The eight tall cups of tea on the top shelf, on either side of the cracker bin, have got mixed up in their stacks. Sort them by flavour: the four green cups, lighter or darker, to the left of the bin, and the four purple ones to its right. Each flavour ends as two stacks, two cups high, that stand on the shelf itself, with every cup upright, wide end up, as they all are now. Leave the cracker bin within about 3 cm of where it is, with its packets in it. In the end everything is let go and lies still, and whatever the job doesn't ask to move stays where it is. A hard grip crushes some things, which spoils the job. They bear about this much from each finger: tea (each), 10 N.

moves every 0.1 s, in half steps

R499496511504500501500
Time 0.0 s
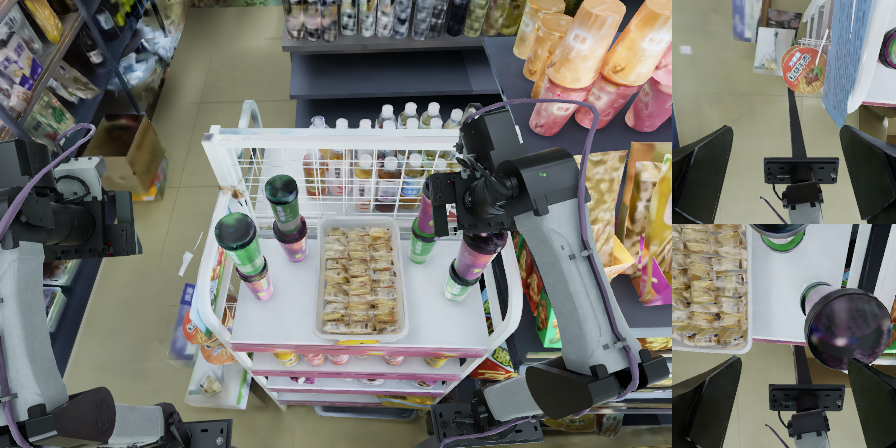C557 R554652344500588548600496506087 L401649335497586551600500507087

R497494521508498500500
R491484546519496501500
R486478567528494503500
R485474580534492504500
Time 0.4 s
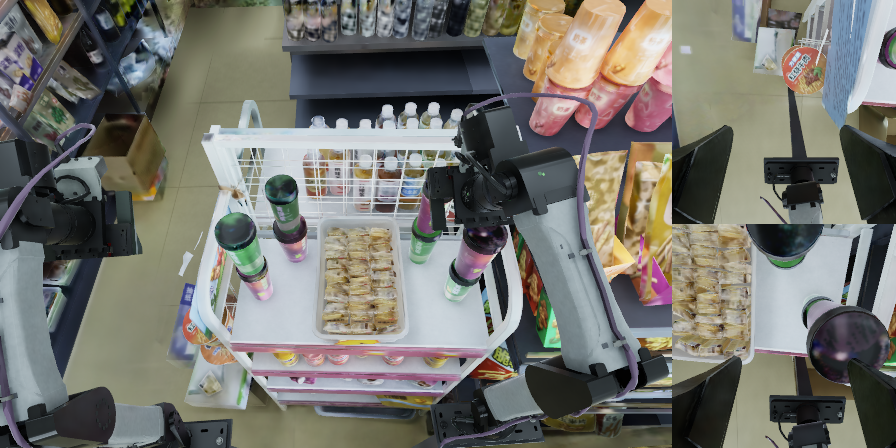C557 R553651349499584554600497507087 L401649335497586551600500507087

R485476582534492504500
R488480575530494503500
R492484558523496502500
R494492549521496501500
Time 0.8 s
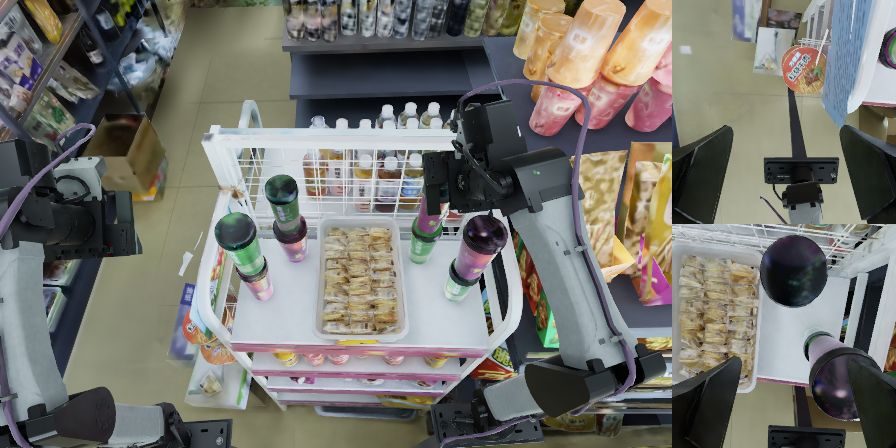C557 R551649357496577563600497509087 L401649335497586551600500507087

R494500543519498501500
R498502540517498502500
R498492535519498503500
R499482531522498505500
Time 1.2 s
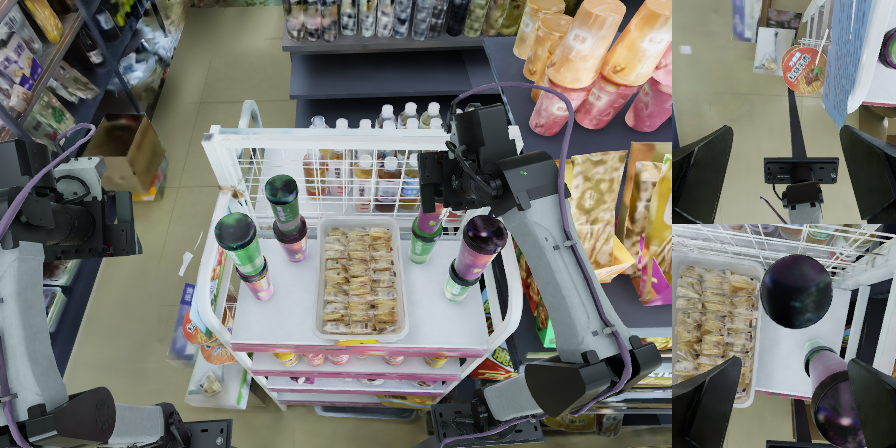C557 R550653362496576565599497510087 L401649335497586551600500507087

R500482527520500505500
R499480521522500505500
R501478520522500505500
R501474514520500505500
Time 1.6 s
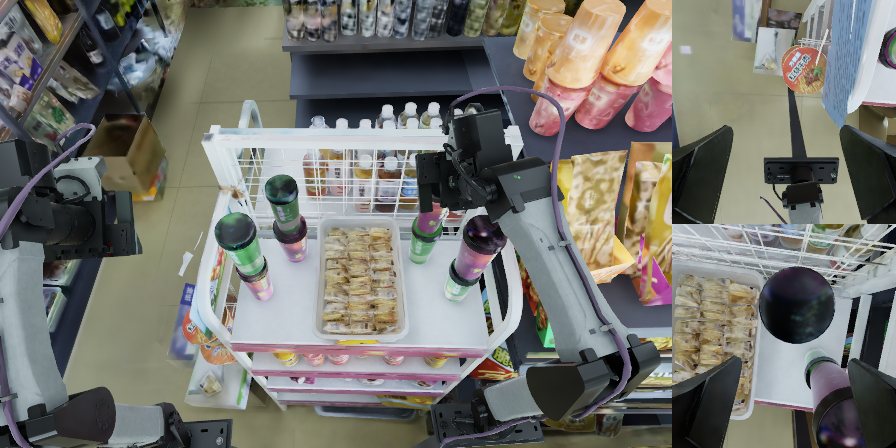C557 R550655365495573568599497510087 L401649335497586551600500507087

R501470512517500504500
R502468508516500504500
R503470505513500503500
R503472503513500503500
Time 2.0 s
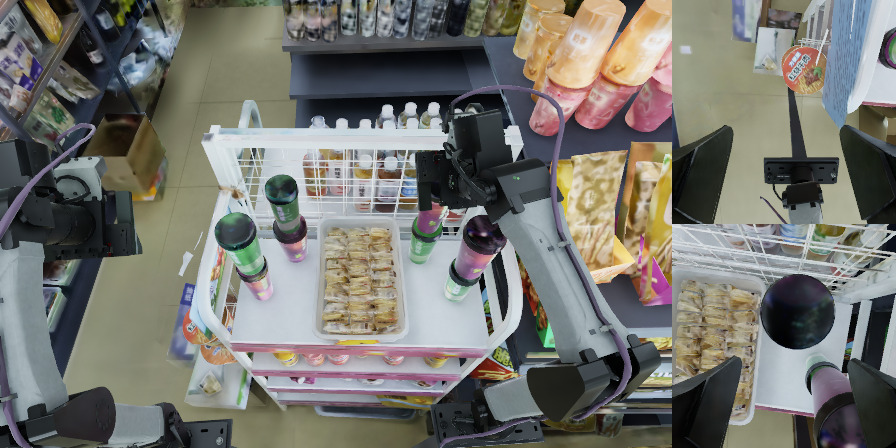C557 R550655366495572569599497510087 L401649335497586551600500507087

R503472503513500503500
R502476501511500503500
R502484501507500502500
R500496502
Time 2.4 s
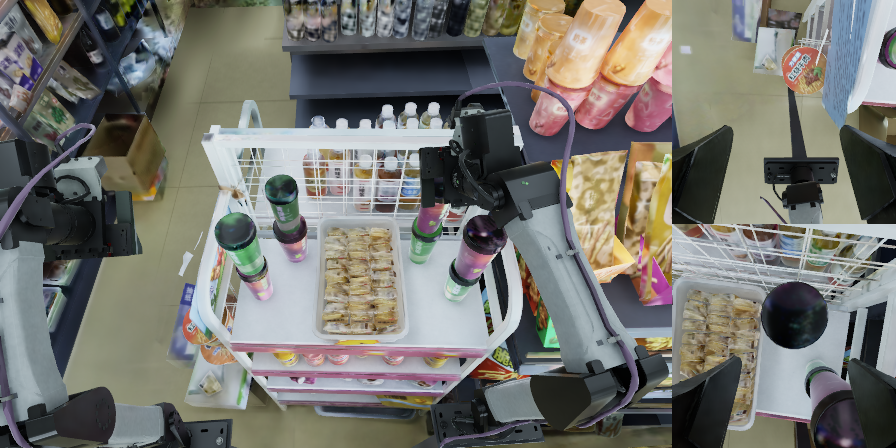C557 R550651366494568573600498509087 L401649335497586551600500507087

hold
R499504502
R500504500
R500504500
R500506500
R500504500
R500504500
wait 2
R498512509
R498522515
R497542530
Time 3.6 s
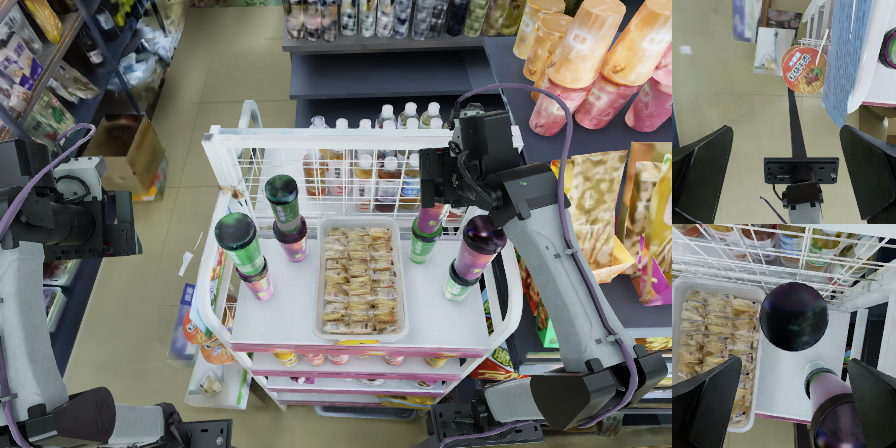C557 R550652366494568573600498509087 L401649335496586551600500507087

R495554538
R495544536
R493540537
R492532535
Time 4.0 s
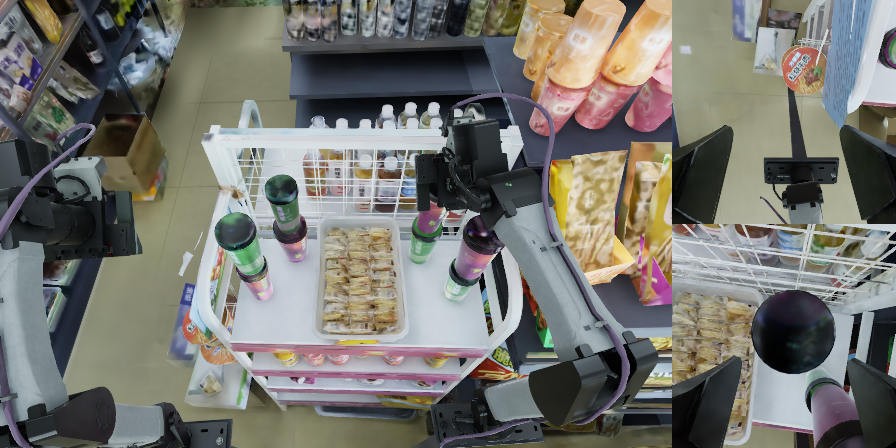C557 R550660370495569572600498509087 L401649335496586551600500507087

R494534532
R495530528
R494526526
R495522522
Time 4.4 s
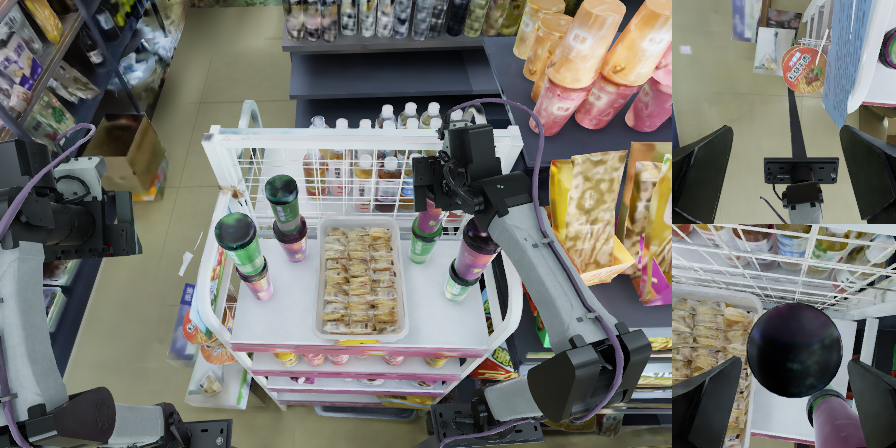C557 R550664373494568573600498509087 L401649335496586551600500507087

R495522520
R496524517
R496524517
R498526517
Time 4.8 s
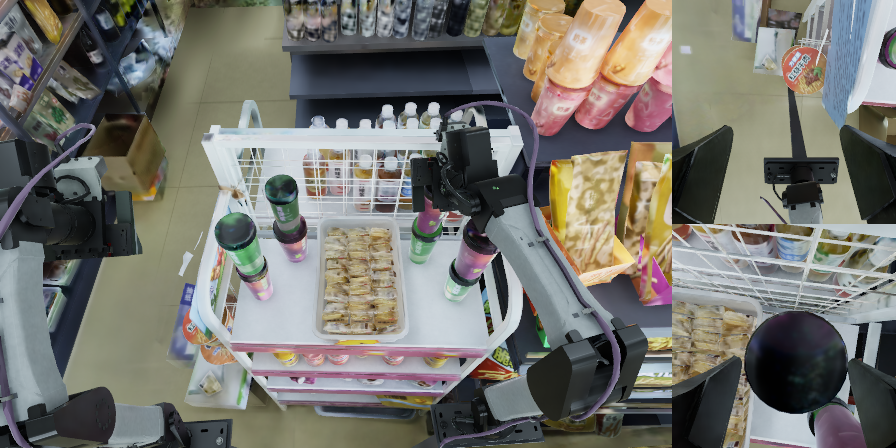C557 R550667375494568573600498509087 L401649335496586551600500507087

R498524515
R497518513
R497512511
R498510509
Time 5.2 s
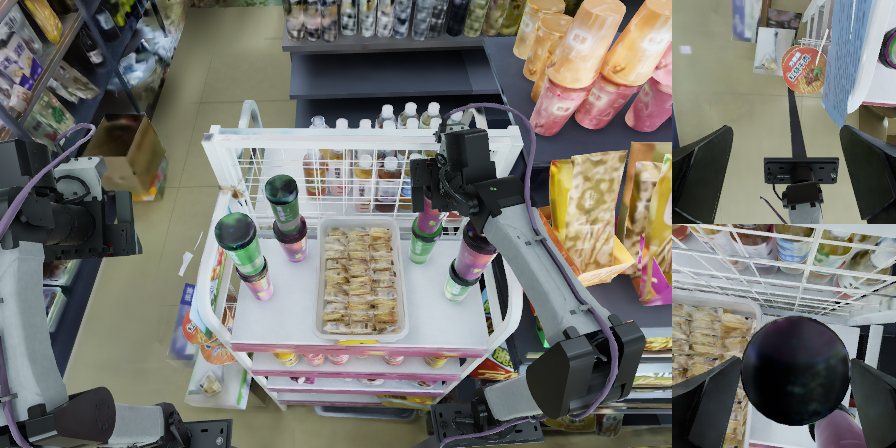C557 R550668375494567574600498509087 L401649335496586551600500507087

R498510507
R498510507
R499510504
R499506502
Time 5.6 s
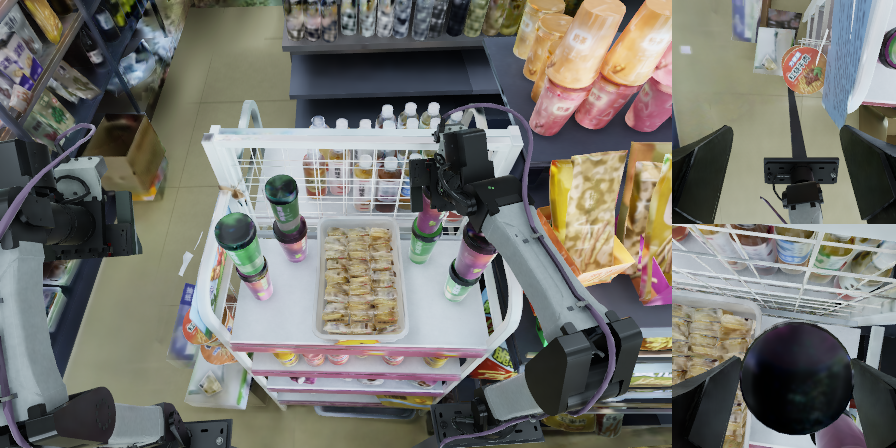C557 R549669376494568573600498509087 L401649335496586551600500507087

hold
hold
hold
R500500500500500500495
R500500500500500500495
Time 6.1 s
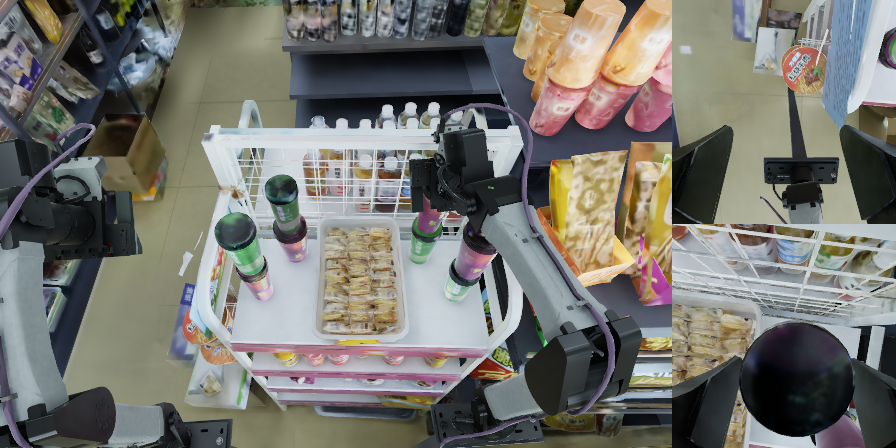C557 R549669376494568573600498509084 L401649335496586551600500507087

R500500500500500500494
R500500500500500500494
R500500500500500500494
R500500500500500500494
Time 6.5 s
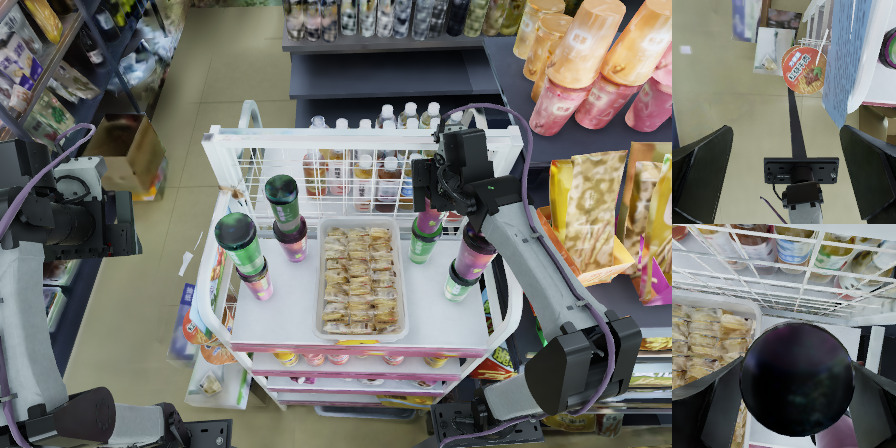C557 R549669376494568573600498509077 L401649335496586551600500507087

R500500500500500500494
R500500500500500500494
R500500500500500500494
R500500500500500500494
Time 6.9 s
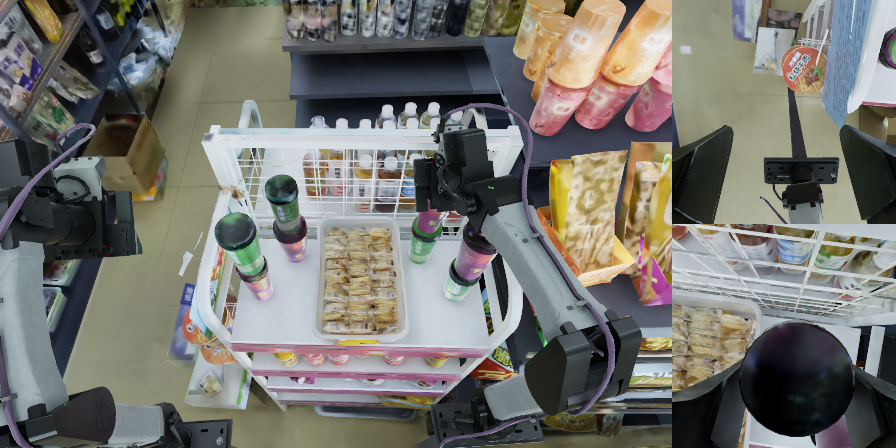C557 R549669376494568573600498509067 L401649335496586551600500507087

R500500500500500500494
R500500500500500500494
R500500500500500500495
R500500500500500500495
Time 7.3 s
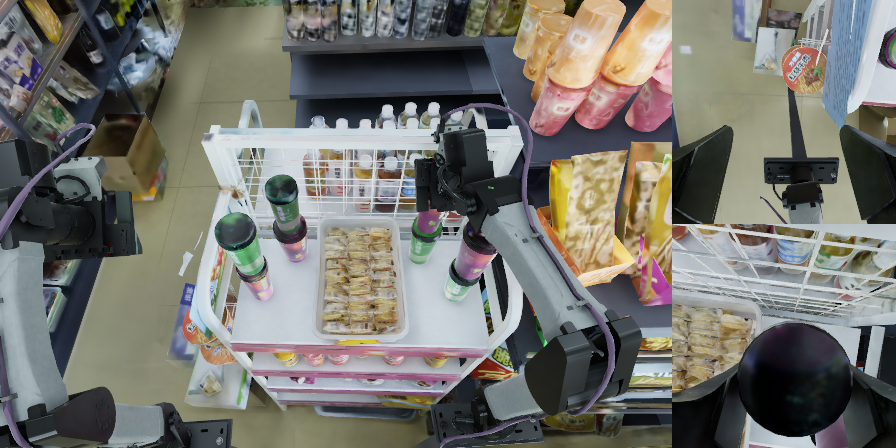C557 R549669376494568573600498509065 L401649335496586551600500507087

R500488500500500500507
R500476500
R500464500
R500452498
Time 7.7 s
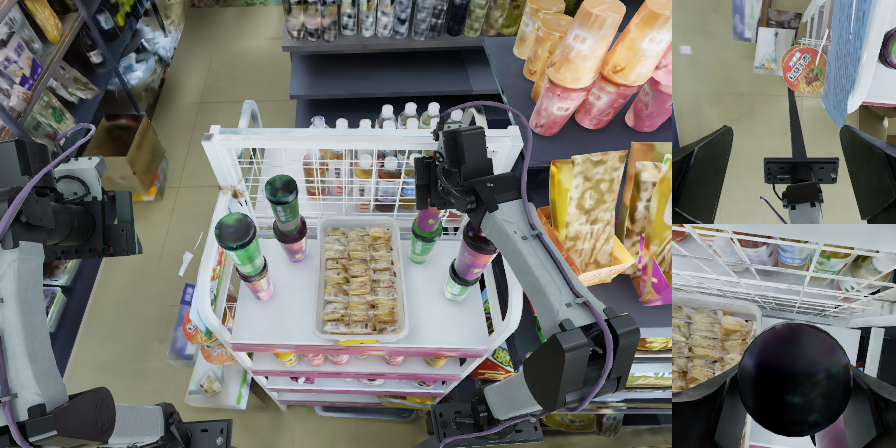C557 R549669377494568573600498509065 L401649335496586551600500507087

R500444494
R502444491
R503450489
R503456487
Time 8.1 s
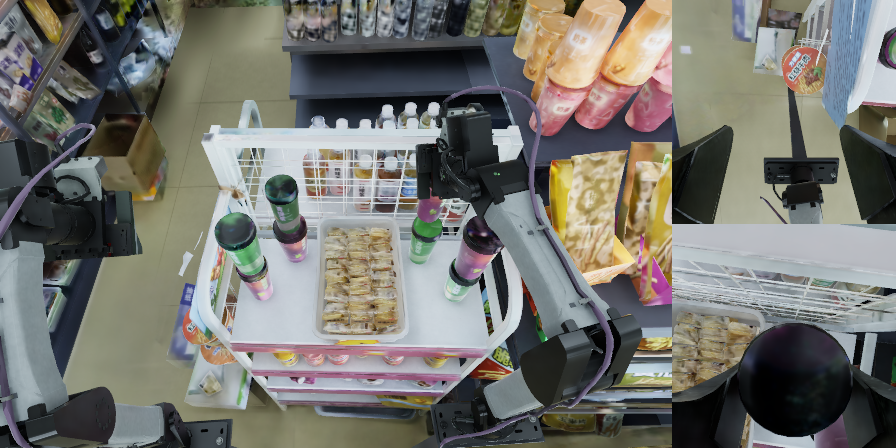C557 R549661378494567574600499509065 L401649335496586551600500507087

R502468485
R502478485
R504488484
R503488487
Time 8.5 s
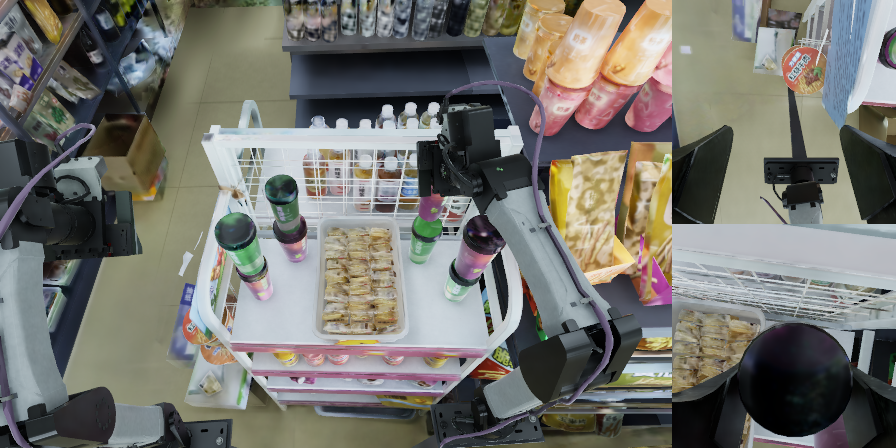C557 R549659378494567574600498509065 L401649335496586551600500507087

R501486489
R502486493
R501490496
R501496496
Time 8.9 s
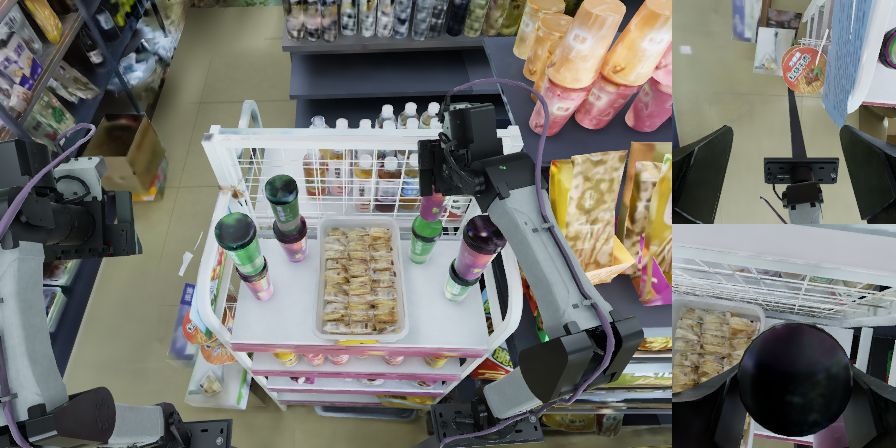C557 R549658377494568573600498509065 L401649335496586551600500507087

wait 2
R500496500
R500496500
R500496500
R500496500
R500496500
R500496500
R500496500
R489496490
R479496481
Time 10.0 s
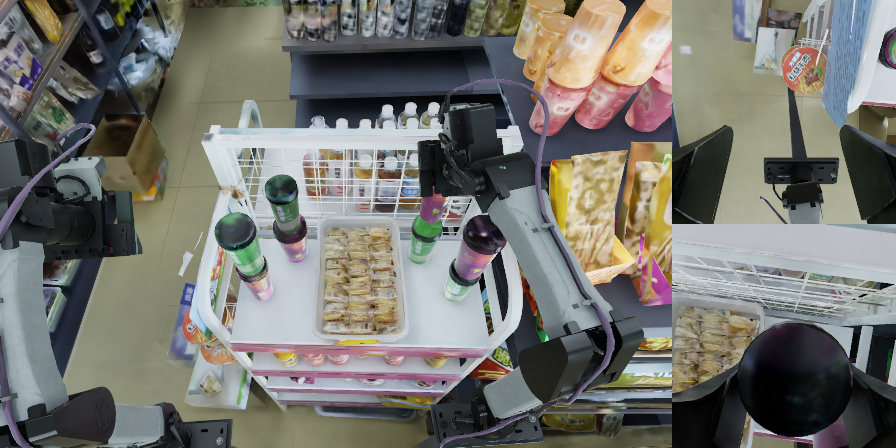C557 R549658376494569573600498510065 L401649335496586551600500507087

R461496458
R447496437
R457500436
R471510431500510498500
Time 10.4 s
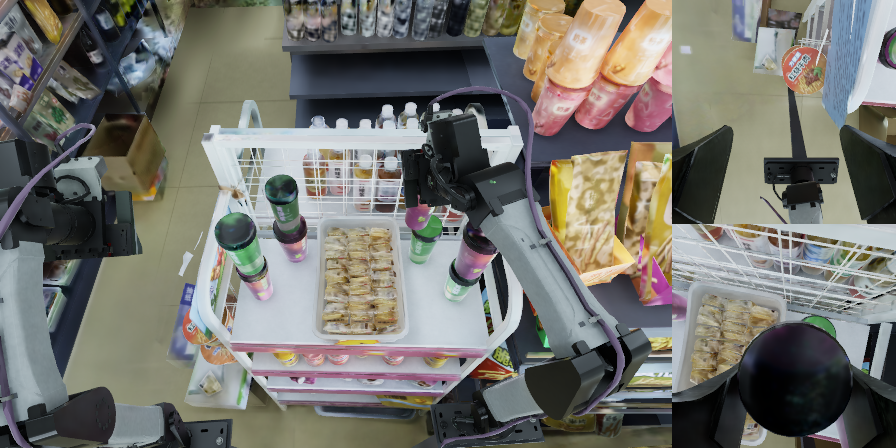C557 R540656369490567574599499514065 L401649335496586551600500507087

R480522427497514497500
R480530427495514497500
R489534422497512497500
R503538419500512498500
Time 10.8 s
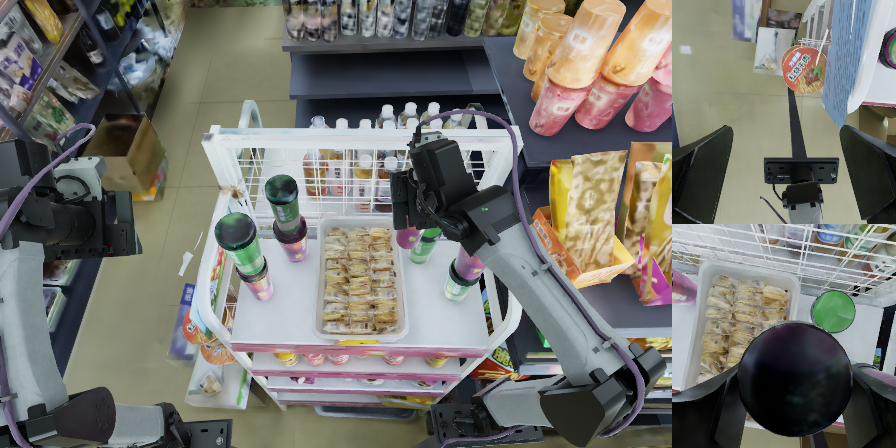C557 R535659358491568573599499514065 L401649335496586551600500507087

R507544414500510498500
R515544418501508498500
R522546424501506498500
R527552427501506498500
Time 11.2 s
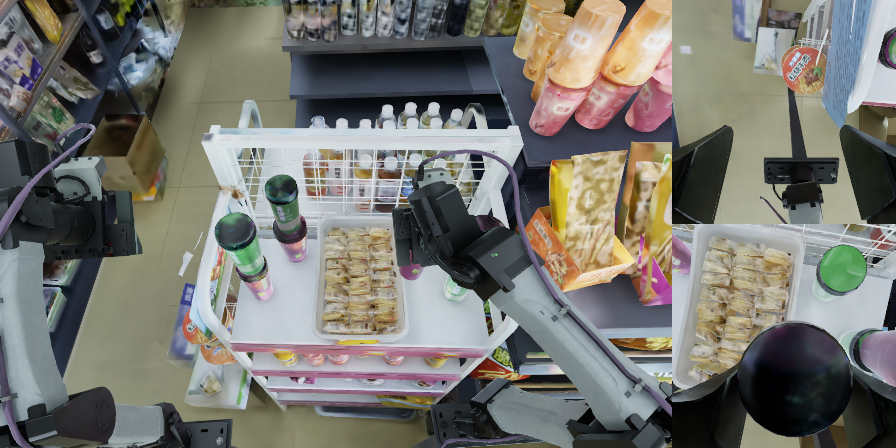C557 R536666344490569572599498515065 L401649335496586551600500507087

R522538449502506500500
R526540454504504499500
R534546454504502499500
R542560444501500498500
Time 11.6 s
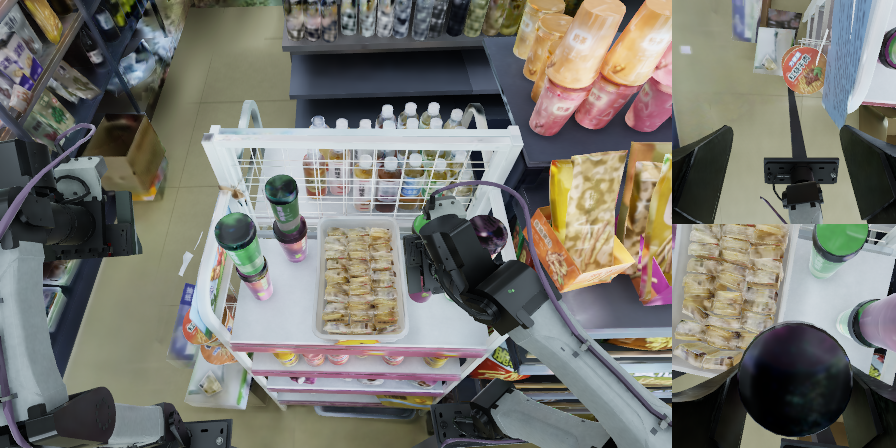C557 R541672334490569572599498516065 L401649335496586551600500507087

R530540462
R525544467504496499500
R525560467501492498500
R521560470501490498500
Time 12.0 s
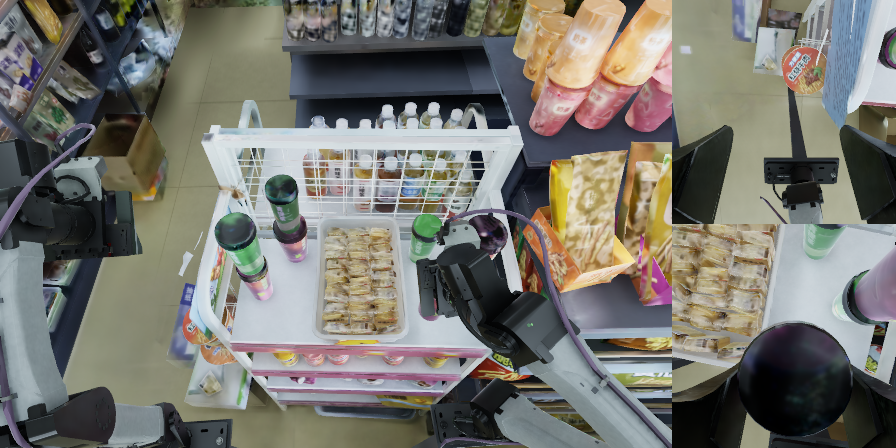C557 R546679327488569572598498518065 L401649335496586551600500507087

R507564480502486500500
R496572491504484501500
R491564498502486500500
R486562501504486501500
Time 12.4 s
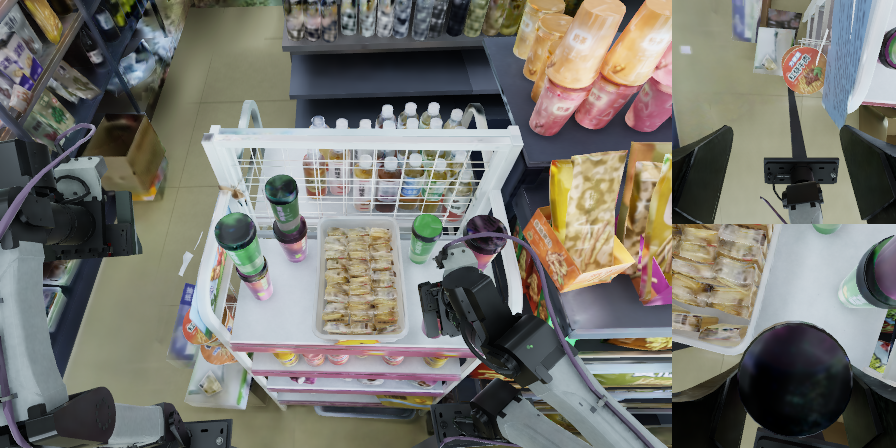C557 R548689323484570569597497525065 L401649335496586551600500507087

R482554511507488504500
R484546510507492504500
R486544510507494502500
R487536514507496504500
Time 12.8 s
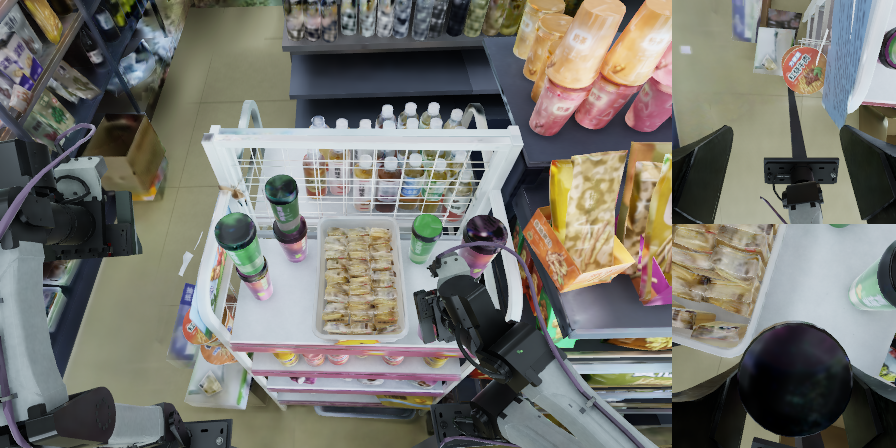C557 R546697323481570569596498529065 L401649335496586551600500507087

R488532511507496502500
R492530510507498502500
R490526511507498502500
R494526510507498502500
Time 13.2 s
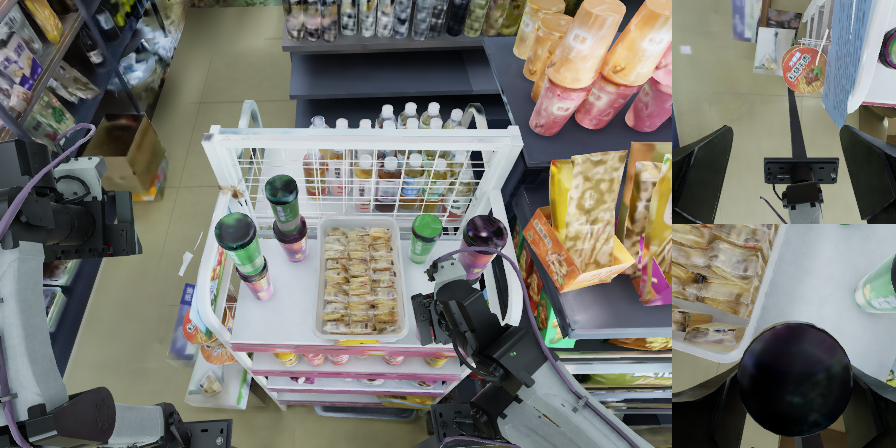C557 R546701323480570569595498530065 L401649335496586551600500507087

R496524507
R496522507505498503500
R493520506
R493520506
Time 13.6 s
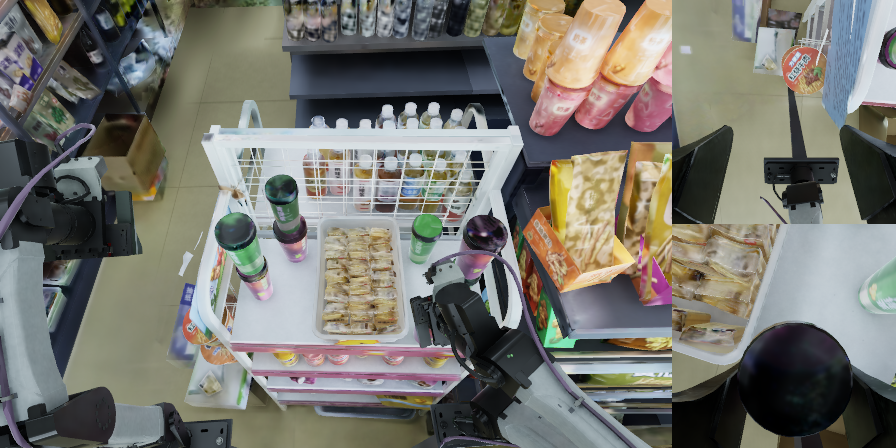C557 R545704323479569569595498531065 L401649335496586551600500507087

R496522507
R496522507
R497522505
R497516505
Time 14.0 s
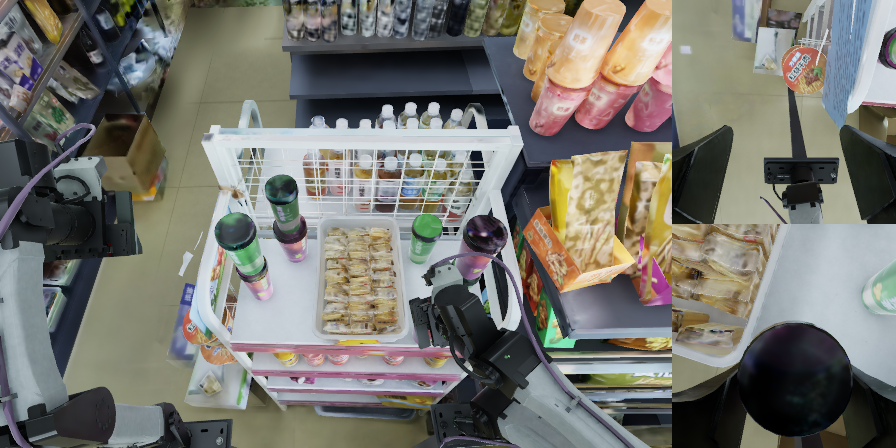C557 R545705323479569569595498531065 L401649335496586551600500507087

R497512505
R497510505
R497510505
R499512504
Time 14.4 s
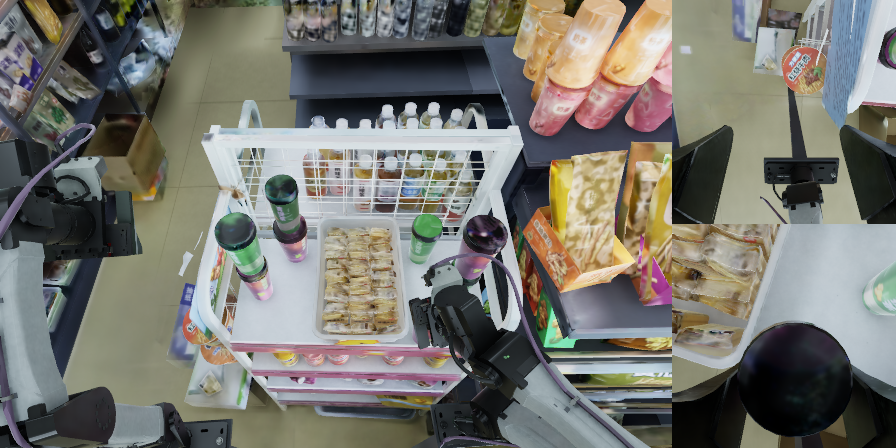C557 R545706323479569569595498531065 L401649335496586551600500507087

R499508504
R499504502
R500504502
hold
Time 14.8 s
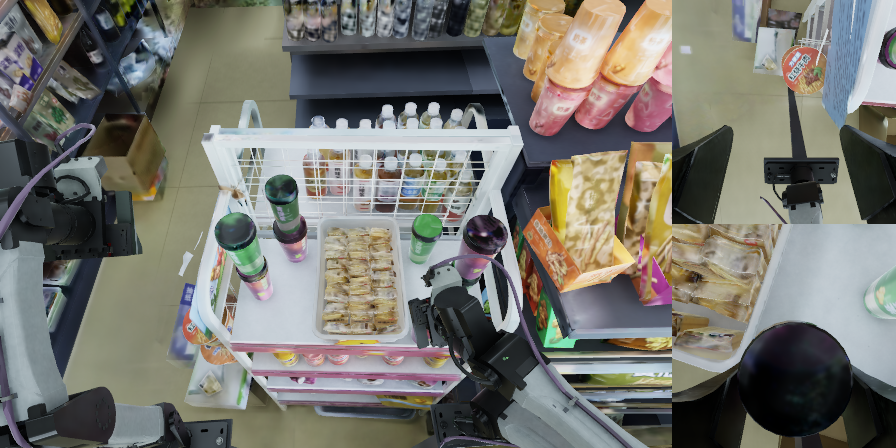C557 R545706324478568570595499531065 L401649335496586551600500507087

hold
hold
hold
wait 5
R502502500500502498522
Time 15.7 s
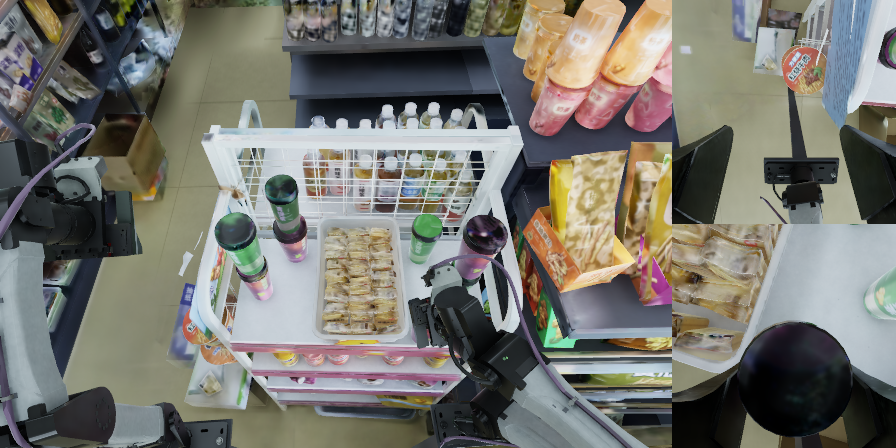C557 R545706324478567571595499531069 L401649335496586551600500507087

R501502498500502500522
R501502498500502500514
hold
hold
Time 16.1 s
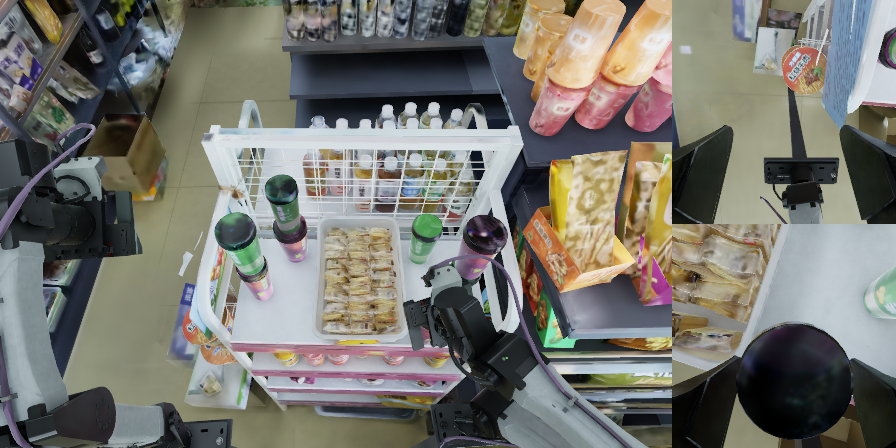C557 R545707324478568570595498531086 L401649335496586551600500507087

hold
R505494488
R509486477
R514472455
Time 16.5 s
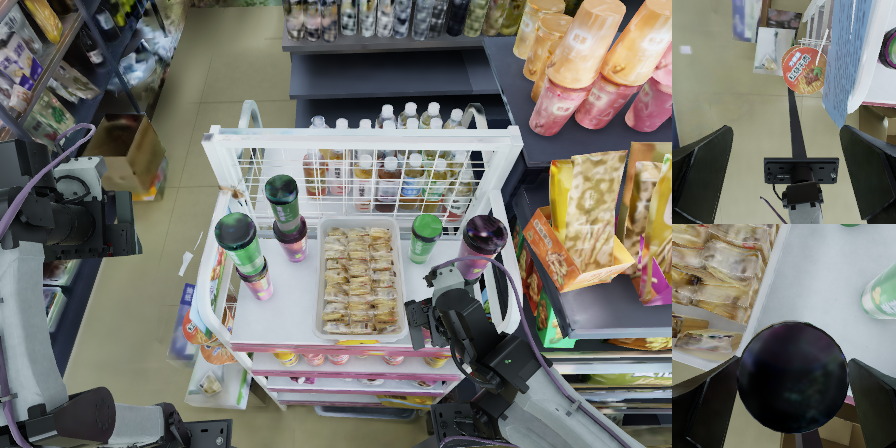C557 R545706324478566572595499530086 L401649335496586551600500507087

R519462437497504497500
R519448442497514497500
R521440453499524496500
R523436476501540496500
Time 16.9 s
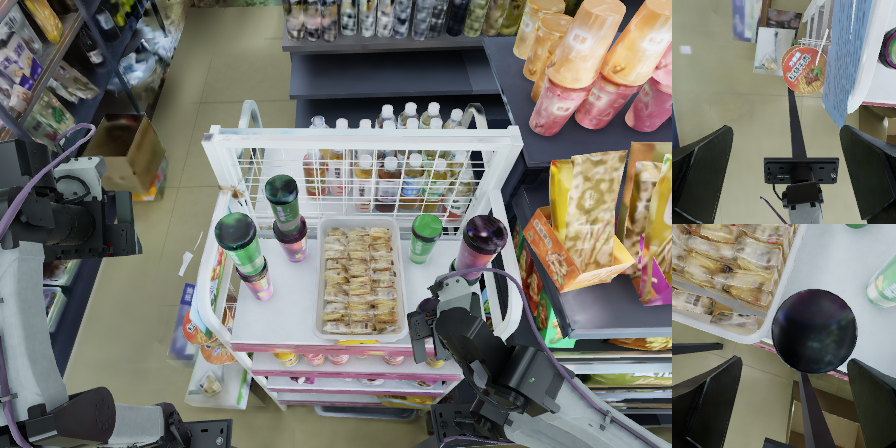C557 R543696316476563574595501530086 L401649335496586551600500507087

R523436492503552495500
R521438519507562494500
R522440538513566495500
R521450559517564496500
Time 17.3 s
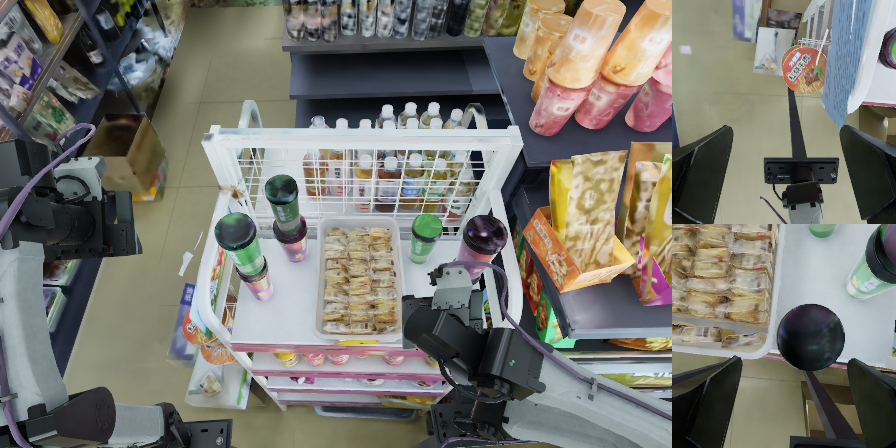C557 R542688319496561579600500505086 L401649335496586551600500507087

R517456570517560496500
R512468582517556496500
R508472591520556497500
R500474568518540500500
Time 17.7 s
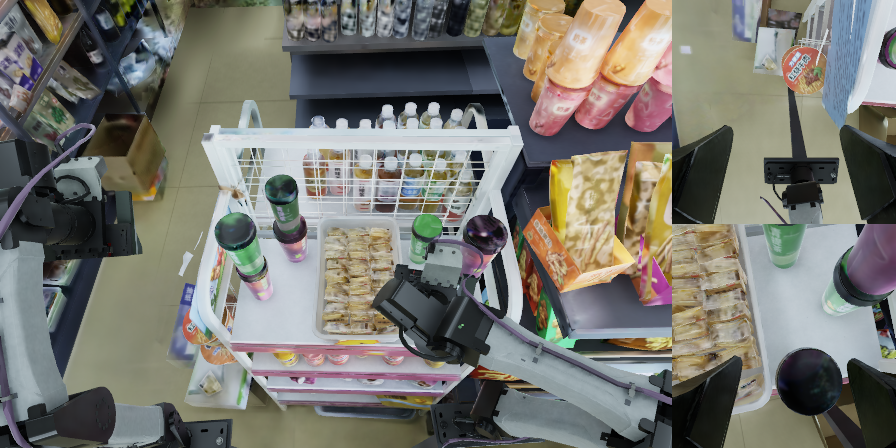C557 R542687331522557579597494477086 L401649335496586551600500507087

R495476571519538501500
R493478578516538500500
R494482574514536499500
R494490576514536499500
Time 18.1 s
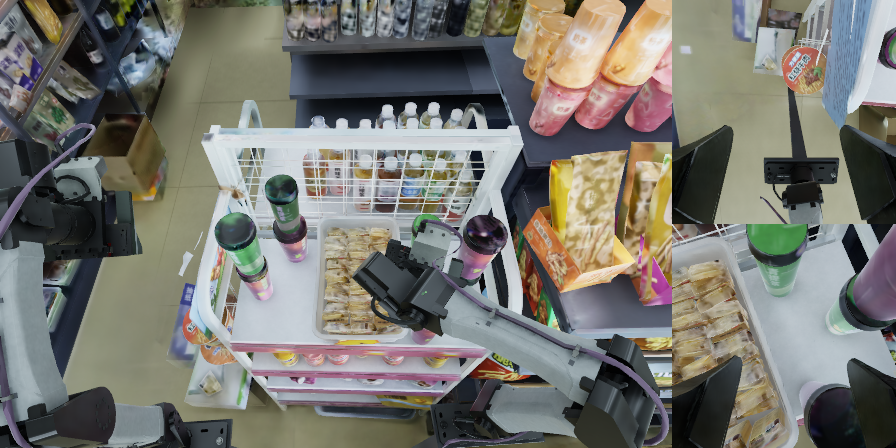C557 R541687341535553577592495462086 L401649335496586551600500507087

R498492577512536499500
R499494581512536497500
R506496575508532498500
R509494562506526499500
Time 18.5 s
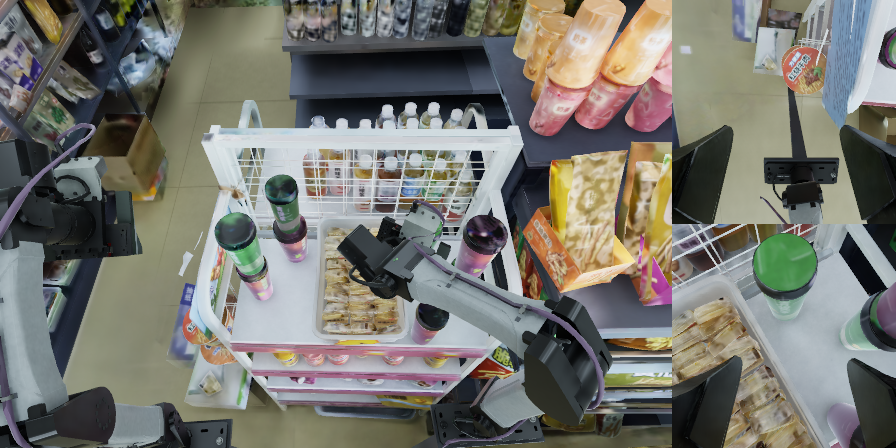C557 R539688354548551571584497445086 L401649335496586551600500507087

R514492550505522497500
R514494540503516495500
R514496532500514494500
R514496523499510494500
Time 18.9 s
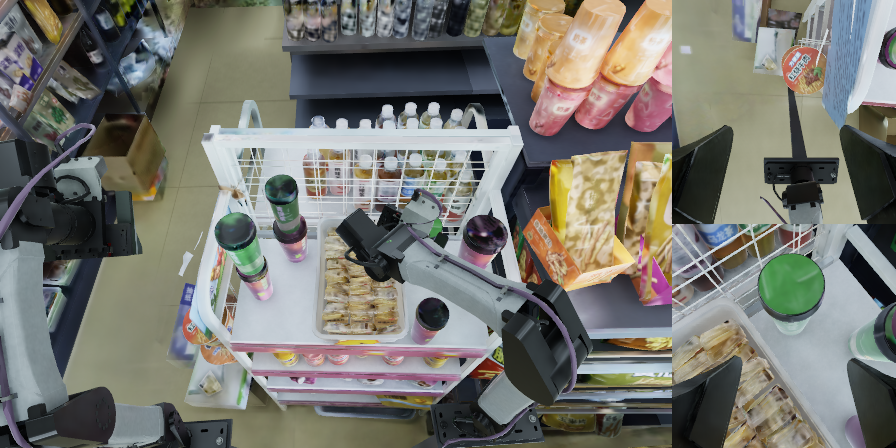C557 R540689360553551568579499439086 L401649335496586551600500507087

R512494522499510494500
R515496517498508492500
R515496519498508492500
R516498517496508493500
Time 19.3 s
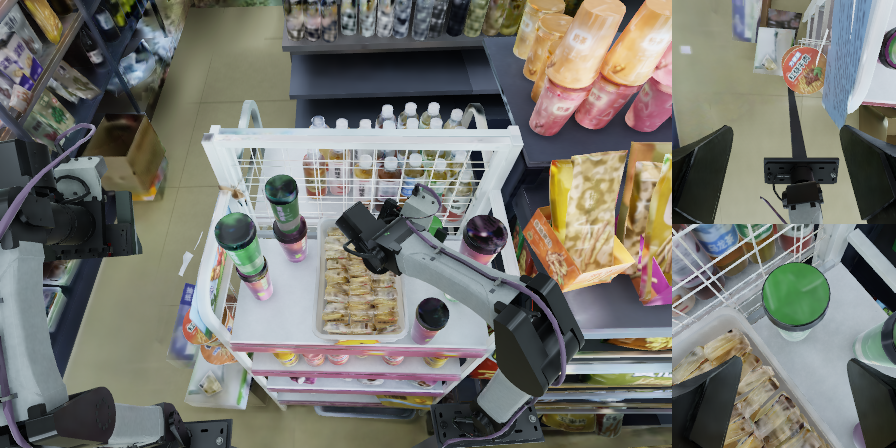C557 R540689363554551567578500437086 L401649335496586551600500507087

R515496519496508493500
R512496514496506493500
R512496505496504493500
R512498499496504493500
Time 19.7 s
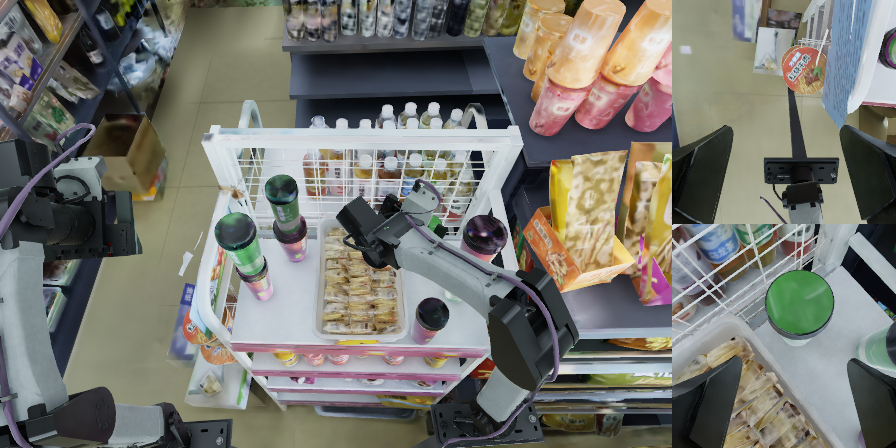C557 R541689365556551566576500435086 L401649335496586551600500507087

R510496500496504493500
R510496500496504493500
R510496500496504493500
R512498497496502493500
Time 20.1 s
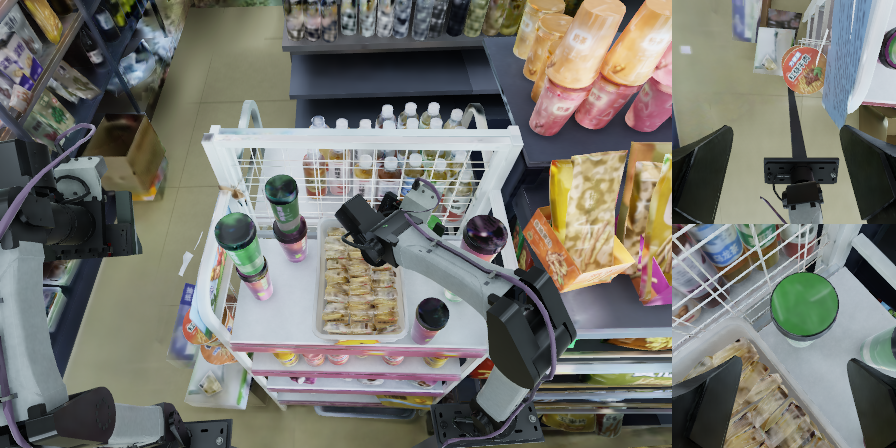C557 R540689366556550566576502435086 L401649335496586551600500507087

R515500494494502491500
R513500493494502493500
R507500494497500495500
R503500497
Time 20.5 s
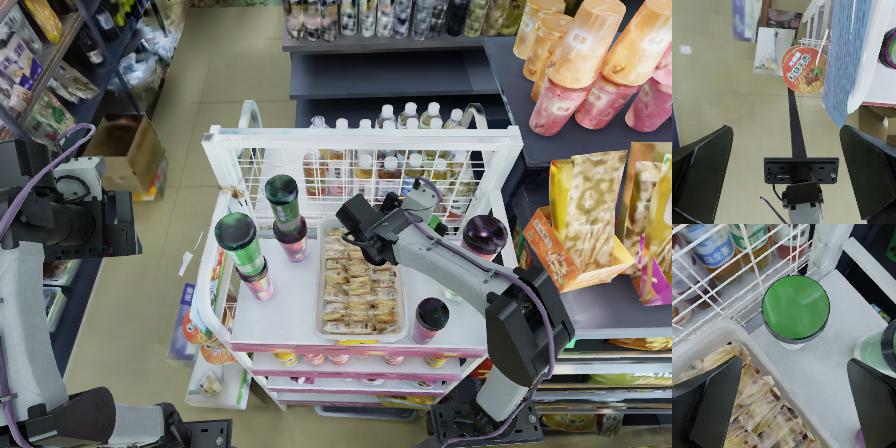C557 R542689366558550564575498434086 L401649335496586551600500507087

hold
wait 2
R502512501
R505522503
R511546510
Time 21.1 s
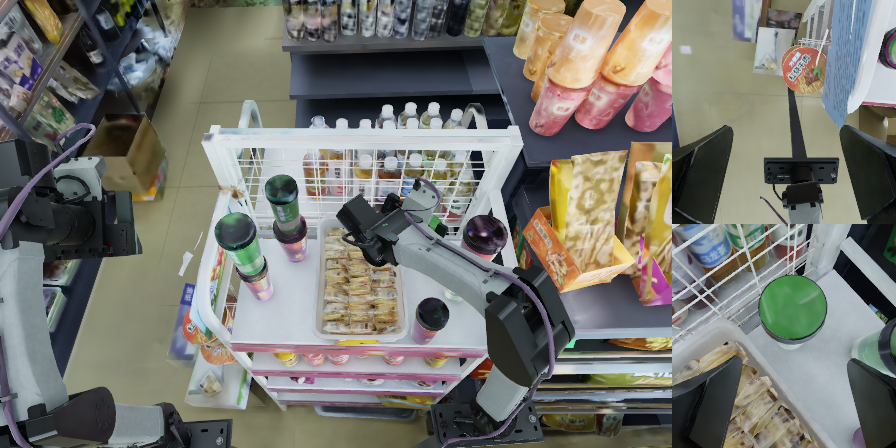C557 R542689365558550564575497434086 L401649335496586551600500507087

R515564519
R516570533
R512566540503498505500
R503552538506496507500
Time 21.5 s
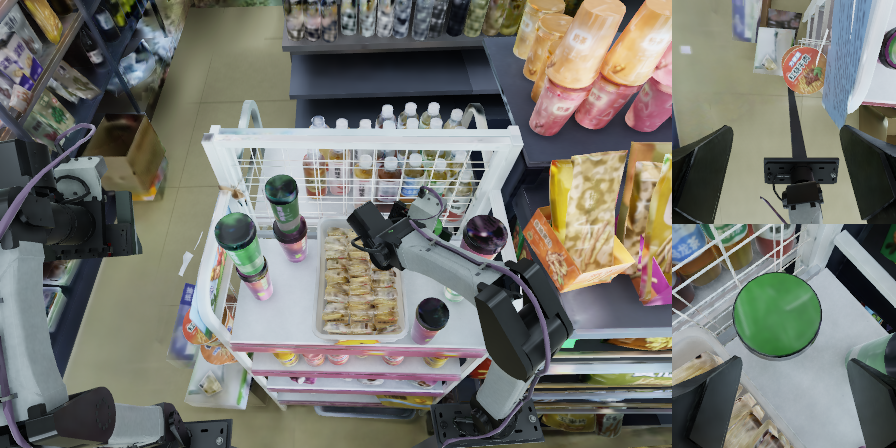C557 R548699367561549562573493432086 L401649335496586551600500507087

R501540539506496507500
R499532537504494509500
R500530535504494509500
R499530529502494508500
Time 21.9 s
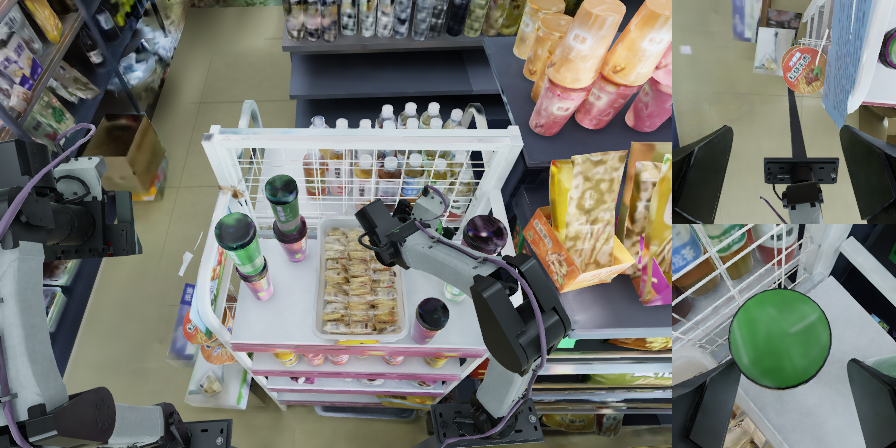C557 R551703372562548562573494432086 L401649335496586551600500507087

R496528526502494508500
R491524521500494508500
R492522518500494508500
R494522518500494508500
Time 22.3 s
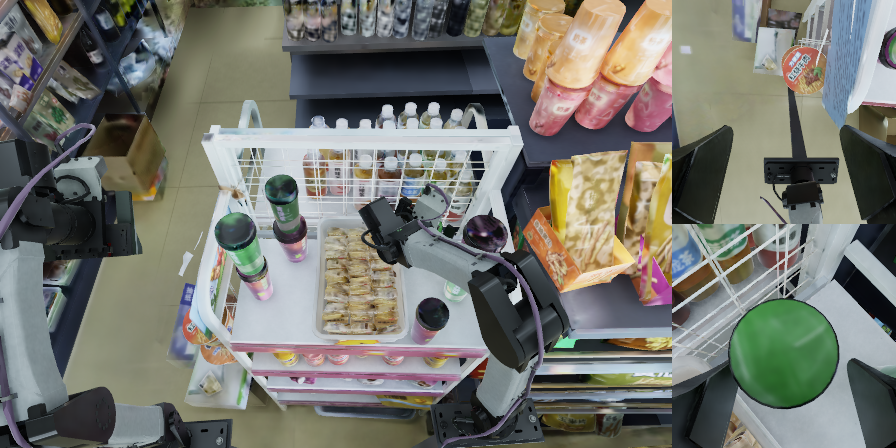C557 R552704374562548562573494432086 L401649335496586551600500507087

R497522519502494508500
R497522519500494508500
R493520514500494508500
R489518513500494508500
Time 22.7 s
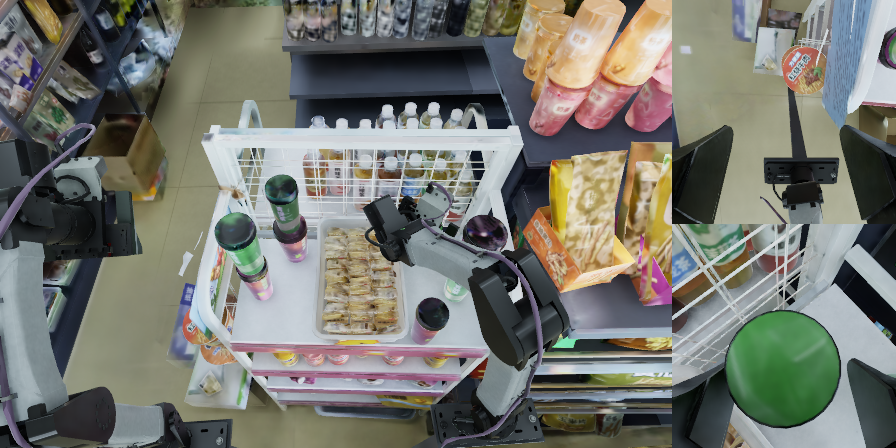C557 R554705375562549562573494432086 L401649335496586551600500507087

R486516510502494508500
R486516510502494508500
R487516507502494508500
R487516507500494506500
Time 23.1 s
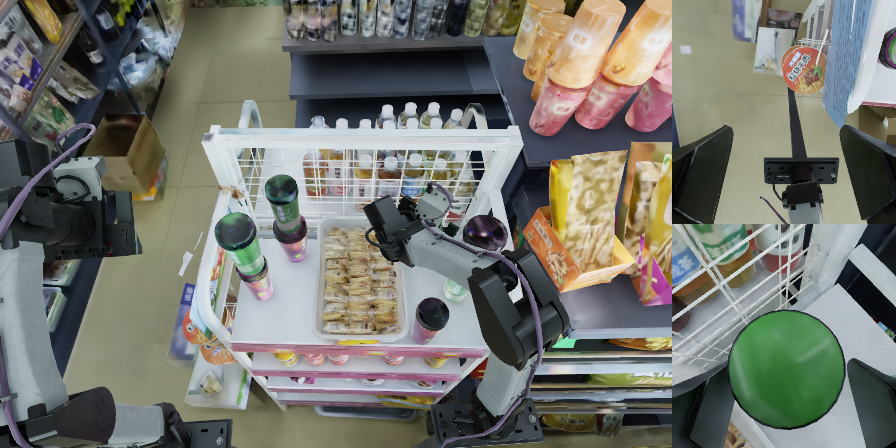C557 R553705376561549563574495432086 L401649335496586551600500507087

R489514507500494506500
R491508506501496506500
R495504503
hold
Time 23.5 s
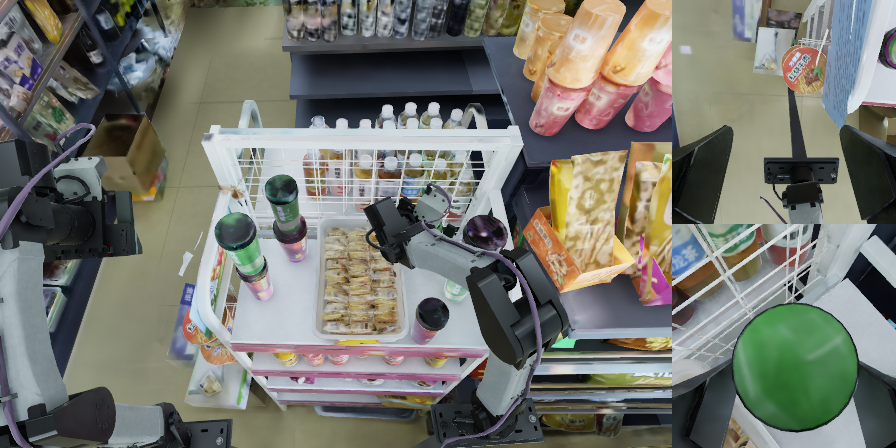C557 R552707376558550564575497434086 L401649335496586551600500507087

hold
hold
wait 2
R502498500500500498495
R502498500500502498495
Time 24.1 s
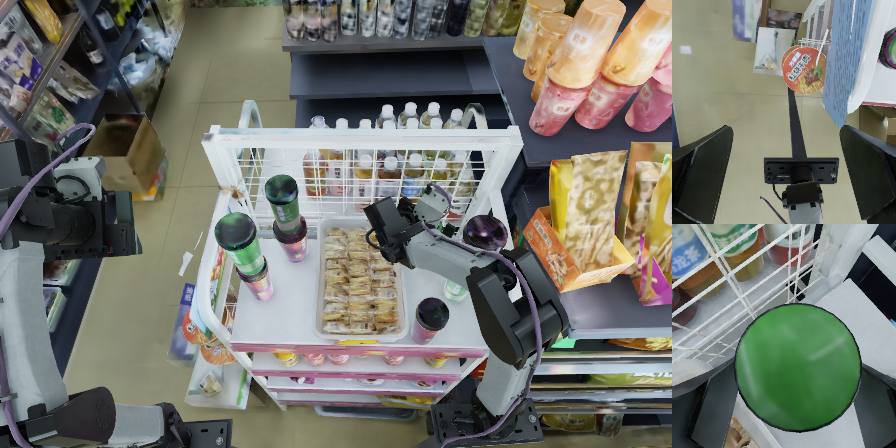C557 R552707376558551564575497434084 L401649335496586551600500507087

R502498500500502498494
R502498500500502500494
R502498500500500498494
R502498500500500498494
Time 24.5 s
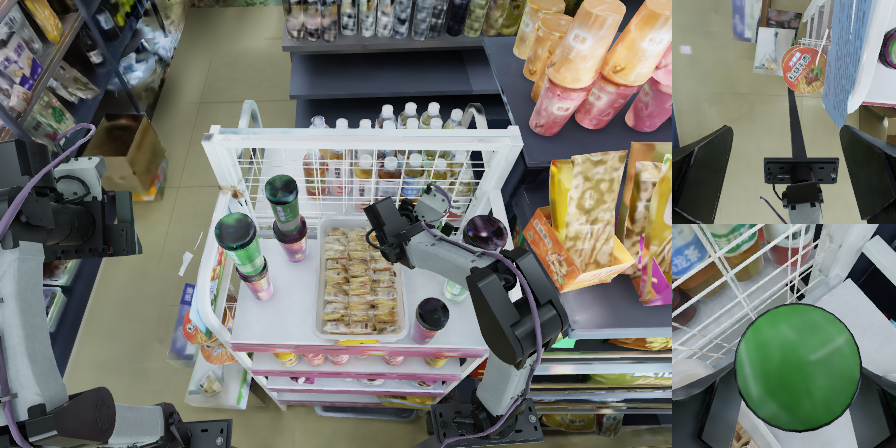C557 R552707376558551564575497434075 L401649335496586551600500507087

R502498500500500498494
R502498500500500500494
R502498500500502500494
R502498500500502500494
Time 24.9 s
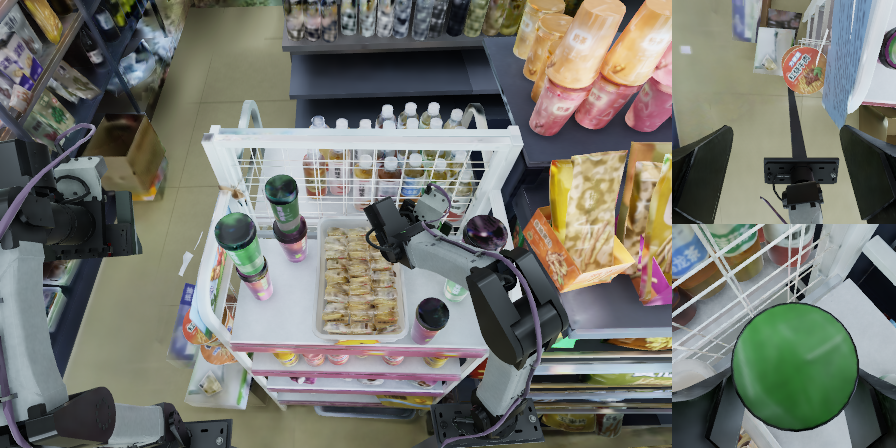C557 R552707376558551564575497434069 L401649335496586551600500507087

R502498500500500498494
R500498500500500500495
R500498500500500500495
R502486500500500500507
R500474500
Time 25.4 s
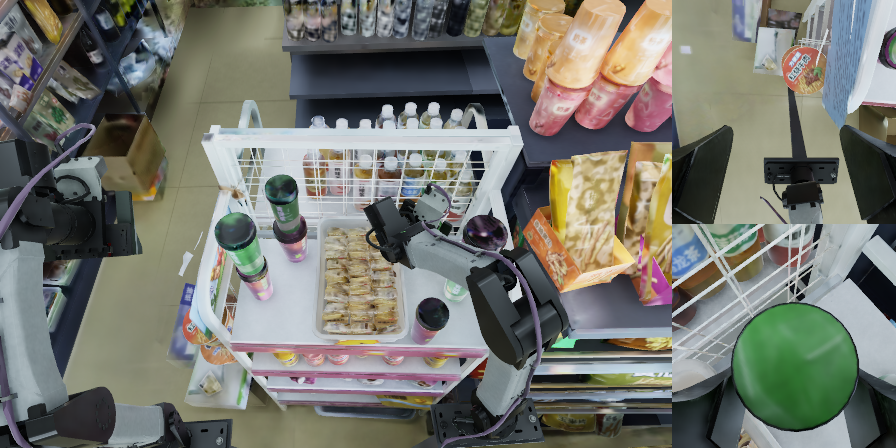C557 R552707376558551564575497434068 L401649335496586551600500507087

R500462502
R499450502
R497442505
R499436504507500502500
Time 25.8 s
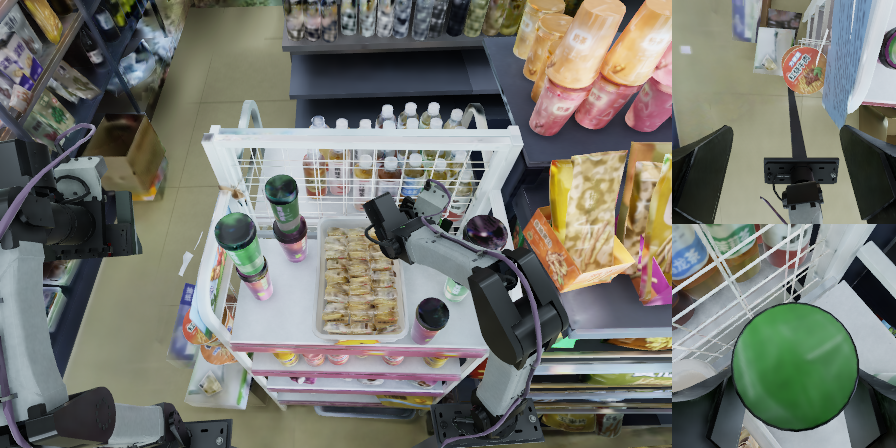C557 R552705376559551563575494434068 L401649335496586551600500507087

R499430502507500502500
R500426502507500502500
R499436502509500504500
R500450500509500504500
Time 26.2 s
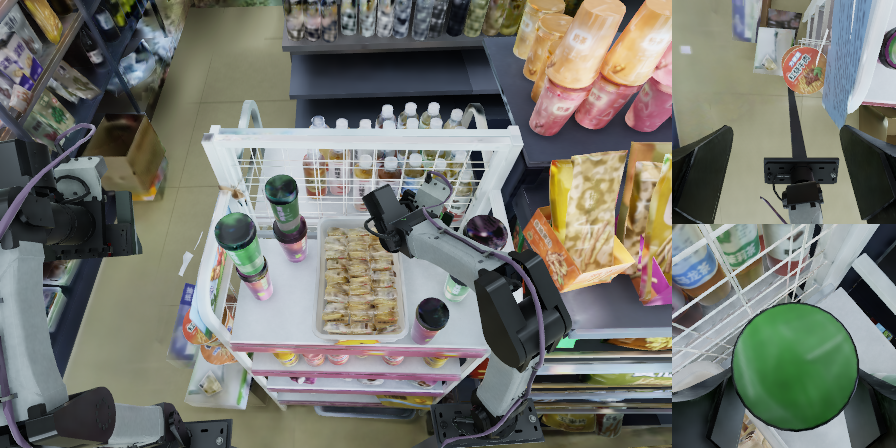C557 R552700377559551563575494435068 L401649335496586551600500507087

R501462498507500502500
R500464500507500504500
R499464502509500504500
R497462505509500504500
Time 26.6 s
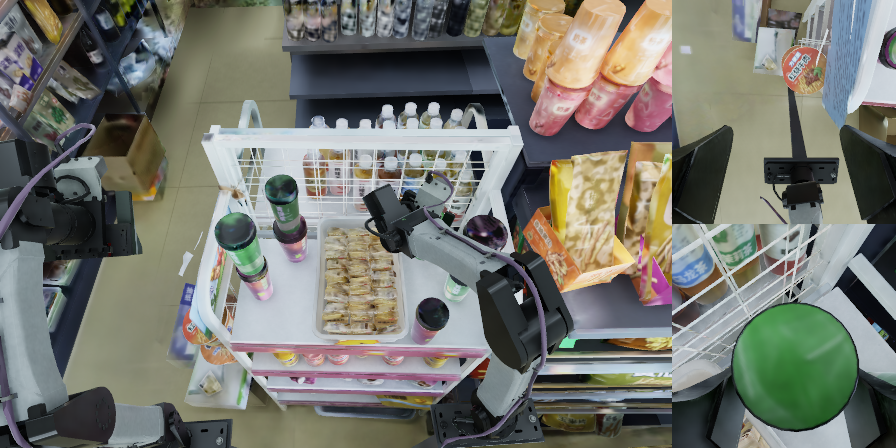C557 R552699376559552562575494435068 L401649335496586551600500507087

R497466505509500504500
R497476505507500502500
R500490502
hold
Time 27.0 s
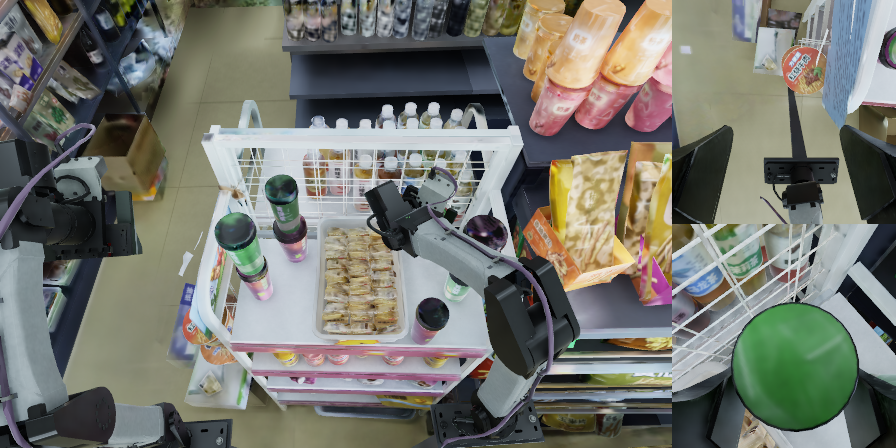C557 R552695376558551564575497434068 L401649335496586551600500507087

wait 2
R500488498500498500500
R497474495500494500500
R488442486500484500500
R477416481500476500500
R456402472500466502500
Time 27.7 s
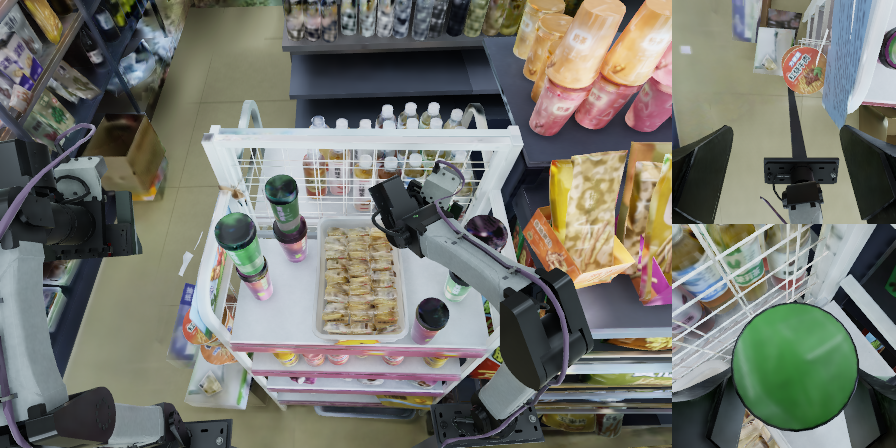C557 R553688375556549566577497437068 L401649335496586551600500507087

R435404463498458500500
R417434455494454500500
R412460452489456499500
R424482459489462497500
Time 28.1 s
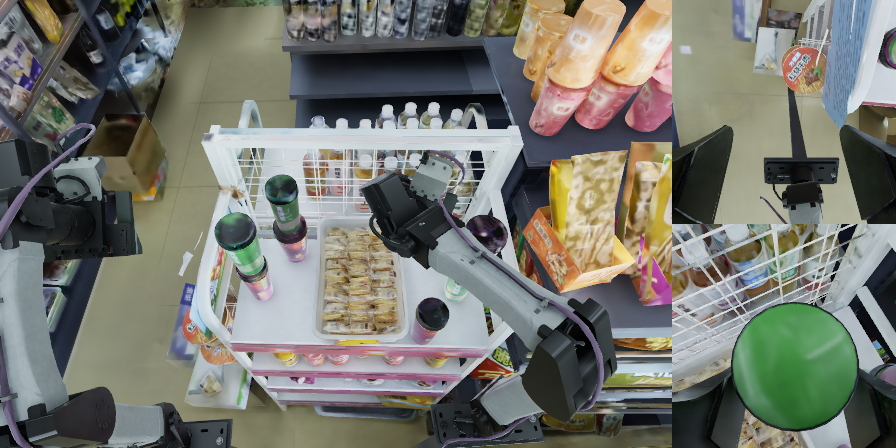C557 R541672369541547578589499454068 L401649335496586551600500507087

R420494460489464499500
R416498459492464500500
R406494455494462501500
R426494467495470503500
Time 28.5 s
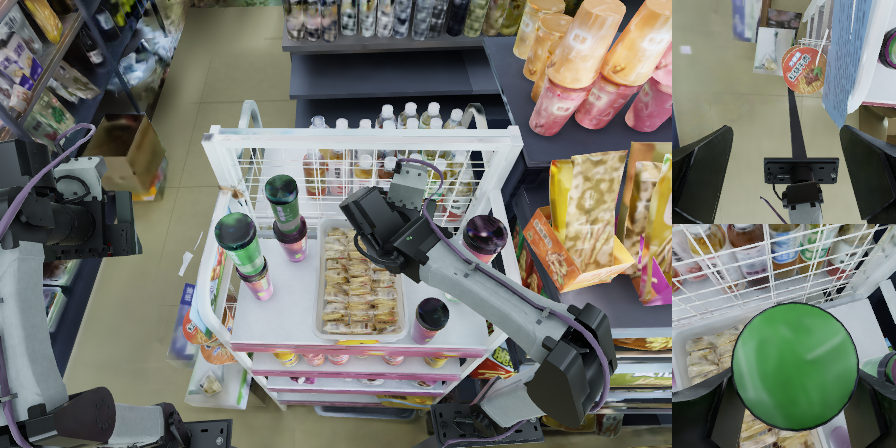C557 R530671363529549582595495469068 L401649335496586551600500507087

R426496469497470505500
R421500466497470505500
R405502458497464505500
R418504467497470505500
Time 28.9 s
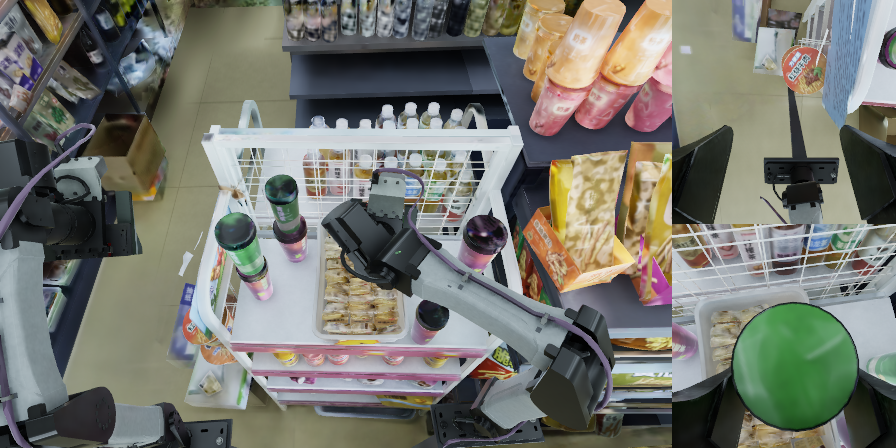C557 R521670358520549585598495480068 L401649335496586551600500507087

R420504470498472507500
R415502472498470507500
R396502464498466507500
R409504473498470507500
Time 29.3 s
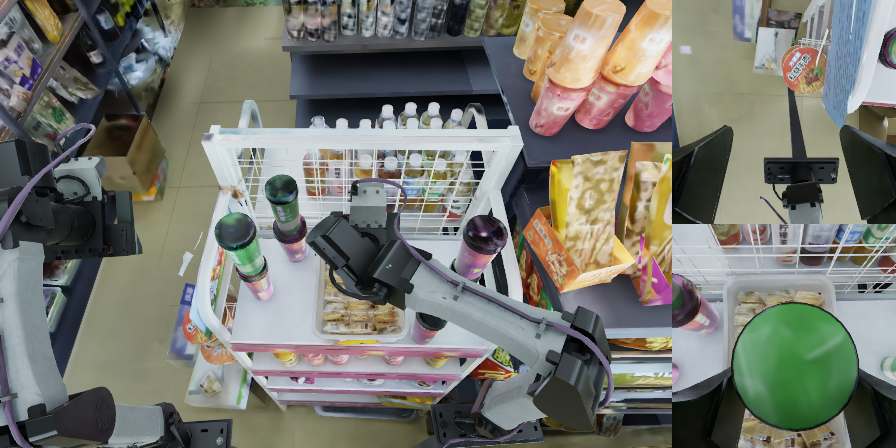C557 R510669351508550587600495494068 L401649335496586551600500507087

R407510474498470507500
R401520473497468505500
R385522467497464505500
R397518474498470507500
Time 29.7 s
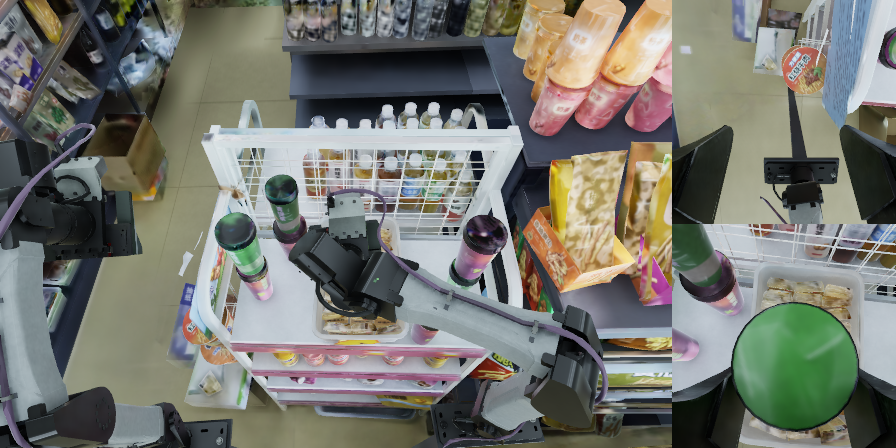C557 R500670346497550586599493507068 L401649335496586551600500507087

R399518474498470509500
R395518468498468509500
R381522460498464509500
R397520468498468509500
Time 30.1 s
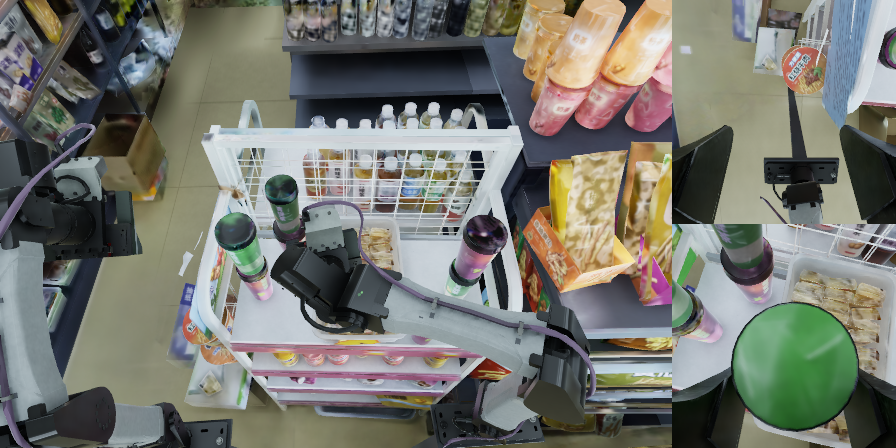C557 R490671341486550585598493520068 L401649335496586551600500507087

R397524468498468509500
R395526466498466509500
R380534458498462509500
R394532464496468509500
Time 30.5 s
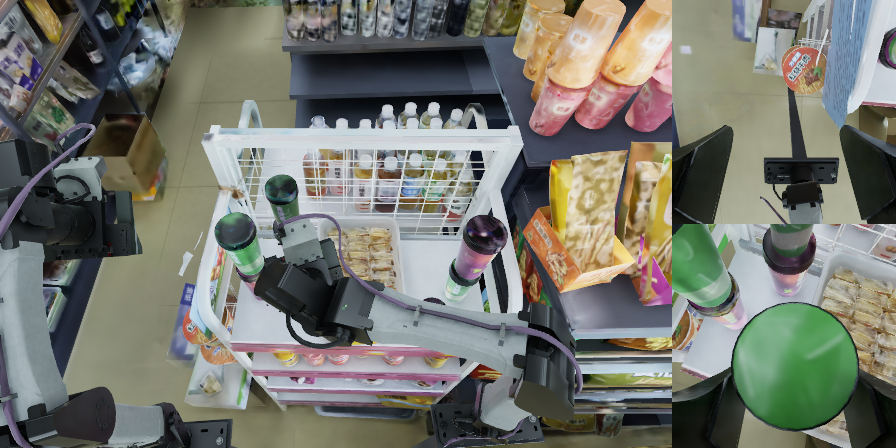C557 R480674336476551583594493532068 L401649335496586551600500507087

R393534469496466509500
R390534472497464511500
R381536470499460511500
R372546468497456511500
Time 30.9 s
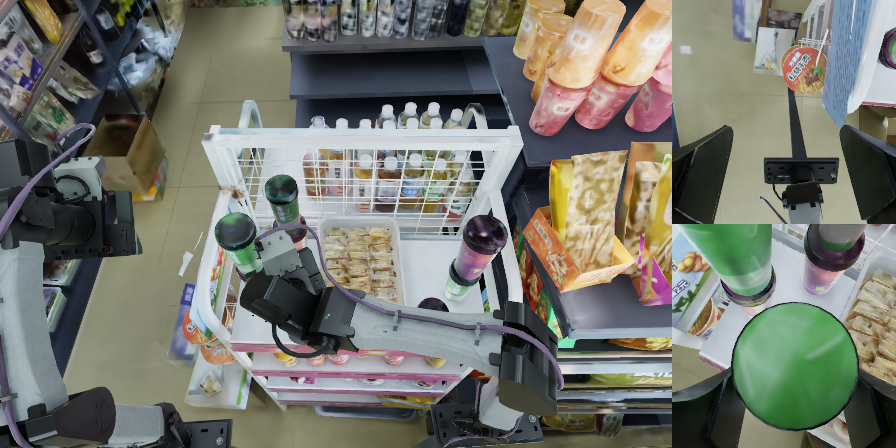C557 R470680333466552578590492544068 L401649335496586551600500507087

R371548470497454511500
R389536476497462513500
R392536479499462513500
R389536478499462515500
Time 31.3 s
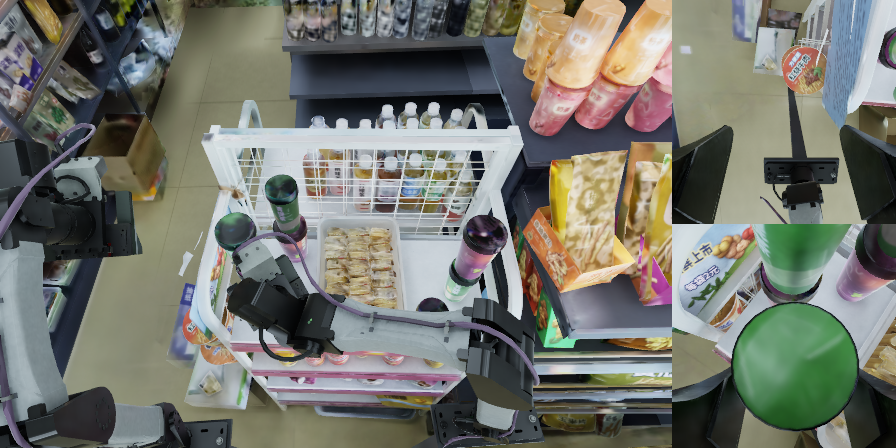C557 R462686331458554573583492555068 L401649335496586551600500507087

R390542480499462515500
R394548479497462513500
R404544480497466513500
R411538483498468515500
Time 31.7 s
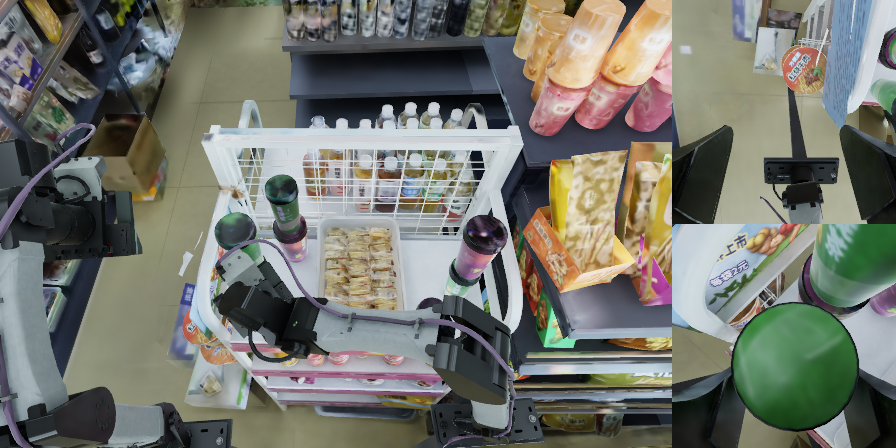C557 R452694330449555566575492565068 L401649335496586551600500507087

R422534484500472516500
R429534487500476516500
R437536489499480515500
R446542489497482513500
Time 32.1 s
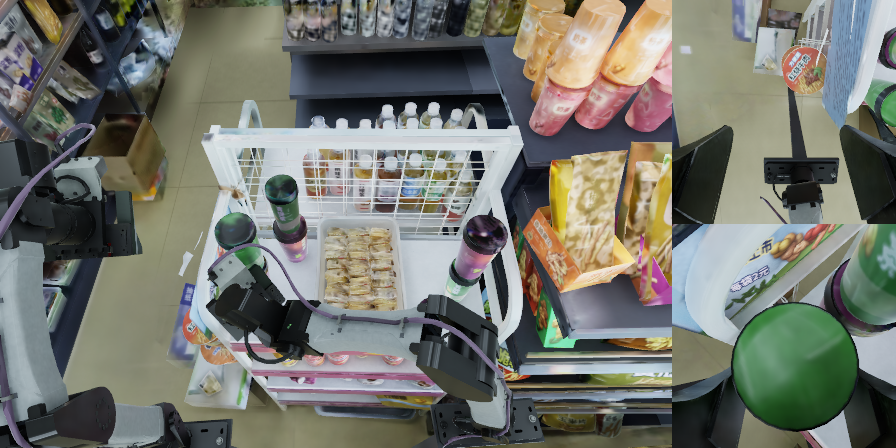C557 R447697330443553563571493570068 L401649335496586551600500507087

R453544487497484511500
R460544487497484511500
R464544486498486509500
R469550485498486507500
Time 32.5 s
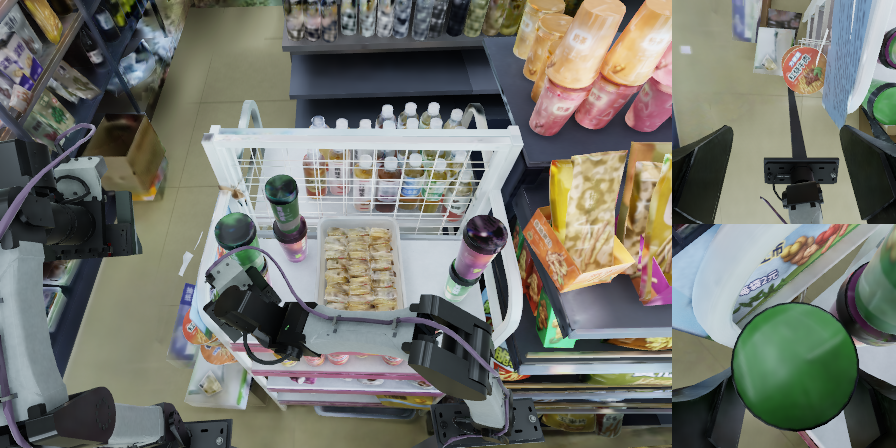C557 R444699330441552562570495571068 L401649335496586551600500507087

R471552484498488507500
R476554485495488505500
R474550486495488505500
R474548486496488507500
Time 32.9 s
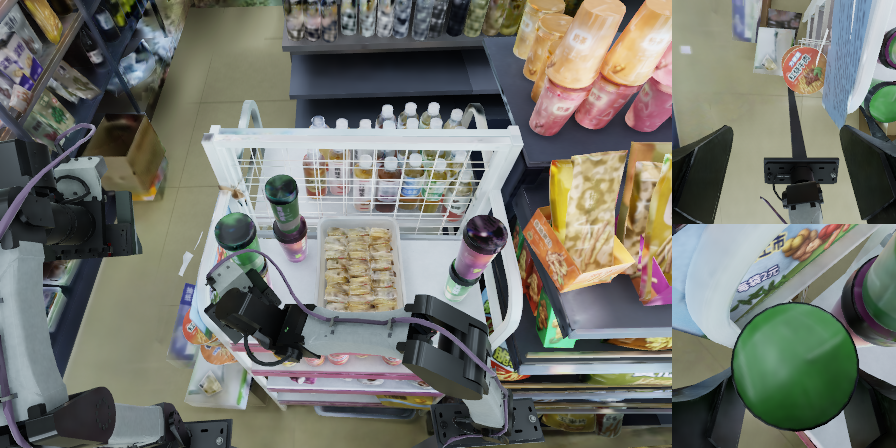C557 R444701330441552562570494572068 L401649335496586551600500507087

R475546483496488507500
R475548483497488505500
R475544483497488505500
R476540485497490505500
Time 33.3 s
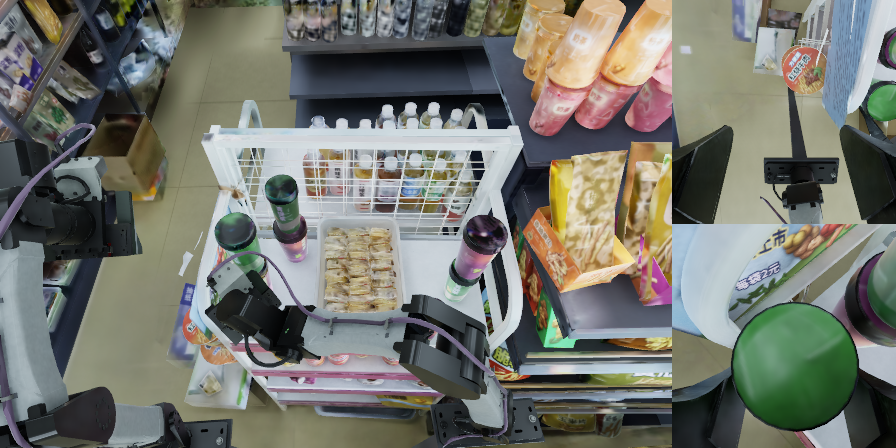C557 R444703330441552561569495572068 L401649335496586551600500507087

R478538487495490505500
R478538487495490505500
R478536487495490505500
R478536485495490505500
R481532488497490505500
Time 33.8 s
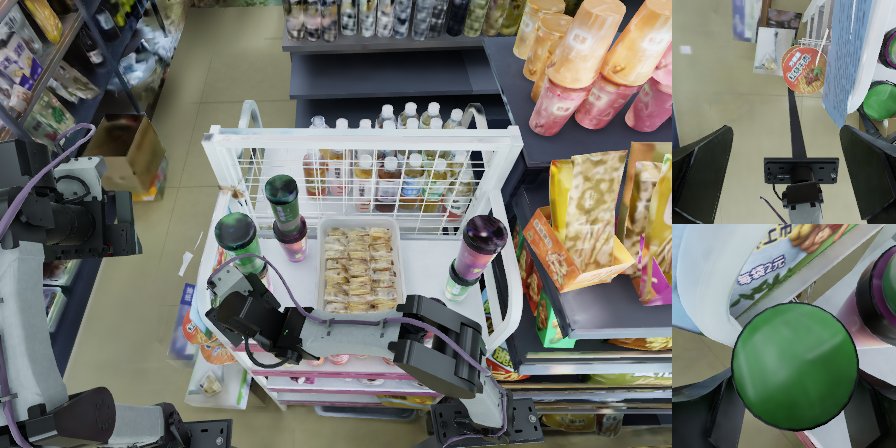C557 R443705329440553560568495573068 L401649335496586551600500507087

R484516492498494507500
R486502495500496506500
R493502496
R497502497
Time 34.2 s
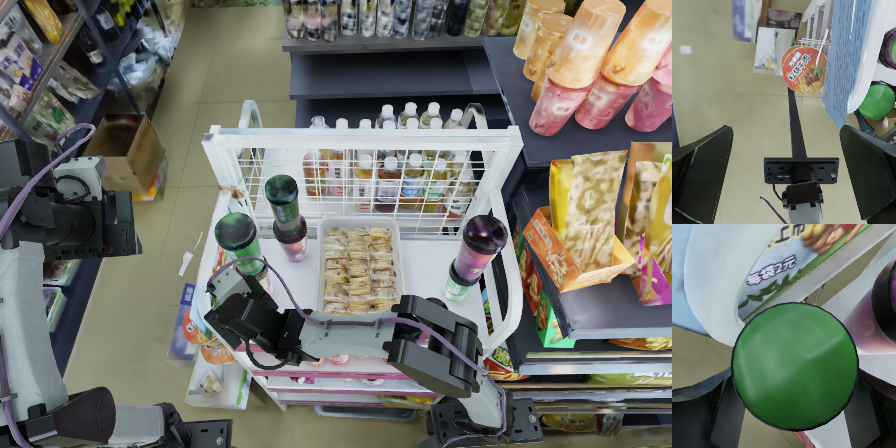C557 R441707329437551558567497575068 L401649335496586551600500507087

hold
hold
hold
R502502500500500500519
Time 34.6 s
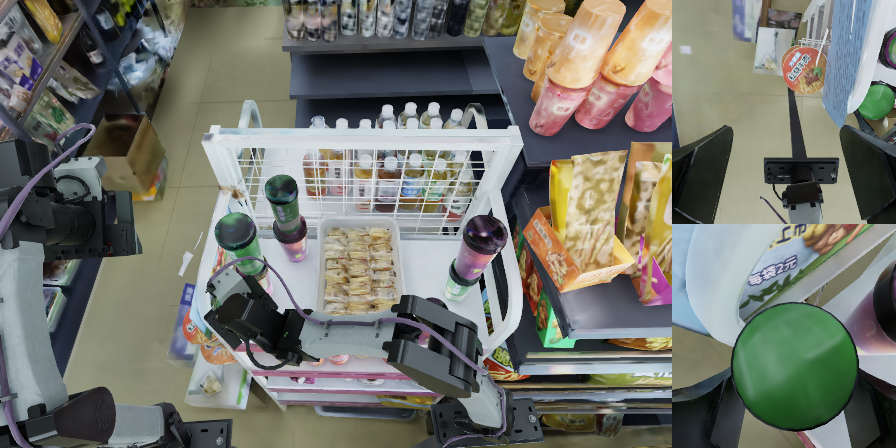C557 R441707328437551558566498575071 L401649335496586551600500507087

R502502500500500500519
R502502500500500500513
hold
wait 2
R510494491
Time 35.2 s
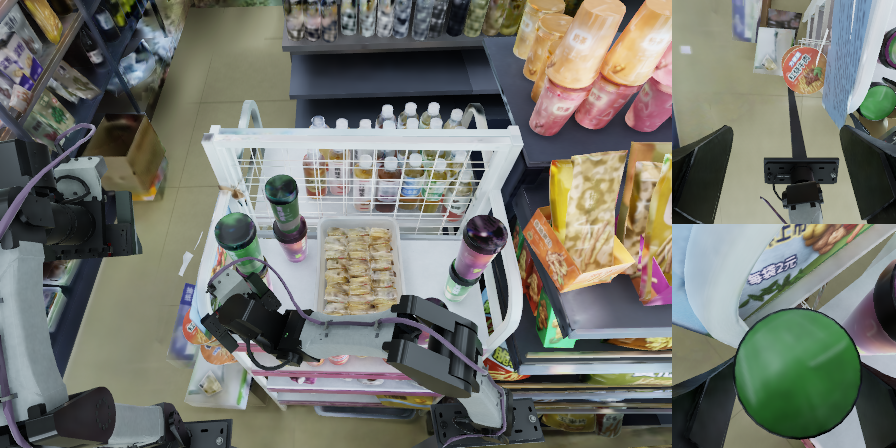C557 R441707328436551558566498575086 L401649335496586551600500507087

R518488483
R536470472
R547440464
R558406469502500508500
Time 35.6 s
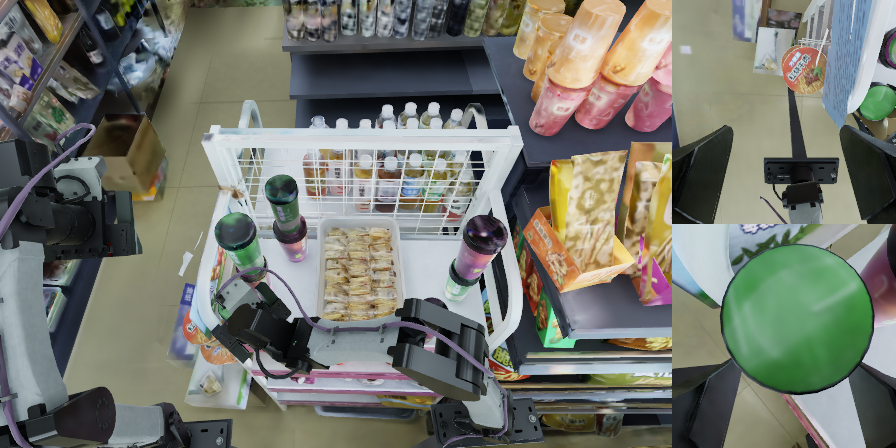C557 R447710324438555556565496576086 L401649335496586551600500507087

R567390481502500510500
R577400504501500506500
R587422518
R583434543
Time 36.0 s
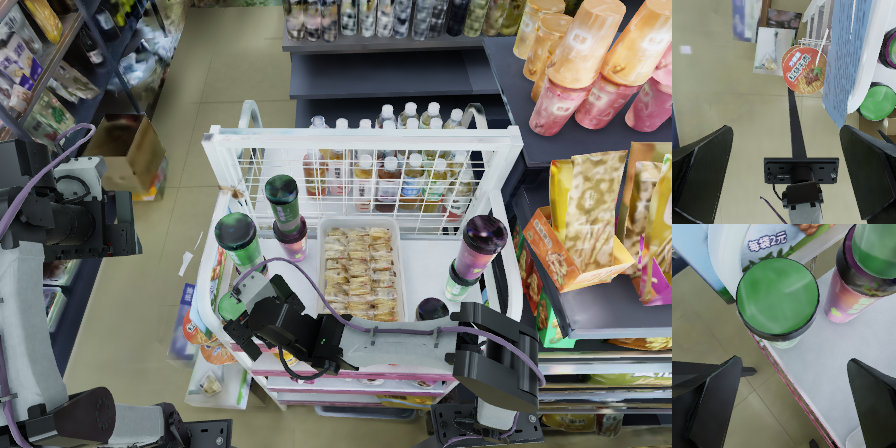C557 R454697322434550556564499577086 L401649335496586551600500507087

R583436568499504494500
R576428588500508494500
R567420595500510494500
R551412588501508498500
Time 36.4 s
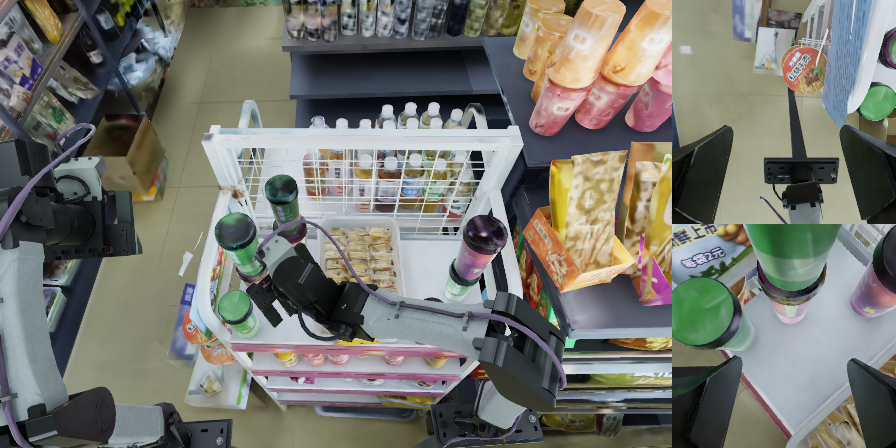C557 R466691336439552559569498573086 L401649335496586551600500507087

R538406579502506500500
R536416569502504500500
R529440540
R529448542499502496500
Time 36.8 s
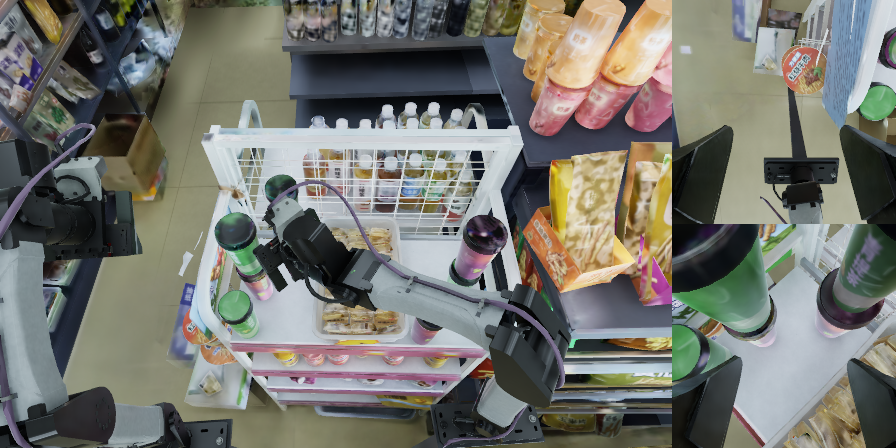C557 R470680349441549564573499568086 L401649335496586551600500507087

R530452548499504494500
R530442563499506496500
R528456553499506496500
R528466553496506493500
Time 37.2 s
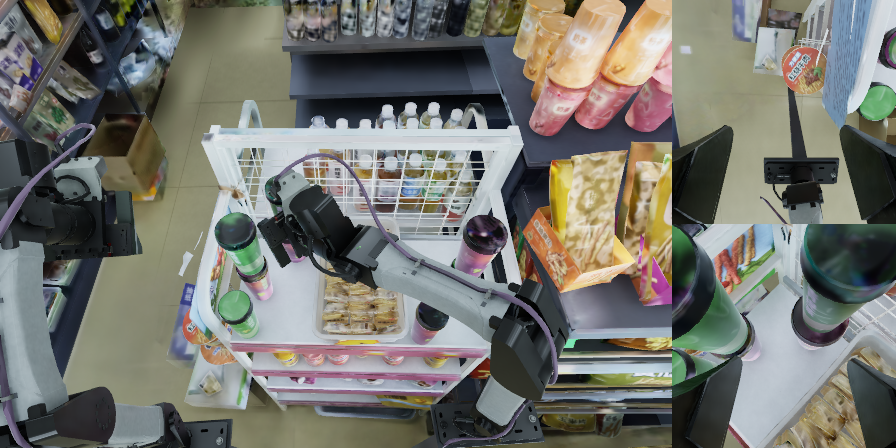C557 R472672358443548566575499566086 L401649335496586551600500507087

R527466557496508491500
R523464558496508493500
R525466550497508495500
R522480523496504493500
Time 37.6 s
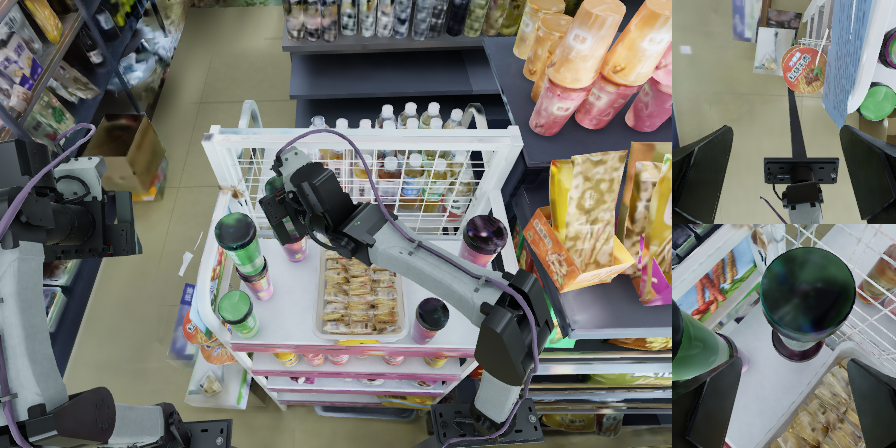C557 R474667368446549569578499562086 L401649335496586551600500507087

R516490508496500493500
R515494501497500495500
R515494501
R513492503
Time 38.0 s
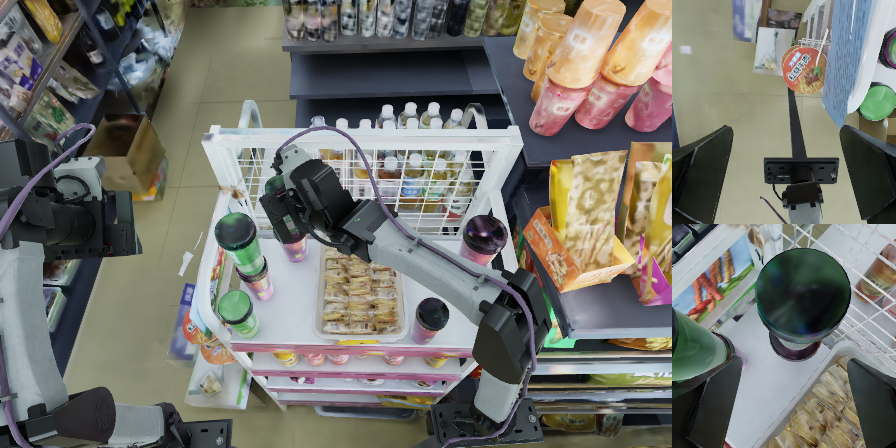C557 R474668368447550568578499562086 L401649335496586551600500507087

R513492503
R511490503
R509490502
R504492501
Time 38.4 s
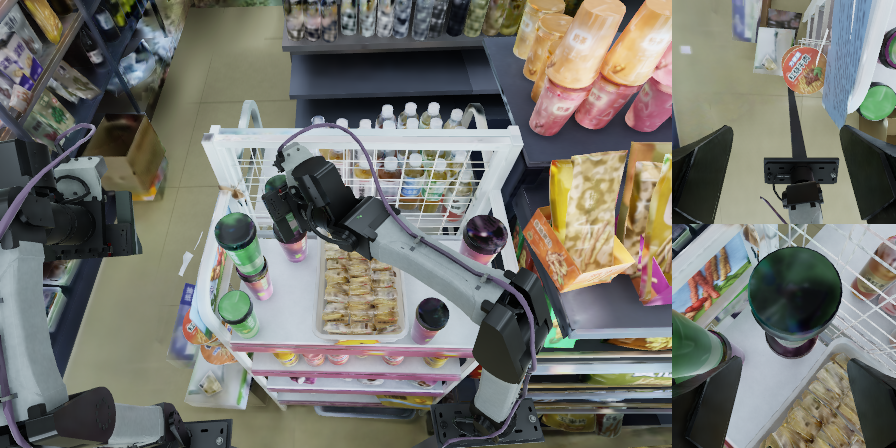C557 R476667368448551568579498562086 L401649335496586551600500507087

R502496500
R500494500
R500494500
R500494500
R500494500
R500496500
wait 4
R496500507
R489504513
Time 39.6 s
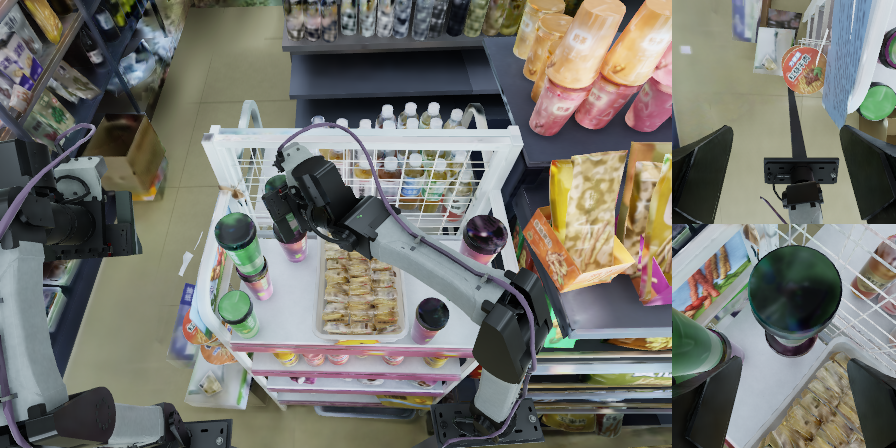C557 R476667368448551568579498562086 L401649335496586551600500507087

R478510526
R470522536
R471532534
R475534531
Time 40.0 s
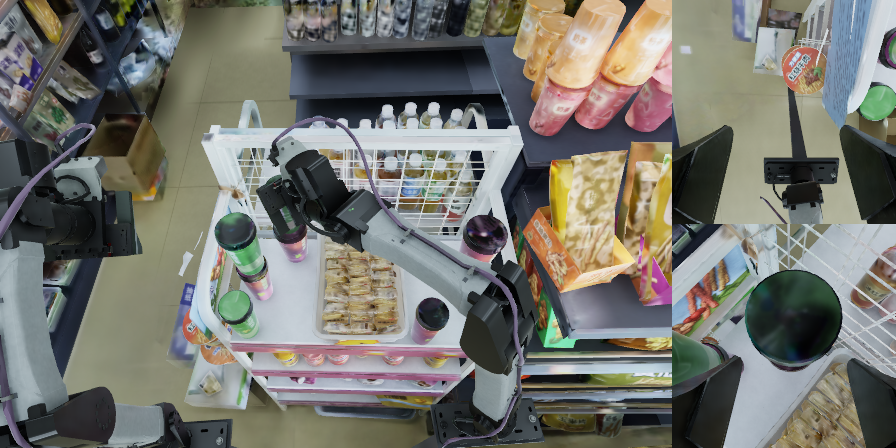C557 R473668373448551568579498561086 L401649335496586551600500507087

R476524527
R477516524
R481518521
R483520521
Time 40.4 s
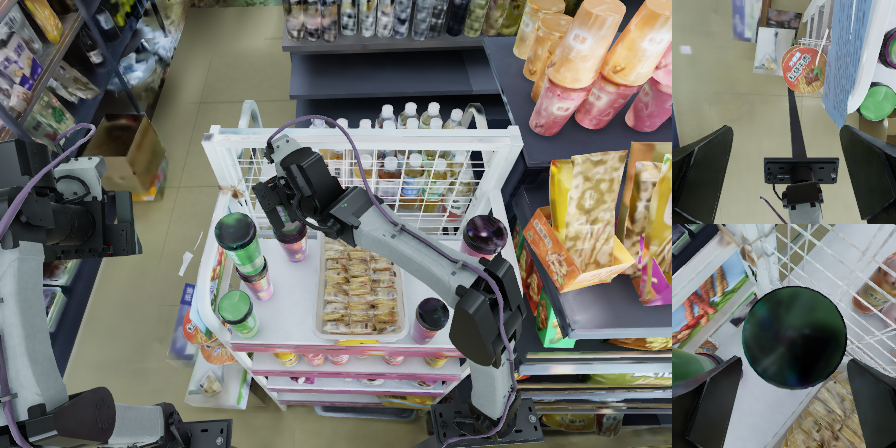C557 R470669375448551568579498562086 L401649335496586551600500507087

R485518516
R484518518
R484518518
R482518519
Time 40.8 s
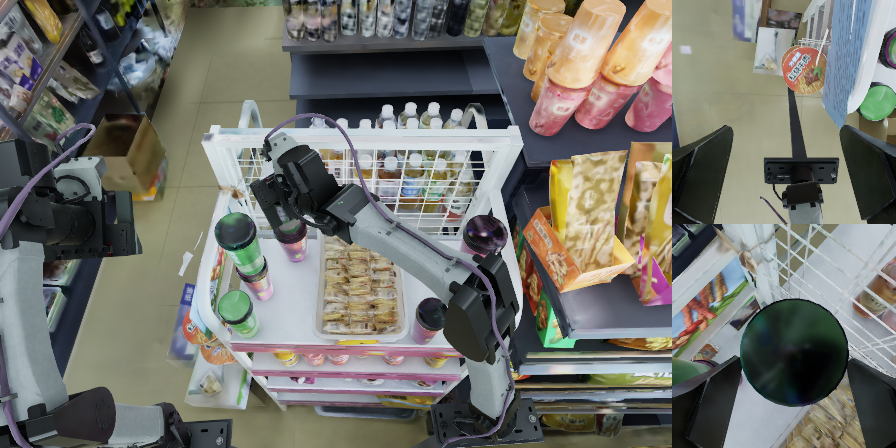C557 R469669377448551568579498562086 L401649335496586551600500507087

R485520516
R488520511
R492518508
R493516506
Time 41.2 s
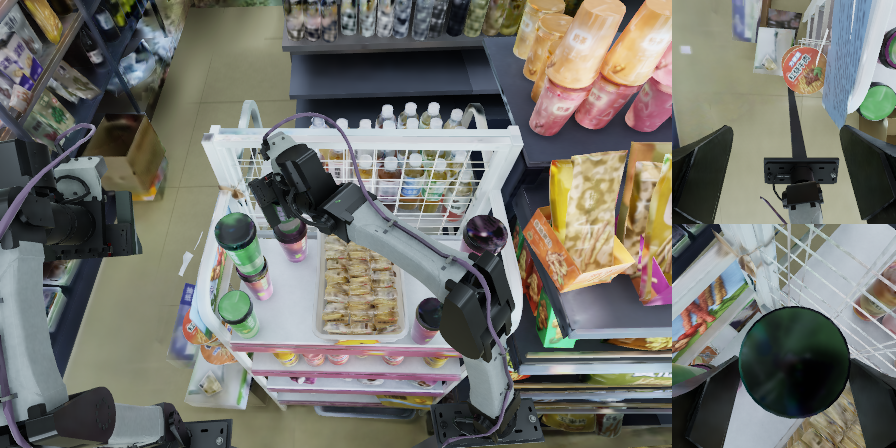C557 R468670378448551568579498562086 L401649335496586551600500507087

R493516506
R493518506
R493516506
R495510505
R497500503
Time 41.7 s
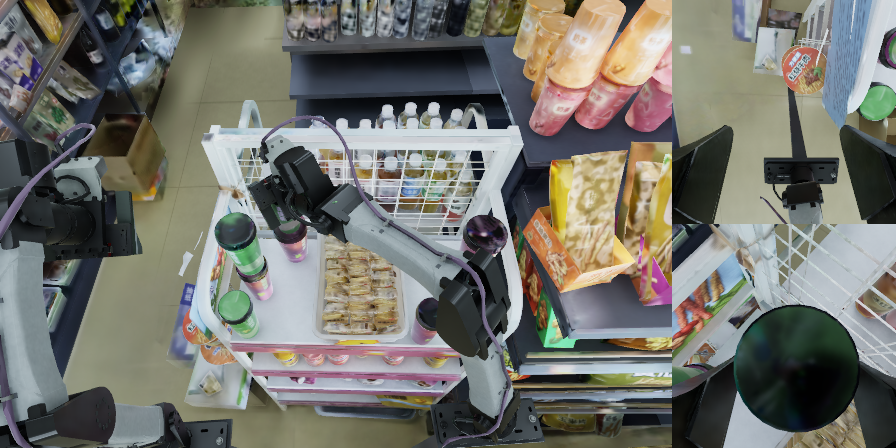C557 R467673379448552568579498562086 L401649335496586551600500507087

R499492502
R499492502
R499492502
R499492502
R498492500
R498494500
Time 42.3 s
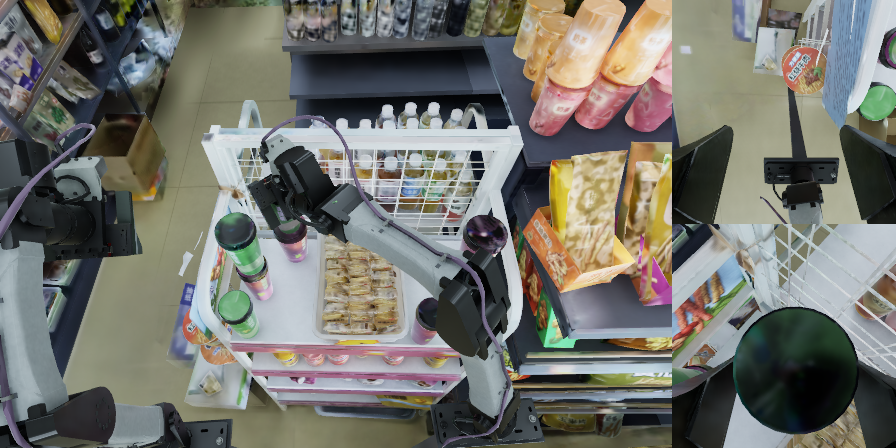C557 R467673379448552568579498562086 L401649335496586551600500507087

R498494500
R500496500
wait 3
R500498498500500500495
R500498498500500500495
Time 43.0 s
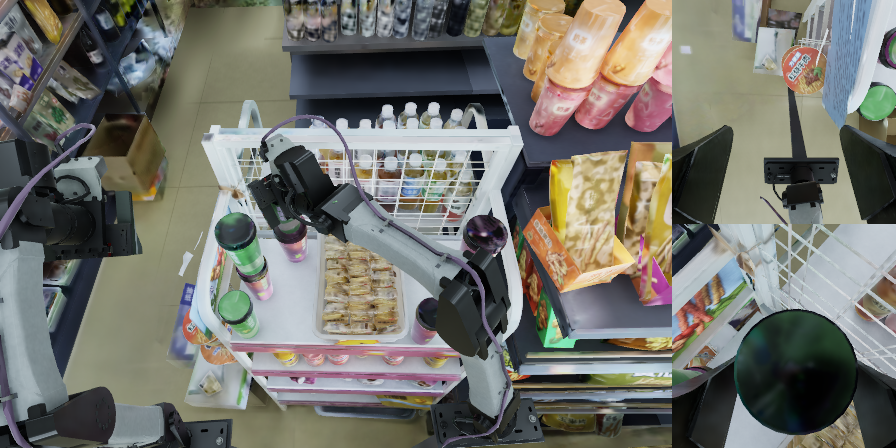C557 R467672379448551568579498562084 L401649335496586551600500507087

R500498498500500500494
R500498498500500500494
R500498500500500498494
R500498500500500500494
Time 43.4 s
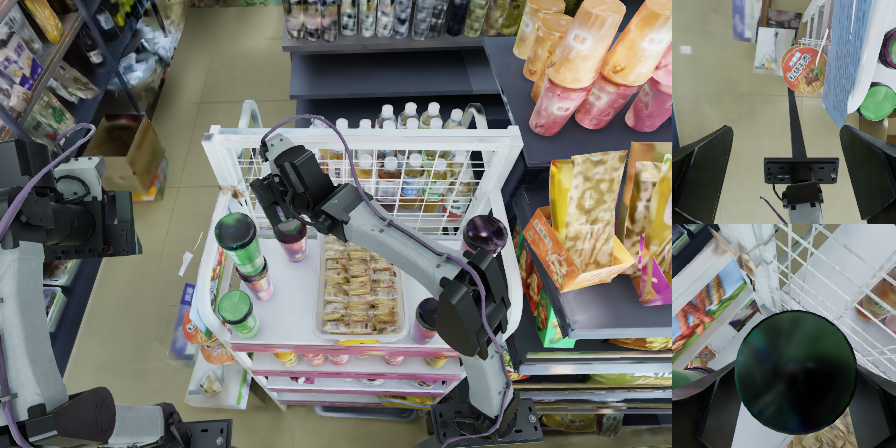C557 R467672379448551568579498562076 L401649335496586551600500507087

R501500498500500498494
R501508498498498499494
R501508498498498499494
R503508497498500499494
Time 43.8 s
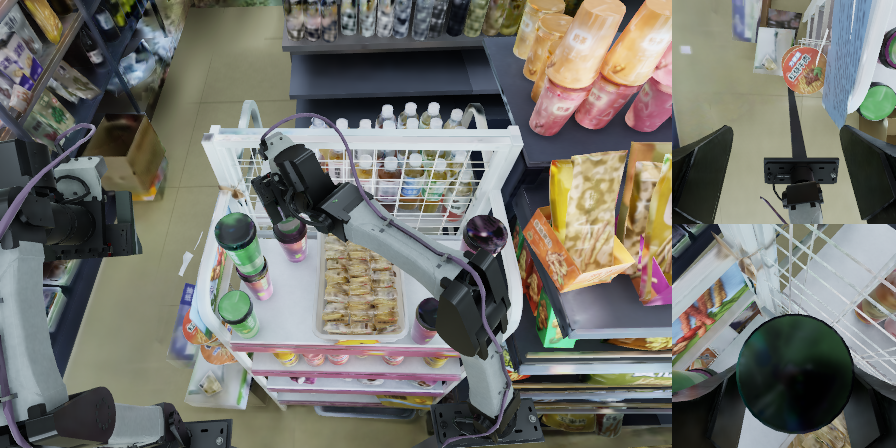C557 R467671379447550568578498562068 L401649335496586551600500507087

R503508497498500499494
R503508497498500499495
R503508497498500499495
R503496497498500499507
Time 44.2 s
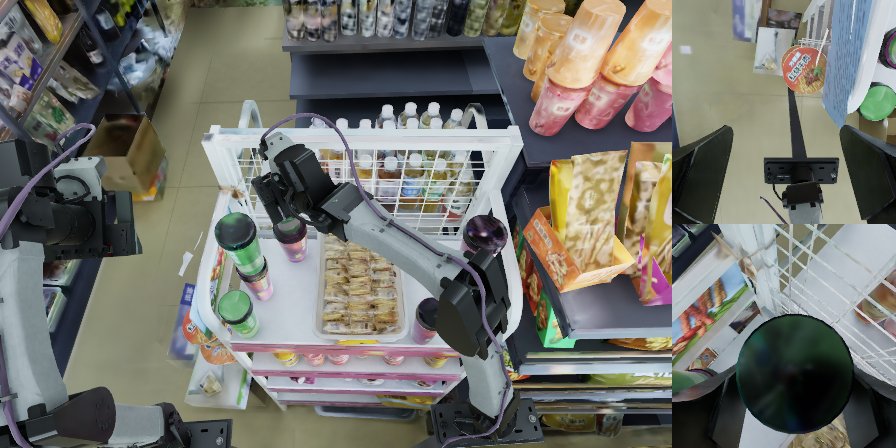C557 R467671379447550568578498562067 L401649335496586551600500507087

R503484497
R503472497
R501460498
R500456502
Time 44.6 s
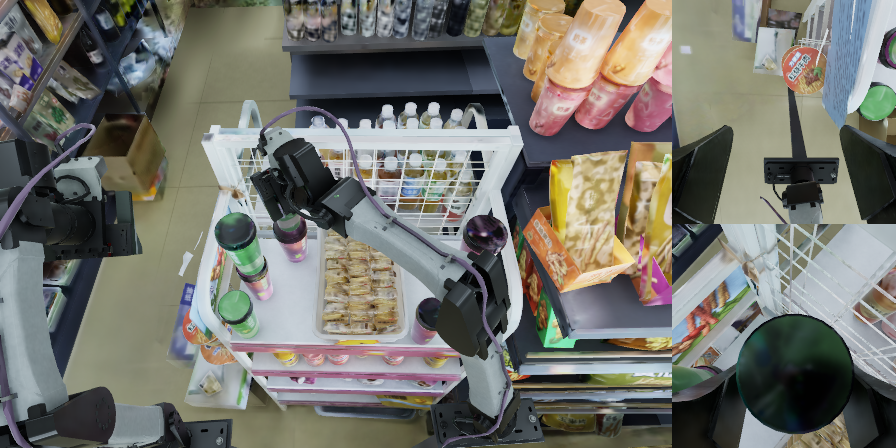C557 R467668379447551568578498562067 L401649335496586551600500507087

R499464502
R500474502
R502480500497500495500
R502490500497500495500
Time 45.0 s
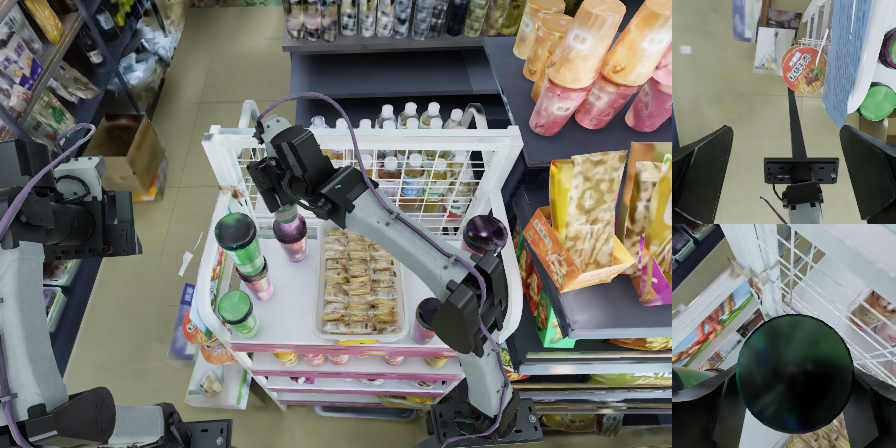C557 R467660379446550568578499562067 L401649335496586551600500507087

hold
R502506500
R500508502
R499506502
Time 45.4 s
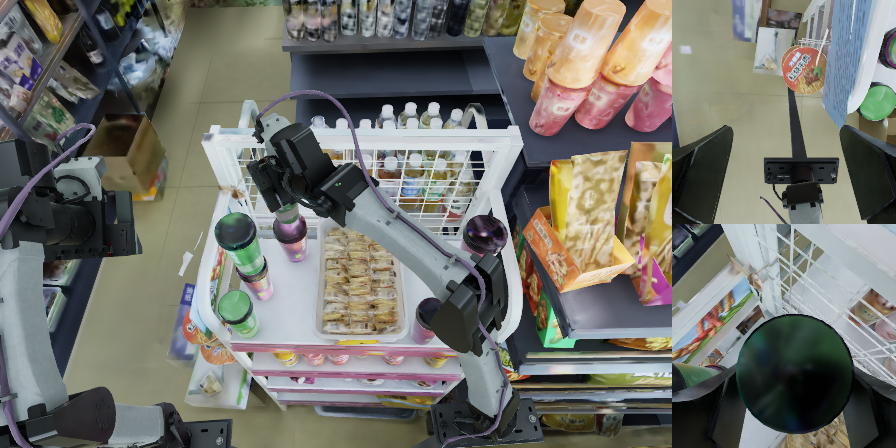C557 R467660379447551568578498562067 L401649335496586551600500507087

R499502504
R499496502
R499494502
R499494502
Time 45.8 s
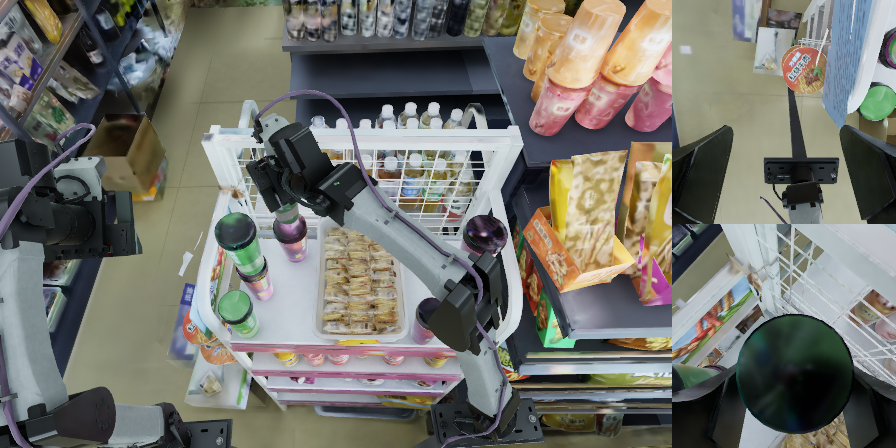C557 R467660379447552567578498563067 L401649335496586551600500507087

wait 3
R505498488
R510494475
R519492446
R528478421
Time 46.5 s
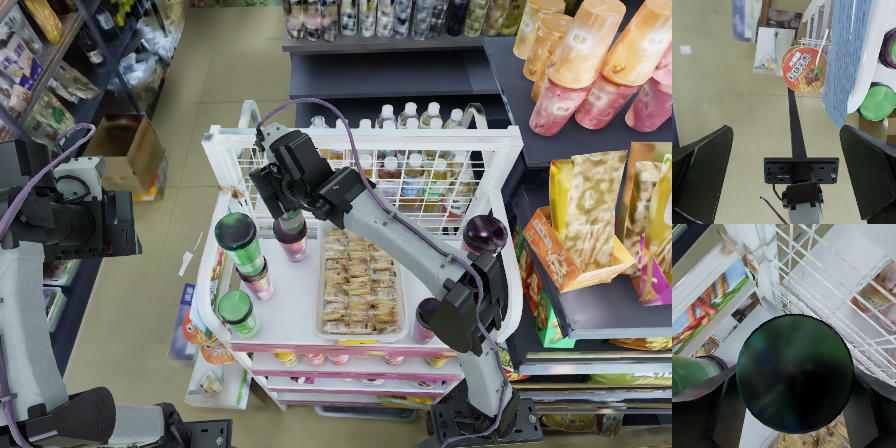C557 R469667376450558565578497563067 L401649335496586551600500507087

R525446426508500508500
R515420420514500515500
R513424419515502517500
R517446409510504514500
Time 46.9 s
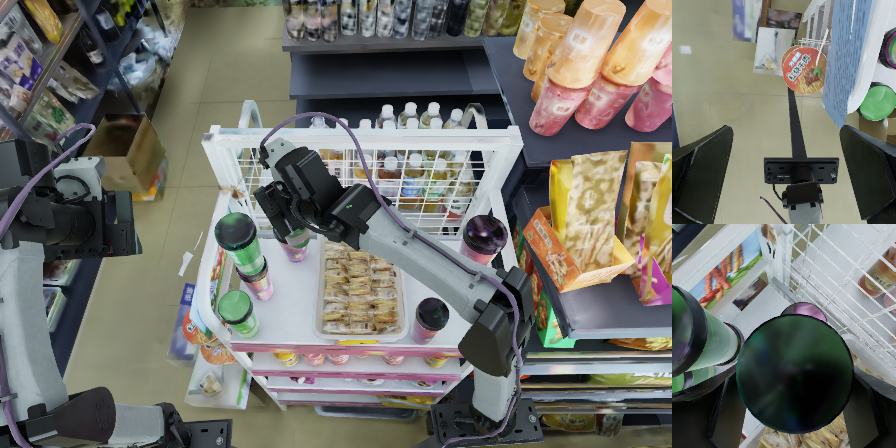C557 R472663363448557564576496565067 L401649335496586551600500507087

R510458432507506513500
R502462434507506513500
R497464429507508513500
R495468413507508511500
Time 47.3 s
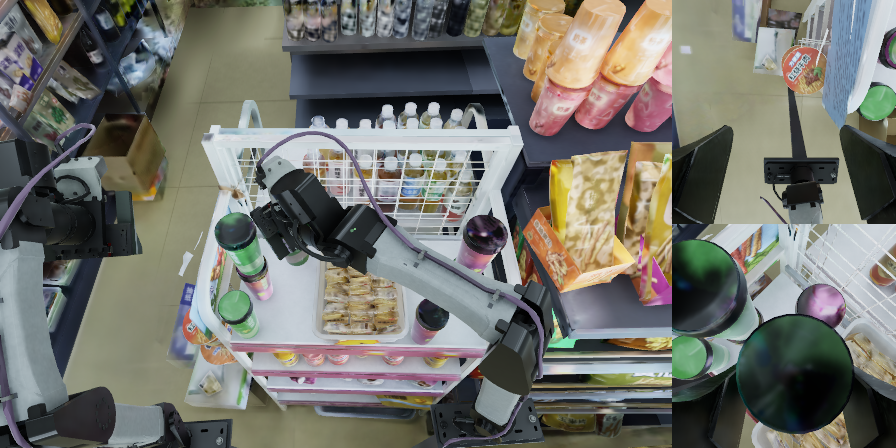C557 R471662352447556563575496566067 L401649335496586551600500507087

R498464435507508513500
R493464438507510513500
R487468441505514511500
R479474431504514509500
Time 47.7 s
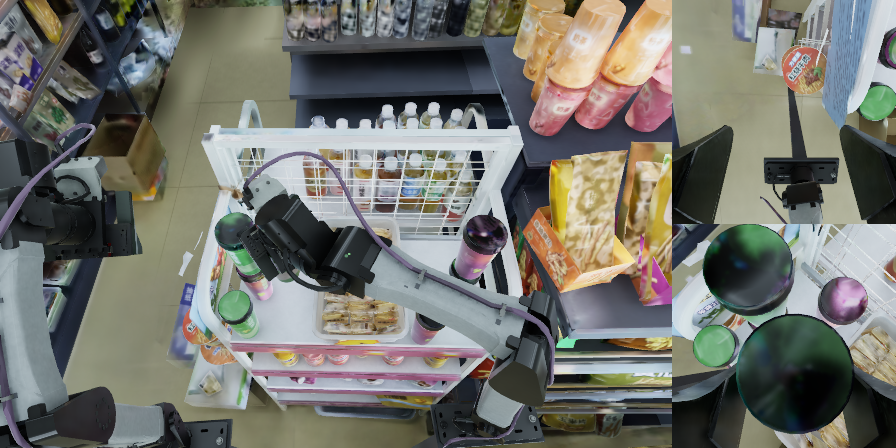C557 R467660342446554564575496566067 L401649335496586551600500507087

R463476425504510509500
R456478433504512507500
R467480457503514505500
R460492473500514502500
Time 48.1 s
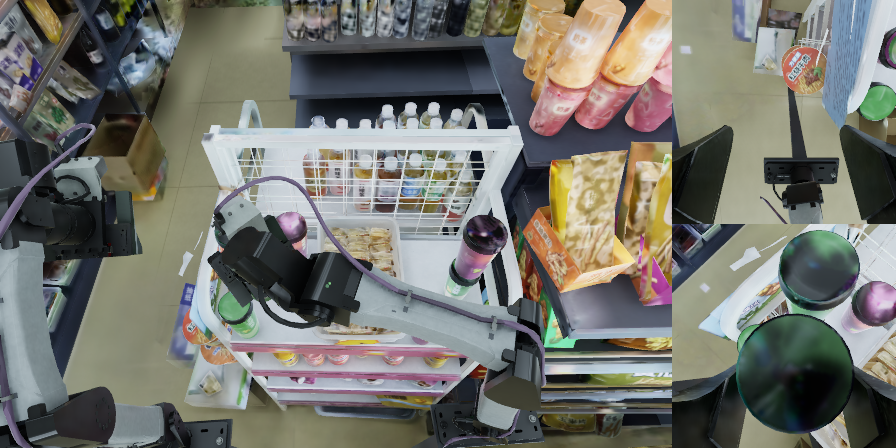C557 R458656331443551565574498567067 L401649335496586551600500507087

R456504480500514498500
R449504486500514498500
R449504486500512498500
R461508491500510498500
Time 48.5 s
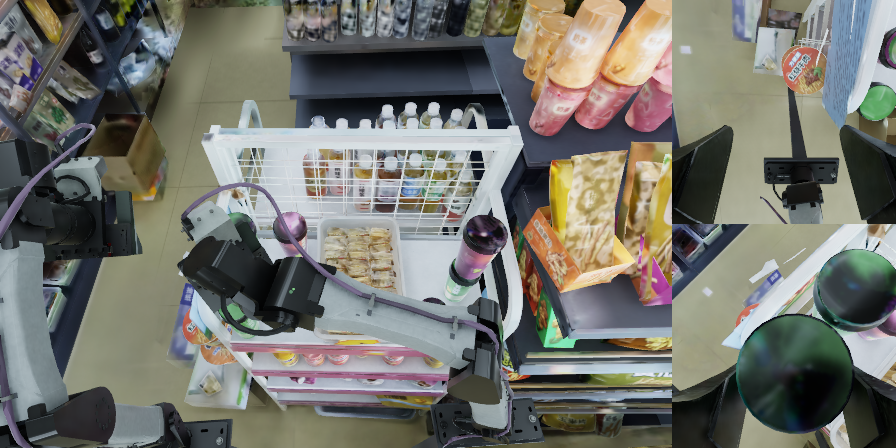C557 R447656329444551566576498565067 L401649335496586551600500507087

R468510498500510498500
R479520499501510498500
R481526499501508498500
R490532494501508498500
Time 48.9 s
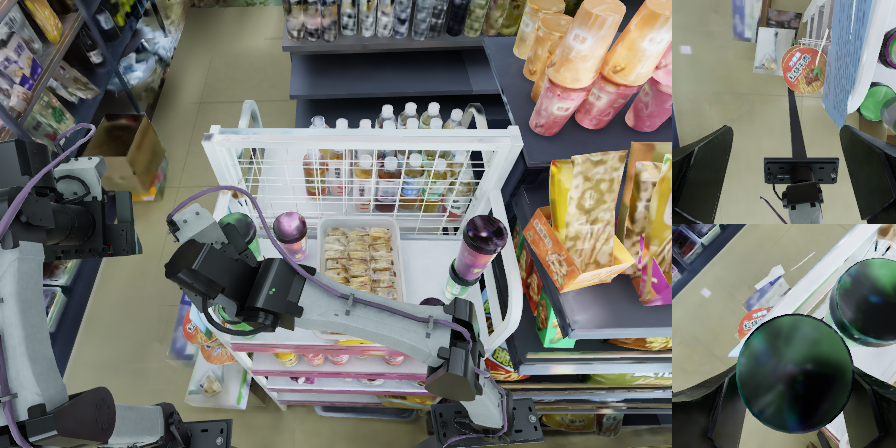C557 R442658330446551566576497564067 L401649335496586551600500507087

R490530494500506500500
R494526493500506502500
R494530493500506502500
R494530493501506504500
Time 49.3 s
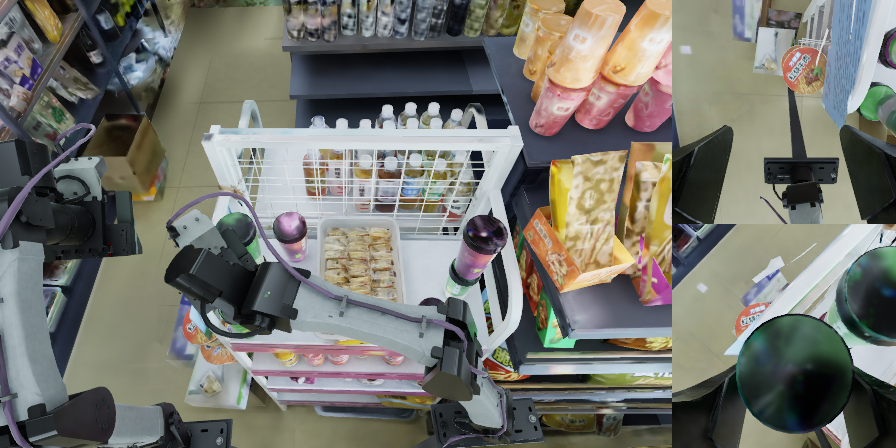C557 R442663330447554566576496564067 L401649335496586551600500507087

R494524493503506505500
R493516496504506507500
R495506495504506507500
R495498495504506509500
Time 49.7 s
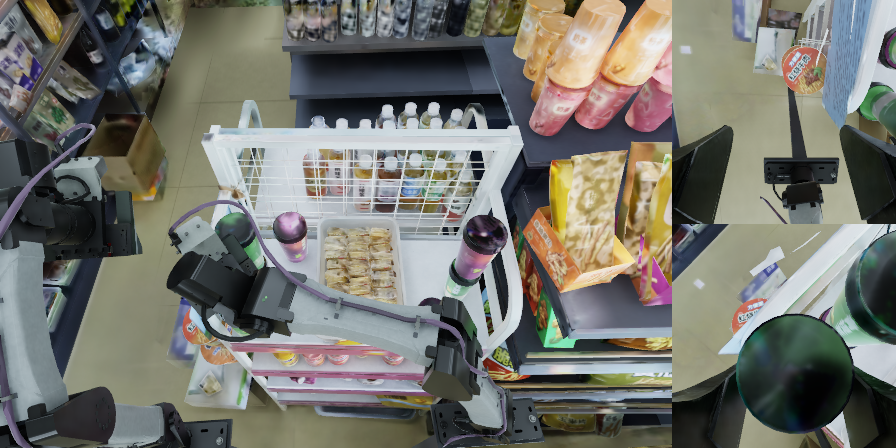C557 R441668330448554566576495564067 L401649335496586551600500507087

R497500495504506509500
R499504494504506507500
R500500494504506507500
R502496493504506507500
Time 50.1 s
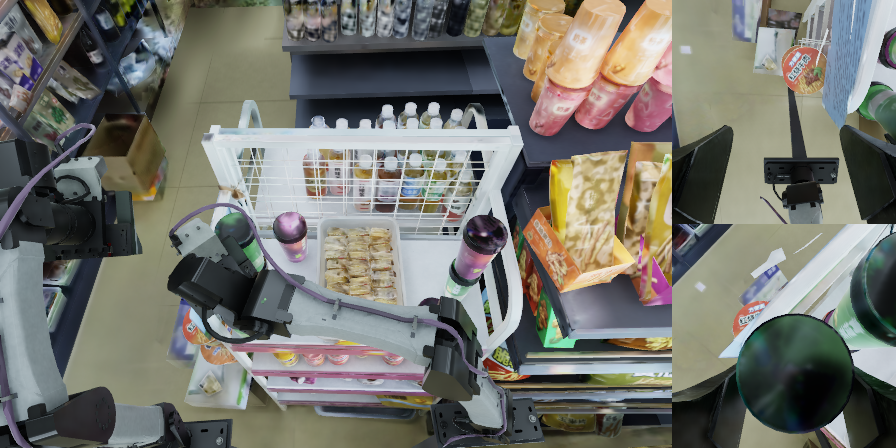C557 R441669330447553566577496564067 L401649335496586551600500507087

R504496491503506505500
R506496490501506506500
R508496492501506504500
R508496492501506504500
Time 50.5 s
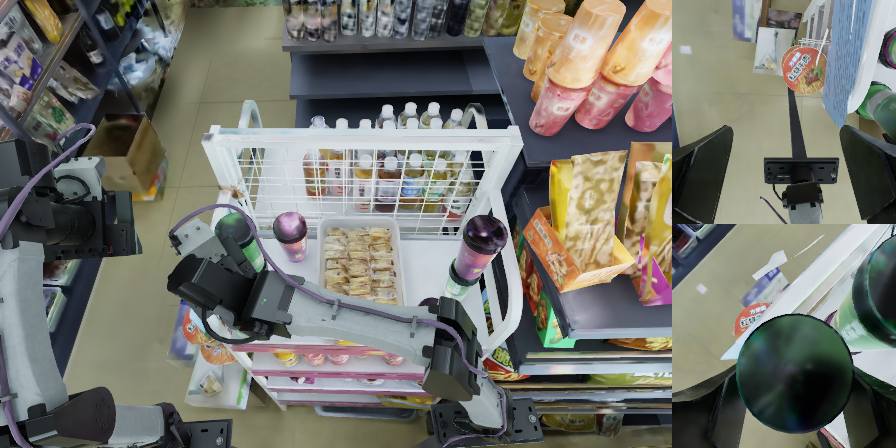C557 R440669330447553566577496564067 L401649335496586551600500507087

R508496492501506504500
R508496492
R508496492
R507496494
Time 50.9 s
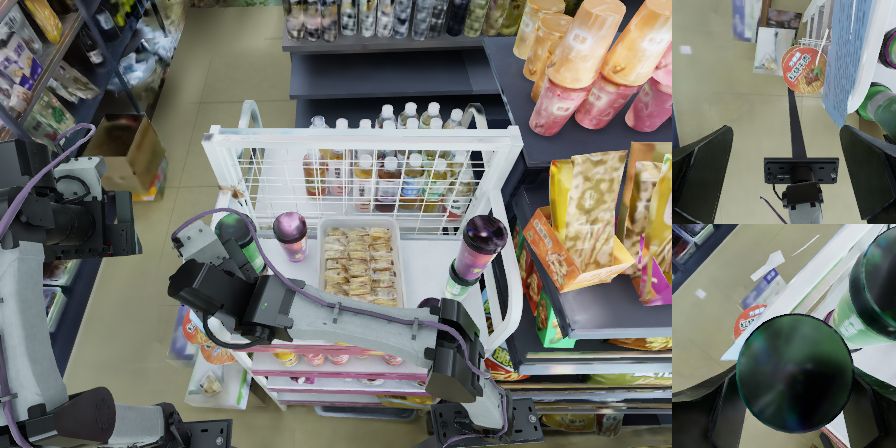C557 R441669330448551568578497562067 L401649335496586551600500507087

R505496495
R501496496
R501496496
R501496498
R501496498
R501496498
R501496498
R501496498
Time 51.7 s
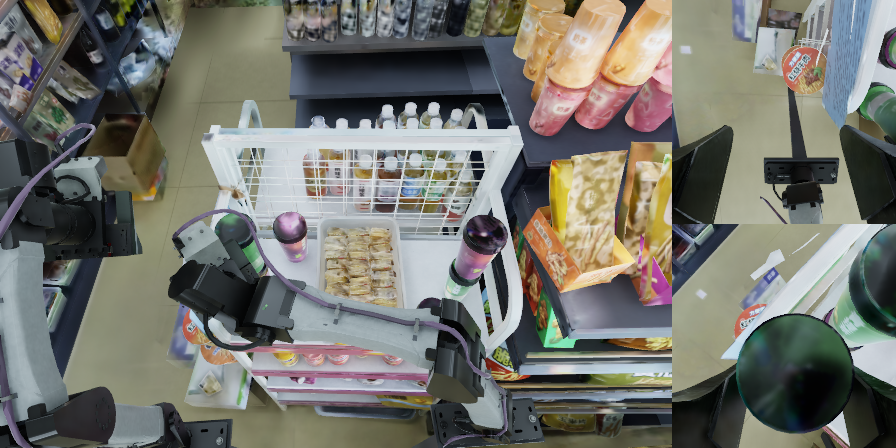C557 R441669329448551568579497562067 L401649335496586551600500507087

hold
hold
hold
R502492501
R500488502
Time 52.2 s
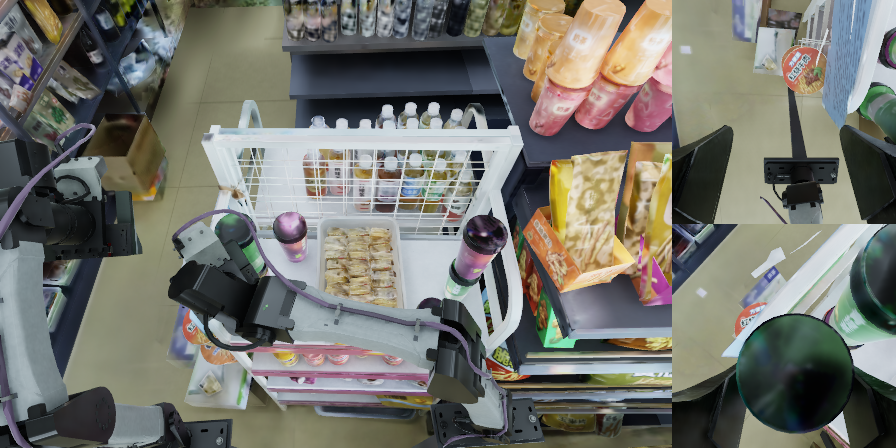C557 R441669329448552568578497562067 L401649335496586551600500507087

R500486502
R499486502
R499486502
R499486502
R499488502
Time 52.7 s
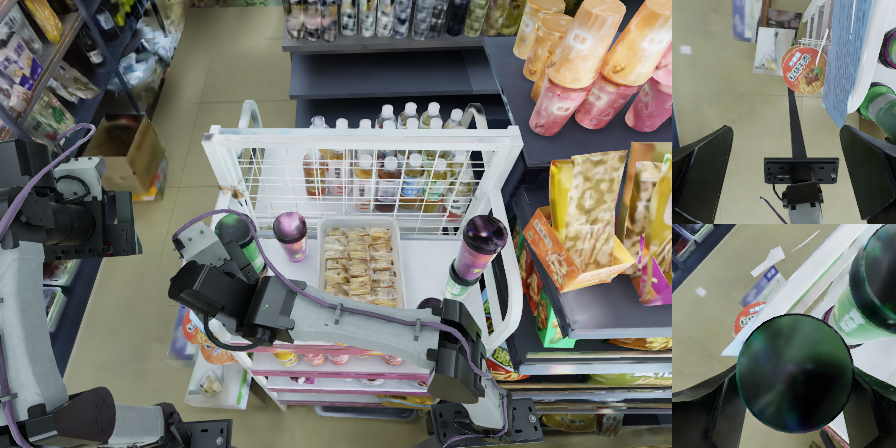C557 R441669329448552568578497562067 L401649335496586551600500507087

R499486502
R497488503
R495488503
R495494503
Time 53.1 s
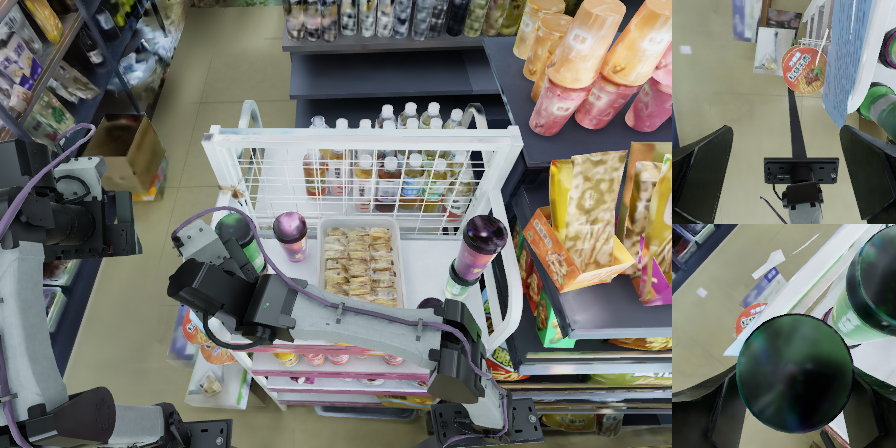C557 R441667329448552568578497562067 L401649335496586551600500507087

R497500503
R499504502
R499506502
R499506502
R499506502
R499506502
R499506502
R499506502
R499506502
R497508505
R496512507
R494514508
R490518509
R489518507
R490520509
R490520509
R490520509
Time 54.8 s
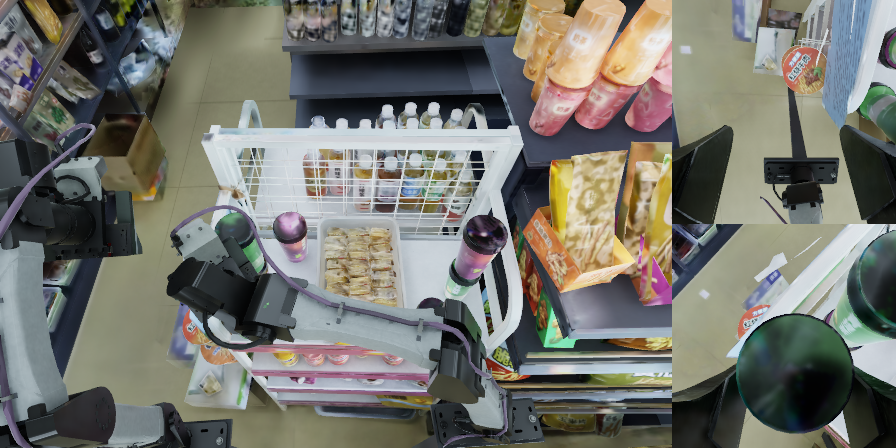C557 R441666329447551568578498562067 L401649335496586551600500507087

R492522508
R492522508
R492522508
R496522507
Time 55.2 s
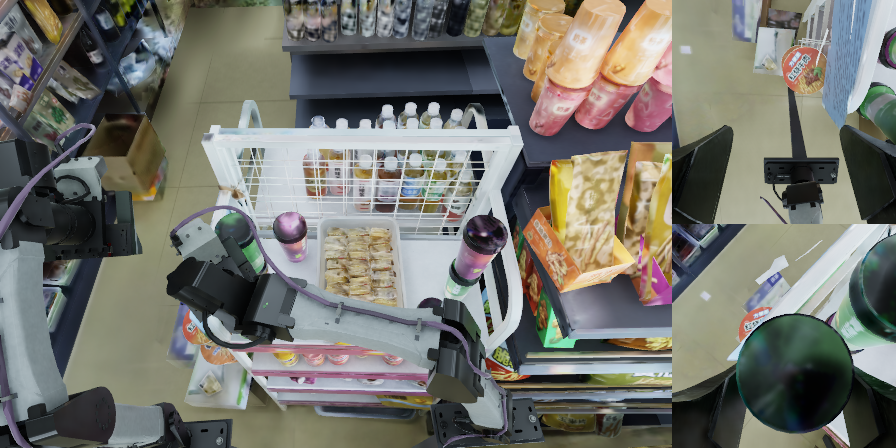C557 R440667329447551568578498562067 L401649335496586551600500507087

R497518505
R499510502
hold
hold
hold
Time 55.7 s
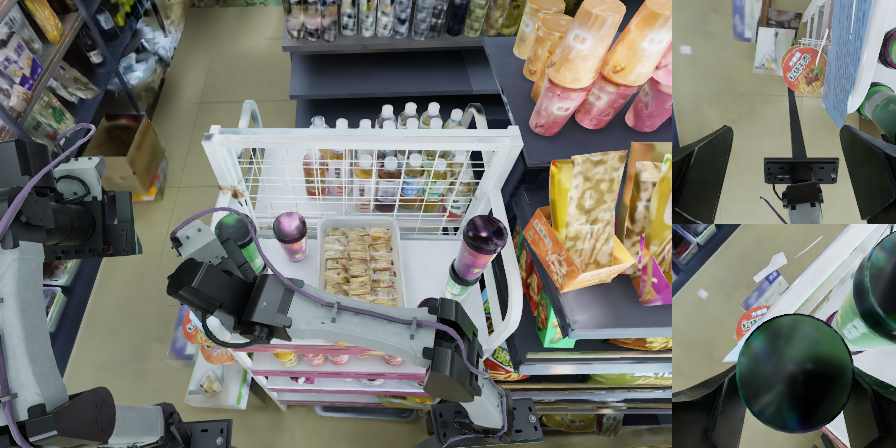C557 R440669330447551568578498562067 L401649335496586551600500507087

R500500500500500500520
R500500500500500500520
R502500500500500500513
hold
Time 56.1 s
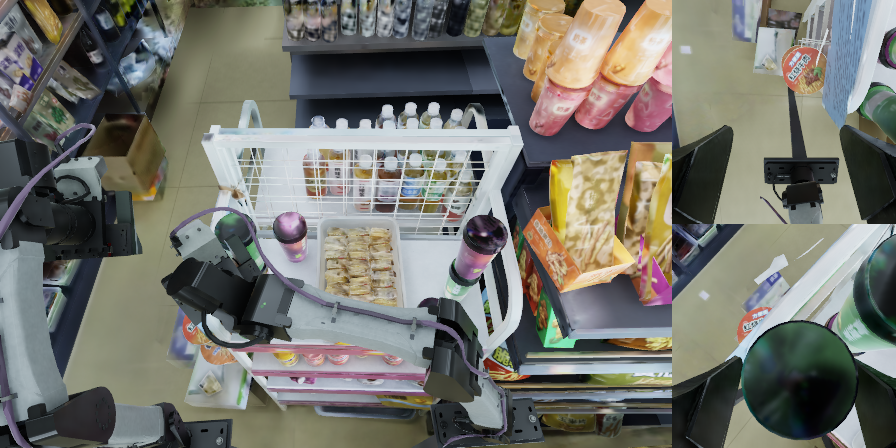C557 R440669330447551568578498562086 L401649335496586551600500507087

R501502498
R503502497
R510496489
R518492481
R531480466
R544462454
R554448445501496504500
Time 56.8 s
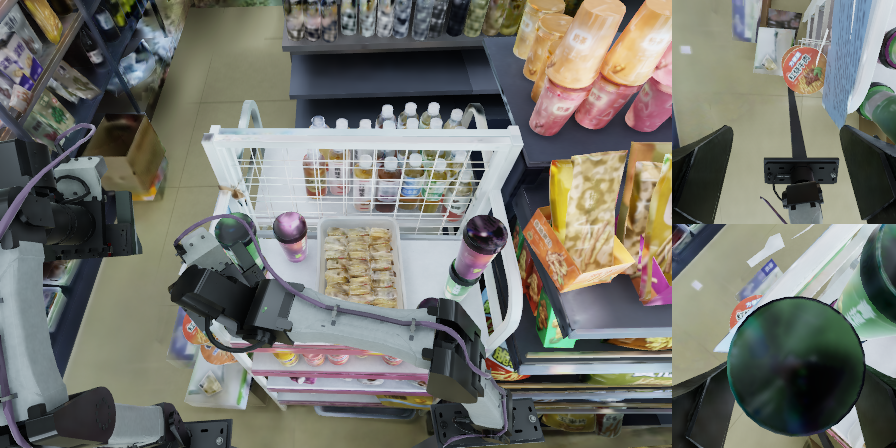C557 R442673327449554567577495563086 L401649335496586551600500507087

R562442441502494508500
R571464454502492508500
R570488466502488508500
R562502483500486508500
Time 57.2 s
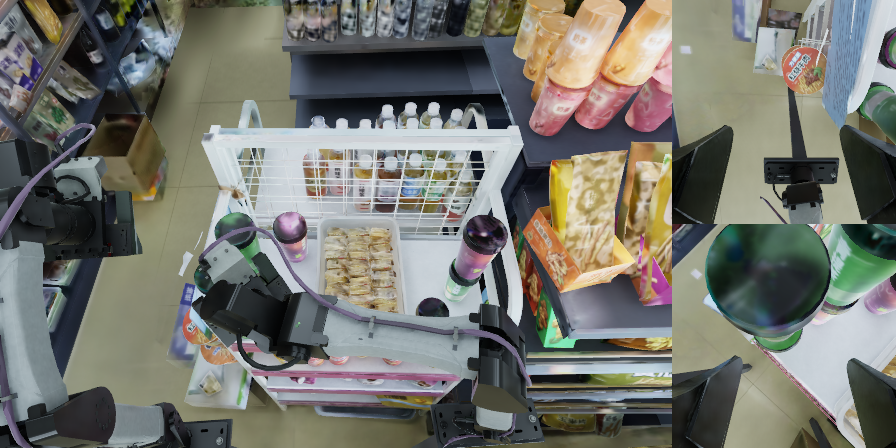C557 R453673322447555565575494566086 L401649335496586551600500507087

R551500498500484510500
R545490524501486514500
R549486548504490516500
R538476546504492516500
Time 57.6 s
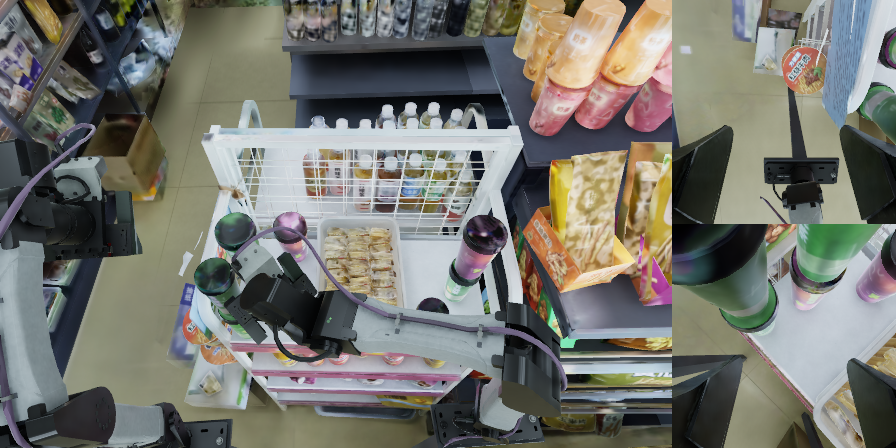C557 R463680324445557561572494570086 L401649335496586551600500507087

R527476549506492515500
R519480553506492515500
R522488563505494513500
R523490568505496513500
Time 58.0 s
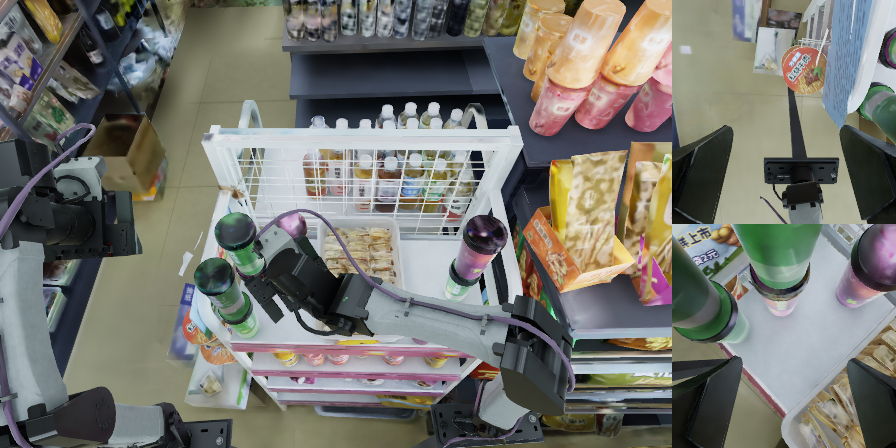C557 R470684337445556562572495569086 L401649335496586551600500507087

R517488568505496513500
R511492567505494513500
R509502570504494509500
R507514570501496506500
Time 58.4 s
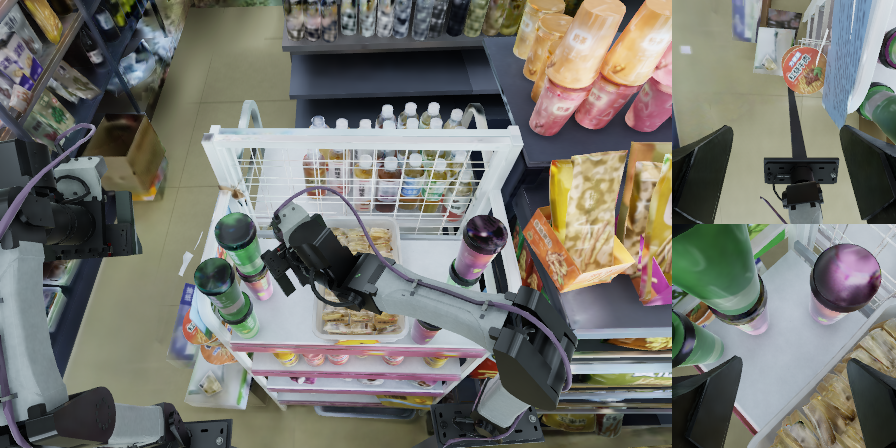C557 R474685350444553564574497567086 L401649335496586551600500507087

R506524565
R500514541501494504500
R495498536504494507500
R490490533504494509500
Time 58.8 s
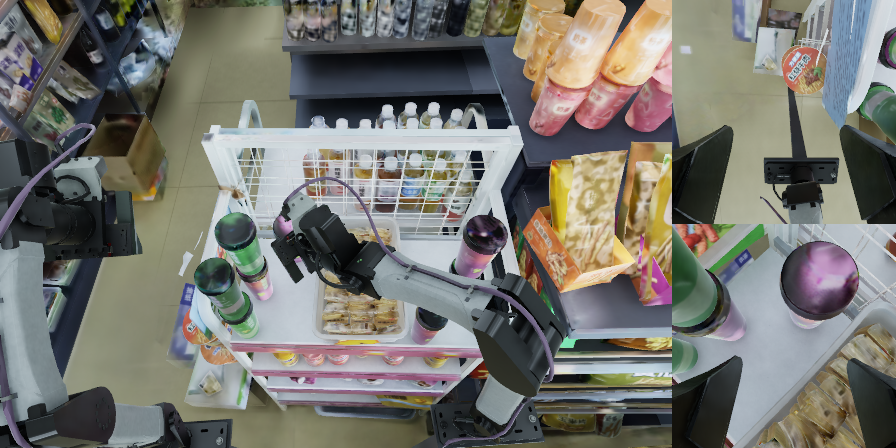C557 R477690357445554564574497567086 L401649335496586551600500507087

R492494535504496507500
R494494532503496505500
R490486527504496507500
R487478522506496509500
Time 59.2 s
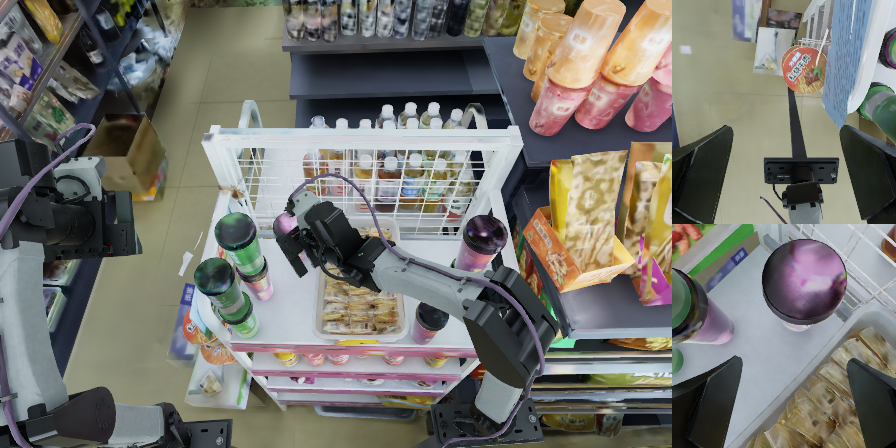C557 R479693362446555563575497567086 L401649335496586551600500507087

R485474522506496509500
R485474522506496509500
R487476524506498507500
R487478524504498507500
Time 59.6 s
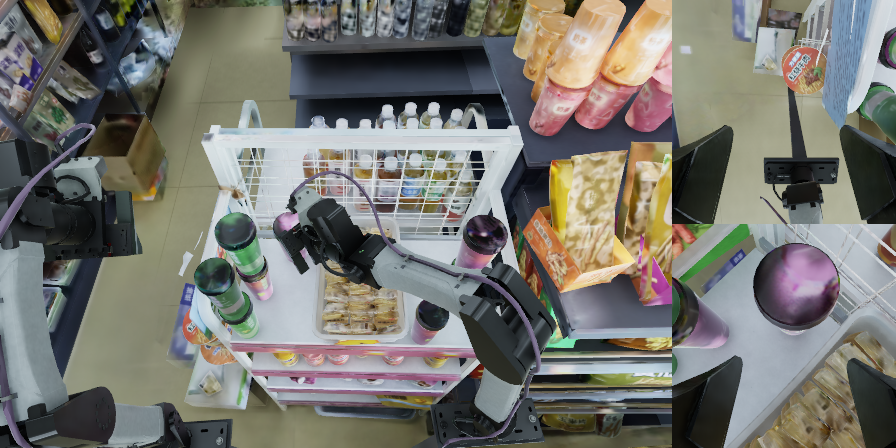C557 R479694365446555563575497567086 L401649335496586551600500507087

R486474520506498507500
R485474516506496509500
R484472510506496509500
R485472508504496507500
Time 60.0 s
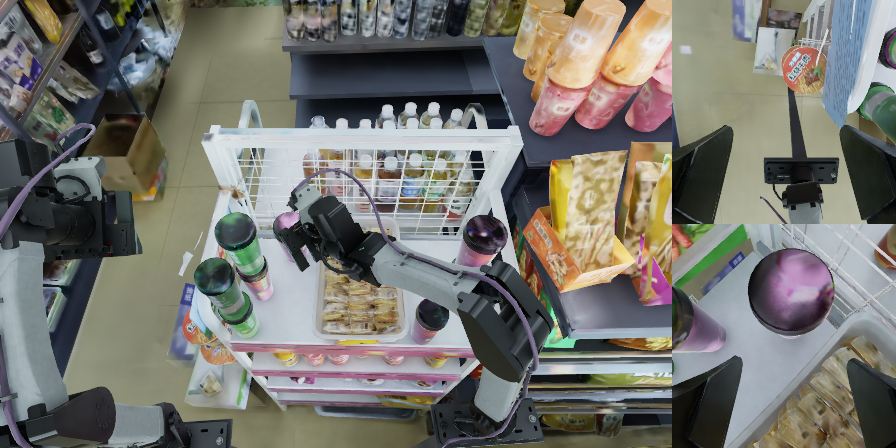C557 R479694366445554564575497567086 L401649335496586551600500507087

R485476508504498507500
R487476507503498505500
R489480507503498505500
R493484504
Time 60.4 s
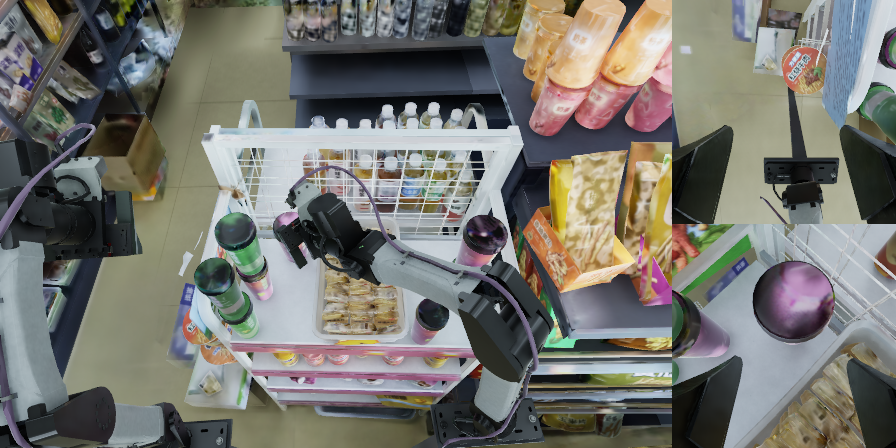C557 R478692367444552564574498567086 L401649335496586551600500507087

R497494503
hold
R498496500
hold
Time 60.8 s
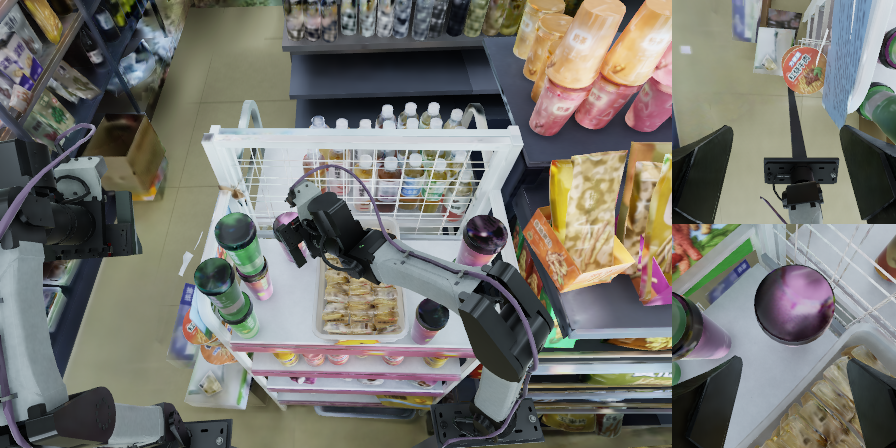C557 R478691367443552564574498568086 L401649335496586551600500507087

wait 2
R497510503
R495520505
R490542511
R487558516
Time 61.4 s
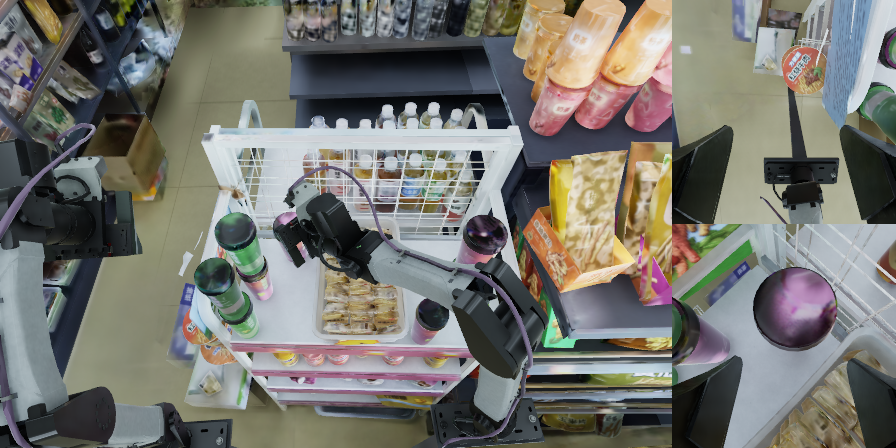C557 R476693368443551564574498567086 L401649335496586551600500507087

R483570523
R481570523
R486550520
R483530521
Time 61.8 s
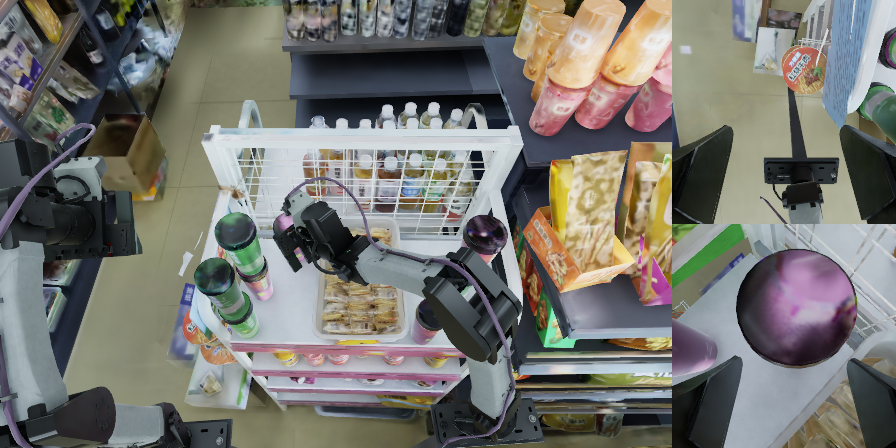C557 R474706371444554563574498567086 L401649335496586551600500507087

R479512524
R478508526
R486510518
R491512513
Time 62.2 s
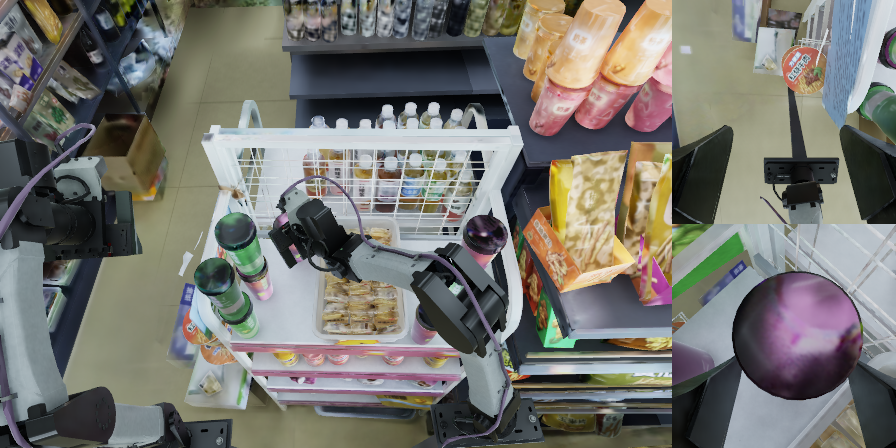C557 R470707375443551564574498567086 L401649335496586551600500507087

R492510510
R491510513
R493512512
R492514510
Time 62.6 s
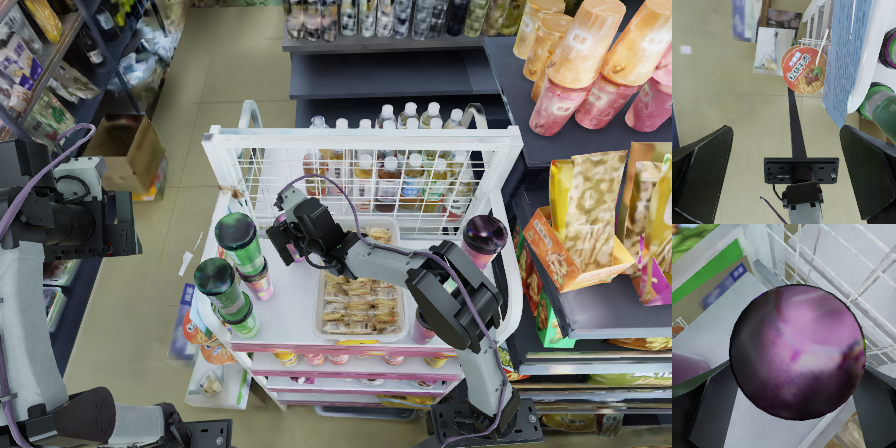C557 R469708377443551564574498567086 L401649335496586551600500507087

R492512510
R494510508
R497508505
R502510500
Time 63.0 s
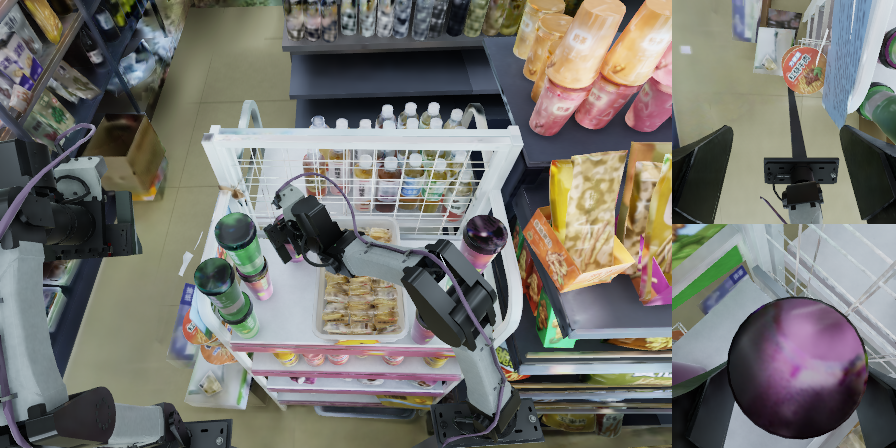C557 R467708378442550564574498567086 L401649335496586551600500507087

R502510500
R504510499
R504512499
R503510497
R503508497
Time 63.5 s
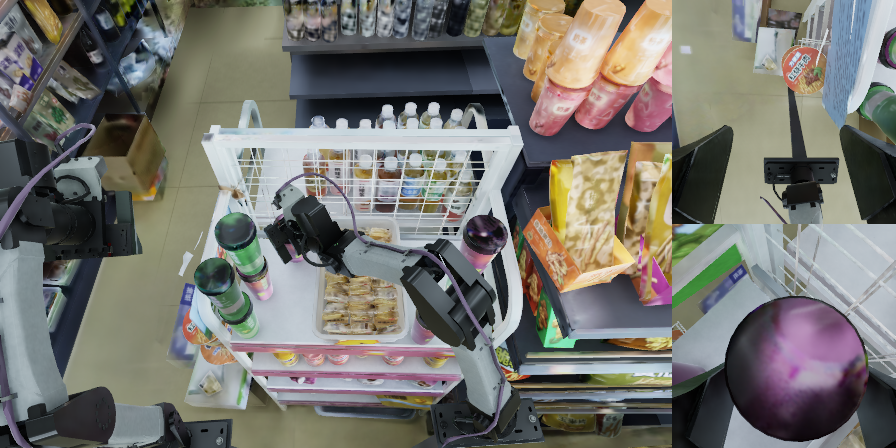C557 R467708378443551564574498567086 L401649335496586551600500507087

R501506498
R501506498
R501506498
R501504498
R501502498
R501504498
R501502498
R501502498
R501502498
R501502498
R501502498
R501502498
R501502498
R501502498500500498495
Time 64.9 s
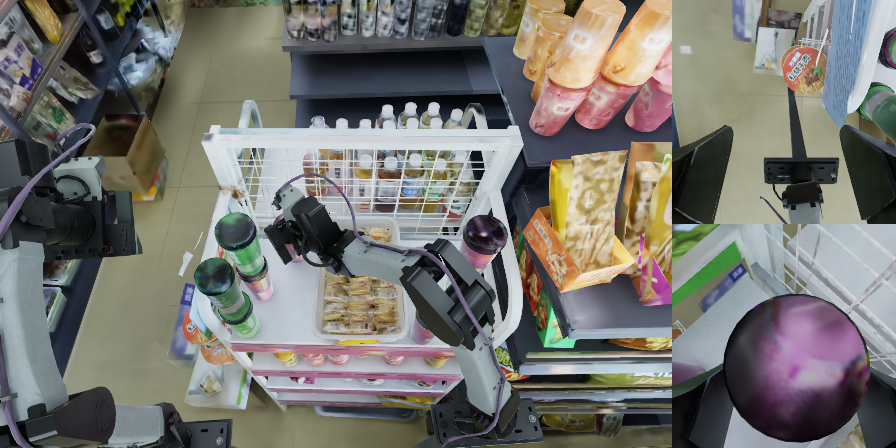C557 R467709378443551564574498567085 L401649335496586551600500507087

R501502498500500500495
R502500500500500500494
R500500500500500500494
R500500500500500500494
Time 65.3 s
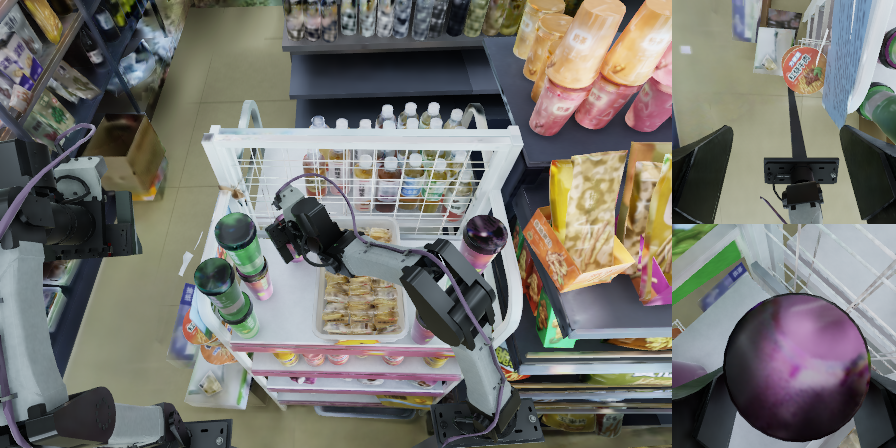C557 R467709378443551564574498567080 L401649335496586551600500507087

R500500500500500500494
R500500500500500500495
R500500500500500500507
R500488500
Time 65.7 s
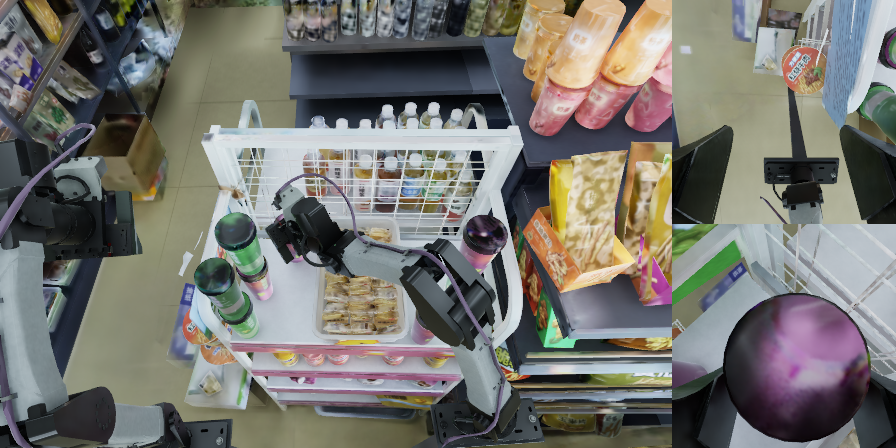C557 R467709378443551564574498568079 L401649335496586551600500507087

R500476500
R500464500
R500454500
R500442500
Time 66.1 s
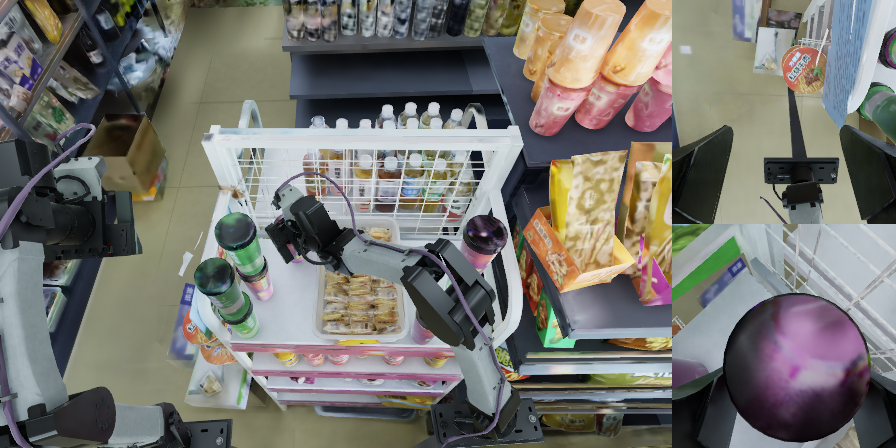C557 R468709378444553563574498568079 L401649335496586551600500507087

R498430500
R499420502505500505500
R497408503506500507500
R495410505509500510500
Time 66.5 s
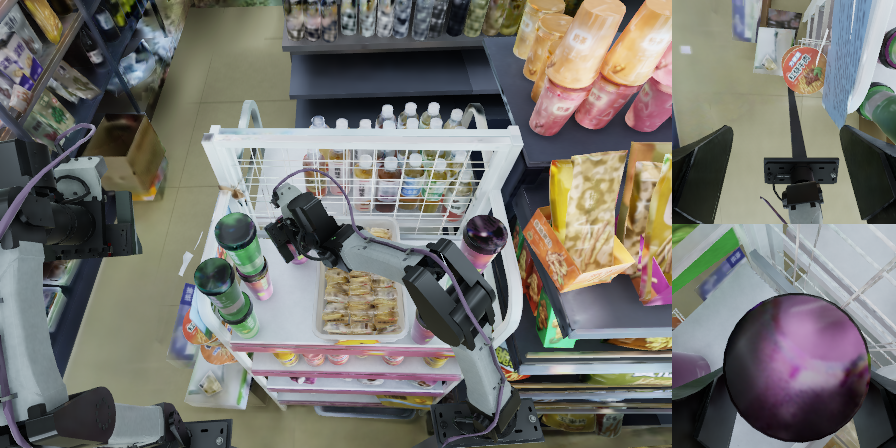C557 R468708377446558561574498568079 L401649335496586551600500507087

R493412506511500512500
R493416506511500512500
R494422508511500512500
R492420508512500514500
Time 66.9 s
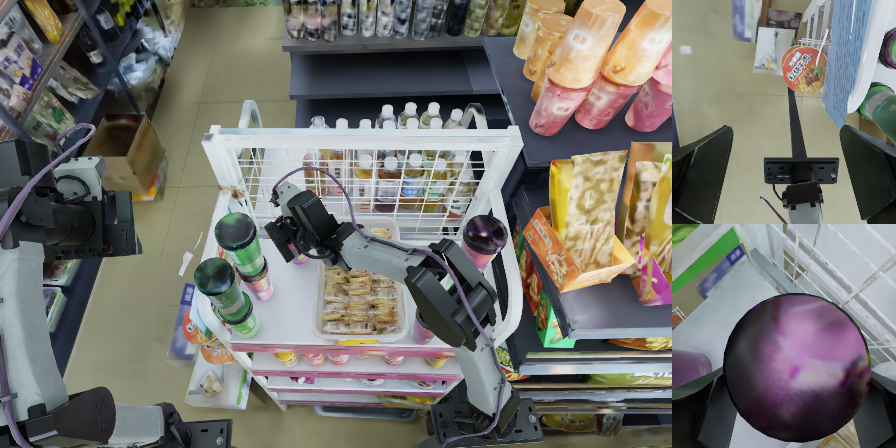C557 R469707377446558561574498568079 L401649335496586551600500507087

R490420509514500513500
R490424509512500514500
R492444508509500510500
R495476505505500505500
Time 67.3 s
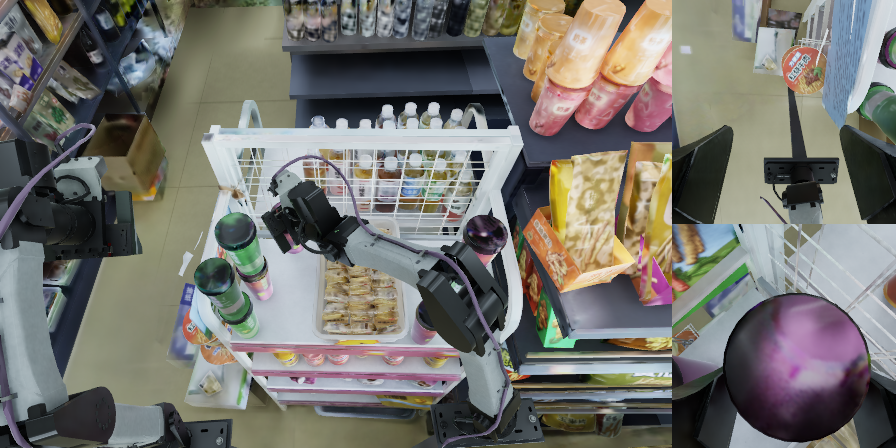C557 R468697378443552564574498568079 L401649335496586551600500507087

R499504502
R500516500
R500516500
R500516500
R500516500
R500516500
R500514500
R500514500
R500514500
R500514500
R500514500
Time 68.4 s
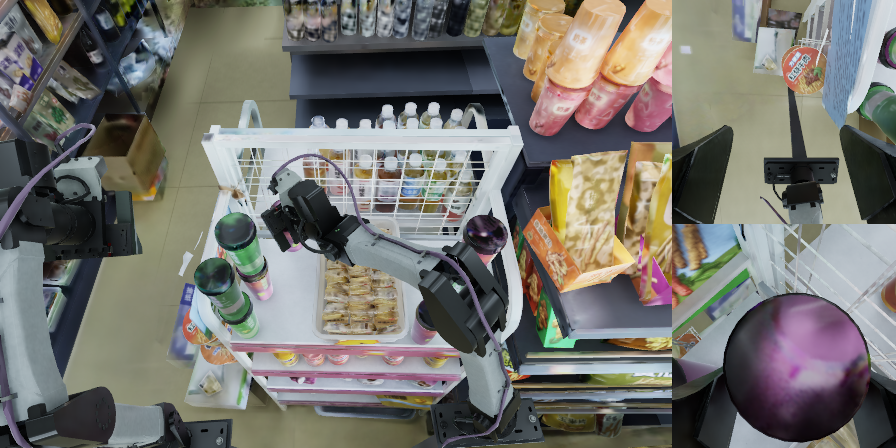C557 R467695378442551564574498568079 L401649335496586551600500507087

R502514500
R502514500
R500512500
R500510500
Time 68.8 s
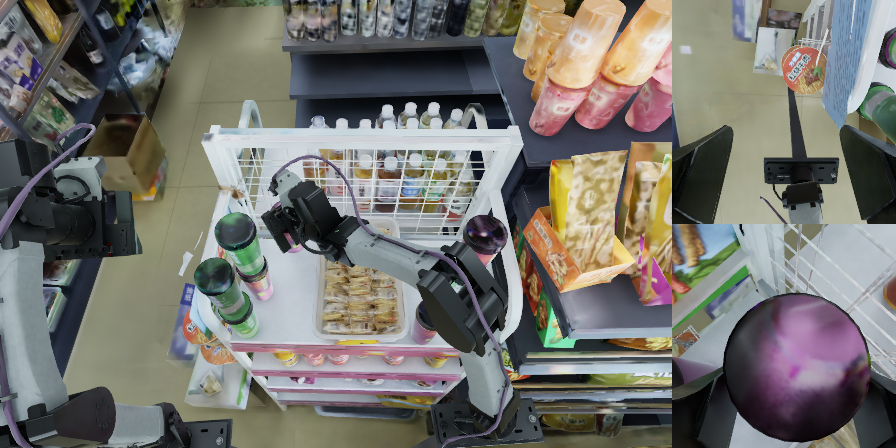C557 R467697378443551564574498568079 L401649335496586551600500507087

R500504500
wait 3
R502484500500506500500
R503470497500510500500
R509438496500522500500
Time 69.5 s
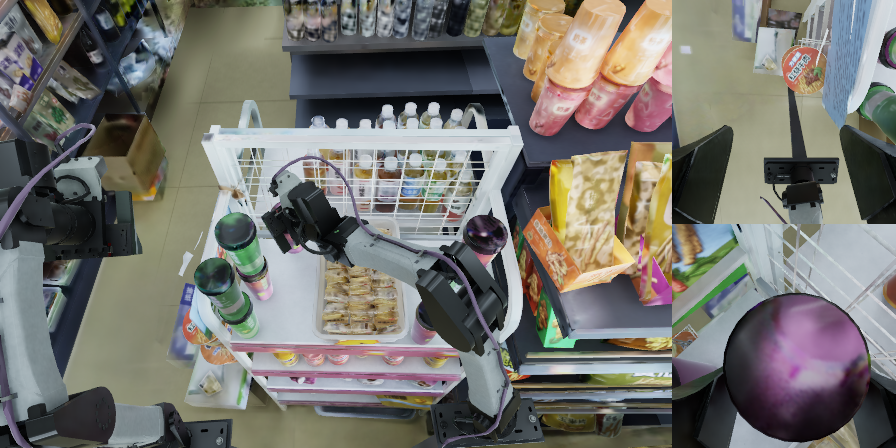C557 R468697378443552564574498567079 L401649335496586551600500507087

R519406495500534500500
R533374490500546502500
R545354481501552504500
R574360475501556506500
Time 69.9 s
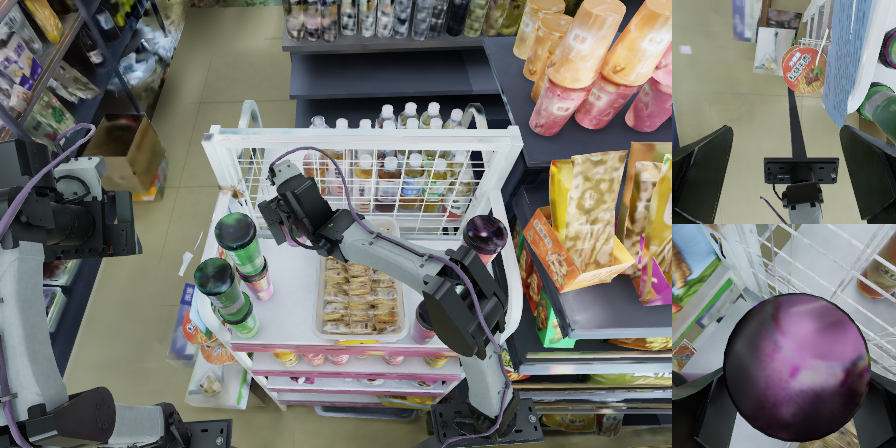C557 R469690379455553572583496555079 L401649335496586551600500507087

R597372476501560504500
R614402478500562502500
R618426479500560502500
R602444481500550500500
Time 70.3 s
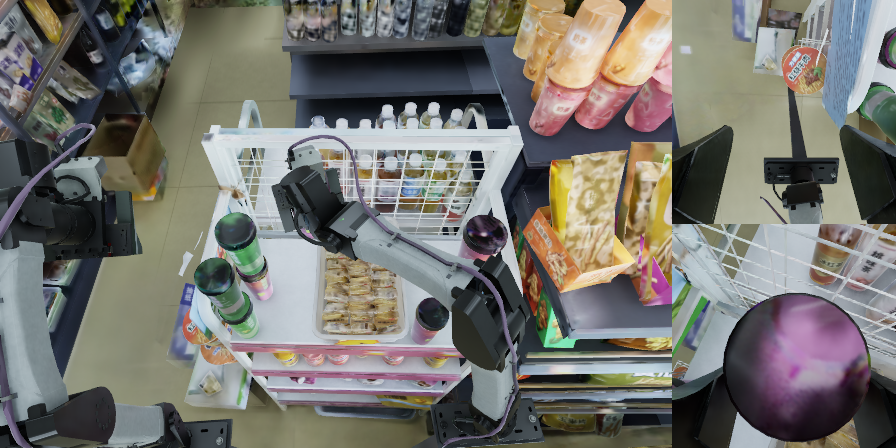C557 R482676378475551582595498530079 L401649335496586551600500507087

R608458479500548500500
R616470479500550498500
R612478478500546498500
R621474482500548498500
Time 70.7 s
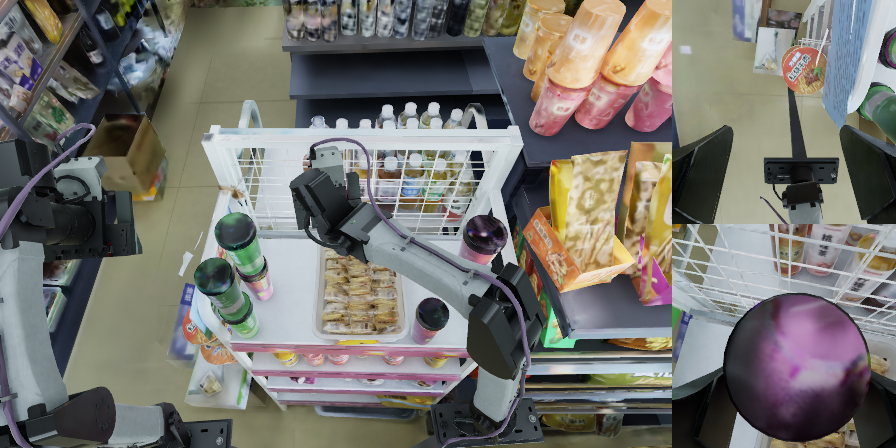C557 R493675376490552585599497513079 L401649335496586551600500507087

R626470483502552500500
R617470481502548500500
R620470478501548498500
R624474475501550498500
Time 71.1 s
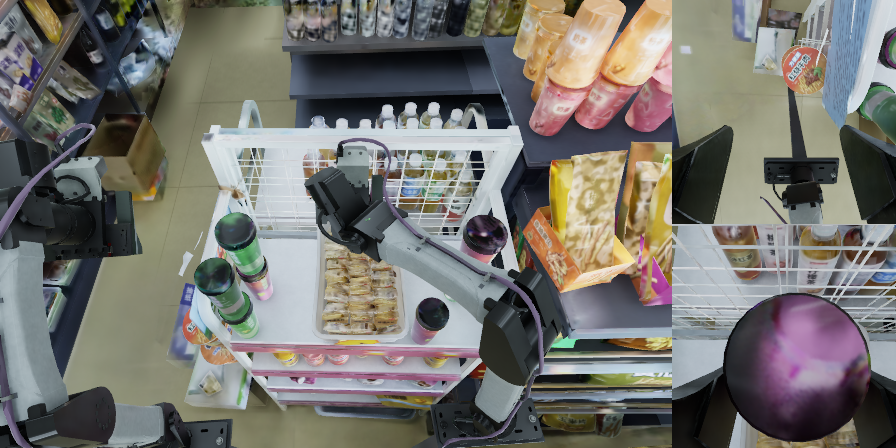C557 R506674377506551586600499494079 L401649335496586551600500507087

R617476475501546496500
R623476474501548496500
R627476471501548496500
R622476470501546496500
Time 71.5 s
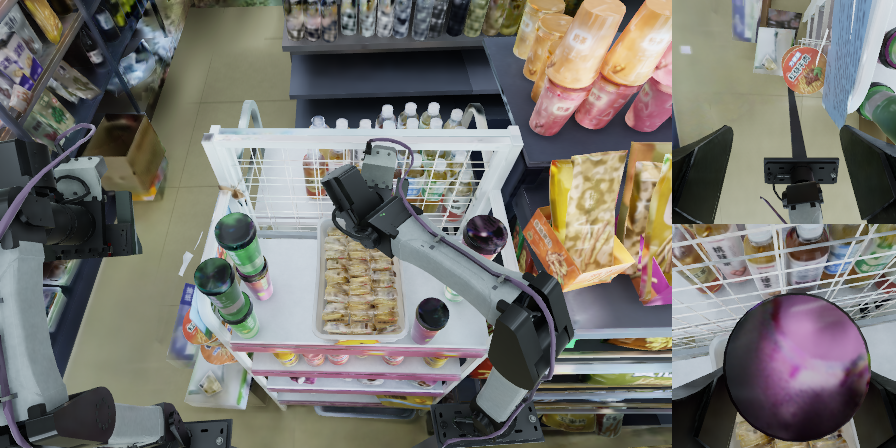C557 R519674376522552583597499475079 L401649335496586551600500507087

R626480469500548494500
R628486468500550494500
R615490467500546492500
R613506466500548492500
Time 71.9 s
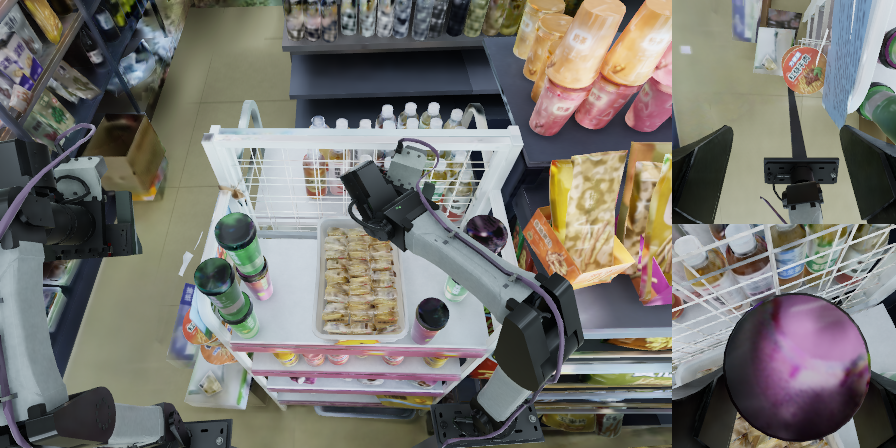C557 R531675376535552578591500459079 L401649335496586551600500507087

R610516469500548492500
R589512468500538492500
R582526473500538490500
R572542476500538490500
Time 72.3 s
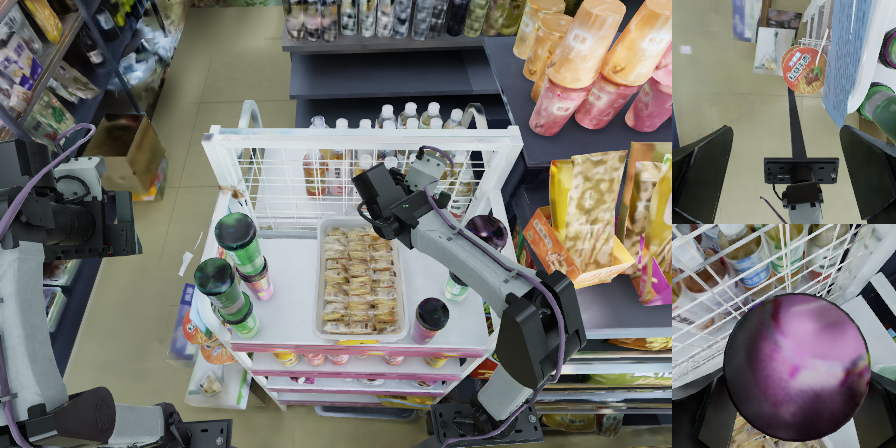C557 R542680376548552571582502443079 L401649335496586551600500507087

R569548479497536488500
R566566482495536487500
R560574483494534485500
R550554484497528486500
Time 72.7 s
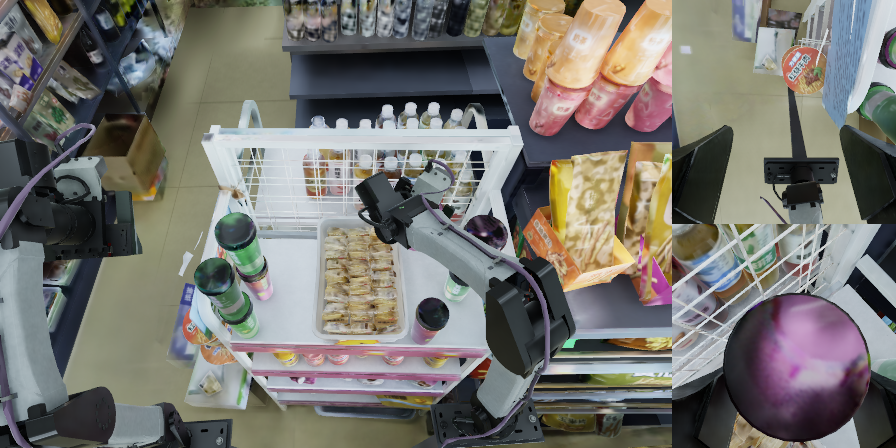C557 R547691376557554562574501433079 L401649335496586551600500507087

R544546485499524486500
R540538488503520487500
R538526488503518487500
R536528489501516487500
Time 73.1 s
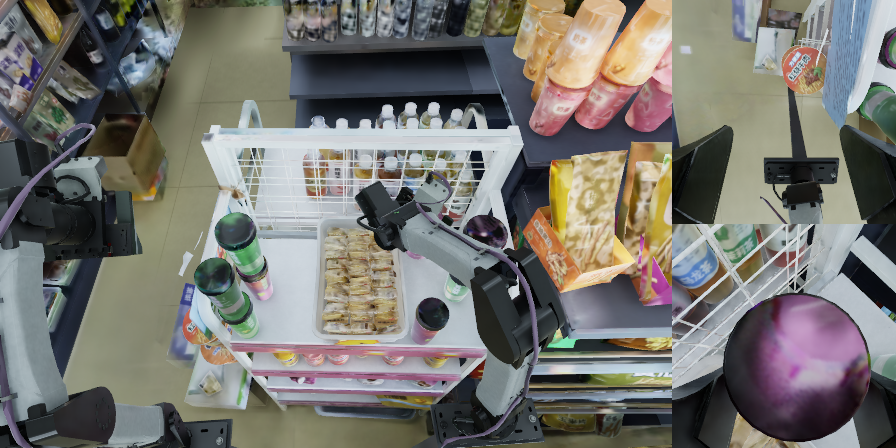C557 R549699375560554558570500428079 L401649335496586551600500507087

R533522492503514487500
R533516490503512487500
R532516488501510485500
R530514488501510485500
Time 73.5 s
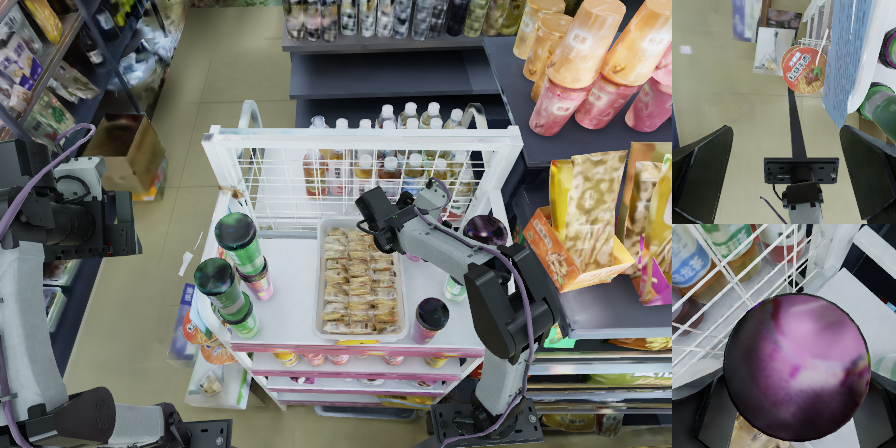C557 R549703376561554558569501427079 L401649335496586551600500507087

R530508488501510485500
R530508486501510485500
R530508486501510485500
R532506486501510485500
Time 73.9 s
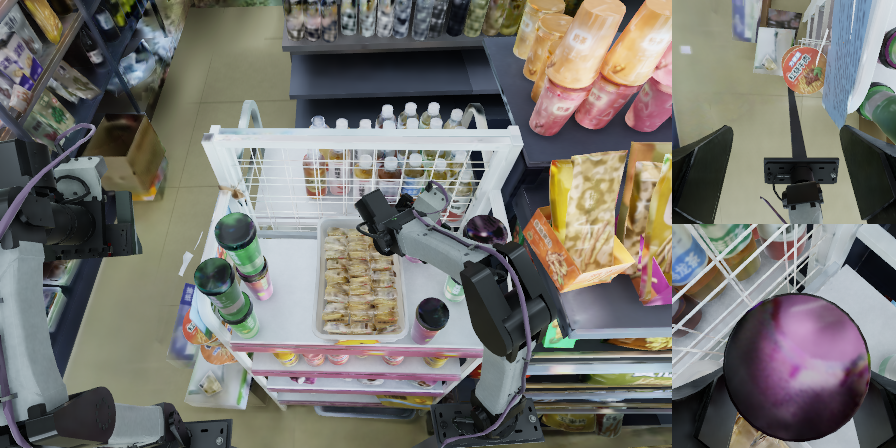C557 R549706376561554558568501427079 L401649335496586551600500507087

R532506486499508486500
R532506486499508486500
R530506486498508484500
R529506485498508484500
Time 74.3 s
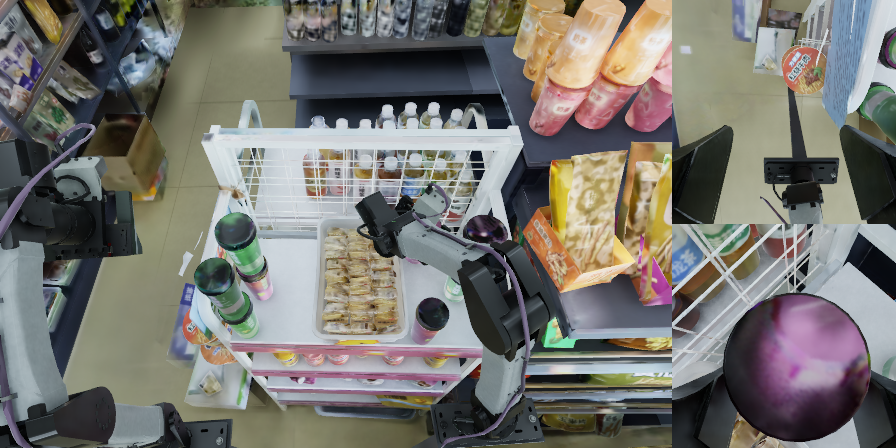C557 R550707376561554558568502427079 L401649335496586551600500507087

R529502485496508484500
R529498485498508484500
R529494485498508484500
R529494485499508486500
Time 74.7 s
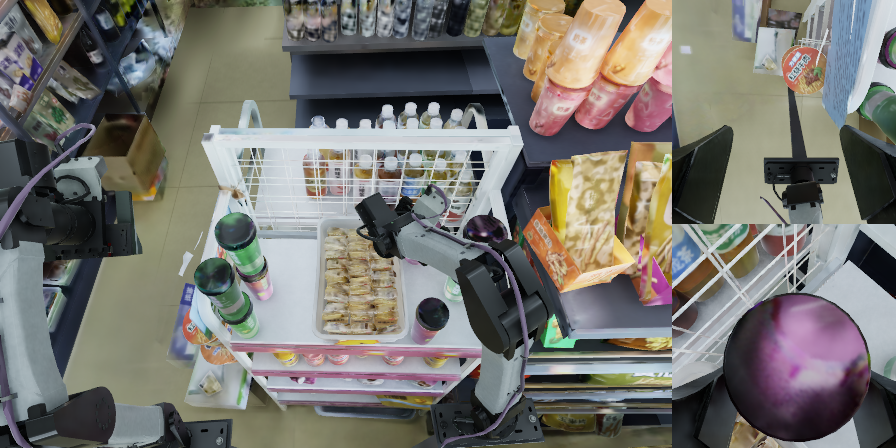C557 R550708376561554558568502426079 L401649335496586551600500507087

R529494485498508484500
R527496483497506486500
R523498484495506489500
R517500485494504491500
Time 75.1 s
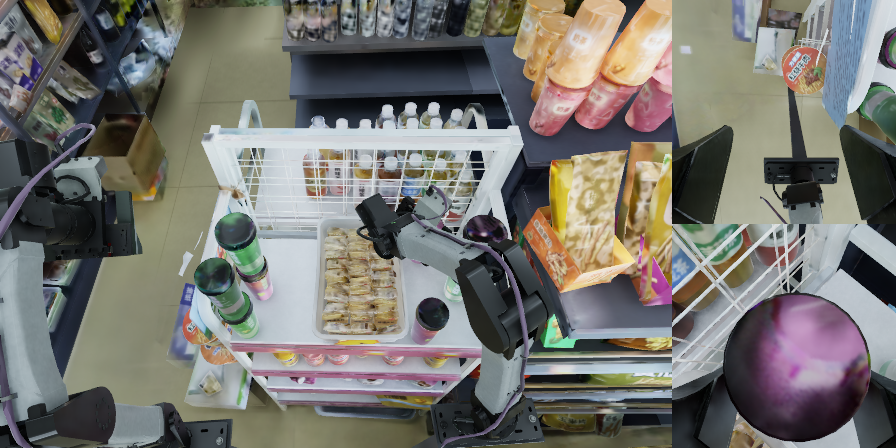C557 R552708376565550557566501425079 L401649335496586551600500507087

R514500488494502493500
R506500492495500495500
R503500495
hold
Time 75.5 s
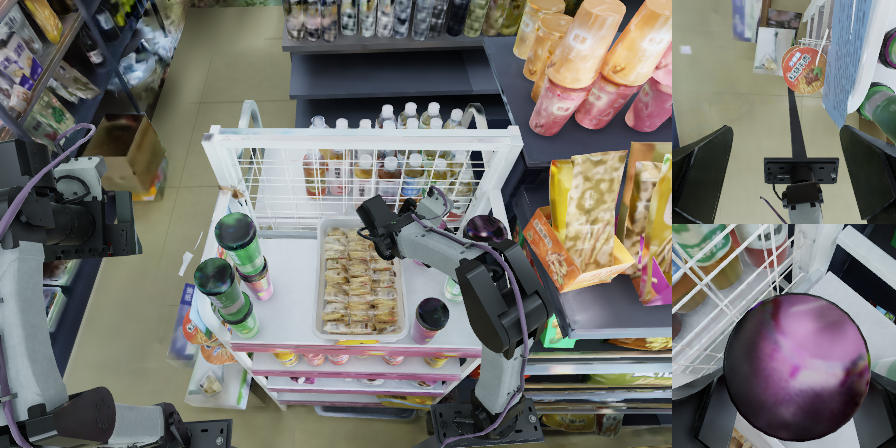C557 R553708374567550555565498424079 L401649335496586551600500507087

hold
hold
hold
R498500500500498502514
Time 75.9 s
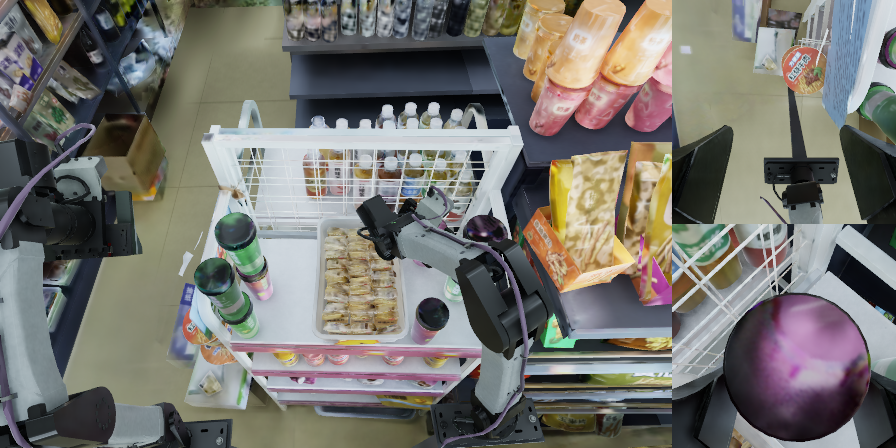C557 R553708374567550555565497424080 L401649335496586551600500507087

R499500502500498502508
R499500502500500502506
hold
R497500503
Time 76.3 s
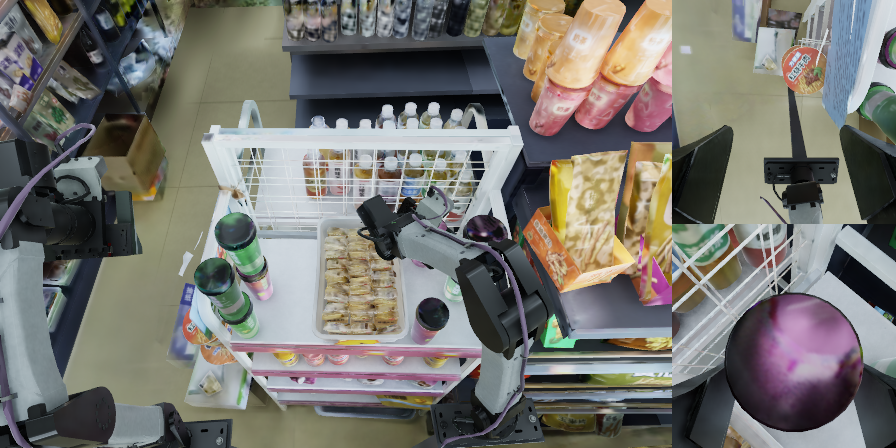C557 R554708374567550555565497424086 L401649335496586551600500507087

hold
R491490496
R485480491
R478466485
R472452480
R461438475504498501500
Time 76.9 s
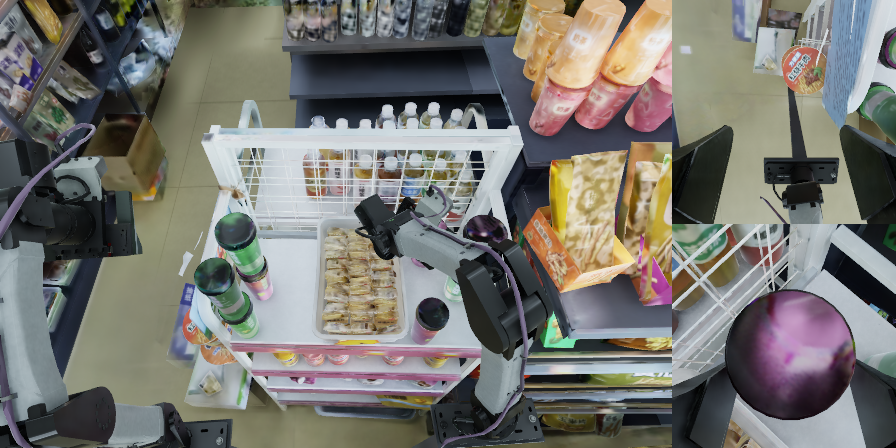C557 R553706373568550554564495424086 L401649335496586551600500507087

R456430465504496501500
R454422448506492500500
R453412433508488500500
R466412420508482500500
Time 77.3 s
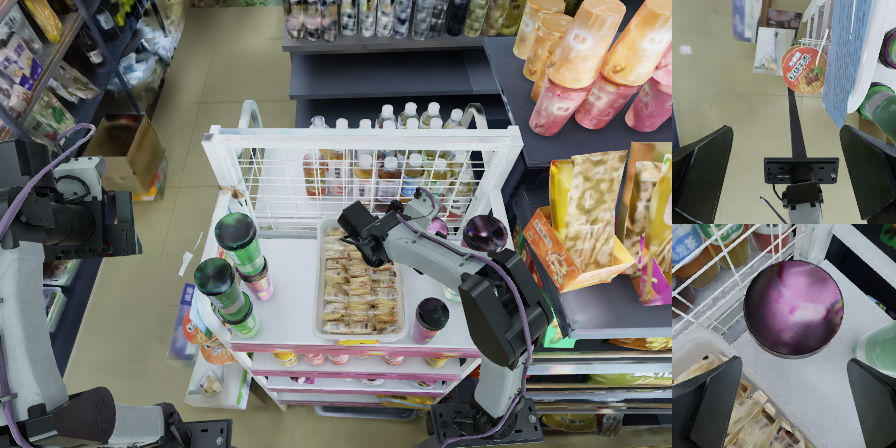C557 R545700367565550557568495427086 L401649335496586551600500507087

R479418415508480500500
R497442431506486499500
R516454430501486498500
R526458430499484496500
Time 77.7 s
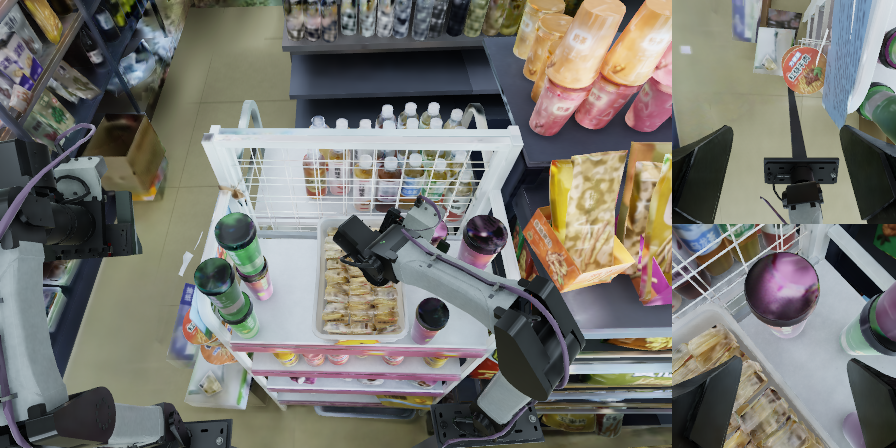C557 R542690357558548565575499434086 L401649335496586551600500507087

R531452418497478497500
R520454439498482499500
R533450432496474499500
R546450421493466496500
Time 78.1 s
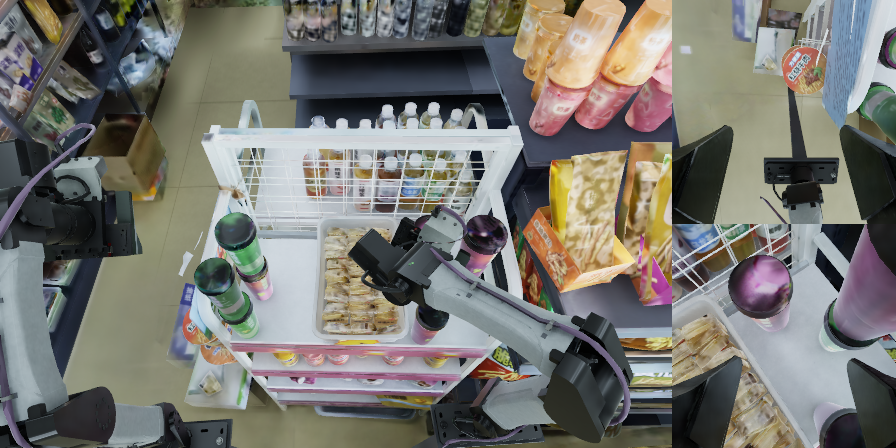C557 R546682348553547571580501440086 L401649335496586551600500507087

R560446417493456496500
R557438432494452500500
R553448456491452496500
R546456478490450494500
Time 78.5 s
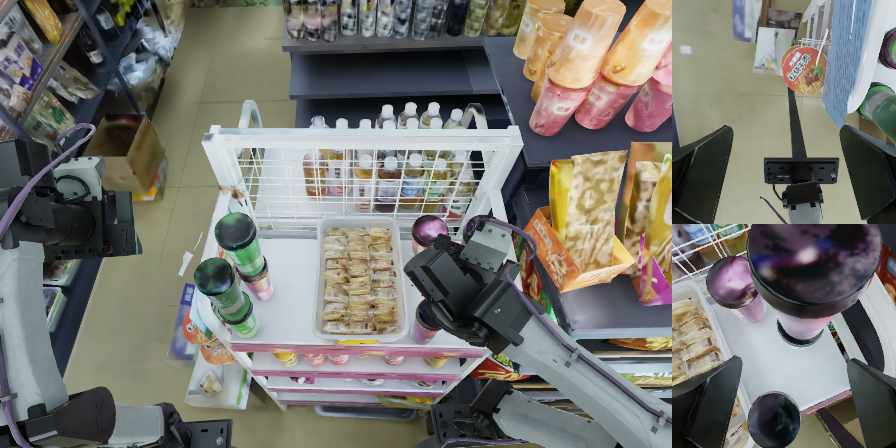C557 R559672335539548579590500455086 L401649335496586551600500507087

R532462496491448496500
R517464504494446500500
R495468512498450500500
R479472515501452504500
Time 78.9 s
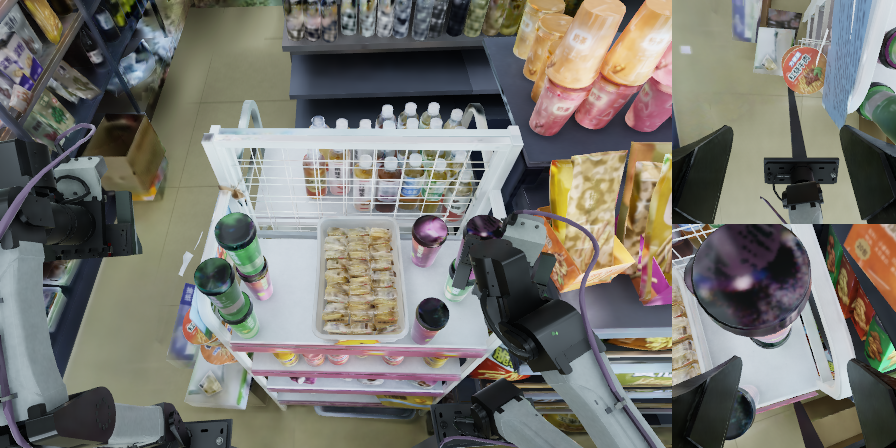C557 R570668333531552580594495467086 L401649335496586551600500507087

R467476518505460505500
R465474517510470508500
R465472517513478509500
R469472516513484511500
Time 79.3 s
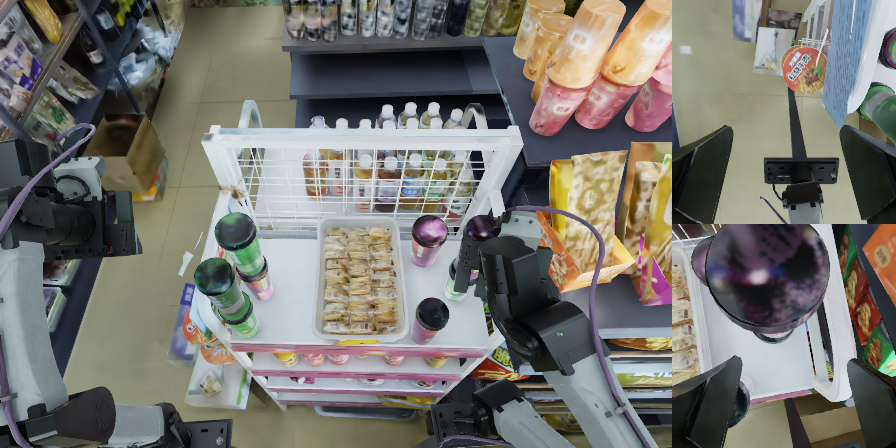C557 R569669333522555580597491479086 L401649335496586551600500507087

R471472515516488513500
R473470515516488513500
R479472514513492511500
R484478510510494508500
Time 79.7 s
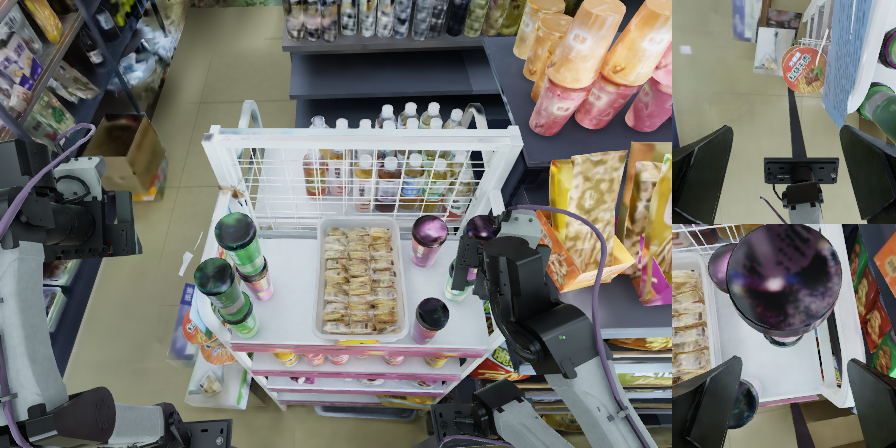C557 R567667334517553583598496482086 L401649335496586551600500507087

R489484507507496504500
R495488503
R498490500
R500494500
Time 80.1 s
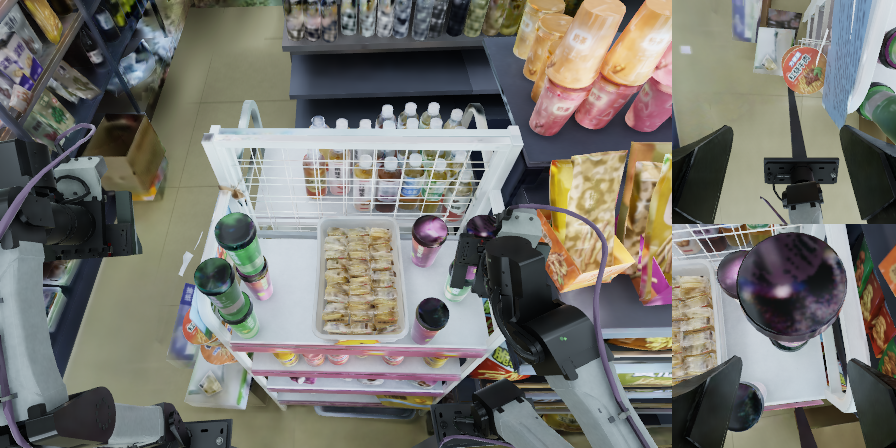C557 R566666335516551585599498483086 L401649335496586551600500507087

hold
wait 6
R500504508
R500508516
R502516534
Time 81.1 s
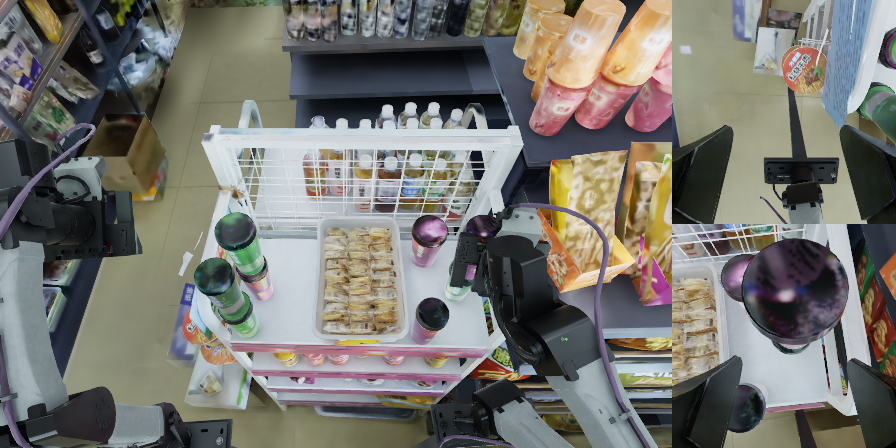C557 R565665335515550585599498484086 L401649335496586551600500507087

R505524546
R506528542
R501536539494500500500
R500536533494498500500
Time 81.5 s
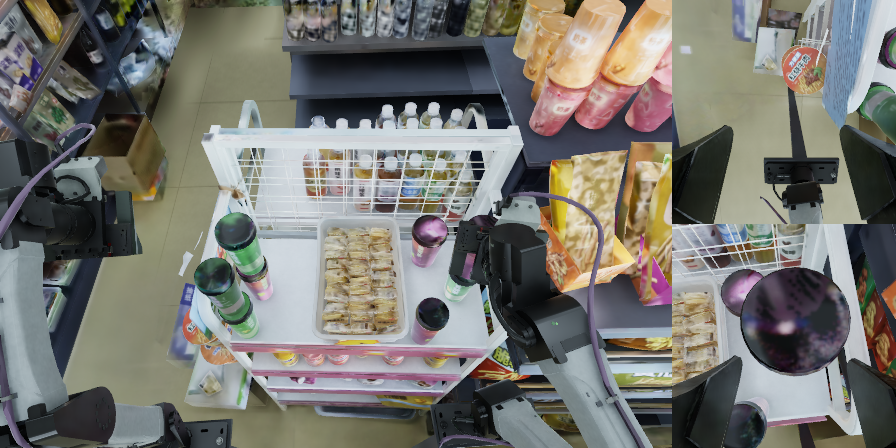C557 R566665342515549586599499484086 L401649335496586551600500507087

R504536532
R505536528
R504534524
R502532516
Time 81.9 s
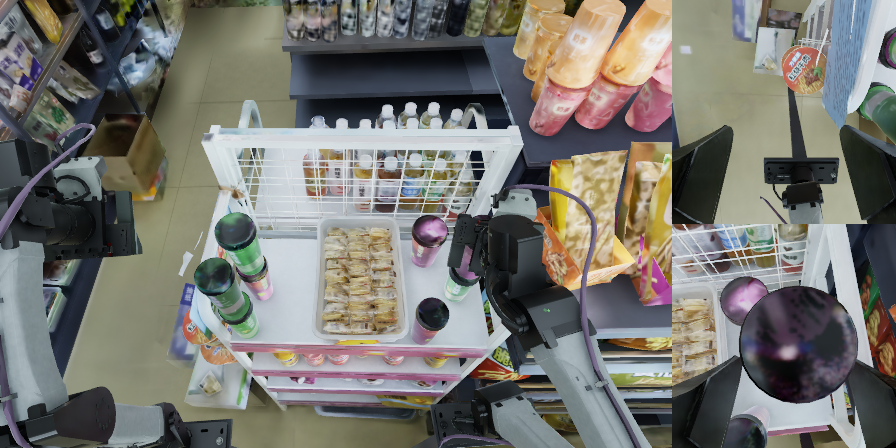C557 R566666346514549586599499484086 L401649335496586551600500507087

R504534516493500498500
R506534515493500498500
R507536519493502498500
R506536515491502498500
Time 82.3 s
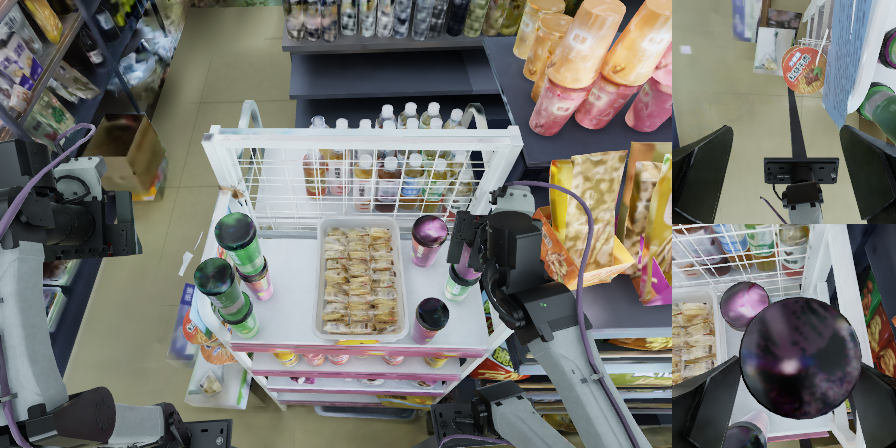C557 R567667348514548586599499484086 L401649335496586551600500507087

R504534509492502500500
R505532505492502500500
R507530502494502500500
R504530501494502500500
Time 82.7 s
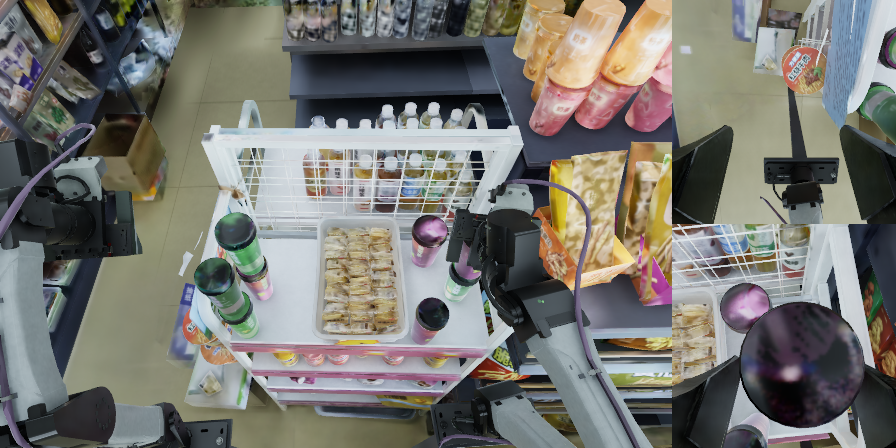C557 R567667349514548586599499484086 L401649335496586551600500507087

R504530501494502500500
R504526499494502500500
R504516501
R502508501
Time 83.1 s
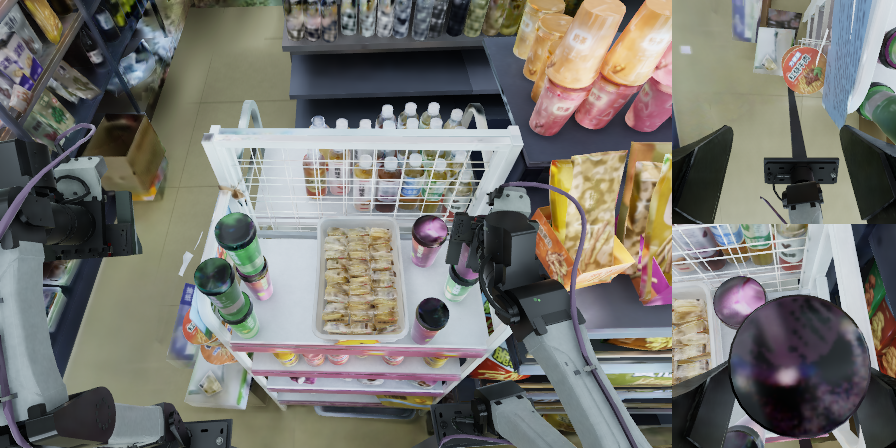C557 R567670349515551585599498484086 L401649335496586551600500507087

hold
hold
hold
hold
R500500498498500500495
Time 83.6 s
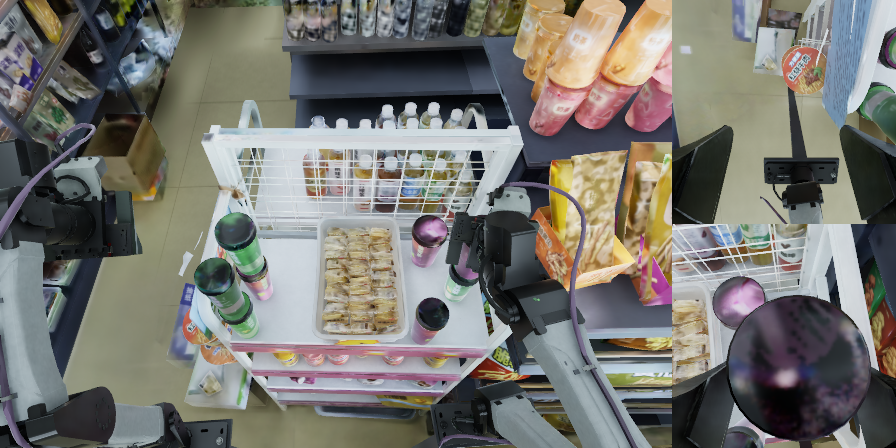C557 R567671349515551585599498483086 L401649335496586551600500507087

R500500498498500500495
R500500498500500500494
R500498498500500500494
R500498498500500500494
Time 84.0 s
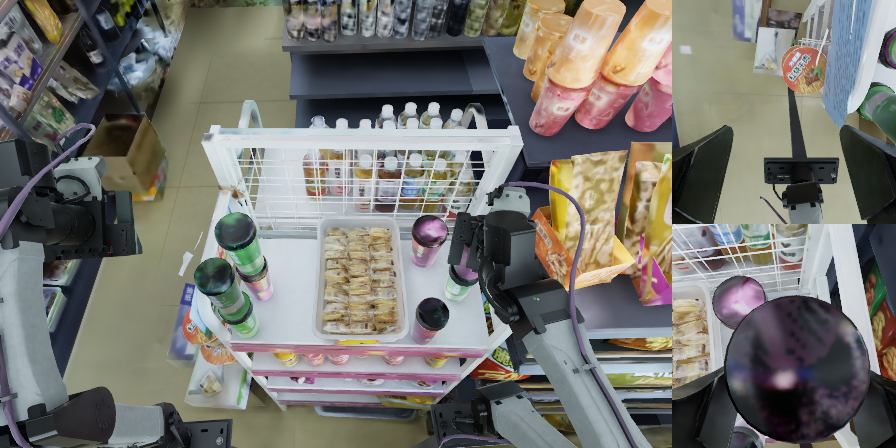C557 R567671349515551585599498484078 L401649335496586551600500507087

R500498498500500500494
R500498498500500500494
R500498498500500500495
R500498498500500500495
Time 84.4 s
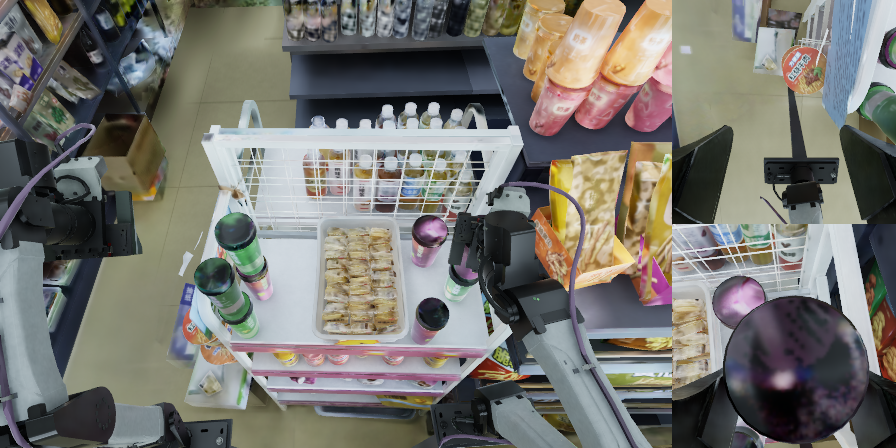C557 R567671349515551585599498484076 L401649335496586551600500507087

R500486498500500500507
R501474498
R502462500
R500452500
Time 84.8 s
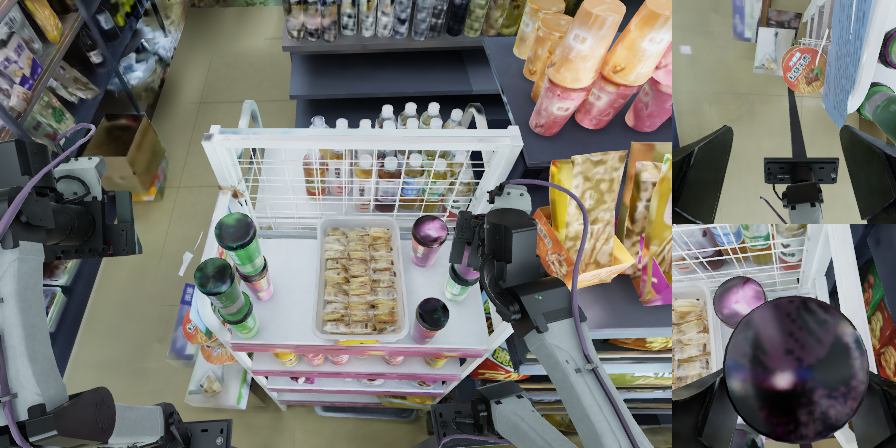C557 R567670349515551584599498484076 L401649335496586551600500507087

R500450500
R500452498
R501456498
R501456498
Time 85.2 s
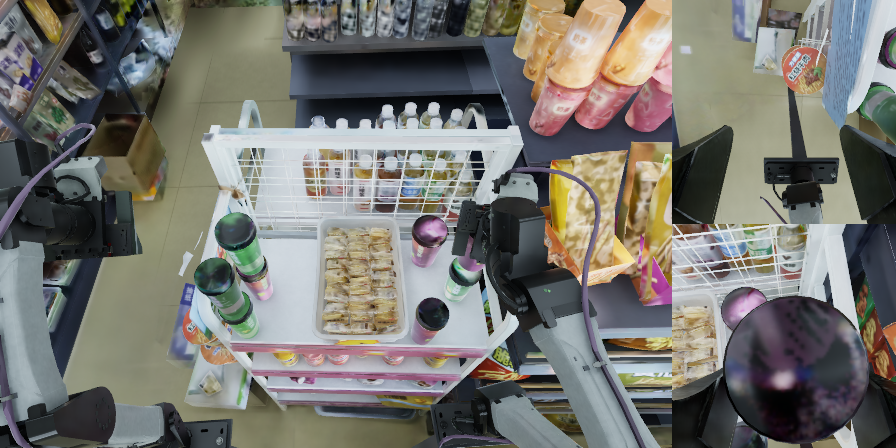C557 R567662350515550585599498484076 L401649335496586551600500507087

R501468496
R501480496
R501488496
R501490498
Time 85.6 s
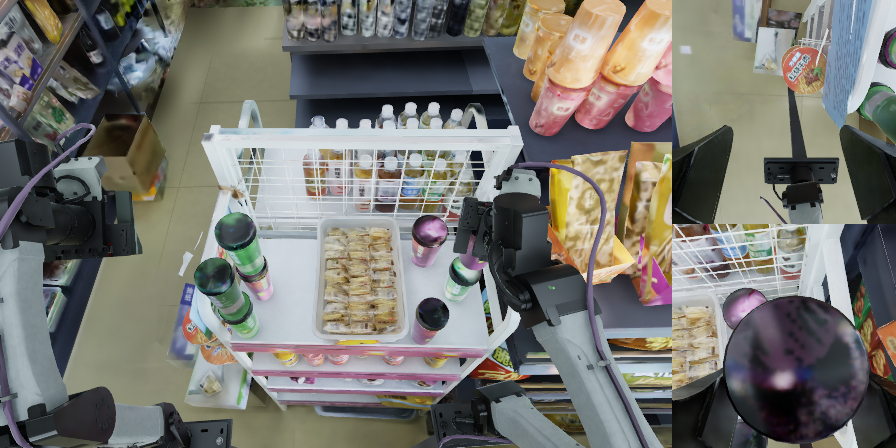C557 R567660349515551585599498484076 L401649335496586551600500507087

R500488500
R500486500
R500486500
R500490500
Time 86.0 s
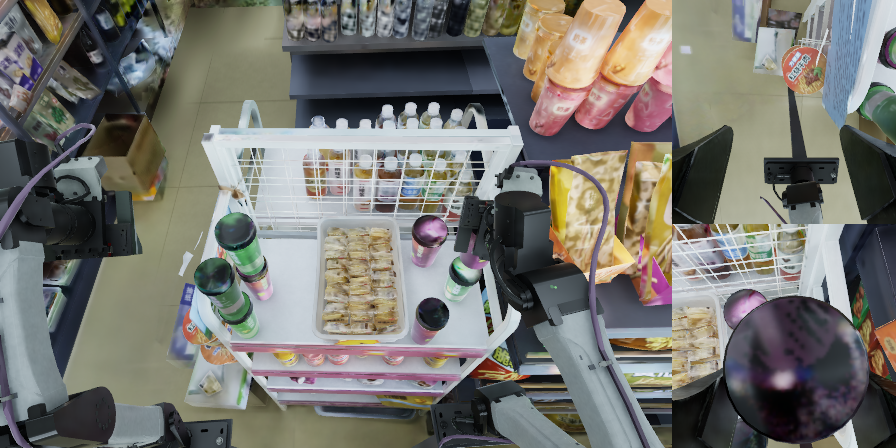C557 R567659349515551585599498484076 L401649335496586551600500507087

hold
hold
hold
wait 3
R493500512500494500500
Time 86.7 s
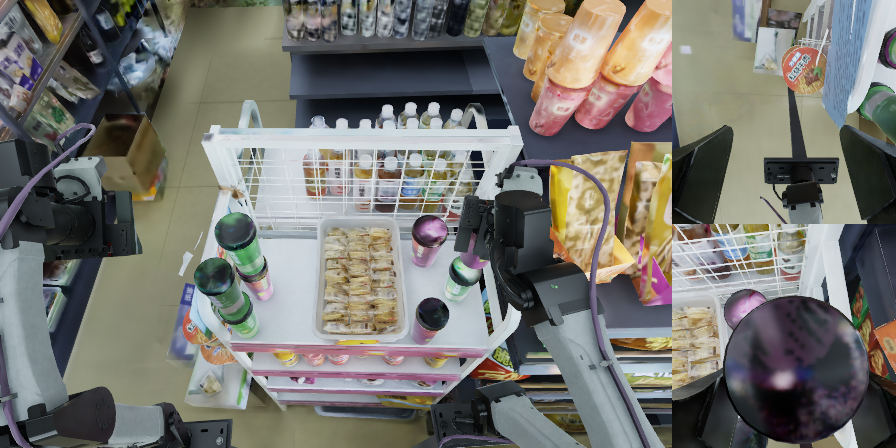C557 R567659349515551585599498484076 L401649335496586551600500507087

R483500523500490500500
R468500545500480500500
R454496565504472499500
R458488562508474500500
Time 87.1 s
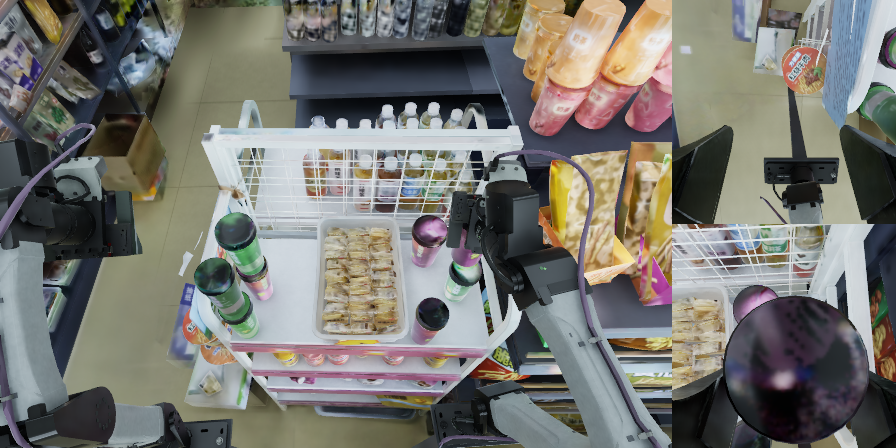C557 R563662354508556582600497492076 L401649335496586551600500507087

R453482569513472501500
R449476577515468502500
R454474571515472502500
R457474575515474502500
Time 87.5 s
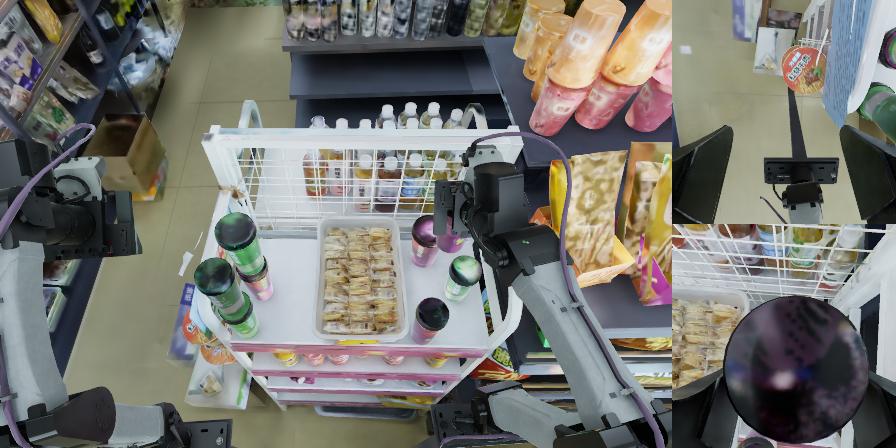C557 R556663363497557582600498505076 L401649335496586551600500507087

R461470576515474502500
R472468561515480502500
R478480553515484502500
R480494542513486501500
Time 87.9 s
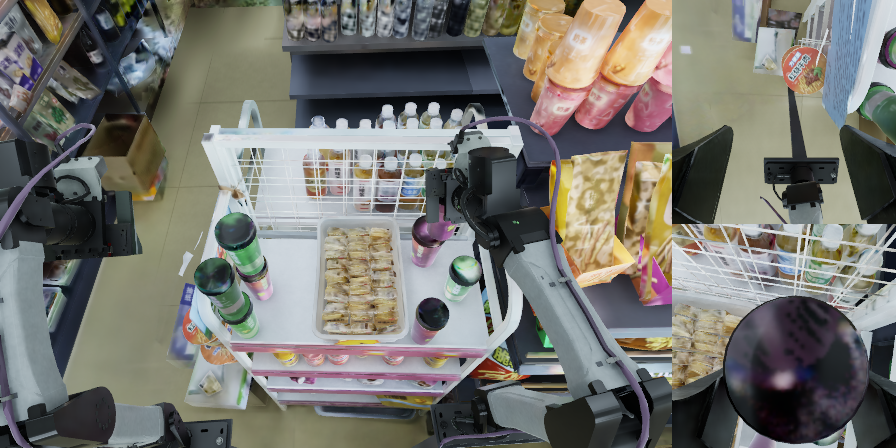C557 R552663370489556582599499514076 L401649335496586551600500507087

R485506539513490501500
R488516534513492501500
R494512526513494501500
R497520519508496500500
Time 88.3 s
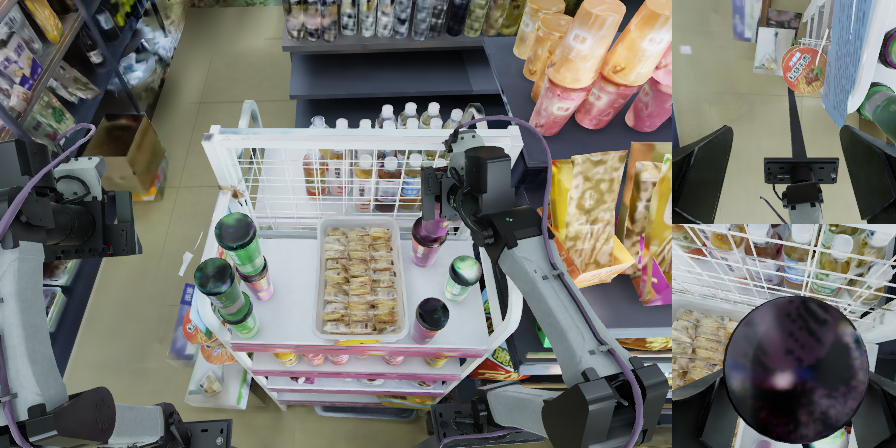C557 R551664373487554583599499517076 L401649335496586551600500507087

R498522515508496500500
R498522515506498500500
R499524513506498500500
R499520513506498500500
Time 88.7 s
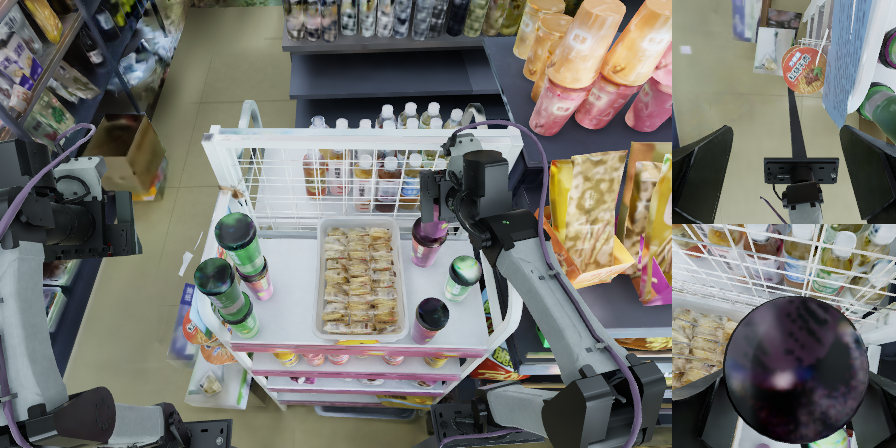C557 R551667373486554583598499517076 L401649335496586551600500507087

R501516512506498500500
R500516510506498500500
R500516510506498500500
R498518509506498500500
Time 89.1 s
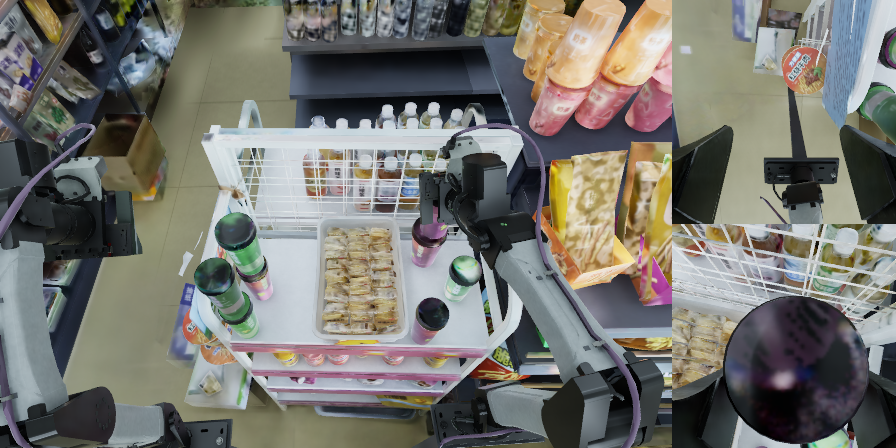C557 R551669373486554583598499517076 L401649335496586551600500507087

R500516508506498500500
R500510510508498500500
R500506510508498500500
R500504508508498500500
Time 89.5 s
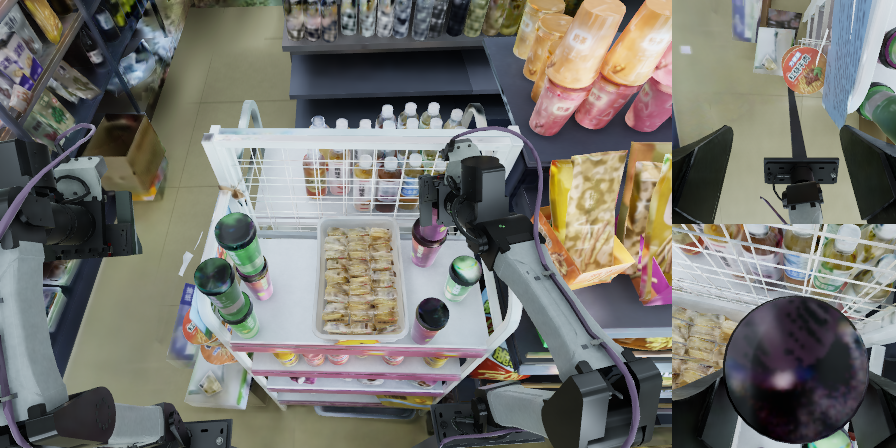C557 R551670373486554583598499517076 L401649335496586551600500507087

R500502508506498500500
R500504508506498500500
R500500506
R499498504
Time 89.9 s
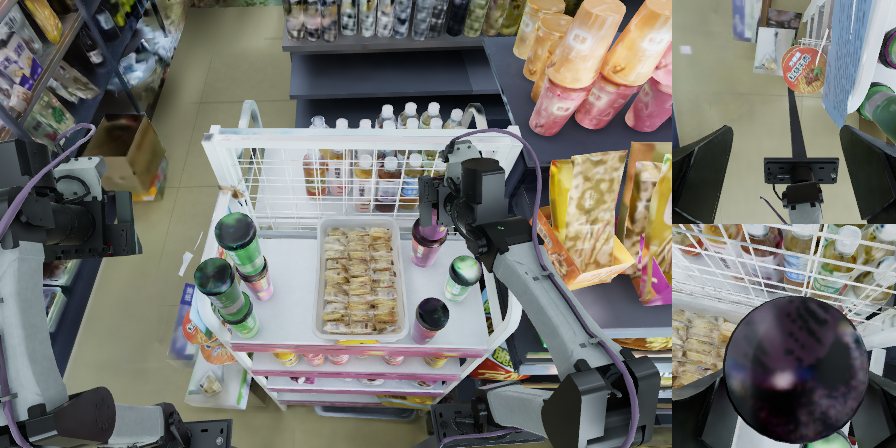C557 R551672374485553584598499518076 L401649335496586551600500507087

R499496502
R500494502
hold
hold
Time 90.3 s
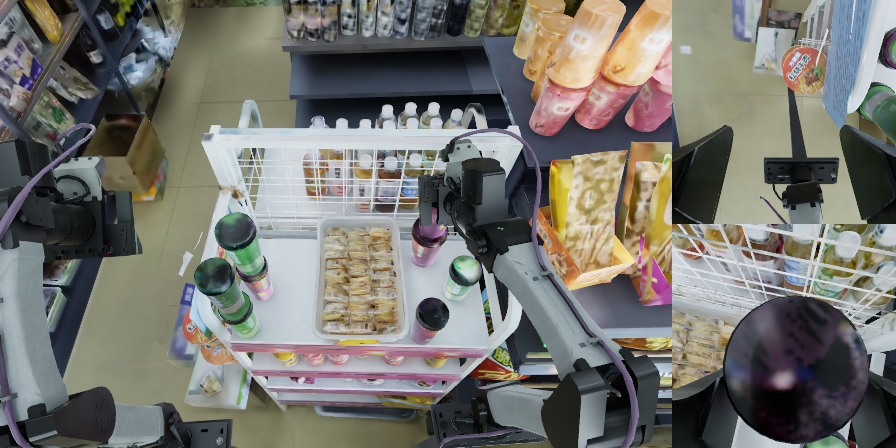C557 R551671375485551585598498518076 L401649335496586551600500507087

hold
hold
R500498498500500500514
R500498498500500500511
R500498498500500500508
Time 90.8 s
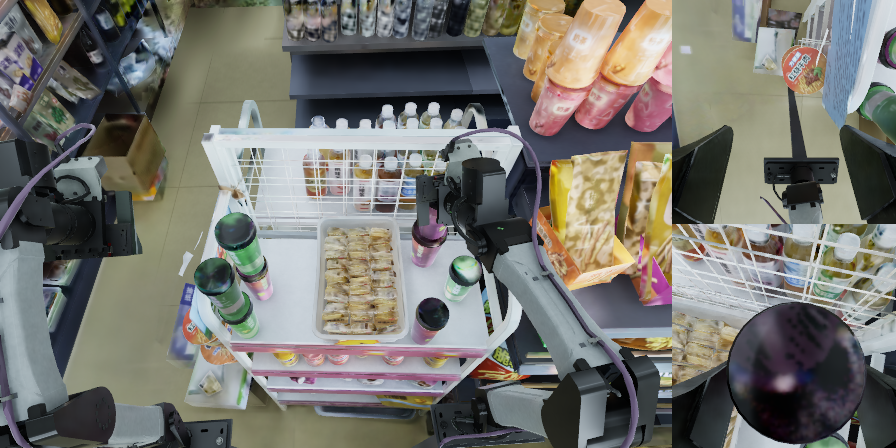C557 R551671375485551585598498518086 L401649335496586551600500507087

hold
R499502496
R499502496
R502496485
R504492474
R507484455498502499500
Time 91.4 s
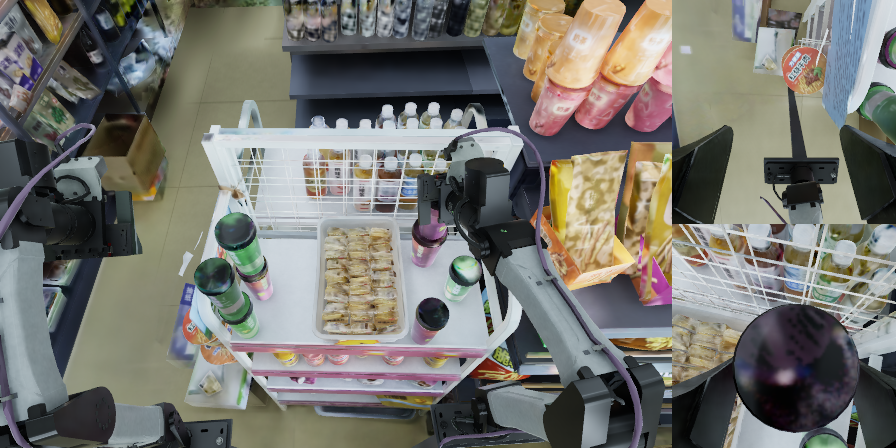C557 R551668374485549586598499518086 L401649335496586551600500507087

R511488437493504498500
R512506433489510497500
R515524436485516498500
R515550445481526499500
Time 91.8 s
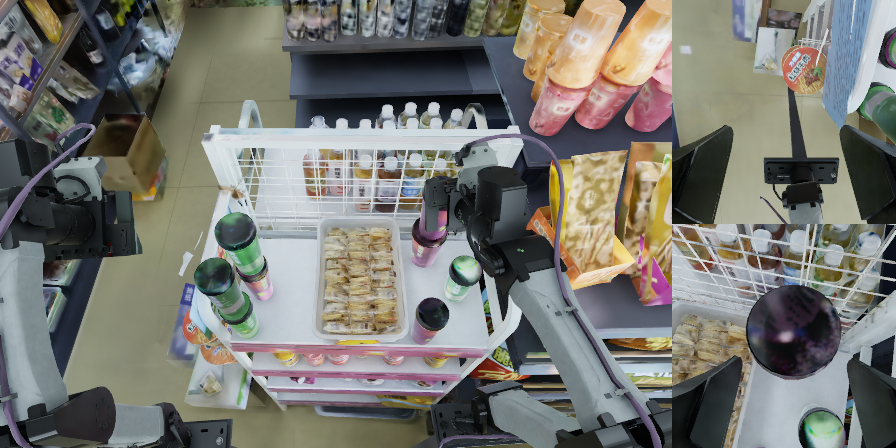C557 R552661366487544589599498516086 L401649335496586551600500507087

R517562451481536499500
R521570452481546499500
R525570453485554499500
R533566451487562499500
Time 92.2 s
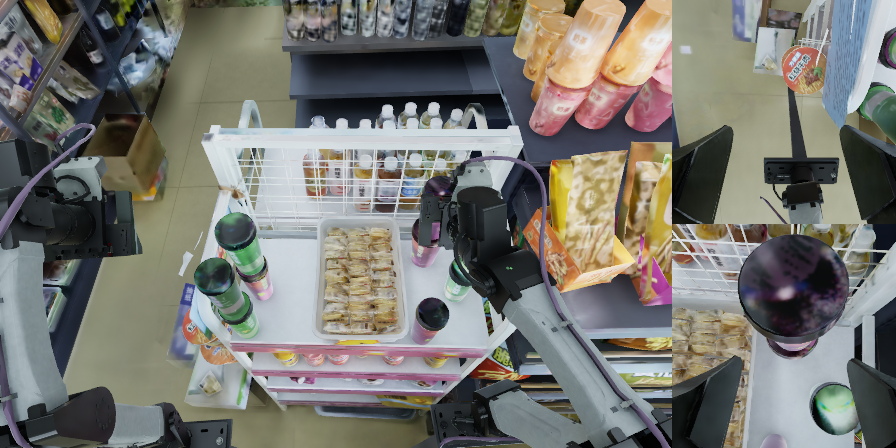C557 R552667361498547588600499503086 L401649335496586551600500507087

R538562447489566499500
R542560446491568498500
R546560445493570496500
R548562443493570496500
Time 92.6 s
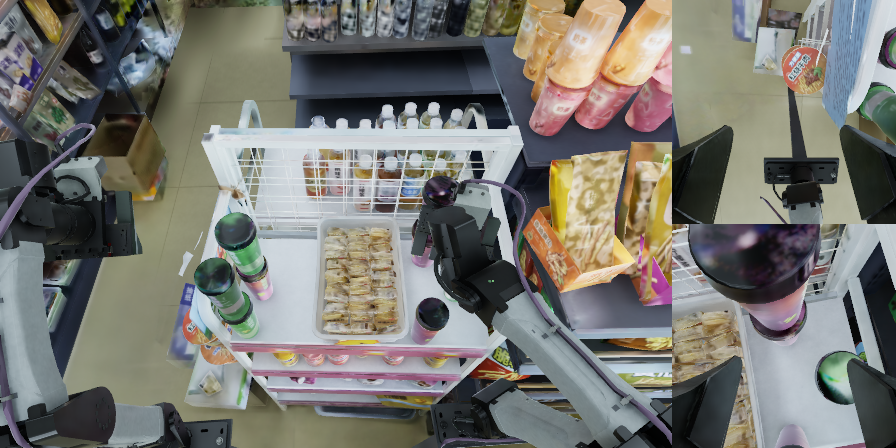C557 R554674354522549584597502474086 L401649335496586551600500507087

R548562443492570494500
R545556456491554490500
R545556456490550486500
R543548456493546487500
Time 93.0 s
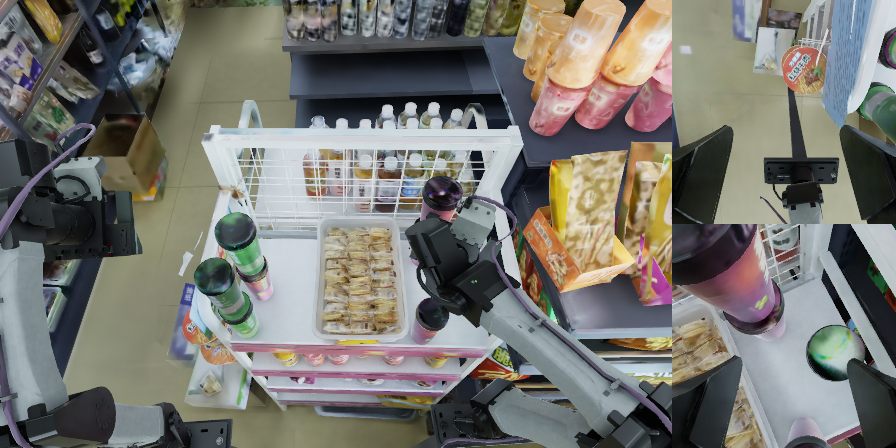C557 R556679350538550578589505454086 L401649335496586551600500507087

R536548456490544486500
R534536463490534486500
R533526467492530483500
R530514472496526484500
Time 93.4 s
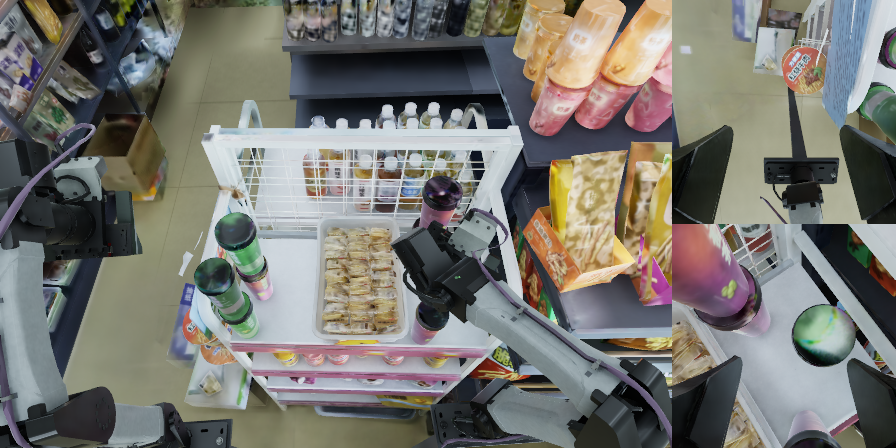C557 R558686346549553569580505440086 L401649335496586551600500507087

R526512473496524484500
R526514473494522483500
R525508477494518483500
R525506477495518481500
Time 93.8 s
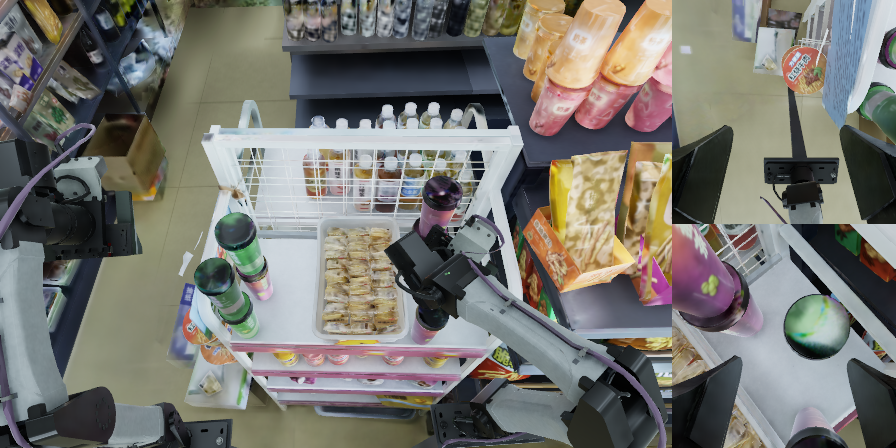C557 R559688345554553565575505434086 L401649335496586551600500507087

R525506477495518481500
R524502480495514481500
R524498482495510481500
R525494484495506479500
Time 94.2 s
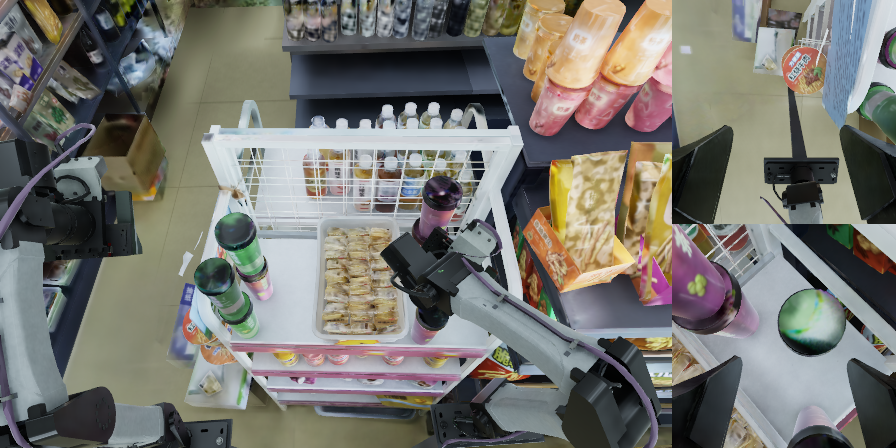C557 R559690344557554562571506430086 L401649335496586551600500507087

R523492484493504479500
R521492485493502479500
R521494486493502479500
R521496486493502479500
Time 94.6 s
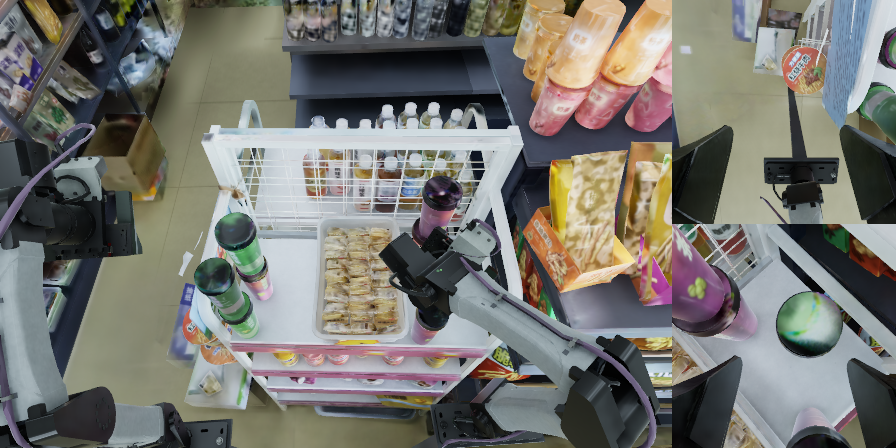C557 R560689344558552562570505429086 L401649335496586551600500507087

R519498487492502483500
R516498488493502487500
R510498489494500493500
R506500492
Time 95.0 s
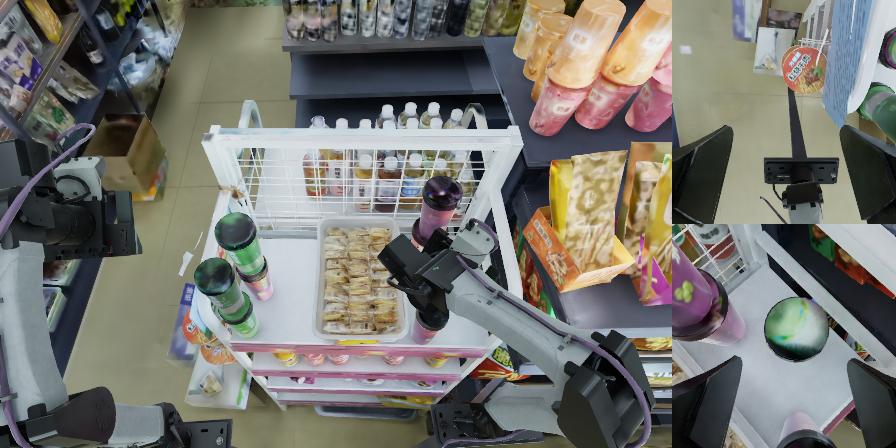C557 R562688342563550560570498428086 L401649335496586551600500507087

R503502495
hold
hold
hold
R505512505
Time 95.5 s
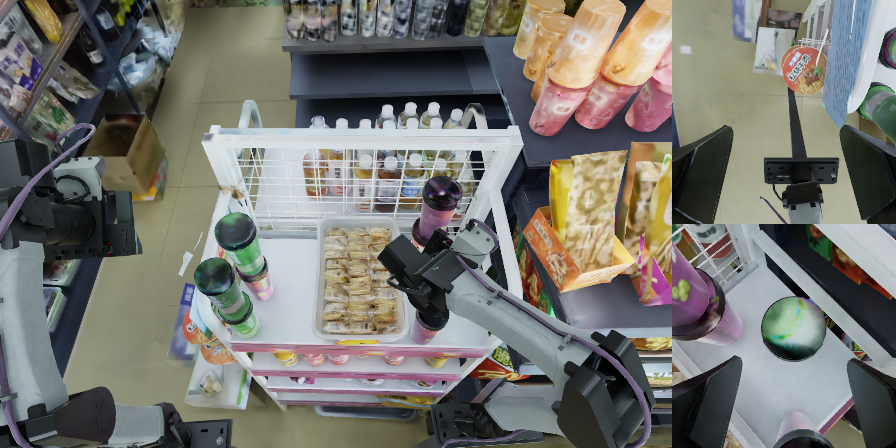C557 R562688342563550560570498428086 L401649335496586551600500507087

R509522510
R519544520
R526560529
R519550526503500505500
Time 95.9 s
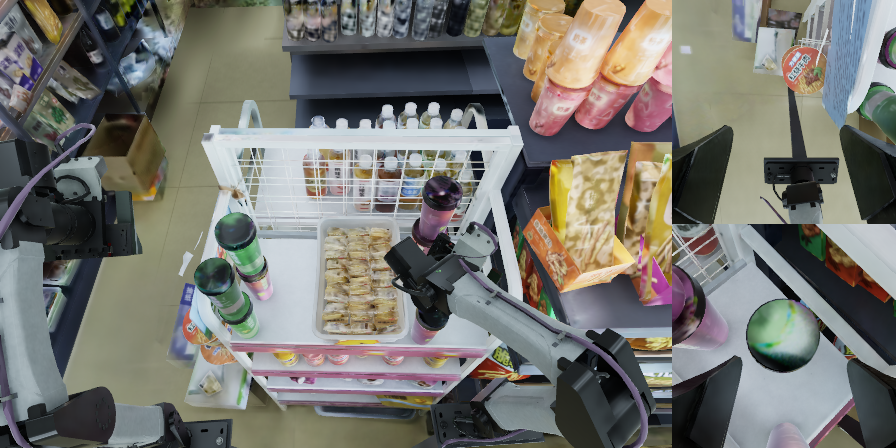C557 R567695342565549557569492428086 L401649335496586551600500507087

R506542532508498508500
R498538533509496510500
R503542530507498511500
R502536526504498509500
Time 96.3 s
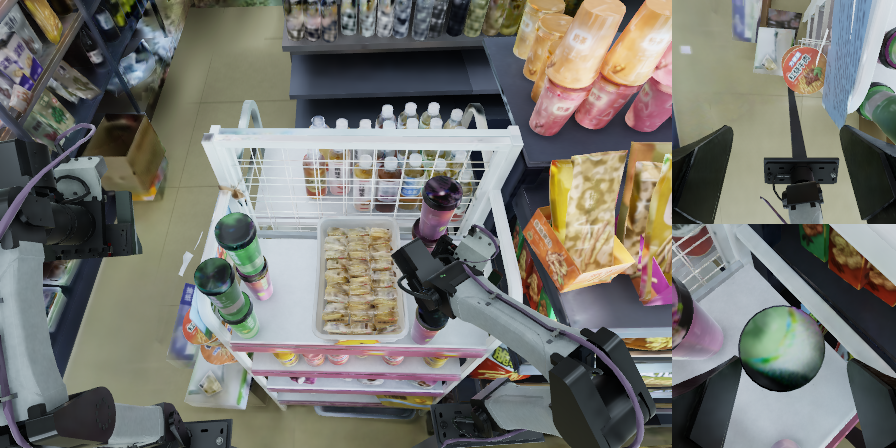C557 R569699345565549558569493428086 L401649335496586551600500507087

R498534525504498509500
R497534521504496509500
R498536517502498508500
R498534517502498508500
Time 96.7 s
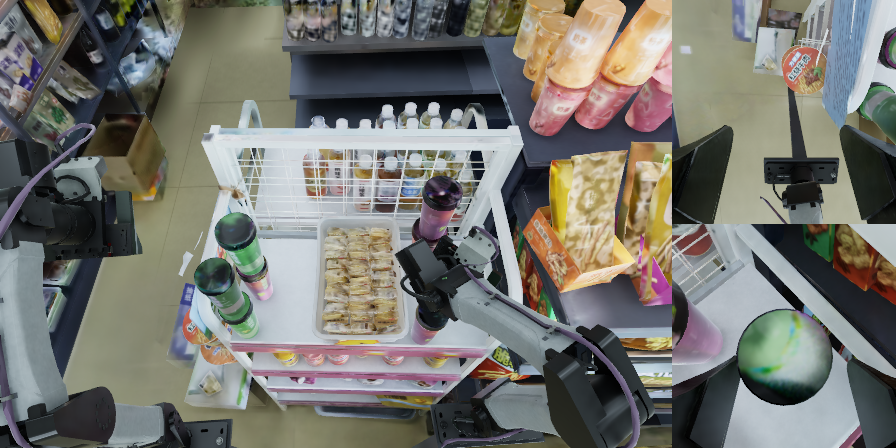C557 R570702346565549559570494429086 L401649335496586551600500507087

R496526516504498509500
R497528513502498508500
R499528513502498508500
R499528515502500508500
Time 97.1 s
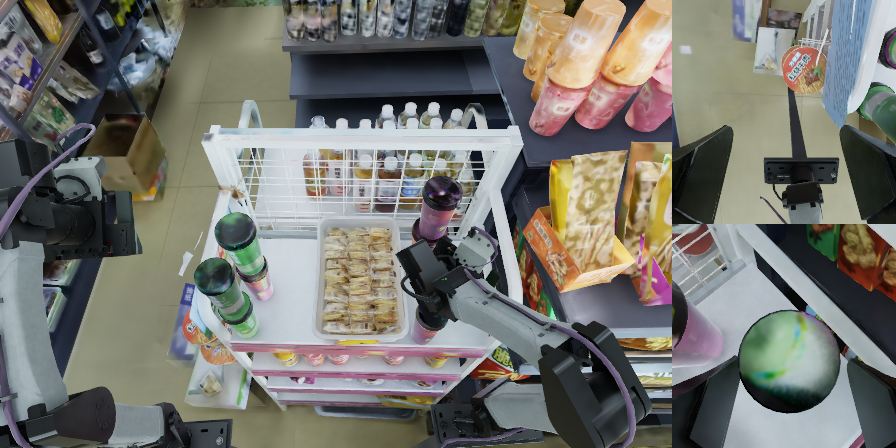C557 R570704347564548559570494429086 L401649335496586551600500507087

R499526511502500508500
R496522509502498508500
R496518507502498508500
R498516507502498508500
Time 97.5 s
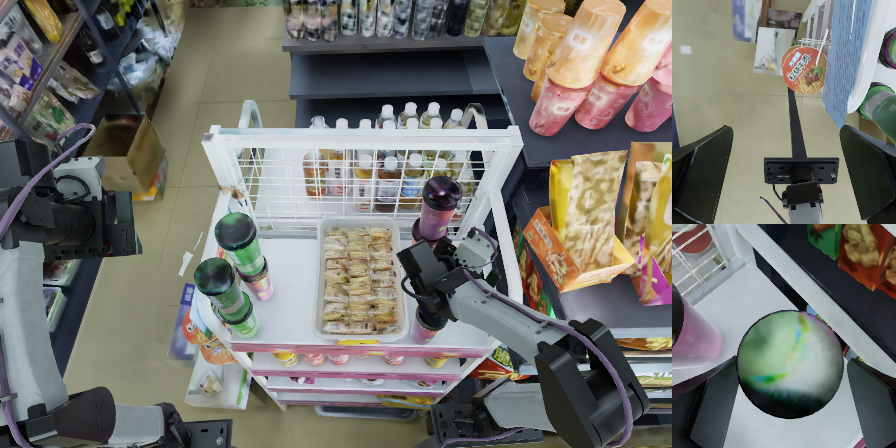C557 R570705348564548559570494429086 L401649335496586551600500507087

R498514507502500508500
R498516507502500508500
R498512507502500508500
R496508507
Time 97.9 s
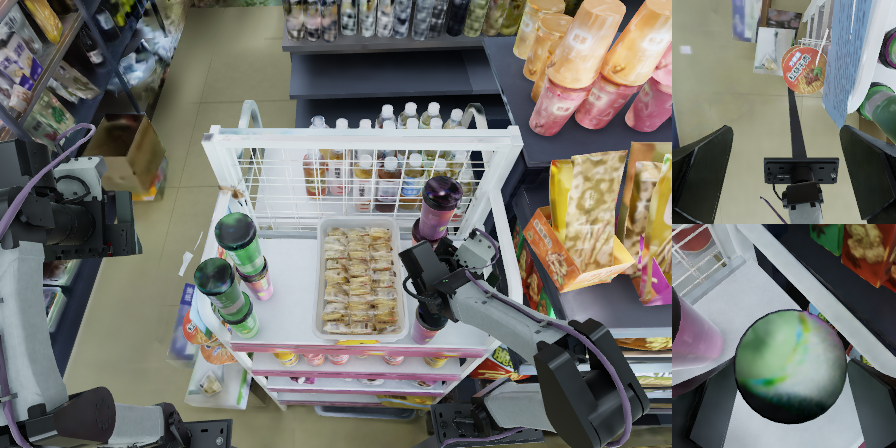C557 R570707348563550559570496429086 L401649335496586551600500507087

R495504505
R497502503
hold
hold
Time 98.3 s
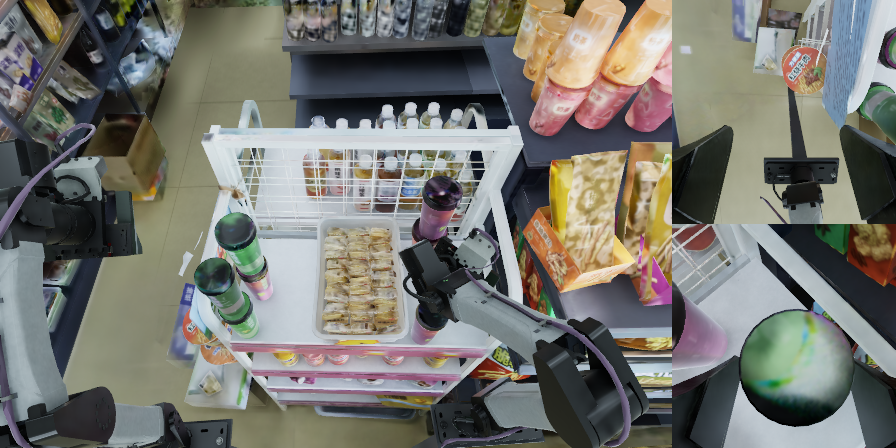C557 R569707349562551560570498429086 L401649335496586551600500507087

hold
R502500500500500498495
R502500500500500498495
R502500500500500498494
R502500500500500500494
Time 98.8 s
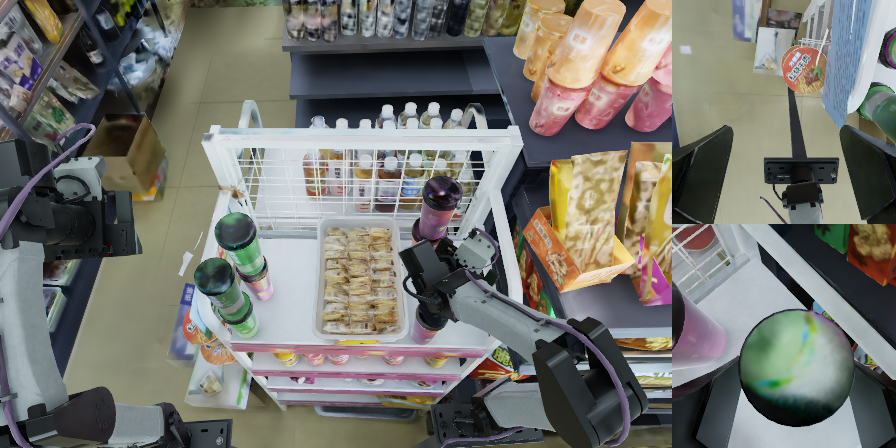C557 R569707349562551560570497429080 L401649335496586551600500507087

R502498500502500500494
R502498500502500500494
R502498500502500500494
R500496500502500500494
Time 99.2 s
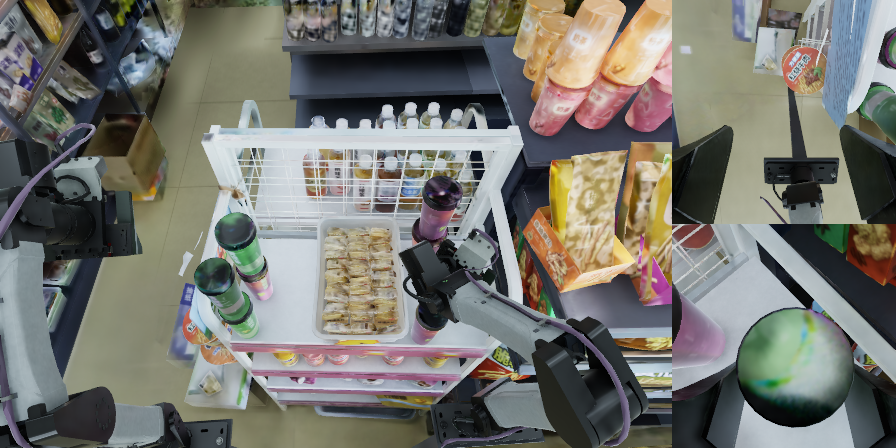C557 R569708349562551560570497429071 L401649335496586551600500507087

R500496500502500500494
R500496500502500500494
R500496500502500500494
R500496500502500500494
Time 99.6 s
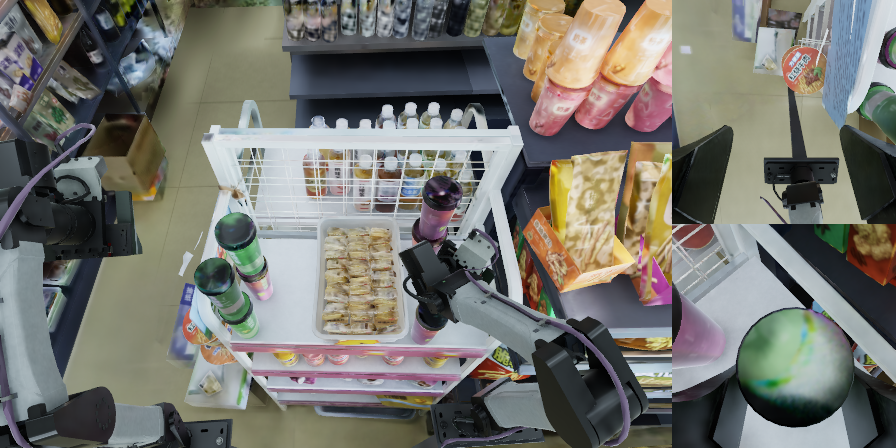C557 R569708349562551560570497429066 L401649335496586551600500507087

R500496500502500500495
R500496500502500500495
R500484500502500500507
R500472502
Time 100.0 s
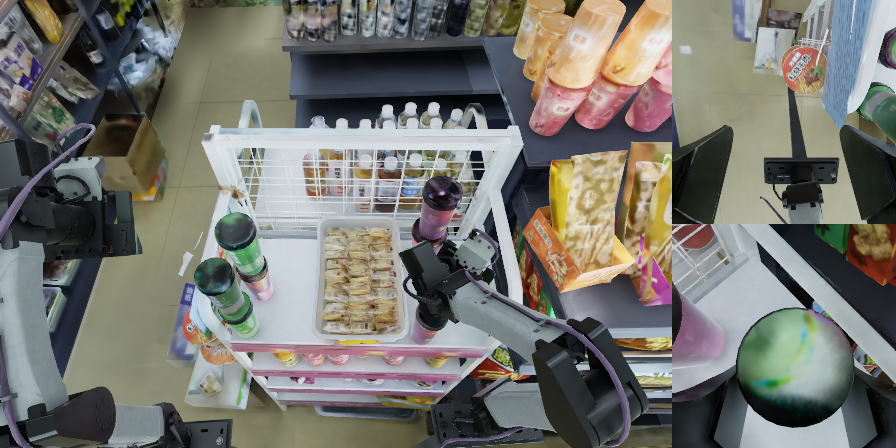C557 R569707349562550560570497429066 L401649335496586551600500507087

R502462501
R502452501
R499446502
R499442502
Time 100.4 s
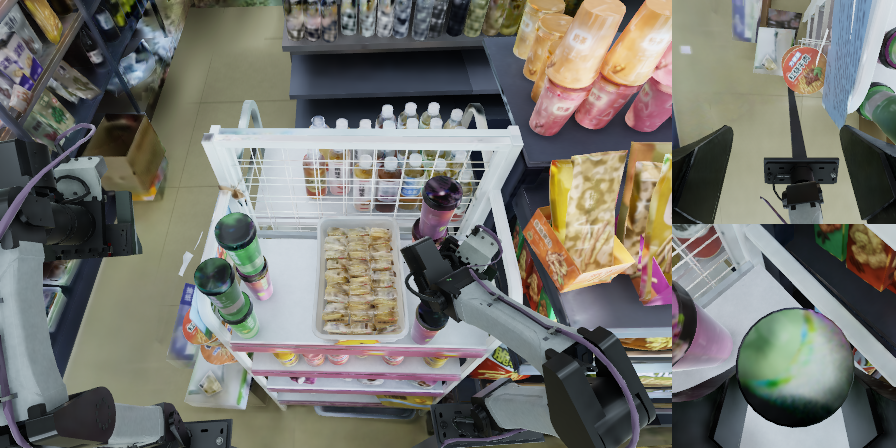C557 R569703349562550561571499429066 L401649335496586551600500507087

R500444500
R503446497
R503458497
R503470497
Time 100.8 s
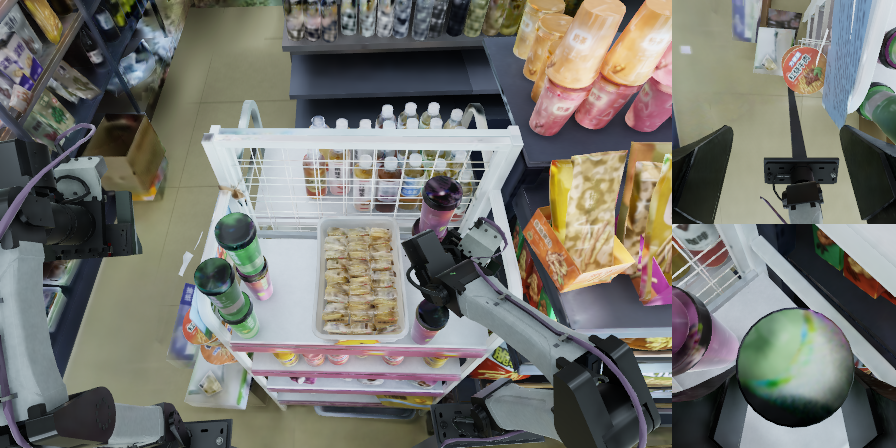C557 R569698349562550561571499429066 L401649335496586551600500507087

R503480497
R502482500
R500480502
R500482502
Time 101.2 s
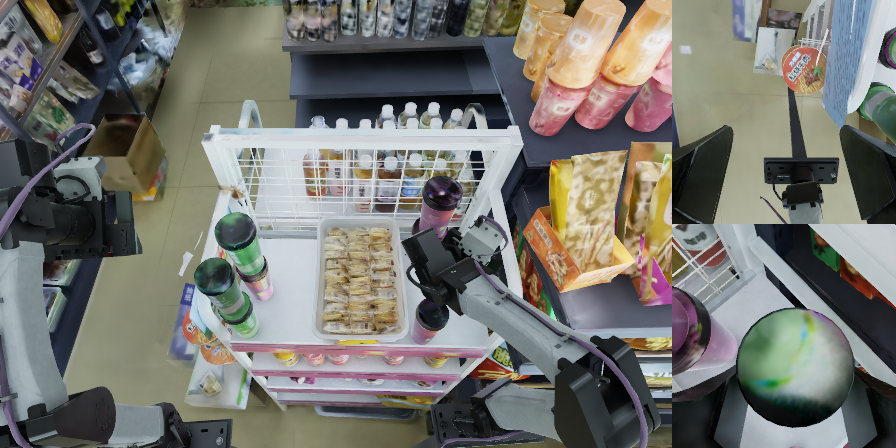C557 R569696349562550560571498429066 L401649335496586551600500507087

R502488500
R501494498
hold
hold
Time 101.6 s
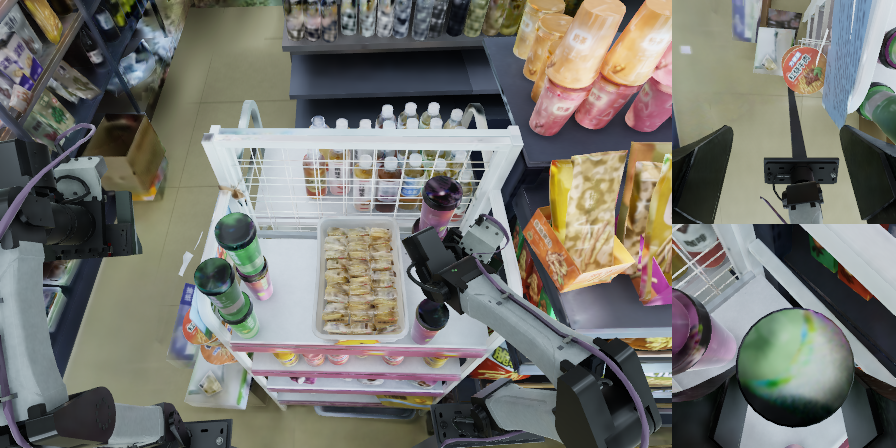C557 R569695349562550560571497429066 L401649335496586551600500507087

hold
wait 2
R490490502500496500500
R478482503500492502500
R455462501500484500500
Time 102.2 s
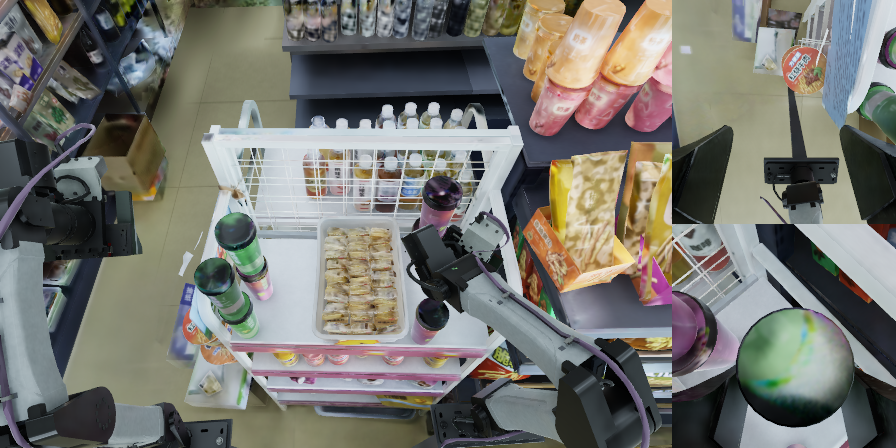C557 R569694349562550561571498429066 L401649335496586551600500507087

R434446500498474500500
R411430499498466500500
R403424499498462499500
R405440499493462498500
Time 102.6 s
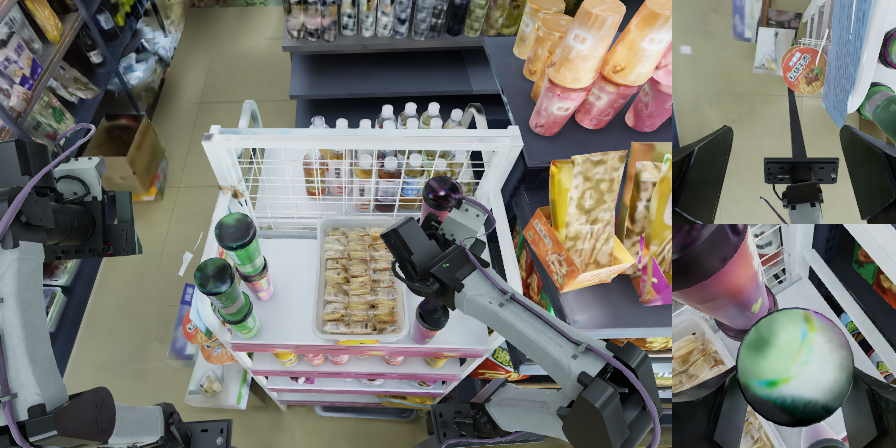C557 R553679351548548573582503443066 L401649335496586551600500507087

R414460501490464494500
R421480505487468491500
R439504505485474491500
R432510509488474493500
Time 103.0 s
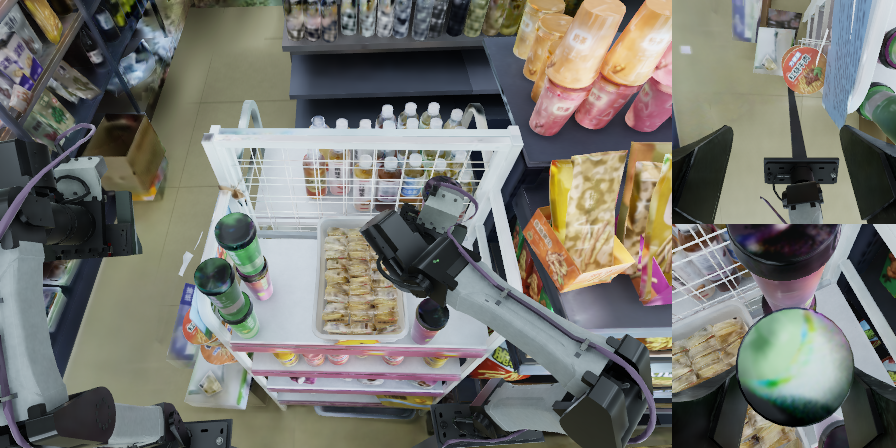C557 R543672352540547579589501454066 L401649335496586551600500507087

R421510515488470495500
R401504523489466497500
R417506521492472500500
R411508524495470503500
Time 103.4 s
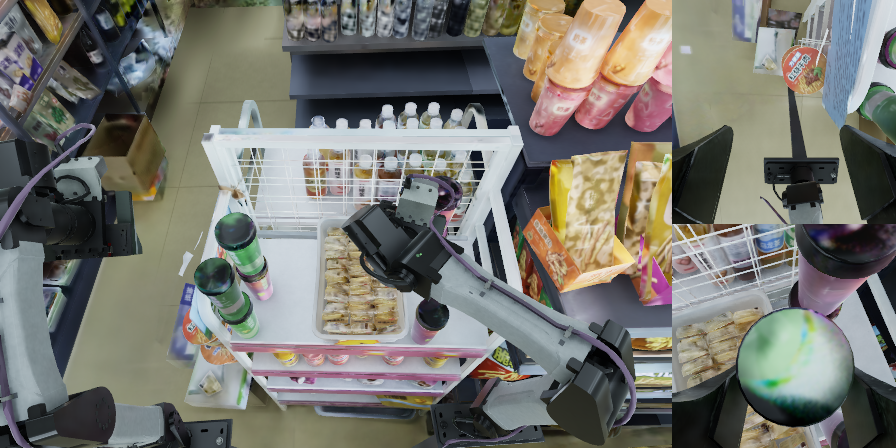C557 R534670354532548581594495466066 L401649335496586551600500507087

R404508528495468505500
R383506535497464505500
R399508531498468507500
R399510531498468507500
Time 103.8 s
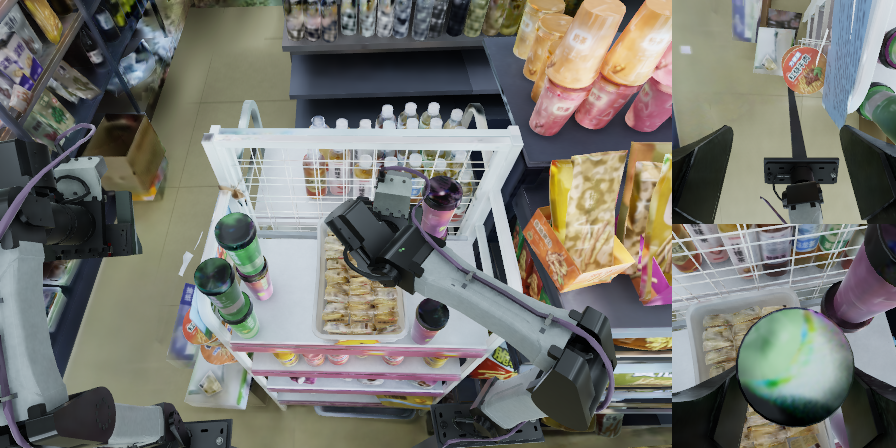C557 R523669358523549584597494477066 L401649335496586551600500507087

R395510532498466507500
R378508539498462509500
R394510530498468509500
R392512529500466508500
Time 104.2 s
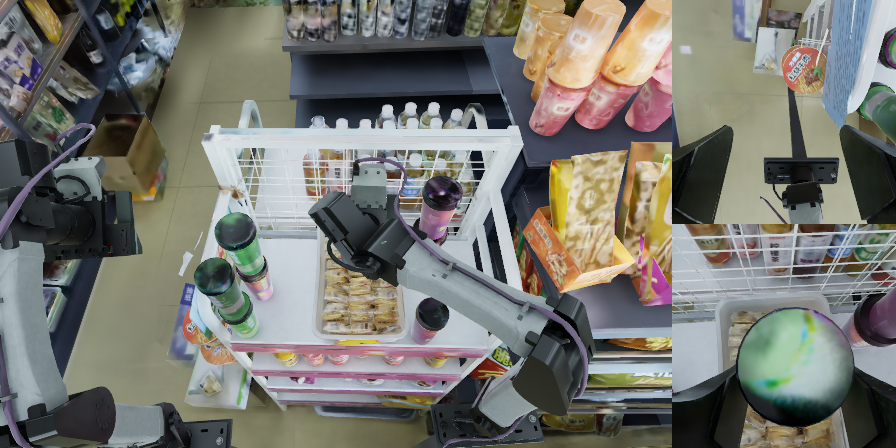C557 R513669362514550585599493488066 L401649335496586551600500507087

R388510530500464510500
R372508534500460510500
R389510527500468510500
R387510528500466510500
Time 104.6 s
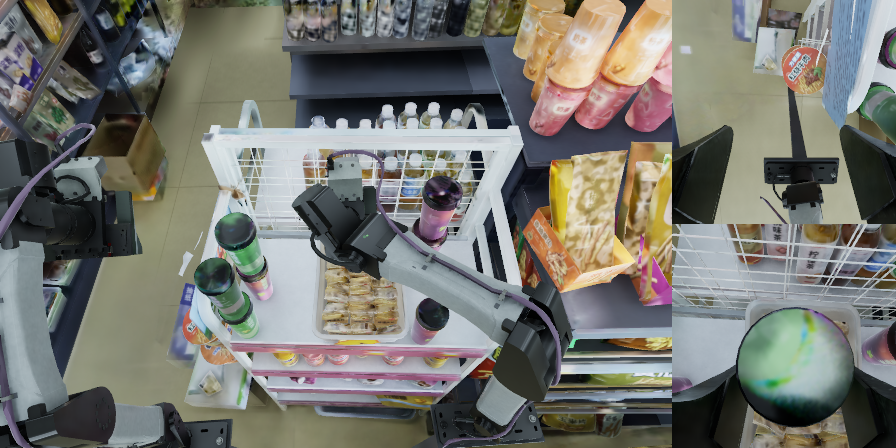C557 R502670366503551586600493501066 L401649335496586551600500507087

R384514529500464510500
R370514534500460510500
R391514525500466510500
R391524527499462511500
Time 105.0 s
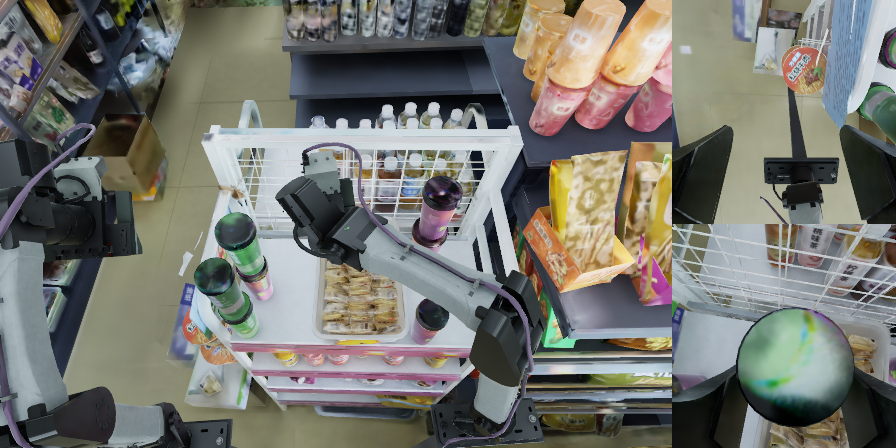C557 R491671369493552585599492513066 L401649335496586551600500507087

R388530530500458510500
R394528530501462512500
R401546535501458512500
R407556540501456512500
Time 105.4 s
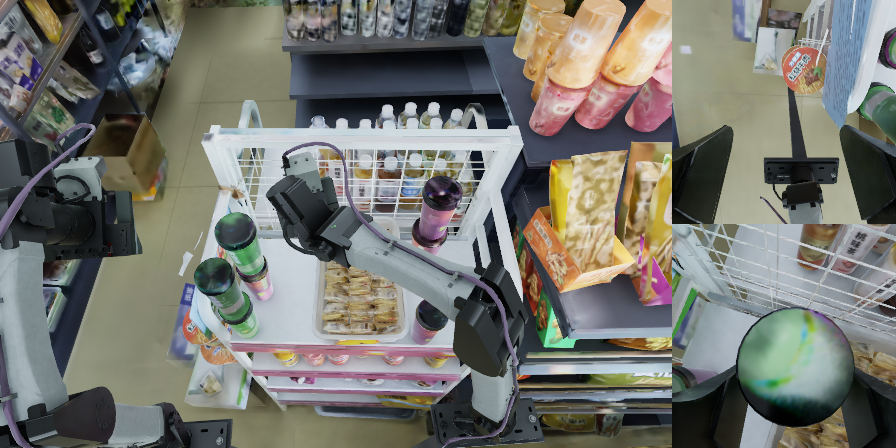C557 R481676372481553582596492527066 L401649335496586551600500507087

R417542533503462514500
R431558536503464512500
R437568536501464512500
R441580535501464512500
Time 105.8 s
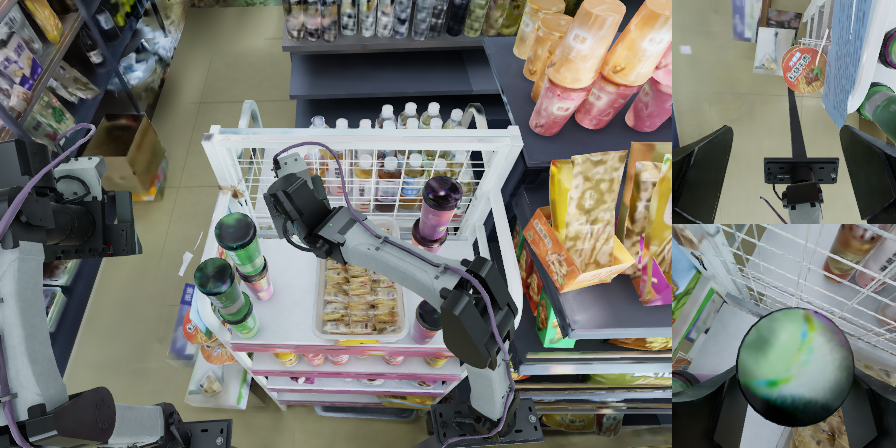C557 R475681376470553579592494539066 L401649335496586551600500507087

R446590532500466510500
R450586525500468510500
R451572520503470512500
R453560518503474514500
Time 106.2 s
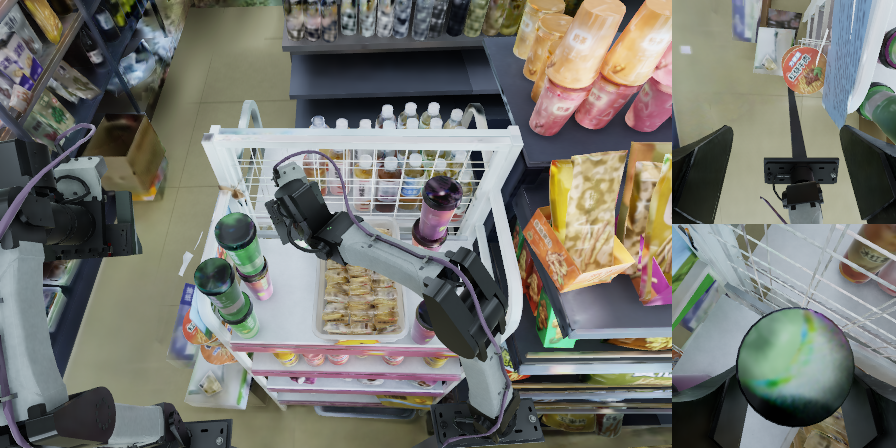C557 R473692379464555575588494547066 L401649335496586551600500507087

R456556515503478514500
R462554512503480512500
R466554511503482512500
R469554508502484510500
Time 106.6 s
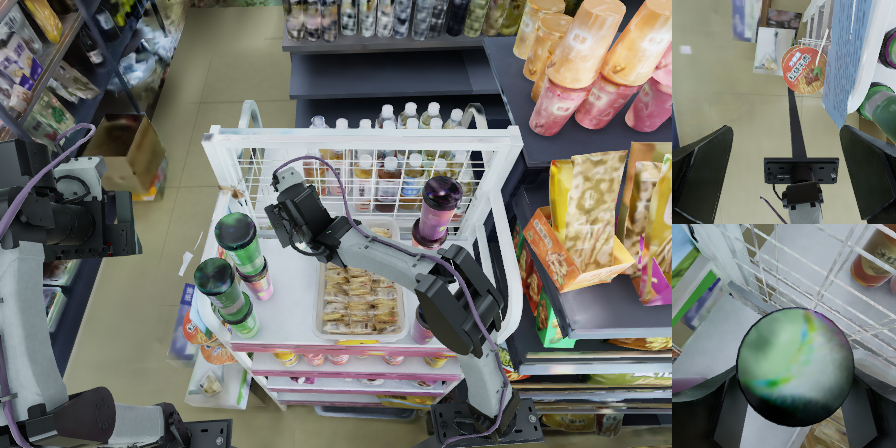C557 R471696380460554574586495550066 L401649335496586551600500507087

R471550509502486510500
R473548507502486510500
R473546507500486510500
R475544506500488510500
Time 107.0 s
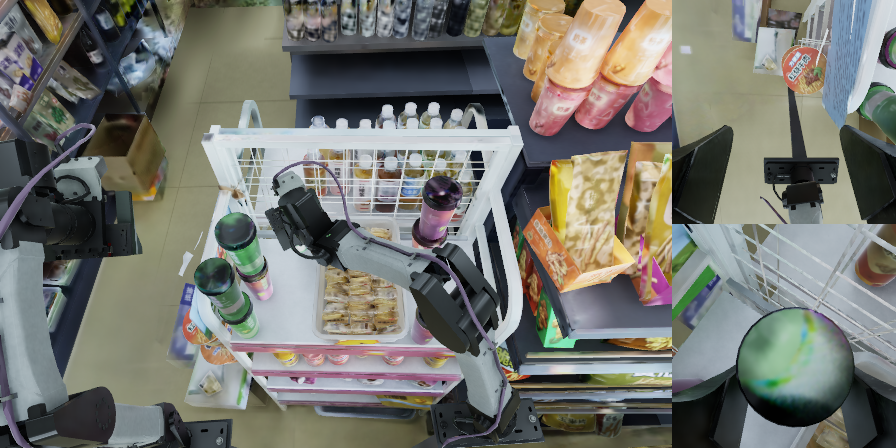C557 R471700380459554574586494551066 L401649335496586551600500507087

R475544506500488510500
R476544504500488510500
R476544502500488510500
R476542504500488510500
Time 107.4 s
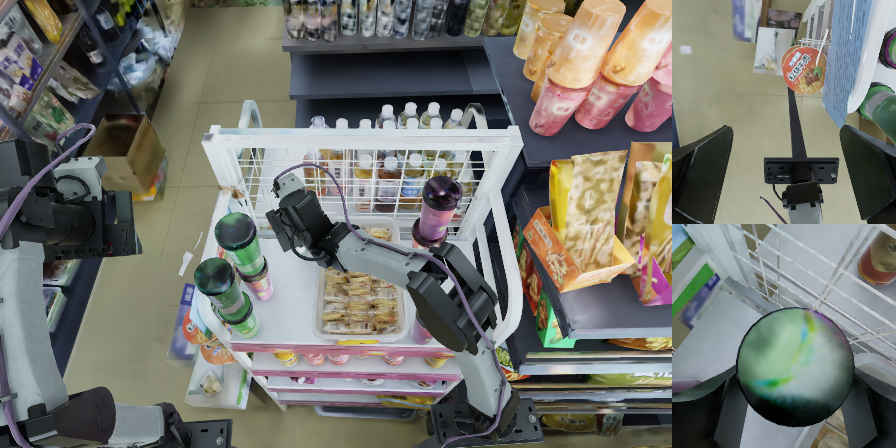C557 R471702380459554574586495551066 L401649335496586551600500507087

R476540504500488510500
R476536504500488510500
R478534501500488508500
R478534501500488508500
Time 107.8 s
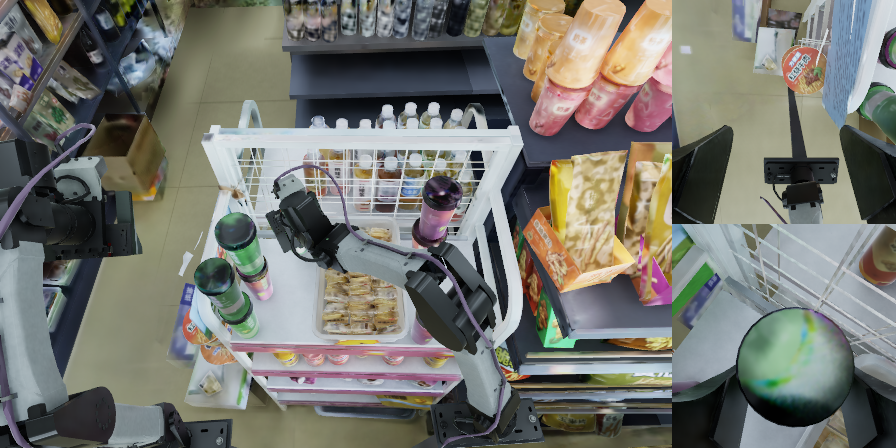C557 R471702381459553574586495551066 L401649335496586551600500507087

R478532501500488508500
R478532501500488508500
R478534501500488508500
R480528503500490508500
R483510504502492508500
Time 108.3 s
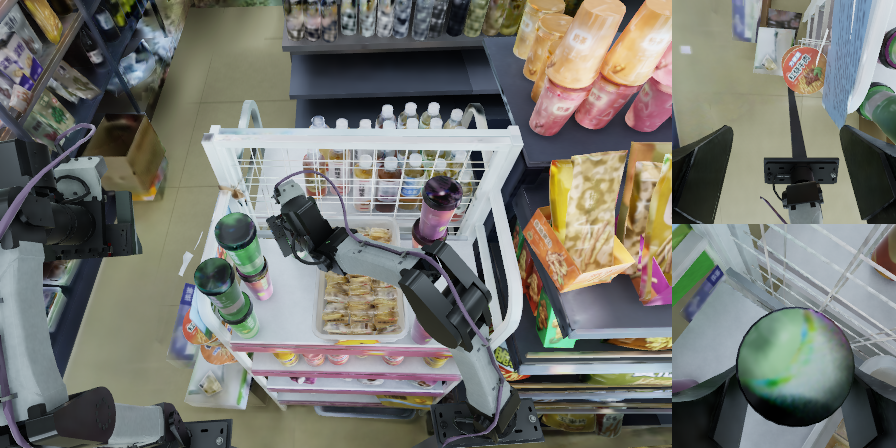C557 R469707380456554572584496554066 L401649335496586551600500507087

R485494506504496509500
R490494502503498505500
R494494501
R498494500
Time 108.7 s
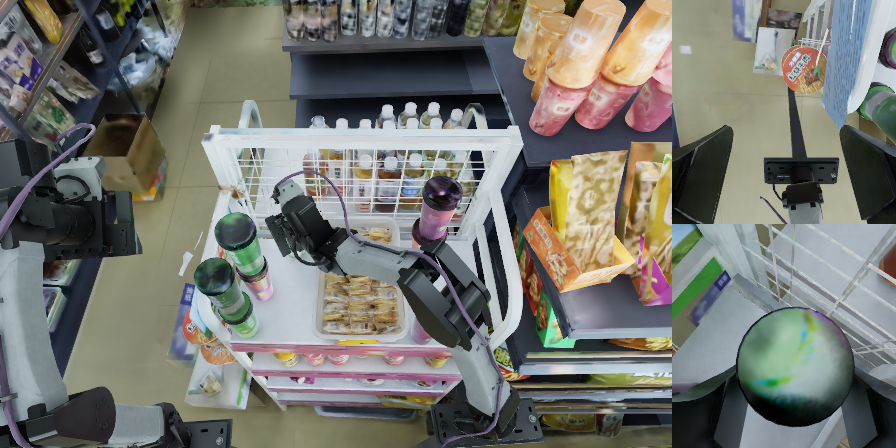C557 R468707381453552571583498556066 L401649335496586551600500507087

R498496500
hold
hold
hold
R500498500500500500521
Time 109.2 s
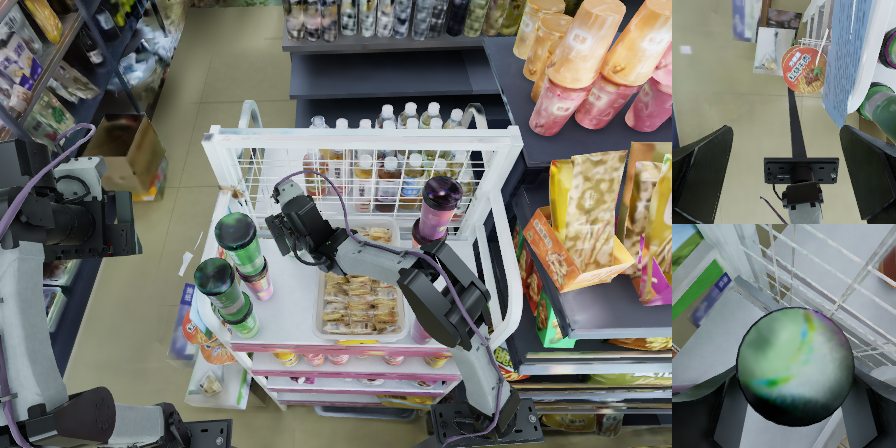C557 R468707381453552572583498556069 L401649335496586551600500507087

R502498500500500500521
R502498500500500500514
hold
hold
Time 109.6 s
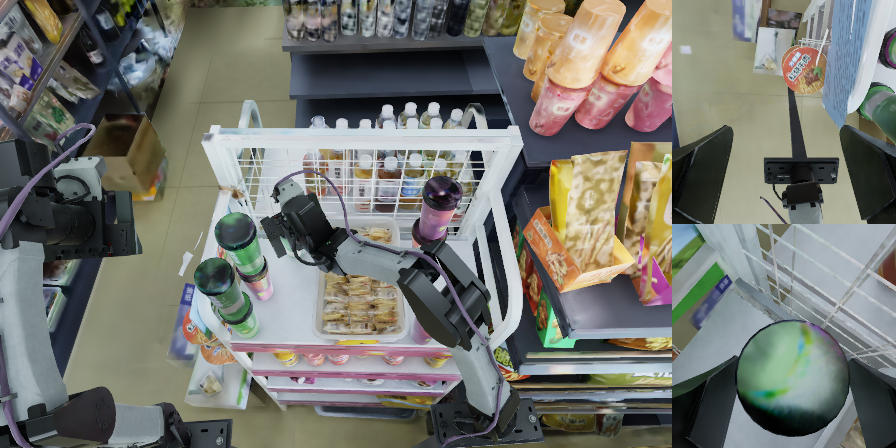C557 R467706381453551572583498556086 L401649335496586551600500507087

hold
R508490490
R512480483
R521456470
R529426460
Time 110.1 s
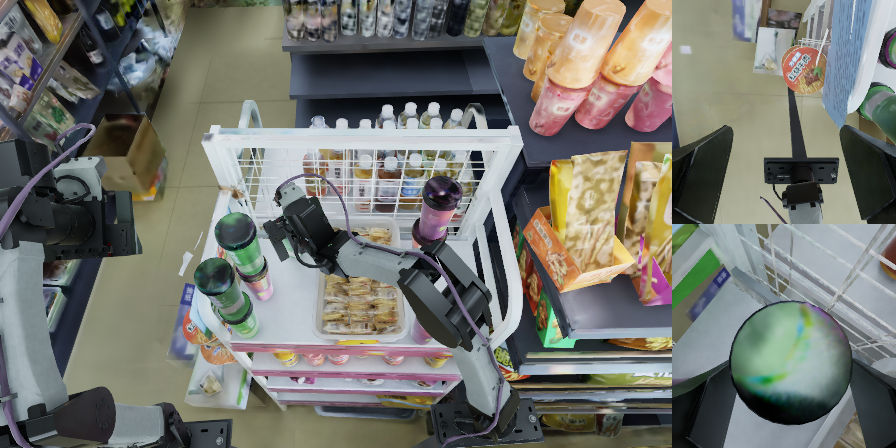C557 R469709380454553571583498556086 L401649335496586551600500507087

R536400454503494503500
R537396452505488503500
R535420450502478501500
R535448448502470500500
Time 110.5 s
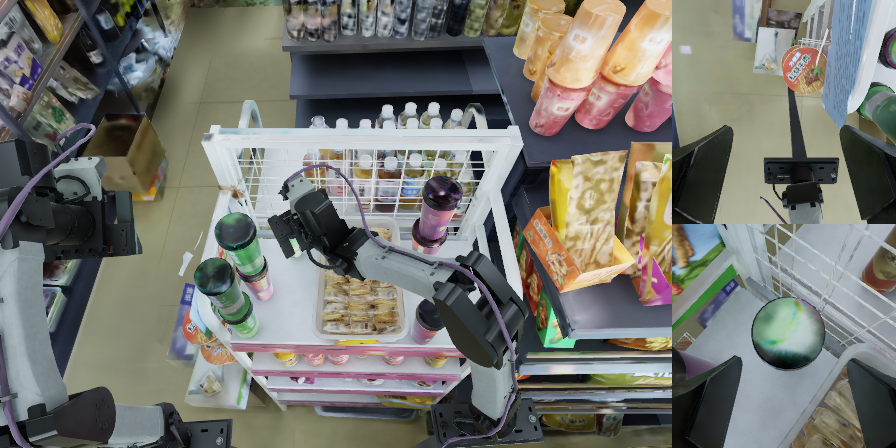C557 R474693374448548571580498560086 L401649335496586551600500507087

R524462447500460498500
R516458449502454500500
R493438448503448505500
R477426442504444507500
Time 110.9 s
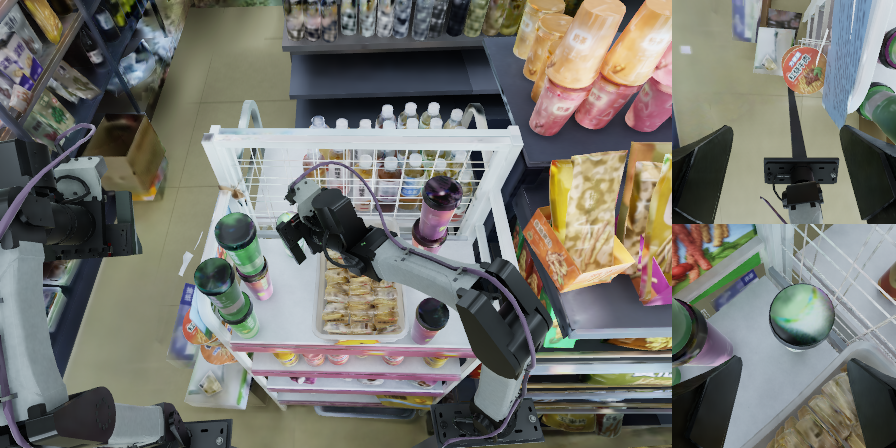C557 R475688368435546560567498574086 L401649335496586551600500507087

R470424437504440507500
R468424438504440507500
R469414442504440509500
R469406442505440511500
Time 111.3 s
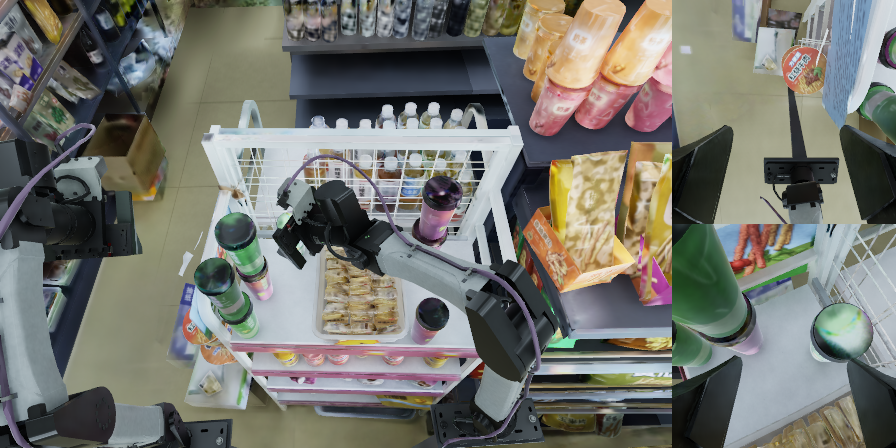C557 R470684362421545543548499588086 L401649335496586551600500507087

R469402440505440511500
R466406438503440512500
R469420440500444510500
R472438445498448507500
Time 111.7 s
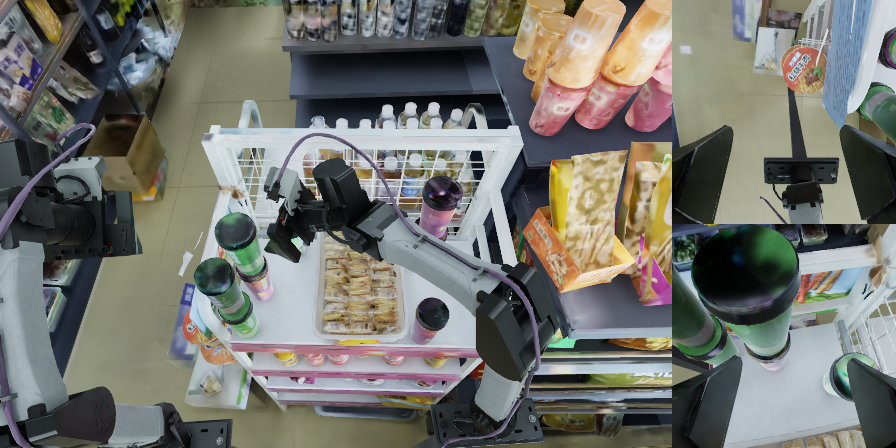C557 R463667355408535520520496598086 L401649335496586551600500507087

R481470455494458501500
R486492462491466496500
R497508470490478494500
R501508479490486494500
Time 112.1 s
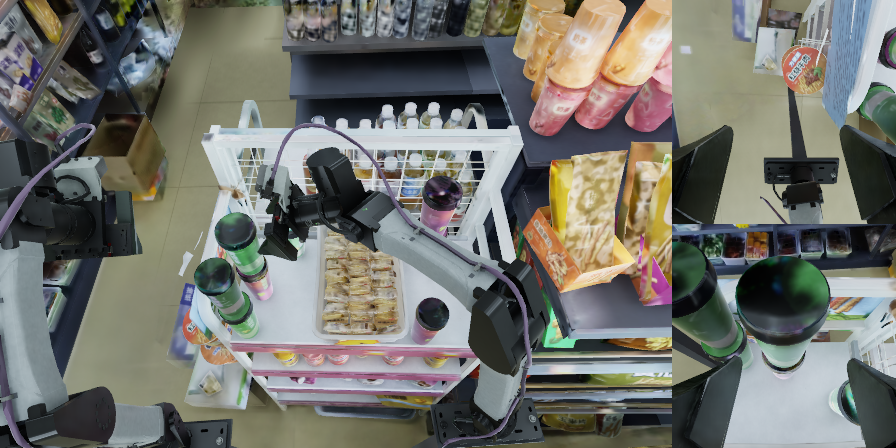C557 R461663351406534508507496600086 L401649335496586551600500507087

R504504483491490496500
R503502487493492496500
R503502489493494498500
R502502491493494498500
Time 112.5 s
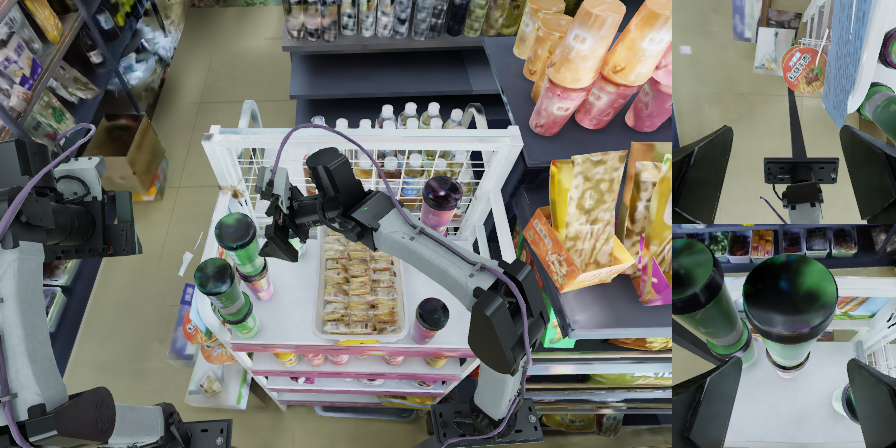C557 R461664350406534505505498600086 L401649335496586551600500507087

R502502493493496498500
R503502495
R503502497
hold
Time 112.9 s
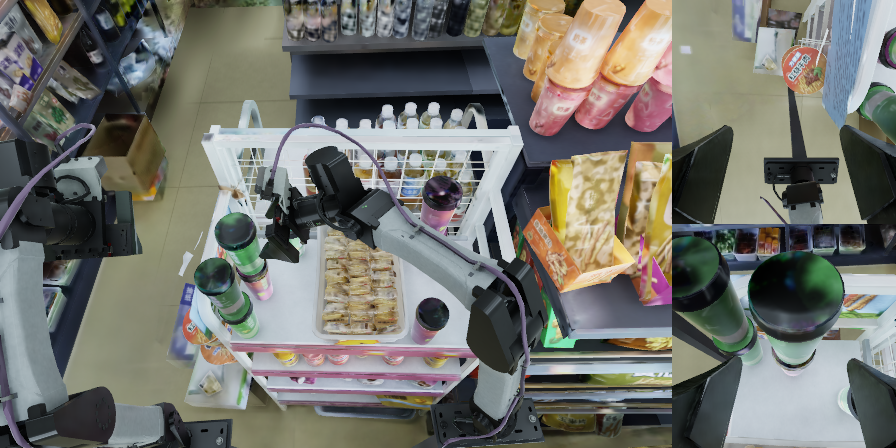C557 R461664349406535503503500600086 L401649335496586551600500507087

hold
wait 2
R490504502
R482508502
R464518503
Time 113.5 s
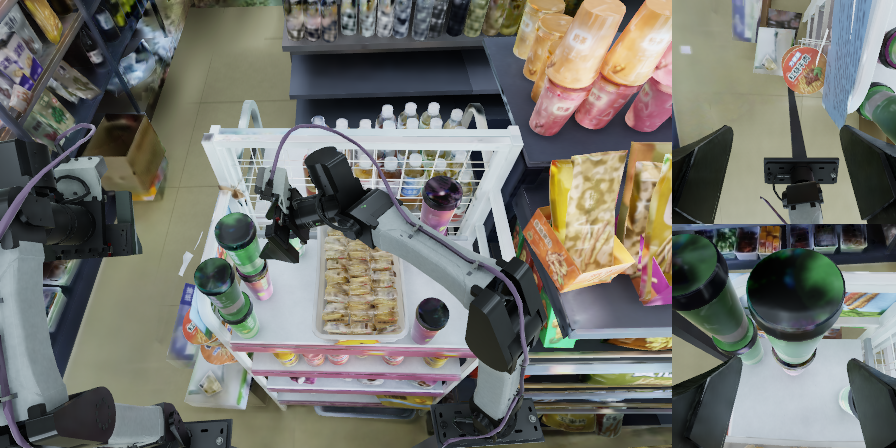C557 R461665349407536503503501600086 L401649335496586551600500507087

R449522502
R451514502
R449506500505502505500
R453494501508504506500
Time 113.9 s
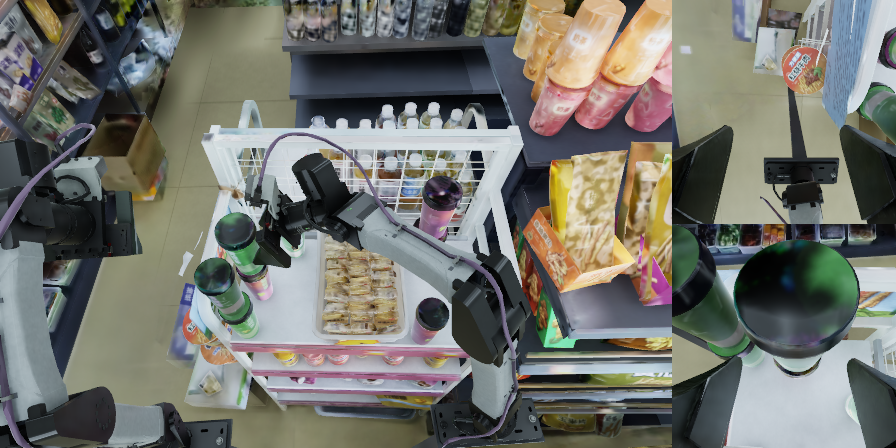C557 R456671349408538500502503600086 L401649335496586551600500507087

R454490507508504506500
R456492507508504506500
R460494506506504507500
R470494503505506505500
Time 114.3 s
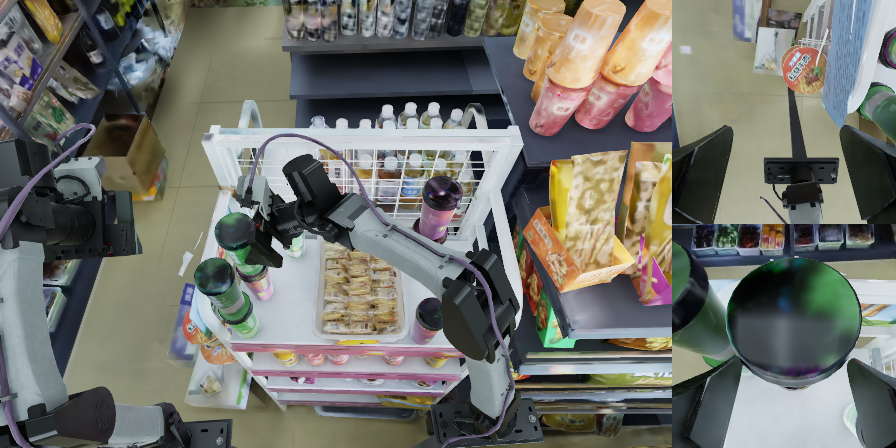C557 R452672350408538501501502600086 L401649335496586551600500507087

R470492503505506505500
R466488504506506507500
R464490503506504507500
R466492502506504507500
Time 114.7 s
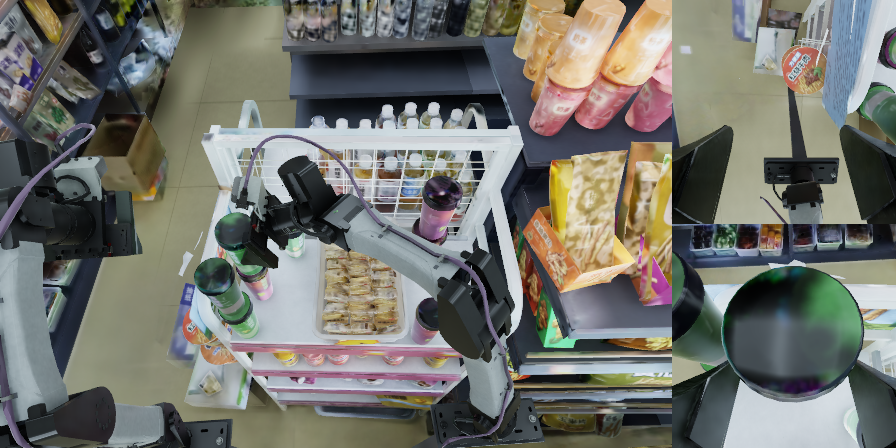C557 R450672350407538501502502600086 L401649335496586551600500507087

R471492501503504505500
R476488502504504507500
R480486503506504507500
R480486501506504507500
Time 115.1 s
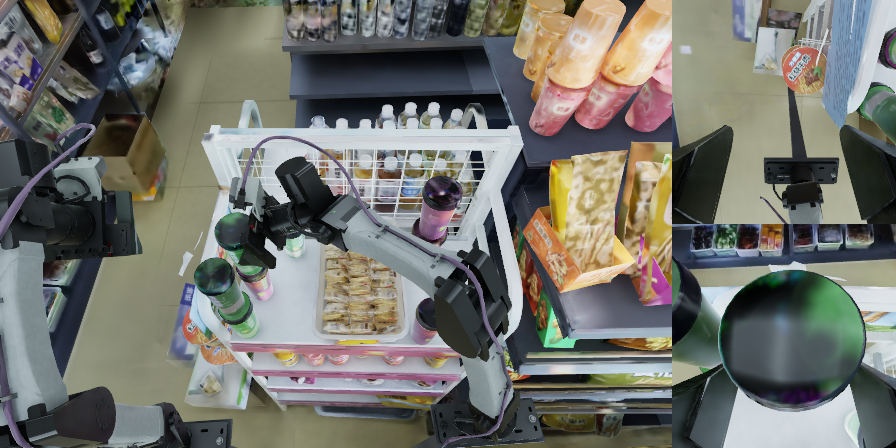C557 R449672350407538501502502600086 L401649335496586551600500507087

R480488501505504505500
R480488501505504505500
R484488500503504505500
R490492502
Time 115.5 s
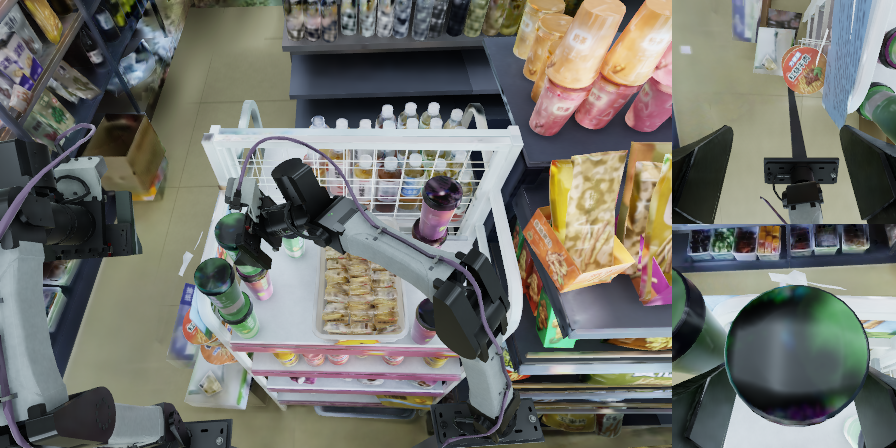C557 R447671350407536503503500600086 L401649335496586551600500507087

R495496505
hold
R500504502
R502504500
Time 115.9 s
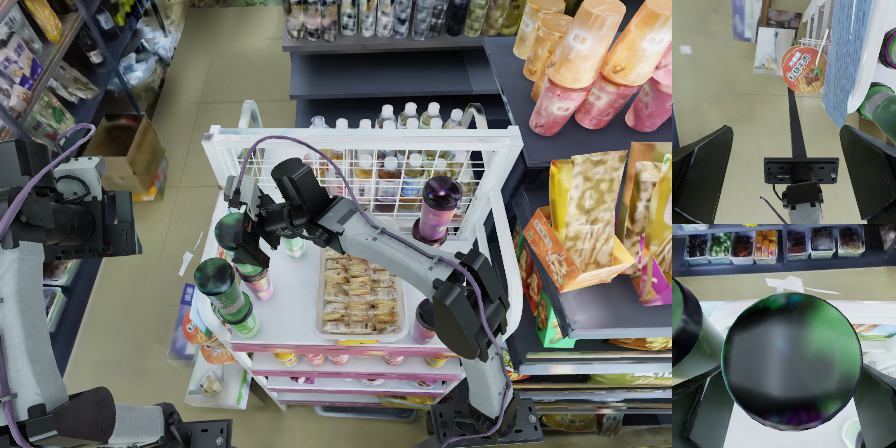C557 R446670350406535504504500600086 L401649335496586551600500507087

R502504500
R502504500
R502504500
R502504500
R502504500
hold
R502504500
R501504498500498500495
R501504498500498500495
R502502500500498500494
R502504500500498500494
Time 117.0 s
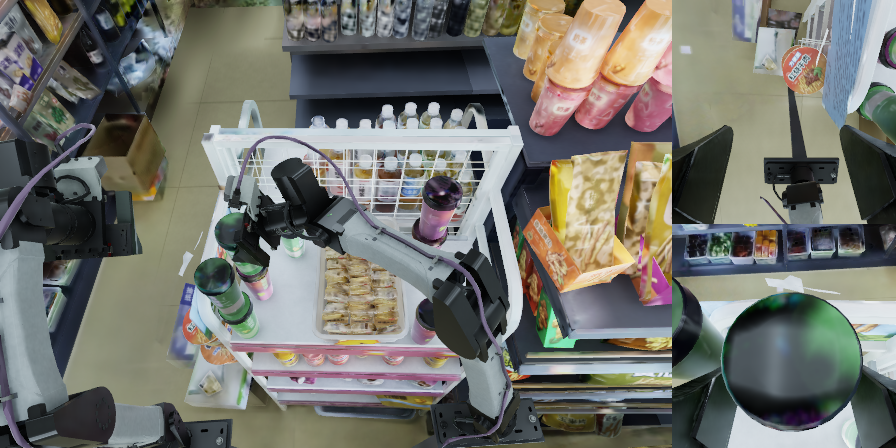C557 R446670350406535504504500600081 L401649335496586551600500507087

R502504500500498500494
R501504498500498500494
R501504498500498500494
R501502498500498500494
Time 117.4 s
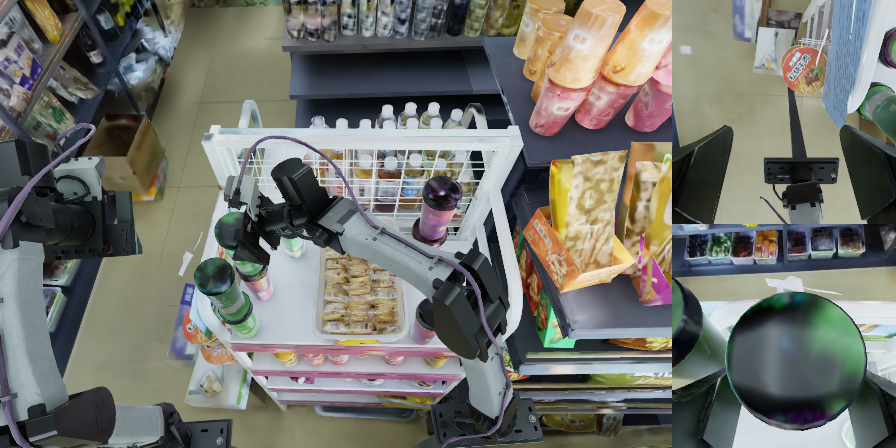C557 R446670350406535504504500600075 L401649335496586551600500507087

R501504498500498498495
R501504498500498498495
R501492498500500498507
R501480498
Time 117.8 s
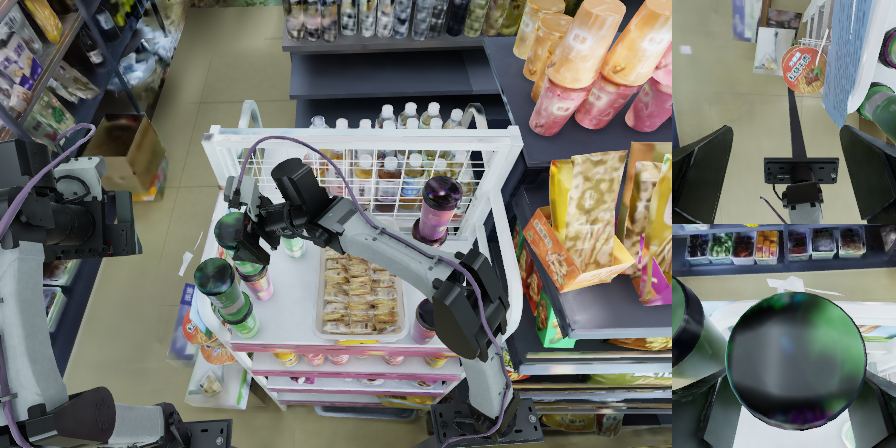C557 R446670350406535503504500600074 L401649335496586551600500507087

R501468498
R502456500
R500446502
R502438501
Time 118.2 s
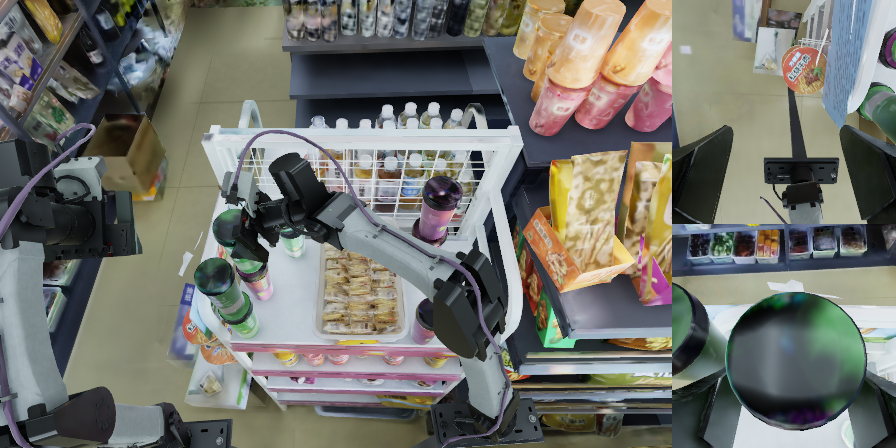C557 R446668350407536503504500600074 L401649335496586551600500507087

R504440499
R504442499
R504458499
R504472499
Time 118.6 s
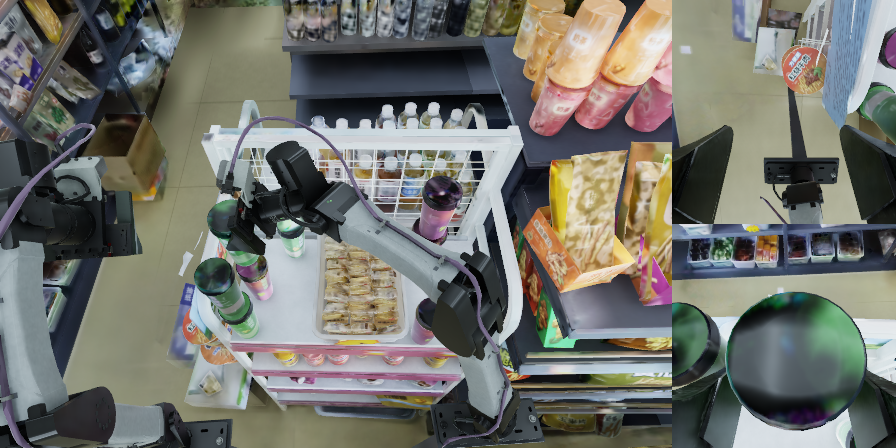C557 R446661351406535503504500600074 L401649335496586551600500507087

R505482497
R505484497
R504480499
R504478499
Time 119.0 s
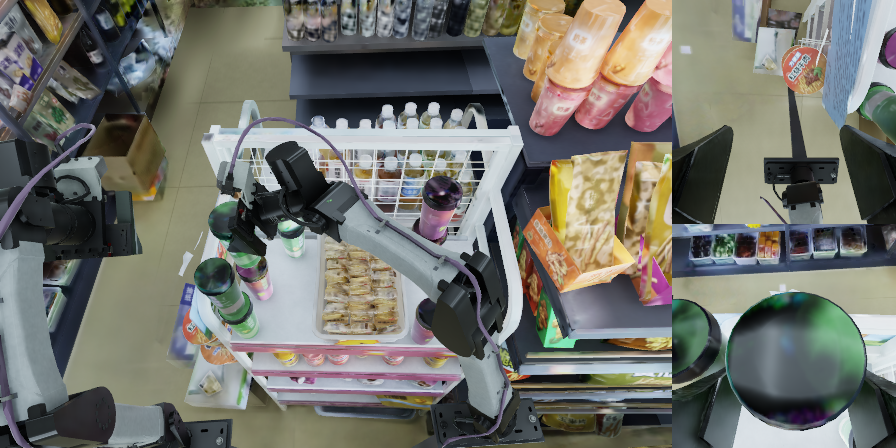C557 R446662350407536503504501600074 L401649335496586551600500507087

R502476500
R502480500
R502488501
R502494501
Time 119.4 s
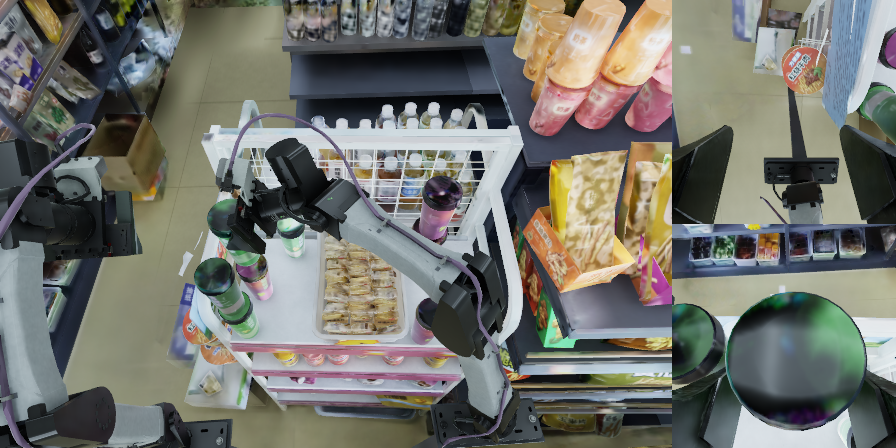C557 R446660350407536503504501600074 L401649335496586551600500507087

R502494501
R500492502
R500492502
R500494502
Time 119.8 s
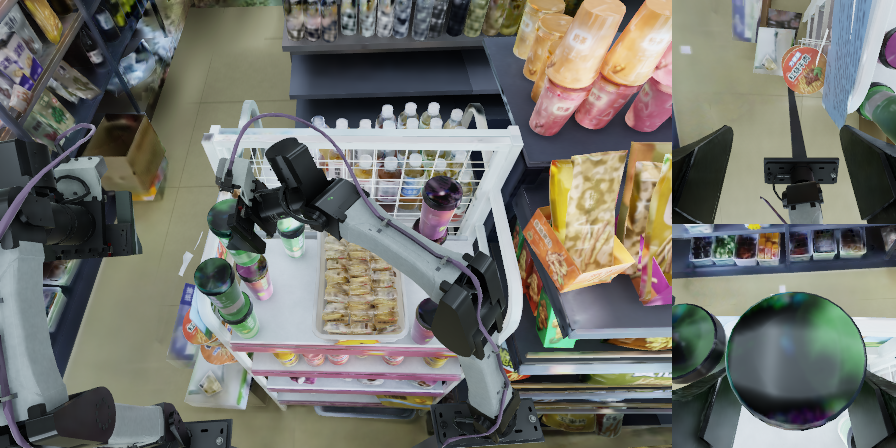C557 R446659350407536503504501600074 L401649335496586551600500507087

R500496502
R500496502
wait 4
R500496500
hold
hold
hold
R503496503500504502500
R506494507500508502500
R513492517500520502500
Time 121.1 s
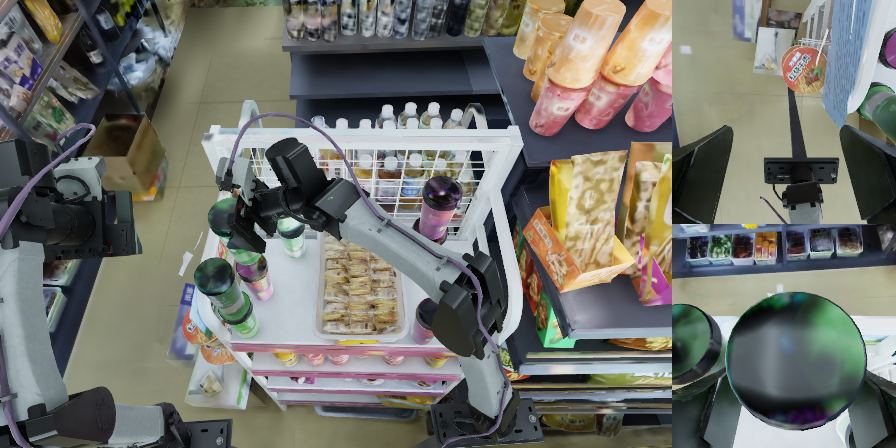C557 R447660351407537505506500600074 L401649335496586551600500507087

R521488526500530502500
R529482534500542502500
R533470543501550506500
R535464549504554507500
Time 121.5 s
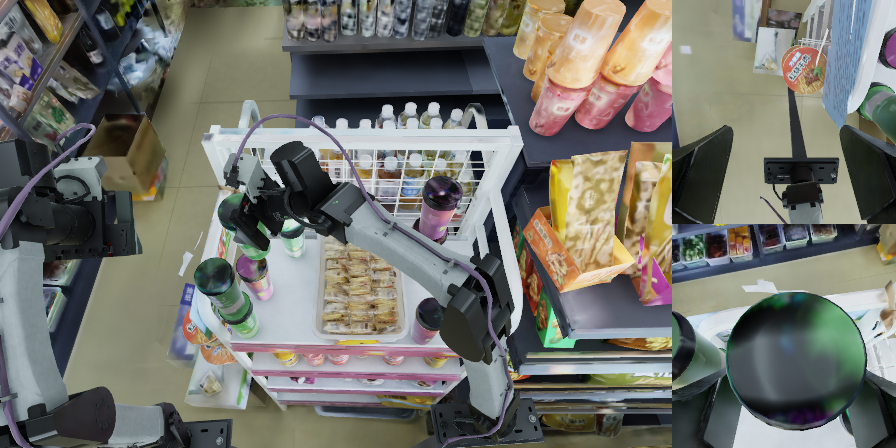C557 R451661356411540522524499597074 L401649335496586551600500507087

R536466553504558509500
R536472555502558510500
R536480553502560508500
R535482551502558508500
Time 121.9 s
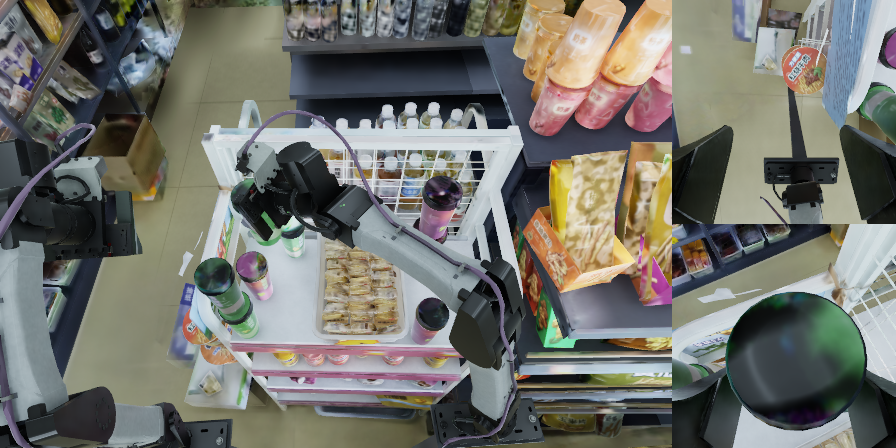C557 R456660364420540545548498588074 L401649335496586551600500507087

R534486547502558510500
R533484541504554509500
R532482539505552511500
R528476538505548511500
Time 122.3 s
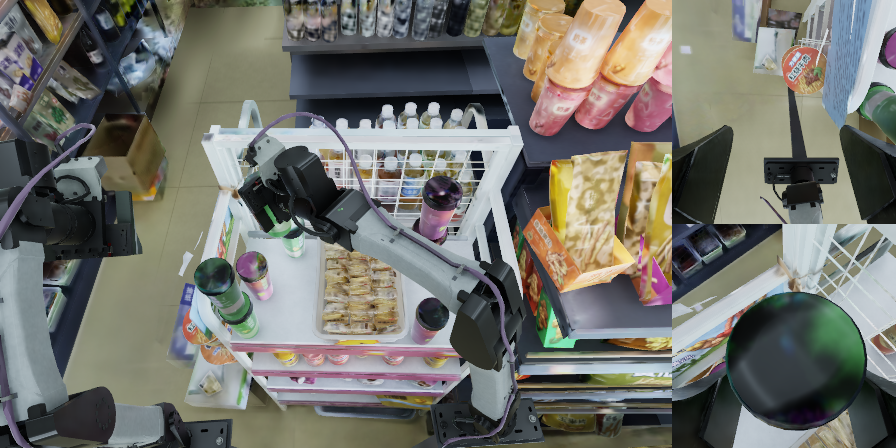C557 R461661371434541563568496573074 L401649335496586551600500507087

R526476537505544511500
R523478535505538511500
R516478533505534511500
R512482532504530509500
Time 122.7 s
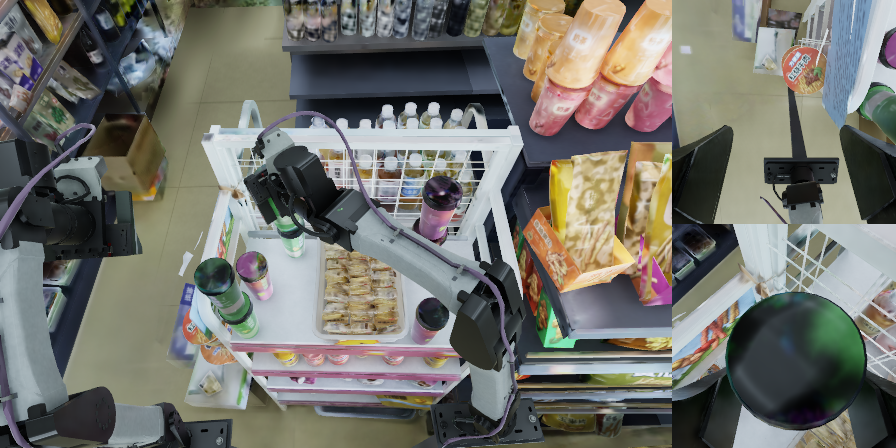C557 R466659376445539574579496561074 L401649335496586551600500507087

R508486533504528509500
R505508530502524508500
R503532528499522504500
R500546525499518502500
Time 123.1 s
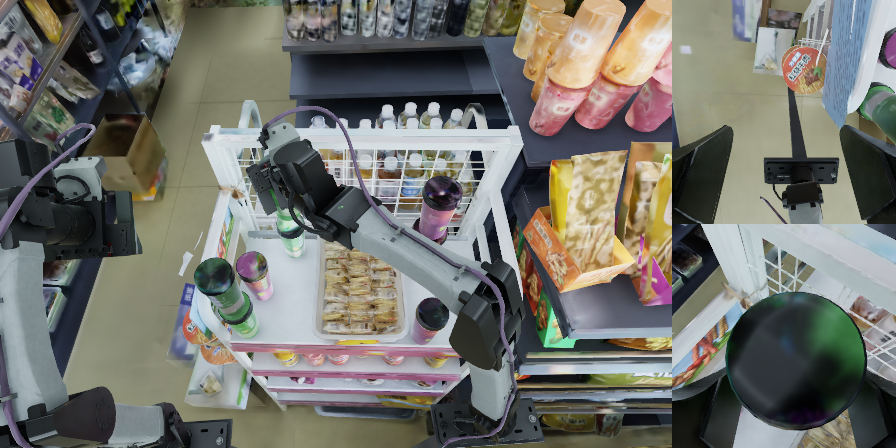C557 R468656379451536579584496554074 L401649335496586551600500507087

R495554522499516504500
R494556518499512504500
R494558516499510502500
R491554515499508504500
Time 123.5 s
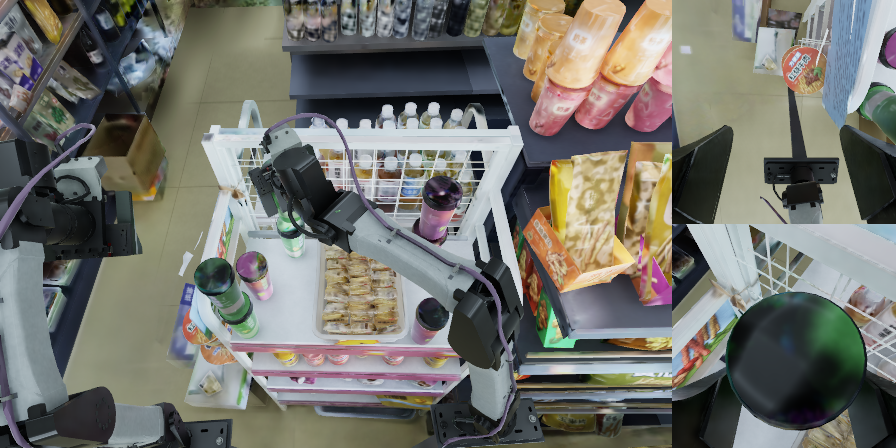C557 R469661380454536581586496550074 L401649335496586551600500507087

R491548513499506504500
R491550513499506504500
R492546510499506504500
R492544510499506504500
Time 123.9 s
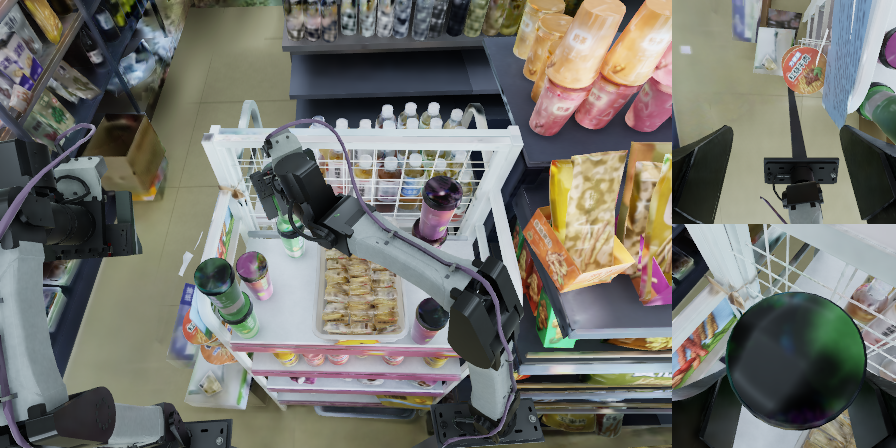C557 R469663380455536582587496550074 L401649335496586551600500507087

R492544510499506502500
R492540510499506502500
R492540510499506502500
R494542510499506502500
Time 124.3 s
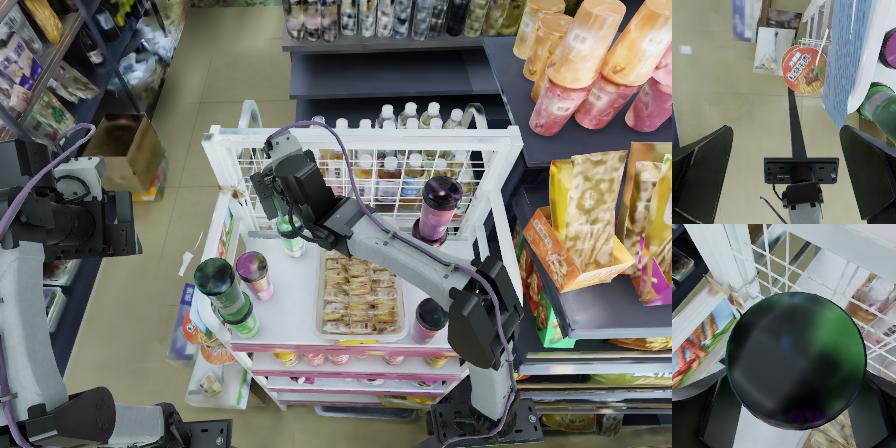C557 R468664381454535582587496550074 L401649335496586551600500507087

R494542510497506503500
R494540510497506503500
R494538510497506503500
R494536510499506502500
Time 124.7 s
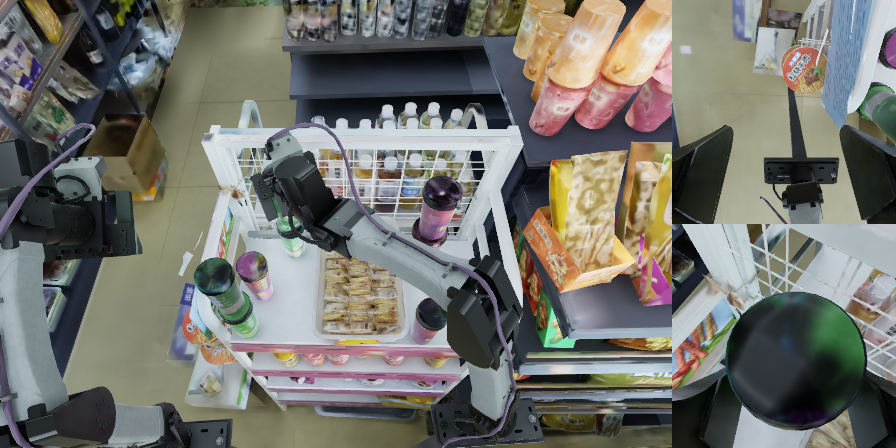C557 R468665381455535582587497549074 L401649335496586551600500507087

R496534507
R497522505
R498504500
R498492500
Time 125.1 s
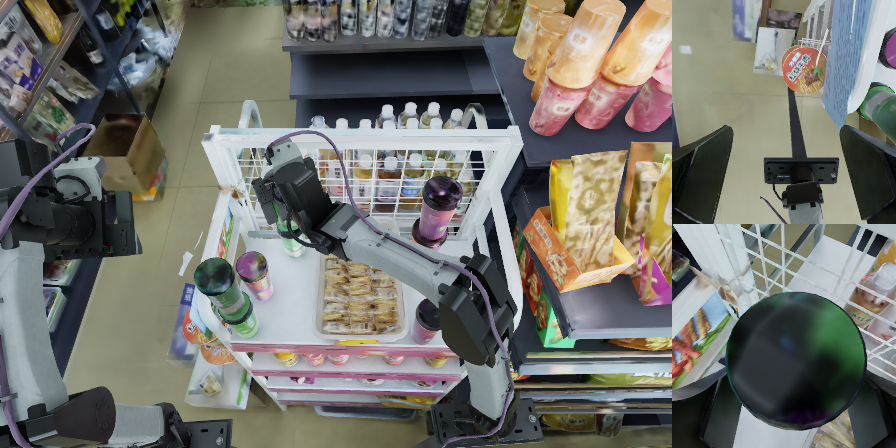C557 R468670382457536583588497547074 L401649335496586551600500507087

R500492498
R499496496
R499498496
R499498496
R499498496
R499498496
R499498496
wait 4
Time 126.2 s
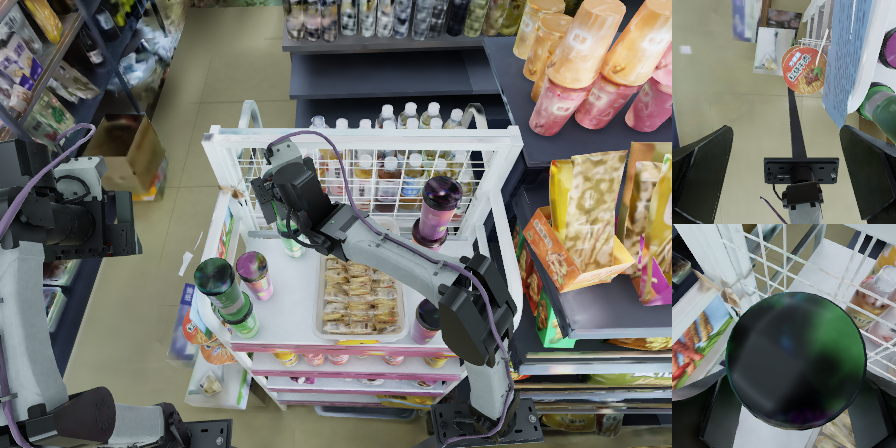C557 R467670382456535583588498547074 L401649335496586551600500507087

R502498500500498498514
R502498500500498498513
R502498500500500498509
hold
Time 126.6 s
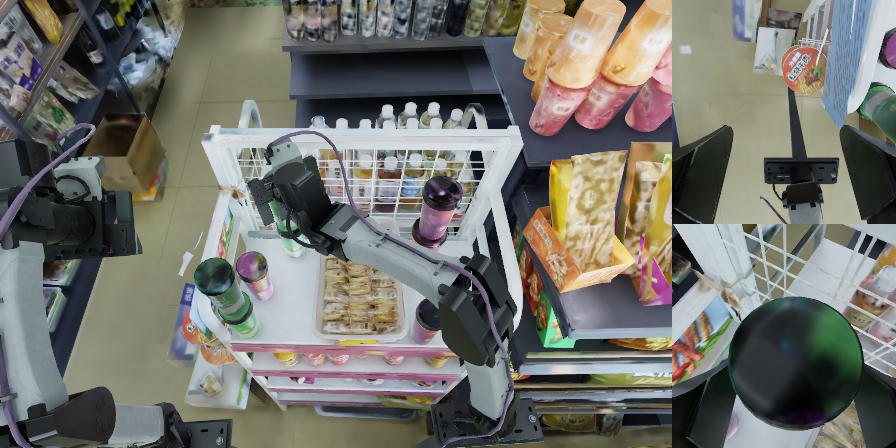C557 R467670382456535583588498547086 L401649335496586551600500507087

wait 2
R509492487
R515484476
R524476457498498500500
R535468440498496499500
R536476436498490499500
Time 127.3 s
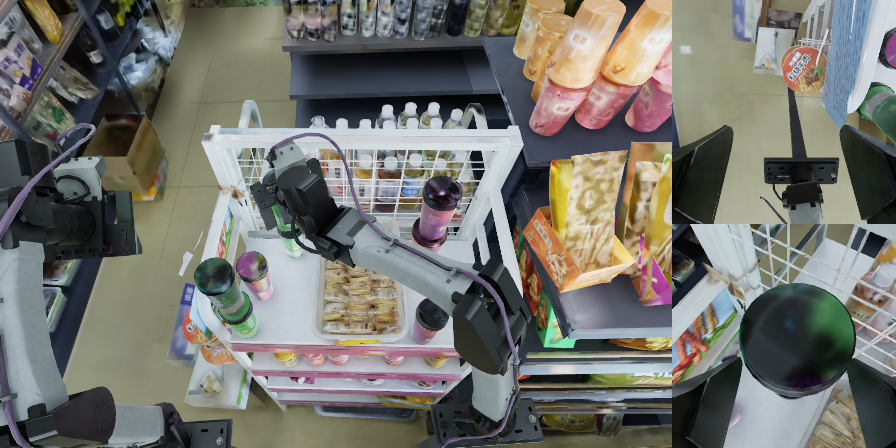C557 R470666377455534582587498549086 L401649335496586551600500507087

R528490437498486499500
R518522440497476497500
R503542439497466497500
R493546438500454498500
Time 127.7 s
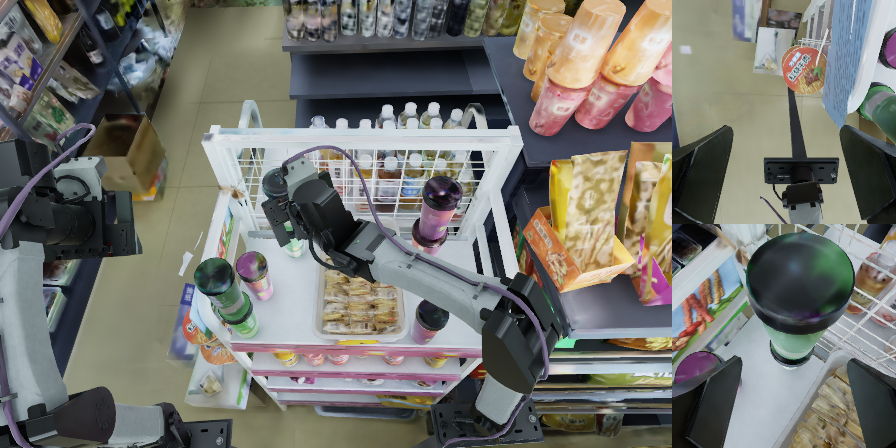C557 R475668369451538579584497554086 L401649335496586551600500507087

R485536438501446504500
R477522440504442507500
R473514443507440511500
R470514454507440511500
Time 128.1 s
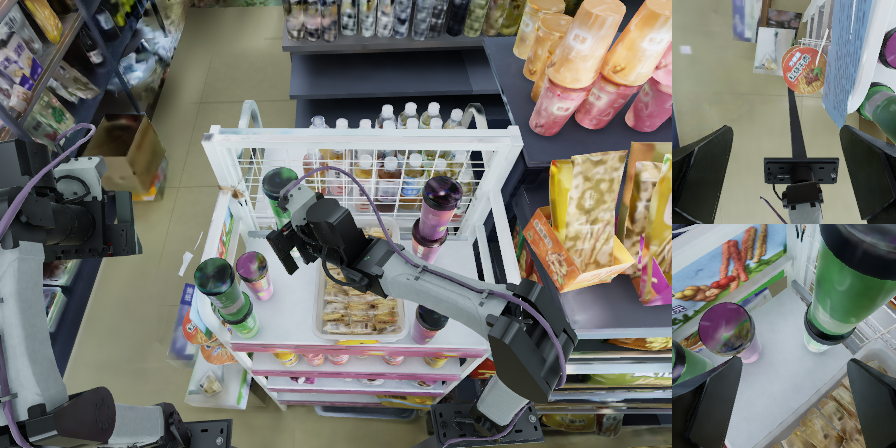C557 R472678358434541562568498574086 L401649335496586551600500507087

R470516462507440511500
R466516469507438511500
R464524472506438509500
R470528479503452505500
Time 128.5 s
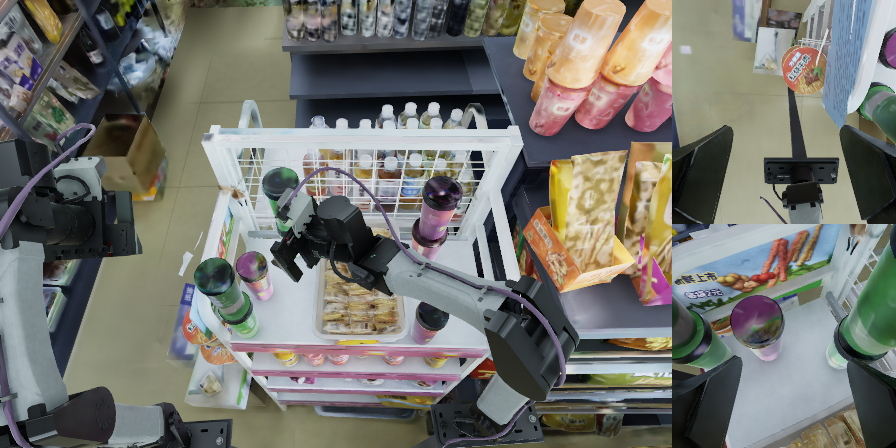C557 R469678353418537543546499589086 L401649335496586551600500507087

R473542482500456502500
R473540484499458502500
R475534490500460502500
R481520497501470504500
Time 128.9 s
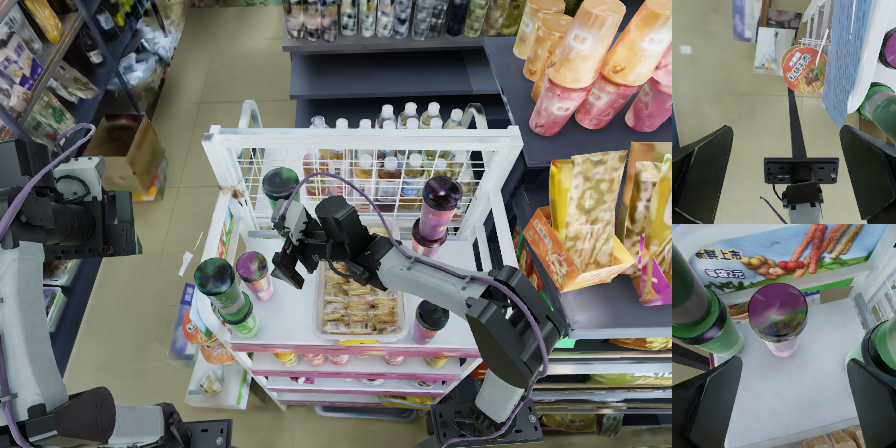C557 R466685350412538527529500596086 L401649335496586551600500507087

R481510499503474505500
R484508500501474506500
R484512502501474506500
R486518503501476504500
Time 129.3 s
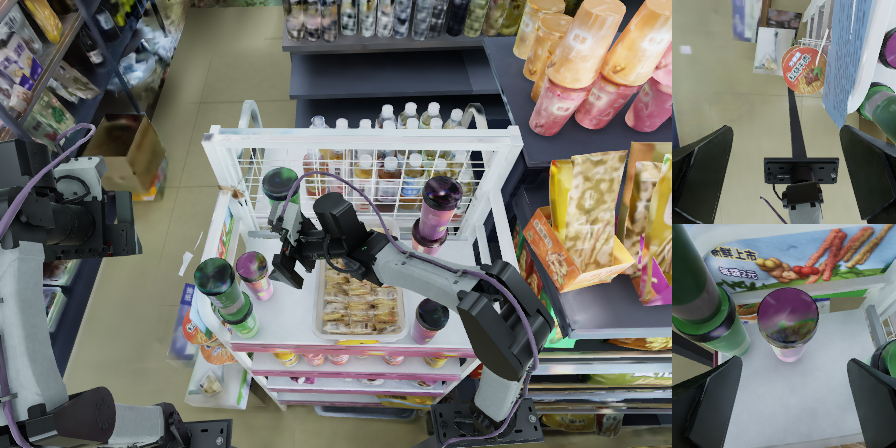C557 R463686349409537517518500598086 L401649335496586551600500507087

R488518501500476502500
R485516499500476502500
R490514500499482502500
R498518500496488501500
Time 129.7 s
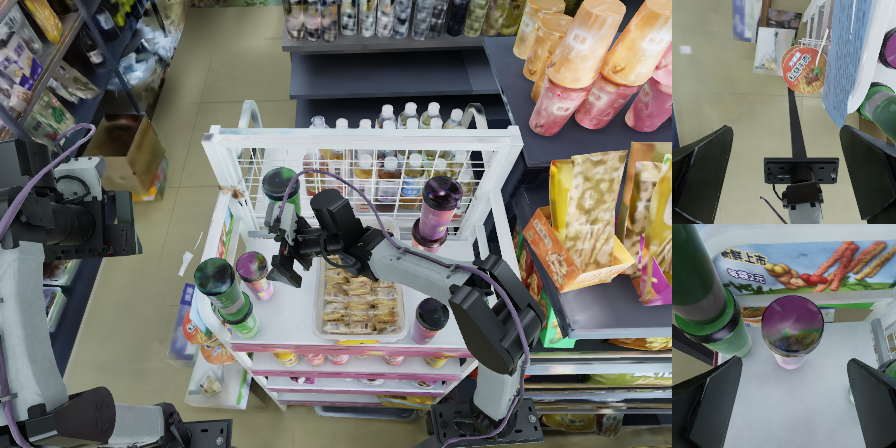C557 R461686348407535510510498599086 L401649335496586551600500507087

R502520500496492499500
R503520503496492499500
R503520503496494499500
R503522503495494497500
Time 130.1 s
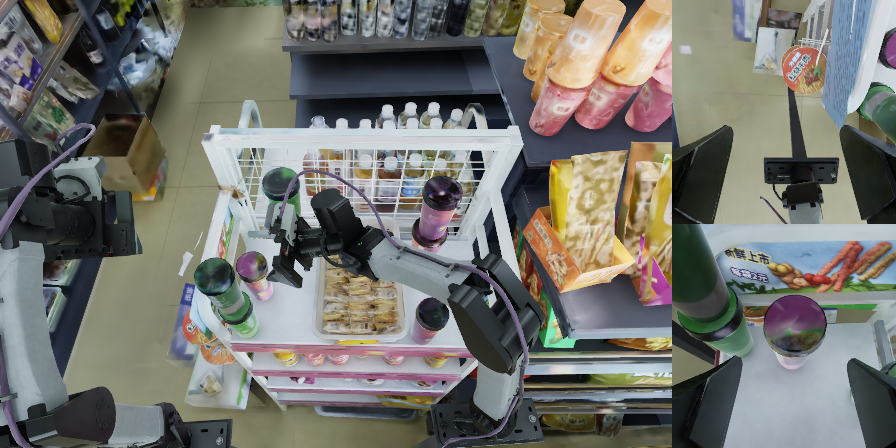C557 R461687348407535508508498600086 L401649335496586551600500507087

R503518503496496499500
R500508500
hold
hold
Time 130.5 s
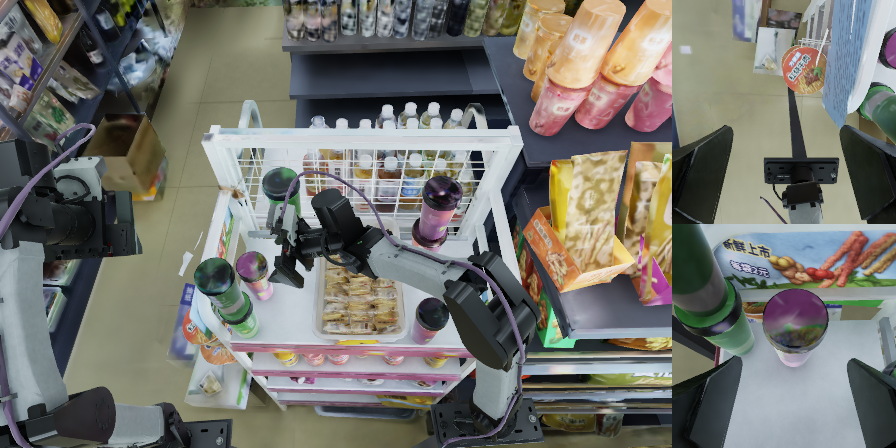C557 R461689348407535506507500600086 L401649335496586551600500507087

hold
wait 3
R498512500
R494522501
R486542501
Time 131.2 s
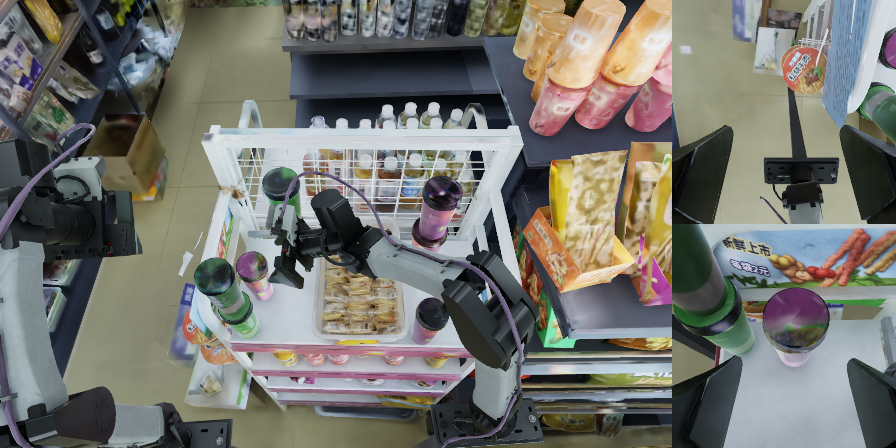C557 R461690349407536506506500600086 L401649335496586551600500507087

R476558502
R465566500
R461564499
R466548494
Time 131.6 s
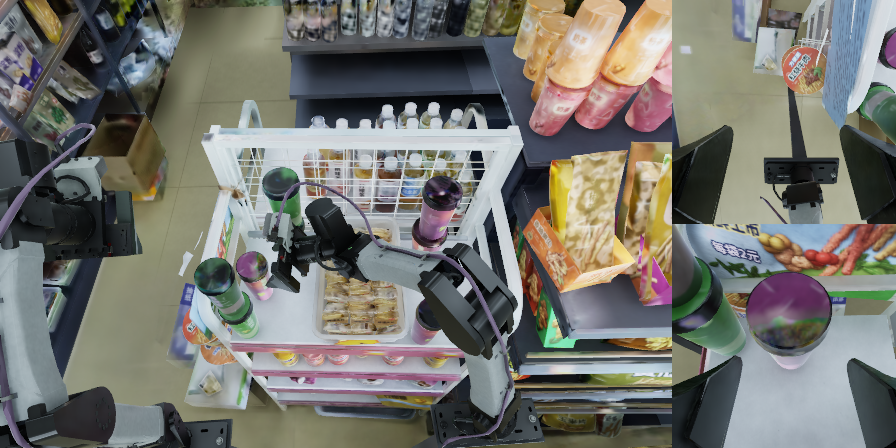C557 R458701350407537505506501600086 L401649335496586551600500507087

R462530495
R463518499503504503500
R461514501503504503500
R467506502503506503500
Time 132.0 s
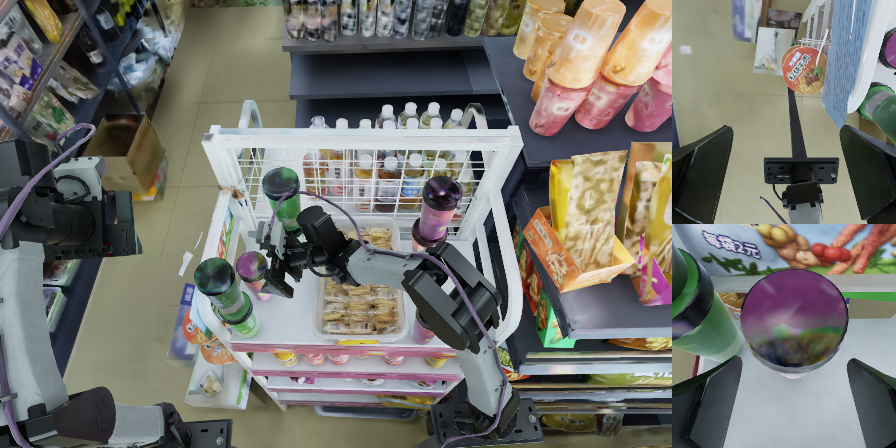C557 R454705350407537504505501600086 L401649335496586551600500507087

R469500501503506503500
R471498501503506503500
R469500501503504503500
R473502499
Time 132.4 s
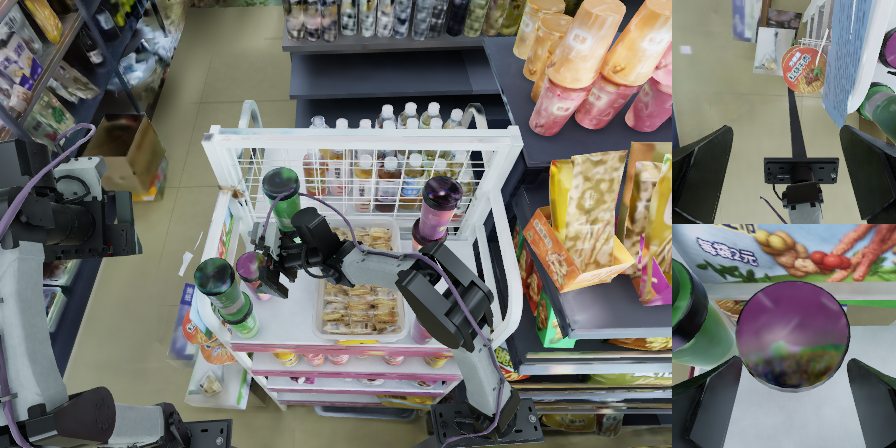C557 R451706350407537505505500600086 L401649335496586551600500507087

R473504499
R473502499
R475500498501506504500
R481498497501506504500
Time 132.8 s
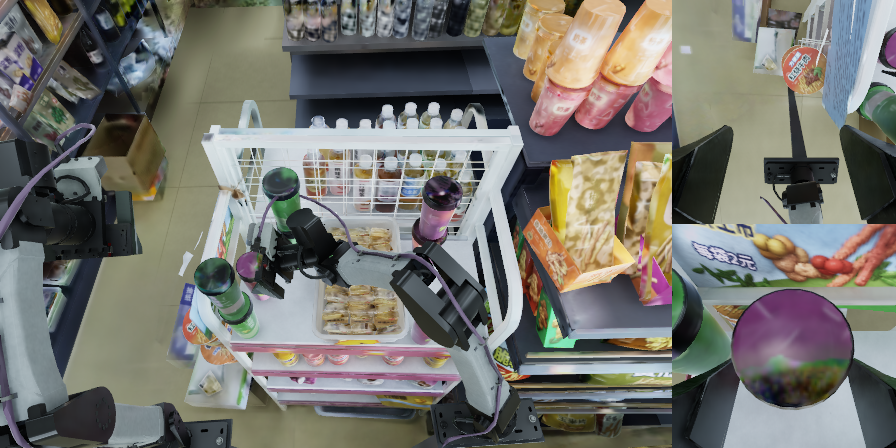C557 R449707350407537505505500600086 L401649335496586551600500507087

R485496498
R487496499
R487498499
R487498497
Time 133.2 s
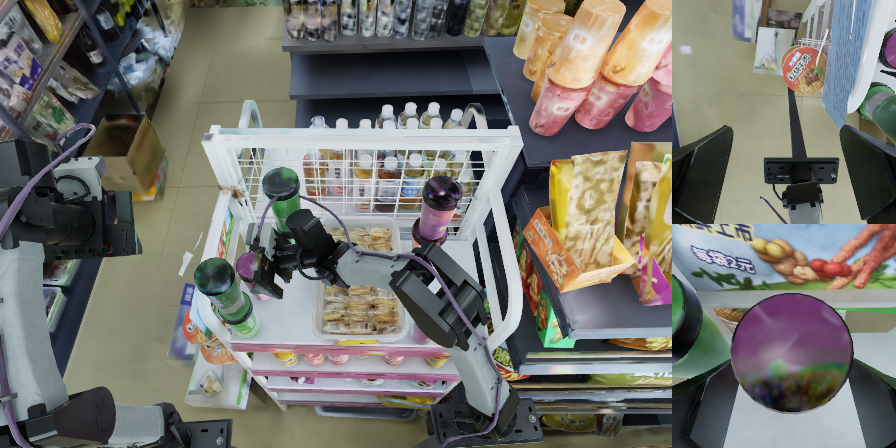C557 R448707350407536506506500600086 L401649335496586551600500507087

R489498497
R493500498
hold
hold
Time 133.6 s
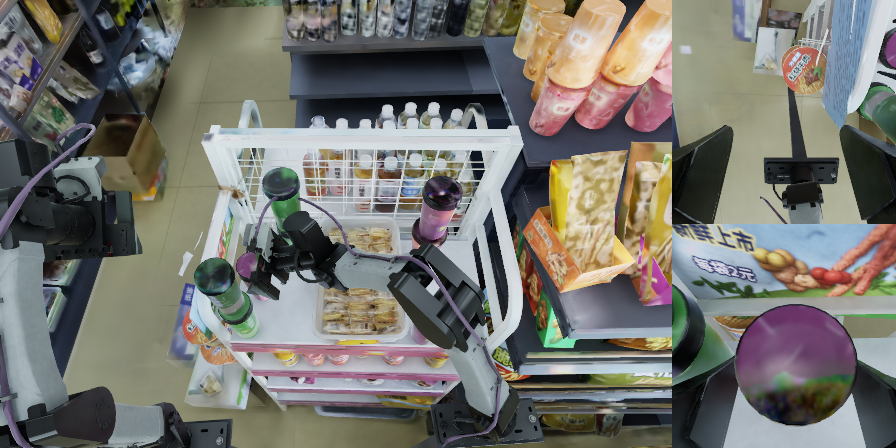C557 R446706350407535507507499600086 L401649335496586551600500507087

R502504501
R504504499
R504504499
R504504499
R504504499
R504504499
R504504499
R504504499500498498495
R504504499500498498495
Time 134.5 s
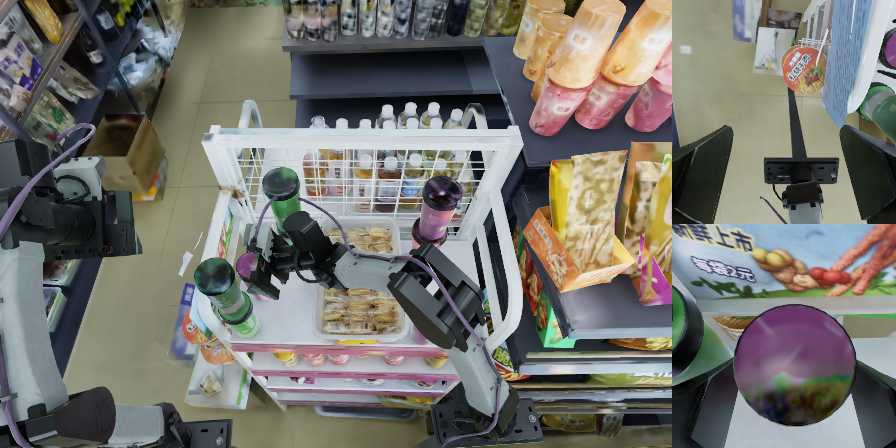C557 R446706350407535507508499600085 L401649335496586551600500507087

R502504500500498498494
R501502498500498498494
R501502498498498499494
R501502498498498499494
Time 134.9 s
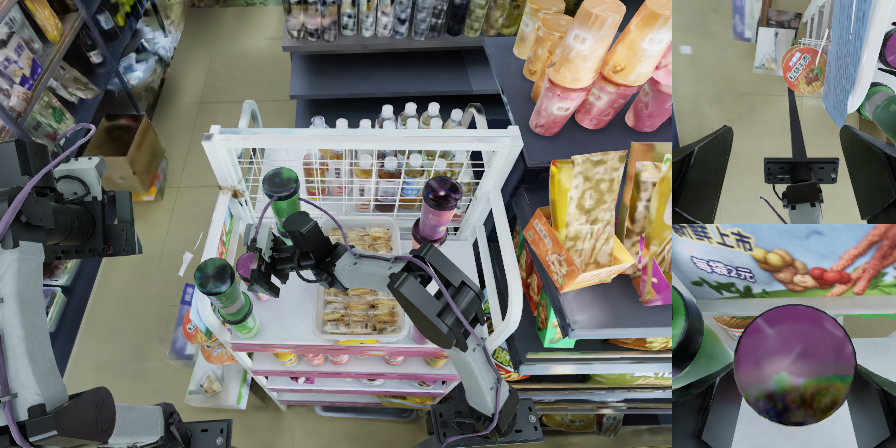C557 R446706350407535507508499600075 L401649335496586551600500507087

R501502498498498499494
R501502496498498499494
R501502496500498498494
R500502498500500498494
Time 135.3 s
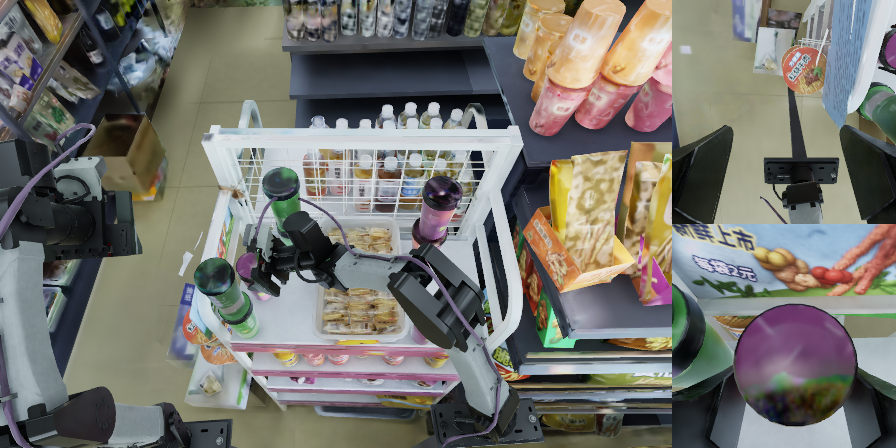C557 R446707350407535507507499600069 L401649335496586551600500507087

R500502498500500498494
R502502500500500498495
R502502500500500498495
R502490500500500498507
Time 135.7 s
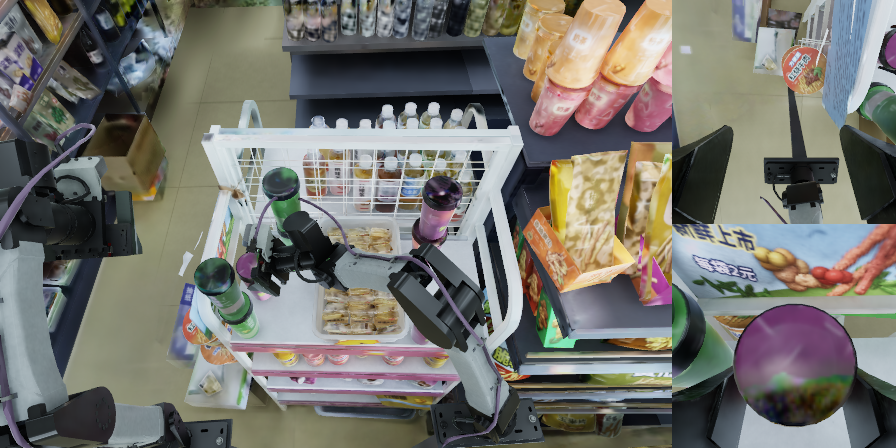C557 R446707350407535507507499600068 L401649335496586551600500507087

R502478500
R502466500
R500454500
R500444500
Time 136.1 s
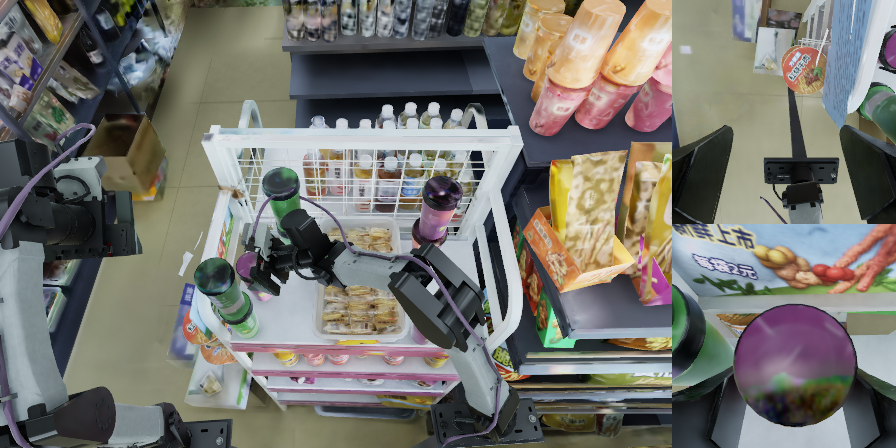C557 R447707350408538506507501600068 L401649335496586551600500507087

R500432500
R500420500504500507500
R498410500506502509500
R496410501507500511500
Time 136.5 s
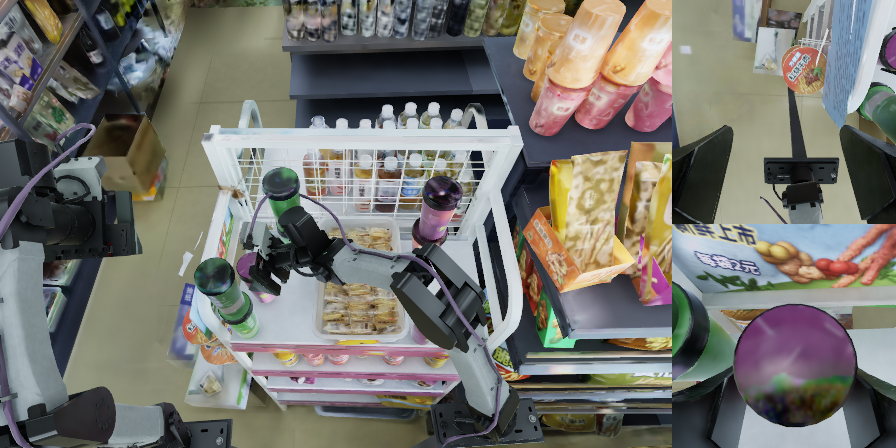C557 R447706349409542504507504600068 L401649335496586551600500507087

R495412503510500514500
R494412508512502516500
R491414506513500517500
R491412506513500517500
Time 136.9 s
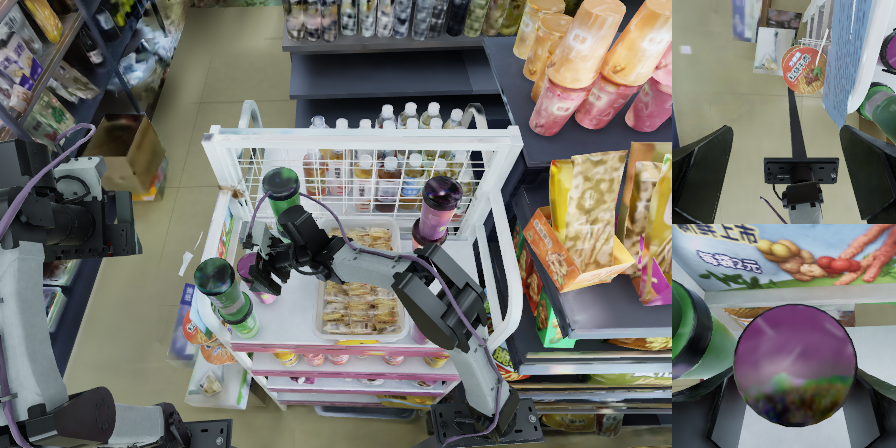C557 R448706349410543504507505600068 L401649335496586551600500507087

R491414506513502517500
R491420506512500516500
R491440506509500512500
R493470506506500509500
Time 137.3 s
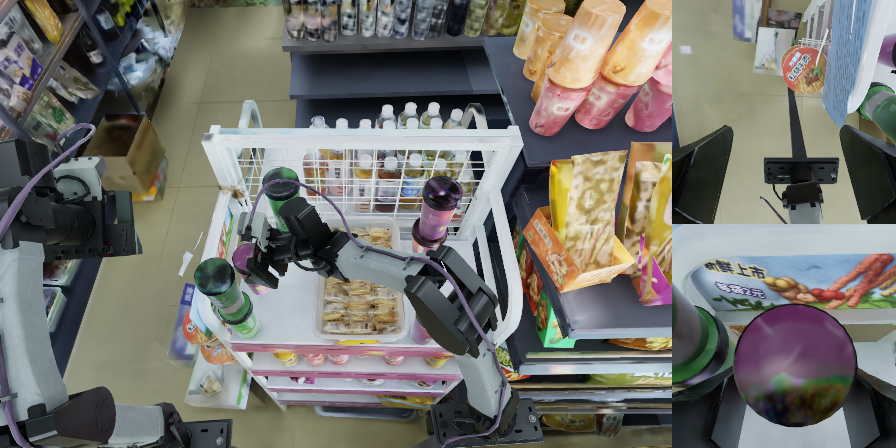C557 R447696349407537506507500600068 L401649335496586551600500507087

R495492503
R496502501
R496502501
R498504500
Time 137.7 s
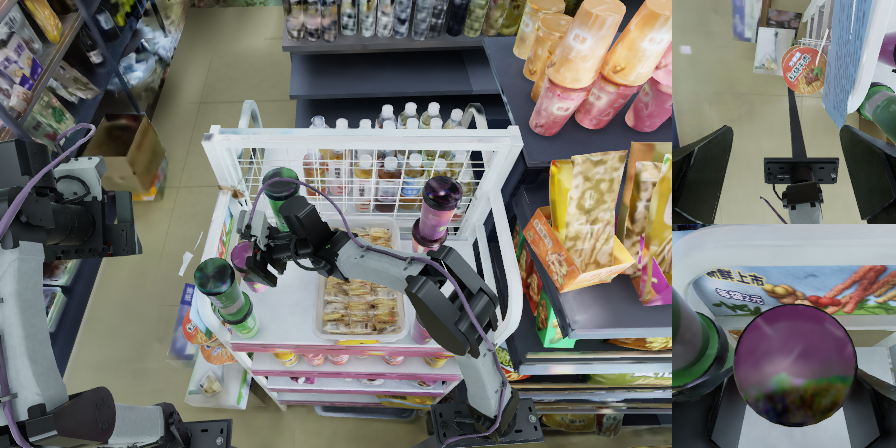C557 R446694350407536507507499600068 L401649335496586551600500507087

R500506500
R500508500
R501510498
R502512500
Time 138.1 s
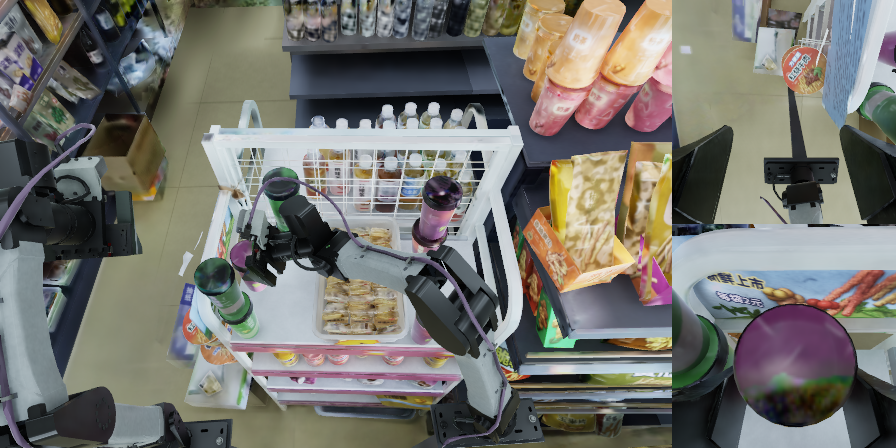C557 R446694350406535507507499600068 L401649335496586551600500507087

R502512500
R501512498
R511502495497504497500
R521494495497508497500
R545470489498516499500
R563436487500524500500
R581400486505534503500
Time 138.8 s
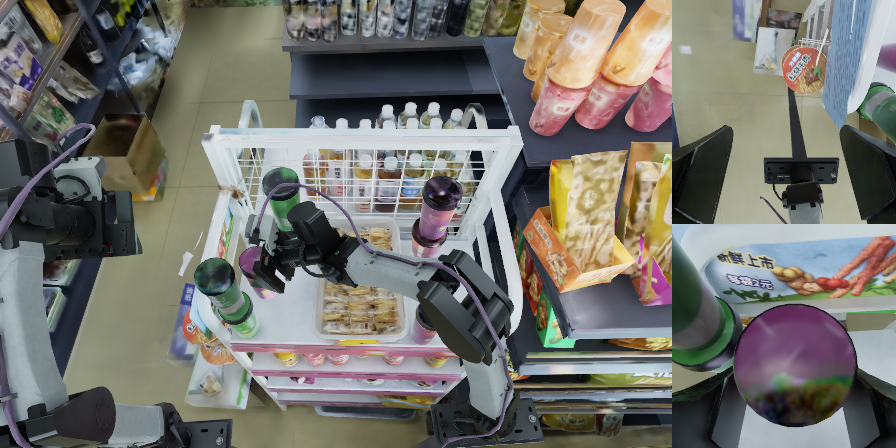C557 R452692346407537510511502599068 L401649335496586551600500507087

R594382487507542502500
R611400483504546499500
R621426480497550495500
R617464483491546490500
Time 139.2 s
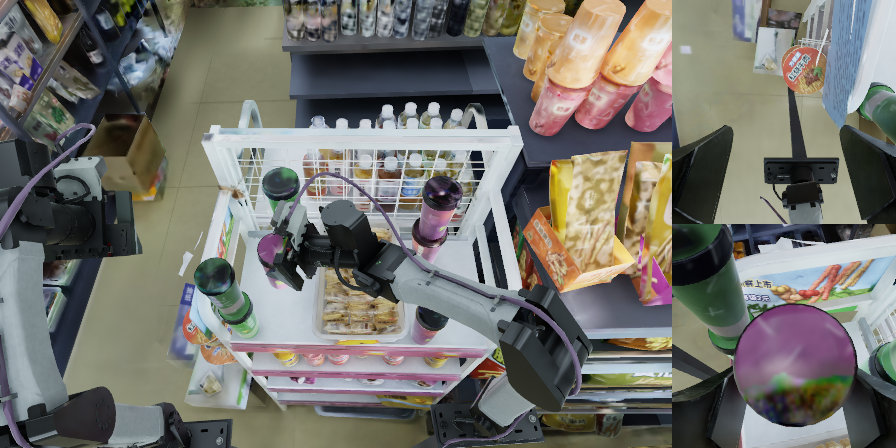C557 R465672342408529526526497596068 L401649335496586551600500507087

R611488489491544488500
R605502492490540486500
R581516501490532486500
R582512500491532488500
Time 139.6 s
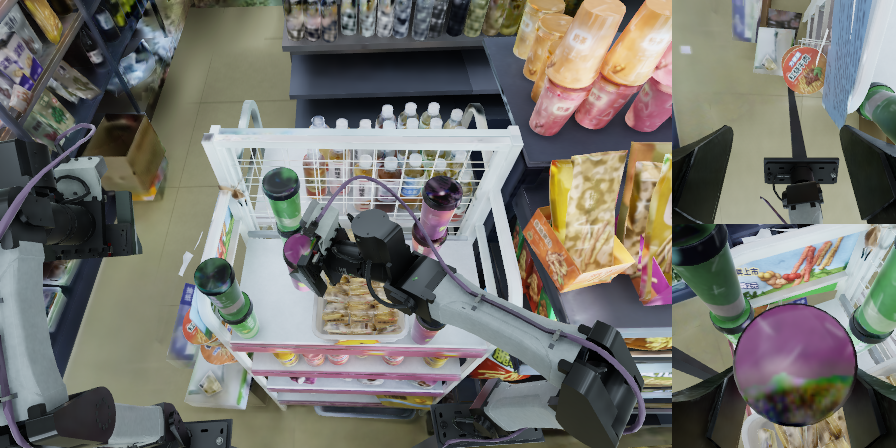C557 R478666338413530539540498591068 L401649335496586551600500507087

R588510497493534487500
R604508489493536487500
R583504494494530491500
R583506496494532491500
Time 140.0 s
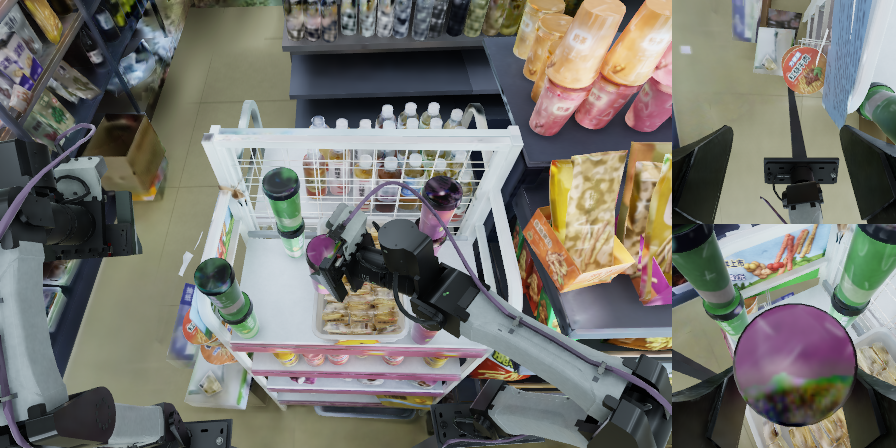C557 R490662336418529549551499586068 L401649335496586551600500507087

R589516494493532489500
R605520490491536488500
R587516495493530487500
R585512495493530489500
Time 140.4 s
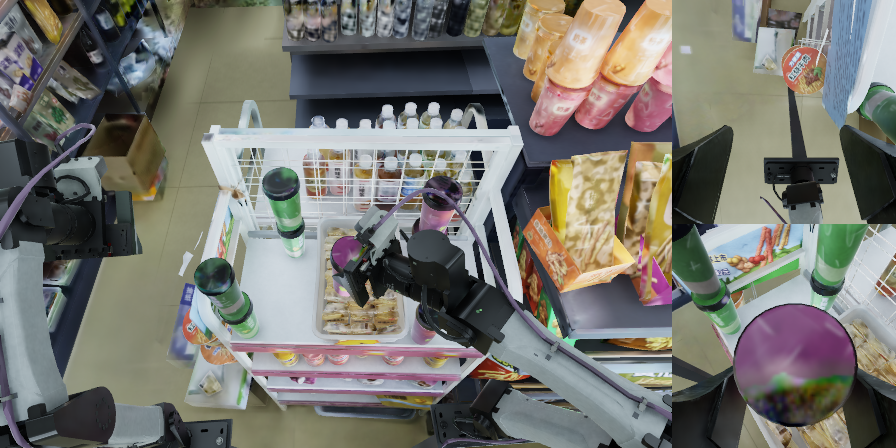C557 R501660333424529558561499580068 L401649335496586551600500507087

R591518492491532488500
R606520486491536488500
R586520491493530487500
R586520491491530488500
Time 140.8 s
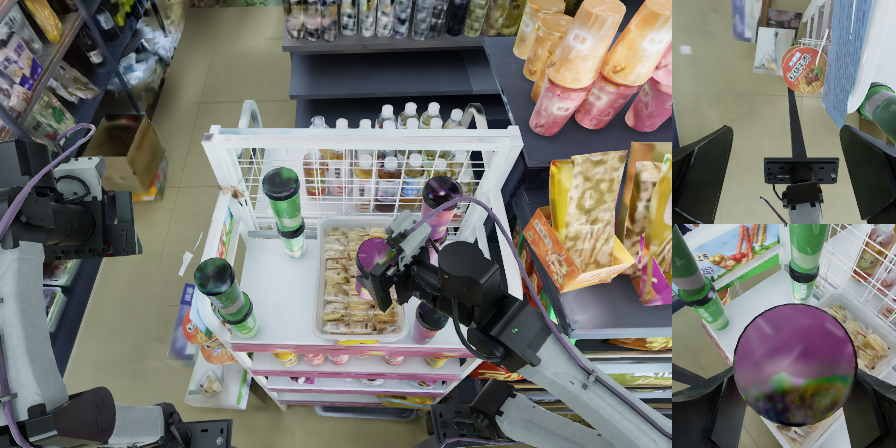C557 R512657331430528566569500573068 L401649335496586551600500507087

R590526490488532486500
R604522487488536486500
R583520488491530488500
R585520487491530488500
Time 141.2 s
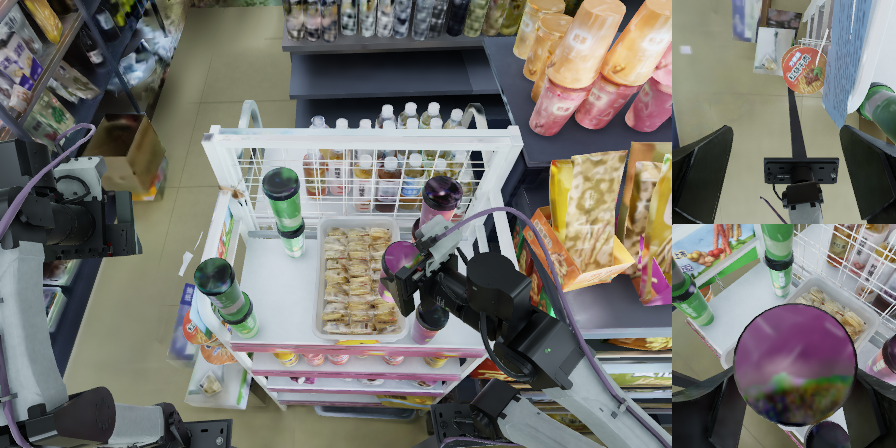C557 R523656329438529573576500565068 L401649335496586551600500507087

R592522488491530488500
R590518488491530490500
R587518485494528491500
R578526483491526490500
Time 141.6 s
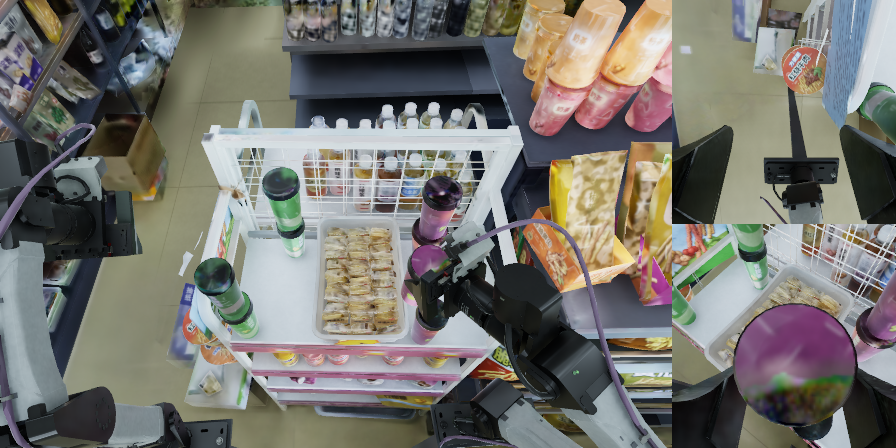C557 R535656327448530580584500555068 L401649335496586551600500507087

R561528487491520490500
R547542488489514490500
R537552491489512490500
R529554493489508488500
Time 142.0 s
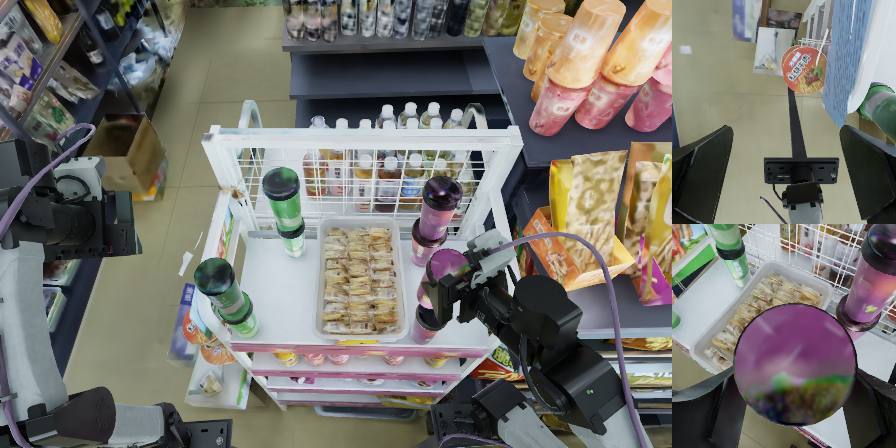C557 R542658325454529584588500548068 L401649335496586551600500507087

R521552493489506490500
R515544494494504491500
R514540497494504491500
R512534497496504493500
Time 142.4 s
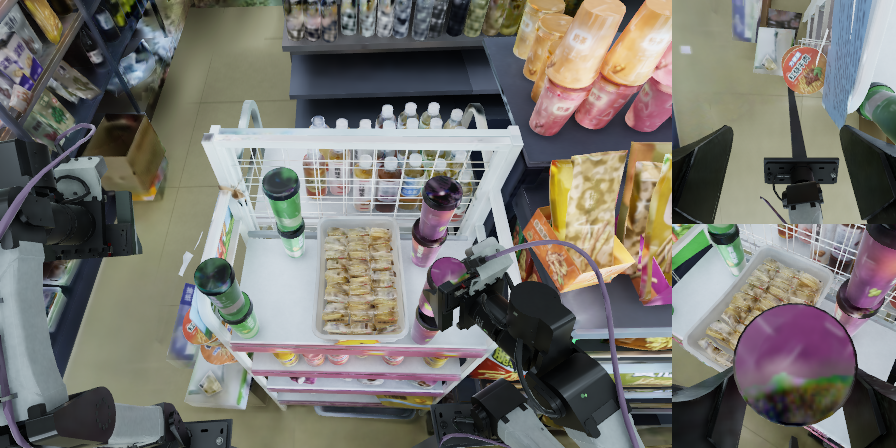C557 R543663324455532584588500547068 L401649335496586551600500507087

R510528500496502493500
R510526500498504492500
R511524501499504494500
R511522501499504494500
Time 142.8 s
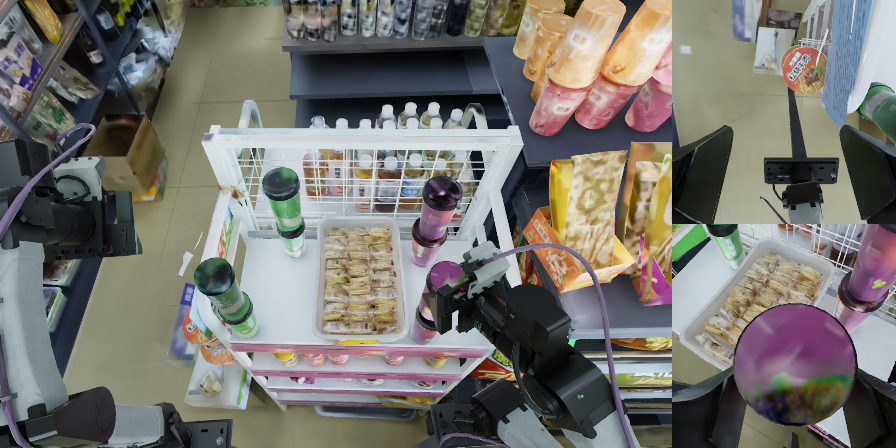C557 R543666324456533583588501547068 L401649335496586551600500507087

R509518504500504494500
R507516504500504494500
R510512506501504496500
R510506506
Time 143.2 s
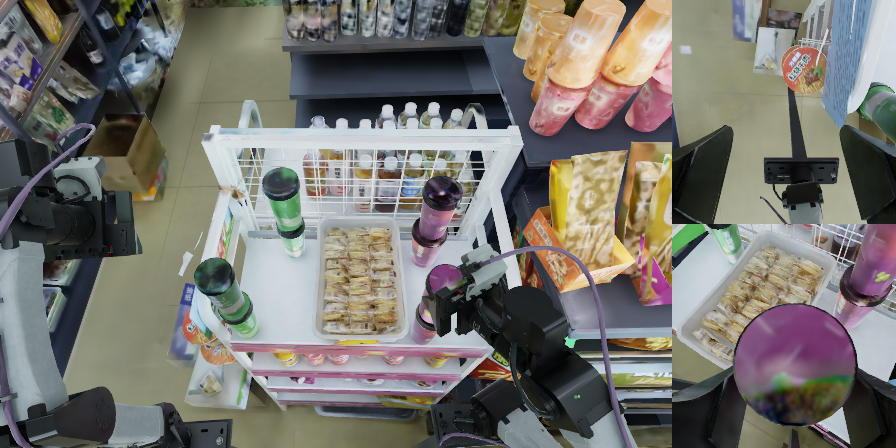C557 R543668324456535583588500547068 L401649335496586551600500507087

R508502506
R508502506
R508502506
R507502504
R505500505
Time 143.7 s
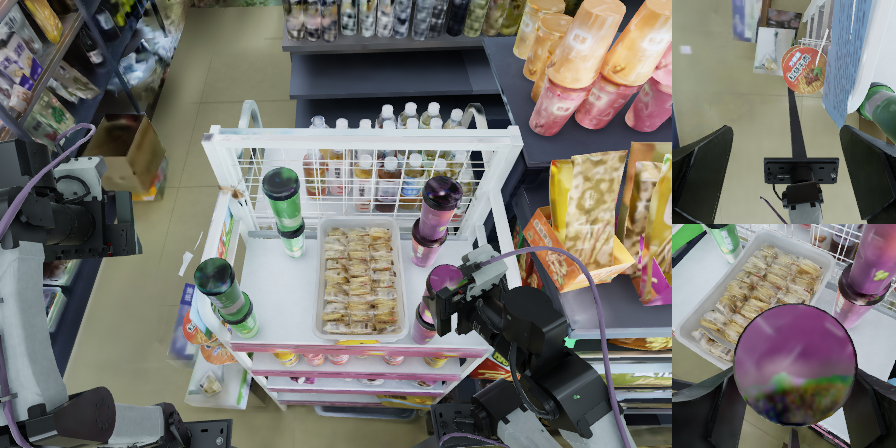C557 R543668324456535583589500546068 L401649335496586551600500507087

R505500505
R503500503
R503500503
hold
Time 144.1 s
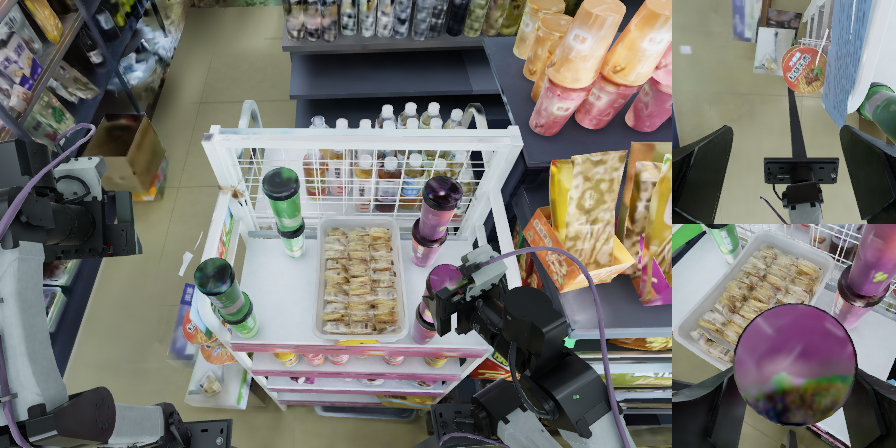C557 R543668324456534583588499547068 L401649335496586551600500507087

hold
R502500501500502498519
R502500501500500500519
R502500500500500500513
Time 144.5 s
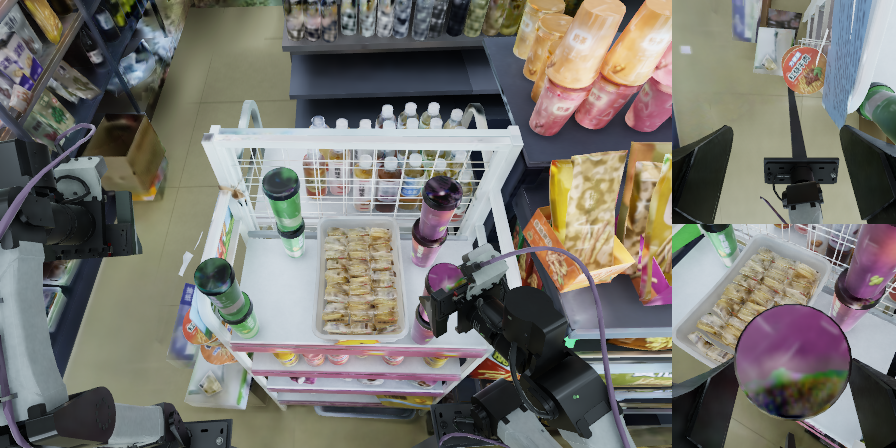C557 R544668325457533584589499546086 L401649335496586551600500507087

R501504498
R497506495
R497506495
R504498483
R512492472
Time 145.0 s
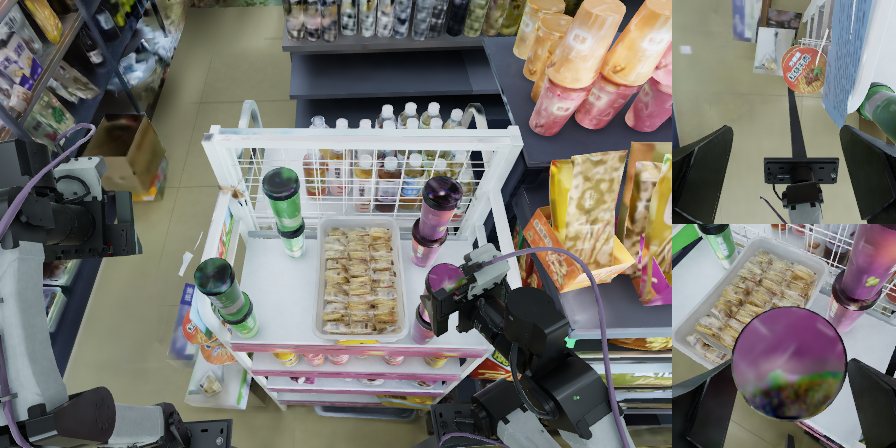C557 R544667325458532585589499545086 L401649335496586551600500507087

R521478453
R530468437495498497500
R531454435493498498500
R532456438491500496500
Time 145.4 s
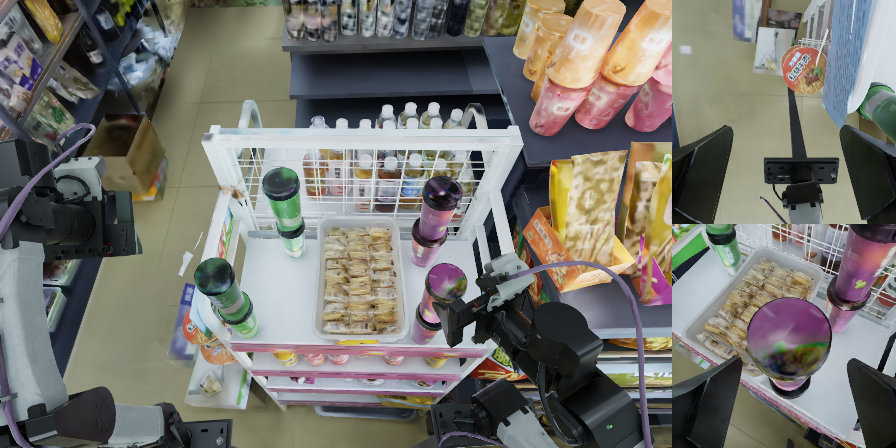C557 R548658318457528586589499545086 L401649335496586551600500507087

R523446453488500493500
R514436466486498493500
R506426484484498492500
R503426495484500492500
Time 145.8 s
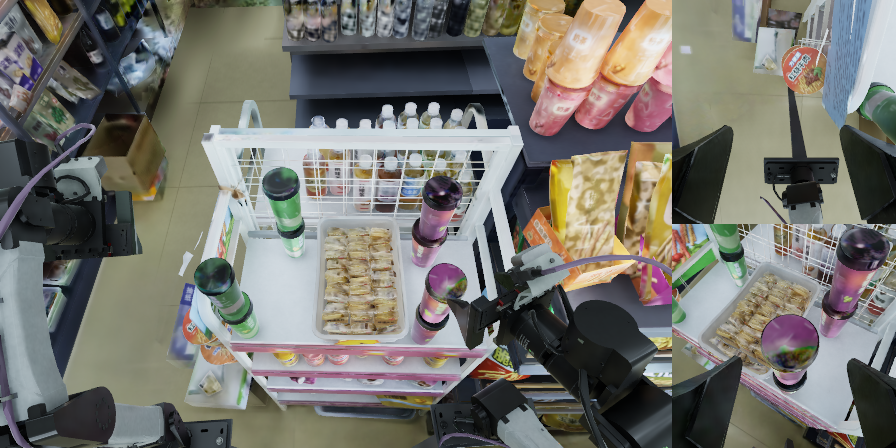C557 R550644314456527586589498546086 L401649335496586551600500507087

R501448496484500492500
R498468490486498493500
R501498487486498493500
R506512490486502495500
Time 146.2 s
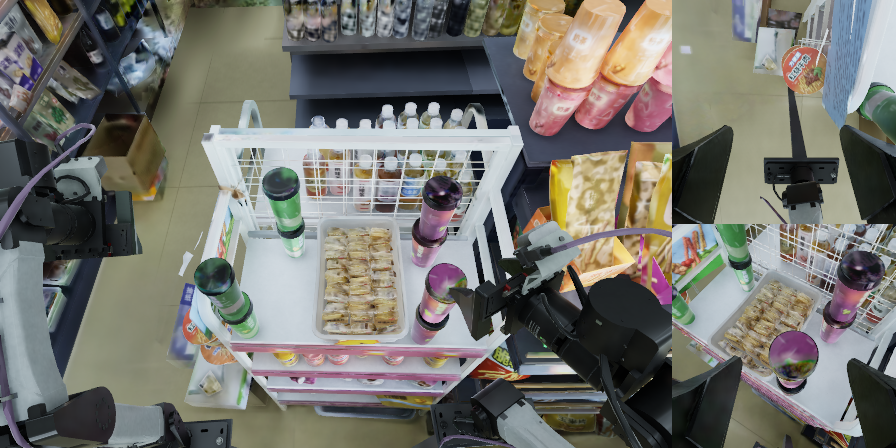C557 R548634314454529584588497548086 L401649335496586551600500507087

R511518493486506495500
R509518496489506497500
R507514496489504497500
R505512497489504499500
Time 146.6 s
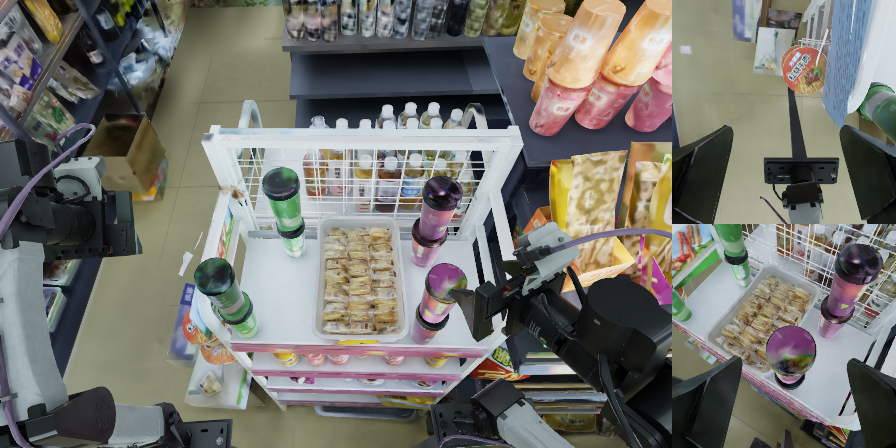C557 R550635313456531584588497547086 L401649335496586551600500507087

R503510497491502498500
R499508496494500500500
R499506496
hold
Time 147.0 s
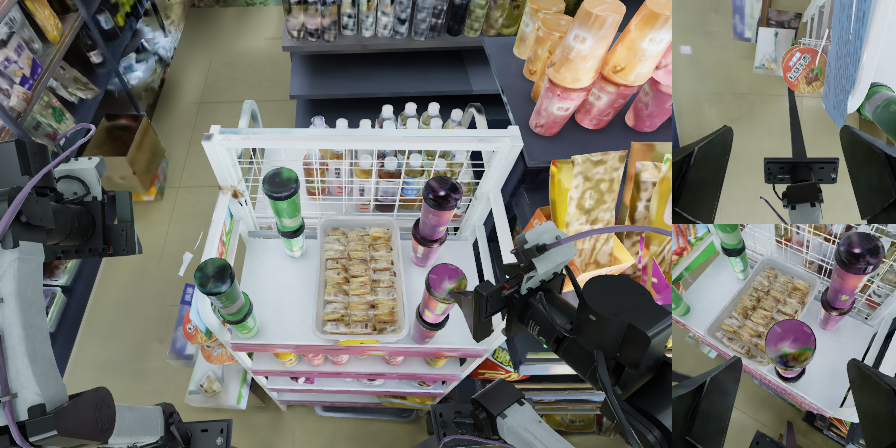C557 R550636313457534584589498546086 L401649335496586551600500507087

hold
hold
hold
hold
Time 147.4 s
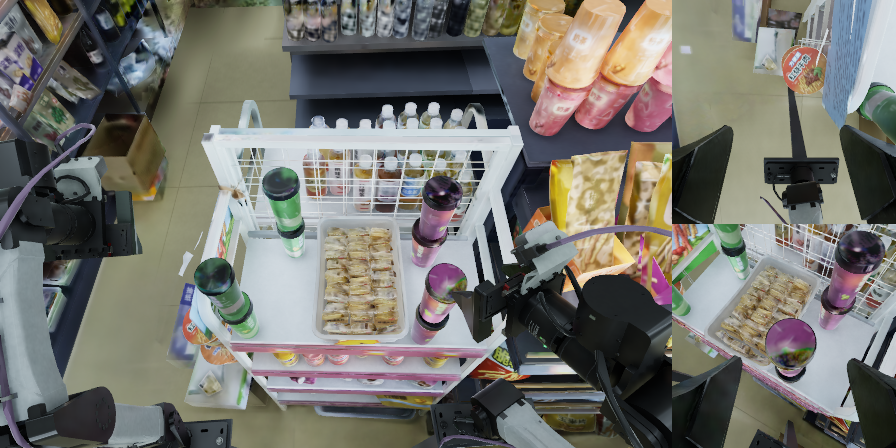C557 R550636313457534584589498546086 L401649335496586551600500507087

hold
hold
hold
hold
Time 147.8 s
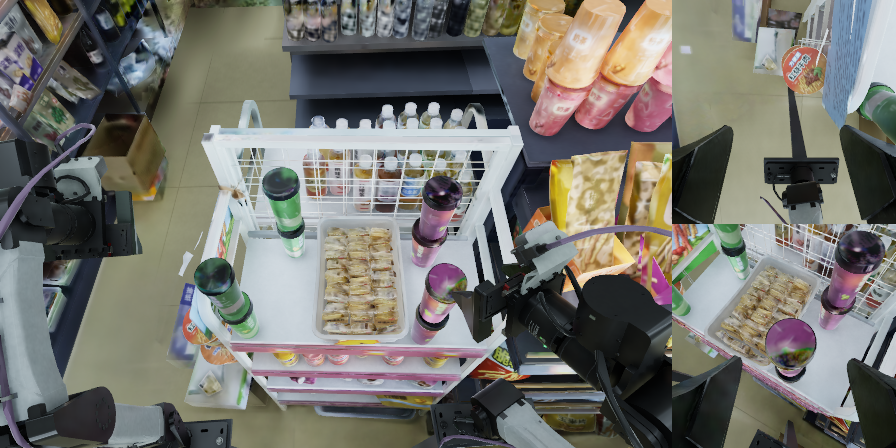C557 R550636313457534584589498546086 L401649335496586551600500507087

hold
hold
hold
hold
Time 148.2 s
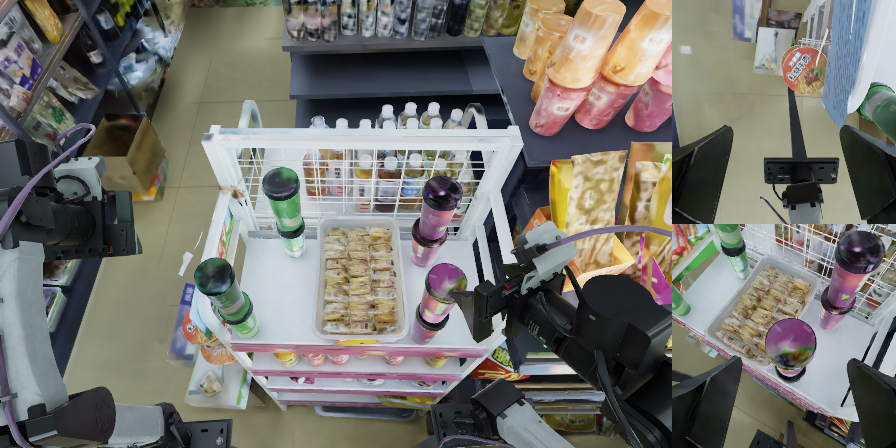C557 R550636313457534584589498546086 L401649335496586551600500507087

done
